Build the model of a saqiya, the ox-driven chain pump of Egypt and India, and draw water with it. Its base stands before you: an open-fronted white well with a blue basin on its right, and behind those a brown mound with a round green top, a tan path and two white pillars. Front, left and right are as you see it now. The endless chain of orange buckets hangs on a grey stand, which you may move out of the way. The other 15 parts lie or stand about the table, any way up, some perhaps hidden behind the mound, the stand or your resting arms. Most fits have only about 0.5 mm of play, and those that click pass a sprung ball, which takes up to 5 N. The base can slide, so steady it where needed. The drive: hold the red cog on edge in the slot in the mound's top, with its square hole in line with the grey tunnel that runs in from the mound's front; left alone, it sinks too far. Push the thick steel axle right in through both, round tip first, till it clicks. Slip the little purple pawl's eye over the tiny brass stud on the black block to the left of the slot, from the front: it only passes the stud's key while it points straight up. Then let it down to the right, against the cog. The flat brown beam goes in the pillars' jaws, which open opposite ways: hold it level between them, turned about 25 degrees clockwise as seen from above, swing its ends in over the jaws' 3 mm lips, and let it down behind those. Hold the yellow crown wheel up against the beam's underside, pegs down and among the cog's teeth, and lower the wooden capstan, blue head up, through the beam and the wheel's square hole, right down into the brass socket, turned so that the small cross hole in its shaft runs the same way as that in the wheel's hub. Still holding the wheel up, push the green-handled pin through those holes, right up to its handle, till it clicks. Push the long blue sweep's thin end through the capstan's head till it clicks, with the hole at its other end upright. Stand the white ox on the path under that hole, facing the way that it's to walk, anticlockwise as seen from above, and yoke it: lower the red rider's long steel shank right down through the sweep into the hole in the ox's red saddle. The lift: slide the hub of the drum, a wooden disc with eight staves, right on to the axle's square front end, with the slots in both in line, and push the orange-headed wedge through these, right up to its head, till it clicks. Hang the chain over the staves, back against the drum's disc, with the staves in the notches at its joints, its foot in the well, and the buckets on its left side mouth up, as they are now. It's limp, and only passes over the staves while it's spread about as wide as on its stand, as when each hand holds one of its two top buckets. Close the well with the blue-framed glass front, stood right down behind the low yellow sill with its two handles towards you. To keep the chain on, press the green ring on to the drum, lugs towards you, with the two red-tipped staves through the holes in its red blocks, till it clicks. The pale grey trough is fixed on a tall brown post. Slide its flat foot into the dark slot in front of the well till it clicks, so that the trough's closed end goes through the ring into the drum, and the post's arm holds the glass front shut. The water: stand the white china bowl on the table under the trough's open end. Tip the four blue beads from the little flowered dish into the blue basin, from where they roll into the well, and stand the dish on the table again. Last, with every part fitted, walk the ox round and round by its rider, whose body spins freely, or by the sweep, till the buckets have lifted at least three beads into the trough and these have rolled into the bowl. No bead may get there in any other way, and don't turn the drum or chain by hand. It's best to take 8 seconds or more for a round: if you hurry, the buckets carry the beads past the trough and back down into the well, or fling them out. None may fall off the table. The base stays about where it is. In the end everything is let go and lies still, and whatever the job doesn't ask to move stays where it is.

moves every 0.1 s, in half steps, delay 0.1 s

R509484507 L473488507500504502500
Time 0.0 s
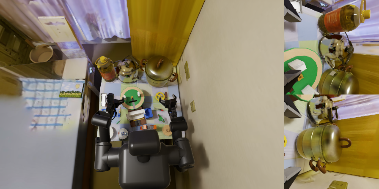C570 R548775354482526595598503518107e566773219 L441775349513557581599498486107e424774238

R520468514498502498500 L446476512501510506500
R528452521498504496500e539502543 L424468517501510508500
R518466516e547496532 L450480512502504504500
R518466516 L450480512502504504500
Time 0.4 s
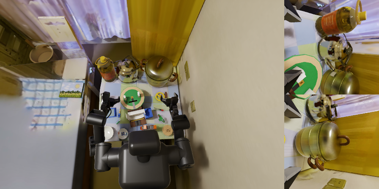C570 R552769357484529594599502516107e570773224 L431771352516557581598501480107e413770240

R520466516498502498500 L446476514501510506500e421460505
R526454521498504498500 L429470518501508508500e409450504
R518464516e533494532 L446480512501504506500
R517470514e539492525 L459484509502504504500
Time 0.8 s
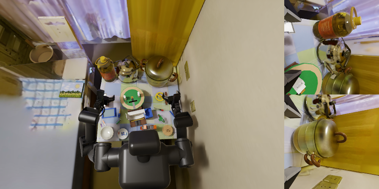C570 R554763360485530594599502515107e574773230 L421766354519557580596504474107e401763241

R519478510500502496500 L465488506500506502500
R517478510 L463488508500504504500
R511478509 L471488507
R509482509500502500500 L477490505500502502500e468472496
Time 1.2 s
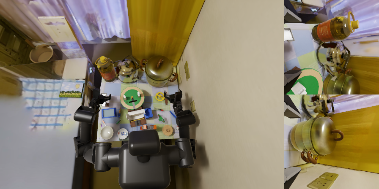C570 R557760361486531594599501514107e578772234 L415764355521558579595506470107e394758241

R507486507e520494516 L481490504e468472494
R506486505e525492513 L477494503500502502500
R511490505 L483496504
R507490505500502498500 L483496504500502502500
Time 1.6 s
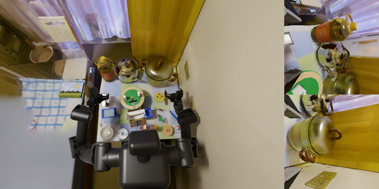C570 R558758362487531594599501514107e580771237 L413763356522557579595506468107e390754240

R507492505 L484496502
R504492504 L488496503
R502494502e511496507 L494500501
Re511496505 Le493492495
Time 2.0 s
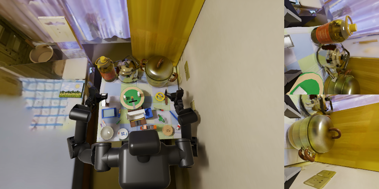C570 R559757363487531594599501513107e581771238 L411762356523558578594507468107e388753240

R504498502 Le493492495
L496502500
hold
hold
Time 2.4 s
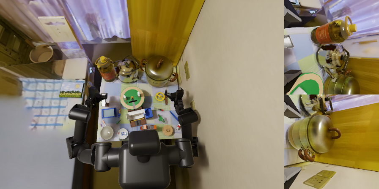C570 R559757363487531594599501513107e582770238 L410762357522558579594507468107e387752240

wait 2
L508500503500502500460
L511500505502504500460
L515496508502504500460
L513498506500502500460
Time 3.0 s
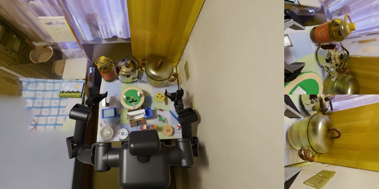C570 R559757363487531594599501513107e582770238 L412762357524557579594507466068e387752240

L513498506502502500473
L513498508502502498484
L507498505
L504498502e494494501
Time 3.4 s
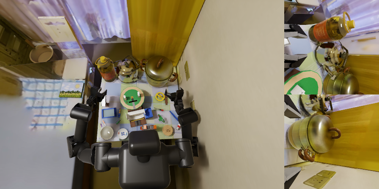C570 R559757363487531594599501513107e582770238 L414762358525556579593507465041e388752241

Le494492499
hold
hold
hold
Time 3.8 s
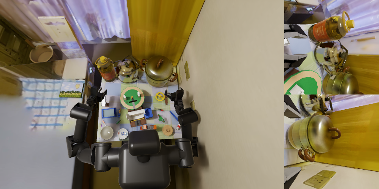C570 R559757363487531594599501513107e582770238 L415761358525556579593507465041e387751242

L510500503500504500500e500500504
L537496510502510498500e505502513
L574486521508520497500e511508525
L614478525511530495500e520512539
L648472523513540493500e526512551
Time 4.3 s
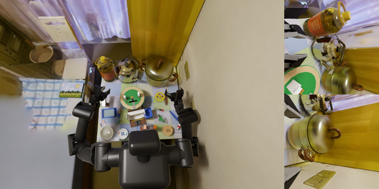C570 R559757363487531594599501513107e582770238 L428760362536553577588507454041e389752246

L677460518517548496500e531510562
L695456504518554498500e534506568
L707450486522560501500e538502573
L707452466522564505500e540496575
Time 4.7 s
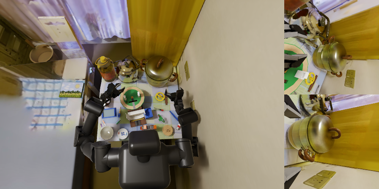C570 R559757363487531594599501513107e582770238 L465752363564543564566513426041e396753259

L700458445521566510500e540488575
L683464431523564513500e538484573
L660474422522558515500e537480565
L632488421518552516500e532478556
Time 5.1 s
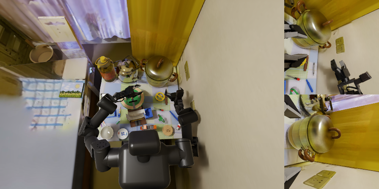C570 R559757363487531594599501513107e582770238 L502745350583541537526530408041e403751271

L603494425516544516500e527478547
L573498444513532514500e520482535
L542498465509520509500e514488522
L518496484506510503500e505496509
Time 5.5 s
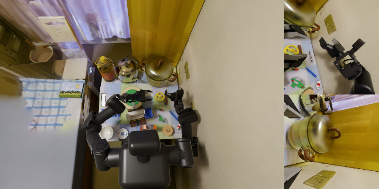C570 R559757363487531594599501513107e582770238 L517745338586547521501539408041e407748279

L504496496
hold
hold
hold
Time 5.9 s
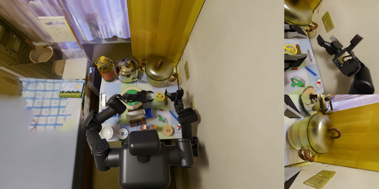C570 R559757363487531594599501513107e582770238 L518745338586547520500540408041e408748280

hold
L507500495500502502500e504498504
L523504476503512506500e509492513
L544508449511526513500e515486524
L559516424516538518500e520478533
L564528403519548524500e525470541
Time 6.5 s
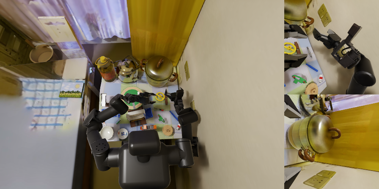C570 R559757363487531594599501513107e582770238 L525747329584553509482544412041e410745284

L557546388522556535500e531462548
L542562380525560541500e534454550
L520578383529562548500e534448550
L492590394530562552500e535442546
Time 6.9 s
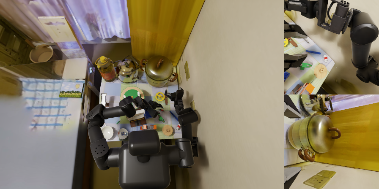C570 R559757363487531594599501513107e582770238 L533757309569571491443547433041e415738291

L464596411532560556500e533440542
L439596435532556558500e530440538
L424588457530550556500e527440531
L418574480528542552500e523446525
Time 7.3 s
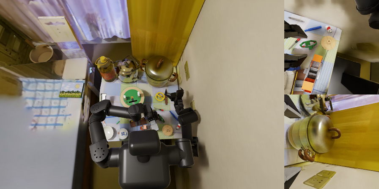C570 R559757363487531594599501513107e582770238 L523778292526596489405523477041e422726300

L420558495523532545500e518454520
L435540503518524534500e515464514
L459522505512514521500e509478509
L484508502505506509500e504490502
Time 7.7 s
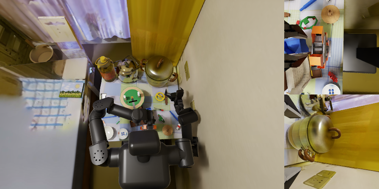C570 R559757363487531594599501513107e582770238 L510787292500600499400500496041e425719303

hold
hold
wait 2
L502522500
L504542500
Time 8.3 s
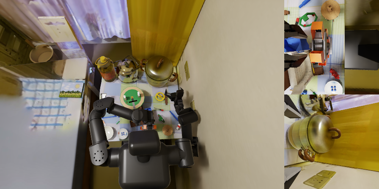C570 R559757363487531594599501513107e582770238 L510788293500600501400500497041e426719303

L500538498
L500528496
L500526498
L500528498
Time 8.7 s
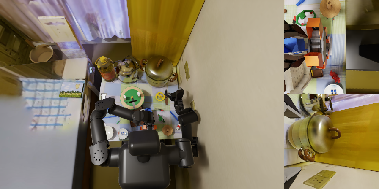C570 R559757363487531594599501513107e582770238 L510794292499600500400499497041e427721303

L500524498
L500520498e497522494
L500512498e495520493
L500510498
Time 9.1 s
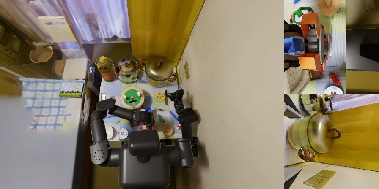C570 R559757363487531594599501513107e582770238 L510798292499600500400499497041e427724302

L500512502
L500516502
L498516500
L500510498
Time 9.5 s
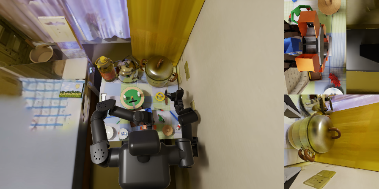C570 R559757363487531594599501513107e582770238 L510801293499600500400499497041e427725301

L500504498
hold
hold
hold
L500502500498500498460
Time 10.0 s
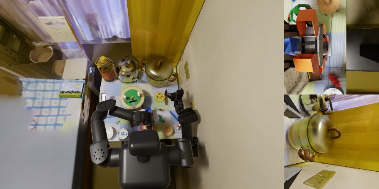C570 R559757363487531594599501513107e582770238 L510801292499600500400499497041e427726301

L500502500498500498460
L500500500500498500471
L500500500500498500483
L500500500500500500483
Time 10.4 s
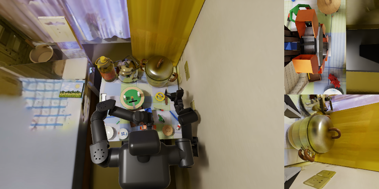C570 R559757363487531594599501513107e582770238 L510801292500600500400500497018e426726301

L500500500500500500483
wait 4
L504492500
L506484501
L508476499
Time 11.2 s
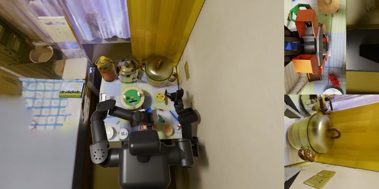C570 R559757363487531594599501513107e582770238 L510801292499600500400499496018e427726301

L510472501
L522482505
L533490510
L537494514
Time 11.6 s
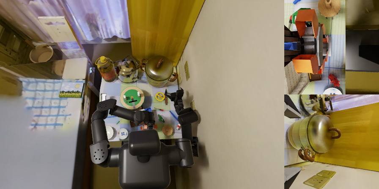C570 R559757363487531594599501513107e582770238 L513798293499600500400499496018e429725302

L535496514e530514499
L535496512e530516499
L537496510
L537494510
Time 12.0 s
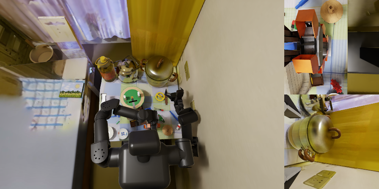C570 R559757363487531594599501513107e582770238 L520798295499600500400499496018e435727302

L531496512
L523496509
L514502504
L506508501
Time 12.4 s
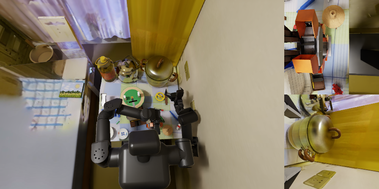C570 R559757363487531594599501513107e582770238 L524798297499600500400499496018e439728302

L504512498e501520492
L502510498e501520492
L502508498
L502508502
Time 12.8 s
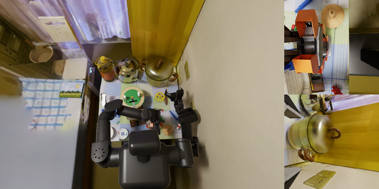C570 R559757363487531594599501513107e582770238 L524801297499600500400499497018e440730301

L502506502
hold
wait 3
L500502500500498500514
L500502500500498500512
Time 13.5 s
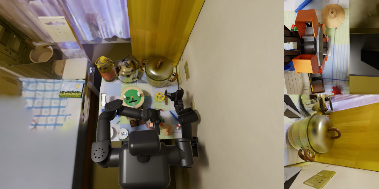C570 R559757363487531594599501513107e582770238 L524801297500600500400500496019e440730301

L500500500500500500510
hold
hold
hold
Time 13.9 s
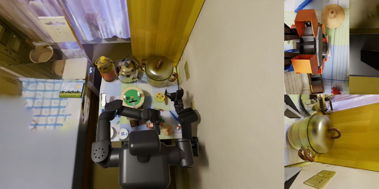C570 R559757363487531594599501513107e582770238 L525801297500600500400500496029e440730301

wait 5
L500480500
L500460500
L502448500
L502448500
L502468500
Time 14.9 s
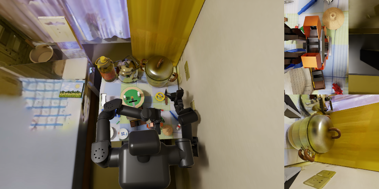C570 R559757363487531594599501513107e582770238 L524793297499600500400499496028e439728302

L502488500
hold
hold
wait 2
R504506500498500498460
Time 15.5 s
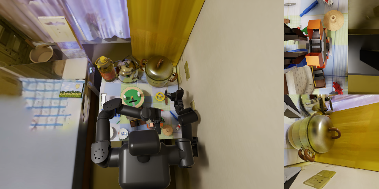C570 R559757363487531594599501513107e582771238 L525791297500600500400500496029e439727303

R506512501496500498460
R500500500500500500460
R500500500500500500460
R500490498500500498469
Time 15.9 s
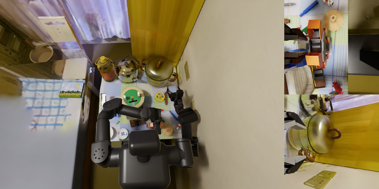C570 R559757363487532594599501513055e582771239 L525791297500600500400500496028e439727303

R498492498500500500480
R494482497500500500493
R490480497
R490482499e493502509
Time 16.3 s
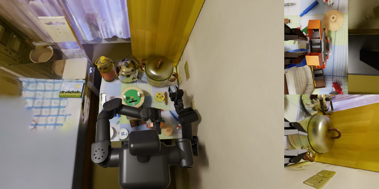C570 R558754363488533594599500513035e582770240 L525791297500600500400500496029e439727303

R494494499
R496500498
R496500498
R502510500e494502495
R514536504494504499500e491504493
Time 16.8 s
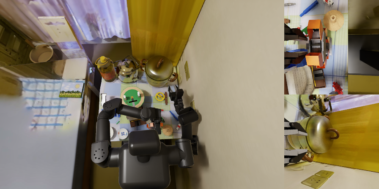C570 R559753363488531594599500513035e581771241 L525791297500600500400500496029e439727303

R528576505484506496500e485506490
R538610504477508493500e477508489
R547638497471508491500e472510485
R548658483465508490500e470510482
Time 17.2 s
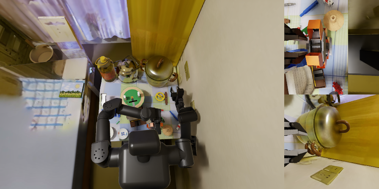C570 R568771365496544590600495507035e578772240 L525791297500600500400500496029e439727303

R546670469461508489500e468510482
R542672454461506489500e466510482
R533664441461502491500e468508480
R526648435461502491500e470506482
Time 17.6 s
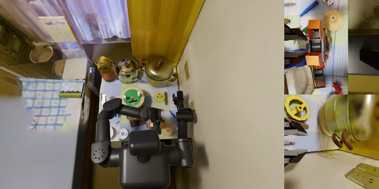C570 R579803358505565576599487505035e572773237 L525791297500600500400500496029e439727303

R517624438467502492500e473506487
R506594448474500495500e479504490
R498560464484500498500e487502490
R492526481492500501500e493502495
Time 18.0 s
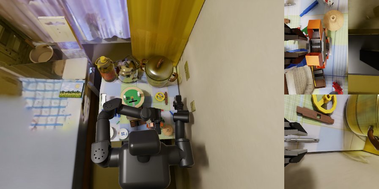C570 R583822348509577563598482507035e569774235 L525791297500600500400500496029e439727303

R491512489
R491506495
R491504495
R493504495
R492504497
R492504497
R493504495
R492504497
R492504497
R492504497
R492504497
R492504497
R494504497
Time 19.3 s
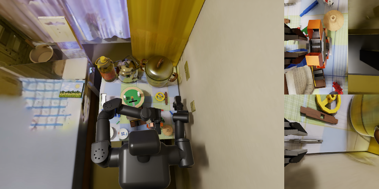C570 R582823348509578562598483507035e569774235 L525791297500600500400500496029e439727303

R496502498
R498502498
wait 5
R499514508e497500506
R503540530e495500526
R505558547e493500541
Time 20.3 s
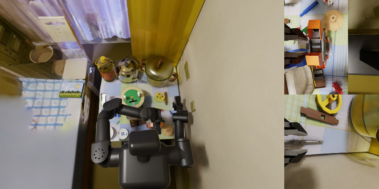C570 R582827349509578561598483507035e568774237 L525791297500600500400500496029e439727303

R503548543e493500540
R499524522e498500520
R499504508
hold
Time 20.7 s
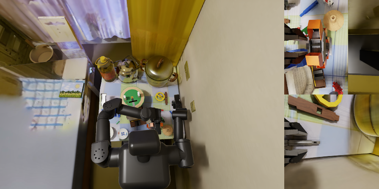C570 R582833355509578561598484507035e567774241 L525791297500600500400500496029e439727303

hold
hold
R502498502500500498465
R502498502500500498465
R502498502500500500477
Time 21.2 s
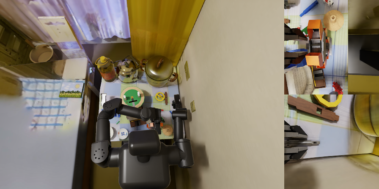C570 R582833355509578561598483507013e567774242 L525791297500600500400500496029e439727303

R502498500500500500488
R502498502500500500488
R502498502500500500488
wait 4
R498488500 L482480514498496496496
R496478500 L466460530497494492500
R494472501 L461450540497492488500
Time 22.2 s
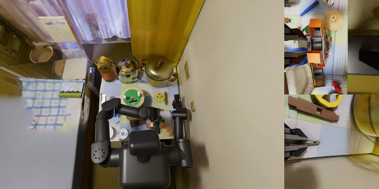C570 R582831355509579561598483507013e568774242 L521788299502600498400502494026e433725302

R480450500e520496498 L455442545496492485500
R464424500e520496504 L446432550494490483500
R441412503512490497490 L441426560496488481500e411458484
R417414504522482499490 L441426558496488481500e416458480
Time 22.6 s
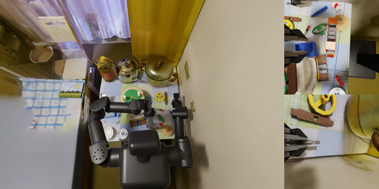C570 R576818355508577564598483509013e570774240 L511776308514599494402513487025e418721300

R408426493524480499490 L439428559496488481500
R406426491524480499490 L439430559494488481500
R406426491524480501490e518496468 L436432563494488481500
R408426491524478501490e525494475 L436432565496488481500
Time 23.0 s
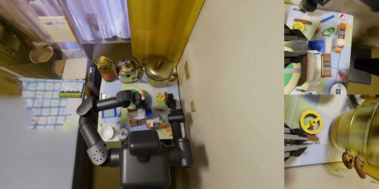C570 R557803354498565576596480519013e570774234 L498762319527596490405524479025e404715295

R412426492525478497490 L434434565496486481500
R406428491524480499490 L434436565494486481500
R416440492520482500490 L443446558496488483500
R432450494516484500490e520496502 L450456551496490485500
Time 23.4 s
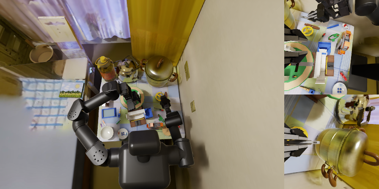C570 R540788353487552585593475529013e573773232 L486750330540591489411535470025e395712290

R440454495516486498490e523494507 L455462543495490487500
R462466498512492499490 L470476531499492494500
R458466497512492501490 L470476529499494492500
R448458498514488500490 L464468532497494488500
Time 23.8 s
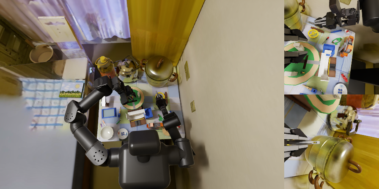C570 R531782352482544588590472533013e575773232 L479745336547588488415540466025e393711287

R436450497516486500490e516496518 L451464545495490487500
R460464499512492499490 L469478529497494494500
R458466499512490499490 L470478531497494492500
R448460498516488500490 L464468534497494488500
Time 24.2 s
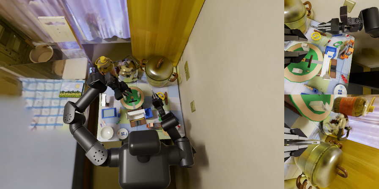C570 R521775352475537590587469537013e577772235 L472739342553584487420545461025e392710287

R436452497518486500490 L453464545495490487500
R458468497512490499490 L469478529497494492500
R456466499512490499490 L470478529497494492500
R448460498514488500490 L464470534497494490500e505482507
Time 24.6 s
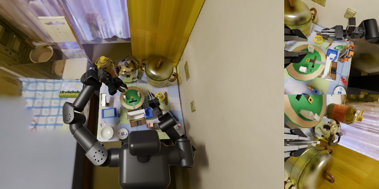C570 R511768351468528590584464541013e577772238 L464734348560579487425549456025e392709287

R434454496518486500490 L455466545495490487500e507480509
R458470499512490499490 L468478531497492494500
R456472497512490501490 L488494513
R446464498516488500490
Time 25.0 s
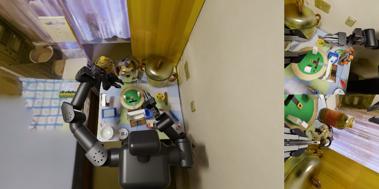C570 R501761351461520590581460544013e577772243 L458730354565575489430552451025e393708288

R434458496518486500490
R458472497512490499490
R456472497512490501490
R444466498514488500490 Le498484500
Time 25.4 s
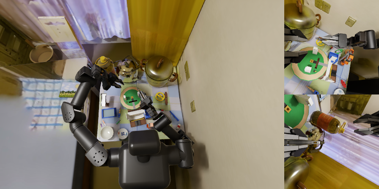C570 R491755350454511588577456546013e576772248 L458730354564576489430552451025e393707289

R436460497516486500490e491494543 Le498482500
R456468497512490501490e498494534
R466474498510492499490
R466478498510494499490
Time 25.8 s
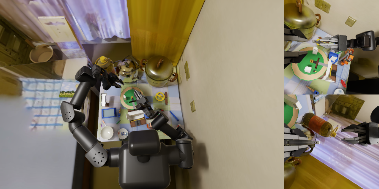C570 R481749350447505585573451548013e574771253 L459730354564576488430552451025e393705289

R466478498510494501490
R472482499508494501490
R478484499506494501490
R482486498506496501490 Le498486500
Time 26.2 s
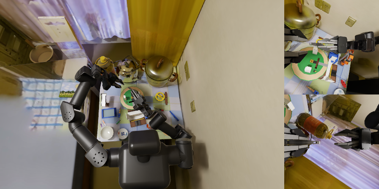C570 R476746349444500583571449548013e573770256 L458730354564576488430552451025e393705288

R484486498 Le498486500
R486488498504498500490
R486488498504496500490e504494519
R486490498504496500490e506492519
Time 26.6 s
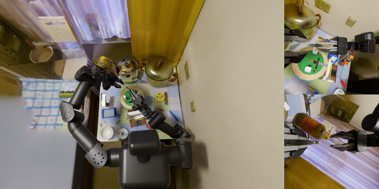C570 R473745349442498581570448549013e572770258 L458730354564576489430552451025e393703288

R490490501
R494494499
R498496500
R500496500
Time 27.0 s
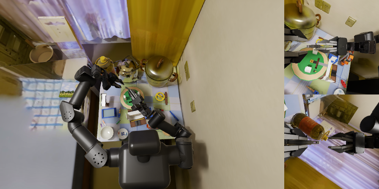C570 R472744349441497581569447549013e573769260 L458730354564576489430552451025e393704288

R500496500
R500496500
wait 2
L514516500
L525530497500500498500
L527536493
L521530492
L519524494
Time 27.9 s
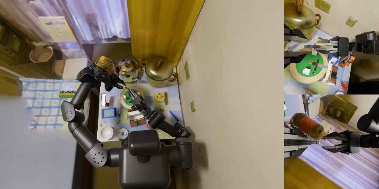C570 R472744349441497581569447549013e573769260 L462734354565575489431553451025e393705288

L517520494
L515518496
L510512497
L511512495
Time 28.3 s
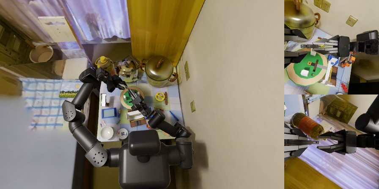C570 R472744349441497581569447549013e573769260 L464737353565575489431553451025e393706289

L511512495
L513514495
L510514497
L509510495
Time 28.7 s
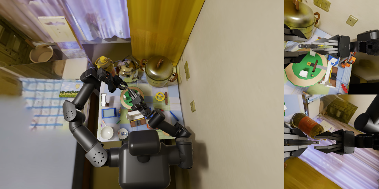C570 R472744349441497581569447549013e573769260 L466739353565575489431553451025e394707289

L504506496
L502504498
L502504498
L502504498
L502504498
L502504498
L502504498
hold
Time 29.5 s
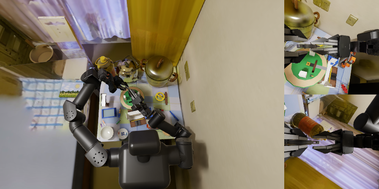C570 R472744349441497581569447549013e573769260 L467739353565575489431553451025e394707289

hold
L500502500500502498475
L500500500500502498475
L498500500500500500485
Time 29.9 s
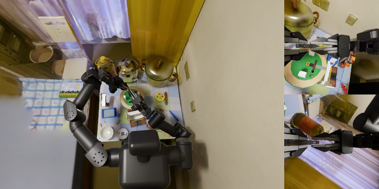C570 R472744349441497581569447549013e573769260 L467740353566575488431554452010e394707289

L498498500500500500491
L498498500500500500491
L498498502500500500491
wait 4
R500500500500500500515
R500500500500500500515
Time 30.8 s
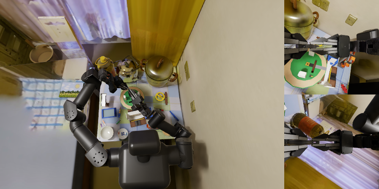C570 R472744349441497581569447549014e573769260 L467740353566575488431553452010e394707289

R500500500500500500513
hold
hold
hold
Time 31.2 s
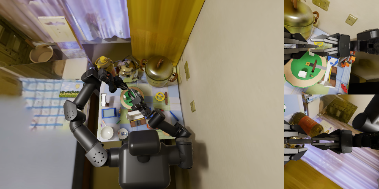C570 R472743349441497581570447548027e573769260 L467740353565575488431553452010e395707289

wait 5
R505488474500500500507 L491498511
R512472449500500500507 L479496524
R509478459500500500505 L486498520
R483510476500496486500 L497498512502490486492
R460536481497492471500 L503496506503484474492
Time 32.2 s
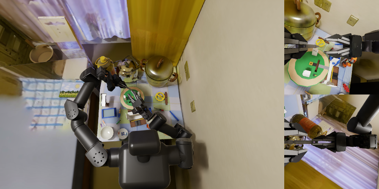C570 R472741342441500581567445549033e574769260 L465738357569572491434557451009e395708290

R451540468496484467500 L499500506504482468492
R454540460494480469500 L504498504504484468492
R465544458493478471500 L502498504504484468492
R471544456491478473500 L503496506506484466492
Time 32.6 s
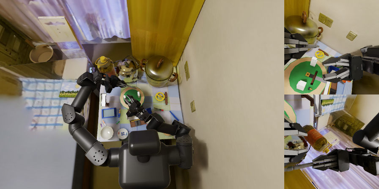C570 R463751334432518571546435560033e573766268 L465736359584554503456572446009e390713284

R479548455489478475500 L503498506506486466492
R479546451489476477500 L504498504504488466492
R488550450489474477500 L503498506504488466492
R490548450489474477500 L501500508504486466492
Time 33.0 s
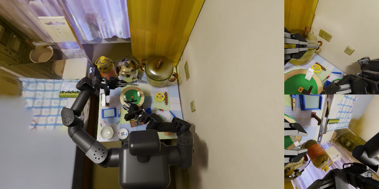C570 R458762324426537556523435573033e575762274 L466734360594530514481583447009e388718280

R496550451489476477500 L499500510502486466492
R498550451487476476500 L499500508502488464492
R504552450487474476500 L501500508502488464492
R506550452489474477500 L501502506500488466492
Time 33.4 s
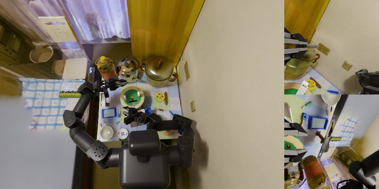C570 R457772313424554537498441581033e577757280 L466732363597505524509586449009e388725278

R509552453487476476500 L499502506498488466492
R509552453486476478500 L499502506498488466492
R513552453488474479500 L500506504496486465492
R517554454487474476500 L498504502496486465492
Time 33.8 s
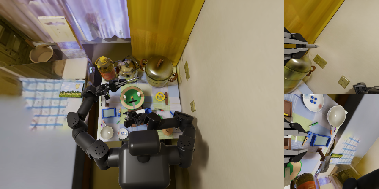C570 R459783302429569517473452584033e578753285 L465731365592481534535580451009e390731277

R513530475494486485500 L500506498496494479492
R513530477493486487500 L500506496496492479492
R519542460490478481500 L494502501495486471492
R515532476494486485500 L500510496494492481492
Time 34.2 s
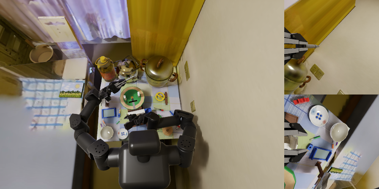C570 R462791294437578502456463582033e578750288 L463731365584465542553570453009e391736274

R515530476494486485500 L501510494494492481492
R521542460490478481500 L494504495493486473492
R515530476493486487500 L499512494492492481492
R517530476494486485500 L499512492492490481492
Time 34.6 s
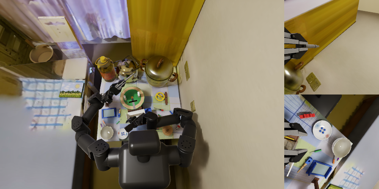C570 R465797288446584491444472578033e577747291 L462733364575456549565560454009e392741271

R525540461490480479500 L491508495491482475492
R531548455491476475500 L491516487487480472492
R531546459491476475500 L490516485487480472492
R519528476494484485500 L497512488492490483492
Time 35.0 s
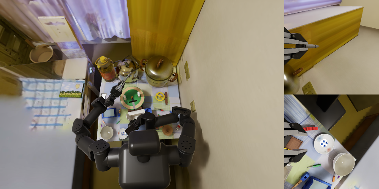C570 R471806279463590477429489570033e574745294 L459734363557446562582543462009e391744266

R518524482495488487500 L497512490491492487492
R523526478496488485500 L493510493492486485492
R521526476496486485500 L495512489491488487492
R514518485497490490500 L499510490493492491492
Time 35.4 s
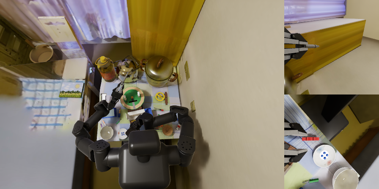C570 R475811275474592471422498563033e571744296 L458736362546445570588533467009e391746262

R506508497499496494500 L493510491491488487492
L491512489490484485492
L494514485490486485492
L493512487493488487492
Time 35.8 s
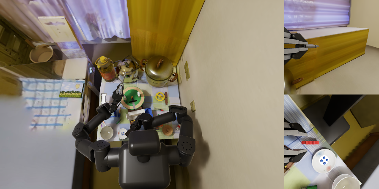C570 R476812274477592470421500561033e570743296 L455738360533446577594522475009e390748259

L495512489493488489492
L497510490493488491492
L497510490493488489492
L497508492495492493492
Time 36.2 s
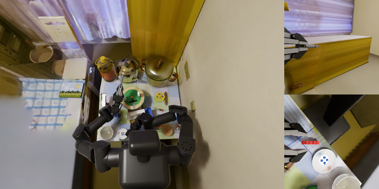C570 R476812274477592470421500561033e570743296 L453740358521447582598514484009e390749257

L503504494
Re503508494
Re503508494
hold
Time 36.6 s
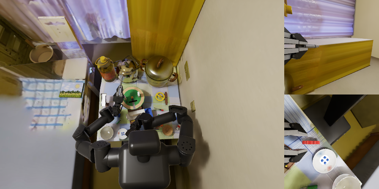C570 R476812274477593470421500561033e570744296 L453740358520448583598513485009e390750256

hold
hold
R495520493
R491534489
R490538485
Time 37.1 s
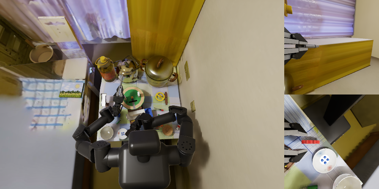C570 R475815274477593470421500562033e569745295 L454740358520448583598513484009e390750256

R493526487500500500500
R495520489
R495518491
R495518491
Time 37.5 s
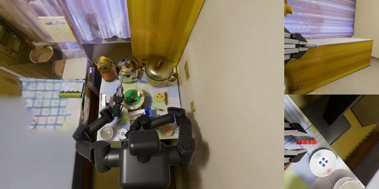C570 R474820272477593470422500562033e567747294 L454740358520448583598513484009e390750256

R495510493
R497510494
R495512493
R495514491
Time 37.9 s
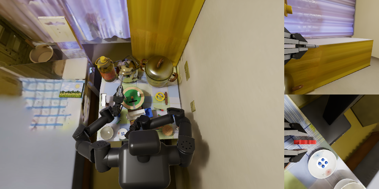C570 R473822272477593470422500562033e567749293 L454740358520448583598513484009e390750256

R495512493
R496508496e501510490
R498502496e503508492
R499500494
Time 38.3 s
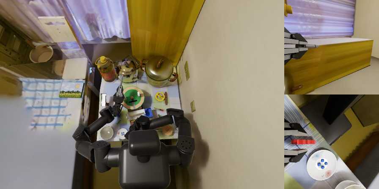C570 R473824271477593470421500562033e566750292 L454740358520448583598513484009e390750256

hold
hold
R498498500500500502467
R498498500500500502467
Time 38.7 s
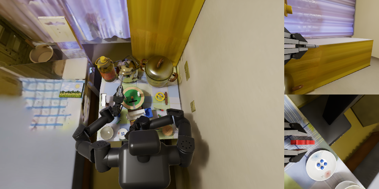C570 R473823271477593470421500562023e566750291 L454740358520448583598513484009e390750256

R500500498500500500478
R498500498500500500489
R498500498500500500489
R498500498500500500489
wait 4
R500484498
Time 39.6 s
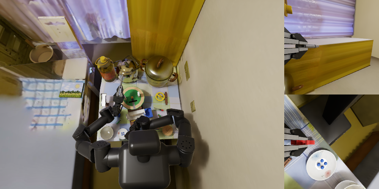C570 R473823271477593470422500562012e566750292 L454740358520448583598513484009e390750256

R500470498
R500444502
R499430506
R497450506
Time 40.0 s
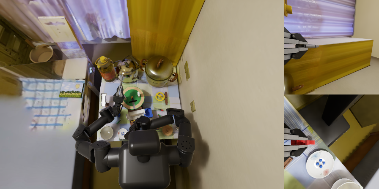C570 R473816270477592470422501562012e567749293 L454740358520448583598513484009e390750255

R498454520502506502490 L502520480495504491492
R503444530500512500490 L503540460490506485492
R501430540502514502490 L504556448486508482492
R501432542502514502490 L498552445486510482492
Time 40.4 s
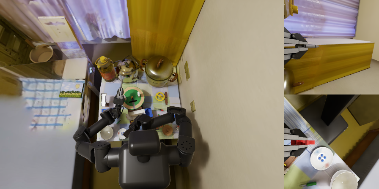C570 R473804274475592471426501567012e568745295 L454746351519450585598504480009e390751252

R501432542502514502490 L495548443486510482492
R499432544502514502490 L493546443486510482492
R501434546502514502490 L493544441486510482492
R500436550502516500490 L493544439486510482492
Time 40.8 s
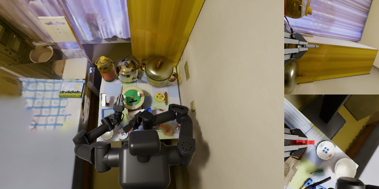C570 R474792282471592474433500574012e569741298 L453755340519456588596489474009e389752246

R502438553502516500490 L495542439486512482492
R500442556502516502490 L495542439486510482492
R499446560502516502490 L495540437486510484492
R501450563502518500490 L497540437484510484492
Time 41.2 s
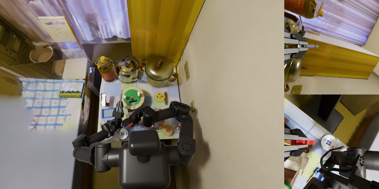C570 R474781292469592477442500581012e569737301 L452762328520461590592475469009e388752239

R502458569502518500490 L501542438483508486492
R500466572500518502490 L505542438483506488492
R501470575500518500490 L507542438483506488492
R503480577502518500490 L513540441481502490492
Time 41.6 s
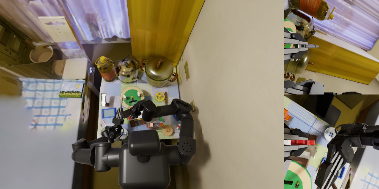C570 R474774306466592481453501588012e569733303 L452770316521469593587463468009e387752233

R501486579502518500490 L521542442481500492492
R501492579500518500490 L527542443481498492492
R499496578500516502490 L534544450480494496492
R501500577502516502490 L541544456480492500492
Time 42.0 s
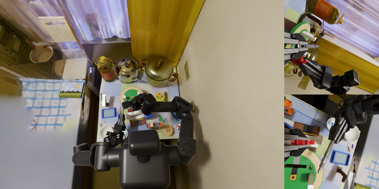C570 R474773321464592486464500593012e568731304 L457779305518481597586456475009e390755227

R501504577502516500490 L543540461480490500492
R499506576500516500490 L546536467482486500492
R499506578500516500490 L551534474484484502492
R501508577502516500490 L553534478483482504492
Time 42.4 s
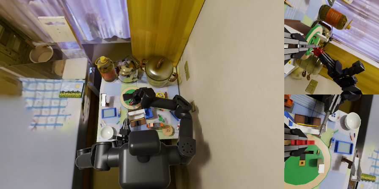C570 R475775336463592489474501597012e566730305 L466787298509494599589455489009e397760221

R501502546502508500490 L555534480483480504492
R500498518 L554530484485480504492
R498494504 L548526489487484505492
R500496502 L529516495494490503492
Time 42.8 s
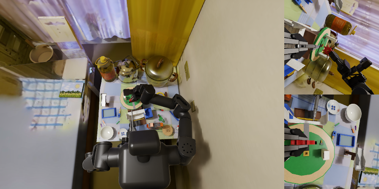C570 R475776341462592491478500598012e564730305 L477793295496505600590458506009e408766216

R500496502 L523514497496490504492
R500496502 L521516496494490503492e544510471
R500496502 L525514495494492503492e544508465
R500496502 L517514494494492503492
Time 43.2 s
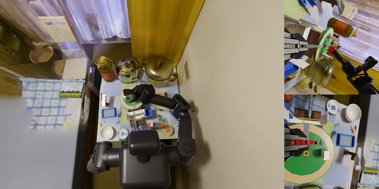C570 R475776341462592491478500598012e564730305 L482795294490508599591460512009e416769212

R500496502 L512510497496494502492
L512508497498494502492
L512510497498494504492e533502476
L512510497496494502492e533500472
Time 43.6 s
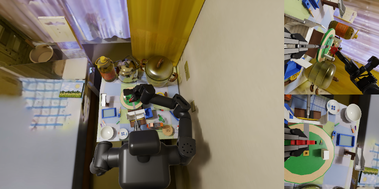C570 R475776342462592491478500597012e564730305 L485796294486510599591462517009e422770209

L511510495496494502492
L506506499
L502504500
hold
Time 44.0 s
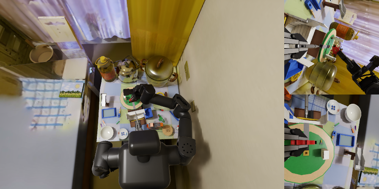C570 R475776342462592491478500597012e564730305 L486797293484511598591462520009e426770207

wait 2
R500508500 L497502508
R500516500 L496502514
R500520500 L496498516
R500522498 L498498514502498500492
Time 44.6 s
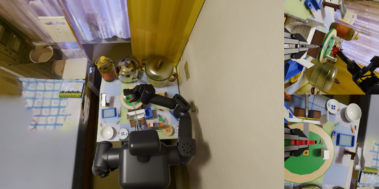C570 R475777342462592492478500597012e564730305 L485798295483512598591463520009e426771207

R500520498 L498496514e511500495
R500520496 L498498514e511500495
R500518498 L497500512
R500514498 L497500508
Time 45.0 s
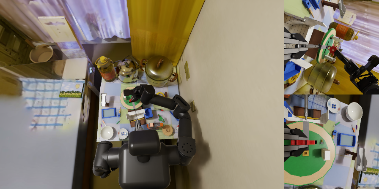C570 R475780342462592492478500597012e564731304 L485798297482511598591463521009e427771207

R500508498 L500498504
R500506498
R500506498
R500506498
R500506498
R500506498
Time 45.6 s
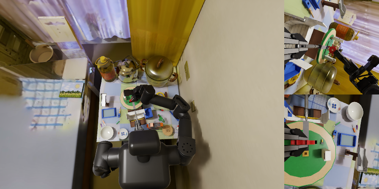C570 R475780342462592492478500597012e564732304 L485798298482511598591463521009e427771207

hold
hold
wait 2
R500506500
R500512500
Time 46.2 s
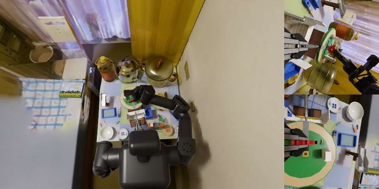C570 R475781342462592492478500597012e564732304 L485797298482511598590463520009e427771207

R500516498
R500510498
hold
hold
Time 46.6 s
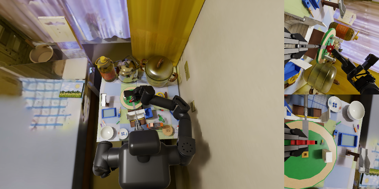C570 R475783342462592492478500597012e564734303 L485797298482511598590463520009e427771207

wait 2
R500512500
R500524500
R500528500
R498522500
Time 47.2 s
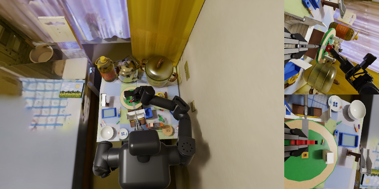C570 R475787342462592492478500598012e564735303 L485797298482511598590463520009e427771207

R498518498
R498510500
R500510500
R498512500
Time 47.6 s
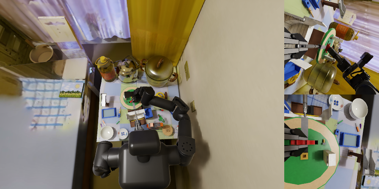C570 R475789342462592491478500597012e564736302 L485797298482511598590463520009e427771207

R498514500
R498514500
R500508500
hold
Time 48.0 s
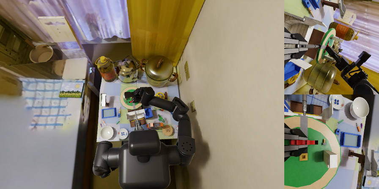C570 R475792342462592491478500598012e563737301 L485797298482511598590463520009e427771207

hold
hold
L497498512
L495498522
L494498517
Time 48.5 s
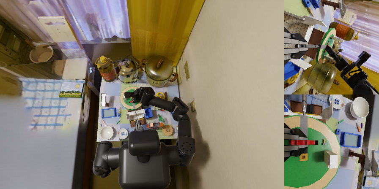C570 R475792342462592491478500598012e563737301 L485797300483511598590462520009e427771208

L494500515
L494502517
L494500519
L497500512
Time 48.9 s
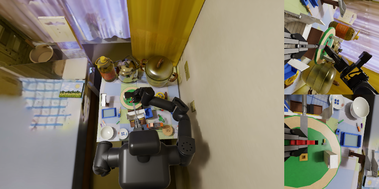C570 R475792342462592491478500598012e563737301 L484797303483511598590462520009e427772210

L497500510
L497502512
L494500515
L494500515502500500492
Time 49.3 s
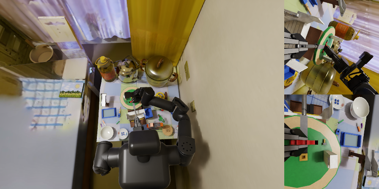C570 R475792342462592491478500597012e563737301 L483797305483511598590462520009e426772211

L497500510
L500502504
hold
hold
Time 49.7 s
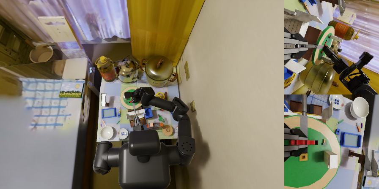C570 R475792342462592491478500597012e563737301 L483797306483510598590462520009e426772212

L497502508
L496500514
L496500518
L496500516
L496500516
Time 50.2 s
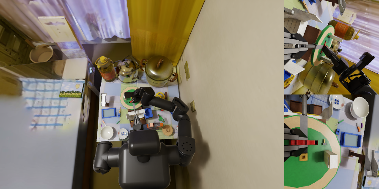C570 R475792342462592491478500597012e563737301 L482797309483510598590462520009e426773213

L496500514
L497500512
L499500506
hold
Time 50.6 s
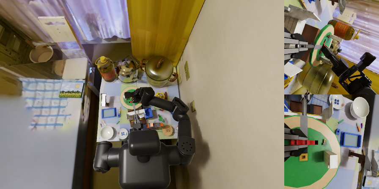C570 R475792342462592491478500597012e563737301 L482797311482510598590462520009e426773215

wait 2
L497500510
L496500518
L493500523
L493500523
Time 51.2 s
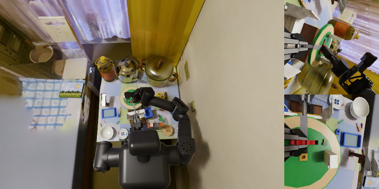C570 R475792342462592491478500597012e563737301 L481797314483510598590462520009e426773216

L496500514
L497500512
L496500514
L496500516
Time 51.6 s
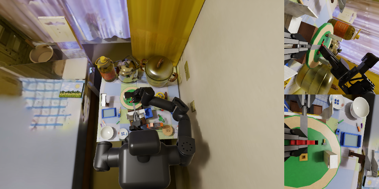C570 R475792342462592491478500597012e563737301 L480797317483511598590462520009e426773218

L496500516
L496500516e495502522
L496500516e495502522
L497500510
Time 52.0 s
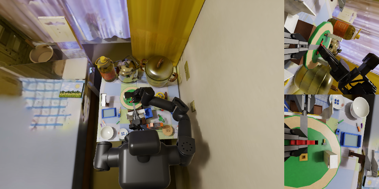C570 R475792342462592492478500597012e563737301 L480797320483510598590462520009e425774220

hold
hold
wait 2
R500500500500500502514
R500500500500500502512
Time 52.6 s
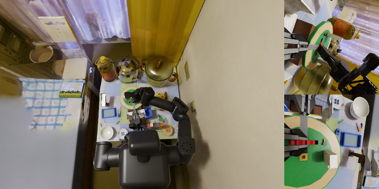C570 R475792342462592492478500597013e564737301 L479797320483510598590462520009e425774221

R500500500500500500510
hold
hold
hold
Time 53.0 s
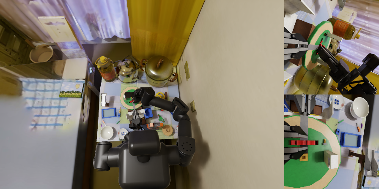C570 R475792342462592491478500597023e564737301 L479797320483510598590462520009e425774221

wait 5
L500500502499498508492
L499500506498498516492
L499500508496500518492
L499500510496500518492
L499500508496500518492
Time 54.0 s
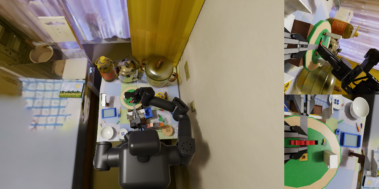C570 R475792342462592491478500597023e564737301 L479797322481510598594473521009e424774222

L499500506496500518492
L499500506496500518492
L499500506496500518492
L500500504496500518492
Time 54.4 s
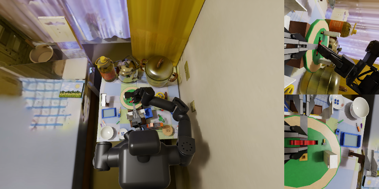C570 R475792342462592491478500597023e564737301 L479797322480510597596485522009e423774223

L500500504496500520492
L500500504496500520492
L500500504496500518492
L500500504497500512492
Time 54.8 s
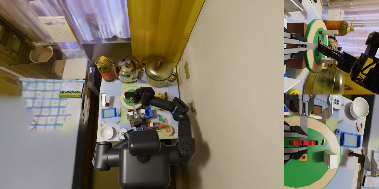C570 R475792342462592491478500597023e564737301 L479797322478510597598498522009e422773223

L500500504e507502493
Le507502493
hold
hold
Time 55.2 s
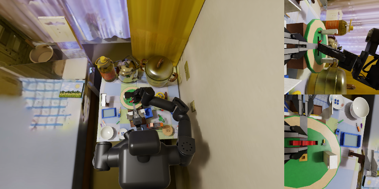C570 R475792342462592491478500597023e564737301 L479797323478510597598500522009e423774223

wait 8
L500500504500498500514
L500500502500498500512
L500500502500500500510
hold
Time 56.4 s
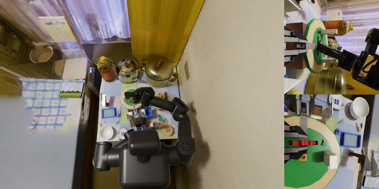C570 R475792342462592491478500597023e564737301 L479797323478510597597500522020e423774223

hold
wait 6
R508482501 L504500480498500500508
R516464504 L509496461498500500508
R519452508 L514494447500500500506
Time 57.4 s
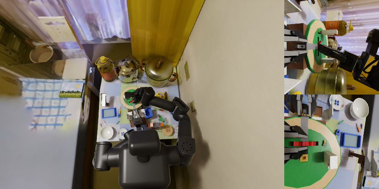C570 R476789342462592491478500597023e565736302 L479796320477511597597500523026e423773221

R519450508 L516496448
R512468503 L495474477512504497500e493492473
R504488502 L473452507525506497500e479492488
L466456518522502499500
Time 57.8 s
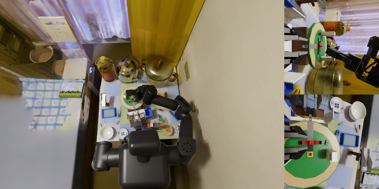C570 R479783343462592492478500597023e567733303 L478791316480503598598498520027e421772218

L468454518522500501500
L465442520526500499500
L463442522526500499500
L461444520524498499500
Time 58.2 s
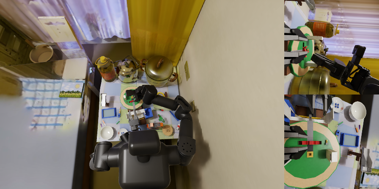C570 R479783343462592492478500597023e567733303 L471781320480487597598494520027e416771219

L458442519524496501500e485494504
L454440519524496501500e486494502
L444466518510496499500
L433488518498496500500
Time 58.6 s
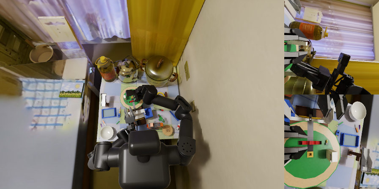C570 R479783343462592492478500597023e567733303 L462772324477474594597491521027e412769221

L442496515494496501500
L450520512484496502500
L453542509472498501500
L465536504478500501500
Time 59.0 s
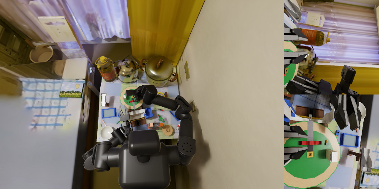C570 R479783343462592491478500597023e567733303 L450776327475487596597495525027e405765220

L468536500478500501500
L460550499470500503500
Re504490504 L472532499480500502500
Re504490504 L472530497478500501500
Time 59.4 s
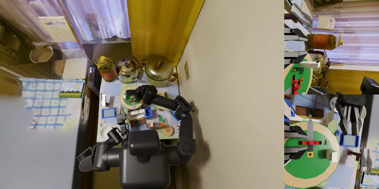C570 R478783342461592491478500597023e567733303 L443784328474502597597501526027e398760219

R502496504 L464548494468500502500
L459550491465502504500
L461550487466502502500
L464546484464502502500
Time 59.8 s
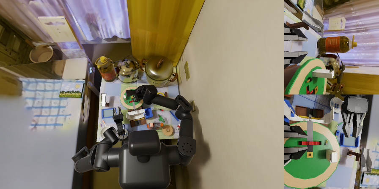C570 R479783342462592491478500597023e568732303 L435795326475526593597508524027e391754219

L466546482464502502500
L470540478466504502500
L472538477466504502500
L475534473464504500500
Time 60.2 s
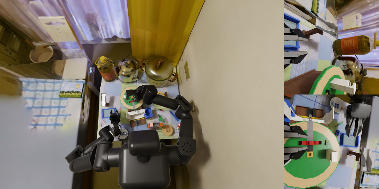C570 R479783343462592492478500597023e568732303 L428805321476550583597515519027e384747221

L477530473464504498500
L479526471466506498500
L481524470466506498500
L475524469466504498500
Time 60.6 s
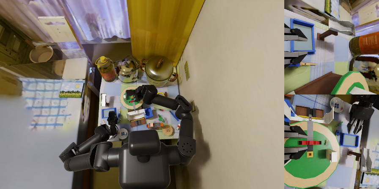C570 R479783343462592492478500597023e568732304 L424812314480571567598517512027e378739225

L469524472466502498500
L457530473466498500500
L446532476466494500500
L442532475466488498500
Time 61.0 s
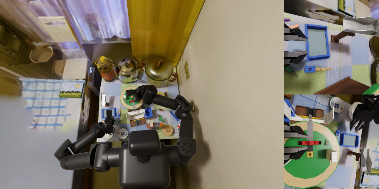C570 R479783343462592491478500597023e568732304 L417819307481587546598517508027e374733229

L438530477468486496500
L438526477470484495500
L438520477471484493500
L444514479471482489500
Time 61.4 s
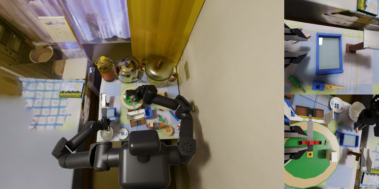C570 R479783343462592491478500597023e568732304 L407824301483596522598514514027e373730232

L448508484475480489500
L465502492487486494500
L471500493489488493500
Re504490504 L475500489487486488500
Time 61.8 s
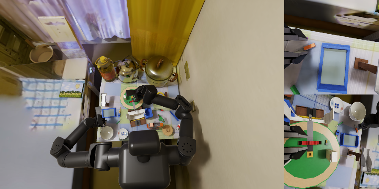C570 R479783343462592491478500597023e568731304 L400825297490599507597508523027e372727234

Re504490504 L468498494489486491500
R504500504 L478498497493492495500
L482496498494492495500
L484496498495490493500
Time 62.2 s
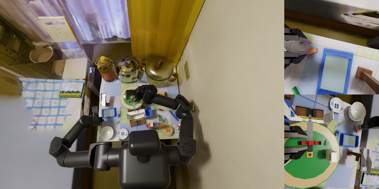C570 R479783342462592491478500597023e568730304 L396824296496600500595504530027e371726235

L482496498495490493500
L482494498495490493500
L482494498495490493500
L486496498496494496500
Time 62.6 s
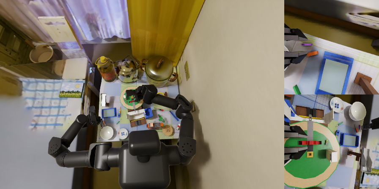C570 R479783343462592492478500597023e568730304 L394823296502600496593500537027e371724235

L492500499
L496502500
hold
hold
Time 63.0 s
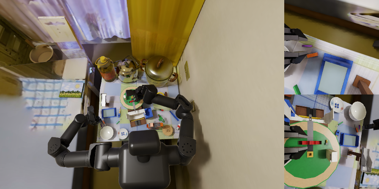C570 R479783343462592492478500597023e568730304 L393823296503600495593499537027e371725235

hold
L498520498
L500536498500502500500
L505540494498504500500
L502528496
L502522498
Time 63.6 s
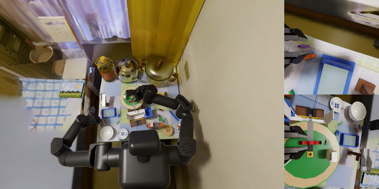C570 R479783343462592492478500597023e568730304 L393829295502600495593500536027e373729235

L500520498
L500520496
L500512498
L500510498
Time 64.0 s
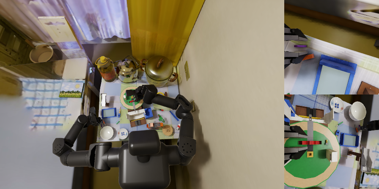C570 R479783343462592492478500597023e568730304 L393833295502600495593499536027e374732236

L500514498
L500518496
L502516496
L500508498
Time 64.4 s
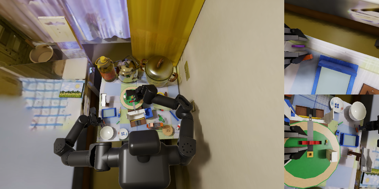C570 R479783343462592492478500597023e568730304 L393835295502600495593500536027e375734236

hold
hold
hold
hold
L500502498500500500473
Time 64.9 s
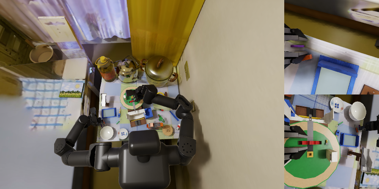C570 R479783343462592492478500597023e568730304 L393835295502600495593500536028e375734236

L500502498500500500473
L502502498500500500482
L500498498
hold
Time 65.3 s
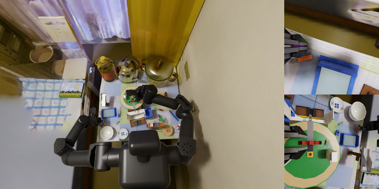C570 R479783343462592492478500597023e568730304 L393835295502600495593500536006e375734236

L500498498500500500495
hold
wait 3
R498498500504498498500e500496502
R492494501514492498500e501484506
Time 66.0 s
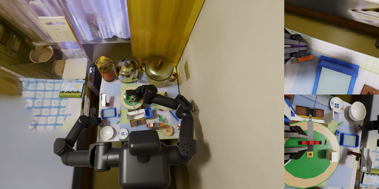C570 R479783343462592492477499597023e568729305 L393835295502600495593500536006e375733236

R484488500527482495500e502466514
R480484498539472490500e504448519
R483486492548466487500e506432521
R488490484550460488500e510420521
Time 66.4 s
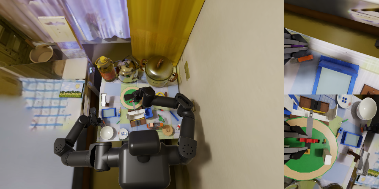C570 R475782342466594510461477589023e569721307 L393835295502600495593500536006e375733236

R501496478548458487500e512412518
R518504470544458487500e515408512
R534512464540458488500e517408506
R549518461531462490500e520408500
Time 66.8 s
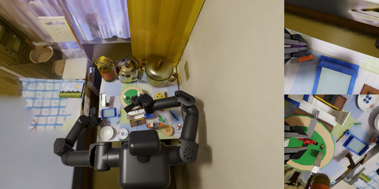C570 R476783336466590529436456563023e572705309 L393835295502600495593500536006e375733236

R561520461523470489500e519414494
R566516465519476490500e517422492
R562512469513480493500e515434490
R551508476507486495500e513450489
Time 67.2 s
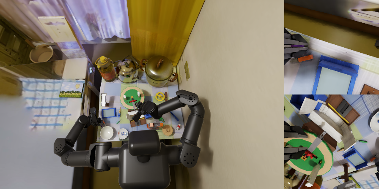C570 R488787328465587534424452544023e575692309 L393835295502600495593500536006e375733236

R534502488504494496500e509468493
R515498496e502486496
R504496500
hold
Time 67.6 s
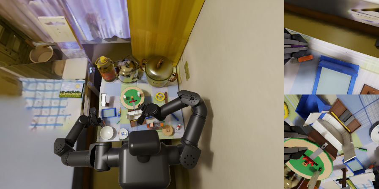C570 R492787326465587535422452541023e576687307 L393835295502600495593500536006e375733236

hold
hold
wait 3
L500486500
L500470500
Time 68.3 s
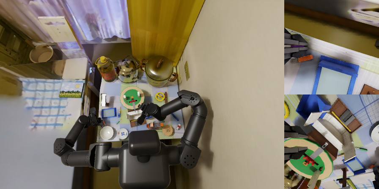C570 R492787327465587535422452541023e576686307 L393834294503600495593499536006e374731235

L498446502
L498432500
L515434512513510495495
L532442518523520489495
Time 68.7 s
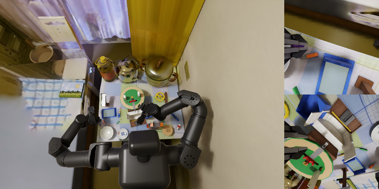C570 R492787327465587535422452541023e576686307 L394822296505600499594496534006e370719236

L540446517526524487495
L539446515523524489495
L539448511523524489495
L539452509523524489495
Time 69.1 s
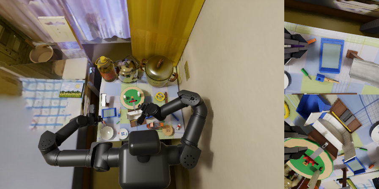C570 R492787327465587535422452541023e576686307 L403810302516597517597481516006e368698239

L539452513523524489495e507442495
L540450517526522487495e506456487
L540452521528522485495
L540454519526522487495
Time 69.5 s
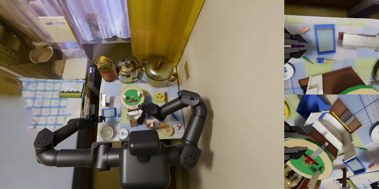C570 R492787327465587535422452541023e576686307 L412800306530590532595470495006e369686240

L540458519526522487495
L540460521528522485495
L540464519526520485495
L540468519526520487495
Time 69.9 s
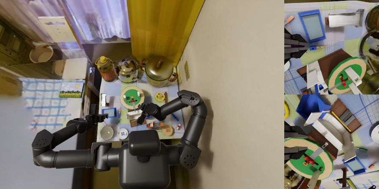C570 R492787327465587535422452541023e576686307 L420792310545579542589463474006e370683238

L540470521526522487495
L542472519526522485495
L540476523528520485495
L538482522528520485495
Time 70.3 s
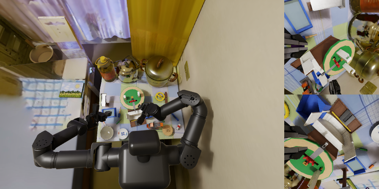C570 R492787327465587535422452541023e576686307 L429786315559564548579462453006e369687237

L538486522526520485495
L538488522526520487495
L538490522528520487495
L537492524528522485495
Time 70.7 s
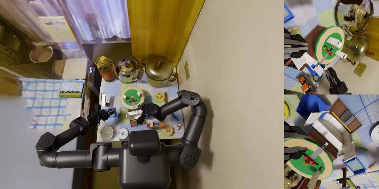C570 R492787327465587535422452541023e576686307 L438782319573548549567466434006e368699236

L537498524526522485495
L537498526526520485495
L539498527528518485495
L539498529528518485495
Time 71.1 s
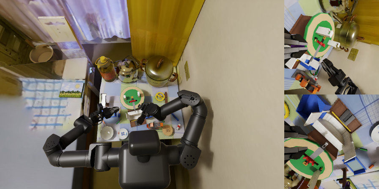C570 R492787327465587535422452541023e576686307 L447782323585531543551474418006e370717236

L537502528528520485495
L537504530530520485495
L535506528526518487495e539580529
L529506524521514488495e537562532
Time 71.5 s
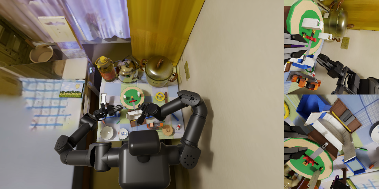C570 R492787327465587535422452541023e576686307 L454782327592516535537485408006e375734238

L524506519517512492495
L513506512509506495495
L509504509506506497495
L511506507508508497495
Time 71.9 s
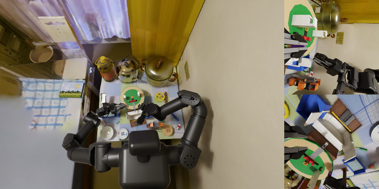C570 R492787327465587535422452541023e576686307 L458783330596507528529493404006e381743243

L515506510509506495495
L513506510509506495495
L513506508508506497495
L513504508508506497495
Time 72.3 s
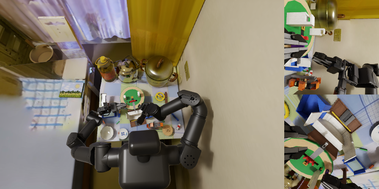C570 R492787327465587535422452541023e576686307 L461783331597502524524497403006e385748245

L509504505506504497495
L504504504
L500504502
hold
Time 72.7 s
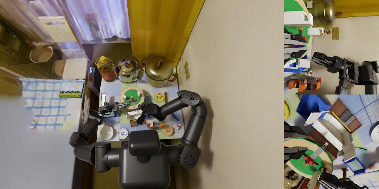C570 R492787327465587535422452541023e576686307 L462783332597499522522500403006e387750247

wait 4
L501504506498500504495
L501508510
L500506514499500506495
L501510512499500506495
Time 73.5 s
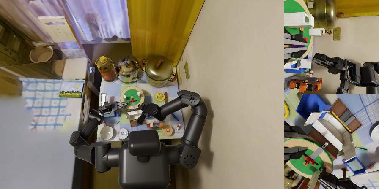C570 R492787327465587535422452541023e576686307 L462785333598502522522500402006e388750248

L498508514499498506495
L499508512
L499504508
L500502504
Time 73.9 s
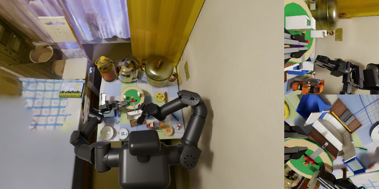C570 R492787327465587535422452541023e576686307 L462786335597505523523501403006e388750249

hold
hold
L500502500
L502504500
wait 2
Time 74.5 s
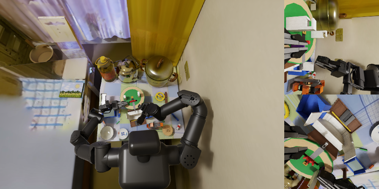C570 R492787327465587535422452541023e576686307 L462787335597505523523500403006e389751249

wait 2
L498500504
L497500506
L497498508
L499498508500502502495
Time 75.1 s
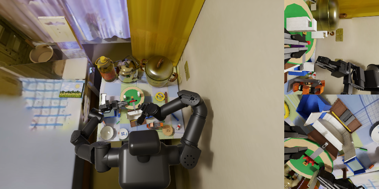C570 R492787327465587535422452541023e576686307 L462787336597505523523500403006e389751250

L499498506
hold
hold
hold
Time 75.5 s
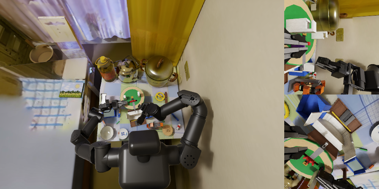C570 R492787327465587535422452541023e576686307 L462787337597506522522500402006e389751251

L498500504
L497500508
L497500512
L497498512
L497498508
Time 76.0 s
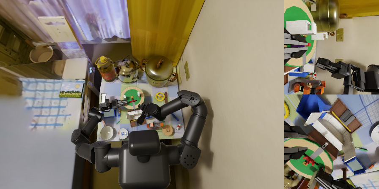C570 R492787327465587535422452541023e576686307 L462787338597506521521500402006e390751251

L498500504
hold
hold
hold
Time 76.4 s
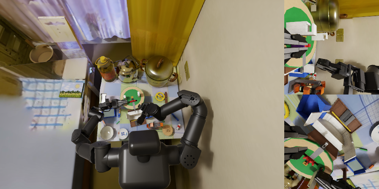C570 R492787327465587535422452541023e576686307 L462787339597506521521500402006e389750252

L500498500
L500498498
L504498498496498516495
L508500499492498531495
L510500499492500537495
L510500499492502537495
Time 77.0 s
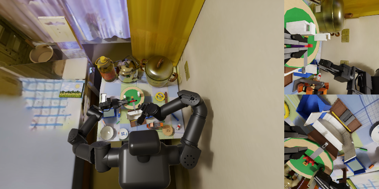C570 R492787327465587535422452541023e576686307 L463787339595524522523500403006e385745252

L510500499492502537495
L510500499492502537495
L506498499495502522495
L502496498501502508495
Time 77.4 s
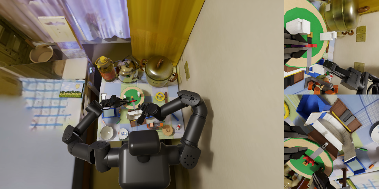C570 R492787327465587535422452541023e576686307 L464787339587546519522499402006e380738253

hold
hold
hold
L502498498500500500514
L500498500500500500505
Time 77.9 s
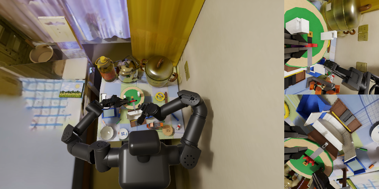C570 R492787327465587535422452541023e576686307 L464787339587546519522500402007e380737254

hold
hold
hold
hold
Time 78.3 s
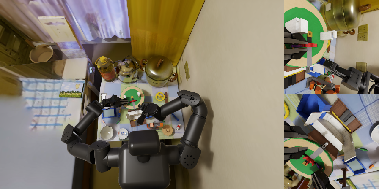C570 R492787327465587535422452541023e576686307 L464787339587546519522500402011e380736253

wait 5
L486494496
L477488493
L475486493
L489490495
L491492495
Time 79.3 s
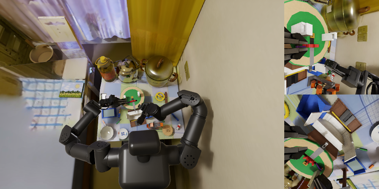C570 R492787327465587535422452541023e576686307 L459785338586547520522500403011e378734252

L491492493
L489492495
L491492495
L491492495
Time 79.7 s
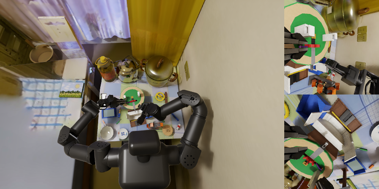C570 R492787327465587535422452541023e576686307 L457783338586546520522500403011e377733251

L491492495
L494494495
L500496496
L502498496
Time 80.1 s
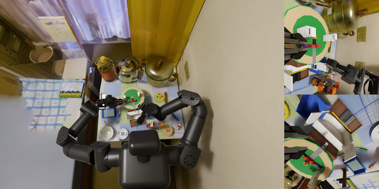C570 R492787327465587535422452541023e576686307 L455783337586546520522500403011e376731250

L502500496
L502500498
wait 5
R501500506502500500510
R503498512502500498510
R506498517504500498507
R504498517
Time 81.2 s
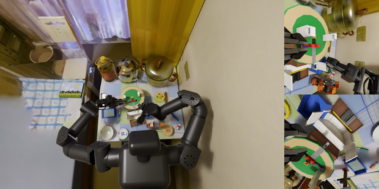C570 R492786328466586537422452540032e576686307 L455782337587546520522500402011e376731250

R504498515504500498500
R503498512
R501500506
hold
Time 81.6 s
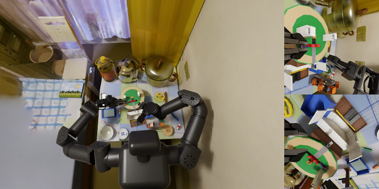C570 R493786330466586538422452539032e576685307 L455782337587546520522500402011e376731250

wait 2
R516504532506498497500e502492498
R555508603521496488500e505480494
R596506658535496480500e507472491
R597502638529498479500e507476493
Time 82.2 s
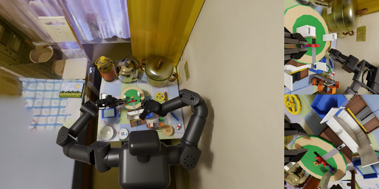C570 R502787347470582548417452530032e577683307 L455782337587546520522500402011e376731250

R553500565513500489500e502488496
R514500516
hold
hold
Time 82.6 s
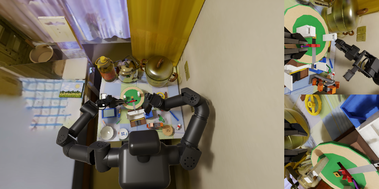C570 R508787356474581553415455527032e577681306 L455782337587546520522500402011e376731250

hold
R506510501498498498500e498502502
R523532507497492494500e500510502
R551562514494486485500e504520504
R587594512489480477500e506530505
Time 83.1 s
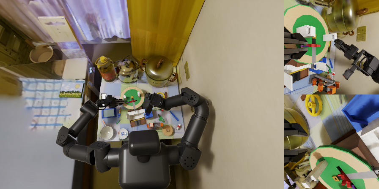C570 R512793357474583550412459522032e577682306 L455782337587546520522500402011e376731250

R620612504483476470500e505534507
R650616493480476463500e507536505
R669608483478476461500e507534505
R670590475478478461500e506530503
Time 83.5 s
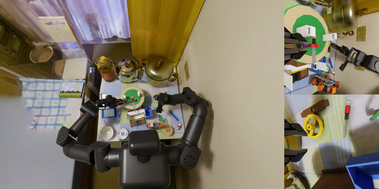C570 R539814356487593535402483508032e579688307 L455782337587546520522500402011e376731250

R646564477482484468500e506524503
R595536483488490479500e504516500
R539516490495496491500e502508500
R509506495
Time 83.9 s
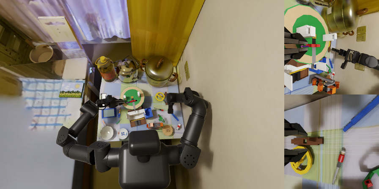C570 R559822353500597526400499501032e579691307 L455782337587546520522500402011e376731250

R502504496
R500504498
R500504496
R500502496
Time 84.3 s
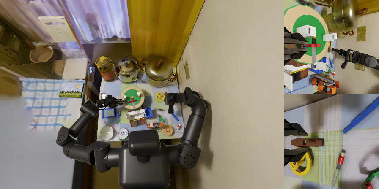C570 R560822353500597526400500501032e579692307 L455782337587546520522500402011e376731250

R500502496
R500502496
R500502496
R500502496
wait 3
R502516504e494516503
R502550516e483548510
R499576522e472576513
R496568514e475568507
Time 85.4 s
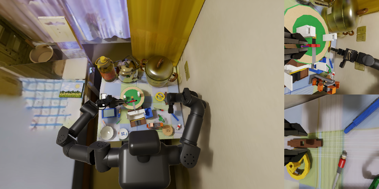C570 R560830356500597526400499501032e578697308 L455782337587546520522500402011e376731250

R496536504e488534503
R496516504e494516501
R496516504e492516501
R494516501
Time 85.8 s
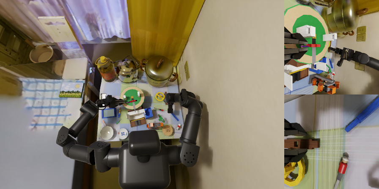C570 R560832355499597525400499501033e576702309 L455782337587546520522500402011e376731250

R495522507e490522503
R494514501
R493520505e490520503
R492514499
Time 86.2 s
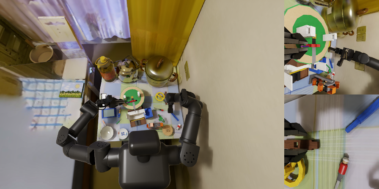C570 R561832355500597525400499501033e576702309 L455782337587546520522500402011e376731250

R491520505e490520503
R490514501
R489520505e490520503
R490514499
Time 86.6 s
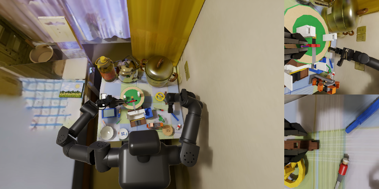C570 R561832355500597525400500501033e576702309 L455782337587546520522500402011e376731250

R487522505e488522503
R486516498
R486520502e488520503
R488514499e492514501
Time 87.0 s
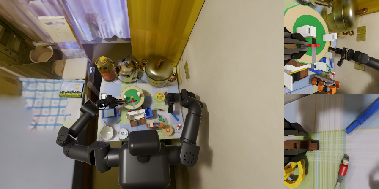C570 R562832356500597525400500501033e576702309 L455782337587546520522500402011e376731250

R483524504e488524503
R486516498
R484522502e488522503
R484514498
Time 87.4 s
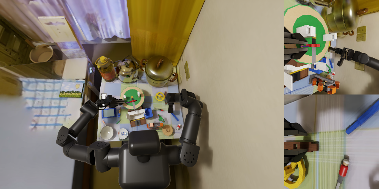C570 R562832356500597525400500501033e576702309 L455782337587546520522500402011e376731250

R484520500e490520503
R486514498
R486520498e492518501
R486514498
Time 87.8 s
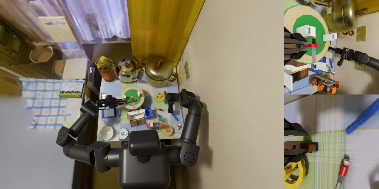C570 R562832356500597525400500501033e576702309 L455782337587546520522500402011e376731250

R482520500e490520503
R484514496
R482520500e490520503
R484514498
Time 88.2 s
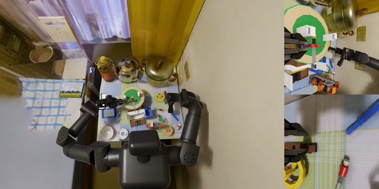C570 R562832356501597525400500501033e576702309 L455782337587546520522500402011e376731250

R480522502e488520503
R482516498
R480522500e488520503
R482514496
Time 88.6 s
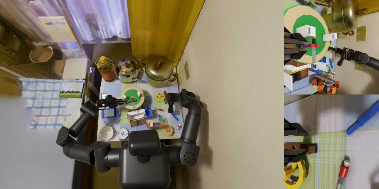C570 R562832356501597525400500501033e576702309 L455782337587546520522500402011e376731250

R478522499e488520503
R482516496
R480520498e490520503
R482514496e492514501
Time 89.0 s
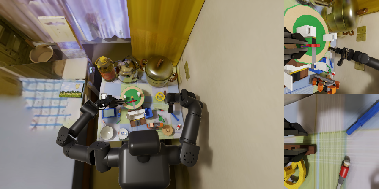C570 R563832356501597525400501502033e576702309 L455782337587546520522500402011e376731250

R474524499e486522502
R480516496
R476522497e488520503
R480516496e492514501
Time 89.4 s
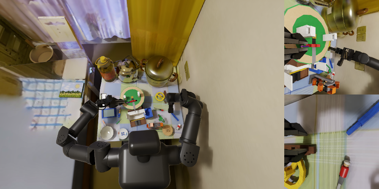C570 R563832356501597525400501502033e576702309 L455782337587546519522500402011e376731250

R472526499e485524504
R479518493
R476522497500498502467e488520503
R480516496500498502467
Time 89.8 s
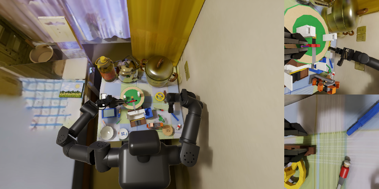C570 R562832356501597525400500501022e576702309 L455782337587546519522500402011e376731250

R500500500500500500479
R500500500
R499502506
R496502502
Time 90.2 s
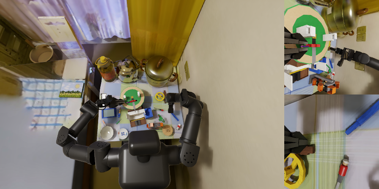C570 R562833356501597525400500501000e576701309 L455782337587546519522500402011e376731250

R498500504
R498498504
R498498504
R488492497500498500500e500492500
R469478486502494502500e500476500
R463470486502494502500e500468500
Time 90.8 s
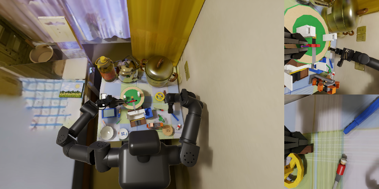C570 R559831354500597525400500499000e576700309 L455782337587546519522500402011e376731250

R478478495e500480500
R493490505
R499496506
R500496504
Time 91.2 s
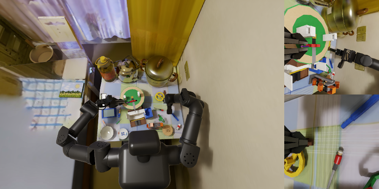C570 R557829353499597525400500498000e576698309 L455782337587546519522500402011e376731250

R500496504
R500496504
R499496506
R499498506
R499498506
R498498504
hold
hold
R498498504
R498498504
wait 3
R500498502500500500535
R500500502500500500535
R500500502500500500528
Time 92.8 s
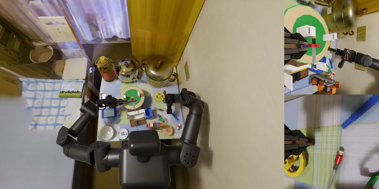C570 R557829353499597525400500498026e576697309 L455782337587546519522500402011e376731250

R500500500500500500509
hold
hold
hold
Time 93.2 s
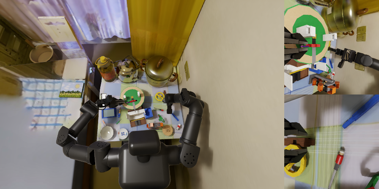C570 R557829353499597525400500498035e576699309 L455782337587546519522500402011e376731250

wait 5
R500512500e498512502
R500536500e492534503
R500546498500502500500e490542503
R498530496e494526501
R498510500
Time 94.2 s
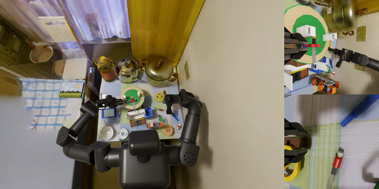C570 R557835353500597525400500499035e575702309 L455782337587546519522500402011e376731250

hold
hold
hold
hold
R498502498500500500475
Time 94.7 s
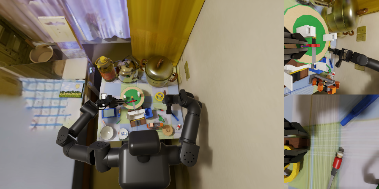C570 R557835354500597526400500499035e575703309 L455782337587546519522500402011e376731250

R500500498500500500475
R500500498500500500483
R500500500500500500484
R500500500500500500484
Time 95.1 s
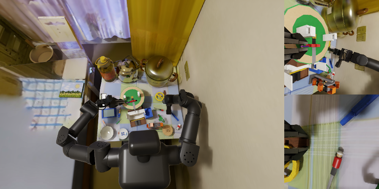C570 R557835354500597526400500499027e576703309 L455782337587546519522500402011e376731250

R500500500500500500484
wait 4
R510500487e508496497
R524500463e525488493
R532500453e529484491
R521500472e517490494
R509500491
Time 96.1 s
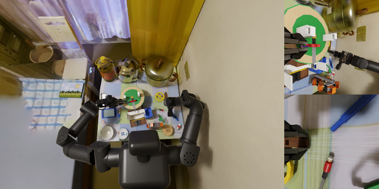C570 R560835348499597526400499499027e579701308 L455782337587546519522500402011e376731250

R504500496
R504500496
R504500498
R504500498
R504500498
R504500498
R504500498
R504500498
R504500498
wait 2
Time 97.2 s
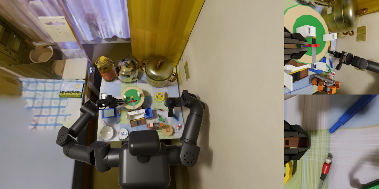C570 R561835348500597526400500499027e579701308 L455782337587546519522500402011e376731250

hold
R500500500500500500514
R500500500500500500508
R500498500500500500506
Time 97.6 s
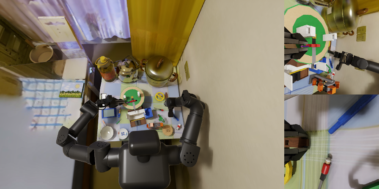C570 R561835347500597526400500499035e579701308 L455782337587546519522500402011e376731250

hold
hold
R498498504
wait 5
R498500516e494504501
R499500544e483512506
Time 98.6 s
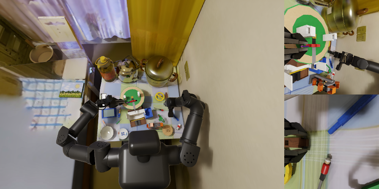C570 R561835348500597525400500499035e578701308 L455782337587546519522500402011e376731250

R496502550e479516506
R497502528e488512503
R498504504
R501506494
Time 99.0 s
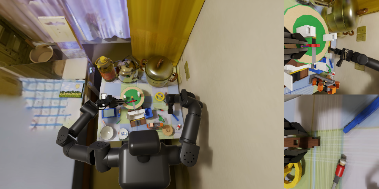C570 R561834355500597526400500499035e576703309 L455782337587546519522500402011e376731250

R500504496
R498504496
R500504498
R500504498
R498504496
R498504496
R498504496
R498504496
R498504496
R498504496
hold
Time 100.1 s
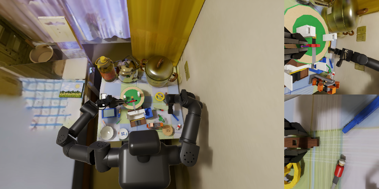C570 R561835355500597526400500499035e576703309 L455782337587546519522500402011e376731250

hold
hold
R500500500500500500466
R500500500500500500466
R500500500500500500475
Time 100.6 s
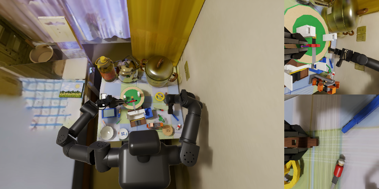C570 R561835355500597526400500499027e577702309 L455782337587546519522500402011e376731250

R500500500500500500474
R500500500500500500474
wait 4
R500476500e506478499
R500432500e517440494
R503416506e521428490
R505446511e513456493
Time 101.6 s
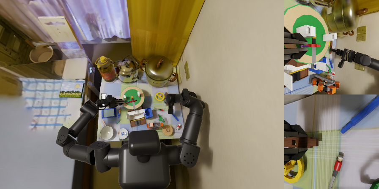C570 R560826354499597525400500499027e578697308 L455782337587546519522500402011e376731250

R504484504
R504498498
R504498500
R504498500
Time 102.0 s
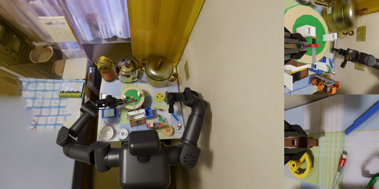C570 R560824354499597526400500499027e579693308 L455782337587546519522500402011e376731250

R504498502
R504498502
R504498502
R504498502
R504498502
R504498502
R504498502
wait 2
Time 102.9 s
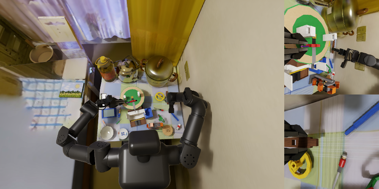C570 R561824354500597526400500499027e579693307 L455782337587546519522500402011e376731250

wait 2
R484490500500494502490e498492500
R443460502497482508490e492474499
R391420501496464514490e482446498
R355380499496448514490e475422493
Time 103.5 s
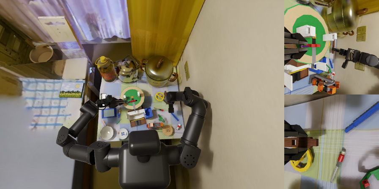C570 R554819354495597523401497490027e578689307 L455782337587546519522500402011e376731250

R345352482497436510490e470406484
R357334465500428504490e467394474
R385330452503424494490e466388464
R421336449508428483490e467392454
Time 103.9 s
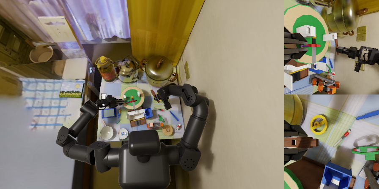C570 R525787346483598513419494441027e572669303 L455782337587546519522500402011e376731250

R451352450511436477490e470402450
R477376459511446475490e474418451
R491406471511460477490e479440457
R496442483508476485490e487464472
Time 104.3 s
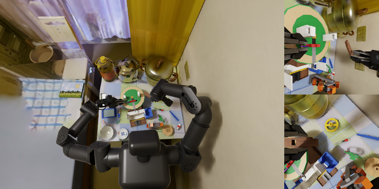C570 R520762338495599515447510416027e567654295 L455782337587546519522500402011e376731250

R497476492503490494490e495486487
R498496496
hold
hold
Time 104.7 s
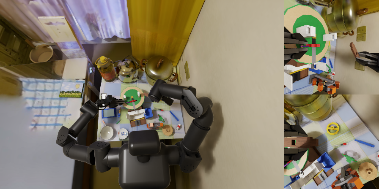C570 R520759337497599516451513414027e565652293 L455782337587546519522500402011e376731250

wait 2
R485504504500496502490e497508508
R454512519500488504490e485528526
R413524534499480508490e468558549
R377536538497476512490e454584563
R359544534494478517490e448604564
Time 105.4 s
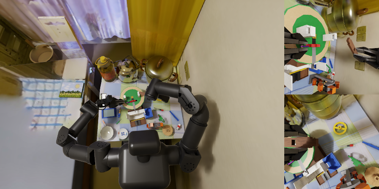C570 R506762344491598516462512408027e560660299 L455782337587546519522500402011e376731250

R360546528492484521490e449614557
R379546520490494521490e455610545
R408540510488500517490e462594530
R445530502491502511490e476562517
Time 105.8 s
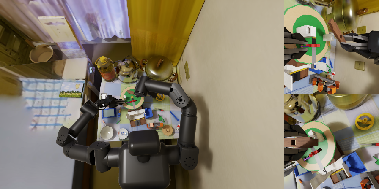C570 R482769350478597510468503405027e553678308 L455782337587546519522500402011e376731250

R476516499495502506490e491528507
R494506497
hold
hold
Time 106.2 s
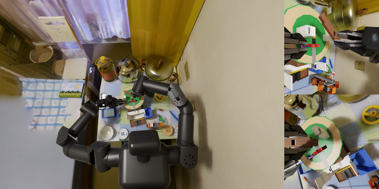C570 R479771350475597509467500405027e550684310 L455782337587546519522500402011e376731250

hold
R498514500498498500490
R498524500
R498528500
R500518500500498500490
R498514502
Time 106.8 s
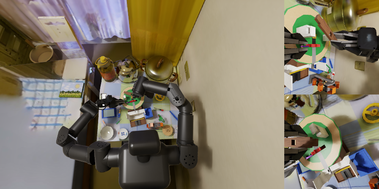C570 R479775349475597508468499405027e550686310 L455782337587546519522500402011e376731250

R498516500e504526504
R498518500e504530504
R496518498498498502490
R498516502
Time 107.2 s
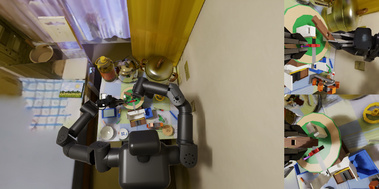C570 R479778350475597507470500405027e550689311 L455782337587546519522500402011e376731250

R498512500
R500508500
hold
hold
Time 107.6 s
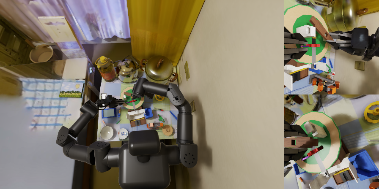C570 R479779350475597507470499405027e550690311 L455782337587546519522500402011e376731250

hold
R500502504500484500490
R499500508500468500490
R501498510502462498490
R501496510502462498490
R505500513502462498490
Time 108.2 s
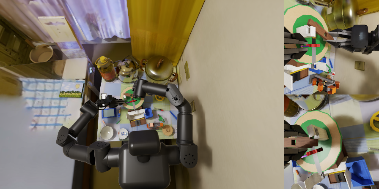C570 R478779351474596501495499400027e550689311 L455782337587546519522500402011e376731250

R507500511500462498490e508508501
R503500506500478500490e508510503
hold
hold
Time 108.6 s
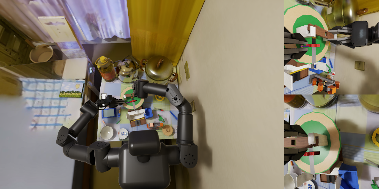C570 R479779353474597496512500401027e550689311 L455782337587546519522500402011e376731250

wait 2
R498500502500486498490
R498502504500472498490
R500502504502480498490
R502502500500494498490
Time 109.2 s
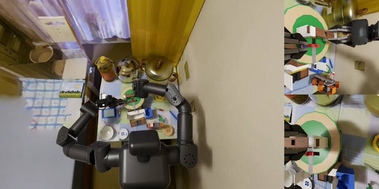C570 R479780353475597493523499403027e550689311 L455782337587546519522500402011e376731250

hold
hold
hold
hold
R500502500
R500504500
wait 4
R500502500502502500514
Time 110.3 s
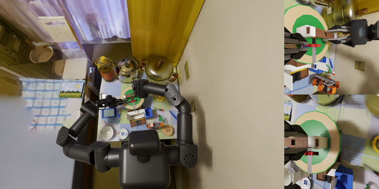C570 R479780353476597493524499403027e549689311 L455782337587546519522500402011e376731250

R500502500502502500512
R500500500500500500510
hold
hold
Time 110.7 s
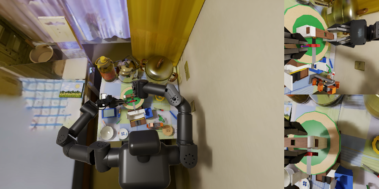C570 R479780353476597495524500403037e549689311 L455782337587546519522500402011e376731250

hold
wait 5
R504486500 L517510476506504501518
R506474503 L534520452514508504518
R507464505 L542528434514512504513
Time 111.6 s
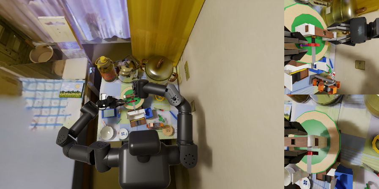C570 R480778353476597494524499403037e550688311 L458784333586546520520506402025e376731249

R504476502 L527518457508508503500
R504476502e516502502 L525512457506506499500
R506472501e518502502 L531508445510508497500
R504468500 L538512430510512497500
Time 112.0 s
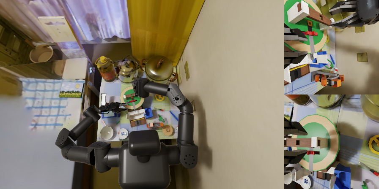C570 R481773354476597494523500403037e552686310 L465786324587545519514513402028e375731245

R502480500 L526508453506508499500
R500488502 L524502452504506496500
R500496500 L529496443509506495500
R500496500 L537496428507510493500
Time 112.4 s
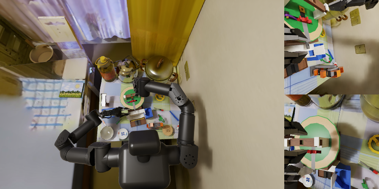C570 R481771354476597494524500403037e554686310 L470787314589541517510519402028e374730242

R500496500e508512503 L524498452503508494500
R500496500e508516503 L521500454503504494500
R496500496 L527498443507504493500
R496502498 L535498426505508493500
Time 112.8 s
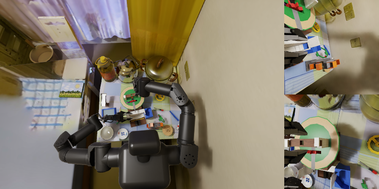C570 R481770354476597494524500403037e555687311 L476786303592537515507523403028e373729240

R498500500 L522500452501506494500
L523518460500502500500
L527538459504500504500
L534546446
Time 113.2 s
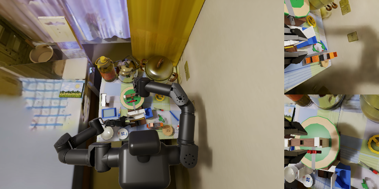C570 R481770354476597494524500403037e555688311 L481789294592536514504526404028e373730238

Re506514503 L522528466
Re506516503 L519538476501498506500
R498502496 L521556478505496511500
L528562467503498510500
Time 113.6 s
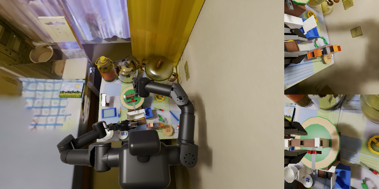C570 R481770354476597494524500403037e555689311 L485798289591539516504528404028e375735237

L517542478501498506500e510518503
L518542480505498507500
L525554479509498511500
L532562469509498511500
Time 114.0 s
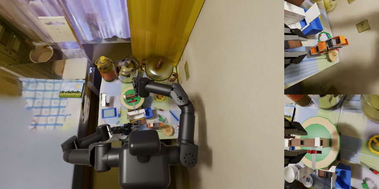C570 R481770354476597494524500403037e555690311 L490808284588544519504533406028e378740236

Re506514503 L521540476505498507500
Re506514503 L523538474507496507500
R498502496 L533546474515496510500
L545554461517498508500
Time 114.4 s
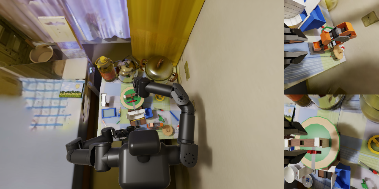C570 R481770354476597494524500403037e556691311 L495816280584548525504541409028e382746234

L527534475509498505500
L533526474513496506500
L547526473528494505500
L549520463520496502500
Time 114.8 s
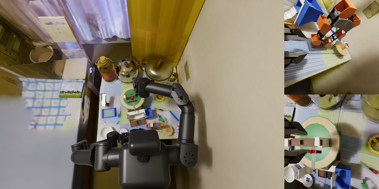C570 R481770354476597494524500403037e556691311 L503822276581546535505555417028e388753231

L546510467522496503500
L557496474532492500500
Re504514502 L566488469535494496500
Re504516502 L558488472534496498500
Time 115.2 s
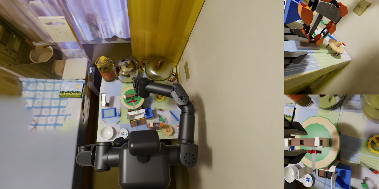C570 R481770354476597495524501403037e556692311 L514822271580537548508572431028e397761227

R498502496 L548500485534498500500
L543510491534502502500
L536520500536506506500
L536522504537508508500
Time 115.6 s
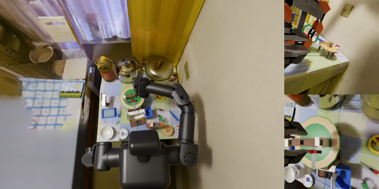C570 R481770354476597494524500403037e557693311 L523822269580524555507587452028e406767225

L534520504538510506500
L536516500538512504500
L534512498534512504500
L530508497528510503500
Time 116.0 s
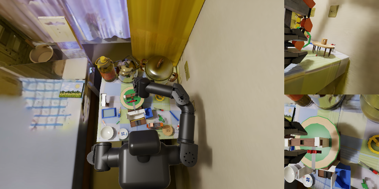C570 R481770354476597494524500403037e557693311 L530824270583512554501597476028e413771228

L525504497524508503500
L512504499512504501500
Re502512500 L510502497510504501500
Re502514500 L510500497512504501500
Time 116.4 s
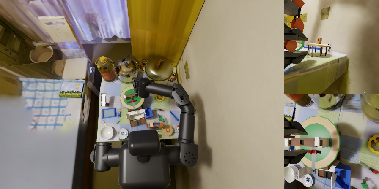C570 R482770354477597495524500403037e557694311 L534825269585507551499599488028e418773230

R496502498 L515500496514506500500e514504518
L514500498514506500500e514504520
L514500498514506502500
L510500497510504501500
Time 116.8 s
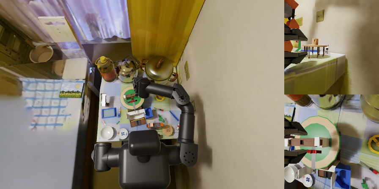C570 R481770354476597494524500403037e557695312 L537824268587502549499600497028e420773232

L504500498
hold
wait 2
L519500506
L533500510500502500500
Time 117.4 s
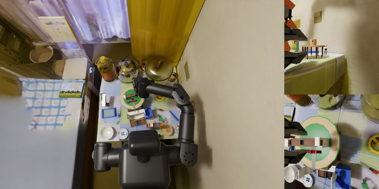C570 R481770354476597494524500403037e557695312 L539824268588501548499600499028e422774233

L537500512
L525502509500502500500
L519502508
L515504510
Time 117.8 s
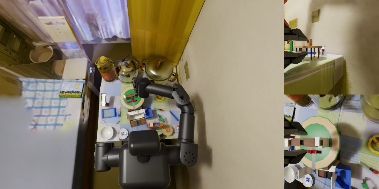C570 R481770354476597494524500403037e557695312 L545824270588501547499600499028e427775234

L515502510
L509502507
L507502507
L509502507
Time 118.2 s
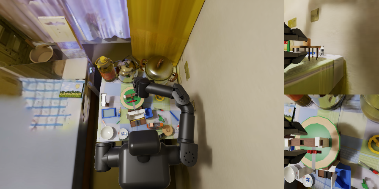C570 R481770354476597494524500403037e557695312 L547824271588501547499600500028e429775235

L513502510
L511502509
L505502507
L502502504
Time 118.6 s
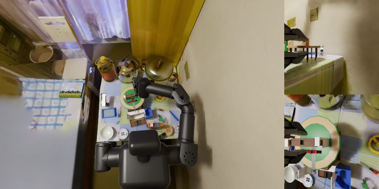C570 R481770354476597494524500403037e557695312 L549824272588501547499600500028e431776236

L500502504
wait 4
L500502500500500502473
L500502500500500502473
L500498500500500500483
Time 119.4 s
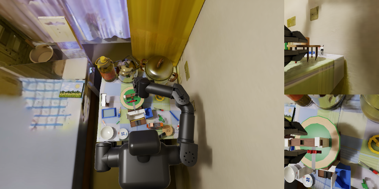C570 R481770354476597494524500403037e557695312 L549824272588502547499600499006e431776236

L498500500500500500495
L498500500500500500495
L498500500500500500495
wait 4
R506484521504508502500 L500486500
R511470542509514505500 L500470500
R518458556513518508500 L502444498
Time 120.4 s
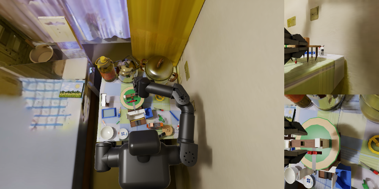C570 R481769356475597496521502402037e557695312 L549823273588502547498600499006e429775236

R518456556513518508500 L504426498
R512472534508510503500 L504448498
R505488513 L502478498
R502496502
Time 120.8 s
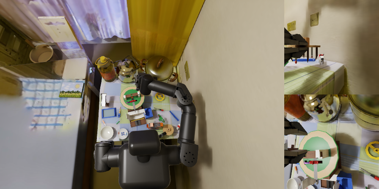C570 R484763364472596505512509401037e559693311 L549813273588502547498600499006e425774236

L502496498
L502496498
L502496498
L502496498
L502496498
L502496498
L502496498
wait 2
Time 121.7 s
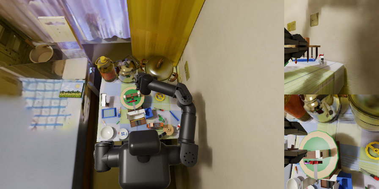C570 R484763364472596505512509401037e559693311 L549813272588502547498600499006e425774237

L504494502498500498495e502500502
L511482513491500493495e503500510
L521464527482500486495e506500521
L530442538476502479495e509500529
L537422545471502472495e510498535
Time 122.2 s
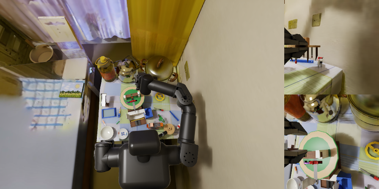C570 R484763364472596505512509401037e559693311 L552807276589500546507599487006e426774240

L539404545467504468495e511496542
L542386539468508464495e513496544
L539374533468512462495e511494546
L533372526470514462495e511492544
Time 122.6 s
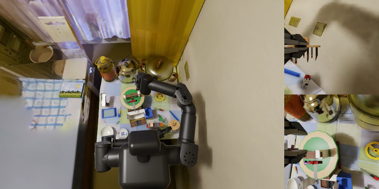C570 R484763364472596505512509401037e559693311 L560787283590490543528588461006e428773247

L526376519474514467495e510492539
L519392512477512471495e508492533
L511412505483510476495e507494525
L506444505492506485495e504496517
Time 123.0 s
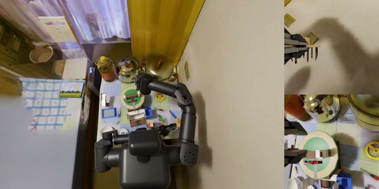C570 R484763364472596505512509401037e559693311 L564766285590479537540572444006e429772254

L502474504497502494495e501498508
L500492504
L500496502
hold
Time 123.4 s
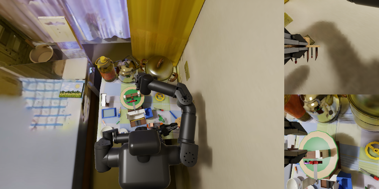C570 R484763364472596505512509401037e559693311 L565763285590477537542570442006e430772255

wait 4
L500498504e500498504
L498498514498498500495e499498508
L495498526496498502495e496494514
L492498537492496501495e496492520
L488498551490492503495e493488525
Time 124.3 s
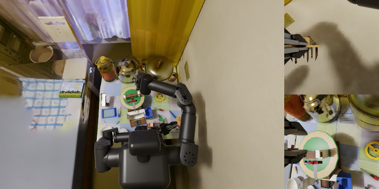C570 R484763364472596505512509401037e559693311 L564763290590479539542568440006e429771258

L487498561488492503495e492486531
L484494565486492502495e492482537
L481496574483490504495e489478543
L479494574483490506495e489474545
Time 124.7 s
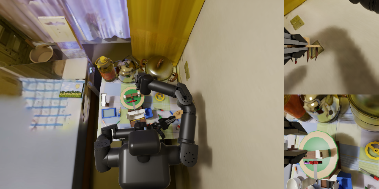C570 R484763364472596505512509401037e559693311 L561763303587486547545561435006e428767265

L479494576483490506495e487470547
L479492574481492506495e486466551
L478494570479492508495e486462551
L476492566479492510495e484458551
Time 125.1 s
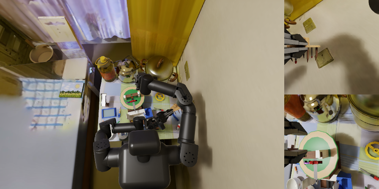C570 R484763364472596505512509401037e559693311 L557763317584498553546553429006e426761274

L477492558479494512495e484454551
L476490552478496514495e484450551
L475490543478496514495e484448549
L474488533478498514495e485446547
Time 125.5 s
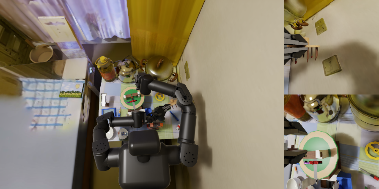C570 R484763364472596505512509401037e559693311 L552764327582516555544543421006e423752284

L473488521478500516495e485442543
L472488513480500518495e485440541
L473486503482502518495e486440537
L472486495482504518495e486440533
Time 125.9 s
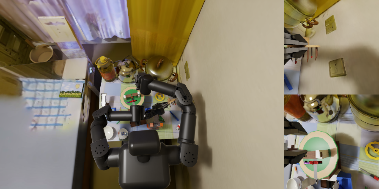C570 R484763364472596505512509401037e559693311 L547763328579536550539534414006e420740292

L469486488484504518495e485440528
L468486482486506518495e485442524
L467486474486506518495e488442521
L467484472486506518495e488444519
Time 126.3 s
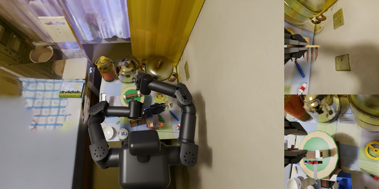C570 R484763364472596505512509401037e559693311 L541762323575553540531526409006e418729297

L467484470488508517495e490448515
L467484472490508517495e489452511
L467488470490506515495e491458509
L473486473492506513495e493462507
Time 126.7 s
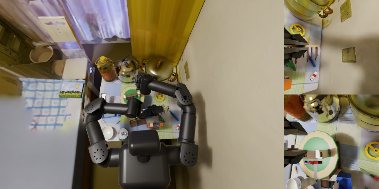C570 R484763364472596505512509401037e559693311 L534760315570565531523521405006e416720300

L474490477495504511495e493468505
L480490482495504509495e496474504
L483494488497504506495e496482502
L491496495e496490500
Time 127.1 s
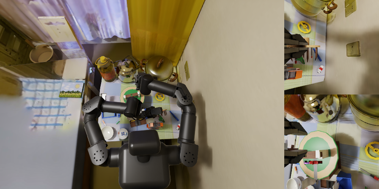C570 R484763364472596505512509401037e559693311 L530758311566571526518518403006e415715301

L496498498e498496500
hold
hold
hold
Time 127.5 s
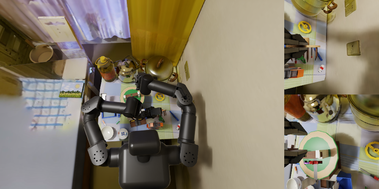C570 R484763364472596505512509401037e559693311 L530758310566571526518519403006e412714299

hold
L448548500490496519495e485496494
L325638482469488557495e446490476
L225682454452482583495e416488458
L315610464468488553495e445492469
L387552469480492530495e466494480
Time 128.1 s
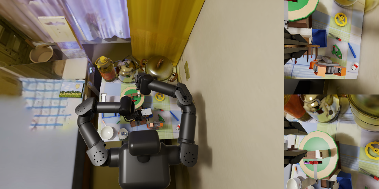C570 R484763364472596505512509401037e559693311 L492784303530595509521503402006e404712296

L444522481488496515495e483496490
L471512493495498507495
hold
hold
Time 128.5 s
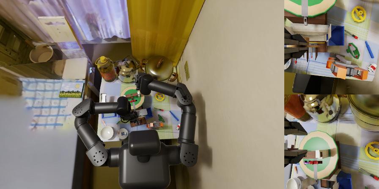C570 R484763364472596505512509401037e559693311 L485786301524597505522500403006e401712294

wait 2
L496502514
L495502526
L494500532500498498495
L498500518
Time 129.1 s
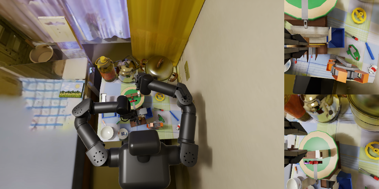C570 R484763364472596505512509401037e559693311 L484787304524597505522500402006e401711294

L496500514e496484500
L498502514e498480502
L496500520
L496502516500500498495
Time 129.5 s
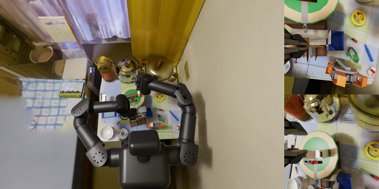C570 R484763364472596505512509401037e559693311 L484787307525597505523499403006e400709293

L496502516
L496500516
L499500508
L500500504e500490502
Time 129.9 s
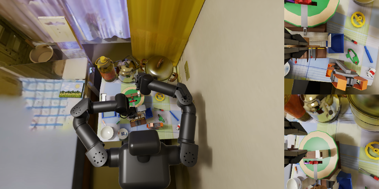C570 R484763364472596505512509401037e559693311 L483787309526596505522499403006e399709293

Le500490502
hold
hold
hold
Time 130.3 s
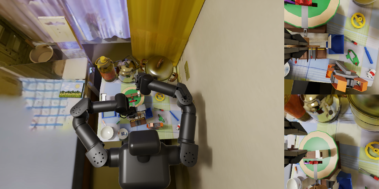C570 R484763364472596505512509401037e559693311 L483787309526596505522499403006e399708293

hold
hold
hold
L500498502502500500495
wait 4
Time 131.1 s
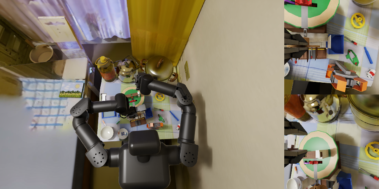C570 R484763364472596505512509401037e559693311 L483787310526596506522500403006e399708293

L500500504
L499500510
L498500514
L498498516
L499498510
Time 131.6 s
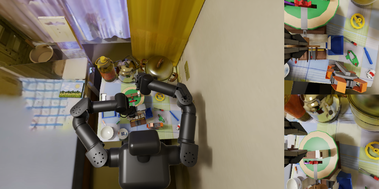C570 R484763364472596505512509401037e559693311 L483787311526596506522500403006e399707293

L497500506
L500500504e504490502
L500500504e504490502
hold
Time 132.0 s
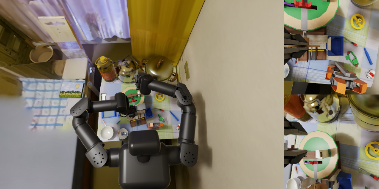C570 R484763364472596505512509401037e559693311 L483787312526596506522500403006e400707293

hold
hold
L499500508
L497500512
L496500516
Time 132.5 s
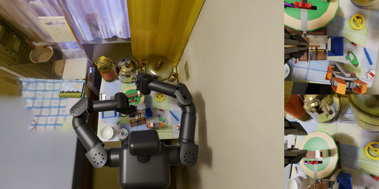C570 R484763364472596505512509401037e559693311 L483787313526596505522500402006e400706293

L496500518
L497500512
L497500506
hold
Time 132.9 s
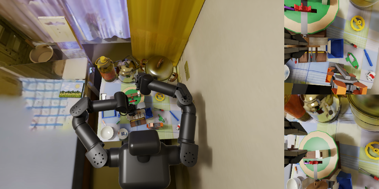C570 R484763364472596505512509401037e559693311 L482787314526596506522500402006e400706294

hold
L497500508
L496500514
L496500514
L496500514
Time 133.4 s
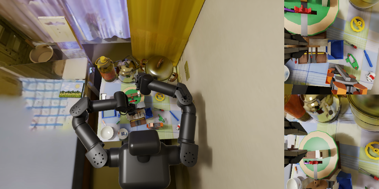C570 R484763364472596505512509401037e559693311 L482787316526596506522500403006e400706293

L497500508
L500500504
hold
hold
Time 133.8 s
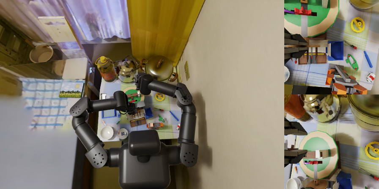C570 R484763364472596505512509401037e559693311 L481787317526596506522500403006e400705294

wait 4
L498500502500500500514
L498500502500500500512
L500500502500500500510
hold
L500500496
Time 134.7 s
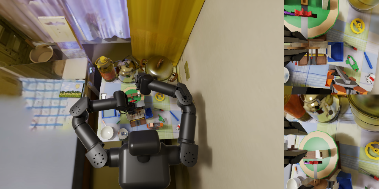C570 R484763364472596505512509401037e559693311 L481787318526596506523500403017e400705294

L501500494
L501500494
L501500494
L501500494
L501500494
L501500494
L500500496
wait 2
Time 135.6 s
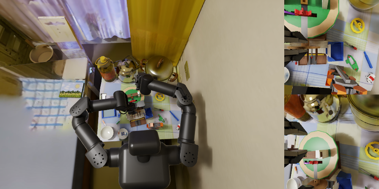C570 R484763364472596505512509401037e559693311 L481787318526596506522500403017e399705293

hold
R482504482487496511500 L494482497500500500525
R466510462474492519500 L489462495500500500525
R461512453469492523500 L488450499502500498518
R461510451469492523500 L490448501502500498505
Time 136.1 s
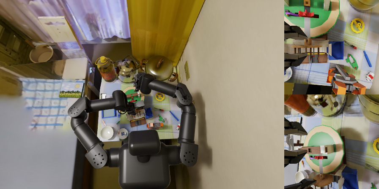C570 R479763358462592490516496401037e559696311 L479781317526596505522499403041e398702292

R462504449469492525500 L481454490502516502500
R464504449469494525500 L476460479504530504500
R466498450469494525500 L473464473506536505500e475452475
R466494450469494525500 L473466473507538505500e471450470
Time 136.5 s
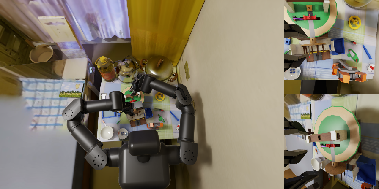C570 R471763348448580469524479405037e560702311 L476773313525597502505501400041e393696288

R467488454469496527500 L469472474507538507500
R471486454469496527500 L469476472506536505500
R475480457469496527500 L469480474504536504500
R475476459469498527500 L469484476503536506500
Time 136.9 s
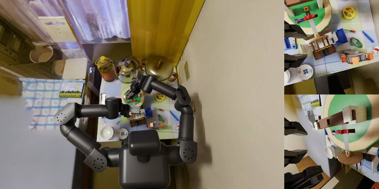C570 R465759338437560451533464413037e560709311 L470767308522598500478505403041e388689281

R476472465469498527500 L470490480505536507500
R480472467469498527500 L470496482506536505500
R479468469471500525500 L468504482504536504500
R481466470471500527500 L468508484501536506500
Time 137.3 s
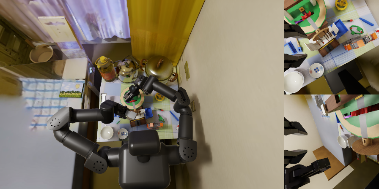C570 R460753331428536440541453422037e560716310 L464766305518598498453507412041e382686274

R485462474471500527500 L469516488501534506500
R490464481469502527500 L468522494504534504500
R493458487469502527500 L466534498504534504500
R495458489469502527500e503522492 L466540502504534504500
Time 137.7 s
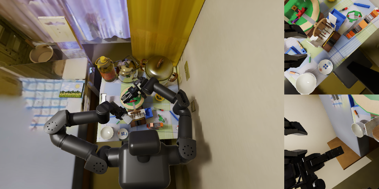C570 R458744327424509436551446433037e561722308 L458769303514599497431507428041e378688269

R497458494471504527500e503520492 L467548504501534506500
R500464498471504525500 L467554506501534506500
R506464503469504525500 L467564508501534506500
R506460505469506525500 L467568510501534506500
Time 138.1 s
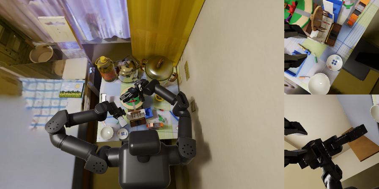C570 R458734326423481439560443443037e561727306 L452779305509600497414506449041e378691269

R507462509471506525500 L469572510501534506500
R511466511473506523500 L470572513502532504500
R507478509480504516500 L477554507500522504500
R507480511482504514500 L477554509502520504500
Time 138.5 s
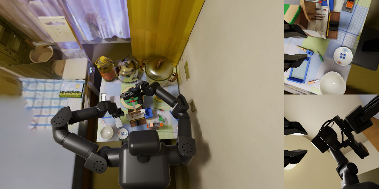C570 R460727328426459447566443451037e562732304 L447792307505600497405504469041e380693273

R510474515478506518500 L478562514504526504500
R511478513480506516500 L477560509500522504500
R513484514480506514500 L479560512500522504500
R516480520478506516500 L476566515502524504500
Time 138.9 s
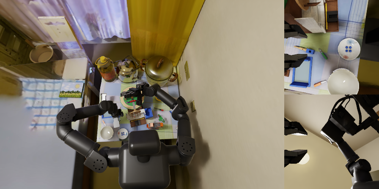C570 R462722331429444457571444457037e562736302 L444803310503600499401503486041e384695279

R516484520480506516500 L477566511502522504500
R516486522480506516500 L477566511502522504500
R515486524478506516500e505514491 L476570513502526504500
R515488524478506514500e505512491 L477568511499524506500
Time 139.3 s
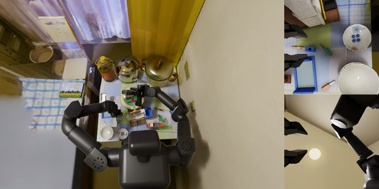C570 R465717336436430469576447462037e563740300 L440816314501600501400501504041e389698285

R521492529476508515500 L485540504500512504500
R528488535469510521500 L494514499
R533490542467512520500
R535494542467512520500
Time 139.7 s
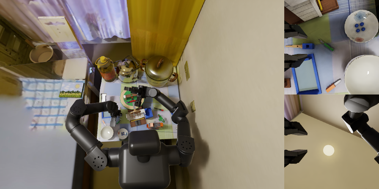C570 R470715343444418488580450467037e563744297 L438820314499600501400499509041e392701288

R539500545467512520500
R537504545467512520500
R539508547467512520500
R539512545467512520500
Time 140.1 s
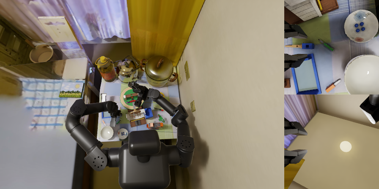C570 R478714353456411512584455471037e564750292 L438820314499600501400499509041e392701288

R541520545466512518500e508520479
R543524545466512518500e510518479
R539530543468510514500
R541534543466510516500
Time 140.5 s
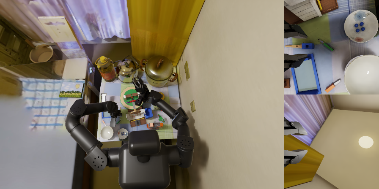C570 R487718362470412536588459475037e566754287 L438820314499600501400499509041e392701288

R545538543466512518500
R546544540466512516500
R542548537466512516500
R544550535466512516500
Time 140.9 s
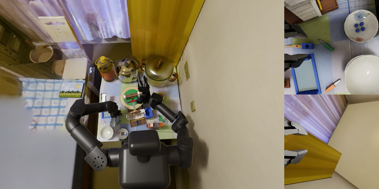C570 R496725371484421559590464476037e566759282 L438820314499600501400499509041e392701288

R526534521479506510500e511506491
R524536517479506510500e513502491
R531544526473508511500
R522534515479506508500
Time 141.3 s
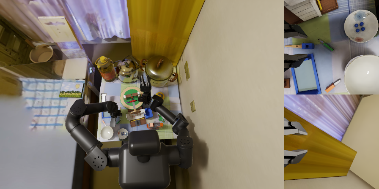C570 R503733377494432573592468478037e568761279 L438820314499600501400499509041e392701288

R527540513479506508500
R534552520472508513500
R527546513479506510500
R523546509477504507500e511504489
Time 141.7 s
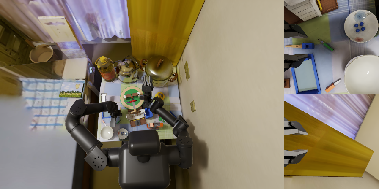C570 R508741380501444583593470478037e569763275 L438820314499600501400499509041e392701288

R529558513471506511500e514504487
R521546508479506508500
R520548504479506508500
R529560507473506511500
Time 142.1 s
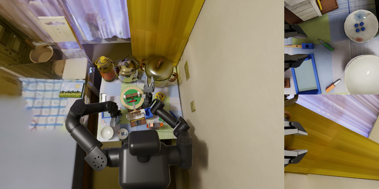C570 R513751383508459591594472479037e570764273 L438820314499600501400499509041e392701288

R522550503477504509500
R524552501477506507500
R526562499473506511500
R520554498477504509500e511502491
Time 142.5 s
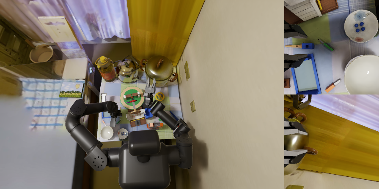C570 R518762384514477596595476481037e571766270 L438820314499600501400499509041e392701288

R519554494477504509500e513500491
R521560494473504509500
R517550492479504508500
R519554490477504507500
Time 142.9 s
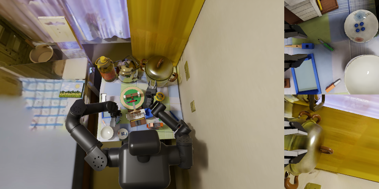C570 R522773383517494598596479482037e573767267 L438820314499600501400499509041e392701288

R522566486471504511500
R518554488477504509500
R516554484477502509500
R514564480473502511500
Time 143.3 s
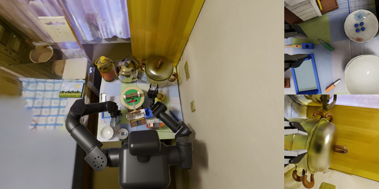C570 R525783381519511598597482483037e573767264 L438820314499600501400499509041e392701288

R514554480477502507500
R513554477477502509500
R513562473473502511500e513500489
R513554475477502507500e513498493
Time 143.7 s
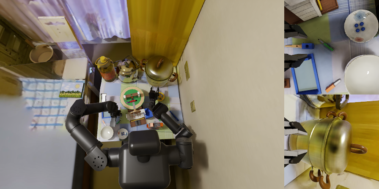C570 R528796376518533593598487485037e575768261 L438820314499600501400499509041e392701288

R513550473479502508500
R508560465472502513500
R509550471477502509500
R507544471479502510500
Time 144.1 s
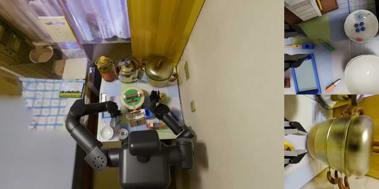C570 R530806371517548586599491486037e576769259 L438820314499600501400499509041e392701288

R506548466477502511500
R508546465477500509500
R506526481487500505500
R504520484491500505500
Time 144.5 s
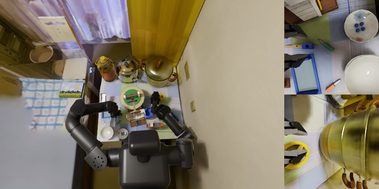C570 R531814366514560579599495487037e577769257 L438820314499600501400499509041e392701288

R500524480489500507500
R503524478487500505500
R502518482490500503500
R502514486494500503500
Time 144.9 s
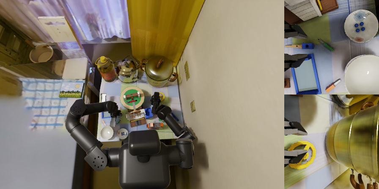C570 R530818362511566574599498487037e578769256 L438820314499600501400499509041e392701288

R502516486494500503500
R502516486494500503500
R501514488494500503500
R501514488494500503500
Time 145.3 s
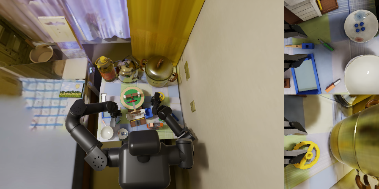C570 R530820360509569572599500487037e578769255 L438820314499600501400499509041e392701288

R503508492
R503506494
R500504496
R500504496
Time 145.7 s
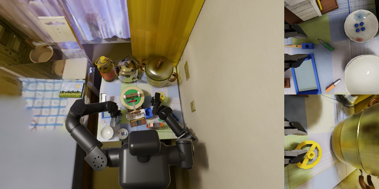C570 R531821359509570571599501487037e578769255 L438820314499600501400499509041e392701288

hold
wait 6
R500514514 L500520500
R501526524 L500536500
R501526528 L500540498
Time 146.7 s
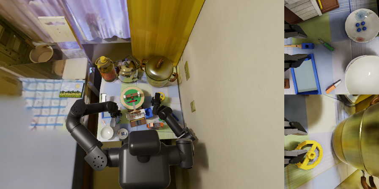C570 R531824361509571570599501487037e577769256 L438824315499600501400499509041e393702288

R499516522498502500500 L500530498
R500512518 L500524498
R498510518 L502520498
R500510516 L500518498
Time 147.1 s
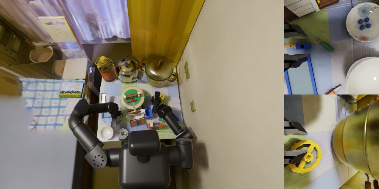C570 R532827365509571569599500486037e575769259 L438829314499600501400499509041e395706290

R499504510 L500510500
R499504510 L500510500
R499506512 L502512500
R498508514e502494516 L502514498
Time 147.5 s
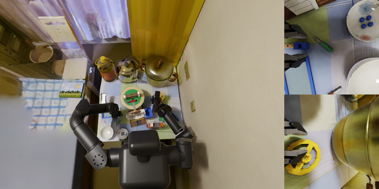C570 R532829366509571569599500486037e574769260 L438831314499600501400499509041e396707291

R499508512e504492517 L500514498
R501502508 L500508500
R500500504
hold
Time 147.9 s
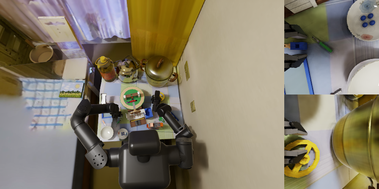C570 R532830368509571569599500486037e575768262 L438833314499600501400499509041e396708291

hold
R498498504
R498498504
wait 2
R498498502502500500463 L500500498498500500460
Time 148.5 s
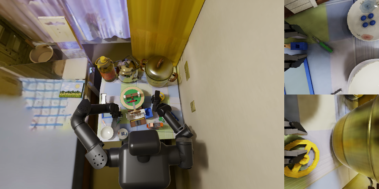C570 R532830368509571569599500486037e575768262 L438833314499600501400499509041e397708291

R500498500502500500463 L500500500498500500460
R500500498500500500474 L500500500500500500470
R500502498498500500487 L500500500500500500482
R500502498498500500487 L500500500500500500481
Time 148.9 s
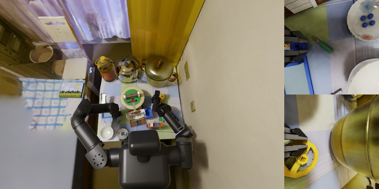C570 R532830368509571570599500486014e574768262 L438833314499600500400499509020e397708291

R500502498500500500487 L500500500500500500481
hold
hold
R500504496
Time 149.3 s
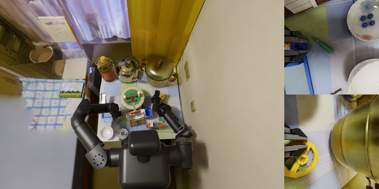C570 R532829368509571570599501486014e575768262 L438833314499600500400499509020e397708291

R500504496
R500504496
R500504496
R500502498
hold
R496490498 L500484500
R494478499 L500470500
R480458502 L500446500
R467446504 L500430500
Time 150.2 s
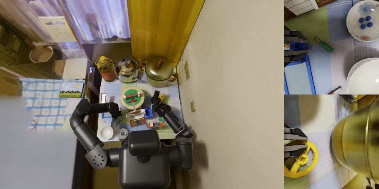C570 R530827367510572569599500486014e574768262 L438828314499600500400499509020e395705290

R471460509 L502452502
R489478511 L502482502
R503492508
R503492506
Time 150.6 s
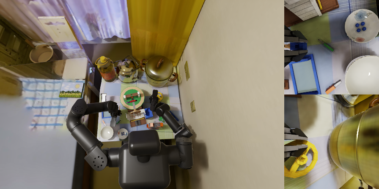C570 R526823367509571570599500486013e573768263 L438822314499600500400499509020e393701289

R503492506
R501492506
R501492506
R501492506
R501492506
R501492506
R501492506
R502496504
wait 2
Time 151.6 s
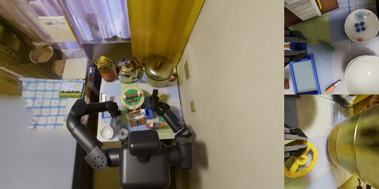C570 R527822368509571570599500486013e573768263 L438822314499600500400499509020e393701289

hold
R487484505502496502490e500498502
R458438515511488507490e501498506
R421378525524476515490e503496508
R395328522534468520490e505494511
R389300505538464520490e505494513
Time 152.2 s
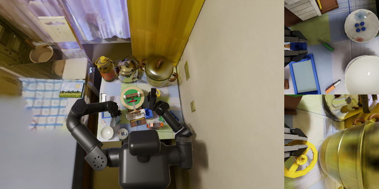C570 R513802371492561579599510502013e574767265 L438822314499600500400499509020e393701289

R393290486540462519490e505494513
R411304470536466516490e505494511
R434342464531472514490e505494511
R461400473521482508490e503496506
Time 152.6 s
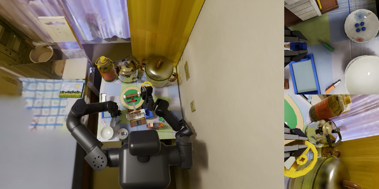C570 R494763366466537586594518529013e575766266 L438822314499600500400499509020e393701289

R487462488508494501490e502498502
R498494498
hold
hold
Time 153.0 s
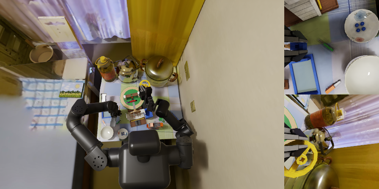C570 R492759365464534587593517532013e575766267 L438822314499600500400499509020e393701289

hold
R498498498500498500490e500500498
R490496497502494500490e502500500
R480492496506490501490e502500500
R473492493508484499490e502498502
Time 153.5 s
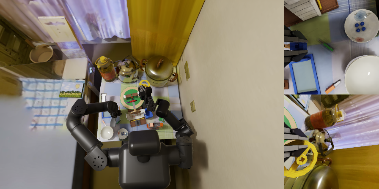C570 R491758364460532586592517536013e575766267 L438822314499600500400499509020e393701289

R465492488508480497490e502498502
R460490483508476497490e502498504
R450490476510470497490e501498506
R449492472513468493490e501496506
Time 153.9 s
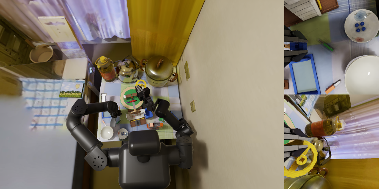C570 R482756361446527580584513553013e575765268 L438822314499600500400499509020e393701289

R448496466511466491490e501496506
R446498460509462491490e501496508
R449502454509460491490e501496508
R453508450509460489490e503496506
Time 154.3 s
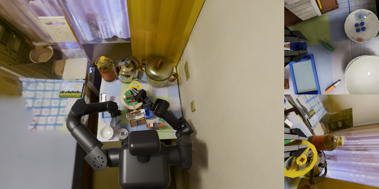C570 R471755353428526565567503574013e575765270 L438822314499600500400499509020e393701289

R458514445508460487490e503496506
R463518441506458487490e501496508
R471522438504458486490e501494508
R479526439500460484490e503494508
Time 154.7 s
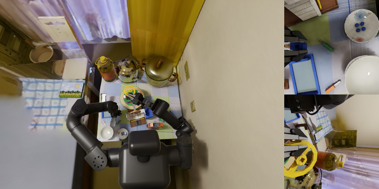C570 R464759341415531542542495590013e575764271 L438822314499600500400499509020e393701289

R485528438500462482490e501494510
R493528441500464482490e501494508
R499530441498466482490e501496506
R504528444496468483490e501496506
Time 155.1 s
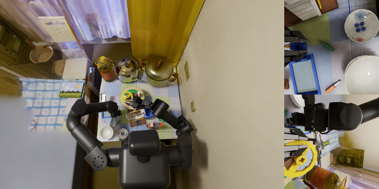C570 R462765329411543518516492598013e575763273 L438822314499600500400499509020e393701289

R508526447494470483490e501496506
R513526453494474483490e503496506
R515520459496478485490e504496504
R516518464495480487490e504496502
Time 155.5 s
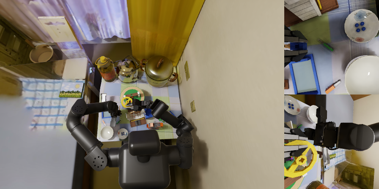C570 R464770320415553499496495600013e575762274 L438822314499600500400499509020e393701289

R514514467495484489490e504498502
R513512475495488491490e502498502
R510508481497490494490e502498502
R507506491498494496490e502498500
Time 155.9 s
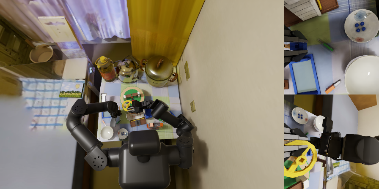C570 R467772314419558490486499599013e576762275 L438822314499600500400499509020e393701289

R502504496e502500500
R500504498
R500504498
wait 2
R518528520501506490490e508496501
R552574558507516475490e517490506
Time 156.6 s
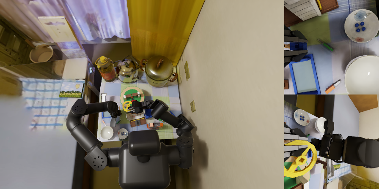C570 R468774315421560490487499599013e576761275 L438822314499600500400499509020e393701289

R565584568507518471490e521488507
R538546537502510482490e511492505
R511512509501504494490
hold
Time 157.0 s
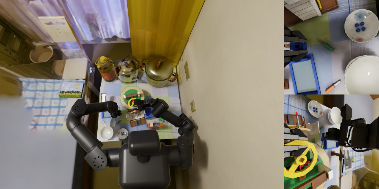C570 R476784324429571499495497600013e578760276 L438822314499600500400499509020e393701289

hold
hold
hold
R497502512500496500490
R495502524498492500490
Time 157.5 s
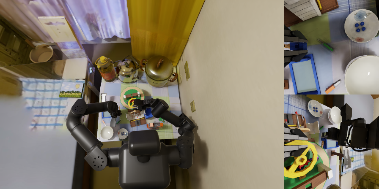C570 R476784324429570498494497600013e578759277 L438822314499600500400499509020e393701289

R495500522
R495498522502496498490
R496498520
R497496524500496500490
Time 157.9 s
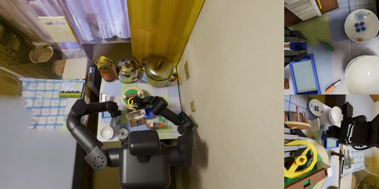C570 R475785329430571496491497600013e577758279 L438822314499600500400499509020e393701289

R496498514
R497498512500498500490
R497498512500496500490
R496498516
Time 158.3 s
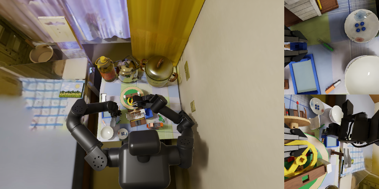C570 R475785331430571494488497599013e576757282 L438822314499600500400499509020e393701289

R496498518500496500490
R497498512
R499498508
hold
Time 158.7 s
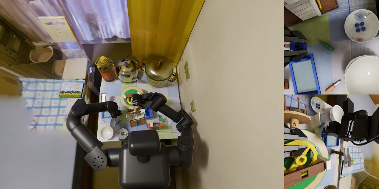C570 R475785334430571493487497599013e575756283 L438822314499600500400499509020e393701289

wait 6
R500498500
hold
hold
hold
hold
hold
R499498506
R497498512500500498490
R496498514
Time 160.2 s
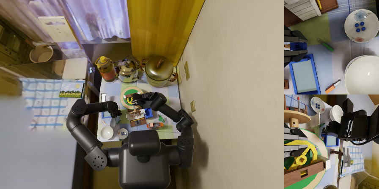C570 R474784335430571492487497599013e574755284 L438822314499600500400499509020e393701289

R499500508
hold
hold
hold
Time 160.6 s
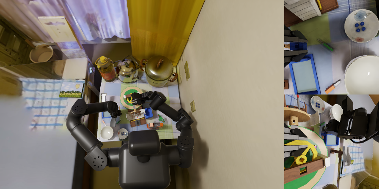C570 R474784335430571492487497599013e573754285 L438822314499600500400499509020e393701289

R499502508
R498502514
R496500518
R496498516
R497498512
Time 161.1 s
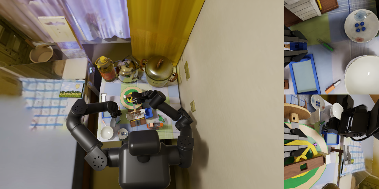C570 R473784338431572493487497599013e572754286 L438822314499600500400499509020e393701289

R497498512
R496500514
R497500512
R497500506
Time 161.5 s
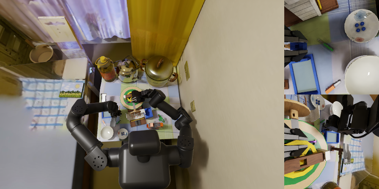C570 R473784341431572493487497599012e571753287 L438822314499600500400499509020e393701289

hold
hold
hold
hold
R500498500
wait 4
L498496502498496498490e496498498
L495488509495482489490e487494488
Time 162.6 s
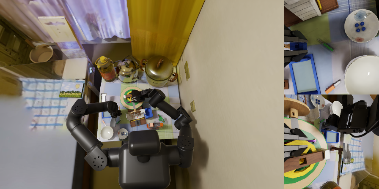C570 R473784341431572493487497599012e571753288 L438822314500600499400500508020e392701287

L491472525495466477490e473488475
L487454543494452467490e462484461
L489434561495440455490e455482451
L488410587502432444490e452484442
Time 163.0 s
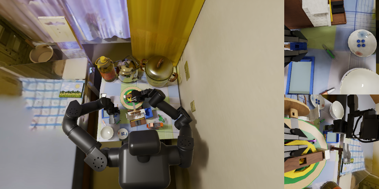C570 R473784341431572493487497599012e571753288 L438813321525597497406524476020e386699281

L481384611509428437490e451486436
L467362627516428431490e455492434
L449346631524432432490e459496435
L430342621527438437490e465500438
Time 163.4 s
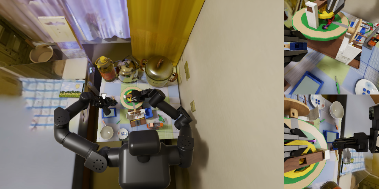C570 R473784341431572493487497599012e571753288 L434785344563572529451565443020e378697269

L420352601527446445490e474502447
L425382574523460458490e481504459
L449428542515476478490e489504475
L478470518507490493490e495500489
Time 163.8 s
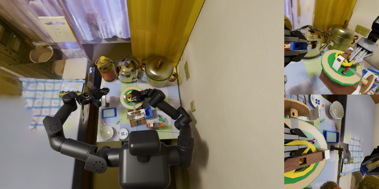C570 R473784341431572493487497599012e571753288 L420762360568545557491583445020e373697261

L493490505
hold
hold
hold
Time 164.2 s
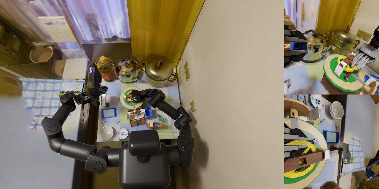C570 R473784341431572493487497599012e571753288 L419760360568544559492584446020e373698260

hold
L516496502501500494490e502502504
L556482506503498476490e503508508
L606464508501494456490e506518515
L641452502499492437490e508528519
L654444496493486425490e510538521
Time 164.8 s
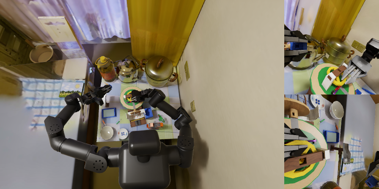C570 R473784341431572493487497599012e571753288 L436752363574521563520584449020e374701262

L644448489483480418490e512546521
L627458478473474416490e512550518
L604478472463470419490e513554514
L585498464456470428490e513556510
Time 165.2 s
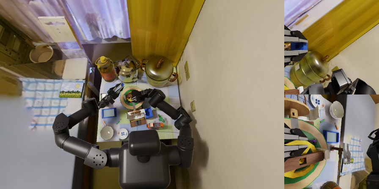C570 R473784341431572493487497599012e571753288 L460743361562491578571547448020e376710265

L567516457452472442490e512554503
L554526454457478455490e510546499
L539524458465484468490e508538499
L526518471476492481490e504524496
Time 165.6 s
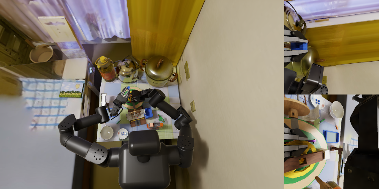C570 R473784341431572493487497599012e571753288 L470747353544498590589505456020e377718266

L512506485491498493490e502510498
L504502496
hold
hold
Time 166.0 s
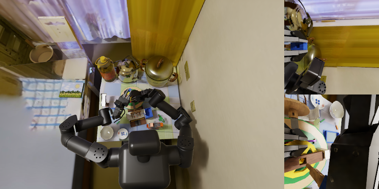C570 R473784341431572493487497599012e571753288 L472748351544500590590500456020e378720266

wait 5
L500510500
L500516502
L500518502
L500516500
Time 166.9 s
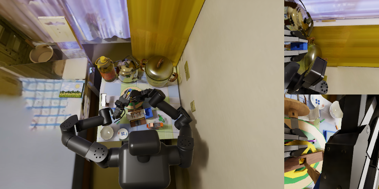C570 R473784341431572493487497599012e571753288 L472750352544500590590501456020e379721266

L500516500
L500516500
L500512502
L500508500
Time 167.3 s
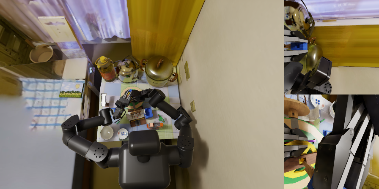C570 R473784341431572493487497599012e571753288 L472753352544500590590501456020e379722267

hold
hold
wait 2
L500506500
L500512500
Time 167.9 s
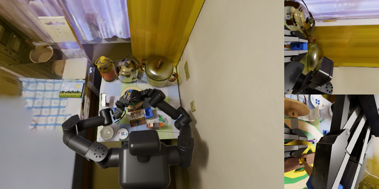C570 R473784341431572493487497599012e571753288 L472753352544500590590501456020e380723267

L500516500
L500516500
L500516500
L500516500
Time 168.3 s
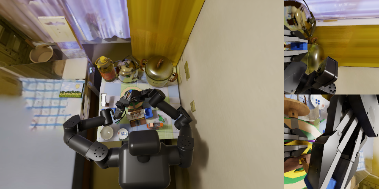C570 R473784341431572493487497599012e571753288 L472756352544500590590501456020e380724267

L500510500
L500504500
hold
hold
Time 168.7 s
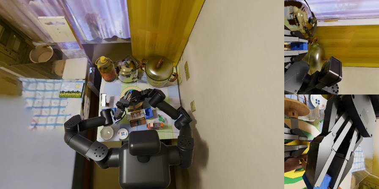C570 R473784341431572493487497599012e571753288 L472758352544500590590501456020e381725268

hold
L500508500
L500516500
L500522498
L500524498
L500514500
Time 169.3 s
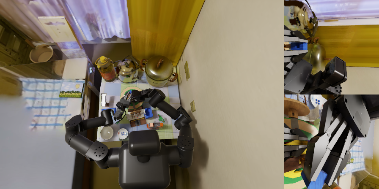C570 R473784341431572493487497599012e571753288 L472761351544500590590501456020e382726268

L500512500
L500512500
L500514500
L500514500
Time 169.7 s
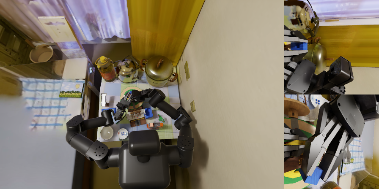C570 R473784341431572493487497599012e571753288 L472763351544500590590501456020e382728269

L500516500
L500516500
L500510500
hold
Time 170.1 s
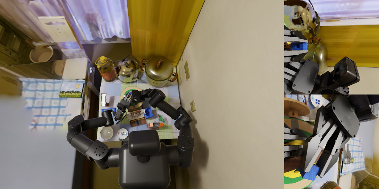C570 R473784341431572493487497599012e571753288 L472766352544500590590501456020e383729269

hold
hold
L500500500500498500514
L500500500500498500509
L500500500500500500507
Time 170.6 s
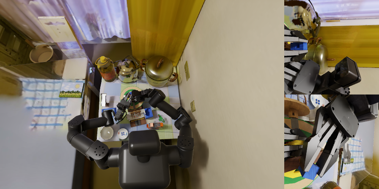C570 R473784341431572493487497599012e571753288 L472766352543500590590500457028e383729269

hold
hold
hold
hold
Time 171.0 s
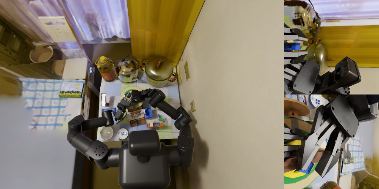C570 R473784341431572493487497599012e571753288 L472766351543500590590501457028e383729268

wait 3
L492500481
L484500464
L479502453
L479502453
L473522453487502507500
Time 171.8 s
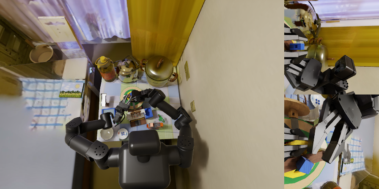C570 R473784341431572493487497599012e571753288 L468766344543500590590501457028e379727263

L469544452476506513500
L477532469481504512500
L477530471481502512500
L474538461476506515500
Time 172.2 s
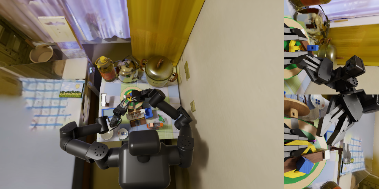C570 R473784341431572493487497599012e571753288 L463773336545517588589502454028e374722256

L477530469482504512500
L477528471483504510500
L474540463476506515500
L475532471482502512500
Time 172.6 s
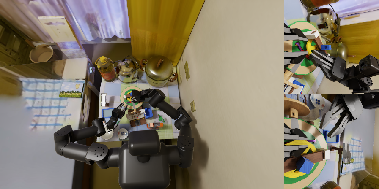C570 R473784341431572493487497599012e571753288 L457782329545536582586504450028e371718249

L479528469483504510500
L474542461476506515500
L477528471482502512500
L481526472483504510500
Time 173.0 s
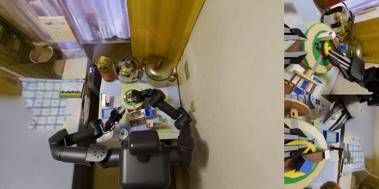C570 R473784341431572493487497599012e571753288 L452789323543550575585505447028e369714242

L474540461476506515500
L477528473482502512500
L481524476485504510500
L474538465478506516500
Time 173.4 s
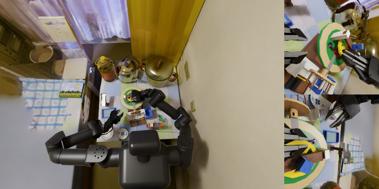C570 R473784341431572493487497599012e571753288 L448797316541564565582504444028e368712239

L477528473482504512500
L481524476483504510500
L474538465476506515500
L479528473484504512500
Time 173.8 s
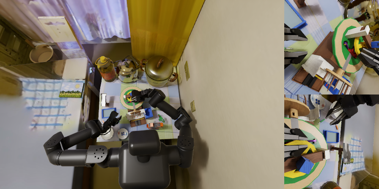C570 R473784341431572493487497599012e571753288 L442805308535578552580503440028e368711238

L479528475484504512500
L470540464476506515500
L479530475482504512500
L480526480485504510500
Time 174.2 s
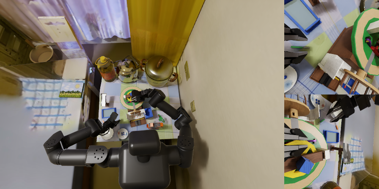C570 R473784341431572493487497599012e571753288 L437811302529587540578502437028e368711240

L477532473482504512500
L476530477482504512500
L487516488491502507500
L491512493493502505500
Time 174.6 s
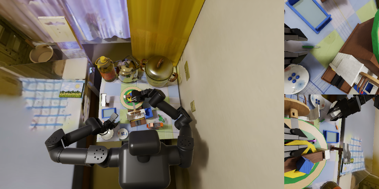C570 R473784341431572493487497599012e571753288 L433817297524593529576501435028e369712243

L489516487491502507500
L489516487491502507500
L491512491493502505500
L491510493495502506500
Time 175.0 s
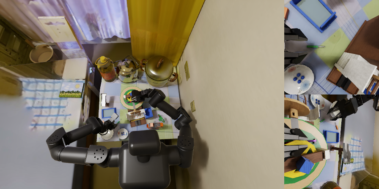C570 R473784341431572493487497599012e571753288 L431820294520595524575500434028e369713245

L493510493496502504500
L493510491494502503500
L493510491494502503500
L495508493496500504500
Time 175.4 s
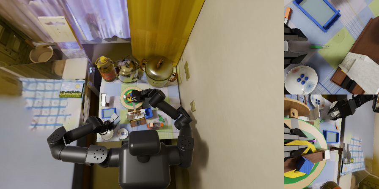C570 R473784341431572493487497599012e571753288 L429822293518596520575500433028e370713246

L498504496
hold
hold
hold
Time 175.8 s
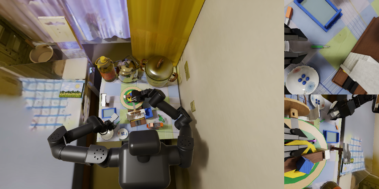C570 R473784341431572493487497599012e571753288 L429822292517597519575500434028e370714248

L502520502
L506536505
L506540503
L504530500
L502524502
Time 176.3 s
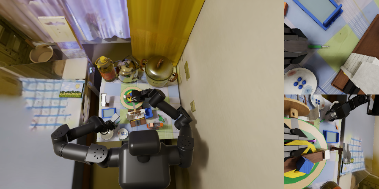C570 R473784341431572493487497599012e571753288 L430828293517597519575499434028e371716251

L502520502
L502518502
L502510500
L502510502
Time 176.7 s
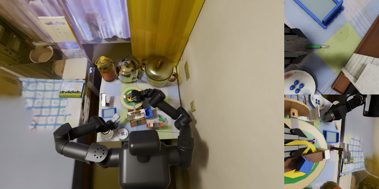C570 R473784341431572493487497599012e571753288 L431832294517597519575500434028e372718253

L502512502
L502516502
L502514500
L502508500
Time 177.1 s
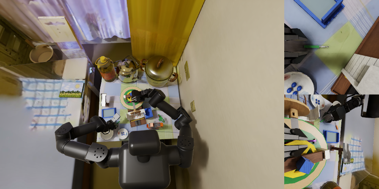C570 R473784341431572493487497599012e571753288 L431834294517597519575499434028e373719254

hold
hold
hold
L500500500500500500473
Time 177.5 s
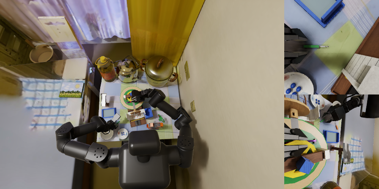C570 R473784341431572493487497599012e571753288 L431834294517597519575499434028e373719255

L500500500500500500473
L500500500500500500483
hold
hold
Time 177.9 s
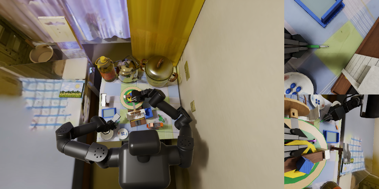C570 R473784341431572493487497599012e571753288 L431834294517597519575500434006e373718254

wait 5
L500486500
L502472498
L504448502
L501430506
L514414522504496498495
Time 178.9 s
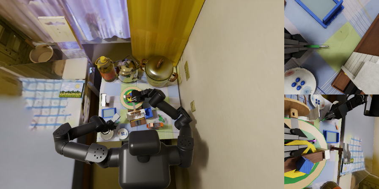C570 R473784341431572493487497599012e571753288 L431826293517597518575499434006e372716252

L524406535504494498495
L533402544504494496495
L531404546502492498495
L531406546502492498495
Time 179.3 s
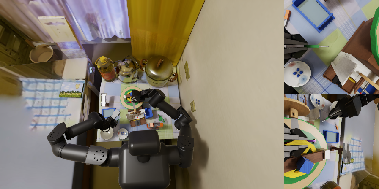C570 R473784341431572493487497599012e571753288 L436808298517597518579498439006e371711252

L535406548504492498495
L537408549504490498495
L538410551502492498495
L539418559502490498495
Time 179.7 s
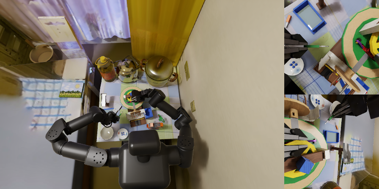C570 R473784341431572493487497599012e571753288 L444791306517597519583496444006e373707259

L545424564502486498495
L547446564502486498495
L543466559502488500495
L537478549500488500495
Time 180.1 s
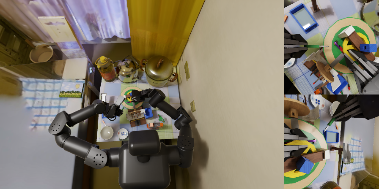C570 R473784341431572493487497599012e571753288 L453780317516597520588496452006e377704269

L523486531500494498495
L519496526500494498495
L519502524500494500495
L520504522500494500495
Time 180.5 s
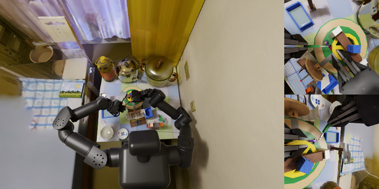C570 R473784341431572493487497599012e571753288 L457779323515597521590495457006e381703276

L516504518
L512504516500496500495
L511504513
L509504511498496500495
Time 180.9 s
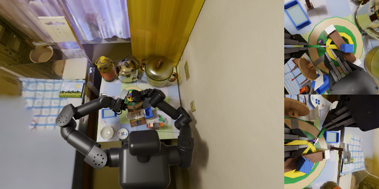C570 R473784341431572493487497599012e571753288 L460779327515596522591495459006e384703279

L509502509
L509502511500496500495
L507502509
L504502504
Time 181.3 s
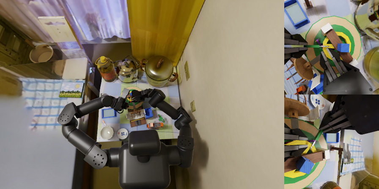C570 R473784341431572493487497599012e571753288 L462780329515597521592495461006e386703281

hold
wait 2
L501508506500502500495
L503512510500504500495
L503514510
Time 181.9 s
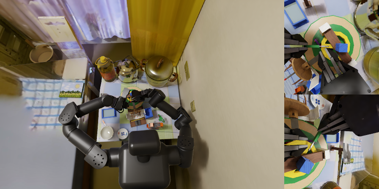C570 R473784341431572493487497599012e571753288 L463781330515597521591495460006e387704282

L501508506500504500495
L499508506
L501510508500504500495
L503512508500504500495
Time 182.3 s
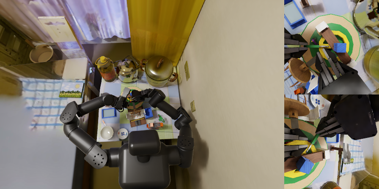C570 R473784341431572493487497599012e571753288 L463783332516596521591495458006e388704283

L503512508502504500495
L501506506
hold
hold
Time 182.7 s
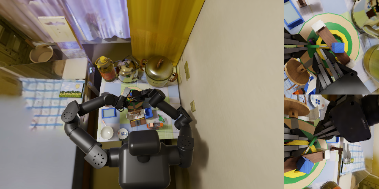C570 R473784341431572493487497599012e571753288 L463784333516596522590495456006e389705284

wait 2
L502500502
L503500506
L505500511
L505500513
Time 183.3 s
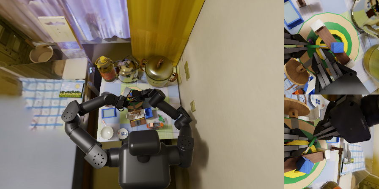C570 R473784341431572493487497599012e571753288 L464784334516596521590495456006e389705285

L503500508
L502500504
hold
hold
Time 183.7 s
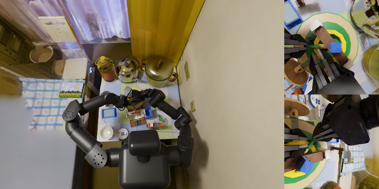C570 R473784341431572493487497599012e571753288 L464784334516596521590495456006e390705286

L503498506
L505500511
L505500513498502500495
L506498515
L504498515
L505498513
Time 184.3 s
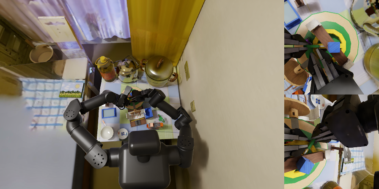C570 R473784341431572493487497599012e571753288 L464785335516597519589494455006e392704287

R496498498 L503496510
R496498498 L503496510
R496498498 L503496510
R496498498 L503496508
R496498498 L503496508
R498498498 L503496510
R498498498 L503496508
R498498498 L503496508
R498498498 L503496508
R498498498 L503496508
R498500498 L503496508
L503496506494498503495
L502496504485498508495
L503496510489500505495
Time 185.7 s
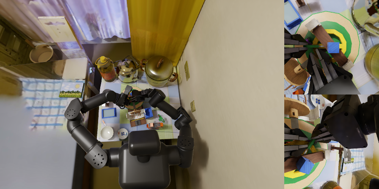C570 R473784341431572493487497599012e571753288 L465785335513598514589494456006e394704289

L506498517
L504498515
L505498513
L505496513
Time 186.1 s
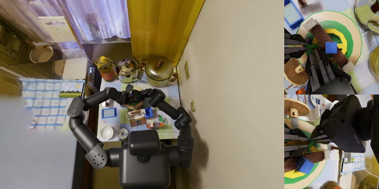C570 R473784341431572493487497599012e571753288 L465785336512599511589494455006e397703292

L505496513
L505496513
L505496513
L505496511
L505496511
L505496513
L505496513
L505496511
L505496511
L505496511
L505496513
L503496510498500502495
L501494510493502505495
L503494510
L505494509
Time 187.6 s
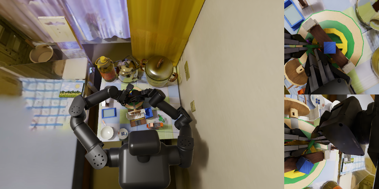C570 R473784341431572493487497599012e571753288 L464785336510599507588494454006e399702293

L507496509
L507498509
L507498509
L505498509
L505498511
L505498511
L503498510
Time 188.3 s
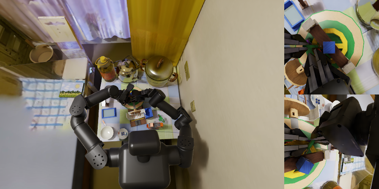C570 R473784341431572493487497599012e571753288 L464785336510599507588494454006e399702293

L503496512
L503496510
L505494511
L505496511
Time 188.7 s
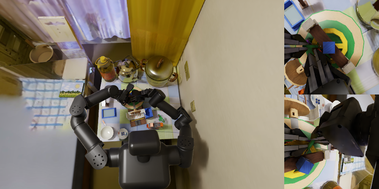C570 R473784341431572493487497599012e571753288 L464785336510599506588494453006e400702294

L505496511
L505496511
L505496511
L505496511
L505496511
L505496511
L505496511
L505496511
L505496511
L505496511
L505496511
L505496511
L505496511
L505496511
L505496511
L505494509500498500495
L507496509
L507496509
L507498509
L505500509
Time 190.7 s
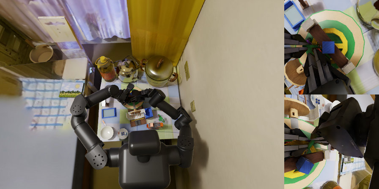C570 R473784341431572493487497599012e571753288 L465785336509599505588494454006e400701294

L505500511
L503500510
L501498512
L501496512
L501494512
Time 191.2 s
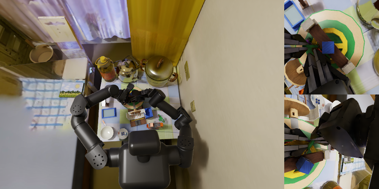C570 R473784341431572493487497599012e571753288 L465785336510599505588494454006e400701294

L503494512
L505494511
L507492511
L505494511
L505498513
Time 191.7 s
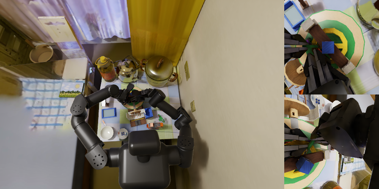C570 R473784341431572493487497599012e571753288 L465785336509599505588494453006e400701294

L505496513
L505496513
L505496511
L505496511
L505496513
L505496513
L505496511
L505496511
L505496513
L505496513
L505496511
L505496511
L505496513
L503498506
L500500502
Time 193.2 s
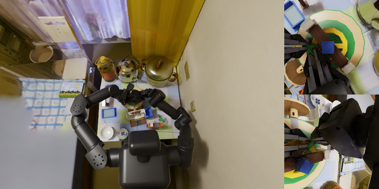C570 R473784341431572493487497599012e571753288 L465785336509599505588494453006e400701294

hold
hold
L502498504
L502498504
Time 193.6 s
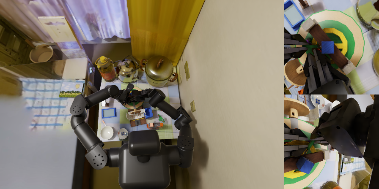C570 R473784341431572493487497599012e571753288 L464785336510599506589494454006e400701294

L502498504
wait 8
R500498500500498502490 L500496502498500502495
R500498500500500504490 L498494500491502505495
L498496500494502503495
hold
hold
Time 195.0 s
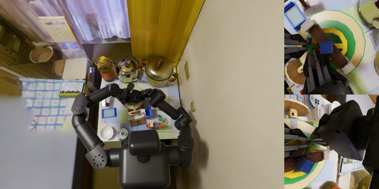C570 R473784341430571492487497599012e571753287 L464784336508600503588494453006e402701295

hold
L500500502
L502500504
L503500506
L503498508
L503498506
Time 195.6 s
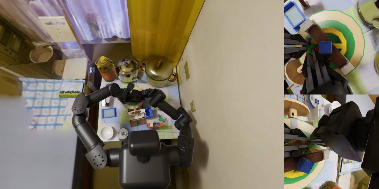C570 R473784341429571493487497599012e571753287 L465784337508600503588494454006e402701296

hold
hold
hold
L502498504
L503498508
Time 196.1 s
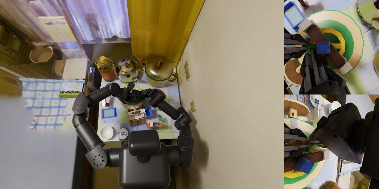C570 R473784341429570493487497599012e571753287 L465784338508600502588494454006e403700296

L505500513
L505500513
L506500515
L506500515
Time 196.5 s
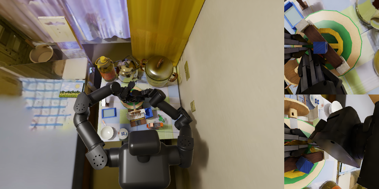C570 R473784341429570493487497599012e571753287 L466784339508600502588494453006e405700297

L505500511
L502500504
L502500504
L502500504
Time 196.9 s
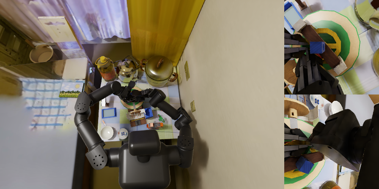C570 R473784341429570493487497599012e571753287 L466784340508600502588494453006e406700298

L502500504
L502500504
L502500504
L502500504
L502500504
L502500504
L502500504
L502500504
L502500504
R502500500500500500514 L502500504
R502500500500500500506 L502500504
L502500504
R501502506 L502500504
R501502506 L502500504
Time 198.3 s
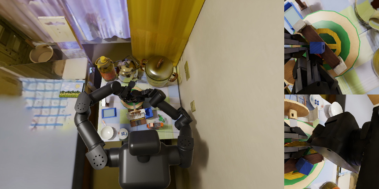C570 R473783341429570492486498599018e572753287 L466784341508600502588494453006e406700298

R502502504 L504500504
R504502504 L504500504
R504502504 L502500504
R511492505 L502500504
R521484507 L502500502
R529482509 L502500504
R536482520 L502500502
R538482520500506496500
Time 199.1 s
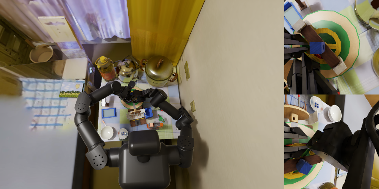C570 R475779339429569490484498599018e574752287 L466784341508600502588494453006e406700298

R536480520
R528490519
R518500518
R513506514
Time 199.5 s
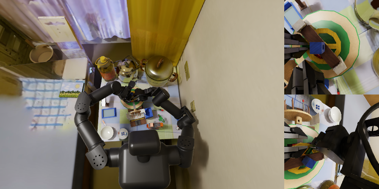C570 R478776340429569490485498599018e576751288 L466784341508600502588494453006e406700298

R513506514
R513506514
R513506514
R512506516
R511504513
R509504513
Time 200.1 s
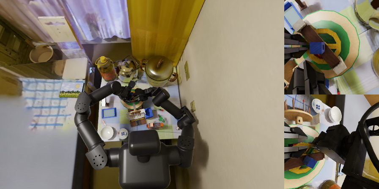C570 R479776340429570491485498599018e576751288 L466784341508600502588494453006e406700298

R509504511
R509504511
R509504511
R509504511
R509504511
R507504509
R503502506
hold
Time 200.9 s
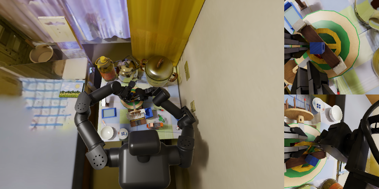C570 R480777341429570492486498599018e576751288 L466784341508600502588494453006e406700298

hold
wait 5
L502500502500500500514
L502500502500500500507
L500500502
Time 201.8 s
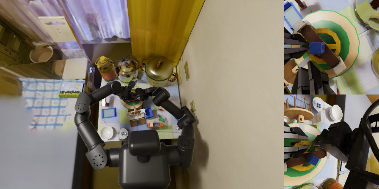C570 R480777342429570492487498599018e576751288 L467784341508600503588494454014e406700298

hold
hold
hold
hold
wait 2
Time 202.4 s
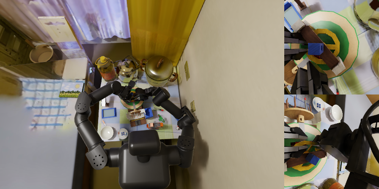C570 R480777342429570492487498599018e576751288 L466784341508600503588494453013e406700298

hold
L500480498
L498460498
L496446502
L494448499
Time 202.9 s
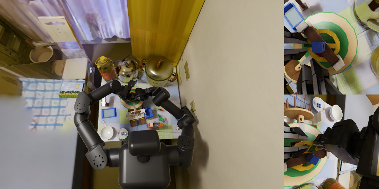C570 R480777342429570492487498599018e576751288 L467778341508600502588494453013e406698298

L494470499
L494490501
L496500498
hold
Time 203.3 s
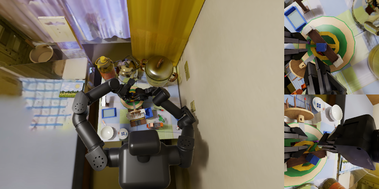C570 R480777342429570492487498599018e576751288 L466774341508600502588494453013e404695296

hold
L471498487498488502510
L445496473496476504510
L437496473496474504508
L441500469496476502500
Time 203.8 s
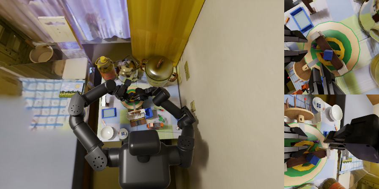C570 R480777342429570492487498599018e576751288 L458773337506600501594494465022e398694292

L437502467496474502500
L441504469494476501500
L443508471494476501500
L437514469496474502500
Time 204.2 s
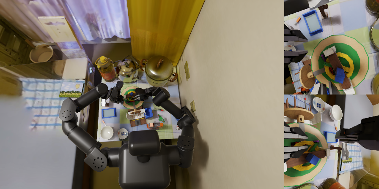C570 R480777342429570492487498599018e576751288 L447774331506600498598494482023e388695283

L441516469496476502500
L445522469496476500500
L443528469496476500500
L439534467494474501500
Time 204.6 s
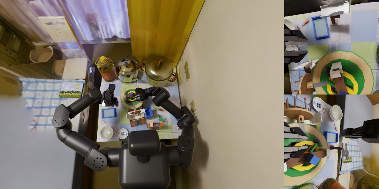C570 R480777342429570492487498599018e576751288 L435778325506600497600494500023e380697274

L443540467494476501500
L445544468494476501500
L447548468494476501500
L468530478496486500500
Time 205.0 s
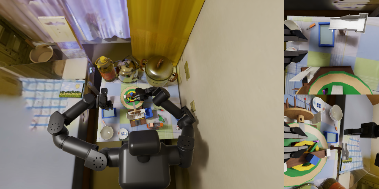C570 R480777342429570492487498599018e576751288 L423786320506600494598495518023e375701265

L470532480496488500500
L462544480498484502500
L451556472496478502500
L470536478496486500500
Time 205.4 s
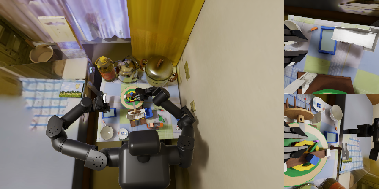C570 R480777342429570492487498599018e576751288 L417794316507600493596496528023e373703260

L470536482496488502500
L462546481496484502500
L453560474496480502500
L470538482496488500500
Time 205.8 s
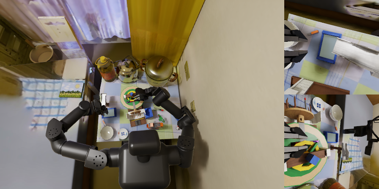C570 R480777342429570492487498599018e576751288 L410802312507599492592497538023e372706256

L472538481496488500500
L464548482498484502500
L457558475496482504500
L472540481496488502500
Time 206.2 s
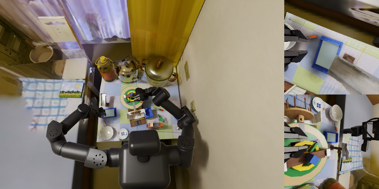C570 R480777342429570492487498599018e576751288 L404811309507599491588498547023e371708255

L476532485496492500500
L477530487498492500500
L477530487498492502500
L483526488498492502500
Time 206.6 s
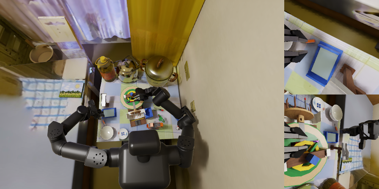C570 R480777342429570492487498599018e576751288 L400817307508599490585498552023e371709254

L485522490498494502500
L489518493
L491514495500496500500
L491514495
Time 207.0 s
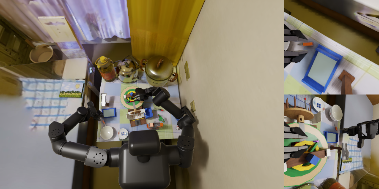C570 R480777342429570492487498599018e576751288 L398820306508599490584499555023e371710254

L489514493498496500500
L489514493498496502500
L494508495
L498504496
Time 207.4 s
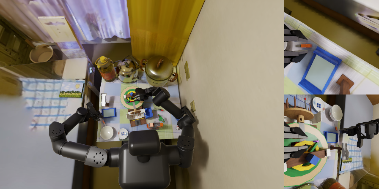C570 R480777342429570492487498599018e576751288 L396822305508599489582499557023e371710255

hold
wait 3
L500522496
L503538494
L501540490
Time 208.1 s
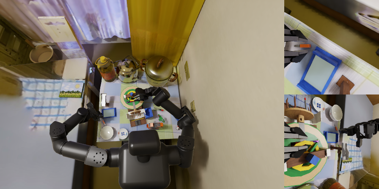C570 R480777342429570492487498599018e576751288 L396826305508599490582499557023e372711256

L501528492
L500524496
L500520498
L498518498
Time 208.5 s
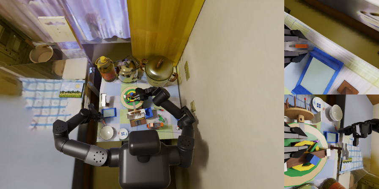C570 R480777342429570492487498599018e576751288 L397831304508599489582499557023e373713258

L498510500
L498510500
L500512500
L500516498
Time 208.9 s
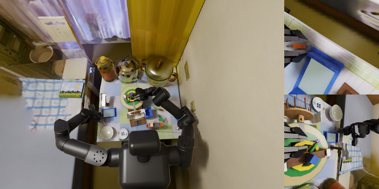C570 R480777342429570492487498599018e576751288 L397833303508599489582499557023e374714259

L500514498
L498508500
hold
hold
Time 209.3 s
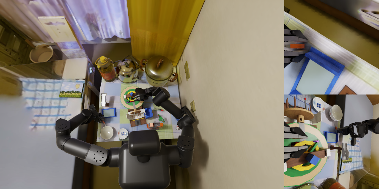C570 R480777342429570492487498599018e576751288 L397835303508599489582500557023e374715260

hold
hold
L500500500500500500477
L500500500500500500477
L500500500500500500486
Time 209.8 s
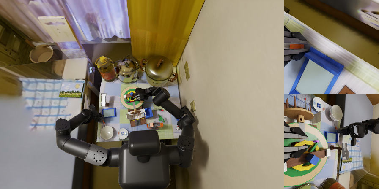C570 R480777342429570492487498599018e576751288 L397835303508599489582500557011e374715260

L500500500500500500491
L500500500500500500491
L500500500500500500491
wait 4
L500486500
L500470500
L502444502
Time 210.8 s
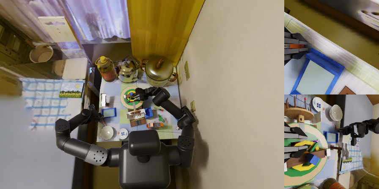C570 R480777342429570492487498599018e576751288 L396832302507599489582500557011e373714258

L503428506
L519448528517506496491
L534474550531514494490
L544482551535516494490
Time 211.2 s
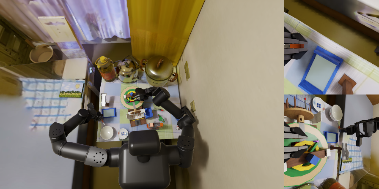C570 R480777342429570492487498599018e576751288 L399823307509600498585493552011e371711252

L544476551535516494490
L549470550533518492490
L549466550533518492490
L553460548533518492490
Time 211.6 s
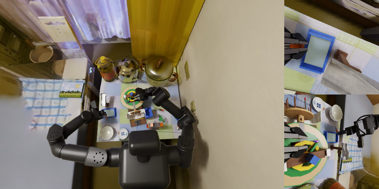C570 R480777342429570492487498599018e576751288 L408819317515597521590478538011e370710249

L555454547533518492490
L557448543533518492490
L558446541533518490490
L562442535531518490490
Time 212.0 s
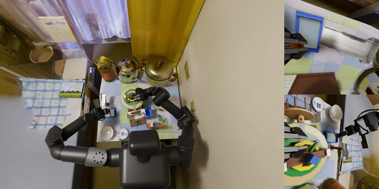C570 R480777342429570492487498599018e576751288 L419810326524588540592466519011e369710246

L561438533531518490490
L563432529534520488490
L562430525531520490490
L564428518531520490490
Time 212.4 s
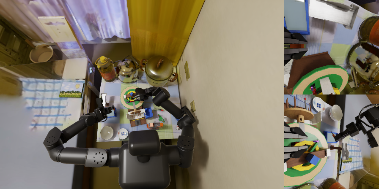C570 R480777342429570492487498599018e576751288 L431798331537576554591458498011e369709243

L567424516531522490490
L563426511529522489490
L561426513531522492490
L555436510531522494490
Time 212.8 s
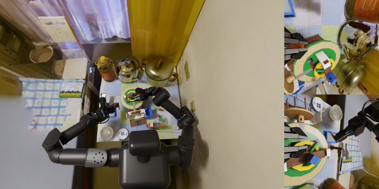C570 R480777342429570492487498599018e576751288 L444784334551560562585455474011e368709242

L553444510531524494490
L549458510529526497490
L547468509526526499490
L545478509526526501490
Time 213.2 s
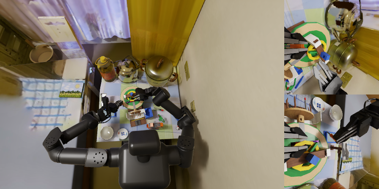C570 R480777342429570492487498599018e576751288 L453775336562546563578460452011e369709244

L544484505524528501490
L545488497522528501490
L545490495524528503490
L548494487522530503490
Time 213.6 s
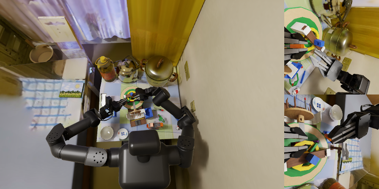C570 R480777342429570492487498599018e576751288 L464771336576535555565473429011e370710251

L546494483520530502490
L545496477520530502490
L545498473520532500490
L540502470518530502490
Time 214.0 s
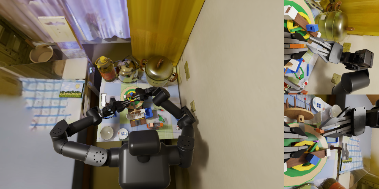C570 R480777342429570492487498599018e576751288 L474769331587528541546486412011e372712257

L531504473514524502490
L525502477510520501490
L514504487506510501490
L511502491506508501490
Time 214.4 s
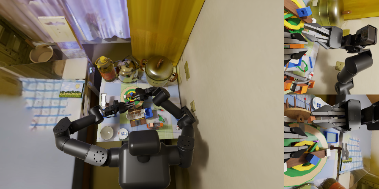C570 R480777342429570492487498599018e576751288 L479770327591527531534493406011e374713260

L512504487506510501490
L512502487504510500490
L509502489504508500490
L509502489504508500490
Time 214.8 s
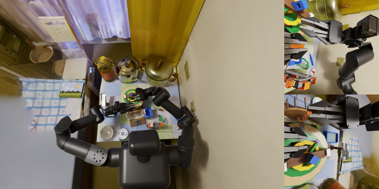C570 R480777342429570492487498599018e576751288 L481770325593526526527497404011e375714262

L509502489504510500490
L509502489504510500490
L505502493504504500490
L502500498
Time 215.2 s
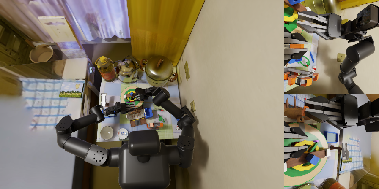C570 R480777342429570492487498599018e576751288 L483771322594526521522500402011e375714263

hold
hold
hold
L500510500
L500520500
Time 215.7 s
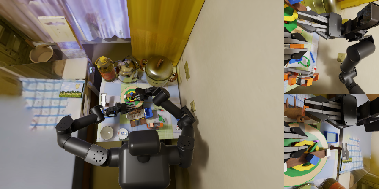C570 R480777342429570492487498599018e576751288 L483771323594526521522500402011e376714264

L498526500
L498516500
L500512500
L500514500500502502490
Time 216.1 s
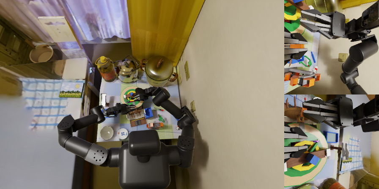C570 R480777342429570492487498599018e576751288 L483774322594526521522500402011e376716265

L498518500
L498516500
L500516498
L500510500
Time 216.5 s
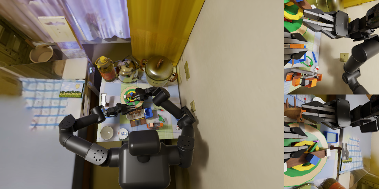C570 R480777342429570492487498599018e576751288 L483777322594526520521500402011e377717265

L498506500
hold
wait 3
L500504502
L498508500
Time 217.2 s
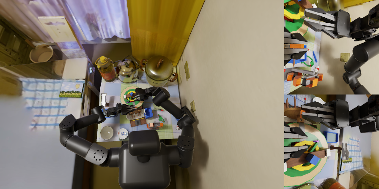C570 R480777342429570492487498599018e576751288 L482778322594527521521500402011e377717266

L500510500
L500510500500498502490
L500506500
L500504498
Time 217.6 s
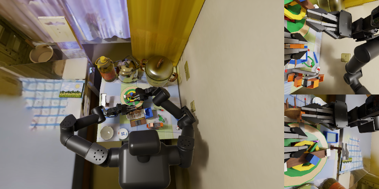C570 R480777342429570492487498599018e576751288 L482779323594527521522500402011e378718266

L498504498
hold
hold
hold
hold
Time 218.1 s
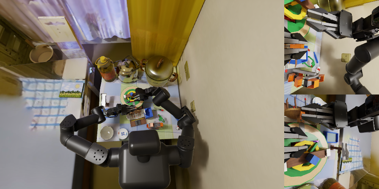C570 R480777342429570492487498599018e576751288 L482780322594527521522500402011e378718266

hold
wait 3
L500502500500500498490
L498506500501500494490
L496508500501500494490
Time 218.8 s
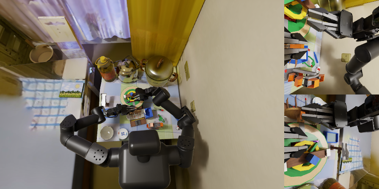C570 R480777342429570492487498599018e576751288 L482780322594526522522500403011e378718266

L494510499500500496490
L498506500
L498504500
hold
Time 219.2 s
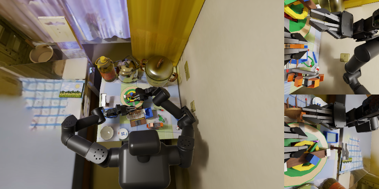C570 R480777342429570492487498599018e576751288 L482781322595523522522500403011e378720266

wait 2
L500500502502500500514
L500500502502500500508
L500500502500500500506
hold
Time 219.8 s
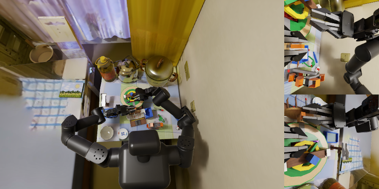C570 R480777342429570492487498599018e576751288 L481781322595524522522500402019e378720266

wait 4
L502490502
L502482502
L502476500
L504476502
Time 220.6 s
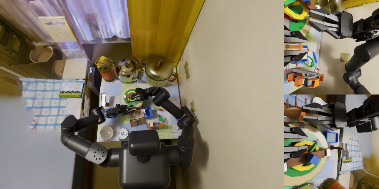C570 R480777342429570492487498599018e576751288 L481780322595524521522500402019e378719266

L504482502
L502490500
L500496500
L500496500
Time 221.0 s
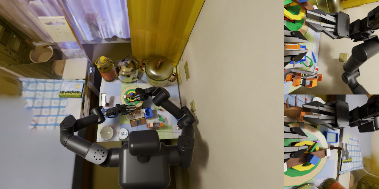C570 R480777342429570492487498599018e576751288 L482778322595524522522500402019e377718265

L502496500
L502496500
L502496500
L500496500
L500496500
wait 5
L500502500500500498482
L498504500500500498482
L498512500500500500490
L498516500
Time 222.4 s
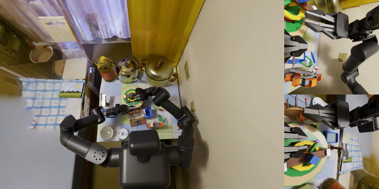C570 R480777342429570492487498599018e576751288 L481778322595523522522500402000e377718265

L498518498
L498522498
L498520500
L498520500
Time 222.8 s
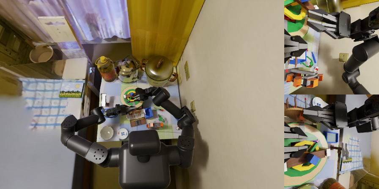C570 R480777342429570492487498599018e576751288 L482780322595522521522501402000e378720266

L496522498
L496522498
L496518498
L498510498
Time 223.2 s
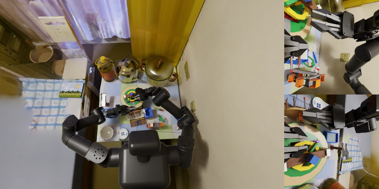C570 R480777342429570492487498599018e576751288 L481782322595523521522500402000e379721267

L500506498
L500506500
L500506498
L498506498
L498504498
L500504498
L500504498
L500504498
L500504498
L500504498
L500504498
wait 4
L504494502
L509486505
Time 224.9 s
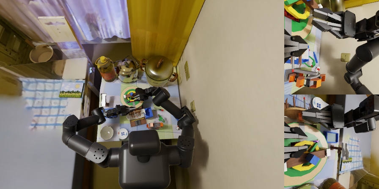C570 R480777342429570492487498599018e576751288 L481783322595523522522500402000e379721267

L507486505
L502496504
L501500506
L503500506
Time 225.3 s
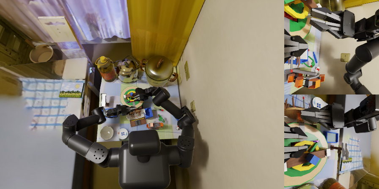C570 R480777342429570492487498599018e576751288 L482783322595523521522500402000e379721267

L506498505
L508498503
L502498498
L496496496
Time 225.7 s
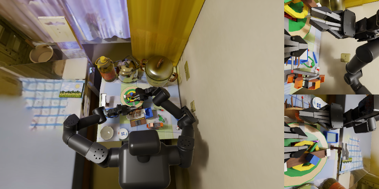C570 R480777342429570492487498599018e576751288 L483783323595523521522500402000e380721268

L496498500
hold
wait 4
L506496503
L512494503
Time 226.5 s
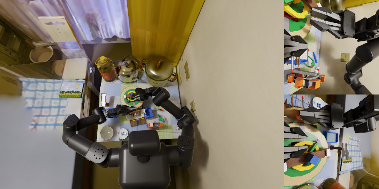C570 R480777342429570492487498599018e576751288 L483783322595523521522500402000e380721268

L506500501
L500504500
L500506502
L504504504
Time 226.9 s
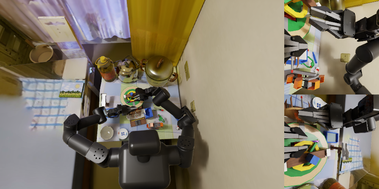C570 R480777342429570492487498599018e576751288 L484783323595523522522500402000e380721269

L506502503
L506502501
L502500496
L499498494
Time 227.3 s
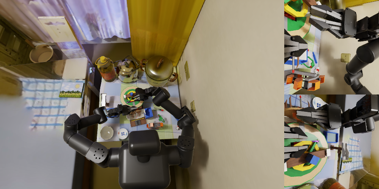C570 R480777342429570492487498599018e576751288 L485784323595523521522500402000e380722269

L496500498
L496502502
L498502502
hold
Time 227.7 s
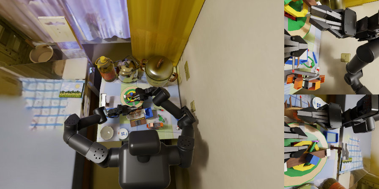C570 R480777342429570492487498599018e576751288 L484784323595523522522500402000e380721269

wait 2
L502492502497500508500
L504484504496500516500
L509472505498500518500
L514476504498500518500
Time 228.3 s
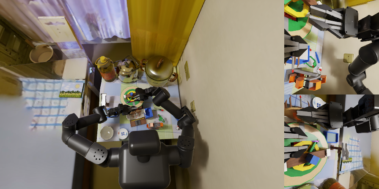C570 R480777342429570492487498599018e576751288 L485782323592532521522499403000e379718269

L518488504498500514500
L519496506499500510500
L514500502
L506498501
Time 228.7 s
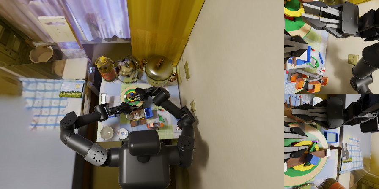C570 R480777342429570492487498599018e576751288 L488782324590540520522500403000e379715270

L502504502
L498508500
L496510500
L492512499
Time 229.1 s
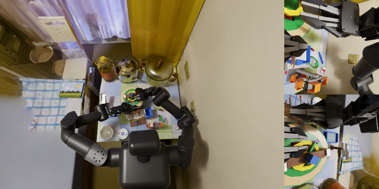C570 R480777342429570492487498599018e576751288 L488782324590539520522500403000e380715271

L492514499
L494514497
L496510498
L496508498
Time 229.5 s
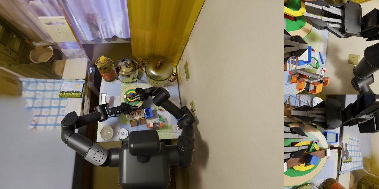C570 R480777342429570492487498599018e576751288 L487784324590539521522500403000e380716270

L496508498
L496506498
L496506498
L496508498
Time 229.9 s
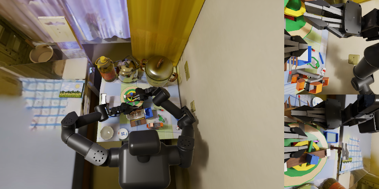C570 R480777342429570492487498599018e576751288 L487784324590539521522500403000e380716270

L496508498
L496506498
L496506498
L496508498
L496508498
L496506498
L496506498
L502498498
L508490501
L496486500
L486484498
L482488498
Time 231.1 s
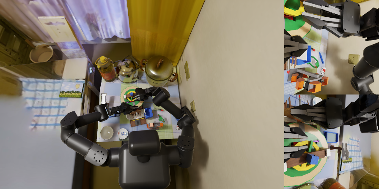C570 R480777342429570492487498599018e576751288 L486782324590540521523500403000e379715270

L486492496
L487494494
L487494494
L487492494
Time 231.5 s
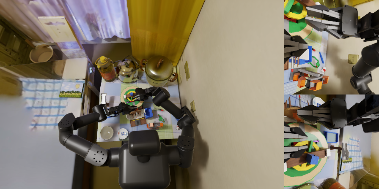C570 R480777342429570492487498599018e576751288 L483781323590540521523500403000e377714267

L490494497
L494496499
hold
hold
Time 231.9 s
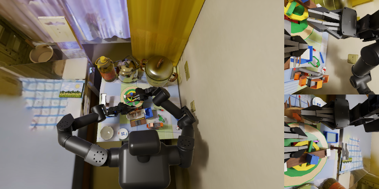C570 R480777342429570492487498599018e576751288 L482780323590539521523500403000e376713266

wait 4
L500500498500500500536
L500500498500500500536
L500500500500500500529
L500500502500500500510
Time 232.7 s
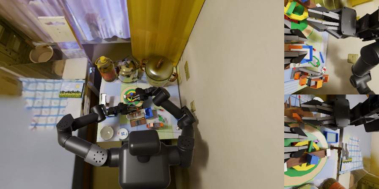C570 R480777342429570492487498599018e576751288 L482780322590540520522500403034e376713265

hold
hold
hold
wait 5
R501496506502500500516
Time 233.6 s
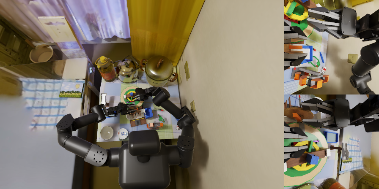C570 R480777342429570492487498599018e576751288 L482780323590540520522500403035e376713265

R501494512502502498516
R502492516502504496512
R500494514502504496500
R500494514
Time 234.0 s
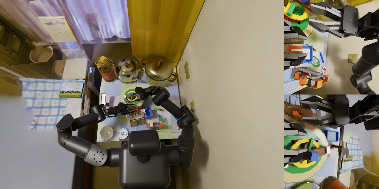C570 R480775344430572494489497599034e576750289 L482780323590540520522500403035e376713265

R501496512502502498500
R501496508
hold
hold
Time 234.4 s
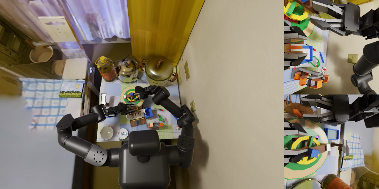C570 R480775346431572496489496599034e575749290 L482780323590540520522500403035e376713265

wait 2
R500494516504504498500e499494506
R503476557513516493500e497472526
R514444606525528489500e494442548
R527408648536538484500e493412564
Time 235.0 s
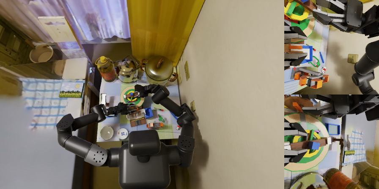C570 R481770357434575510500487599034e575742295 L482780323590540520522500403035e376713265

R548376673544546481500e492388568
R568348675551550478500e493374562
R584330659553552478500e492372549
R590328629549548479500e494380536
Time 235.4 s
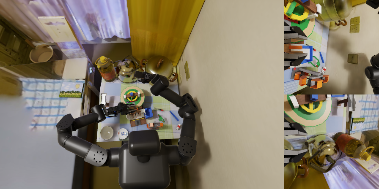C570 R494744391457572555530454584034e573722305 L482780323590540520522500403035e376713265

R580350592538538482500e495402522
R554398553525524489500e497436510
R520456518511508495500e500474504
R504494502
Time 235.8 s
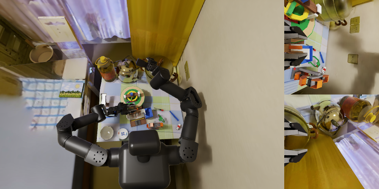C570 R505722403475562574539436567034e572708309 L482780323590540520522500403035e376713265

R502504500
hold
hold
R500508500e500502500
R496522496496498500500e500502500
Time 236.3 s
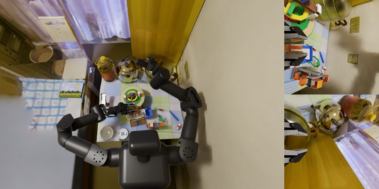C570 R505722403475562574539436567034e572707309 L482780323590540520522500403035e376713265

R489544487490496497500e498502500
R488566481485496492500e496500502
R485586474481496490500e494498501
R484598466479494490500e494498501
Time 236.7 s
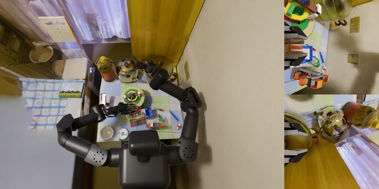C570 R503736399475571566534442574034e572708309 L482780323590540520522500403035e376713265

R491612457475494487500e496500502
R500624448474496485500e496500502
R509632439470498484500e496498502
R520638430468498482500e496498502
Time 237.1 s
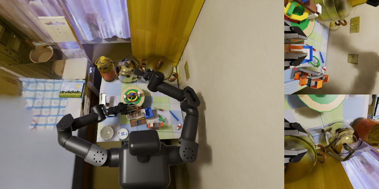C570 R502761388480585550527456586034e571708310 L482780323590540520522500403035e376713265

R537638426466500482500e496498502
R550638417464504482500e496500502
R566630413466508480500e496498502
R577622408466512478500e498498502
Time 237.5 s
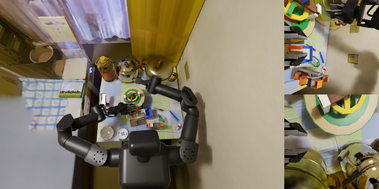C570 R511789371492596526525477594034e571708310 L482780323590540520522500403035e376713265

R589610408466516478500e498498502
R597600407466518478500e498498500
R605584409471520476500e500498500
R607570412472524477500e502498500
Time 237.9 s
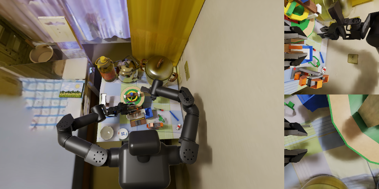C570 R530810350508600501536496593034e571707310 L482780323590540520522500403035e376713265

R608558416474526477500e502496500
R607546424478526477500e502496500
R605534430480526478500e504496500
R598522435484528478500e504496500
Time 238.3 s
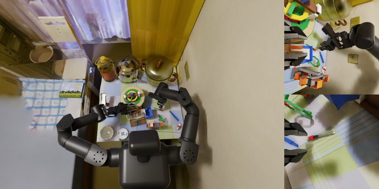C570 R550821333521596481554505584034e571707310 L482780323590540520522500403035e376713265

R591514444486528478500e504496500
R584508453488526481500e504496500
R575504460492522481500e504494500
R566500465494520483500e504494500
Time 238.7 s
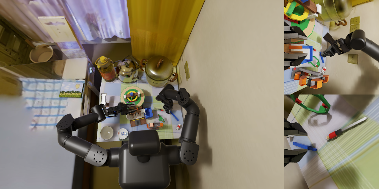C570 R567823321529590467569504572034e572707309 L482780323590540520522500403035e376713265

R554498472496518485500e504494500
R542496481497514488500e504496500
R530496487499510492500e502496500
R517498496500506496500e500496500
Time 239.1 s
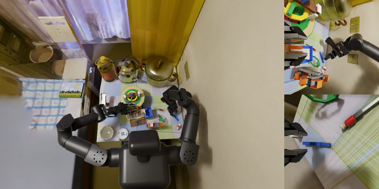C570 R575823316532587461577500564034e573706309 L482780323590540520522500403035e376713265

R508498501e500498500
hold
hold
hold
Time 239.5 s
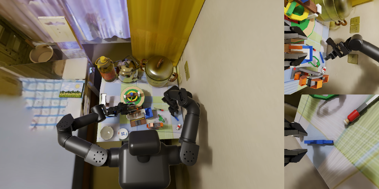C570 R577823316532587462578499563034e573706309 L482780323590540520522500403035e376713265

hold
R505516493
R510530487
R512536479
R510528485
R509522489
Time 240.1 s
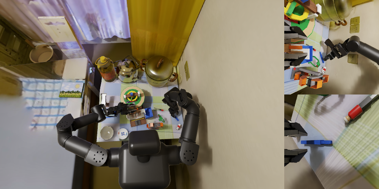C570 R578828314532587462578499563034e574709309 L482780323590540520522500403035e376713265

R507520491
R507518489
R505510493
R505510493
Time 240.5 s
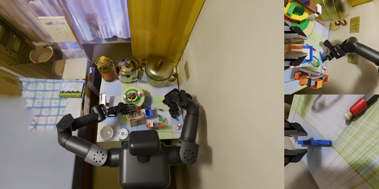C570 R579831313532587462578499563034e574711308 L482780323590540520522500403035e376713265

R505512493
R507516491
R507514493
R505508494
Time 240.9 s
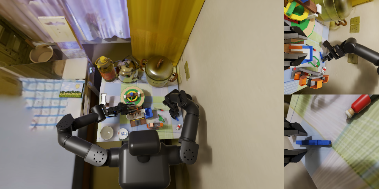C570 R580833312532587462578499563034e574712308 L482780323590540520522500403035e376713265

R502504496
hold
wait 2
R500500500498500500466
R500500500500500500466
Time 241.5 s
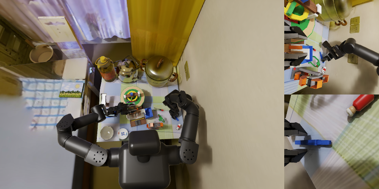C570 R580833312532587461578500563023e574713308 L482780323590540520522500403035e376713265

R500500500500498500478
R500500498500498500489
R500500500500500500489
R498500500500500500489
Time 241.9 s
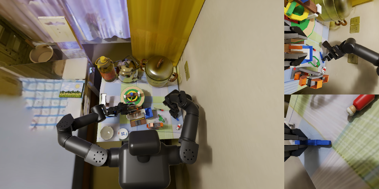C570 R580833312532587462577499563012e575711308 L482780323590540520522500403035e376713265

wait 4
R488478501e502482502
R470434501e506446505
R465418504e509432505
R481448510e506458503
R496484504
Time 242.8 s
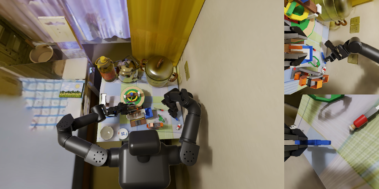C570 R575822311532587462577499563012e575705309 L482780323590540520522500403035e376713266

hold
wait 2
L497496506507512509500
L497492512516522518500
R471486505499504508490 L496488520518522518500
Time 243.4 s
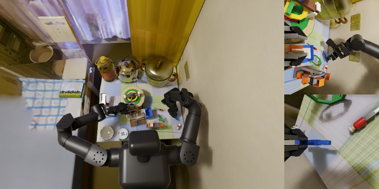C570 R575822311532587462577499563012e575703309 L482779323588544515514506401035e377712267

R443476509496508516490 L496490518514518516500
R428470516498508520490 L496494518515518514500
R430468516498508520490 L496492516515518514500
R432466514498508520490 L496492516515518514500
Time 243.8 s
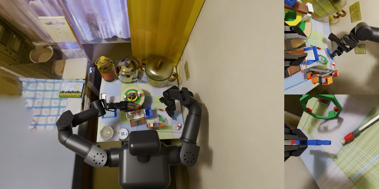C570 R563817313519588458580511559012e575701309 L481778326585552508499516401035e378709271

R434466514498508520490 L496492516515518514500
R434464514498506520490 L496492516513516514500
R434460513496506518490 L496492516512516516500
R434460513496506518490 L496492516514518516500
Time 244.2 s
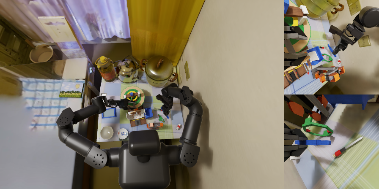C570 R550810314505589454581523554012e574697309 L480777328580560502485524404035e380706274

R436458513498506520490 L496490516515518514500
R438456513498506520490 L496490514513518514500
R438454511496506518490 L496492514513518514500
R439454509496504518490 L496492516515518514500
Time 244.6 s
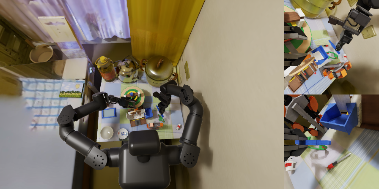C570 R537801316491587452579536549012e574694309 L480775331574568498469530410035e383703277

R441452509496504520490 L496492516515516514500
R441450507496504520490 L496490516515516514500
R441450507496504520490 L496490514513518514500
R441450507496504520490 L496490514513518514500
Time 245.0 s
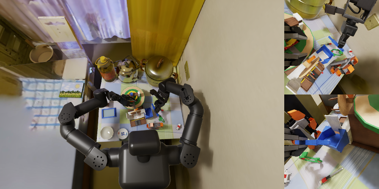C570 R525792317478583449575548546012e573692309 L479774333566575496455535418035e385700281

R441450505496504520490 L496490516513518514500
R439450503495504522490 L496492516515518514500
R437452501495504524490 L498492516515518514500
R439456501493504521490e490488501 L498492514513518514500
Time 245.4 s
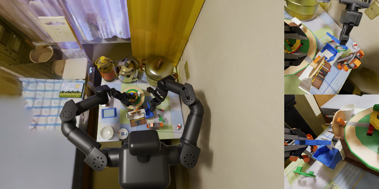C570 R513782317465577446568560542012e572690309 L478773336558582495441537428035e388697284

R436466501491506525490e488498503 L496490516514520516500
R432474500491506527490 L494490517516522518500
R450486498493506521490 L496490514513516512500
R446494496491508523490 L496490516515518514500
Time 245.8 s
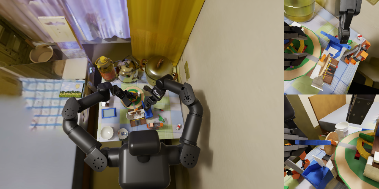C570 R501776317450566444558573535012e571692310 L477771338548588496429537440035e392693287

R434498496488512531490 L494492517518524518500
R432504498486514533490 L496488520520526520500
R436504499484516532490 L494488519518526520500
R439502501486516533490 L494488519518526522500
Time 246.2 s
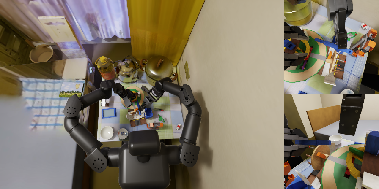C570 R488775317432548444543587523012e571699310 L476769342535594500415532459035e396690290

R443502502486516533490 L493490521520526522500
R449500506486518531490 L495490522520526520500
R453500509486518531490 L494490519520526520500
R473502507492510519490 L495494511511516513500
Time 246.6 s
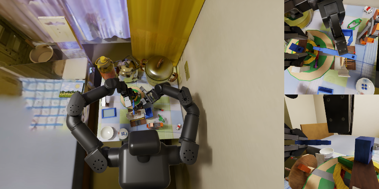C570 R477774318417526450524596511012e571709309 L475767346521597508405523481035e401685293

R479504508492510517490 L495492511511516513500
R473496511491514523490 L492494515514518516500
R479502506492512519490 L497492512511516511500
R485502508494512517490 L497494510509514511500
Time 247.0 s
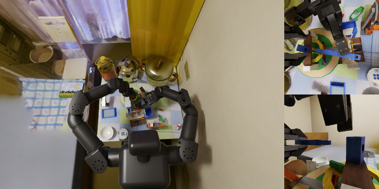C570 R473774319411513455512599504012e571715308 L475765348514598514401515493035e405683294

R484500514494512517490 L495496511511514513500
R487502511492512515490 L497496510511514511500
R489502507495508511490 L495496507507512509500
R494500503497504508490 L497496508509514511500
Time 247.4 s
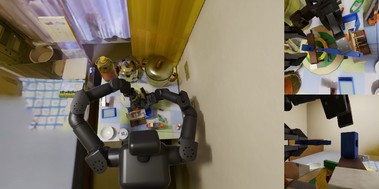C570 R470774322408501462502600500012e571720307 L474764350508598519400508503035e407680295

L496494514513516514500
L497492512513518514500
L498496504507510507500
hold
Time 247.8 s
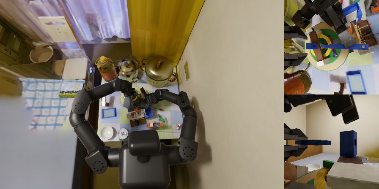C570 R470774322407500462500600500012e571721307 L473763352503596526401499514035e409679296

hold
hold
hold
R503500508 L502518504
R502500516 L503530508
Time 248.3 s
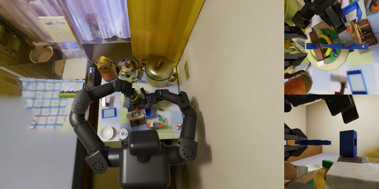C570 R470774323407500462500600500012e570721307 L473764352503596527401499514035e410679296

R502502516 L501536508
R503502508 L499522506
R505500511 L500516504
R504500515 L502514504
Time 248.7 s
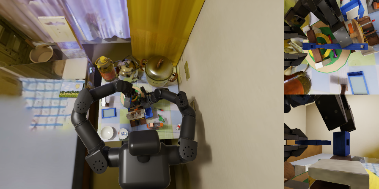C570 R470774325407500463500600500012e568721307 L474768354503596527401499514035e411681297

R502500518500498498490 L502518504
R503500512 L500512502
R501500506 L500512502
L500514504
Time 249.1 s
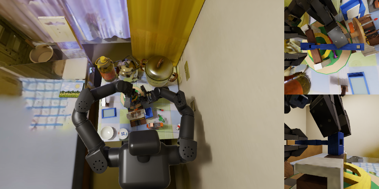C570 R471774327408500462500600500012e566721308 L474770354503596527401499514035e411682298

L500518504
L500514504
L502508502
hold
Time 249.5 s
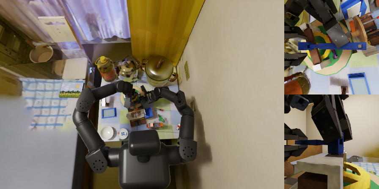C570 R471774328408500462500600500012e566721308 L474773355503596526401499514035e412683298

hold
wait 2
L500502500498500500465
L500500500498500500465
L500500498498500500476
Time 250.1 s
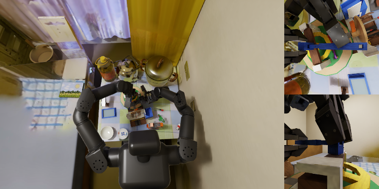C570 R471774328408500462501600500012e566721308 L474773355503597526401499514020e412683299

L500500498500500500481
L500500500500500502481
L500500498500500502481
hold
hold
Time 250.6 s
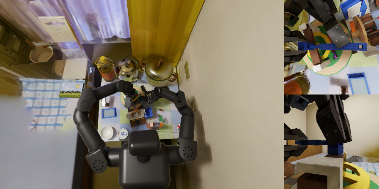C570 R471774328408500462501600500012e565721308 L474773355502597526401499513020e413683299

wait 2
R501500506
R501500512
R502500514
R501500508
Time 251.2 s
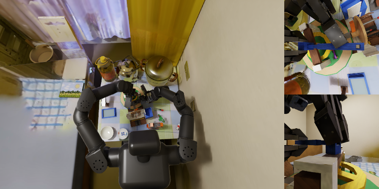C570 R471774329408500461500600499012e564721308 L474773355502597526401498513020e413683299

R501500506
R500500504
R500502504
R500502504
hold
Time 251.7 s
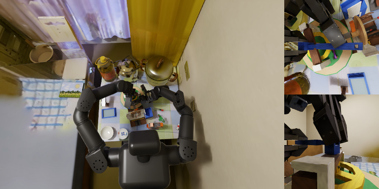C570 R471774329408500461500600499012e564721308 L474773355502597526401498513020e413683299

hold
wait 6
R500500500
R498500498
R500500502
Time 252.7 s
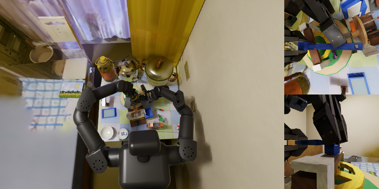C570 R471774329408500462501600499012e564721308 L474773355502597526401498513020e413683299

R501500506
R500500504
hold
hold
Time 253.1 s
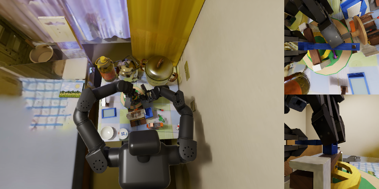C570 R471774330407501462501600500012e563721308 L474773355502597526401498513020e413683299

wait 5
R502500504
R503500510
R503502512
R502502514
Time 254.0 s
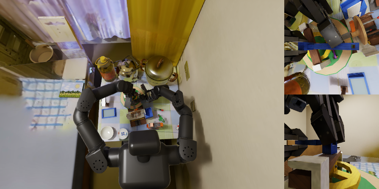C570 R471773331408500461501600499012e562721308 L474773355502597526401498513020e413683299

R502500518
R502502518
R503502510
R501500506
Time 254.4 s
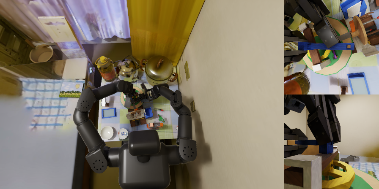C570 R471773333408500461501600499012e560721308 L474773355502597526401498513020e413683299

R502500504
R502500504
R502500504
R502502504
R502502504
R502500504
R502500504
R502500504
R502502504
R502502504
R502500504
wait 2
R501500508
R502500514
R503500510
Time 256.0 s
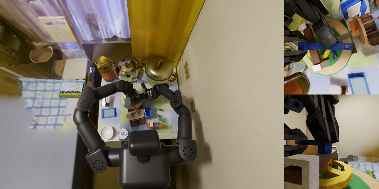C570 R472773334408501462501600500012e558722308 L474773355502597526401498513020e413683299

R501500510
R503500512
R501500510
R501502506
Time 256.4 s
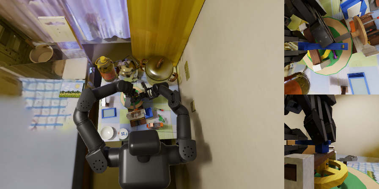C570 R472773336408500461501600499012e556722308 L474773355502597526401498513020e413683299

R501500506
R501500506
R501500506
R501500506
R501500506
R501500506
R501500506
R501500506
R501500506
R501500506
R501500506
R501500506
R502500504
R500500502
hold
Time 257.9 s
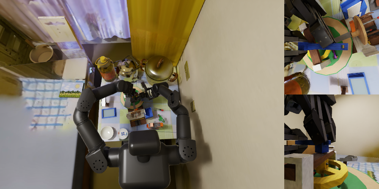C570 R472773336408500461501600499012e556722308 L474773355502597526401498513020e413683299

hold
hold
hold
R502500502502500500514
R502500502502500500512
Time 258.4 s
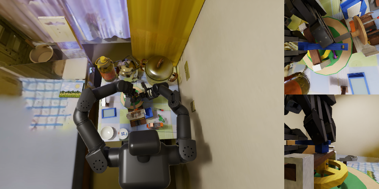C570 R472773336408500461500600499012e556722308 L474773355502597526401498513020e413683299

R502498502500500500510
hold
hold
R498498496
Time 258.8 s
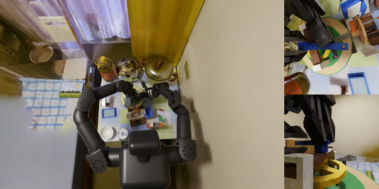C570 R472773336408501462501600500023e556722308 L474773355502597526401498513020e413683299

R498498496
hold
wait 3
R515500506 L498500502500492500490
R527500511 L498500502500486500490
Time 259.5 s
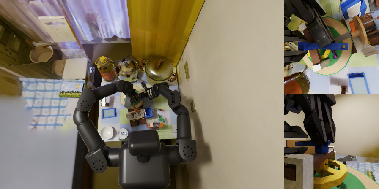C570 R473773336408500461500600499023e556722308 L474773355501597526401498511020e412683299

R530502516 L498502500500486498490
R517502508 L498502500500492498490
R513502506 L498502500500492500490
R515502506 L498500500500488500490
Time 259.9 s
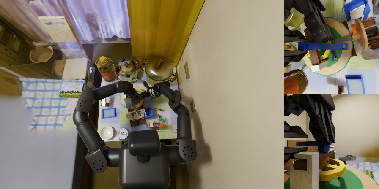C570 R477773338408500461500600500023e557722309 L474773355500597526400499504020e412684298

R517502508 L500500500500488500490
R517502508 L500500500500490500490
R515502508 L500500500500490500490
R515502508 L500502500500490500490
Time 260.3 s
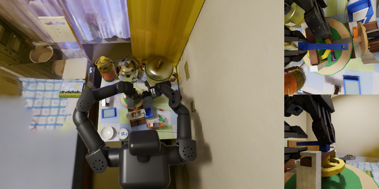C570 R480773339408500462500600500023e557722309 L473773355498597526400499496020e412684298

R511502505 L500502500500492500490
R504502500 L500500500
hold
hold
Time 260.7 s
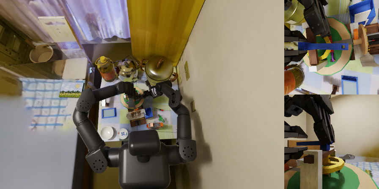C570 R481773340408500462500600500023e558721309 L473773355497596526400499493020e412684298

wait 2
R519508496511492489509 L498500500500490500490
R537516494520486480509 L498500500500480500490
R545516497525486477507 L498500500500476500490
R545518495525486477500 L498500500500476500490
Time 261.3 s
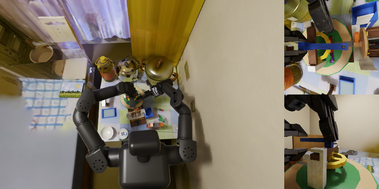C570 R487777339412516456512599512031e561716310 L473773355494597525402499481020e412684298

R545518493525484477500 L500500500500486500490
R545518495525484477500
R543518495525484477500
R543520495525484477500
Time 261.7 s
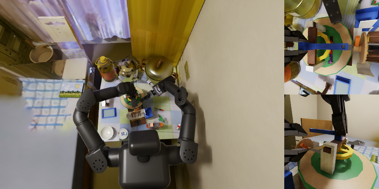C570 R496781337422539451526592531032e567708310 L473773355492597525403499475020e412685298

R543522495525484477500
R545524493525484477500
R545526493525484477500
R543528493523486476500
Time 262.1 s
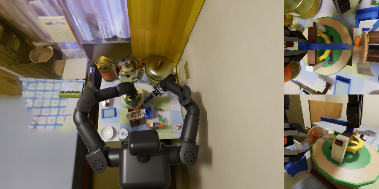C570 R505787336436560452536579550032e572702310 L473773355492597525403499475020e412685299

R543532493523486476500e523482495
R545534493525484477500e523484495
R541534493523484476500
R541534495523484476500
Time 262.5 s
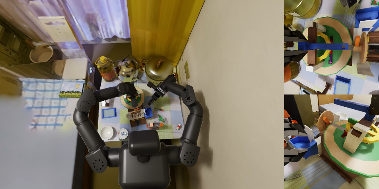C570 R514794335453578458543561567032e575698309 L473773355492597525403499475020e412685299

R543538493523484476500
R545542493525484477500
R543544491525484477500
R543544491523484476500
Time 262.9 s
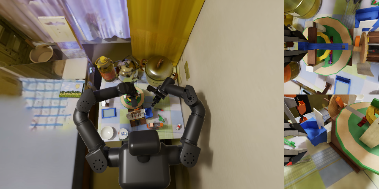C570 R523803335472591470543540581032e577695308 L473773355492597525403499475020e412685299

R543546491521484476500
R543550491523484476500
R539548490521486478500
R534542488516488482500
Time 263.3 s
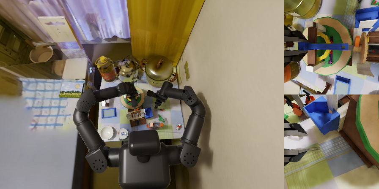C570 R532812334491598485540518590032e577696308 L473773355492597525403499475020e412685299

R527536489512490485500
R515522490505494493500
R511518491505494493500
R515520496507494493500
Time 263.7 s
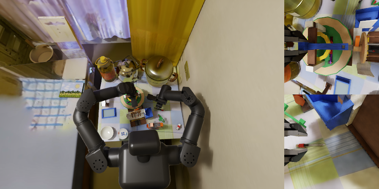C570 R536817334499600492536508593032e577697309 L473773355492597525403499475020e412685299

R513520491505494493500
R511518491505496494500
R509516493505496494500
R511516493503496494500
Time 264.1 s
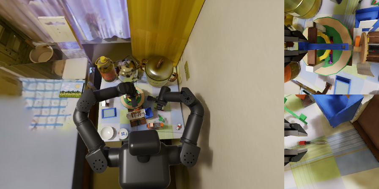C570 R538820333503600496533502594032e576698309 L473773355492597525403499475020e412685299

R511514493503496494500
R509514493505496494500
R505510494
R501506494
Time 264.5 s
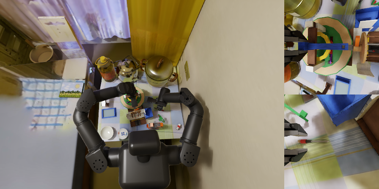C570 R540822333506600499531499595032e576699309 L473773355492597525403499475020e412685299

R500504496
R502504496
R502504496
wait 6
R500520500
R502536498
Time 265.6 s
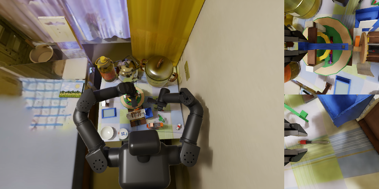C570 R540823333507600499531498595032e575701309 L473773355492597525403499475020e412685299

R503540494
R500530498
R500524500
R500520500
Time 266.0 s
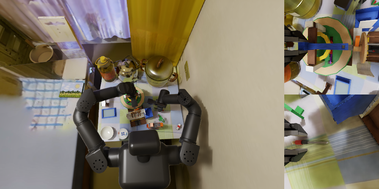C570 R541830332507600499531499595032e574705309 L473773355492597525403499475020e412685299

R500518500
R498510500
R498510500
R500512502
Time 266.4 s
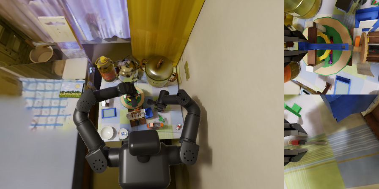C570 R541832332507600499531499595032e573707309 L473773355492597525403499475020e412685299

R500514502
R500512500
R498508500
hold
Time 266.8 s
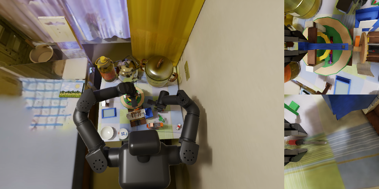C570 R541834332507600499531499595032e573709309 L473773355492597525403499475020e412685299

hold
hold
hold
R500500502502500498468 L500500500500500500515
R500500502502500498468 L500500500500500500515
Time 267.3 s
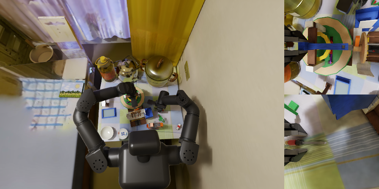C570 R541835332507600500531498595021e573709309 L473773355492597525403499475021e412685299

R500500498500500500479 L498500502500500500513
R500500498500500500491 L496500504
R500500498500500500491 L496500504
R500500498500500500491 L495500506
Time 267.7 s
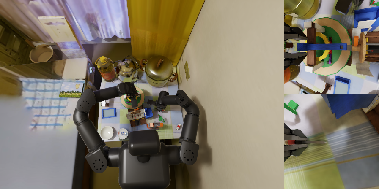C570 R541835332507600500531498595010e573709309 L473773355493597525403499475033e412685299

L495500506
L495500506
L495498506
L495498506
L496500504
L496500504
L496500504
L496500504
L498500504
L498500502
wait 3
R500484502 L498480496
R498468502 L501462490
R497442508 L505448491
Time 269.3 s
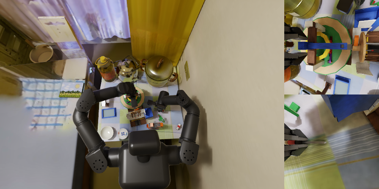C570 R541832331508600499531499595010e574706309 L473770354492597524403498475033e411683298

R497426510 L507446489
R496422502496494496491 L500462484492496497500
R491422489491486489491 L494480479485490492500
R488424482489482487491 L488488482481486492500
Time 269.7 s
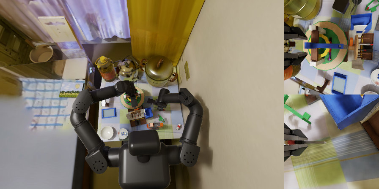C570 R541819329512599495527502596010e574698309 L473763350494598518404499472033e409680296

R491452495497488492491 L491492491489492495500
R489454495497486494491 L493494489489492495500
R486442482491480493491 L490494479481488492500
R482436486493476493491 L488492481481486492500
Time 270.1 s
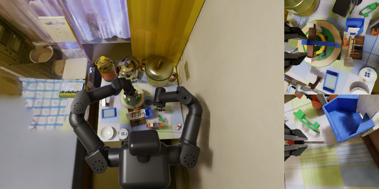C570 R539808325519598490517507598010e570689309 L471762346497600506406500465033e407681295

R482436486495474493491 L486492480481486492500
R478432479493472493491e487456492 L487490476477484489500
R480442486494476495491e493468493 L488492482481486492500
R476446483494474499491 L488494481481486492500
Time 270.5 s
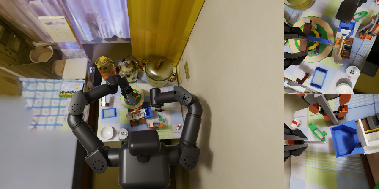C570 R536796321525596489499512599010e566680308 L468761342503600492411499455033e404683294

R474440479492470501491 L487492472475484489500
R477452487494478501491 L488494482483486492500
R477454489496476502491 L488496482481486492500
R470448482494466503491e502464484 L487494470473482489500
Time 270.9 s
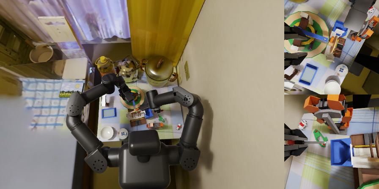C570 R532787316527595487482518597010e565673306 L466760337511597478415497447033e400685292

R462442480491462507491e510460481 L481496470469480486500
R462446478491464511491 L481496470471480489500
R464452482493464511491 L481500470471478489500
R464454482495464511491 L480502467469478488500
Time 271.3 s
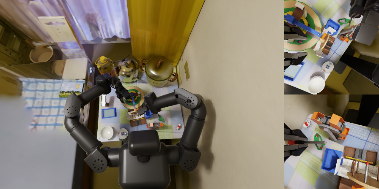C570 R524777311524596487456523587010e566666303 L463759330524589460424492436033e396689289

R462460483494464513491 L480504467469480488500
R461464485496464516491e526486487 L480504467469480488500
R463470486496466518491e529492489 L482506468469478488500
R462472483496466518491 L480508467469478488500
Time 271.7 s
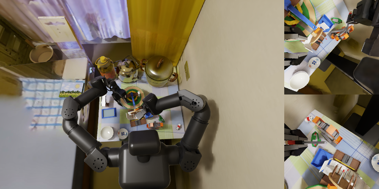C570 R517770307517598489433520572010e569662300 L459759323538575447433483428033e391693286

R461476487498466518491 L480508467469480488500
R461478487498466518491 L482508466469480488500
R463482488498466518491 L482510466469478488500
R461484489500466520491 L480512465467478488500
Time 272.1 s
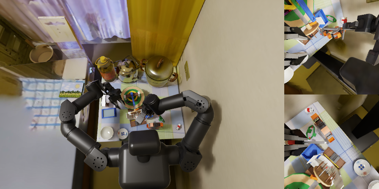C570 R509767305507599490415511552010e573661299 L456761317553559439442472423033e386698281

R461488489500468520491 L480512465467480486500
R461492489500468520491 L482514466469480486500
R461494491500468520491 L480514467469480488500
R460496493502468520491 L480514465467480488500e483514476
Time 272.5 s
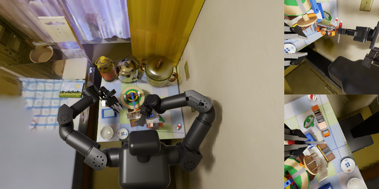C570 R501765302495599490405498530010e576663299 L452763310567539437450460423033e382702276

R460498493504468521491 L488508479481488494500
R461498491504468521491 L495506491494496499500
R460500493504468521491 L502496500
R460502495504468521491
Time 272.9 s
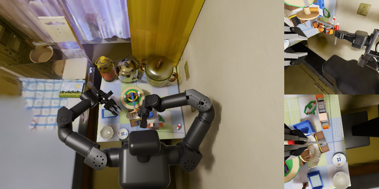C570 R493764300482598490402483507010e576667300 L450764307571532437453455424033e380704274

R460502493506468521491
R460504493506468521491
R460504493508468519491
R460506495508470519491
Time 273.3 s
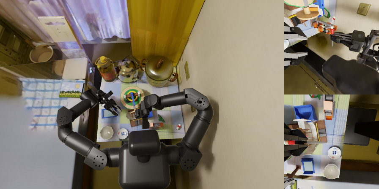C570 R485765299470595489406469483010e575670303 L450764307571532438453455424033e380704274

R460506493508468519491
R462508494508468517491
R462508494510468517491
R460506495512468518491
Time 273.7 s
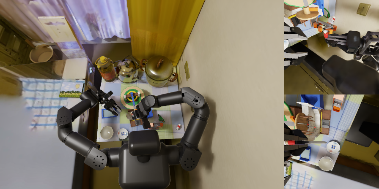C570 R478767298461591487418459460010e572674305 L450764307572531438453455424033e380704274

R462506496512468518491
R462508494512468516491
R478506497507482509491
R478504497505484507491 Le503492506
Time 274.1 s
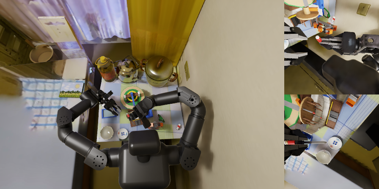C570 R471768297454588486432455442010e567676307 L450764307572531438453455424033e380703274

R476504499509480509491 Le503490506
R476504495509480509491
R488502497504488504491e497520506
R488502499504490504491e499520506
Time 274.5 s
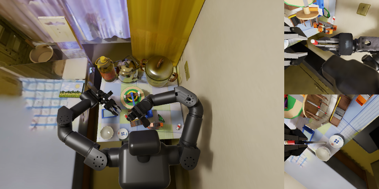C570 R468769296451586484441455433010e565678308 L450764307572531438453455424033e381702275

R486502502505490507491
R484502498505488507491
R484504498506488505491
R486504498507486505491
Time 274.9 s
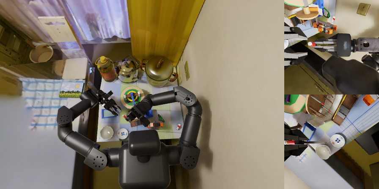C570 R465769296449584483450455426010e564681309 L450764307572531438453455424033e381702275

R490502499506490503491e498518504
R496500500e504516504
hold
R500500504
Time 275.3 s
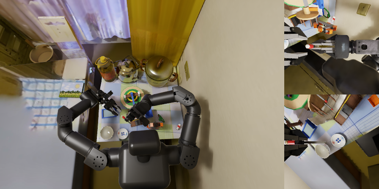C570 R463770295448584483453456423010e563683309 L450764307572531438453455424033e381702275

R500500504
hold
hold
hold
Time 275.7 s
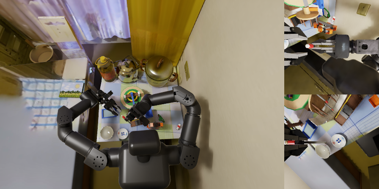C570 R463770296448584483453456423010e563683309 L450764307572531438453455424033e381702275

hold
L516508488
L527514477502500498500
L528516469
L521514474
L517510478
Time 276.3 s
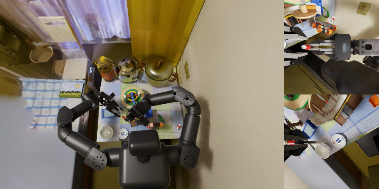C570 R463770296449584483453456423010e563683309 L455766304572532438453457423033e380703274

L514508482
L512508483
L507506489
L507504491
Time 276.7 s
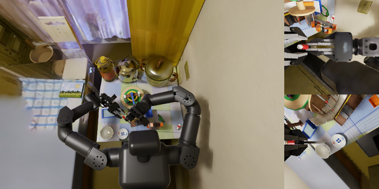C570 R463770296449584483453456423010e563683309 L458767301572532438453457423033e380703274

L509506489
L510506485
L510506485
L505504491
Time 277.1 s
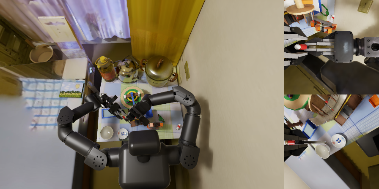C570 R463770296449584483453456423010e563683309 L460768300572532438453457423033e380703274

L501504494
L500502496
L500502496
L500502496
L500502496
L500502496
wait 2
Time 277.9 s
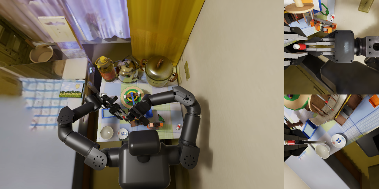C570 R463770296449584483453456423010e563683309 L460768299572532438453456423033e380704274

hold
L500500500500498500467
L500500500500498500467
L498500500500500498478
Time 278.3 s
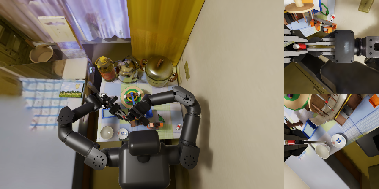C570 R463770296449584483453456423010e563683309 L460769299572532438453456423015e380704274

L498500500500500498486
L498500502500500500486
L498500502500500500486
hold
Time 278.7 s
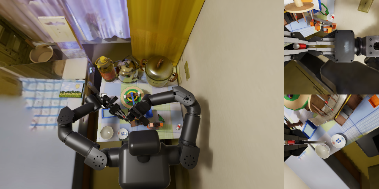C570 R463770296449584483453456423010e563683309 L460769299572531438453457423015e380704274

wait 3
R500500500500500500515
R500500500500500500515
R502500500500500500513
hold
hold
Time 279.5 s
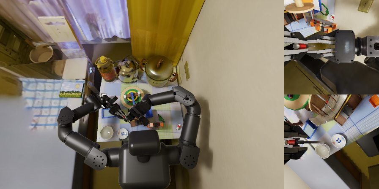C570 R463770296448584483453456423024e563682309 L460769299572531438453457423015e380704274

hold
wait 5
R508486503500500500520
R517472506500500500520
R519464508500502500514
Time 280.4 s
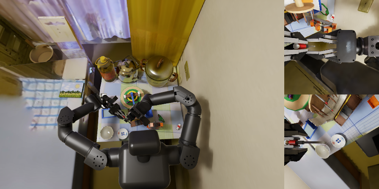C570 R465767296449584483453456423041e565681309 L460769299572531438453457423015e380704274

R519464508
R521464508
R521462508
R533498510503494492500
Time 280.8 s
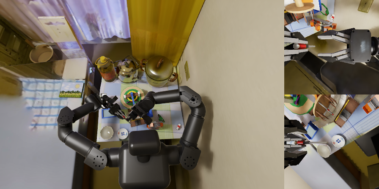C570 R469760298449584483453456424044e569677307 L460769299572531438453457423015e380704274

R547534511508488483500
R551552512508488479500
R553548514508488479500
R556546517510486479500
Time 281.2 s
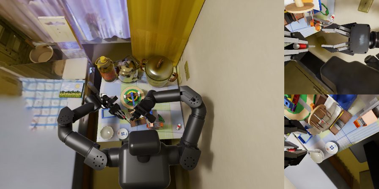C570 R479768300461591484455466417044e569676306 L460769299572531438453457423015e380704274

R552540516510488481500
R555536514510488481500 L501488508507506505490
R560536519512486479500 L500478516515512508490
R552532516510488481500 L504474521517514508490
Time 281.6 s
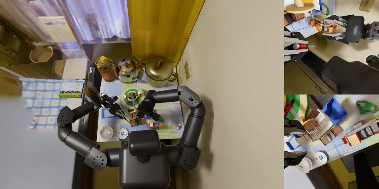C570 R491776304475596489460479411044e567675307 L460767300569536437451459423015e381702275

R555530514510488479500 L502476520519514508490
R562530519513484477500 L502474520521516508490
R554524516512486481500e502510504 L502476518517512508490
R554520516512486481500e504512502 L502476520517512508490
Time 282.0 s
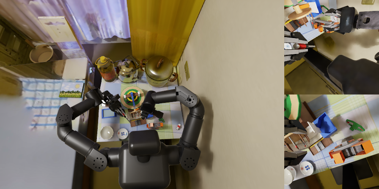C570 R502781307490599496467493406044e566675307 L460762304560548436446465423015e383697277

R560522517512486481500 L501478522519516510490
R551520514510488485500 L504480521517514508490
R553518514510486483500 L502482520519514508490
R564516521513484477500 L499484522521516510490
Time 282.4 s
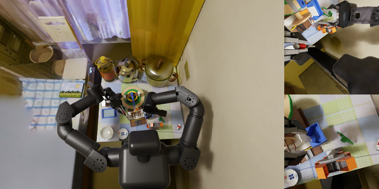C570 R513785311502600504476504403044e566676307 L459759308550560437440471425015e385693279

R551512516510486483500 L504484519517512506490
R551512512510486483500 L504486521517512506490
R563514513512482479500 L501488524521516510490
R551512510510486483500e506514505 L502488520517514508490
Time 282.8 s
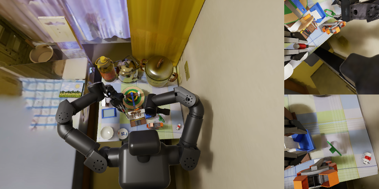C570 R525787315515598513488515402044e565676307 L460757312539571441434477428015e387689281

R550516502508484483500e507520507 L502490520517512506490
R559524495506480481500 L499494524519514508490
R550522490504484484500 L504494521515512508490
R548524483502484484500 L502496520515512508490
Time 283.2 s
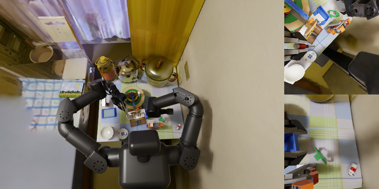C570 R535790315524595521502521402044e566679308 L460755315530579446429481432015e390685283

R557530478502478482500 L499498522519516508490
R551528476500480484500e505534509 L502496520517512506490
R550528472498480484500e505538509 L504498521517512506490
R550532466498478484500 L501500522521514508490
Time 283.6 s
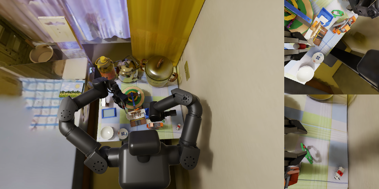C570 R545795313531591527518522404044e566683309 L459756319520587454424484437015e392683285

R546530465498480486500 L504498519517514508490
R547530463496478485500 L505496509508508503490
R553532460496474485500 L504498502
R545526461495480487500
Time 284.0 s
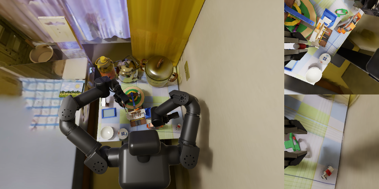C570 R554801306535588532536519409044e565689310 L460755321514590460421486441015e394681286

R545526459495478487500
R547528457498472486500e493550505
R541526458495478487500e500548504
R540526454493478489500
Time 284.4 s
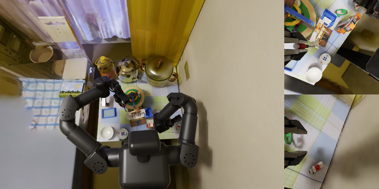C570 R563805299537586536551514415044e564697311 L460755321514590460421486441015e394681286

R543528455493472491500
R539524456493478491500
R535522456493480491500
R533522456493476493500
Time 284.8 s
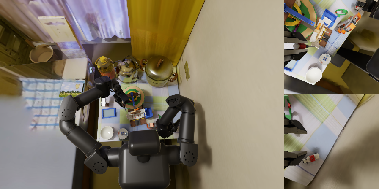C570 R569809293535585540565509424044e563705311 L460755321515590460421486441015e394681286

R536520454491478493500
R522512470494488495500
R515510476496488498500
R515510476496488498500e509532495
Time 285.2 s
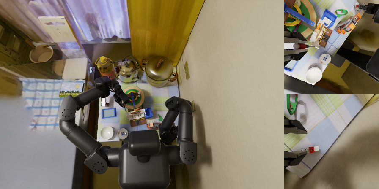C570 R574812287532585541573505432044e562711311 L460755321515590460421486441015e394681286

R517510474494488495500e511532493
R513510477494492497500
R510508483496494498500
R510506485496494498500
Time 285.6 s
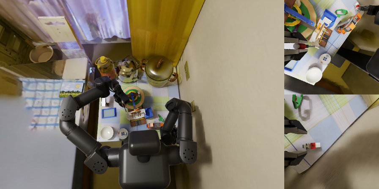C570 R577814283531586541578502437044e563716310 L460755321515590460421486441015e394681286

R510506485496492500500
R508506485498492500500
R510506485498494498500
R505506491
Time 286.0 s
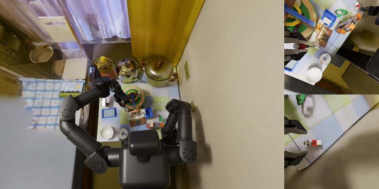C570 R578815280530586541580500441044e563718309 L460755321515590460421486441015e394681286

R500502496e508506497
Re510504497
hold
hold
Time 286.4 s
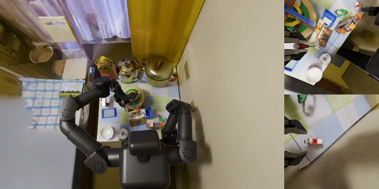C570 R578815280530586541581500441044e564720309 L460755321515590460421486441015e394681286

hold
R503520506
R506534515
R509532513
R507522509
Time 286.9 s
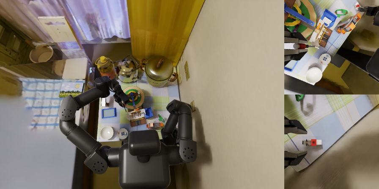C570 R579820282530586541581500441044e565721308 L460755321515590460421486441015e394681286

R509518507
R509518507
R507516505
R506508501
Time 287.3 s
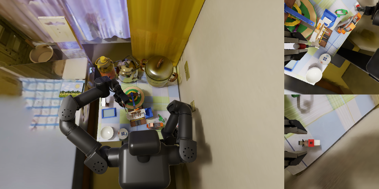C570 R580823284530586541581500441044e565722308 L460755321515590460421486441015e394681286

R504508500
R504512502
R506514505
R506512505
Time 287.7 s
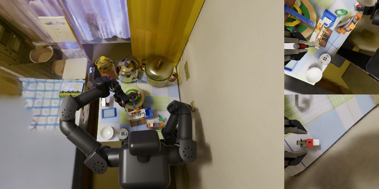C570 R581825285530586541581500441044e565722308 L460755321515590460421486441015e394681286

R504506502
Re508500499
Re508500499
hold
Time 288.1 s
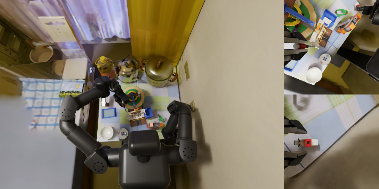C570 R581826286530586541581500441044e565723308 L460755321515590460421486441015e394681286

hold
hold
hold
R500500498500500500460
R500500498500500500460
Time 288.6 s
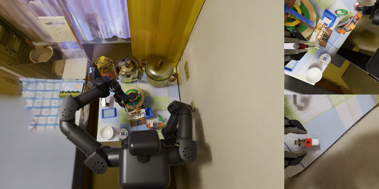C570 R581826285530586541581500441033e566723307 L460755321515590460421486441015e394681286

R500500500500500500468
R500500500500500500480
R500500500500500500480
R500500500500500500480
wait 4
R500486500
R500470500
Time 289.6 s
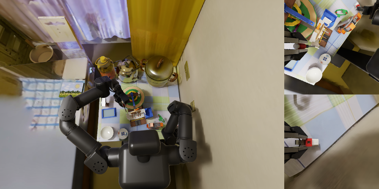C570 R582825284530586540581499441021e566721308 L460755321515590460421486441015e394681286

R499446506
R497430508
R495428524504516502490
R491432539506532503490e502392514
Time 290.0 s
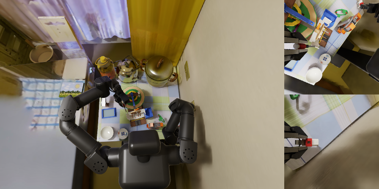C570 R582813285532586539578499438021e568712309 L460755321515590460421486441015e394681286

R485440547510540503490e497392510
R481446546510538503490
R478454538509538505490
R472458533509538507490
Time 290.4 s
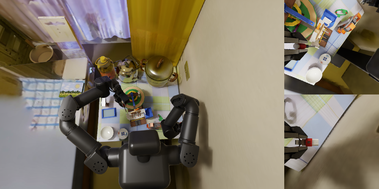C570 R579803291542585531557502418021e570695310 L460755321515590460421486441015e394681286

R466462530507538507490
R462464530507538509490e505440489
R458466531509538511490
R458466531507538511490
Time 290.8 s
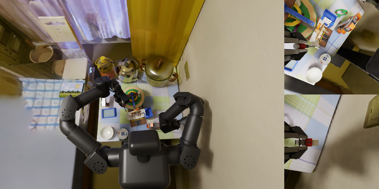C570 R574797294545587523536506407021e572685308 L460755321515590460421486441015e394681286

R452468531507538511490
R448470530507538513490
R446472530507536513490
R444470532506536515490
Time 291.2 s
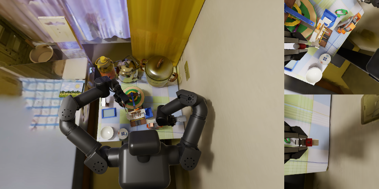C570 R563790298543590511505510401021e573677306 L460755321515590460421486441015e394681286

R440470531504536515490
R438470533504536517490
R436468535504536517490
R436466535504536517490
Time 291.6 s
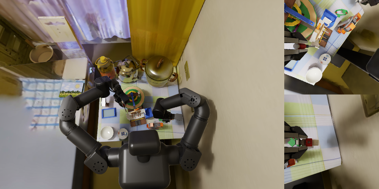C570 R551785302535594502478510403021e573672304 L460755321515590460421486441015e394681286

R459478527505520511490
R459480525505520513490
R447474524500528516490
R459476525503522512490
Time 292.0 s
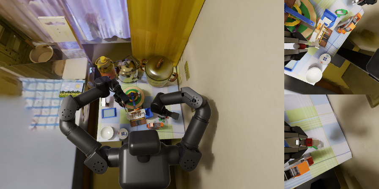C570 R541780306525597497459507409021e573668302 L460755321515590460421486441015e394681286

R457476525503522510490
R445472524500530514490
R461480524503520510490
R463482520501520510490
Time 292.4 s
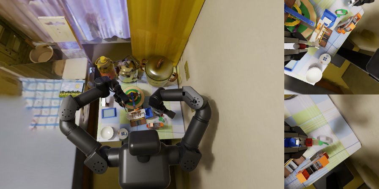C570 R533776310517598494445504417021e572666302 L460755321515590460421486441015e394681286

R450480516496530514490
R443478524498536516490
R449482520496536514490
R455484521497536512490
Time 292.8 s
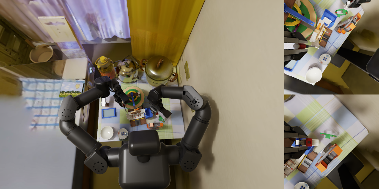C570 R522772312504599487427494432021e572665301 L460755321515590460421486441015e394681286

R457486523497536512490
R461486524497538512490e508506501
R463486526497538510490e510506501
R463488526495538509490
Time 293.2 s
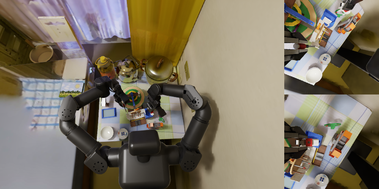C570 R513769315492598484413485454021e572665301 L460755321515590460421486441015e394681286

R465488528495538509490
R470488531497538510490
R472486533497538508490
R476484537497538508490
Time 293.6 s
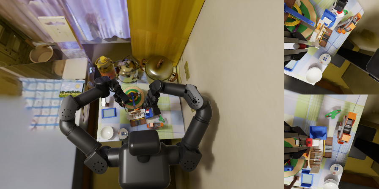C570 R505767320480597484405477480021e573666301 L460755321515590460421486441015e394681286

R477484540499538508490
R481484540499538506490
R483484538497538506490
R487484541497538506490
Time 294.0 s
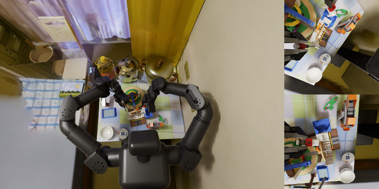C570 R500764328471595488404471507021e575665300 L460755321515590460421486441015e394681286

R491486541497538506490
R493486540498538504490
R496488538498540504490
R496492532496538504490
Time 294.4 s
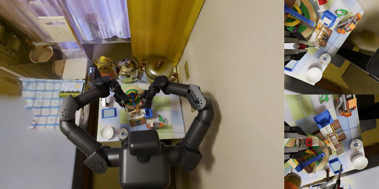C570 R497761336465593495412468534021e576664300 L460755321515590460421486441015e394681286

R497498528493538505490
R496506520489536505490
R497514512487536505490
R496526502483534504490
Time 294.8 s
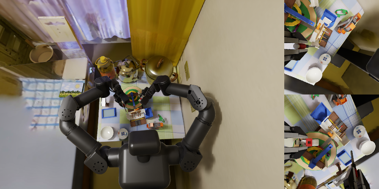C570 R496762340461592499425469559021e577665300 L460755321515590460421486441015e394681286

R494530495479532504490
R493534489477532505490
R491536489477532505490
R494538485477530503490
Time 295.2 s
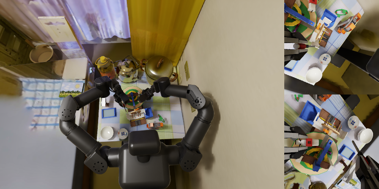C570 R495768339457590494443477579021e577669302 L460755321515590460421486441015e394681286

R494538485477530503490
R494536485479528504490
R496532485482524502490
R497526488486520500490
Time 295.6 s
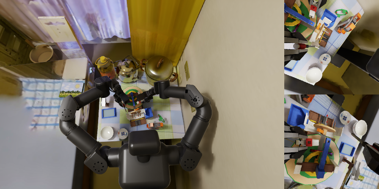C570 R494775336453588490461489591021e576673304 L460755321515590460421486441015e394681286

R499514494492510501490
R499510494494508501490
R498510496492510501490
R501514494492512499490
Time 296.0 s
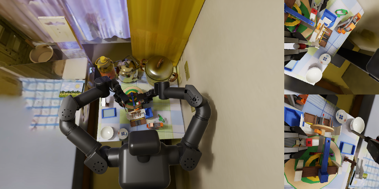C570 R493778335452587489468494595021e577676304 L460755321515590460421486441015e394681286

R501514494492512499490
R499514492492510501490
R499512494494508501490
R500506498496506500490
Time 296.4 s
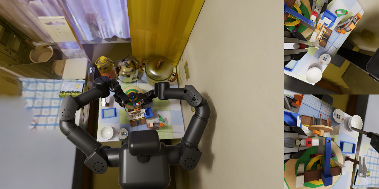C570 R493781333451586488475499597021e577677305 L460755321515590460421486441015e394681286

hold
hold
hold
R484502496
R471504491
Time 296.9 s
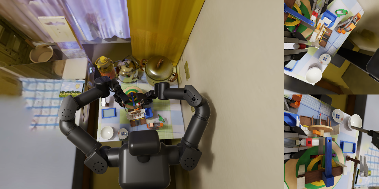C570 R492781333451586488477500597021e576678305 L460755321515590460421486441015e394681286

R477504491
R481504494
R479504493500502500490
R477504491
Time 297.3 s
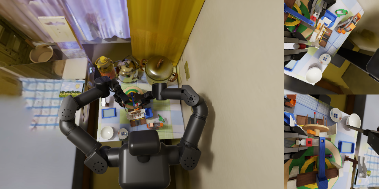C570 R487782331451586488477500597021e573678306 L460755321515590460421486441015e394681286

R489504495
R491504495
R488502497
R485502494500502500490
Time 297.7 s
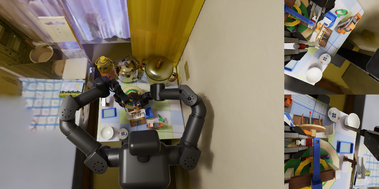C570 R485782330451586488477500597021e571679307 L460755321515590460421486441015e394681286

R484502496
R487504494e500512504
R490502497e504514502
R496500500
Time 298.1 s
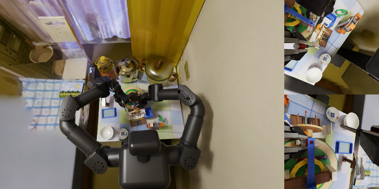C570 R482783329451586488478500597021e570680308 L460755321515590460421486441015e394681286

hold
hold
hold
R500506502
R500512500500502498490
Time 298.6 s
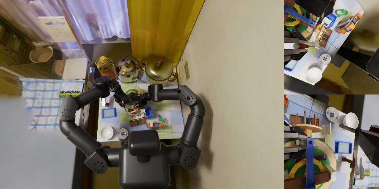C570 R482783329451586489478500597021e570681308 L460755321515590460421486441015e394681286

R500512500
R500506498
hold
hold
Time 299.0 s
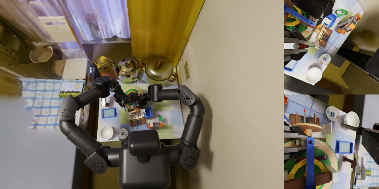C570 R482784329451587489478500598021e569681308 L460755321515590460421486441015e394681286

hold
R502502500500500500514
R502502500500500500512
R502502500500500500510
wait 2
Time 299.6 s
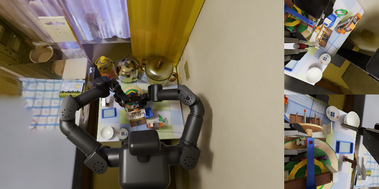C570 R482784329451587489478500598032e570681308 L460755321515590460421486441015e394681286

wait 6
R508482501
R518466504
R523454509
R525452509
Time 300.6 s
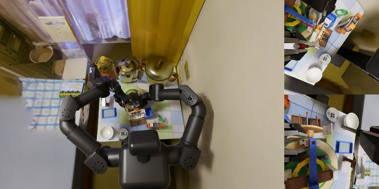C570 R485780330451586489478500598032e572679307 L460755321515590460421486441015e394681286

R538464522499494490500
R552474540498490480500
R547482548500492480500
R545488549502490480500
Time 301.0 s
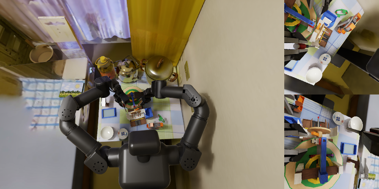C570 R494774335460591485473504596032e572674305 L460755321515590460421486441015e394681286

R548496552501488476500
R543496549500490480500
R540502551498492480500
R542508551498490480500
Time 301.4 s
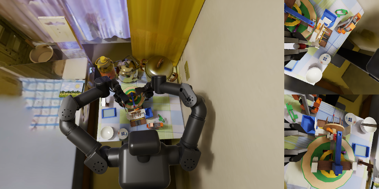C570 R503774345476595481467510594032e568673306 L460755321515590460421486441015e394681286

R537512547498490482500e480528514
R523508527499496488500e497524510
R512508519499498492500
R514506520499496492500
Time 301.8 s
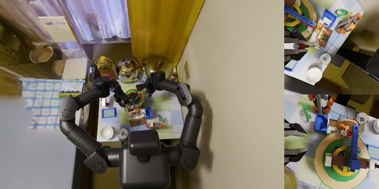C570 R509776352487597480463514592032e564677308 L460755321515590460421486441015e394681286

R516508522499494490500
R514506518499496492500
R511506513499498494500e499522506
R511504511499498494500e505524507
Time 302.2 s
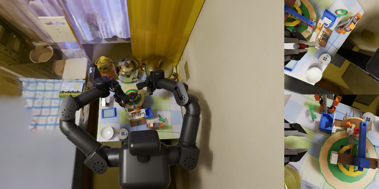C570 R512777355493598479462516591032e562679308 L460755321515590460421486441015e394681286

R503504508
R503504510498498498500
R507504511498496496500
R505504507
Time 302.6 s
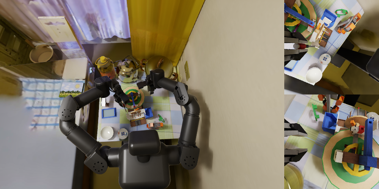C570 R514778358496598478460518590032e562683309 L460755321515590460421486441015e394681286

hold
hold
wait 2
L515492506510510501490
L531484512522520505490
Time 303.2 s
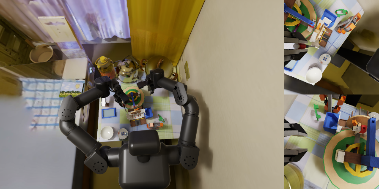C570 R514778358497598478460519590032e561683310 L460755322513591461420487442015e395680286

L541476513526526503490
L539476513526526503490
L539478513526526503490
L541476513526526503490
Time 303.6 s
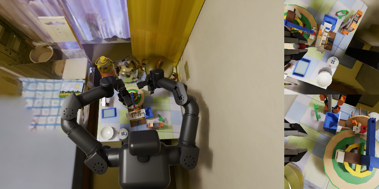C570 R514778358497598478460519590032e561683310 L467752325506597475412494454015e399676288

L525484507516516502490
L521486507514514502490
L523488509516514504490
L527484507516516502490
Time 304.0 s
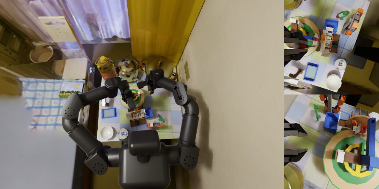C570 R514778358497598478460519590032e561683310 L473749327501599489406497466015e402673289

L516490504508510501490
L512492503508508501490
L511492505508508501490
L514490504510508501490
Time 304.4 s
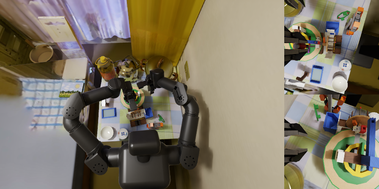C570 R514778358497598478460519590032e561683310 L476747328500600495404498472015e405671289

L514490504510508501490
L516490504508510501490
L514492504508510501490
L507494505506504501490
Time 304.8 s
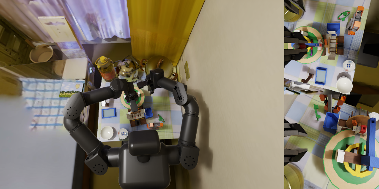C570 R514778358497598478460519590032e561683310 L478746329498600500403499477015e406669290

L504496500
hold
hold
hold
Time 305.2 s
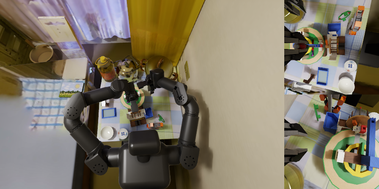C570 R514778358497598478460519590032e561683310 L479745329498600502403499478015e407669290

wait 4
L500508500
L500514500
L498520500
L498520500
L498520500498500500490
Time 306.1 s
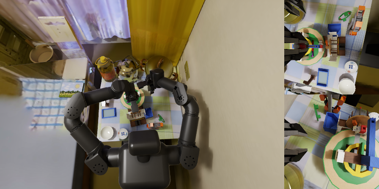C570 R514778358497598478460519590032e561683310 L479748329499600502403499478015e407670290

L498518500
L498516500
L498510500
L498506500
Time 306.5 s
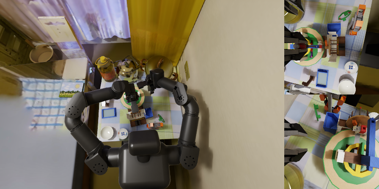C570 R514778358497598478460519590032e561683310 L479750329499600502402499478015e407671291

L498504500
L498504500
L498504500
hold
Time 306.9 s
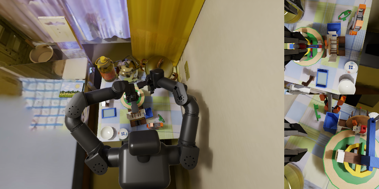C570 R514778358497598478460519590032e561683310 L479750329499600501402499478015e407671291

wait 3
L500504500
L500508500
L500512500
L500512498
L500508498
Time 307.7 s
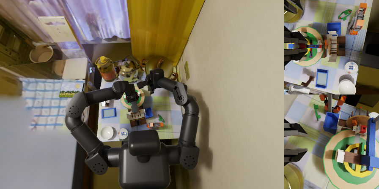C570 R514778358497598478460519590032e561683310 L479752329499600501403499478015e407671291

hold
hold
hold
L500508500500500500509
L500516500
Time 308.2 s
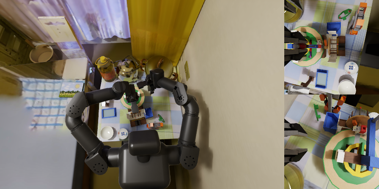C570 R514778358497598478460519590032e561683310 L479753329499600502403499478015e407672292

L498520498
L498520498
L500518500
L500518500
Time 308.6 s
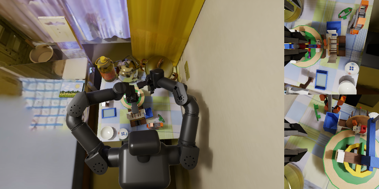C570 R514778358497598478460519590032e561683310 L479757329499600502402499478015e408673292

L500520500
L500520500
L500520498
L500518498
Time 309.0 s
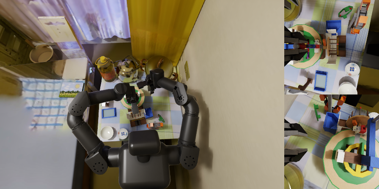C570 R514778358497598478460519590032e561683310 L479761329499600502403499478015e408675293

L498512498
L500510500
L500512500
L500512500
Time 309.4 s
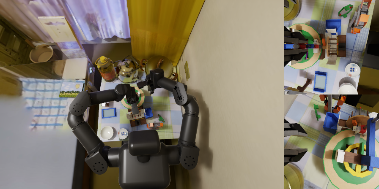C570 R514778358497598478460519590032e561683310 L479763329499600502402499478015e408676294

L498512500
L500514500
L500514500
L500508500
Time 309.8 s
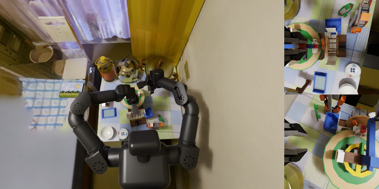C570 R514778358497598478460519590032e561683310 L479766329499600502402499478015e409677294

hold
hold
hold
L500500500498500500514
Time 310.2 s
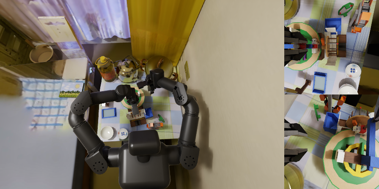C570 R514778358497598478460519590032e561683310 L479766329499600501402499478015e409677295

L500498500498500500512
L500498500500500500509
hold
hold
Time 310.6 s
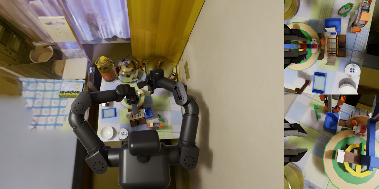C570 R514778358497598478460519590032e561683310 L479766329499600501403499478027e409677295

hold
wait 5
R500500500500500498518 L500480502500500500524
R500500500500500498518 L498460502500500500524
R500498500500500500513 L502448502500500500517
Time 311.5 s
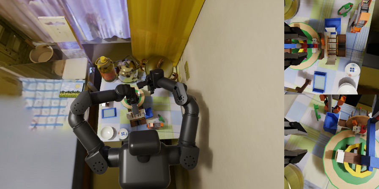C570 R514778358498598478460519590047e561683310 L479763328499600501402499478046e408676294

L502448502
Re514512502 L509472489493490489500
Re514514502 L515496476486478480500
R498502498 L516514468482474478500
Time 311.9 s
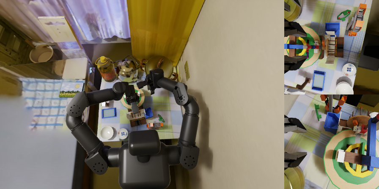C570 R514778358498598479460519590050e562684310 L480757326505600496405504470050e405675292

L518516466483476476500
L518516466481476476500
L518516464480476478500
L518516464480476478500
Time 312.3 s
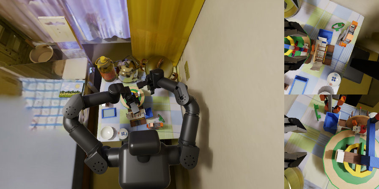C570 R514778358497598478460519590050e563685310 L484759320523596486413514453050e399680289

Re512512501 L518516464481476476500
Re512514501 L516518466481474476500
R496502498 L516520466480474478500
R496502498 L516522464480476478500
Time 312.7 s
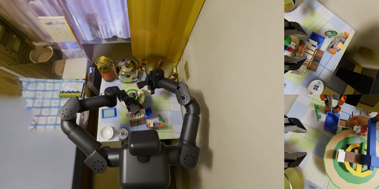C570 R514778358497598478460519590050e564686310 L488762314542588481426521436050e392686286

L516524464480476478500
L516526464480474478500
L516528464480474478500
L515528461480476478500
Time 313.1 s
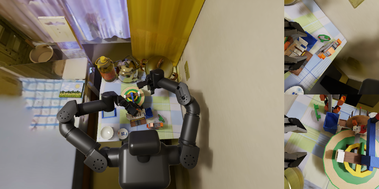C570 R514778358497598478460519590050e564687310 L492766307560577480443524421050e387693282

Re510510501 L515530461478476477500
Re510512501 L517532462479476475500
L517532462479476475500
L515534461478474477500
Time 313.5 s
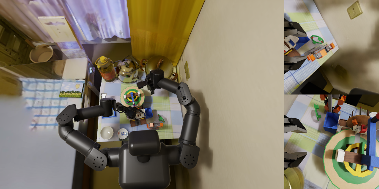C570 R514778358497598478460519590050e565688310 L495771301576563483462521410050e382701277

L517534462478474477500
L517536460478476477500
L515538459478476477500
L512536465480478480500
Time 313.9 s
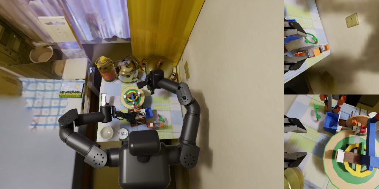C570 R514778358497598478460519590050e565688310 L498776296586549489479515403050e380709273

L509534471484480482500
Re510510501 L509528477485484486500
Re510512501 L504520484491492493500
L503516490493492495500
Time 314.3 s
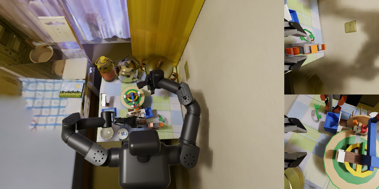C570 R515778358498598478460519590050e566689310 L501781291592538496493507401050e380716271

L503514490493492493500
L504516486493492493500
L503516488493492493500
L505516489493492493500
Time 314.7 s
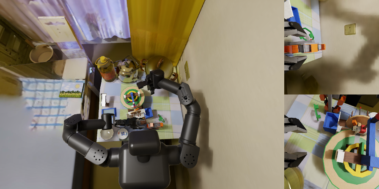C570 R514778358497598478460519590050e566690310 L502783289594533500499503400050e380720270

L503516488493492493500
L503512490494494495500
L501510494
L500506498
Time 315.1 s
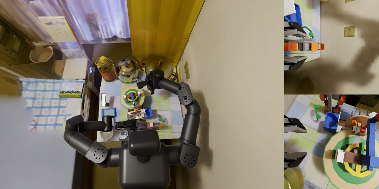C570 R514778358497598478460519590050e566690310 L502785287595530503503500400050e381723269

hold
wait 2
R498498498e500496500
R489498491502500502500e502488498
R478496481505498507500e504478496
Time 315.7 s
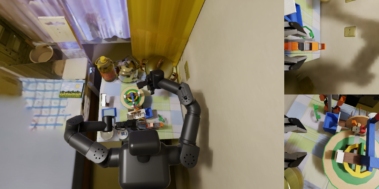C570 R513778357496598478460519590050e567688310 L502786287595530503503499400050e381723269

R471492470507498509500e509466493
R470490460507500511500e509458489
R470490448507500511500e510450487
R477492437507502511500e512444483
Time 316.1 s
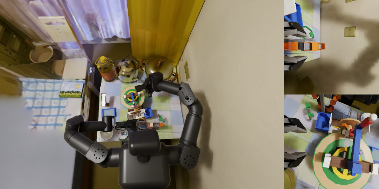C570 R507778350489598482459512590050e568683309 L502786287595530503503499400050e381723269

R487494424507504509500e514440480
R500498415505508507500e515438476
R513500409506512503500e515436472
R531502405504516498500e516436468
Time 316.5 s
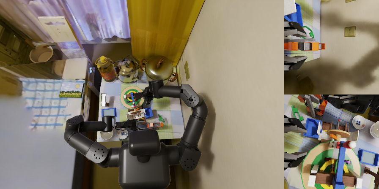C570 R504778332481597487465505593050e571670304 L502786287595530503503499400050e381723269

R546502401504518496500e516436464
R560502400505520493500e519438460
R572500400505520489500e517442458
R578498404506520487500e517448458
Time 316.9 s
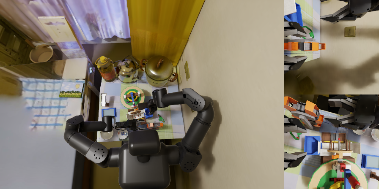C570 R514779311483598493479504598050e574659297 L502786287595530503503499400050e381723269

R581496411506520487500e517454460
R578496418506518487500e515460461
R573494428506514485500e510466467
R561492441506512487500e509474473
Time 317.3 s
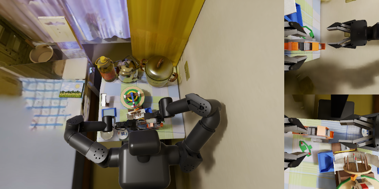C570 R530779294492600498492502600050e577652290 L502786287595530503503499400050e381723269

R545492457503510490500e507480477
R529496475503506494500e504488486
R513498493e501494494
R504498500
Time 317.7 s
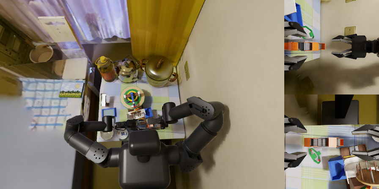C570 R536778288497600500496500600050e578649287 L502786287595530503503499400050e381723270

hold
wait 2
R500512502 L514504500500500498500
R500524502500500498500 L526508499500500496500
R498534498 L532510500501500494500
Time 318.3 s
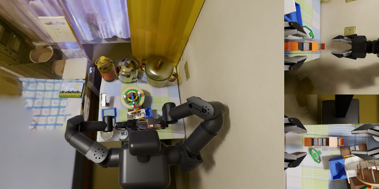C570 R536780288497600500497499600050e577650289 L505787287596529503503499400050e383724271

R496532498498500496500 L532510502
R498522498 L520506500
R498518500e500524518 L518504500
R498520502e508526519 L518506502
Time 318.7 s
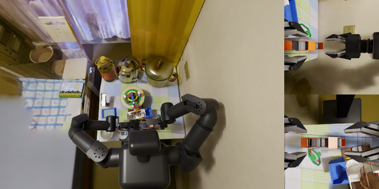C570 R536784288500600500497500600050e574654293 L509788287596527503504500400050e386728274

R496520500 L518504502
R498512500 L510502503
R498512500 L510502503
R498514502 L512504503
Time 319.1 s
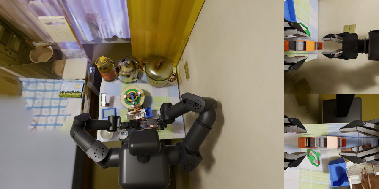C570 R536787288499600500497500600050e574658296 L512789287596527503504499400050e389729276

R498516500 L514504502
R500516500e507522513 L514504502
R500512500e511518509 L510502503
R498506500 L504500502
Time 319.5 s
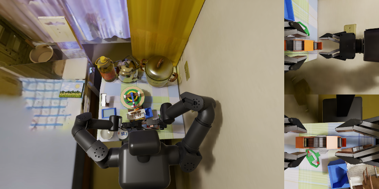C570 R536790288500600500497500600050e574660297 L514790287596527503503499400050e390730277

hold
hold
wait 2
R498500502502500500494 L500498502502500498494
R500500500502500500494 L500498500502500498494
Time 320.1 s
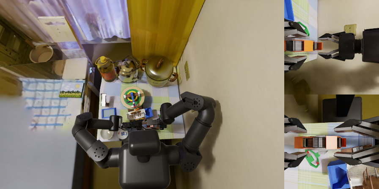C570 R535790288499600501497499600048e575661298 L515790287596527503503500400049e390730278

R500500498500500500488 L500500502500500500488
R500500496498500500488 L500500502500500500488
R500500498498500500488 L500500502500500500488
R500500498500500500488 L500500500500500500488
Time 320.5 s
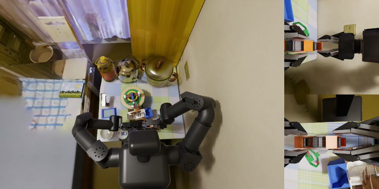C570 R535790288499600500497500600033e575661298 L515790287596527503504500400035e390731277

R500500500500500500488 L500500500500500500488
R500500498500500500488 L500500500500500500488
R500500500500500500494 L500500500500500500488
R500500500500500500494 L500500500500500500494
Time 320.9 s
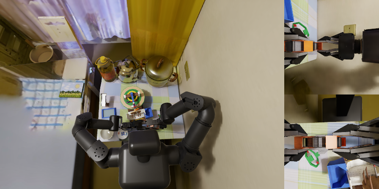C570 R535790288499600500497500600030e575661298 L515790287596527504504500400030e390731277

R500500500500500500494 L500500500500500500494
R500500500500500500504 L500500500500500500494
L500500500500500500504
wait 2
R500488500 L500488500
R500476500 L500476500
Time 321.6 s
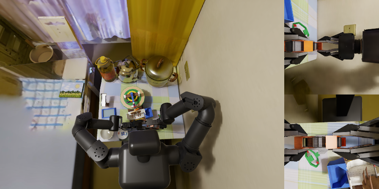C570 R535790288499600500497500600030e575660297 L515789287596527504504500400030e390730277

R501478488 L499478488
R501490476 L501488476
R502496468 L502496468
R500496466 L500498466
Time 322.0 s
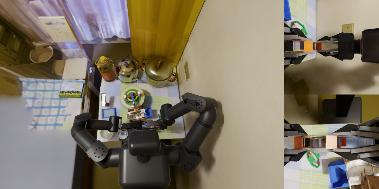C570 R536787284499600501497499600030e575658296 L515786284596527504504500400030e389729276

R500496466 L500498466
R500498466e508506501 L500498466
R502498466e510508503 L500496466
R500498466 L500496466500502502500
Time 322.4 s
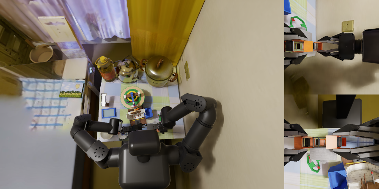C570 R536786278499600501497499600030e574659297 L515786278596527504504500400030e387729274

R476496477498498502500 L476496477
R453496489 L453496489500498500500
R442496499500496502500 L440496495
R440496499 L440496495498496502500
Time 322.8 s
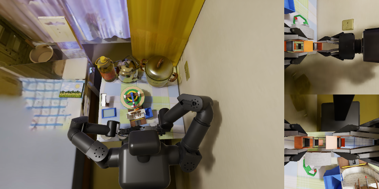C570 R529785275498600500496500600030e569660299 L508785275596527505505501400030e382727269

R442496499500496500500e463520520 L440496497
R441496501e469528521 L440496497
R440496499500496502500 L440498495500498500500
R440496499 L440498495500496502500
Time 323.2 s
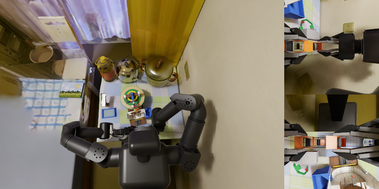C570 R517784275498600500494500600030e561663302 L496784274596528506506500400030e375721259

R449496508502494500500 L447498502500494502500
R458496515502492500500e488530517 L457496509500492500500
R461496520500492500500e502538520 L460496512500492500500
R458496517498494502500 L458500511500492502500
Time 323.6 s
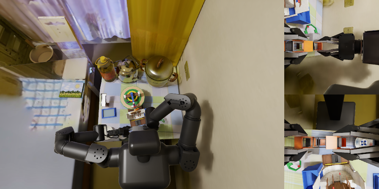C570 R507784277498600500489500599030e555665303 L487783275595528510511500401030e371718250

R472496531500494500500 L473500525500492502500
R487498545500494500500e519524510 L487498539500494502500
R494498552500494500500e531530514 L495498546500494502500
R494500548500494502500 L493500543502494502500
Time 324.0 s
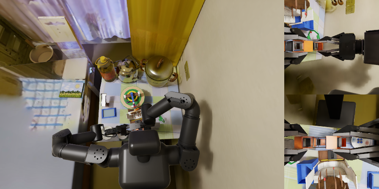C570 R504783285497600500484500599030e557669305 L483783282594529515516499401030e370716247

R494498548500494502500 L493500543502494500500
R497498546500496500500 L495498542502494500500
R499498530 L497498528
R490500521500498500500e507524509 L490500519
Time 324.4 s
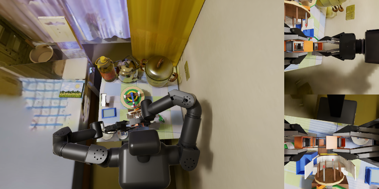C570 R503783293497600500480500598030e560672306 L482783289594529519520500402030e371716249

R484500518e503528510 L482500516
R482500516 L480500514500498502500
R489500511 L489500509
R493500509 L491500507
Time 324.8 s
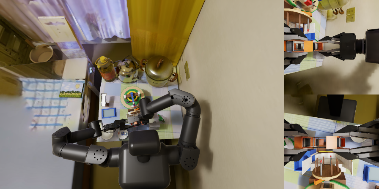C570 R500783296496600499479500598030e560676308 L479783292593530520521500402030e370715248

R493500511e501520506 L491498509
R488500513502498500500e503524508 L489498511
R489500511 L489500509
R489500511 L487500509
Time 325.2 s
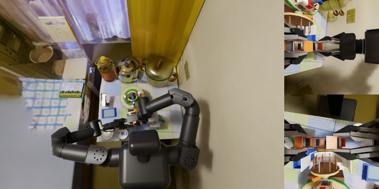C570 R498783298496600500478500598030e559678308 L477783293593530520521500402030e370715247

R491500509 L491498507
R497500506 L496498504
Re506512503
Re506512503
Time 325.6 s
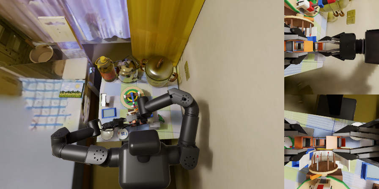C570 R497783298496600500478500598030e558679309 L476783294593530520521500402030e370715247

hold
hold
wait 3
R499500508 L499502506
R496502514 L496502514
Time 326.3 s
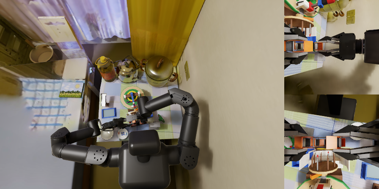C570 R497783299496600500478500598030e559680309 L476783294593530520521500402030e370714247

R496502518 L496502518
R498502518 L496502518
R498502518e507520505 L498502516
R498504518e509522505 L498502516
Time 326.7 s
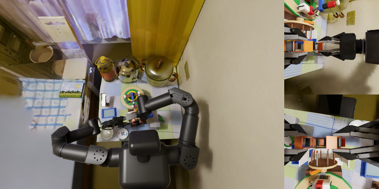C570 R496783302496600500478499598030e559681309 L475783298593530520521500402030e371715249

R496502518 L496504516
R498500520 L496502518
R498500520 L496500520
R498500520 L498500520
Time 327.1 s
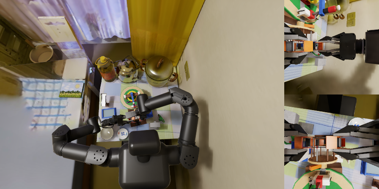C570 R495783306496600500478500598030e559683310 L474783301593530520521500402030e371715251

R498502520e506512503 L498500520
R498502520e508514503 L496500518
R498502518 L496500518
R498500520500500502500 L496502520
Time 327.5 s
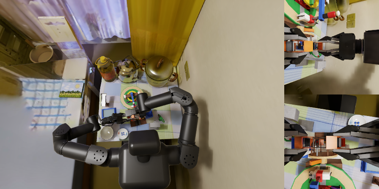C570 R494783310496600500478499598030e560685310 L473783305593530520521500402030e372715253

R497500522 L496500520
R498500520 L496500520
R498500518 L498500518
R498500518 L498502516
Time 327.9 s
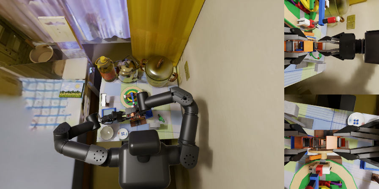C570 R493783313495600499478499598030e560685310 L473783309593530520521500402030e372715255

R498500514e502510502 L498500514
R499502508500500496500e494512503 L499506508502498496500
R500506502501500492500 L498512502503500492500
R498506502503500492500 L496520500501500492500
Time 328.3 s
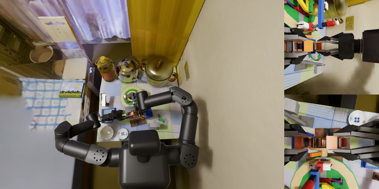C570 R493784315497600500478500598030e559686310 L472783311594527521521501402030e373716256

R498504502 L496516500
L498510500
hold
hold
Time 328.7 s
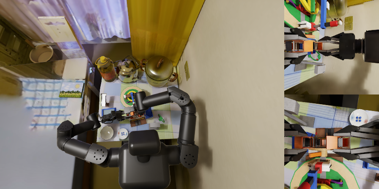C570 R493784315500600500478499598030e556687311 L472785310595525521521501402030e374718258

hold
hold
R500500502500500498514 L500500500500498500514
R500500502500500498508 L500500500500500500508
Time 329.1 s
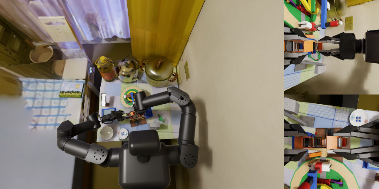C570 R493784315500600501478499598032e556687311 L472785311594525521522500402032e374718258

R498500498498500500505 L500500498500500500505
R499500494
R499500494
R499500494
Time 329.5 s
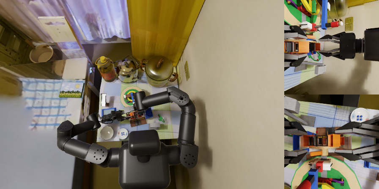C570 R493785316501600501478499598038e556686311 L472785311594525521522501402038e374718258

R499500494
R497500494
R497498494
R498498496
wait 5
R498482500 L484496496
R498468500 L470492495
R500464502 L466490494
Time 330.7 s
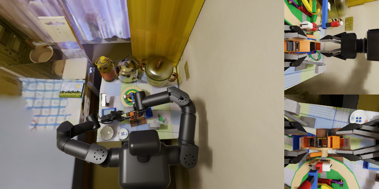C570 R493782315500600500478500598038e556685310 L469785309594525521522500402038e373717256

R502478500 L482492500
R500482500 L486492498
R500482500 L484492498
R500482502 L482492498
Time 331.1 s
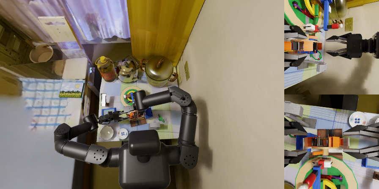C570 R493777315500600500478500598038e557682310 L465784308594525521522500402038e372716253

R502484500 L486494500
R502484500 L486494500
R502484500 L486494500
R500486500e499478494 L484494500
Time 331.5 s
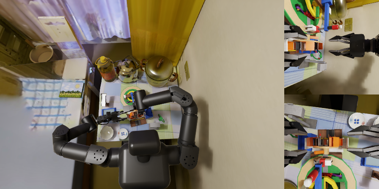C570 R493774315500600500478500598038e557680309 L463783308594525521522500402038e371715250

R500492500e498482496 L490496503
R502496502 L496498504
hold
hold
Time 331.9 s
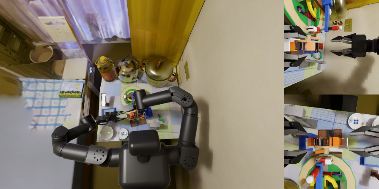C570 R493773315500600500478500598038e557678308 L461782308594525521522500402038e371715250

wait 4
R507500495500502498537 L492506503507510511492
R514500487500502498537 L483512506516520520492
R520498484502502498527 L476512515519524524494
R522496482502504496509 L476514515519524526500
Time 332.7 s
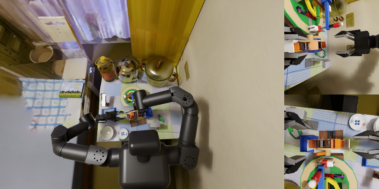C570 R495773313502600500480500598073e558677308 L459785308593534512509510401031e371713251

R527496479500504496500 L476512515519522524500
R527498477500504496500e507478493 L478512514519522524500
R531500473503506494500e505474491 L476516513517522524500
R535502476503506492500 L478514516517524524500
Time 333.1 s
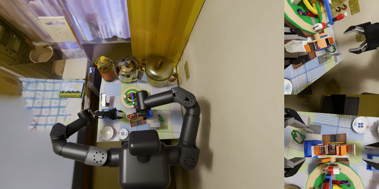C570 R501773307505600501484500599075e560675307 L454788310587549502490522403030e371712253

R537508472501506494500 L476516515519524526500
R539510472503506494500 L478516516519524524500
R538516470503506494500 L478516516519522524500
R536518470501506494500 L478518514519524524500
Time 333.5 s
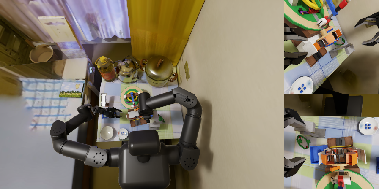C570 R509775301510600502488500599075e561673307 L449792312576565495468530410030e372710257

R538522470501506494500 L478518514517524524500
R537524472501506494500 L478520514517524524500
R535526472501506494500 L478520514519522524500
R533528474501506494500 L478522514519522524500
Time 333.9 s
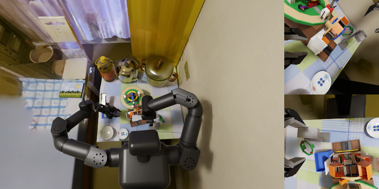C570 R516780295514599501492500600075e562674307 L444797314562578492448534422030e373709261

R529526475501504494500 L481522512517524524500
R527526475501504494500 L481522512517526524500
R523522478e507526509 L480524514517524524500
R520520482498504496500e513530510 L481524512517524524500
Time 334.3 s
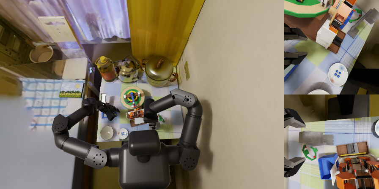C570 R521784291518598502495498600075e563675307 L439802316545589493429531437030e375708264

R510512487 L481526510517524524500
R503506494 L481528510517524524500
L481530508517524524500
L483530508517524524500
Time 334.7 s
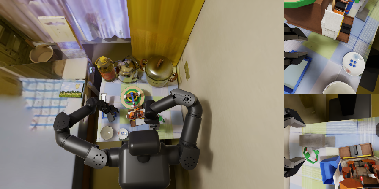C570 R523785289519598501496500600075e564678308 L435808318528596499415524454030e376707267

Re510518503 L481532506517524524500
Re511520505 L483532506517526524500
R496502500 L483532504514522522500
L488528501512518518500
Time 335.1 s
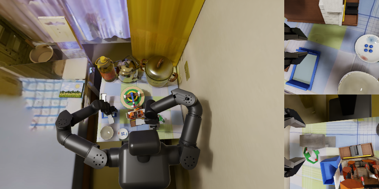C570 R523786289519598501497500600075e565680308 L430814321511599508405513472030e378707270

L490522501509516513500
L496514496503510506500
L496512500503508506500
Re510514503 L494514501505508509500
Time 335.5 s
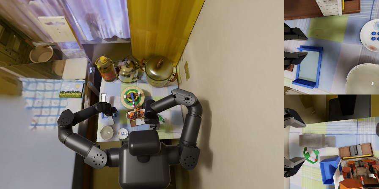C570 R523786289519598501497500600075e565681309 L428817321505599512402507480030e379708272

Re510516503 L494514499507508509500
L496514498505508509500
L494514497505508509500
L496512500505508507500
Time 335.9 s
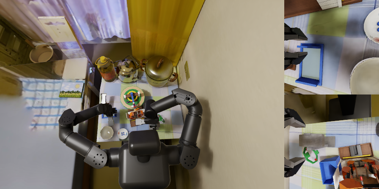C570 R522786290519598501496500600075e566683309 L427820323499599517401501486030e380709272

L500508496
L502504496
L502500496
L502500496
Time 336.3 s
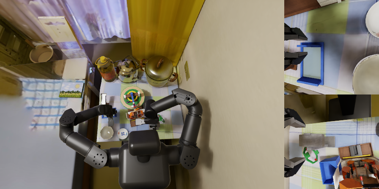C570 R522786290519598501497500600075e566683309 L427820322498598517401500488030e380709273

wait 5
R504520498 L500522504
R506534499 L499538508
R509538495 L497540508
R504530496 L497530506
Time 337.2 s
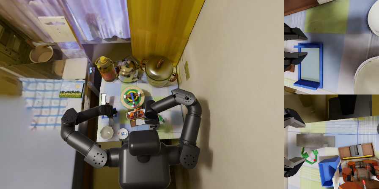C570 R523790290519598501496499600075e566686310 L427825323498598518401500488030e381711275

R504524498 L498524504
R504522500e510526501 L500522504
R504518498e512526501 L500518504
R502510496 L500510502
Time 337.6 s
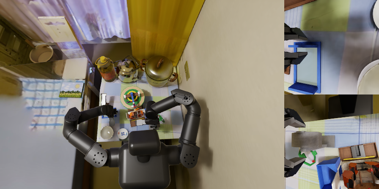C570 R524795290519598501497500600075e567691310 L427830324498598517401500488030e383713277

R500510500 L500510502
R500512502 L500514504
R502516498 L500516504
R504514498 L498514504
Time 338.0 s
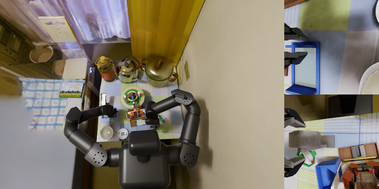C570 R524797290519598501496499600075e567693310 L426832324498598517401500488030e384714278

R502508498 L500508502
L500504502
Re508506499
Re508506499
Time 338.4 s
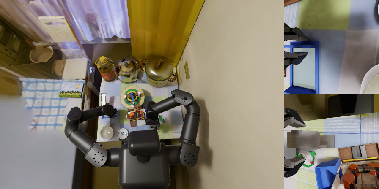C570 R525798290519598501496499600075e568694310 L426833324498598517401500488030e385715278

hold
R500500500500500502460 L500500502498500500470
R500500500500500502460 L500500500498500500470
R500500498500500500460 L500500500500500500481
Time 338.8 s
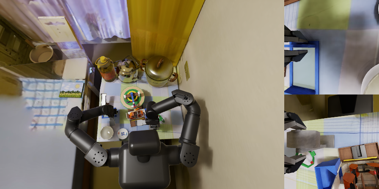C570 R525798290518598501497499600053e568695310 L426833324498599516401500488007e385715279

R500500498500498500460 L500498502500500500494
R500500498500498500460 L500498502500500500494
R500500498500500500460 L500498502500500500494
L500500502
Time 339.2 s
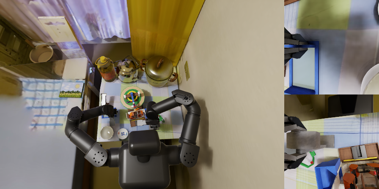C570 R525798290518598501496499600054e568695310 L426833324498599517401500488007e385715279

L500500502
L500500502
L502498500
L502498500
R500488498 L500488500
R500474498 L500478500
R498446504 L502462500
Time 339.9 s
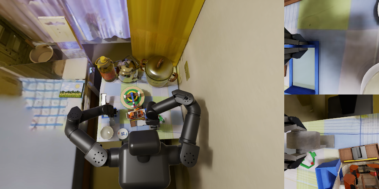C570 R525796288518598500497500600054e569692310 L426831324497599516401499488007e384714278

R497426508 L502454500
R497420512 L510454503502498486494
R498422514 L516456504503498474494
R498436514 L512466503503498476494
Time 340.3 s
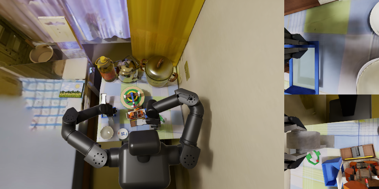C570 R525782289519598500497501600054e570682308 L428823324506598517401508487007e381710274

R500436520e510438479 L512466503503496474494
R501432526502502502490e511434475 L516464502501496470494
R501444528 L510470503501496476494
R501454542504504500490 L509470505501494476494
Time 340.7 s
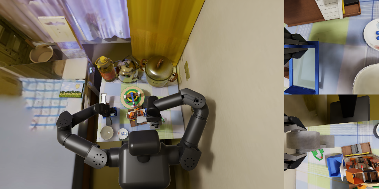C570 R525770292518598501498500600054e573673305 L430818323524596517405526485007e377708267

R502458555 L512464501501492470494
R498470550504504502490 L506474503503494478494
R498482550502506502490e505480491 L506476501501494478494
R503488559498508500490e501484492 L512470499501494472494
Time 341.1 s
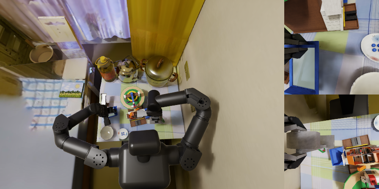C570 R526765300518598498500501600054e575671303 L433812323540590519412543481007e374708263

R503486565504506500490 L506474501501494478494
R503492559502506500490 L506476499500494480494
R503496563500508502490e500500500 L512472497501494474494
R503498563500508502490e496486496 L509476495501494476494
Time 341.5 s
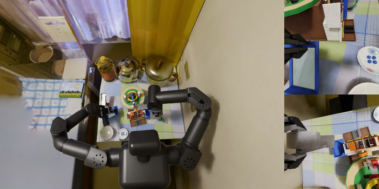C570 R526764314517598499505500600054e575671303 L435807322555581521422558478007e373708259

R507496565502506500490 L509478493499492476494
R506498571502508498490 L511476489497492473494
R505500561502508500490e482482496 L509480491499494478494
R505504559500508500490e474472495 L509480489499494476494
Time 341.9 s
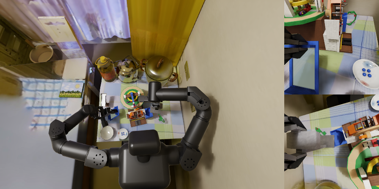C570 R527764326517599498509500600054e574670303 L437803320567571523434571474007e372709256

R510502574502508498490 L514476485499494474494
R510504572504506498490 L510482485499494478494
R507514561500506500490 L512482483499494476494
R505526563500508500490e469510510 L515480478497494471494
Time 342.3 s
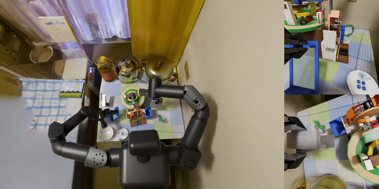C570 R528765339517599498513500599054e569669303 L440798318578557526449581472007e371709253

R505524559500508500490e471512511 L511486477497494477494
R507530557500506498490 L511488477497494477494
R507538559502506500490 L515484474497494473494
R506542553500506500490 L515486472497496475494
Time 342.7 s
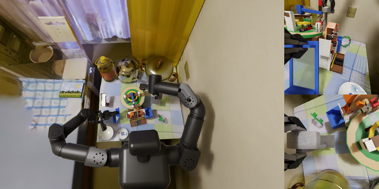C570 R529771349517599497517500599054e565672306 L443795314585545528464588470007e370711251

R507548547500506500490 L516488470497496475494
R505556547500506498490 L518488466495496473494
R506554539 L516492466495496477494
R503560530e488562515 L519492462495496475494
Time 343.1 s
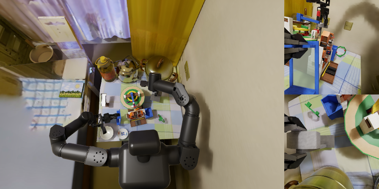C570 R530782360517598496520500598054e559682309 L446791308591528531483593466007e370713250

R503566527500504500490e492568513 L523488456495494471494
R500558514 L521496460495496477494
R497544506 L525496455493496475494
R500538504 L531494445492494467494
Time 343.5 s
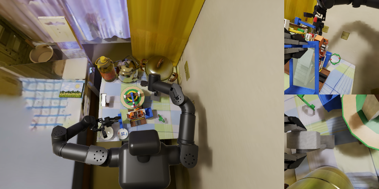C570 R530792363517598496522500598054e557692311 L449789302593513534500593464007e371715250

R502530502 L536500434486494464494
R502516502 L536506434484492466494
R501508506e510518501 L535510440482490468494
R499508506e512520501 L533514441477488469494
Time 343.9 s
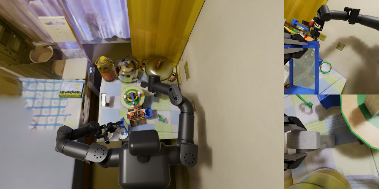C570 R530797364518598497521499598054e557696312 L456789290591491540527586457007e373722253

R498508498 L532518451475486471494
L531520457475486473494
L528522467474484477494
L523524472474482479494
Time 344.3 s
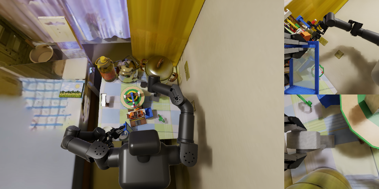C570 R530798363517598496522500598054e557698312 L461793282583482553548570448007e378731256

L520524480474480479494
L520524486474478481494e520550480
Re512512499 L519522492476476481494e517548472
Re512514499 L517522496476474481494
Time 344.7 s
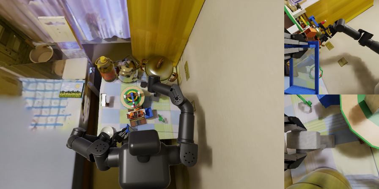C570 R530798364517598496522500598054e558698312 L464797280572482566563555446007e382739256

L516522500476474481494
L516520502476476483494
L513520506478474483494e518536464
L513520508478472483494e517538456
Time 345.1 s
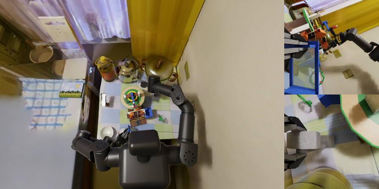C570 R530798364517598496522500598054e559700312 L468802281555487583580536453007e387748252

L509522511478470485494
L511518511480470486494
L513518514482470484494
Re510512499 L513518514484470484494e527536459
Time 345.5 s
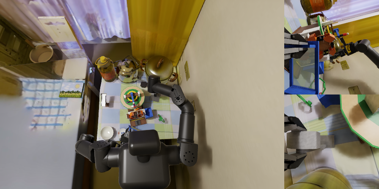C570 R530798364517598496522500598054e559700312 L468806283537495593591523466007e391754246

Re510512499 L510518517483468486494e526534451
L504520517481466488494
L510518517483466486494
L510516517485466486494
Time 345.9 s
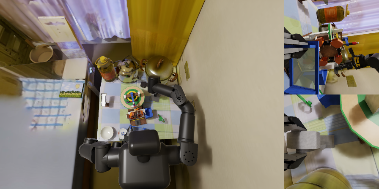C570 R530798363517598496522500598054e560702312 L470810287514504599598511485007e397761240

L506516517489468489494
L502514514491472493494
L503514512493476493494
L501506508496486496494e520512462
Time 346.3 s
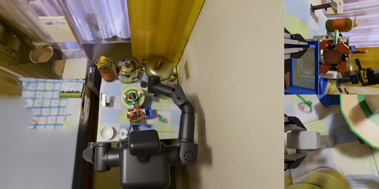C570 R530798363517598496522500598054e560702312 L472814290493512599600504507007e405767232

Re508510499 L499506506496488496494
Re510512499 L497508508494484495494
L503508510494480495494
L503508510494480495494e537514460
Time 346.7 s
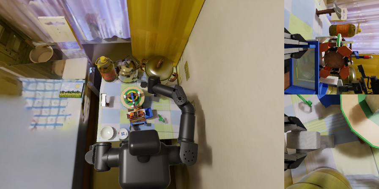C570 R530798364517598496522500598054e561703311 L472815291483515597599501517007e410769227

L501506506496488498494e524508467
L498504502
hold
hold
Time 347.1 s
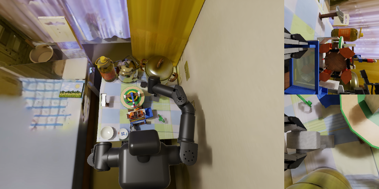C570 R530798364517598496522500598054e561703311 L472816292478517596598501522007e413770224

hold
R500498502500500500522 L497502512
R500498502500500500522 L495506522
R500500502502500500520 L493506525
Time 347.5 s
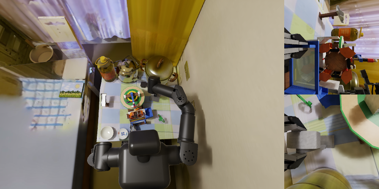C570 R530798363517598496522500598069e561703311 L472817294479517596598501522007e414770223

R500500502502500500506 L496502518e509500471
L496502514e513500459
L493506507500498498494
L492506513
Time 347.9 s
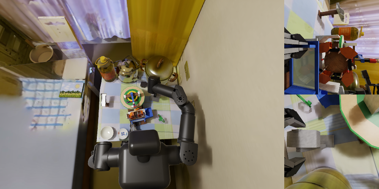C570 R530798364517599497522500598075e561703311 L471818297479517596598500521007e415771220

L494504513
L496504516e515500476
L496502514e518500468
L494504501
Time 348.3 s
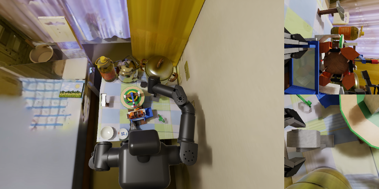C570 R530798364517599497522500598075e561703311 L471819299479516596598499521007e417771218

L496500500
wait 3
L499500508
L498500514
L498500514
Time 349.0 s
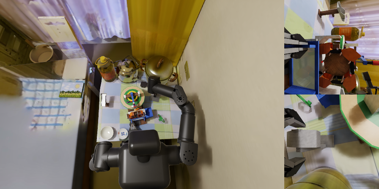C570 R530798364517599497522500598075e561703311 L471819300479517596598500521007e418771216

L496500514e512502487
L496500514e514502485
L493502509
L495500507
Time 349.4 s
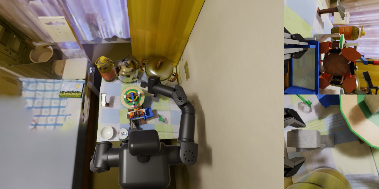C570 R530798364517599497522500598075e561703311 L471819302480516597598499521008e419771215

L495500506
L495500506
L495500506
L495500506
L496500504
L498500504
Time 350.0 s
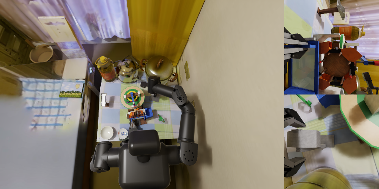C570 R530798364517599497522500598075e561703311 L470819302479517596598499521008e420771215

L498500504
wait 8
L496500498502494500493
L497500494500490500493
L496500500500494500493
L493502507
L493502507e509500489
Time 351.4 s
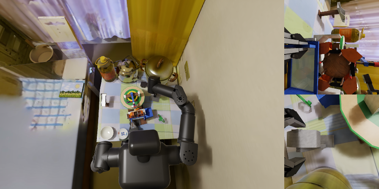C570 R530798364517599497522500598075e561703311 L470819302476517596597499525009e421771214

L495500506e509500489
L496500502
L496500502
L496500502
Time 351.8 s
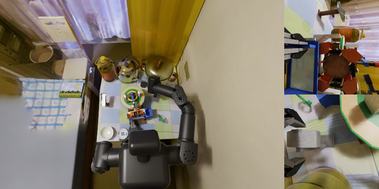C570 R530798364517599497522500598075e561703311 L470819303476517596597499524009e422771213

L496500502
L496500502
L496500502
L496500502
L496500502
L496500502
L496500502
L496500502
L496500502500496500492
L494500503500494500493
L496500504
L498500504
L500500504e511500489
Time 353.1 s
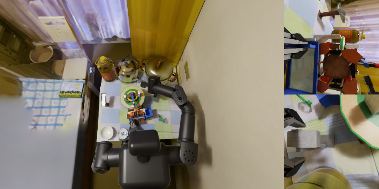C570 R530798364517599497522500598075e561703311 L470819303474517595596499527009e423772213

L500500504e514500487
hold
L496500502
L496500502
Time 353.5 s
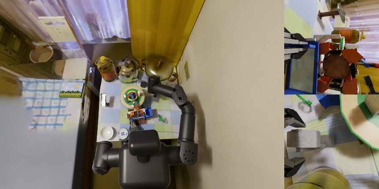C570 R530798364517599497522500598075e561703311 L470819303474517595596499527009e425772211

L494500501
L492500501
L492500501
L494500501
L494498501
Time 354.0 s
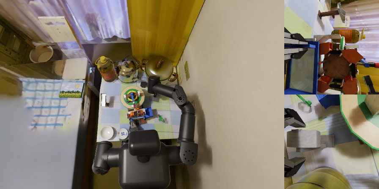C570 R530798364517599497522500598075e561703311 L470819303474517595596499526009e424772212

L496498504
L496498504
L496498504
L496498504
L496498504
L496498504
L496498504
L496498504
L496498504
L496498504
L496498504
L496498504
L496498504
L496498504
L496498504
L497500508504500498492
L497500512508502497492
L499500510506502499492
L503498508
L501496506
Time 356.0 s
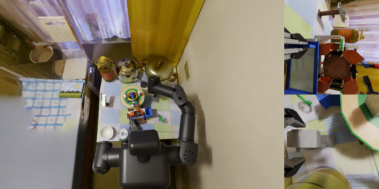C570 R530798364517599497522500598075e561703311 L470820304475515596597497526009e425772212

L500496504
L496496504
L494496503
L492496503
L492496503
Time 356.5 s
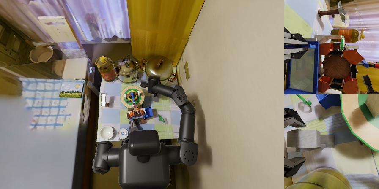C570 R530798364517599497522500598075e561703311 L470820304476515596597498525009e425772212

L494496503
L496496504
L497496506
L501496506
L499496506
L497496506
L497496506
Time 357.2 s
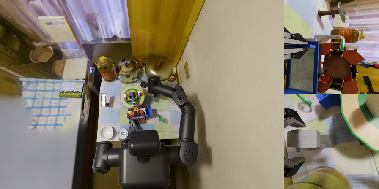C570 R530798364517599497522500598075e561703311 L470820304475515596597498525009e425772212

L497496506
L497496506
L497496506
L497496506
L497496506
L497496506
L497496506
L497496506
L497496506
L497496506
L497496506
L497496506
L498498504
L500498502
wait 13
L500496502502504502492
L500494500502510504492
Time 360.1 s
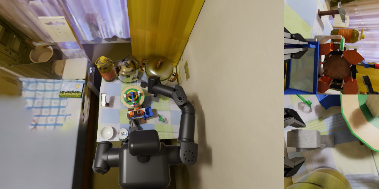C570 R530798364517599497522500598075e561703311 L470820304476514596597498525009e424772212

L500494500500514504492
L500492500500514502493
L500494498500508500494
L502494498502502500494
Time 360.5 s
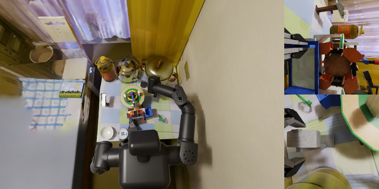C570 R530798364517599497522500598075e561703311 L469820304483514597599500517007e420771213

L502496498500500500494
L502498498
L502498498
L502498498
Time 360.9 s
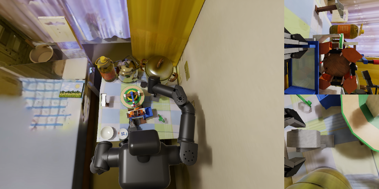C570 R530798364517599497522500598075e561703311 L469819304483514597598501518007e420771212

L502498498
L502498498
L502498498
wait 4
L502500498502498500494
L502500500502496500494
L500504502500494500494
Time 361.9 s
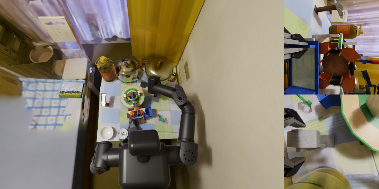C570 R530798364517599497522500598075e561703311 L470819304482513597598500519007e420771212

L500504504500492500494
L500502504
L500502504
L500502504
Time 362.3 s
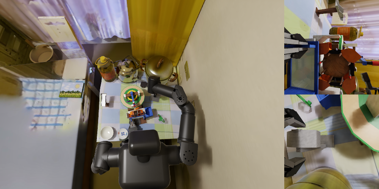C570 R530798364517599497522500598075e561703311 L470819304479514597598500522008e422771212

L500502504
L500502504
hold
hold
hold
hold
hold
hold
hold
hold
hold
hold
hold
L498502504
L498502504
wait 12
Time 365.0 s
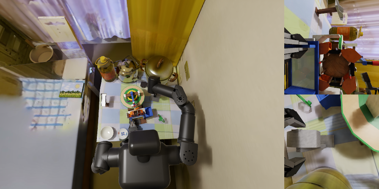C570 R530798364517599497522500598075e561703311 L470819305479513597598500522007e422771213

hold
L500504500
L500508500502500500494
L500510500
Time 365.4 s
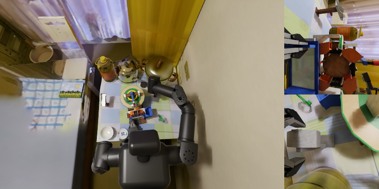C570 R530798364517599497522500598075e561703311 L470820305478513597598500522007e423772213

L500512500
L500516500
L500520498
L500518498
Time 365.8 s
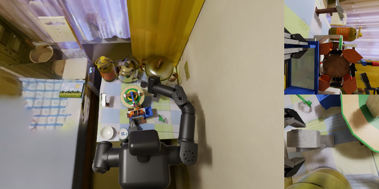C570 R530798364517599497522500598075e561703311 L470820305478511597597498522008e424772214

L500518496
L500516496
L500514496
L500514496
L500514496
L500514496
L500514496
L500514496
L500514496
L500514496
L500514496
L500514496
L500506496496500504494
L501496494495500506494
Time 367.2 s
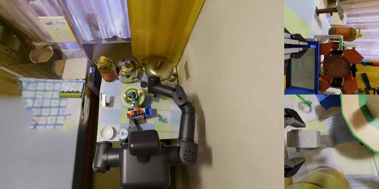C570 R530798364517599497522500598075e561703311 L470820305478511597597499522008e424772214

L501496494
L500496496
L500496496
L500496496
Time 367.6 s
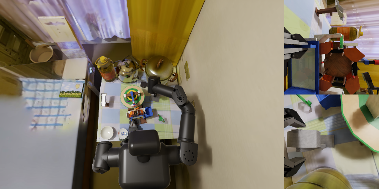C570 R530798364517599497522500598075e561703311 L470820305478512597597502522007e424772213

L500496496
L500496496
L500496496
L500496496
L500498496
L502498498
hold
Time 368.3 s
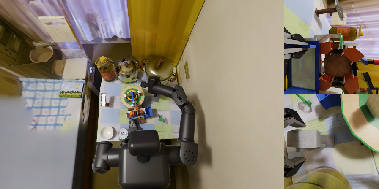C570 R530798364517599497522500598075e561703311 L469820305478512597597501522007e424772213

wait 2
L500502500
L500506502
L500508502
L500508502
L500508502
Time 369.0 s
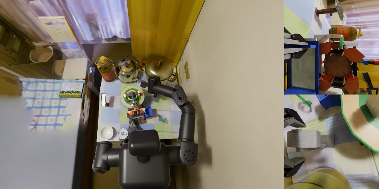C570 R530798364517599497522500598075e561703311 L469821305478512597597501522007e424772214

L500510502
L500510500
L500510500
L500508500
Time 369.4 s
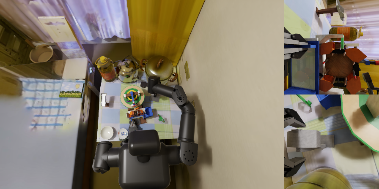C570 R530798364517599497522500598075e561703311 L469822305478512597597501522007e425772214

L500506500
L502506500
L502506500
L500504500
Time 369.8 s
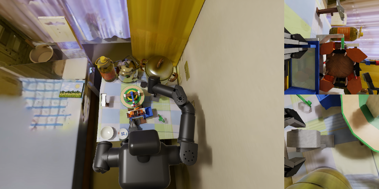C570 R530798364517599497522500598075e561703311 L469822305478512597597501522007e425772214

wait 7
L500502500502500500514
L500502500502500500512
L502500500500500500510
L504496500
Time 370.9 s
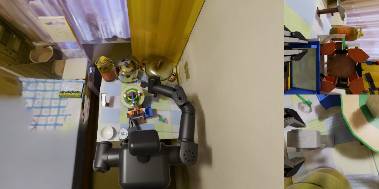C570 R530798364517599497522500598075e561703311 L469823305478512597597502522018e425773214

L502496500
L502496500
L502496500
L502496500
L502496500
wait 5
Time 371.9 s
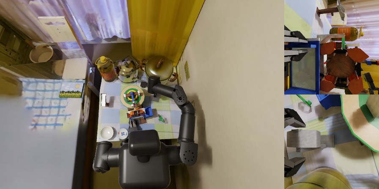C570 R530798364517599497522500598075e561702311 L469822305478512597597501522018e425772214

hold
R496480500 L504500480500500500508
R492460501 L509498461500500500508
R489446505 L512500447500500500506
R489444505 L512500445
R492450503 L522486462505508513500
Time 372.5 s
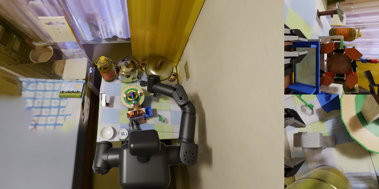C570 R528790363517598496522500597075e561698311 L471821297478510597597500522026e425772211

R493456505 L535470476509516523500
R491468493502484498500 L538462486515520526500
R488476481504470496500 L538462486515522526500
R487482472504462496500 L536464488515520528500e485492488
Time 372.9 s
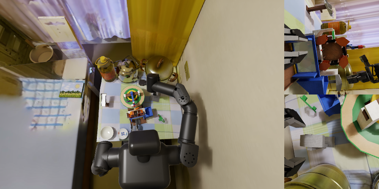C570 R526784362518598499512499599075e563692311 L479814293490498600598517510026e422770209

R489482473504462496500 L537464490515520526500e487492488
R489482473504462496500 L533470490513520526500
R489482475505462494500 L533470492515520528500
R491486475505464494500 L537472492515520526500
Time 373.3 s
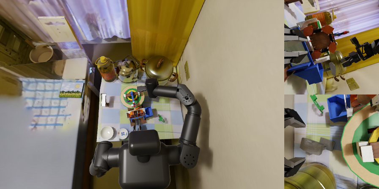C570 R524781356520598507485496599075e567686309 L486806292507486599594535498026e419769209

R491488473504462496500 L539472494515522526500
R493490473504462496500 L537476496515522526500
R493490473505464494500 L534480498515520526500
R493494473505464494500 L536484498517520526500
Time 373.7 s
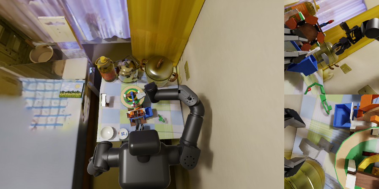C570 R522779350520597515460494591075e570680308 L494801291526478594584553489026e415768211

R493496473504462496500 L536486500517520526500
R495498471504462496500 L536492502515520528500
R495500471505464494500 L536494504515520528500
R495504471503464494500 L536496506517522526500
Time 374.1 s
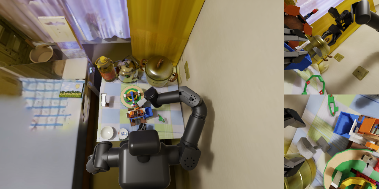C570 R520779345517596523437492577075e571676306 L502799291544475586570570485026e412768215

R495508473502462496500 L535500508517522526500
R499512474504462496500 L535506510517520526500
R501512472505464494500 L537508510515520526500
R501516470503464494500 L537516512515520528500
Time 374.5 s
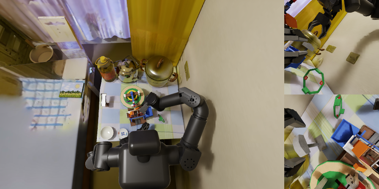C570 R519781339512595530418493557075e571672305 L510799293562475575553583484026e410768221

R499518472503462494500 L533518512517520528500
R501522470505462494500 L533522514517520526500e496502554
R501524470504464496500 L534524516517520526500e498502556
R504528468503464494500 L536526518517522528500
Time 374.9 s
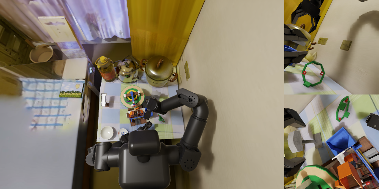C570 R518786334506593535406493533075e570670304 L517803295576480562534593488026e410769230

R505528472503464494500 L534528520517522528500
R503530470503462494500e494504503 L536528520517522526500
R505530470503464494500e497510506 L536530520515520526500
R507524477500480496500 L521518512510512515500
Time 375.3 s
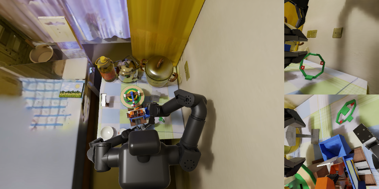C570 R518791329499592539400496507075e568670304 L525809298587490547514599495026e411769239

R506522481500482498500 L517516512509510513500
R502520484502478498500 L521522508508512517500
R507522479500480496500e503516506 L521520512510512515500
R504516484500486496500e515520506 L513514508507508509500
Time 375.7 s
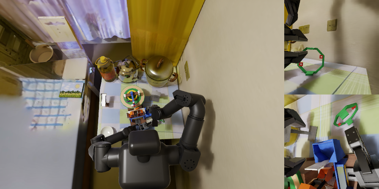C570 R518794326495591540400497493075e567671305 L529812300592496540504600501026e413769245

R504516484498490498500 L506508505502504504500
R501514488500488498500 L502504500
R501514488500488498500
R504514486500488498500e512516503 L500504500
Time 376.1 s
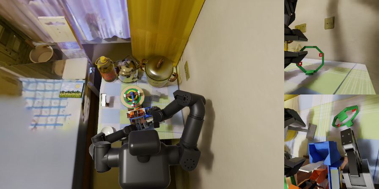C570 R519797324493591540401499485075e568674306 L529812301592497538502600502026e414769247

R503514488500488498500e518520504
R506516487498490498500
R503510492500494500500
R500504498
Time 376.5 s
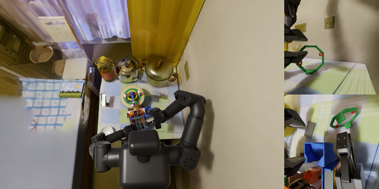C570 R519799322490591540402499478075e570676306 L529813301592498538502600502026e414769247

Re510508501
Re510508501
hold
hold
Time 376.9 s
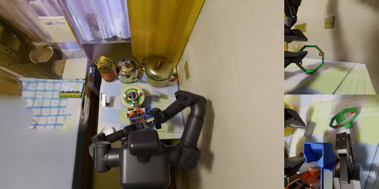C570 R519799322490591540402499478075e571677306 L529813301592498538502600502026e415770247

hold
L517498508
L533498514
L536496516502498500500
L527500513
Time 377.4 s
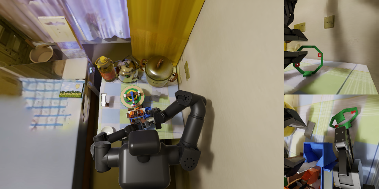C570 R519799322490591540403499478075e571677306 L534812303592497539502600502026e418770248

L521500508
L517500508
L515500508
L509500505
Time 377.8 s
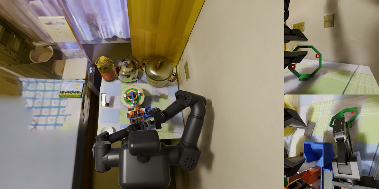C570 R519799322490591540403499478075e571677306 L538812305592497539502600502026e421771249

L507500505
L509502505
L513500508
L513500506
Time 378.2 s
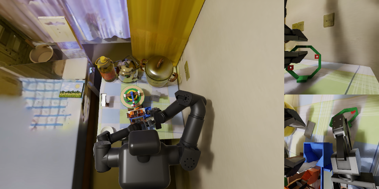C570 R519799322490591540403499478075e571677306 L540812306592497539502600502026e423772250

L506500503
hold
hold
hold
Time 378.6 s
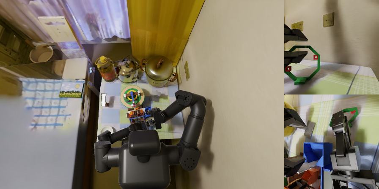C570 R519799322490591540403499478075e571677306 L541812306592497539502600502026e424772251

L500502502500500500475
L500502502500500500475
L500500500500500500484
L500500500500500500495
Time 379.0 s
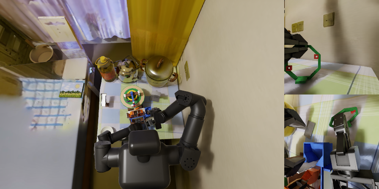C570 R519799322490591540403499478075e571677306 L541812306592497539502600502007e424772251

L500500498500500500495
L500498498500500500495
hold
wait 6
R500500500500500500460 L500488500
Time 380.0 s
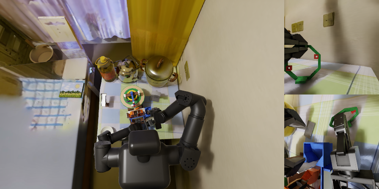C570 R519799322490591540403499478075e571677306 L541812306592498539502600502007e423772250

R500500500500500500460 L500476500
R500500500500500500460 L477472487493488491495
R500500500500500500477e516510500 L455474473486476484495
R500500500500500500489e518512500 L446482460482470482495
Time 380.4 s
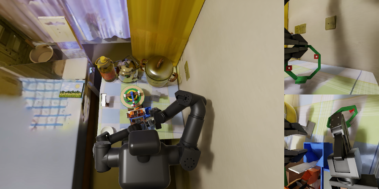C570 R519799322490591540403500477026e571677306 L537808304588495547506600498007e420772244

L448478464484468480495
L447478468490468481495
L445478469492466481495
R500506502 L441478473494466481495
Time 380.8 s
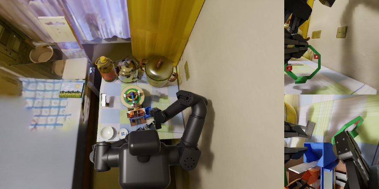C570 R519799322490591540403499478023e573679306 L526803298574488566521598494007e416771229

R500510504e508516503 L438478475496466479495e493492443
R498512504e510518503 L434480480500466480495
R498512504 L436480480500468480495
R498512504 L431482486499468478495
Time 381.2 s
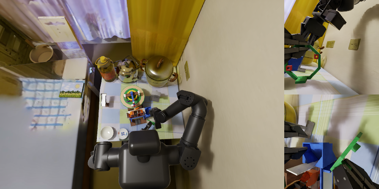C570 R519801323490591540402499478023e574681307 L512798293553479582536593501007e415770218

R497512506 L428480494501468478495
R496512504 L430482498499470476495
R498512504 L431482502495470473495
R496512504 L435482505493472473495
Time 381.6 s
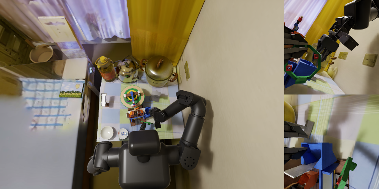C570 R519804324490591540402499478023e574683308 L498794292530473591550586509007e415768210

R497512506e508518503 L439484505493474475495
R498508502e510516501 L463490504496484483495
L469492504496486485495e496496496
L465490506494484483495e496496496
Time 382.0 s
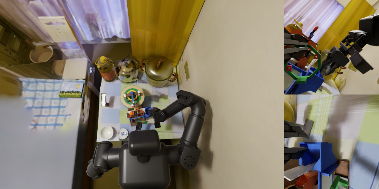C570 R518805324490591540403499478023e574685308 L488792293513474596560579514007e415767206

L467490504494484485495
L477494503495490489495
L481496504497492492495
L479494504497492492495
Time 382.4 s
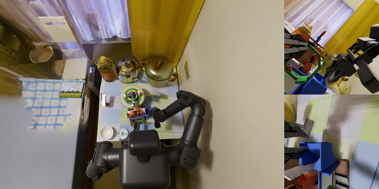C570 R518805324490591540403499478023e574686308 L483791294503477597565574516007e415766204

L481496504495492491495
Re510506499 L484496502497492492495
Re510508499 L484494502497492492495
L483494504497492492495
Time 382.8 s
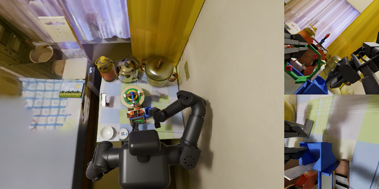C570 R518805324490591540403499478023e575686308 L480791294497480598568571517007e415765203

L485496504497492492495
L492498503498494496495
L496498502
hold
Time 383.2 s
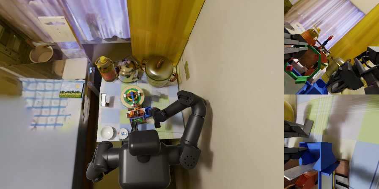C570 R518805324490591540403499478023e575687308 L479790294493481598570569518007e416765202

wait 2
R497508506 L494498515
R497516510 L491498529502500498495
R495514506 L493496527
R498512502 L493498523
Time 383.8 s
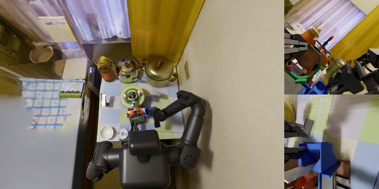C570 R518807326490591540402499478023e575688308 L477790298493480598570568519007e416766203

R498512504 L496502520
R498512504 L493500521
R498512502 L496500518
R498508500 L497500512
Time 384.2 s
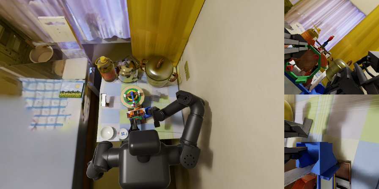C570 R518809327490591540402499478023e574690309 L476790302493480598570568519007e415766205

R498510502 L499500506
R498512504e506516501
R499514506e506518501
R500510504
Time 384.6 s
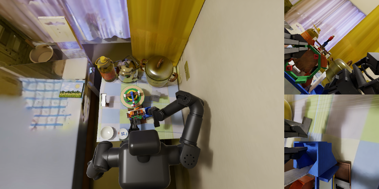C570 R518811327490591540403499478023e574692309 L476790302493480598570568519007e415766205

R498504502
hold
hold
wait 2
R500500500500502500477
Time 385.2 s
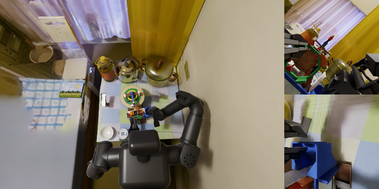C570 R517812328490591540403499478023e574693309 L476790302493480598570568519007e415766205

R500500500500502500477
R500500500500500500487
hold
hold
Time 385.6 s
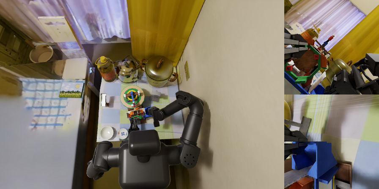C570 R517812328490591540402499478004e574693309 L476790302493480598570568519007e415767205

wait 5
L498500504
L497500508
L497500510
L499500510
L499500506
hold
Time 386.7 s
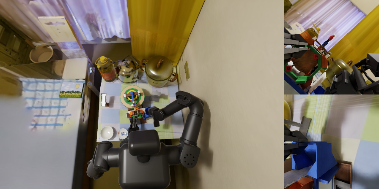C570 R517812328490591540402499478004e574693309 L476790304493480598570568519007e415767206

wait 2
L497498506
L497498510502500502495
L497498512
L497500512
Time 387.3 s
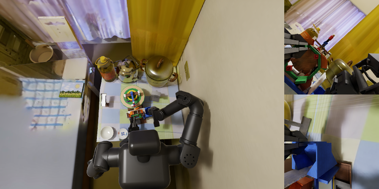C570 R517812328490591540402499478004e574693309 L475789306493480598570569519007e415767207

L497500506
L498500504
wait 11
L498500504500500500514
L498500504500500500512
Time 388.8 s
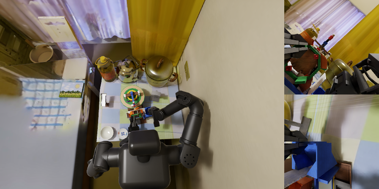C570 R517812328490591540402499478004e574693309 L475789306493479598570569519008e415767207

L500500502500500500510
L502504500
L502504500
L502504500
L502504500
L502504500
L502504500
L502504500
L502504500
L502504500
L502504500
L502504500
L502504500
L502504500
L502504500
L502504500
L502504500
L504508480
L505514460
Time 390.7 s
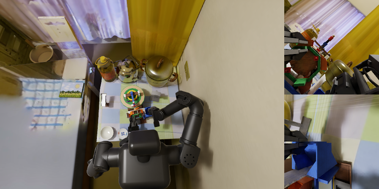C570 R517812328490591540402499478004e574693309 L475789306493479597570568520016e415767207

L508518445
L508514445
L481520470489510495500
L453530492479520488500
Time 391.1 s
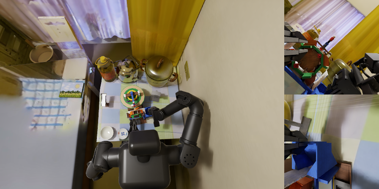C570 R517812328490591540402499478004e574693309 L475793297495483598572568515017e411764204

L443524503478520485500
L454518501476518483500
L458516501474516481500
L453516507474512481500e433452524
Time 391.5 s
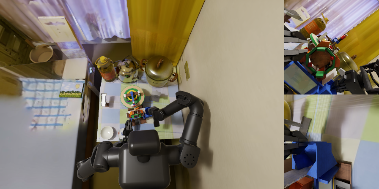C570 R517812328490591540402499478004e574693309 L464799299507501600581559493017e397755206

L446518516474508479500e438452531
L443520524472506479500
L440520529476502483500
L442520532480498486500
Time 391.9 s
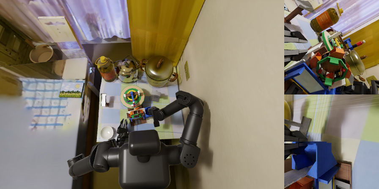C570 R517812328490591540402499478004e574693309 L453804303512519597588543480017e386747211

L448518528483498486500
L446520530485496488500
L442522534485494488500
L441522537487494488500
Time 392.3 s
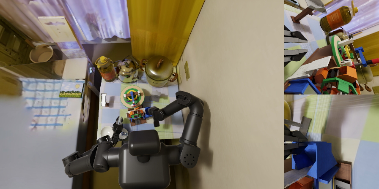C570 R517812328490591540402499478004e574693309 L442808310512530595593531478017e382742215

L443520540489492491500
L443522540489490491500
L443520540489490489500e489490525
L443520540489490489500e489490525
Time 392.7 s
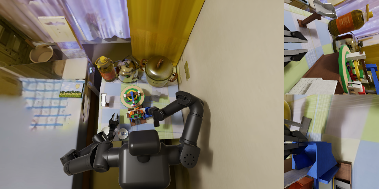C570 R517812328490591540402499478004e574693309 L430813318508538592596521483018e380741218

L445522540491492491500
L445522538491490491500
L443520542491490489500
L445520542491490489500
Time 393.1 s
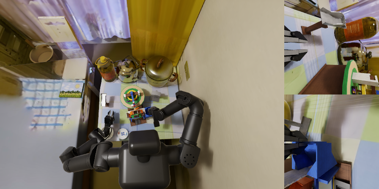C570 R517812328490591540402499478004e574693309 L419818326506544590599512488017e379740222

L447518538493490491500
L467512524496494496500
L474510519496494496500
L476512517495494493500
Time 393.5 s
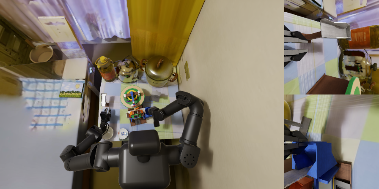C570 R517812328490591540402499478004e574693309 L411821331503547588600506493018e380742224

L476510519496494496500
L480510516498496496500
L485508510498498496500
L485506508498498498500
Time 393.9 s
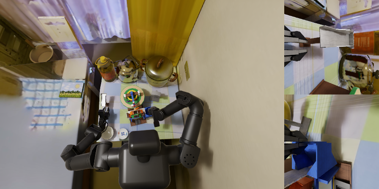C570 R517812328490591540402499478004e574693309 L407822335502548587600502496017e380743225

L489506509498498498500
L489506507496498498500
L489506505496498498500
L489504507
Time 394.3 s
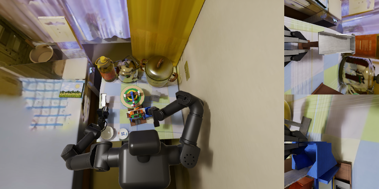C570 R517812328490591540402499478004e574693309 L404823337502550587600500498018e381743226

L494504503
hold
L502504498
L502504496
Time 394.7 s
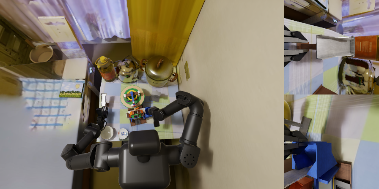C570 R517812328490591540402499478004e574693309 L404823337502550586600500498018e381744226

L502502496
L502502496
L502502496
L502502496
L502502496
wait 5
L500500500500498500520
L500500500500498500520
L502502500500500498514
hold
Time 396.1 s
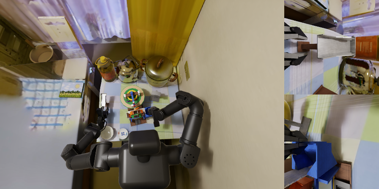C570 R517812328490591540402499478004e574693309 L404823337502550587600500498036e381744226

hold
hold
hold
L498510518
L498518534
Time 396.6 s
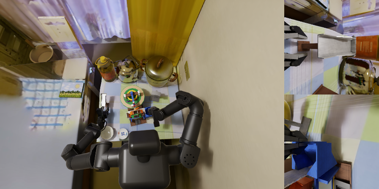C570 R517812328490591540402499478004e574693309 L404824337502550586600500498037e381744226

L500516538500498502500
L500512532
L501510526
L500508520
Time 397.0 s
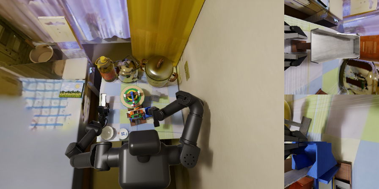C570 R517812328490591540402499478004e574693309 L404828344501551586600500499037e385749229

L498506516
L499504510
L501504510
L501506512
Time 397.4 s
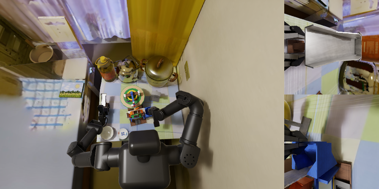C570 R517812328490591540402499478004e574693309 L404829346501550586600500499037e386751231

L500506516
L498506514
L499502508
hold
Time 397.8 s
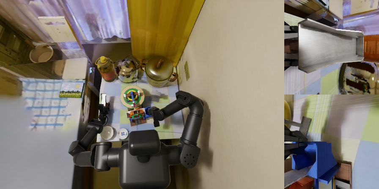C570 R517812328490591540402499478004e574693309 L404830348501550586600500499037e388753232

hold
hold
L502500502500500500464
L500500502500500500464
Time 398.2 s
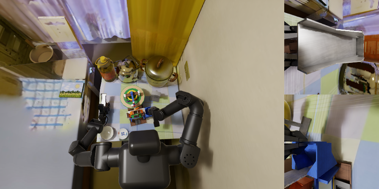C570 R517812328490591540402499478004e574693309 L404830348501550586600500499026e388753233

L500500500500500500475
L500500500500500500485
L500500500500500500485
L500500500500500500485
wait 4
L500486500
L500474500
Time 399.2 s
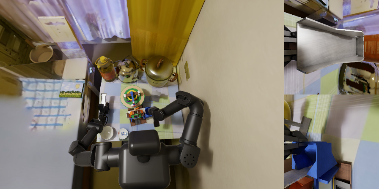C570 R517812328490591540402499478004e574693309 L404830348501551586600500499016e387752232

L520466482503502506490
L540468464507502513490
L556474450506504515490
L538486466503504508490
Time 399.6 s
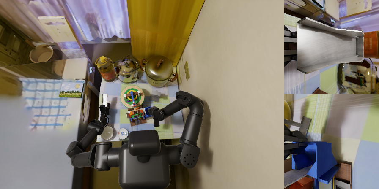C570 R517812328490591540402499478004e574693309 L410823343497548588600508499016e385749229

L538484466503504506490
L543476459507504511490
L558476448507506511490
L536486466503504506490
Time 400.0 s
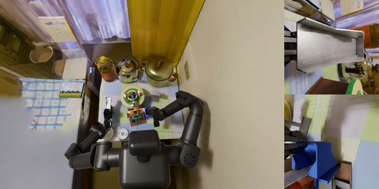C570 R517812328490591540402499478004e574693309 L418820335496544590599516496016e383747226

L536486466504504504490
L541480456505502509490
L557482444505504507490
L538488464504504504490
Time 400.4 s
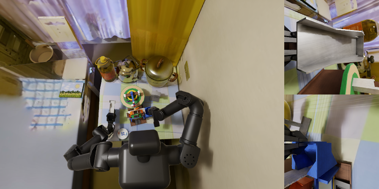C570 R517812328490591540402499478004e574693309 L424817328496541591598520495016e383746223

L534490464504502502490e498496498
L541484456508500503490e501498494
L557482446508502503490
L538488464
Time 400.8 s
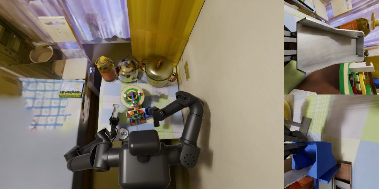C570 R517812328490591540402499478004e574693309 L433813319495536593597525495016e383746221

L538492464504500498490
L543488457506500499490
L557490442506500497490
L535492462
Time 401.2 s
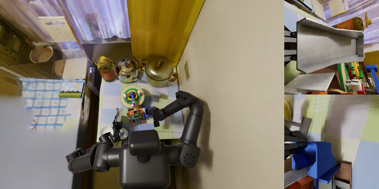C570 R517812328490591540402499478004e574693309 L441811311495532595597525496016e386748218

L536496464502498496490
L545492459506496497490
L559494444505498494490
L537498462e513512489
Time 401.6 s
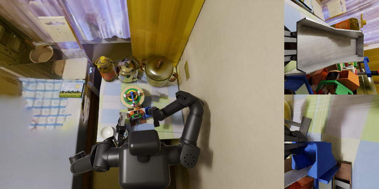C570 R517812328490591540402499478004e574693309 L450810303494529596597524499016e390752214

L536500466501496494490
L549496463503494492490
L560502451503494490490
L538504466501496494490
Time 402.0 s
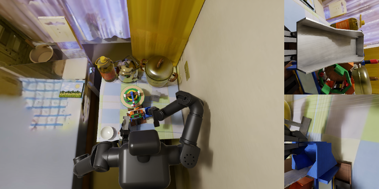C570 R517812328490591540402499478004e574693309 L459810295493527596598519502016e395756210

L539512472497494492490
L552514472497490490490
L567518463496490485490
L541512477495494491490
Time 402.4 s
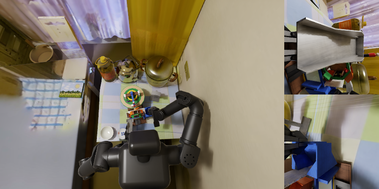C570 R517812328490591540402499478004e574693309 L469813289489530595599512507016e404761206

L540520488491492491490
L549528496487488488490
L557530497487486486490
L536520498491490491490
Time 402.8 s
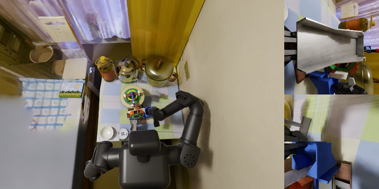C570 R517812328490591540402499478004e574693309 L478818287485538591599506513016e414765204

L528518503491492493490
L523518507491494495490
L521516508493494495490
L515514508494494495490
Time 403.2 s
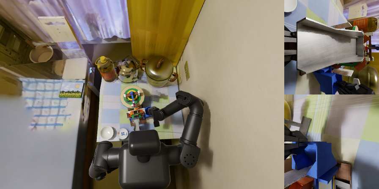C570 R517812328490591540402499478004e574693309 L483821288484544588598503517016e421768204

L511510507494494495490
L509508507494496497490e523502493
L509508505496496498490e521502492
L508508503496496498490
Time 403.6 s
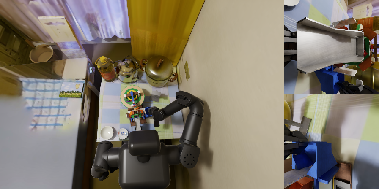C570 R517812328490591540402499478004e574693309 L486823289482548586598501520016e425769204

L508510503496496498490
L506506505
L502502504
hold
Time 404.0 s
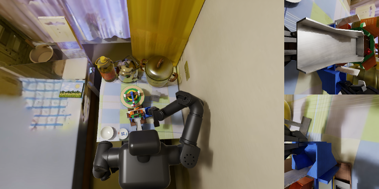C570 R517812328490591540402499478004e574693309 L488825289482550585598500521016e428770203

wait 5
L500506502
L500512504
L499516506
L499514506498498500490
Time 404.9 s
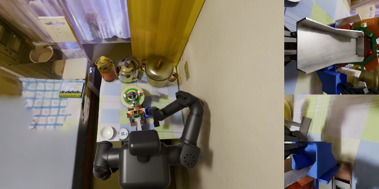C570 R517812328490591540402499478004e574693309 L487826290481550585598500522016e429770204

L500514504
L502512504
L500508502
L502502502
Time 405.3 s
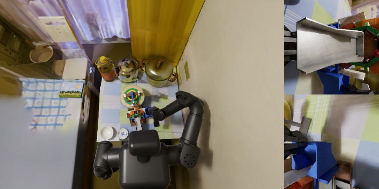C570 R517812328490591540402499478004e574693309 L487829290480550584597500523016e430771205

hold
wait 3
L499500506
L497500512
L497500510
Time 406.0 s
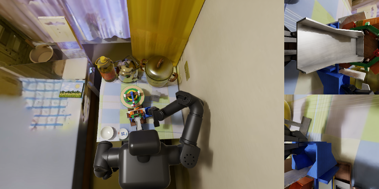C570 R517812328490591540402499478004e574693309 L487829291480550584597500523016e430771205

L497498510
L497498512502502500490
L497498512
L497498506e492504513
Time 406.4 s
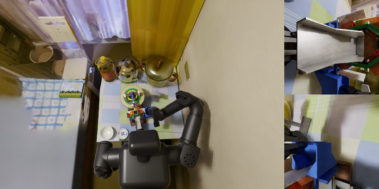C570 R517812328490591540402499478004e574693309 L487829293481550585598500522016e429771206

Le495502511
hold
hold
hold
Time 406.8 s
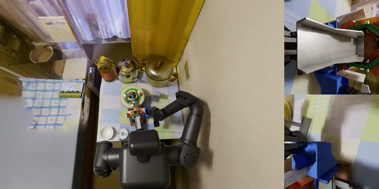C570 R517812328490591540402499478004e574693309 L486829294481550585598500522016e429771208

L499498508
L498498516
L495498524
L495498526
L495498524
L495496524
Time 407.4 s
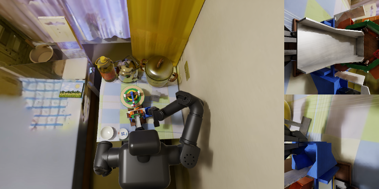C570 R517812328490591540402499478004e574693309 L486829297481550585598500522016e428772209

L496496516
L496496516e494504519
L496496518e492504521
L496496518
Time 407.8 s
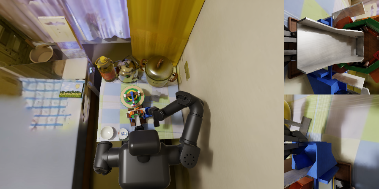C570 R517812328490591540402499478004e574693309 L485829301481550584598500522016e428773212

L498496516
L496496518
L496496518
L497496512
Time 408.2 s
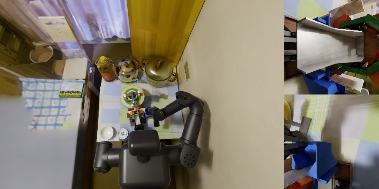C570 R517812328490591540402499478004e574693309 L484829303481550584598500522016e427773214

L499496508
L499496506
L499496506
L500496504
L500496504
L500496504
L500496504
L500496504
L500496504
L500498504
L500498504
L500498504
R500500500500500500514 L500498504502498498514
R500500500500500500514 L500498504502498498512
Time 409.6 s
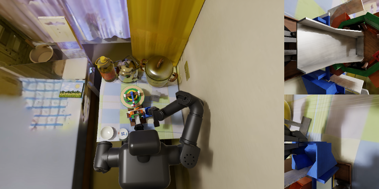C570 R517812328490591540402499478005e574693309 L484828304481549585598500522017e427773214

R500500500500500500511 L500500500500500500510
L499508494
L499508494
L499508492
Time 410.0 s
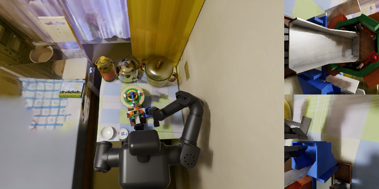C570 R517812328490591540402499478016e574693309 L484828305481549585597499523026e427773214

L501508492
L501510492
L501510492
L501510492
L501510492
L501510492
L501508494
L501504494
L500502496
hold
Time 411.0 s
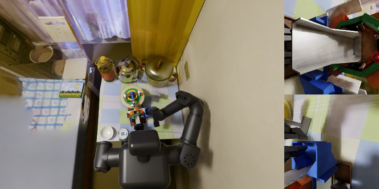C570 R517812328490591540402499478016e574692309 L484828304481549585598500522026e427773214

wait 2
R503482492 L504492480
R504464484 L508482463
R504452482 L511478455
R504452482 L511476457
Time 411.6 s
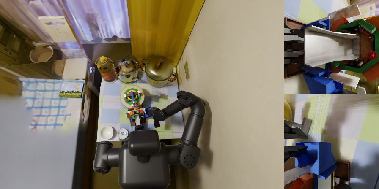C570 R518807325491591539402499478016e576689308 L485826299481549585597500522026e425772211

R494462461496500500500 L484482464498508502500
R487474440492498499500 L455488471496516504500
R480482427490496499500 L437490475495520506500
R487488454494498499500e486490502 L459490487498512502500
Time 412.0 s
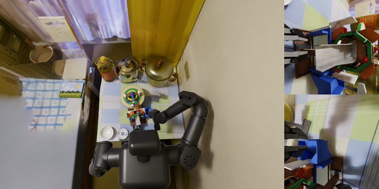C570 R517801315492593535402500478016e577685307 L479823292488551585599502513026e415767208

R483490452492498501500e483494504 L462492483498512502500
R481488441490498501500 L454492477496516504500
R476486427488498501500 L439492471495520506500
R484492450492498501500 L462492483498514502500
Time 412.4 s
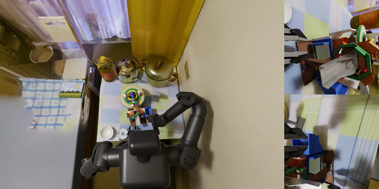C570 R514799306492595530403498478016e575685307 L471822288495553584600504504026e403761208

R480498449491496507500 L462494483496512502500
R473500440491498509500 L454492477496516502500
R466502426487498511500 L441492469495520506500
R478502449491498507500 L462494480498512504500
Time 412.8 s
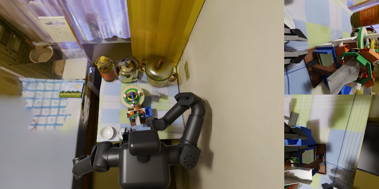C570 R509799293486596523403492477016e574689308 L461821282505556582599506490027e390750210

R470512460490498515500 L462494480498512504500
R456522459489498523500 L451492470496516504500
R459526457489498523500 L441494467493518507500
R460532467489500523500 L443492467493518507500e449430536
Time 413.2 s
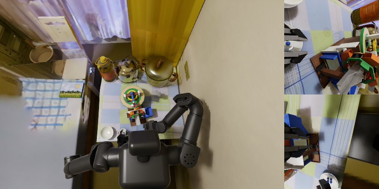C570 R502801286473595517405477476016e574696309 L452820277511560579597509479026e380738214

R455538475489500525500 L440490465495518507500
R460538481491500523500 L444492465495518509500
R457540485492500521500 L446492464495516511500
R449544486489502523500 L444488463493514509500
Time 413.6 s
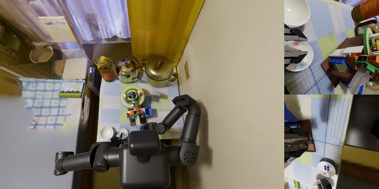C570 R493808282457590512411460478016e574707309 L440818270517563576594514468026e372724221

R449540486489502523500 L446490464493514509500
R448538480488502521500 L448488466495512511500
R440538477484504518500 L448488466495510511500
R440536475484504516500 L447488468495510511500
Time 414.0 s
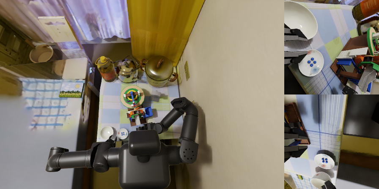C570 R482816279444583505418446485016e573717307 L429815263518568571589519459026e369714227

R460524483490502513500 L464492478495506507500
R468518482491502509500 L483496490
R468516482491504507500 L496498498
R466514482491504505500
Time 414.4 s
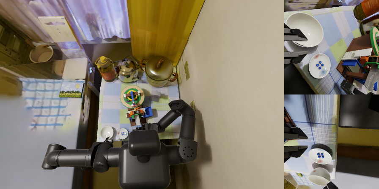C570 R475821276439579501421439490016e570725306 L425814260517570569587521456026e368708230

R474512485491504505500
R477508487493502505500e504530486
R483506488e506528487
R485506492496502504500
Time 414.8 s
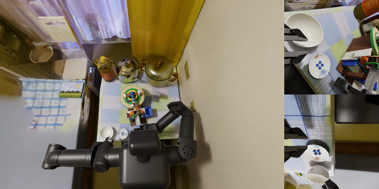C570 R470823274437578499423437494016e569730304 L425814260517570569588521457027e368708230

R485506492496502504500
R487506492496502504500
R485504490
R489504493
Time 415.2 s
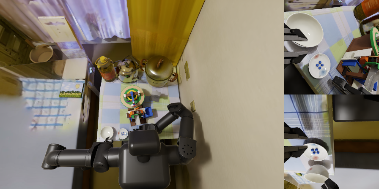C570 R468824273435576498424435497016e569733303 L425814260517570569588521457027e368708230

R493500495e507512493
Re509510493
hold
hold
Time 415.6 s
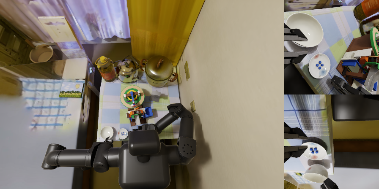C570 R467824272435576498424435497016e568735302 L425814260517570569588521457027e368709229

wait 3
R486516500 L504514515
R476528499 L507524525502500498500
R470528497498500502500 L504526533
R476520497 L501522526
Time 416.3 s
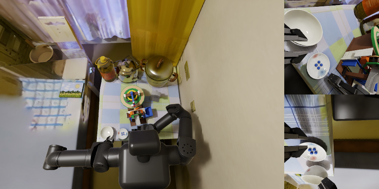C570 R464828272435576497424435497016e566738301 L426818263518569570588520457027e368711228

R482516498 L501518522
R484514496e500524486 L500514518
R486512496e504526482 L500512516
R494508499 L499508512
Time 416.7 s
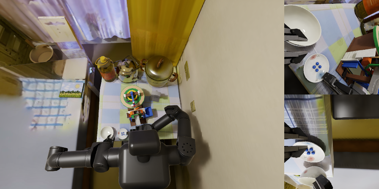C570 R461831272435576497424435497016e564741299 L427820266518569570588520457027e369714227

R494506499 L499508512
R492510499 L498510514
R488510499 L500512516
R488508497e502520486 L500510514
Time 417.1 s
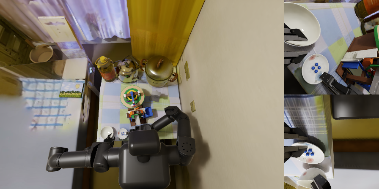C570 R460833272435576497424435497016e564744297 L427822268518569570588520457027e369715226

R492504497e506516487 L499506510
R498504498 L497504506
L496502504
L498502504
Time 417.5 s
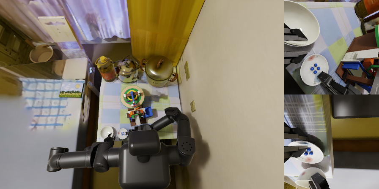C570 R458833272434575497425434497016e564745296 L427823269518569570588521457027e369716226

L498502504
L498502504
L498502504
L498502504
L498500504
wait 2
R502502500500500498484 L500500500500502500474
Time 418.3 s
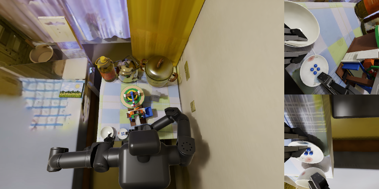C570 R458833272434575497425434497016e564745296 L427823269518569570588521457027e369716226

R502502500500500498484 L500500500500502500474
R500498498500498500492 L498500502500500500484
R500500498500500500495 L500500502500500500494
R500500500500500500495 L500498502500500500494
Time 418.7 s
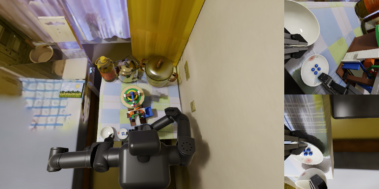C570 R458833272435576497424435497006e564745296 L427823269518569570588520456007e369716226

R500500500500500500495 L500498502502500500494
hold
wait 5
R500490500
R500482500
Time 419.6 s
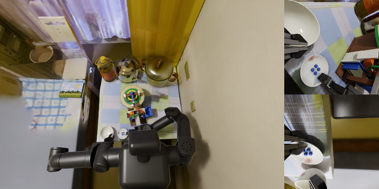C570 R459833272435576497424435497006e564745296 L427823269518569570588521457007e369716226

R506462501
R510444503
R503426508502492500496 L500492500
R497420512504482500496 L500482500
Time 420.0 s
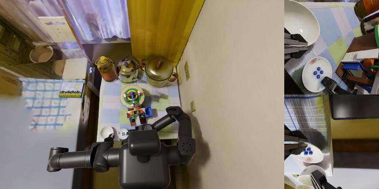C570 R461825271437577495423437496005e567740299 L427823269518569570588521457007e369716226

R492424515504482500496e511452525 L502480498
R496426518504482498496e511450523 L512486497498512500495
R496420516504480500496 L521490496496524500494
R496424520506482501496 L520492500498526500495
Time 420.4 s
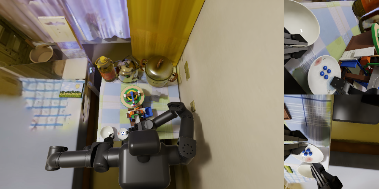C570 R461811273439578487423438484005e569730304 L429820268524570567584520449007e368713228

R502428520506482499496 L524490503500526500495
R506424521506478499496 L530488501500528498495
R503428525506480501496 L528488503500524498495
R509432529506480499496 L530490501500524500495
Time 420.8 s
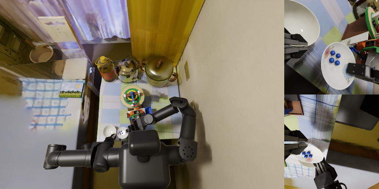C570 R463800275443580482425440474005e570720307 L433818268535570562575519436007e368710230

R517432530506480497496 L538488500500528500495
R514436536508482499496 L536486502500526500495
R520440539506482499496 L538488500500524500495
R525442541506480499496 L547488495500526498495
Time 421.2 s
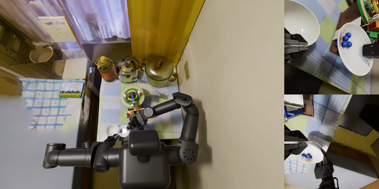C570 R467787280449582475428443460005e571707309 L441817267547570553560519422007e368708232

R523446545508482499496 L547488497500524498495
R527450545506484499496e506436499 L553490494500526498495
R535452548506482499496e506438497 L566490489498528498495
R536460551508484499496 L563490491498522498495
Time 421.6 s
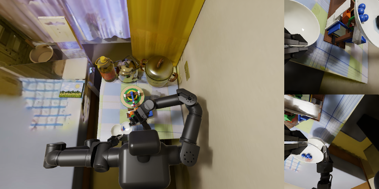C570 R473779287453583471433445451005e573697310 L450816265556571544546518413007e368709232

R537468549506486499496 L565490491500520498495
R541468549504486498496 L570494488500520498495
R536470551506486499496 L570492488500516498495
R538474551506486499496 L572494490500512498495
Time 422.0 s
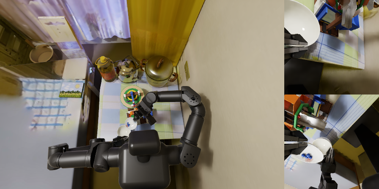C570 R483772297459585468438448441005e575690308 L464815262562571533531517406007e369718228

R542478551506486499496 L576496491498512496495
R540480551506490499496 L571496492498510496495
R540484551506490499496 L570500500500508498495
R544488551506488497496 L576500505498506498495e533574496
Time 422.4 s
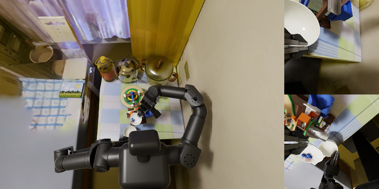C570 R492770306464587467443451434005e576687308 L478816260564571528524516404007e374730223

R541490549504490496496e498488498 L572498508498506496495e534568504
R539494549504490498496 L565496526498504496495
R544502551506490499496 L562500539
R541504547504492498496 L555500545
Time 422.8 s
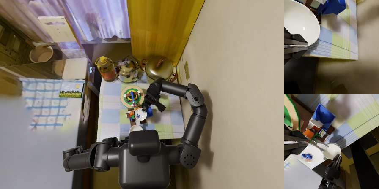C570 R502769317469589468448456427005e576686308 L491817265566571526522514404007e381743223

R539510543504492498496 L531510526
R541516547504492496496 L511522509
R538518541502494496496e496492500 L500528498
R534524540504494496496e492488501 L502518496
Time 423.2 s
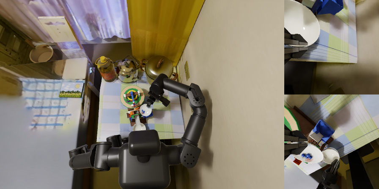C570 R510773326472591468450458424005e576688308 L495820268566570526522515404007e385750223

R539532545507492495496 L502510498
R534532540504496496496 L502504498
R526542533504498496496 L502504500
R525548531505498494496 L502504500
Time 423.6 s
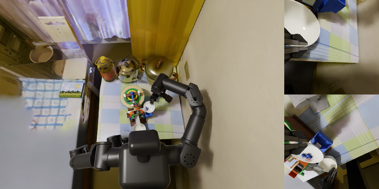C570 R518779335477593472452464420005e575689308 L495822268566570526522515404007e386750223

R523548525503498494496e485510506 L502504500
R511530513e488502503 L502502498
R511524513502498496496
R506522517
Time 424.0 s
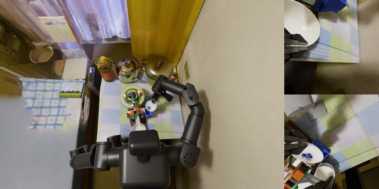C570 R521787339480594473451466419005e573691309 L495823268566570526522515404007e386750223

R507526511502498498496
R505524507
R503518506502500498496
R502512504
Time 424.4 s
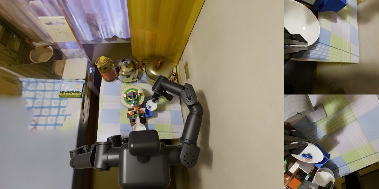C570 R523791341481595474451468419005e572693310 L495823268566570526522514404007e386750223

R500510504
R500512504
R502514504
R502514504502498498496
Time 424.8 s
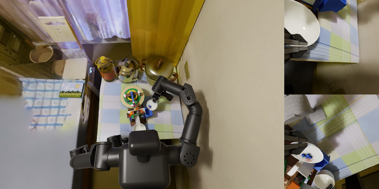C570 R523794342482595475451469419005e571694310 L495823268566570526522515404007e386750223

R500508502
R496502500
hold
hold
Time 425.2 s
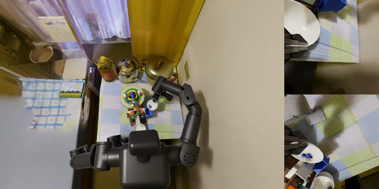C570 R524794342483595475451470418005e571695310 L495823268566570526522514404007e386750223

hold
R494498497502500498496 L500500500500500500514
R491494493505500494496 L500500500500500500512
R489492489513500489496 L500500500500500500509
R491492491522500486496
R491490491522498486496
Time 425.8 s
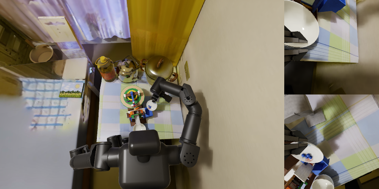C570 R522794341490598485448482416005e571694310 L495822268567570526522515404017e386750223

R493490491522498486496
R493490491524500487496
R493492491522500486496
R493488489522498486496
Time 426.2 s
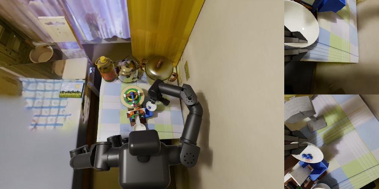C570 R521793339500600501447501415005e571692310 L495822268567570526522515404017e386750223

R491484487524498487496
R492482485524498487496
R491482487522500486496
R491482487522500484496
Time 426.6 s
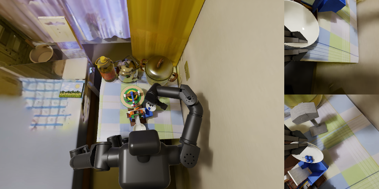C570 R519790336510598518448520417005e570690310 L495822268567570526522515404017e386750223

R491484487524498485496
R492486485522498486496
R492488483522498486496
R492490485520498486496
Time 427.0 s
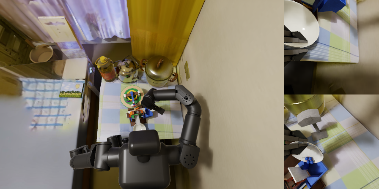C570 R518787334520592534451539422005e565687310 L495822268567570526522515404017e386750223

R492492485515498490496
R495494491513500491496
R495494491513500491496e492516503
R495492491515500492496e491522505
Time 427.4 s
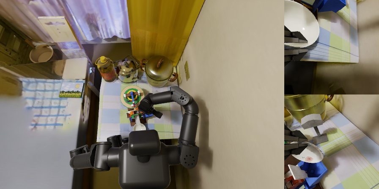C570 R517786332527586544455552427005e561687310 L495822268567570526522515404017e386750223

R490498483513500493496
R493498489507498495496
R499502494
Re508512501
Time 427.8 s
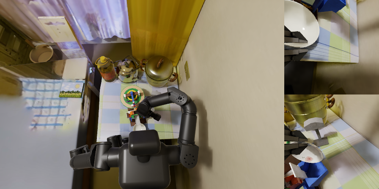C570 R515785330530582549457557430005e559690311 L495822268567570526522515404017e386750223

Re508512501
hold
hold
hold
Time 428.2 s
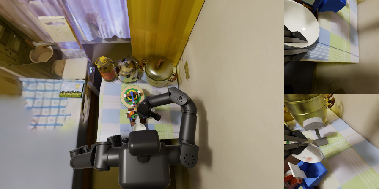C570 R516785330530582549458557430005e561690311 L495822268567570526522515404017e385750223

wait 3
R522484505494488499496 L487486494500500500524
R545470511486474498496 L473472489500500500524
R557460515484468496496 L469462488500500498517
R557460513486468496496 L471460489
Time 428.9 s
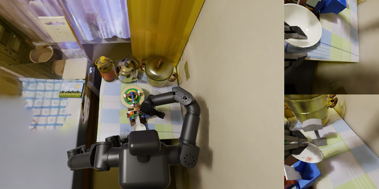C570 R523782331524586546470551419005e567687309 L490819266566570525522514403039e382745224

R546470503486474496496 L479448506500504496500
R538478498485482494496 L490434521503508494500
R529484495485484494496 L496430532505508494500
R525494491485486494496 L494430538504510496500
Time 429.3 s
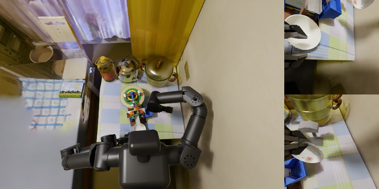C570 R532777331521590539486542411005e575684307 L487808268569569523518514403040e376736226

R520506480481488492496 L491432541504510496500
R517512476479490492496e490484499 L489436545506508497500
R509522473479494493496e482480502 L489438545504508498500
R507526471479496493496 L488438549504510500500
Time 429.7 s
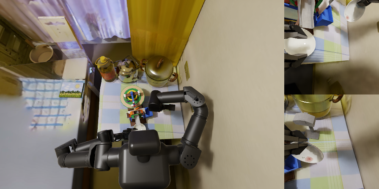C570 R535780327523593528494530405005e576684307 L485796275571568518512514402040e373729231

R506532468476496495496 L488440553506510501500
R502538466476498497496e479502506 L486444555506508501500e490468531
R498544464474498499496e473496505 L485444557504508500500e492470531
R503540472478498495496 L486446555506508503500
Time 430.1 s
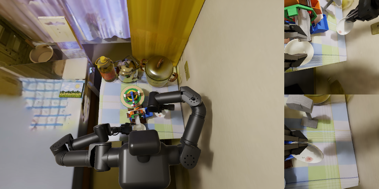C570 R535787320524596511496512401005e573686308 L482786284572568514505515401040e371724236

R505540472476498497496 L483450560506508503500
R504544468474496499496 L483452562504508504500
R504542468476498501496e483506504 L482454564504506504500
R503542470476496501496e481498504 L485452563504504502500
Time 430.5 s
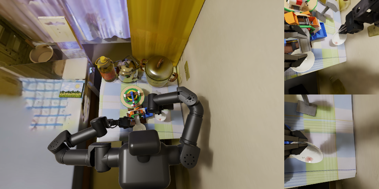C570 R536795315525597497498498400005e570689309 L478778293571570511500515401040e371723240

R510538479476494499496 L484454565502504502500
R508538479478494501496 L485456563502504502500
R507540475477494503496 L486456565502504502500
R509540475475494503496 L486456567
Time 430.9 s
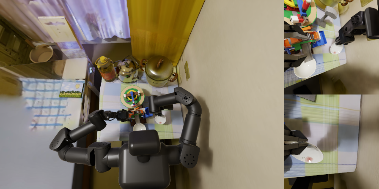C570 R537803311523595481503479402005e568691310 L475770306569572507495514401040e373726247

R510538479476494501496 L486458567502502502500
R512536481476492501496 L486462567496500502500
R512536481475490503496 L490466569492496499500e520506553
R514536482477492503496 L490468567494496499500e520500553
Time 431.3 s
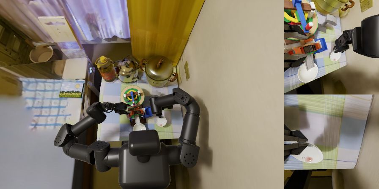C570 R538810307522591466509463408005e567695311 L472763319568573505495511401040e377729255

R516542480473490503496 L496474568486490496500
R517546478469486504496 L502480573479484492500
R521550476467486504496 L505488545485490492500
R523550476467486504496e500562498 L504494517496496496500
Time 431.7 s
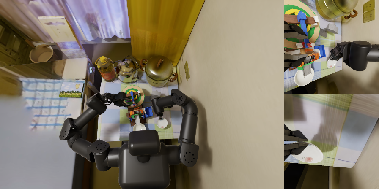C570 R541819304523584450519446418005e566703311 L471759331570571502503500400040e381731264

R521548478469486504496e501564494
R516542480471488505496
R514530485479490504496
R507526491490496501496
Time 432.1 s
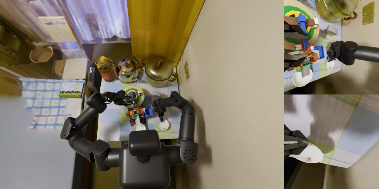C570 R544827301525574438529433432005e565713310 L471759331571571502504500400040e382731265

R503522494
R500520496e507528493
R502516496e511526493
R499514494
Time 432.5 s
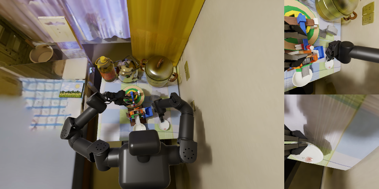C570 R545831301526573437529432432005e565718309 L471759331571570502504500400040e382731265

R498510496
R498508498
R496508498
R498508498
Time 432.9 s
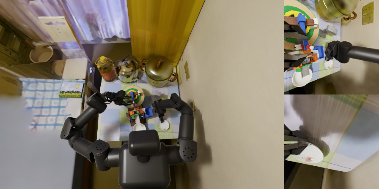C570 R545833301525573437528432432005e566720308 L471759331571570502503500400040e382731265

R498504498e509512495
Re511510495
R499500494
R499500494
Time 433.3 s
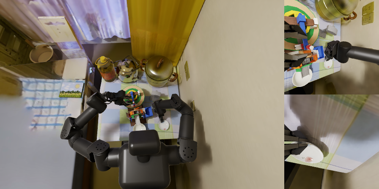C570 R545834301526573437528432432005e566722308 L471759331571570502503500400040e382731265

R498500496
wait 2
R500500498498498500514 L518520498
R500500498498498500511 L533534496
R498500498500500500508 L531534492
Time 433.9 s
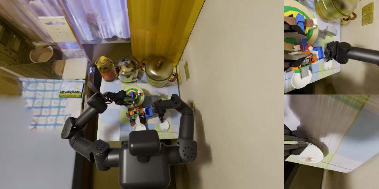C570 R545833301526573436529431433014e566722308 L475762331571570503504500400040e383733265

L521526496
L516522500
R497492506e510500497 L516522500
R495486511e510498499 L514520502
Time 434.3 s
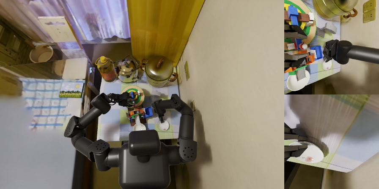C570 R545833301526573437528432433014e566722308 L479766330571570502503500400040e385736267

R493484509 L510518501
R495486509 L502512500
R497486512 L498508500
R495486511 L498504502
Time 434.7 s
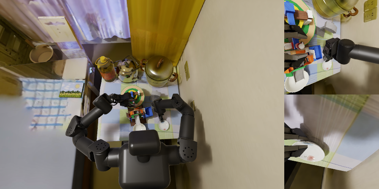C570 R544831303526573437528432433014e567721308 L480767330571570502503500400040e387737267

R495486511 L498504502
R494486513 L498504502
R495490509 L496504502
R497494506 L496504502
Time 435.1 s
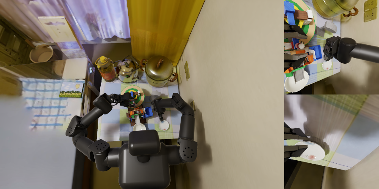C570 R543829304526573437528432433014e567720308 L480768330571570502503500400040e387737267

hold
hold
hold
hold
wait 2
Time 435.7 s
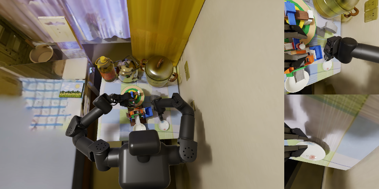C570 R543828305526573437528432433014e567718308 L480768330571570502503500400040e387737267

R498470504 L500500500500500502494
R495442507 L500500500500500502494
R499454512 L502498500500502500488
R500454504 L504496498500502498488
R501448492 L504496500500500498488
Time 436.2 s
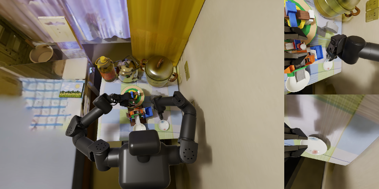C570 R542819305526573436528431433014e569712309 L480768330571571502503499400028e387737268

R500444496 L502496500500500500488
R500468500e500462504 L502498500500500500488
R498474500e494466503 L502496500502500500489
R500474500 L504496500502500498491
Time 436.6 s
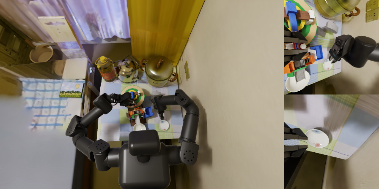C570 R542811304525573436529431433014e571705310 L480768331570571502504499400016e387737268

R498474500 L504498498500502498492
R498480498 L502498498500502500495
R498482498 L500498500500500500504
R498484500
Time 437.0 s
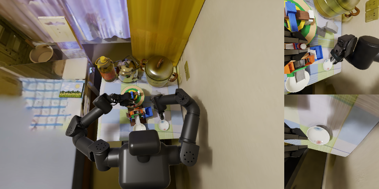C570 R542807304526573437529431433014e571701310 L480768331571571502503499400016e387737268

R498484500 L502496498
R498484500 L502496498
R498486500 L502498498
R500492500
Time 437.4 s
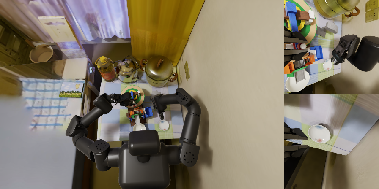C570 R541804303526573437529432433014e571699310 L480768331571571502504499400016e387737268

Re494488501 L502496498
Re494490501 L502496498
L502496498
L502498498
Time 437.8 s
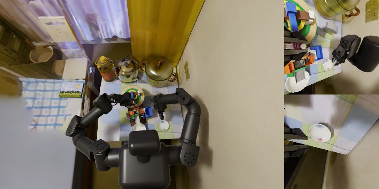C570 R541803303526573436529431433014e571698310 L480768331571571502504499400016e387737268

L502498498
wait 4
L513498506
L525498511
L531500514
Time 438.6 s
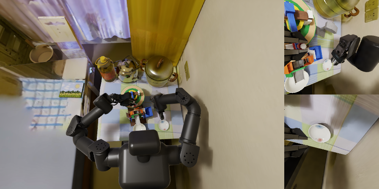C570 R541803303526573437528432433014e571698310 L482768331571570502503500400016e388737269

L530500516
L528500517
L528500517
L526500521
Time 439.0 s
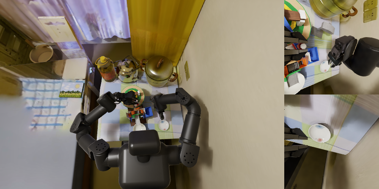C570 R541803303526573437528432433014e571698310 L488768334571570502503500400016e393739274

L526500523
L523500525
L521500525
L519500524
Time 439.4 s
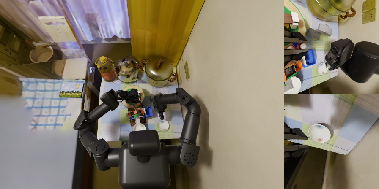C570 R541803303526573437528432433014e571698310 L493768338571570502503500400016e397740278

L516500522
L512500518
L507500511
L505500511
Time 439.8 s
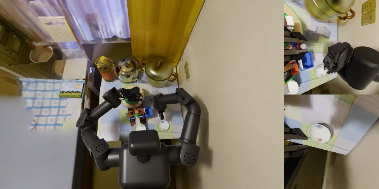C570 R541803303526573437528432433014e571698310 L495768341571571502504500400016e401740281

L507500513
L508500515
L506500515
L505498513
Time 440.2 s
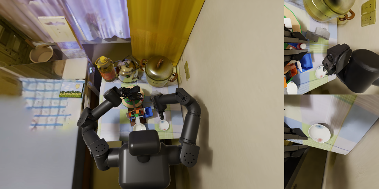C570 R541803303526573437528432433014e571698310 L496768343571570502504499400016e402739282

L503500508
L502500504
hold
hold
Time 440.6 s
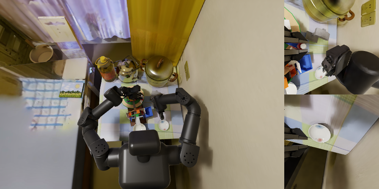C570 R541803303526573437528432433014e571698310 L497768344571570502503499400016e403739283

hold
hold
hold
hold
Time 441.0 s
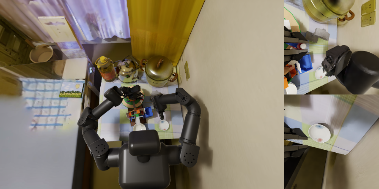C570 R541803303526573437528432433014e571698310 L497768344571571502503500400016e403739283

hold
hold
hold
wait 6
L505500513
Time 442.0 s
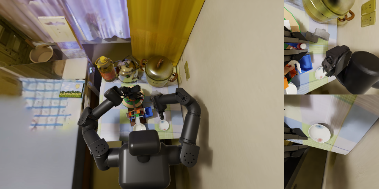C570 R541803303526573437528432433014e571698310 L497768344571571502503500400016e403739284

L509500525
L508498531
L508498531
L506500531
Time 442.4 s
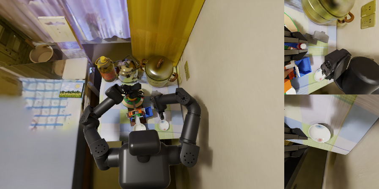C570 R541803303526573437528432433014e571698310 L498768350571571502503500400016e406738286

L504500531
L500500532
L500500532
L498500532
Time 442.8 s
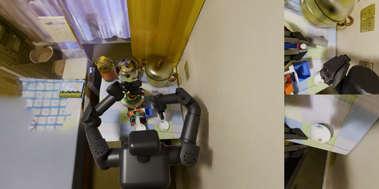C570 R541803303526573437528432433014e571698310 L499768356571571502503500400016e409737289

L496500532
L492500531
L490500531
L488500531
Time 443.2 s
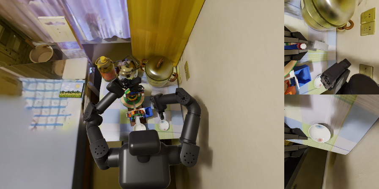C570 R541803303526573437528432433014e571698310 L498768362571571502503500400016e412735292

L486500531
L484500530
L483500528
L481500528
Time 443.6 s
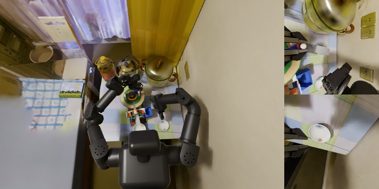C570 R541803303526573437528432433014e571698310 L495768368571571502503500400016e414733294

L481500526
L479500526e501482508
L477500524e499482508
L471500523
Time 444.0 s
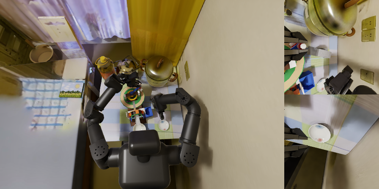C570 R541803303526573437528432433014e571698310 L491768373571571502503500400016e414731295

L471500521
L470500519
L470500517
L470500515
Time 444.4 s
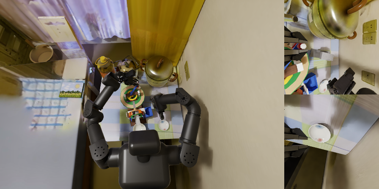C570 R541803303526573437528432433014e571698310 L486768376571570502503500400016e414729296

L466502514
L464502512
L465502510
L465500506
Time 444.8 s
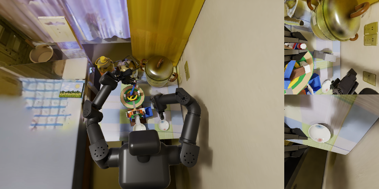C570 R541803303526573437528432433014e571698310 L480768379571571502503500400016e413728296

L465500504
L463500504
L464500502
L464500498
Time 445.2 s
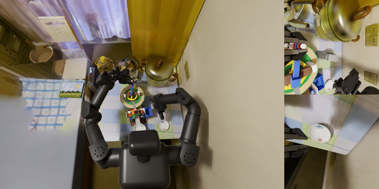C570 R541803303526573437528432433014e571698310 L474768379571571502503500400016e411727295

L466500496
L469500492
L469500490
L469500486
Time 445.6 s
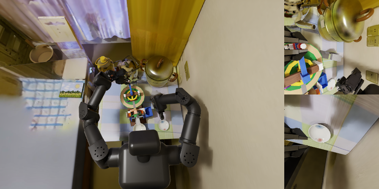C570 R541803303526573437528432433014e571698310 L466768378570571502504500400016e407727293

L472500485
L474500483
L474500483
L474500479
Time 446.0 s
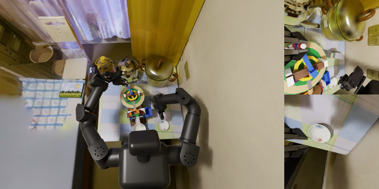C570 R541803303526573437528432433014e571698310 L461768375571571502504500400016e402727290

L474500477
L476502477e470492480
L479502475e470492478
L481502474
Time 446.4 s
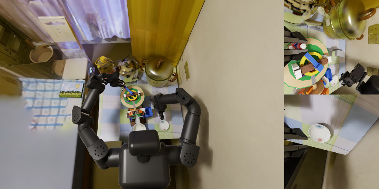C570 R541803303526573437528432433014e571698310 L456768371571571502504500400016e397727286

L483500472
L483502470
L485502470
L488502468
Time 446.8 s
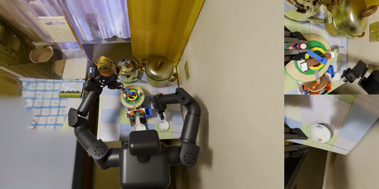C570 R541803303526573437528432433014e571698310 L452768366571571502504500400016e392727281

L490500469
L492500467
L494500467
L496500465
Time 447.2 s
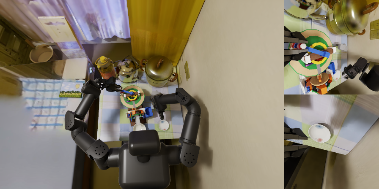C570 R541803303526573437528432433014e571698310 L450768360571571502504500400016e387726276

L498500466
L502502466
L502502466
L504500464
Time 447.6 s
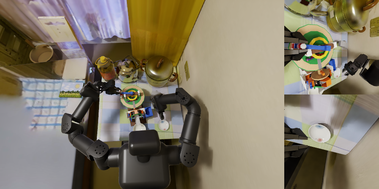C570 R541803303526573437528432433014e571698310 L450768354571571503504500400016e383725271

L506500464
L510500465
L512502465
L514502467
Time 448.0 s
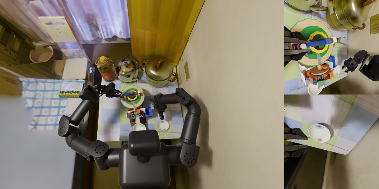C570 R541803303526573437528432433014e571698310 L451768347571571503504500400016e380724266

L514502467
L518500466
L520500466
L522500470
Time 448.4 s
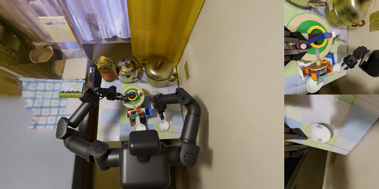C570 R541803303526573437528432433014e571698310 L454768341571571503504500400016e378724263

L523502472
L525502473
L527500473e494490495
L516500484e496490498
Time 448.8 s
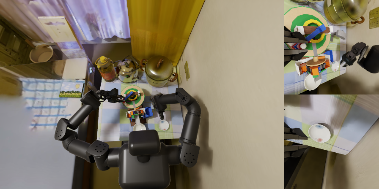C570 R541803303526573437528432433014e571698310 L458768336571570502504499400016e377723261

L513502489
L516502488
L520500486
L511502491
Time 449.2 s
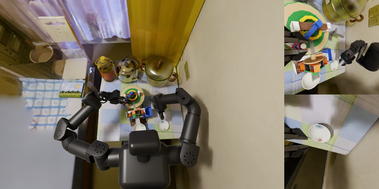C570 R541803303526573437528432433014e571698310 L461768334571571502504500400016e376722261

L511502493
L513502491
L517502490
L515502490
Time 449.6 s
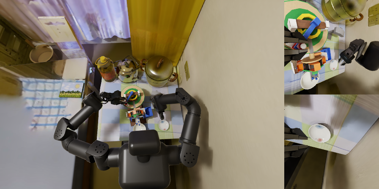C570 R541803303526573437528432433014e571698310 L463768333571571502504500400016e377722261

L513502493
L507502495
L504500496
hold
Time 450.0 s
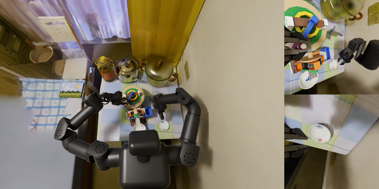C570 R541803303526573437528432433014e571698310 L464768333571571502503500400016e377722262

hold
hold
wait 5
L511500495
L523500493
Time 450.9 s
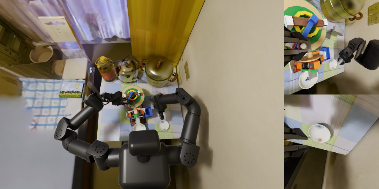C570 R541803303526573437528432433014e571698310 L465768332571571502504500400016e377723262

L533500490
L533500492
L533498494
L533498496
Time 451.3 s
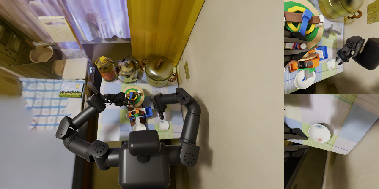C570 R541803303526573437528432433014e571698310 L471768330571571502504499400016e379724264

L532498500
L534498500
L522498501
L518500502
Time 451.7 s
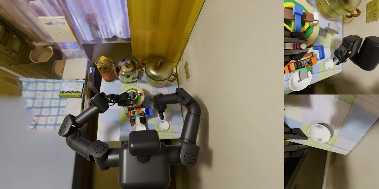C570 R541803303526573437528432433014e571698310 L477768330571571502504500400016e381726267

L518500504
L520500504
L512500503
L510500503
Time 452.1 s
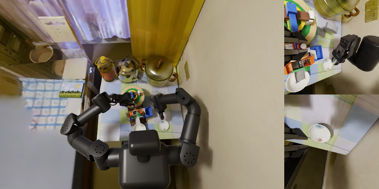C570 R541803303526573437528432433014e571698310 L480768331571571502503500400016e383727270

L511500505
L513500506
L513500506
L511500505
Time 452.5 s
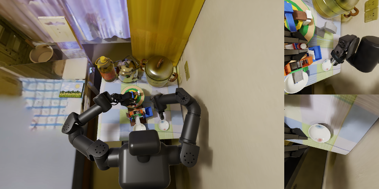C570 R541803303526573437528432433014e571698310 L482768331571571502504500400016e384728271

L506500503
hold
hold
hold
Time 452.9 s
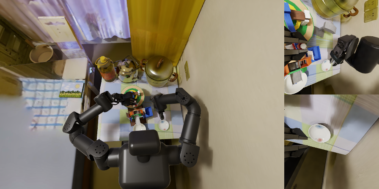C570 R541803303526573437528432433014e571698310 L483768332571570502503500400016e385728272

L500502502500500500525
L500502502500500500525
L500500502500500500520
L500500502500500500506
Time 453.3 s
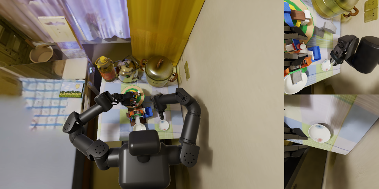C570 R541803303526573437528432433014e571698310 L483768332571571502503500400039e385728272

hold
hold
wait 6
L484482498
L468466498
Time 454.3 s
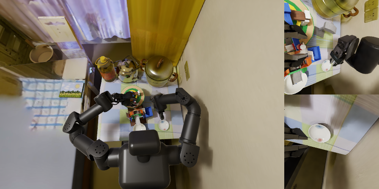C570 R541803303526573437528432433014e571698310 L482767331571571501503499400040e384727271

L458456501
L458456499
L458456499
L460454501
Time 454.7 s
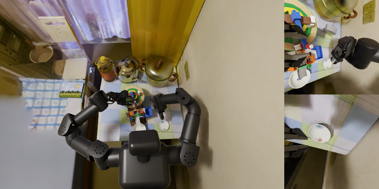C570 R541803303526573437528432433014e571698310 L474759331571571502503499400040e380723268

L476470501
L492488501
L500498496
hold
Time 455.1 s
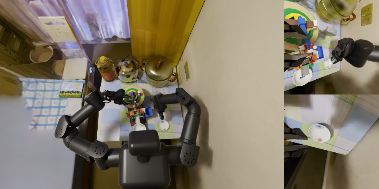C570 R541803303526573437528432433014e571698310 L470756332571571502504500400040e378720266

hold
hold
hold
hold
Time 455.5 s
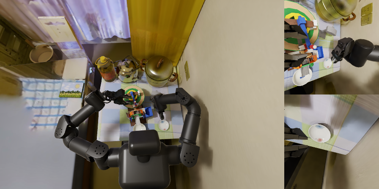C570 R541803303526573437528432433014e571698310 L470756331571571502504500400040e378720266

hold
hold
hold
hold
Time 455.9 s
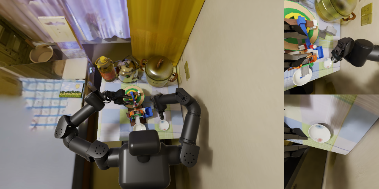C570 R541803303526573437528432433014e571698310 L470756331571571502503500400040e378720266

hold
hold
hold
hold
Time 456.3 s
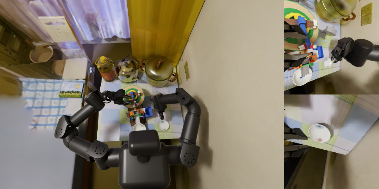C570 R541803303526573437528432433014e571698310 L470756331571571502503499400040e378720266

done
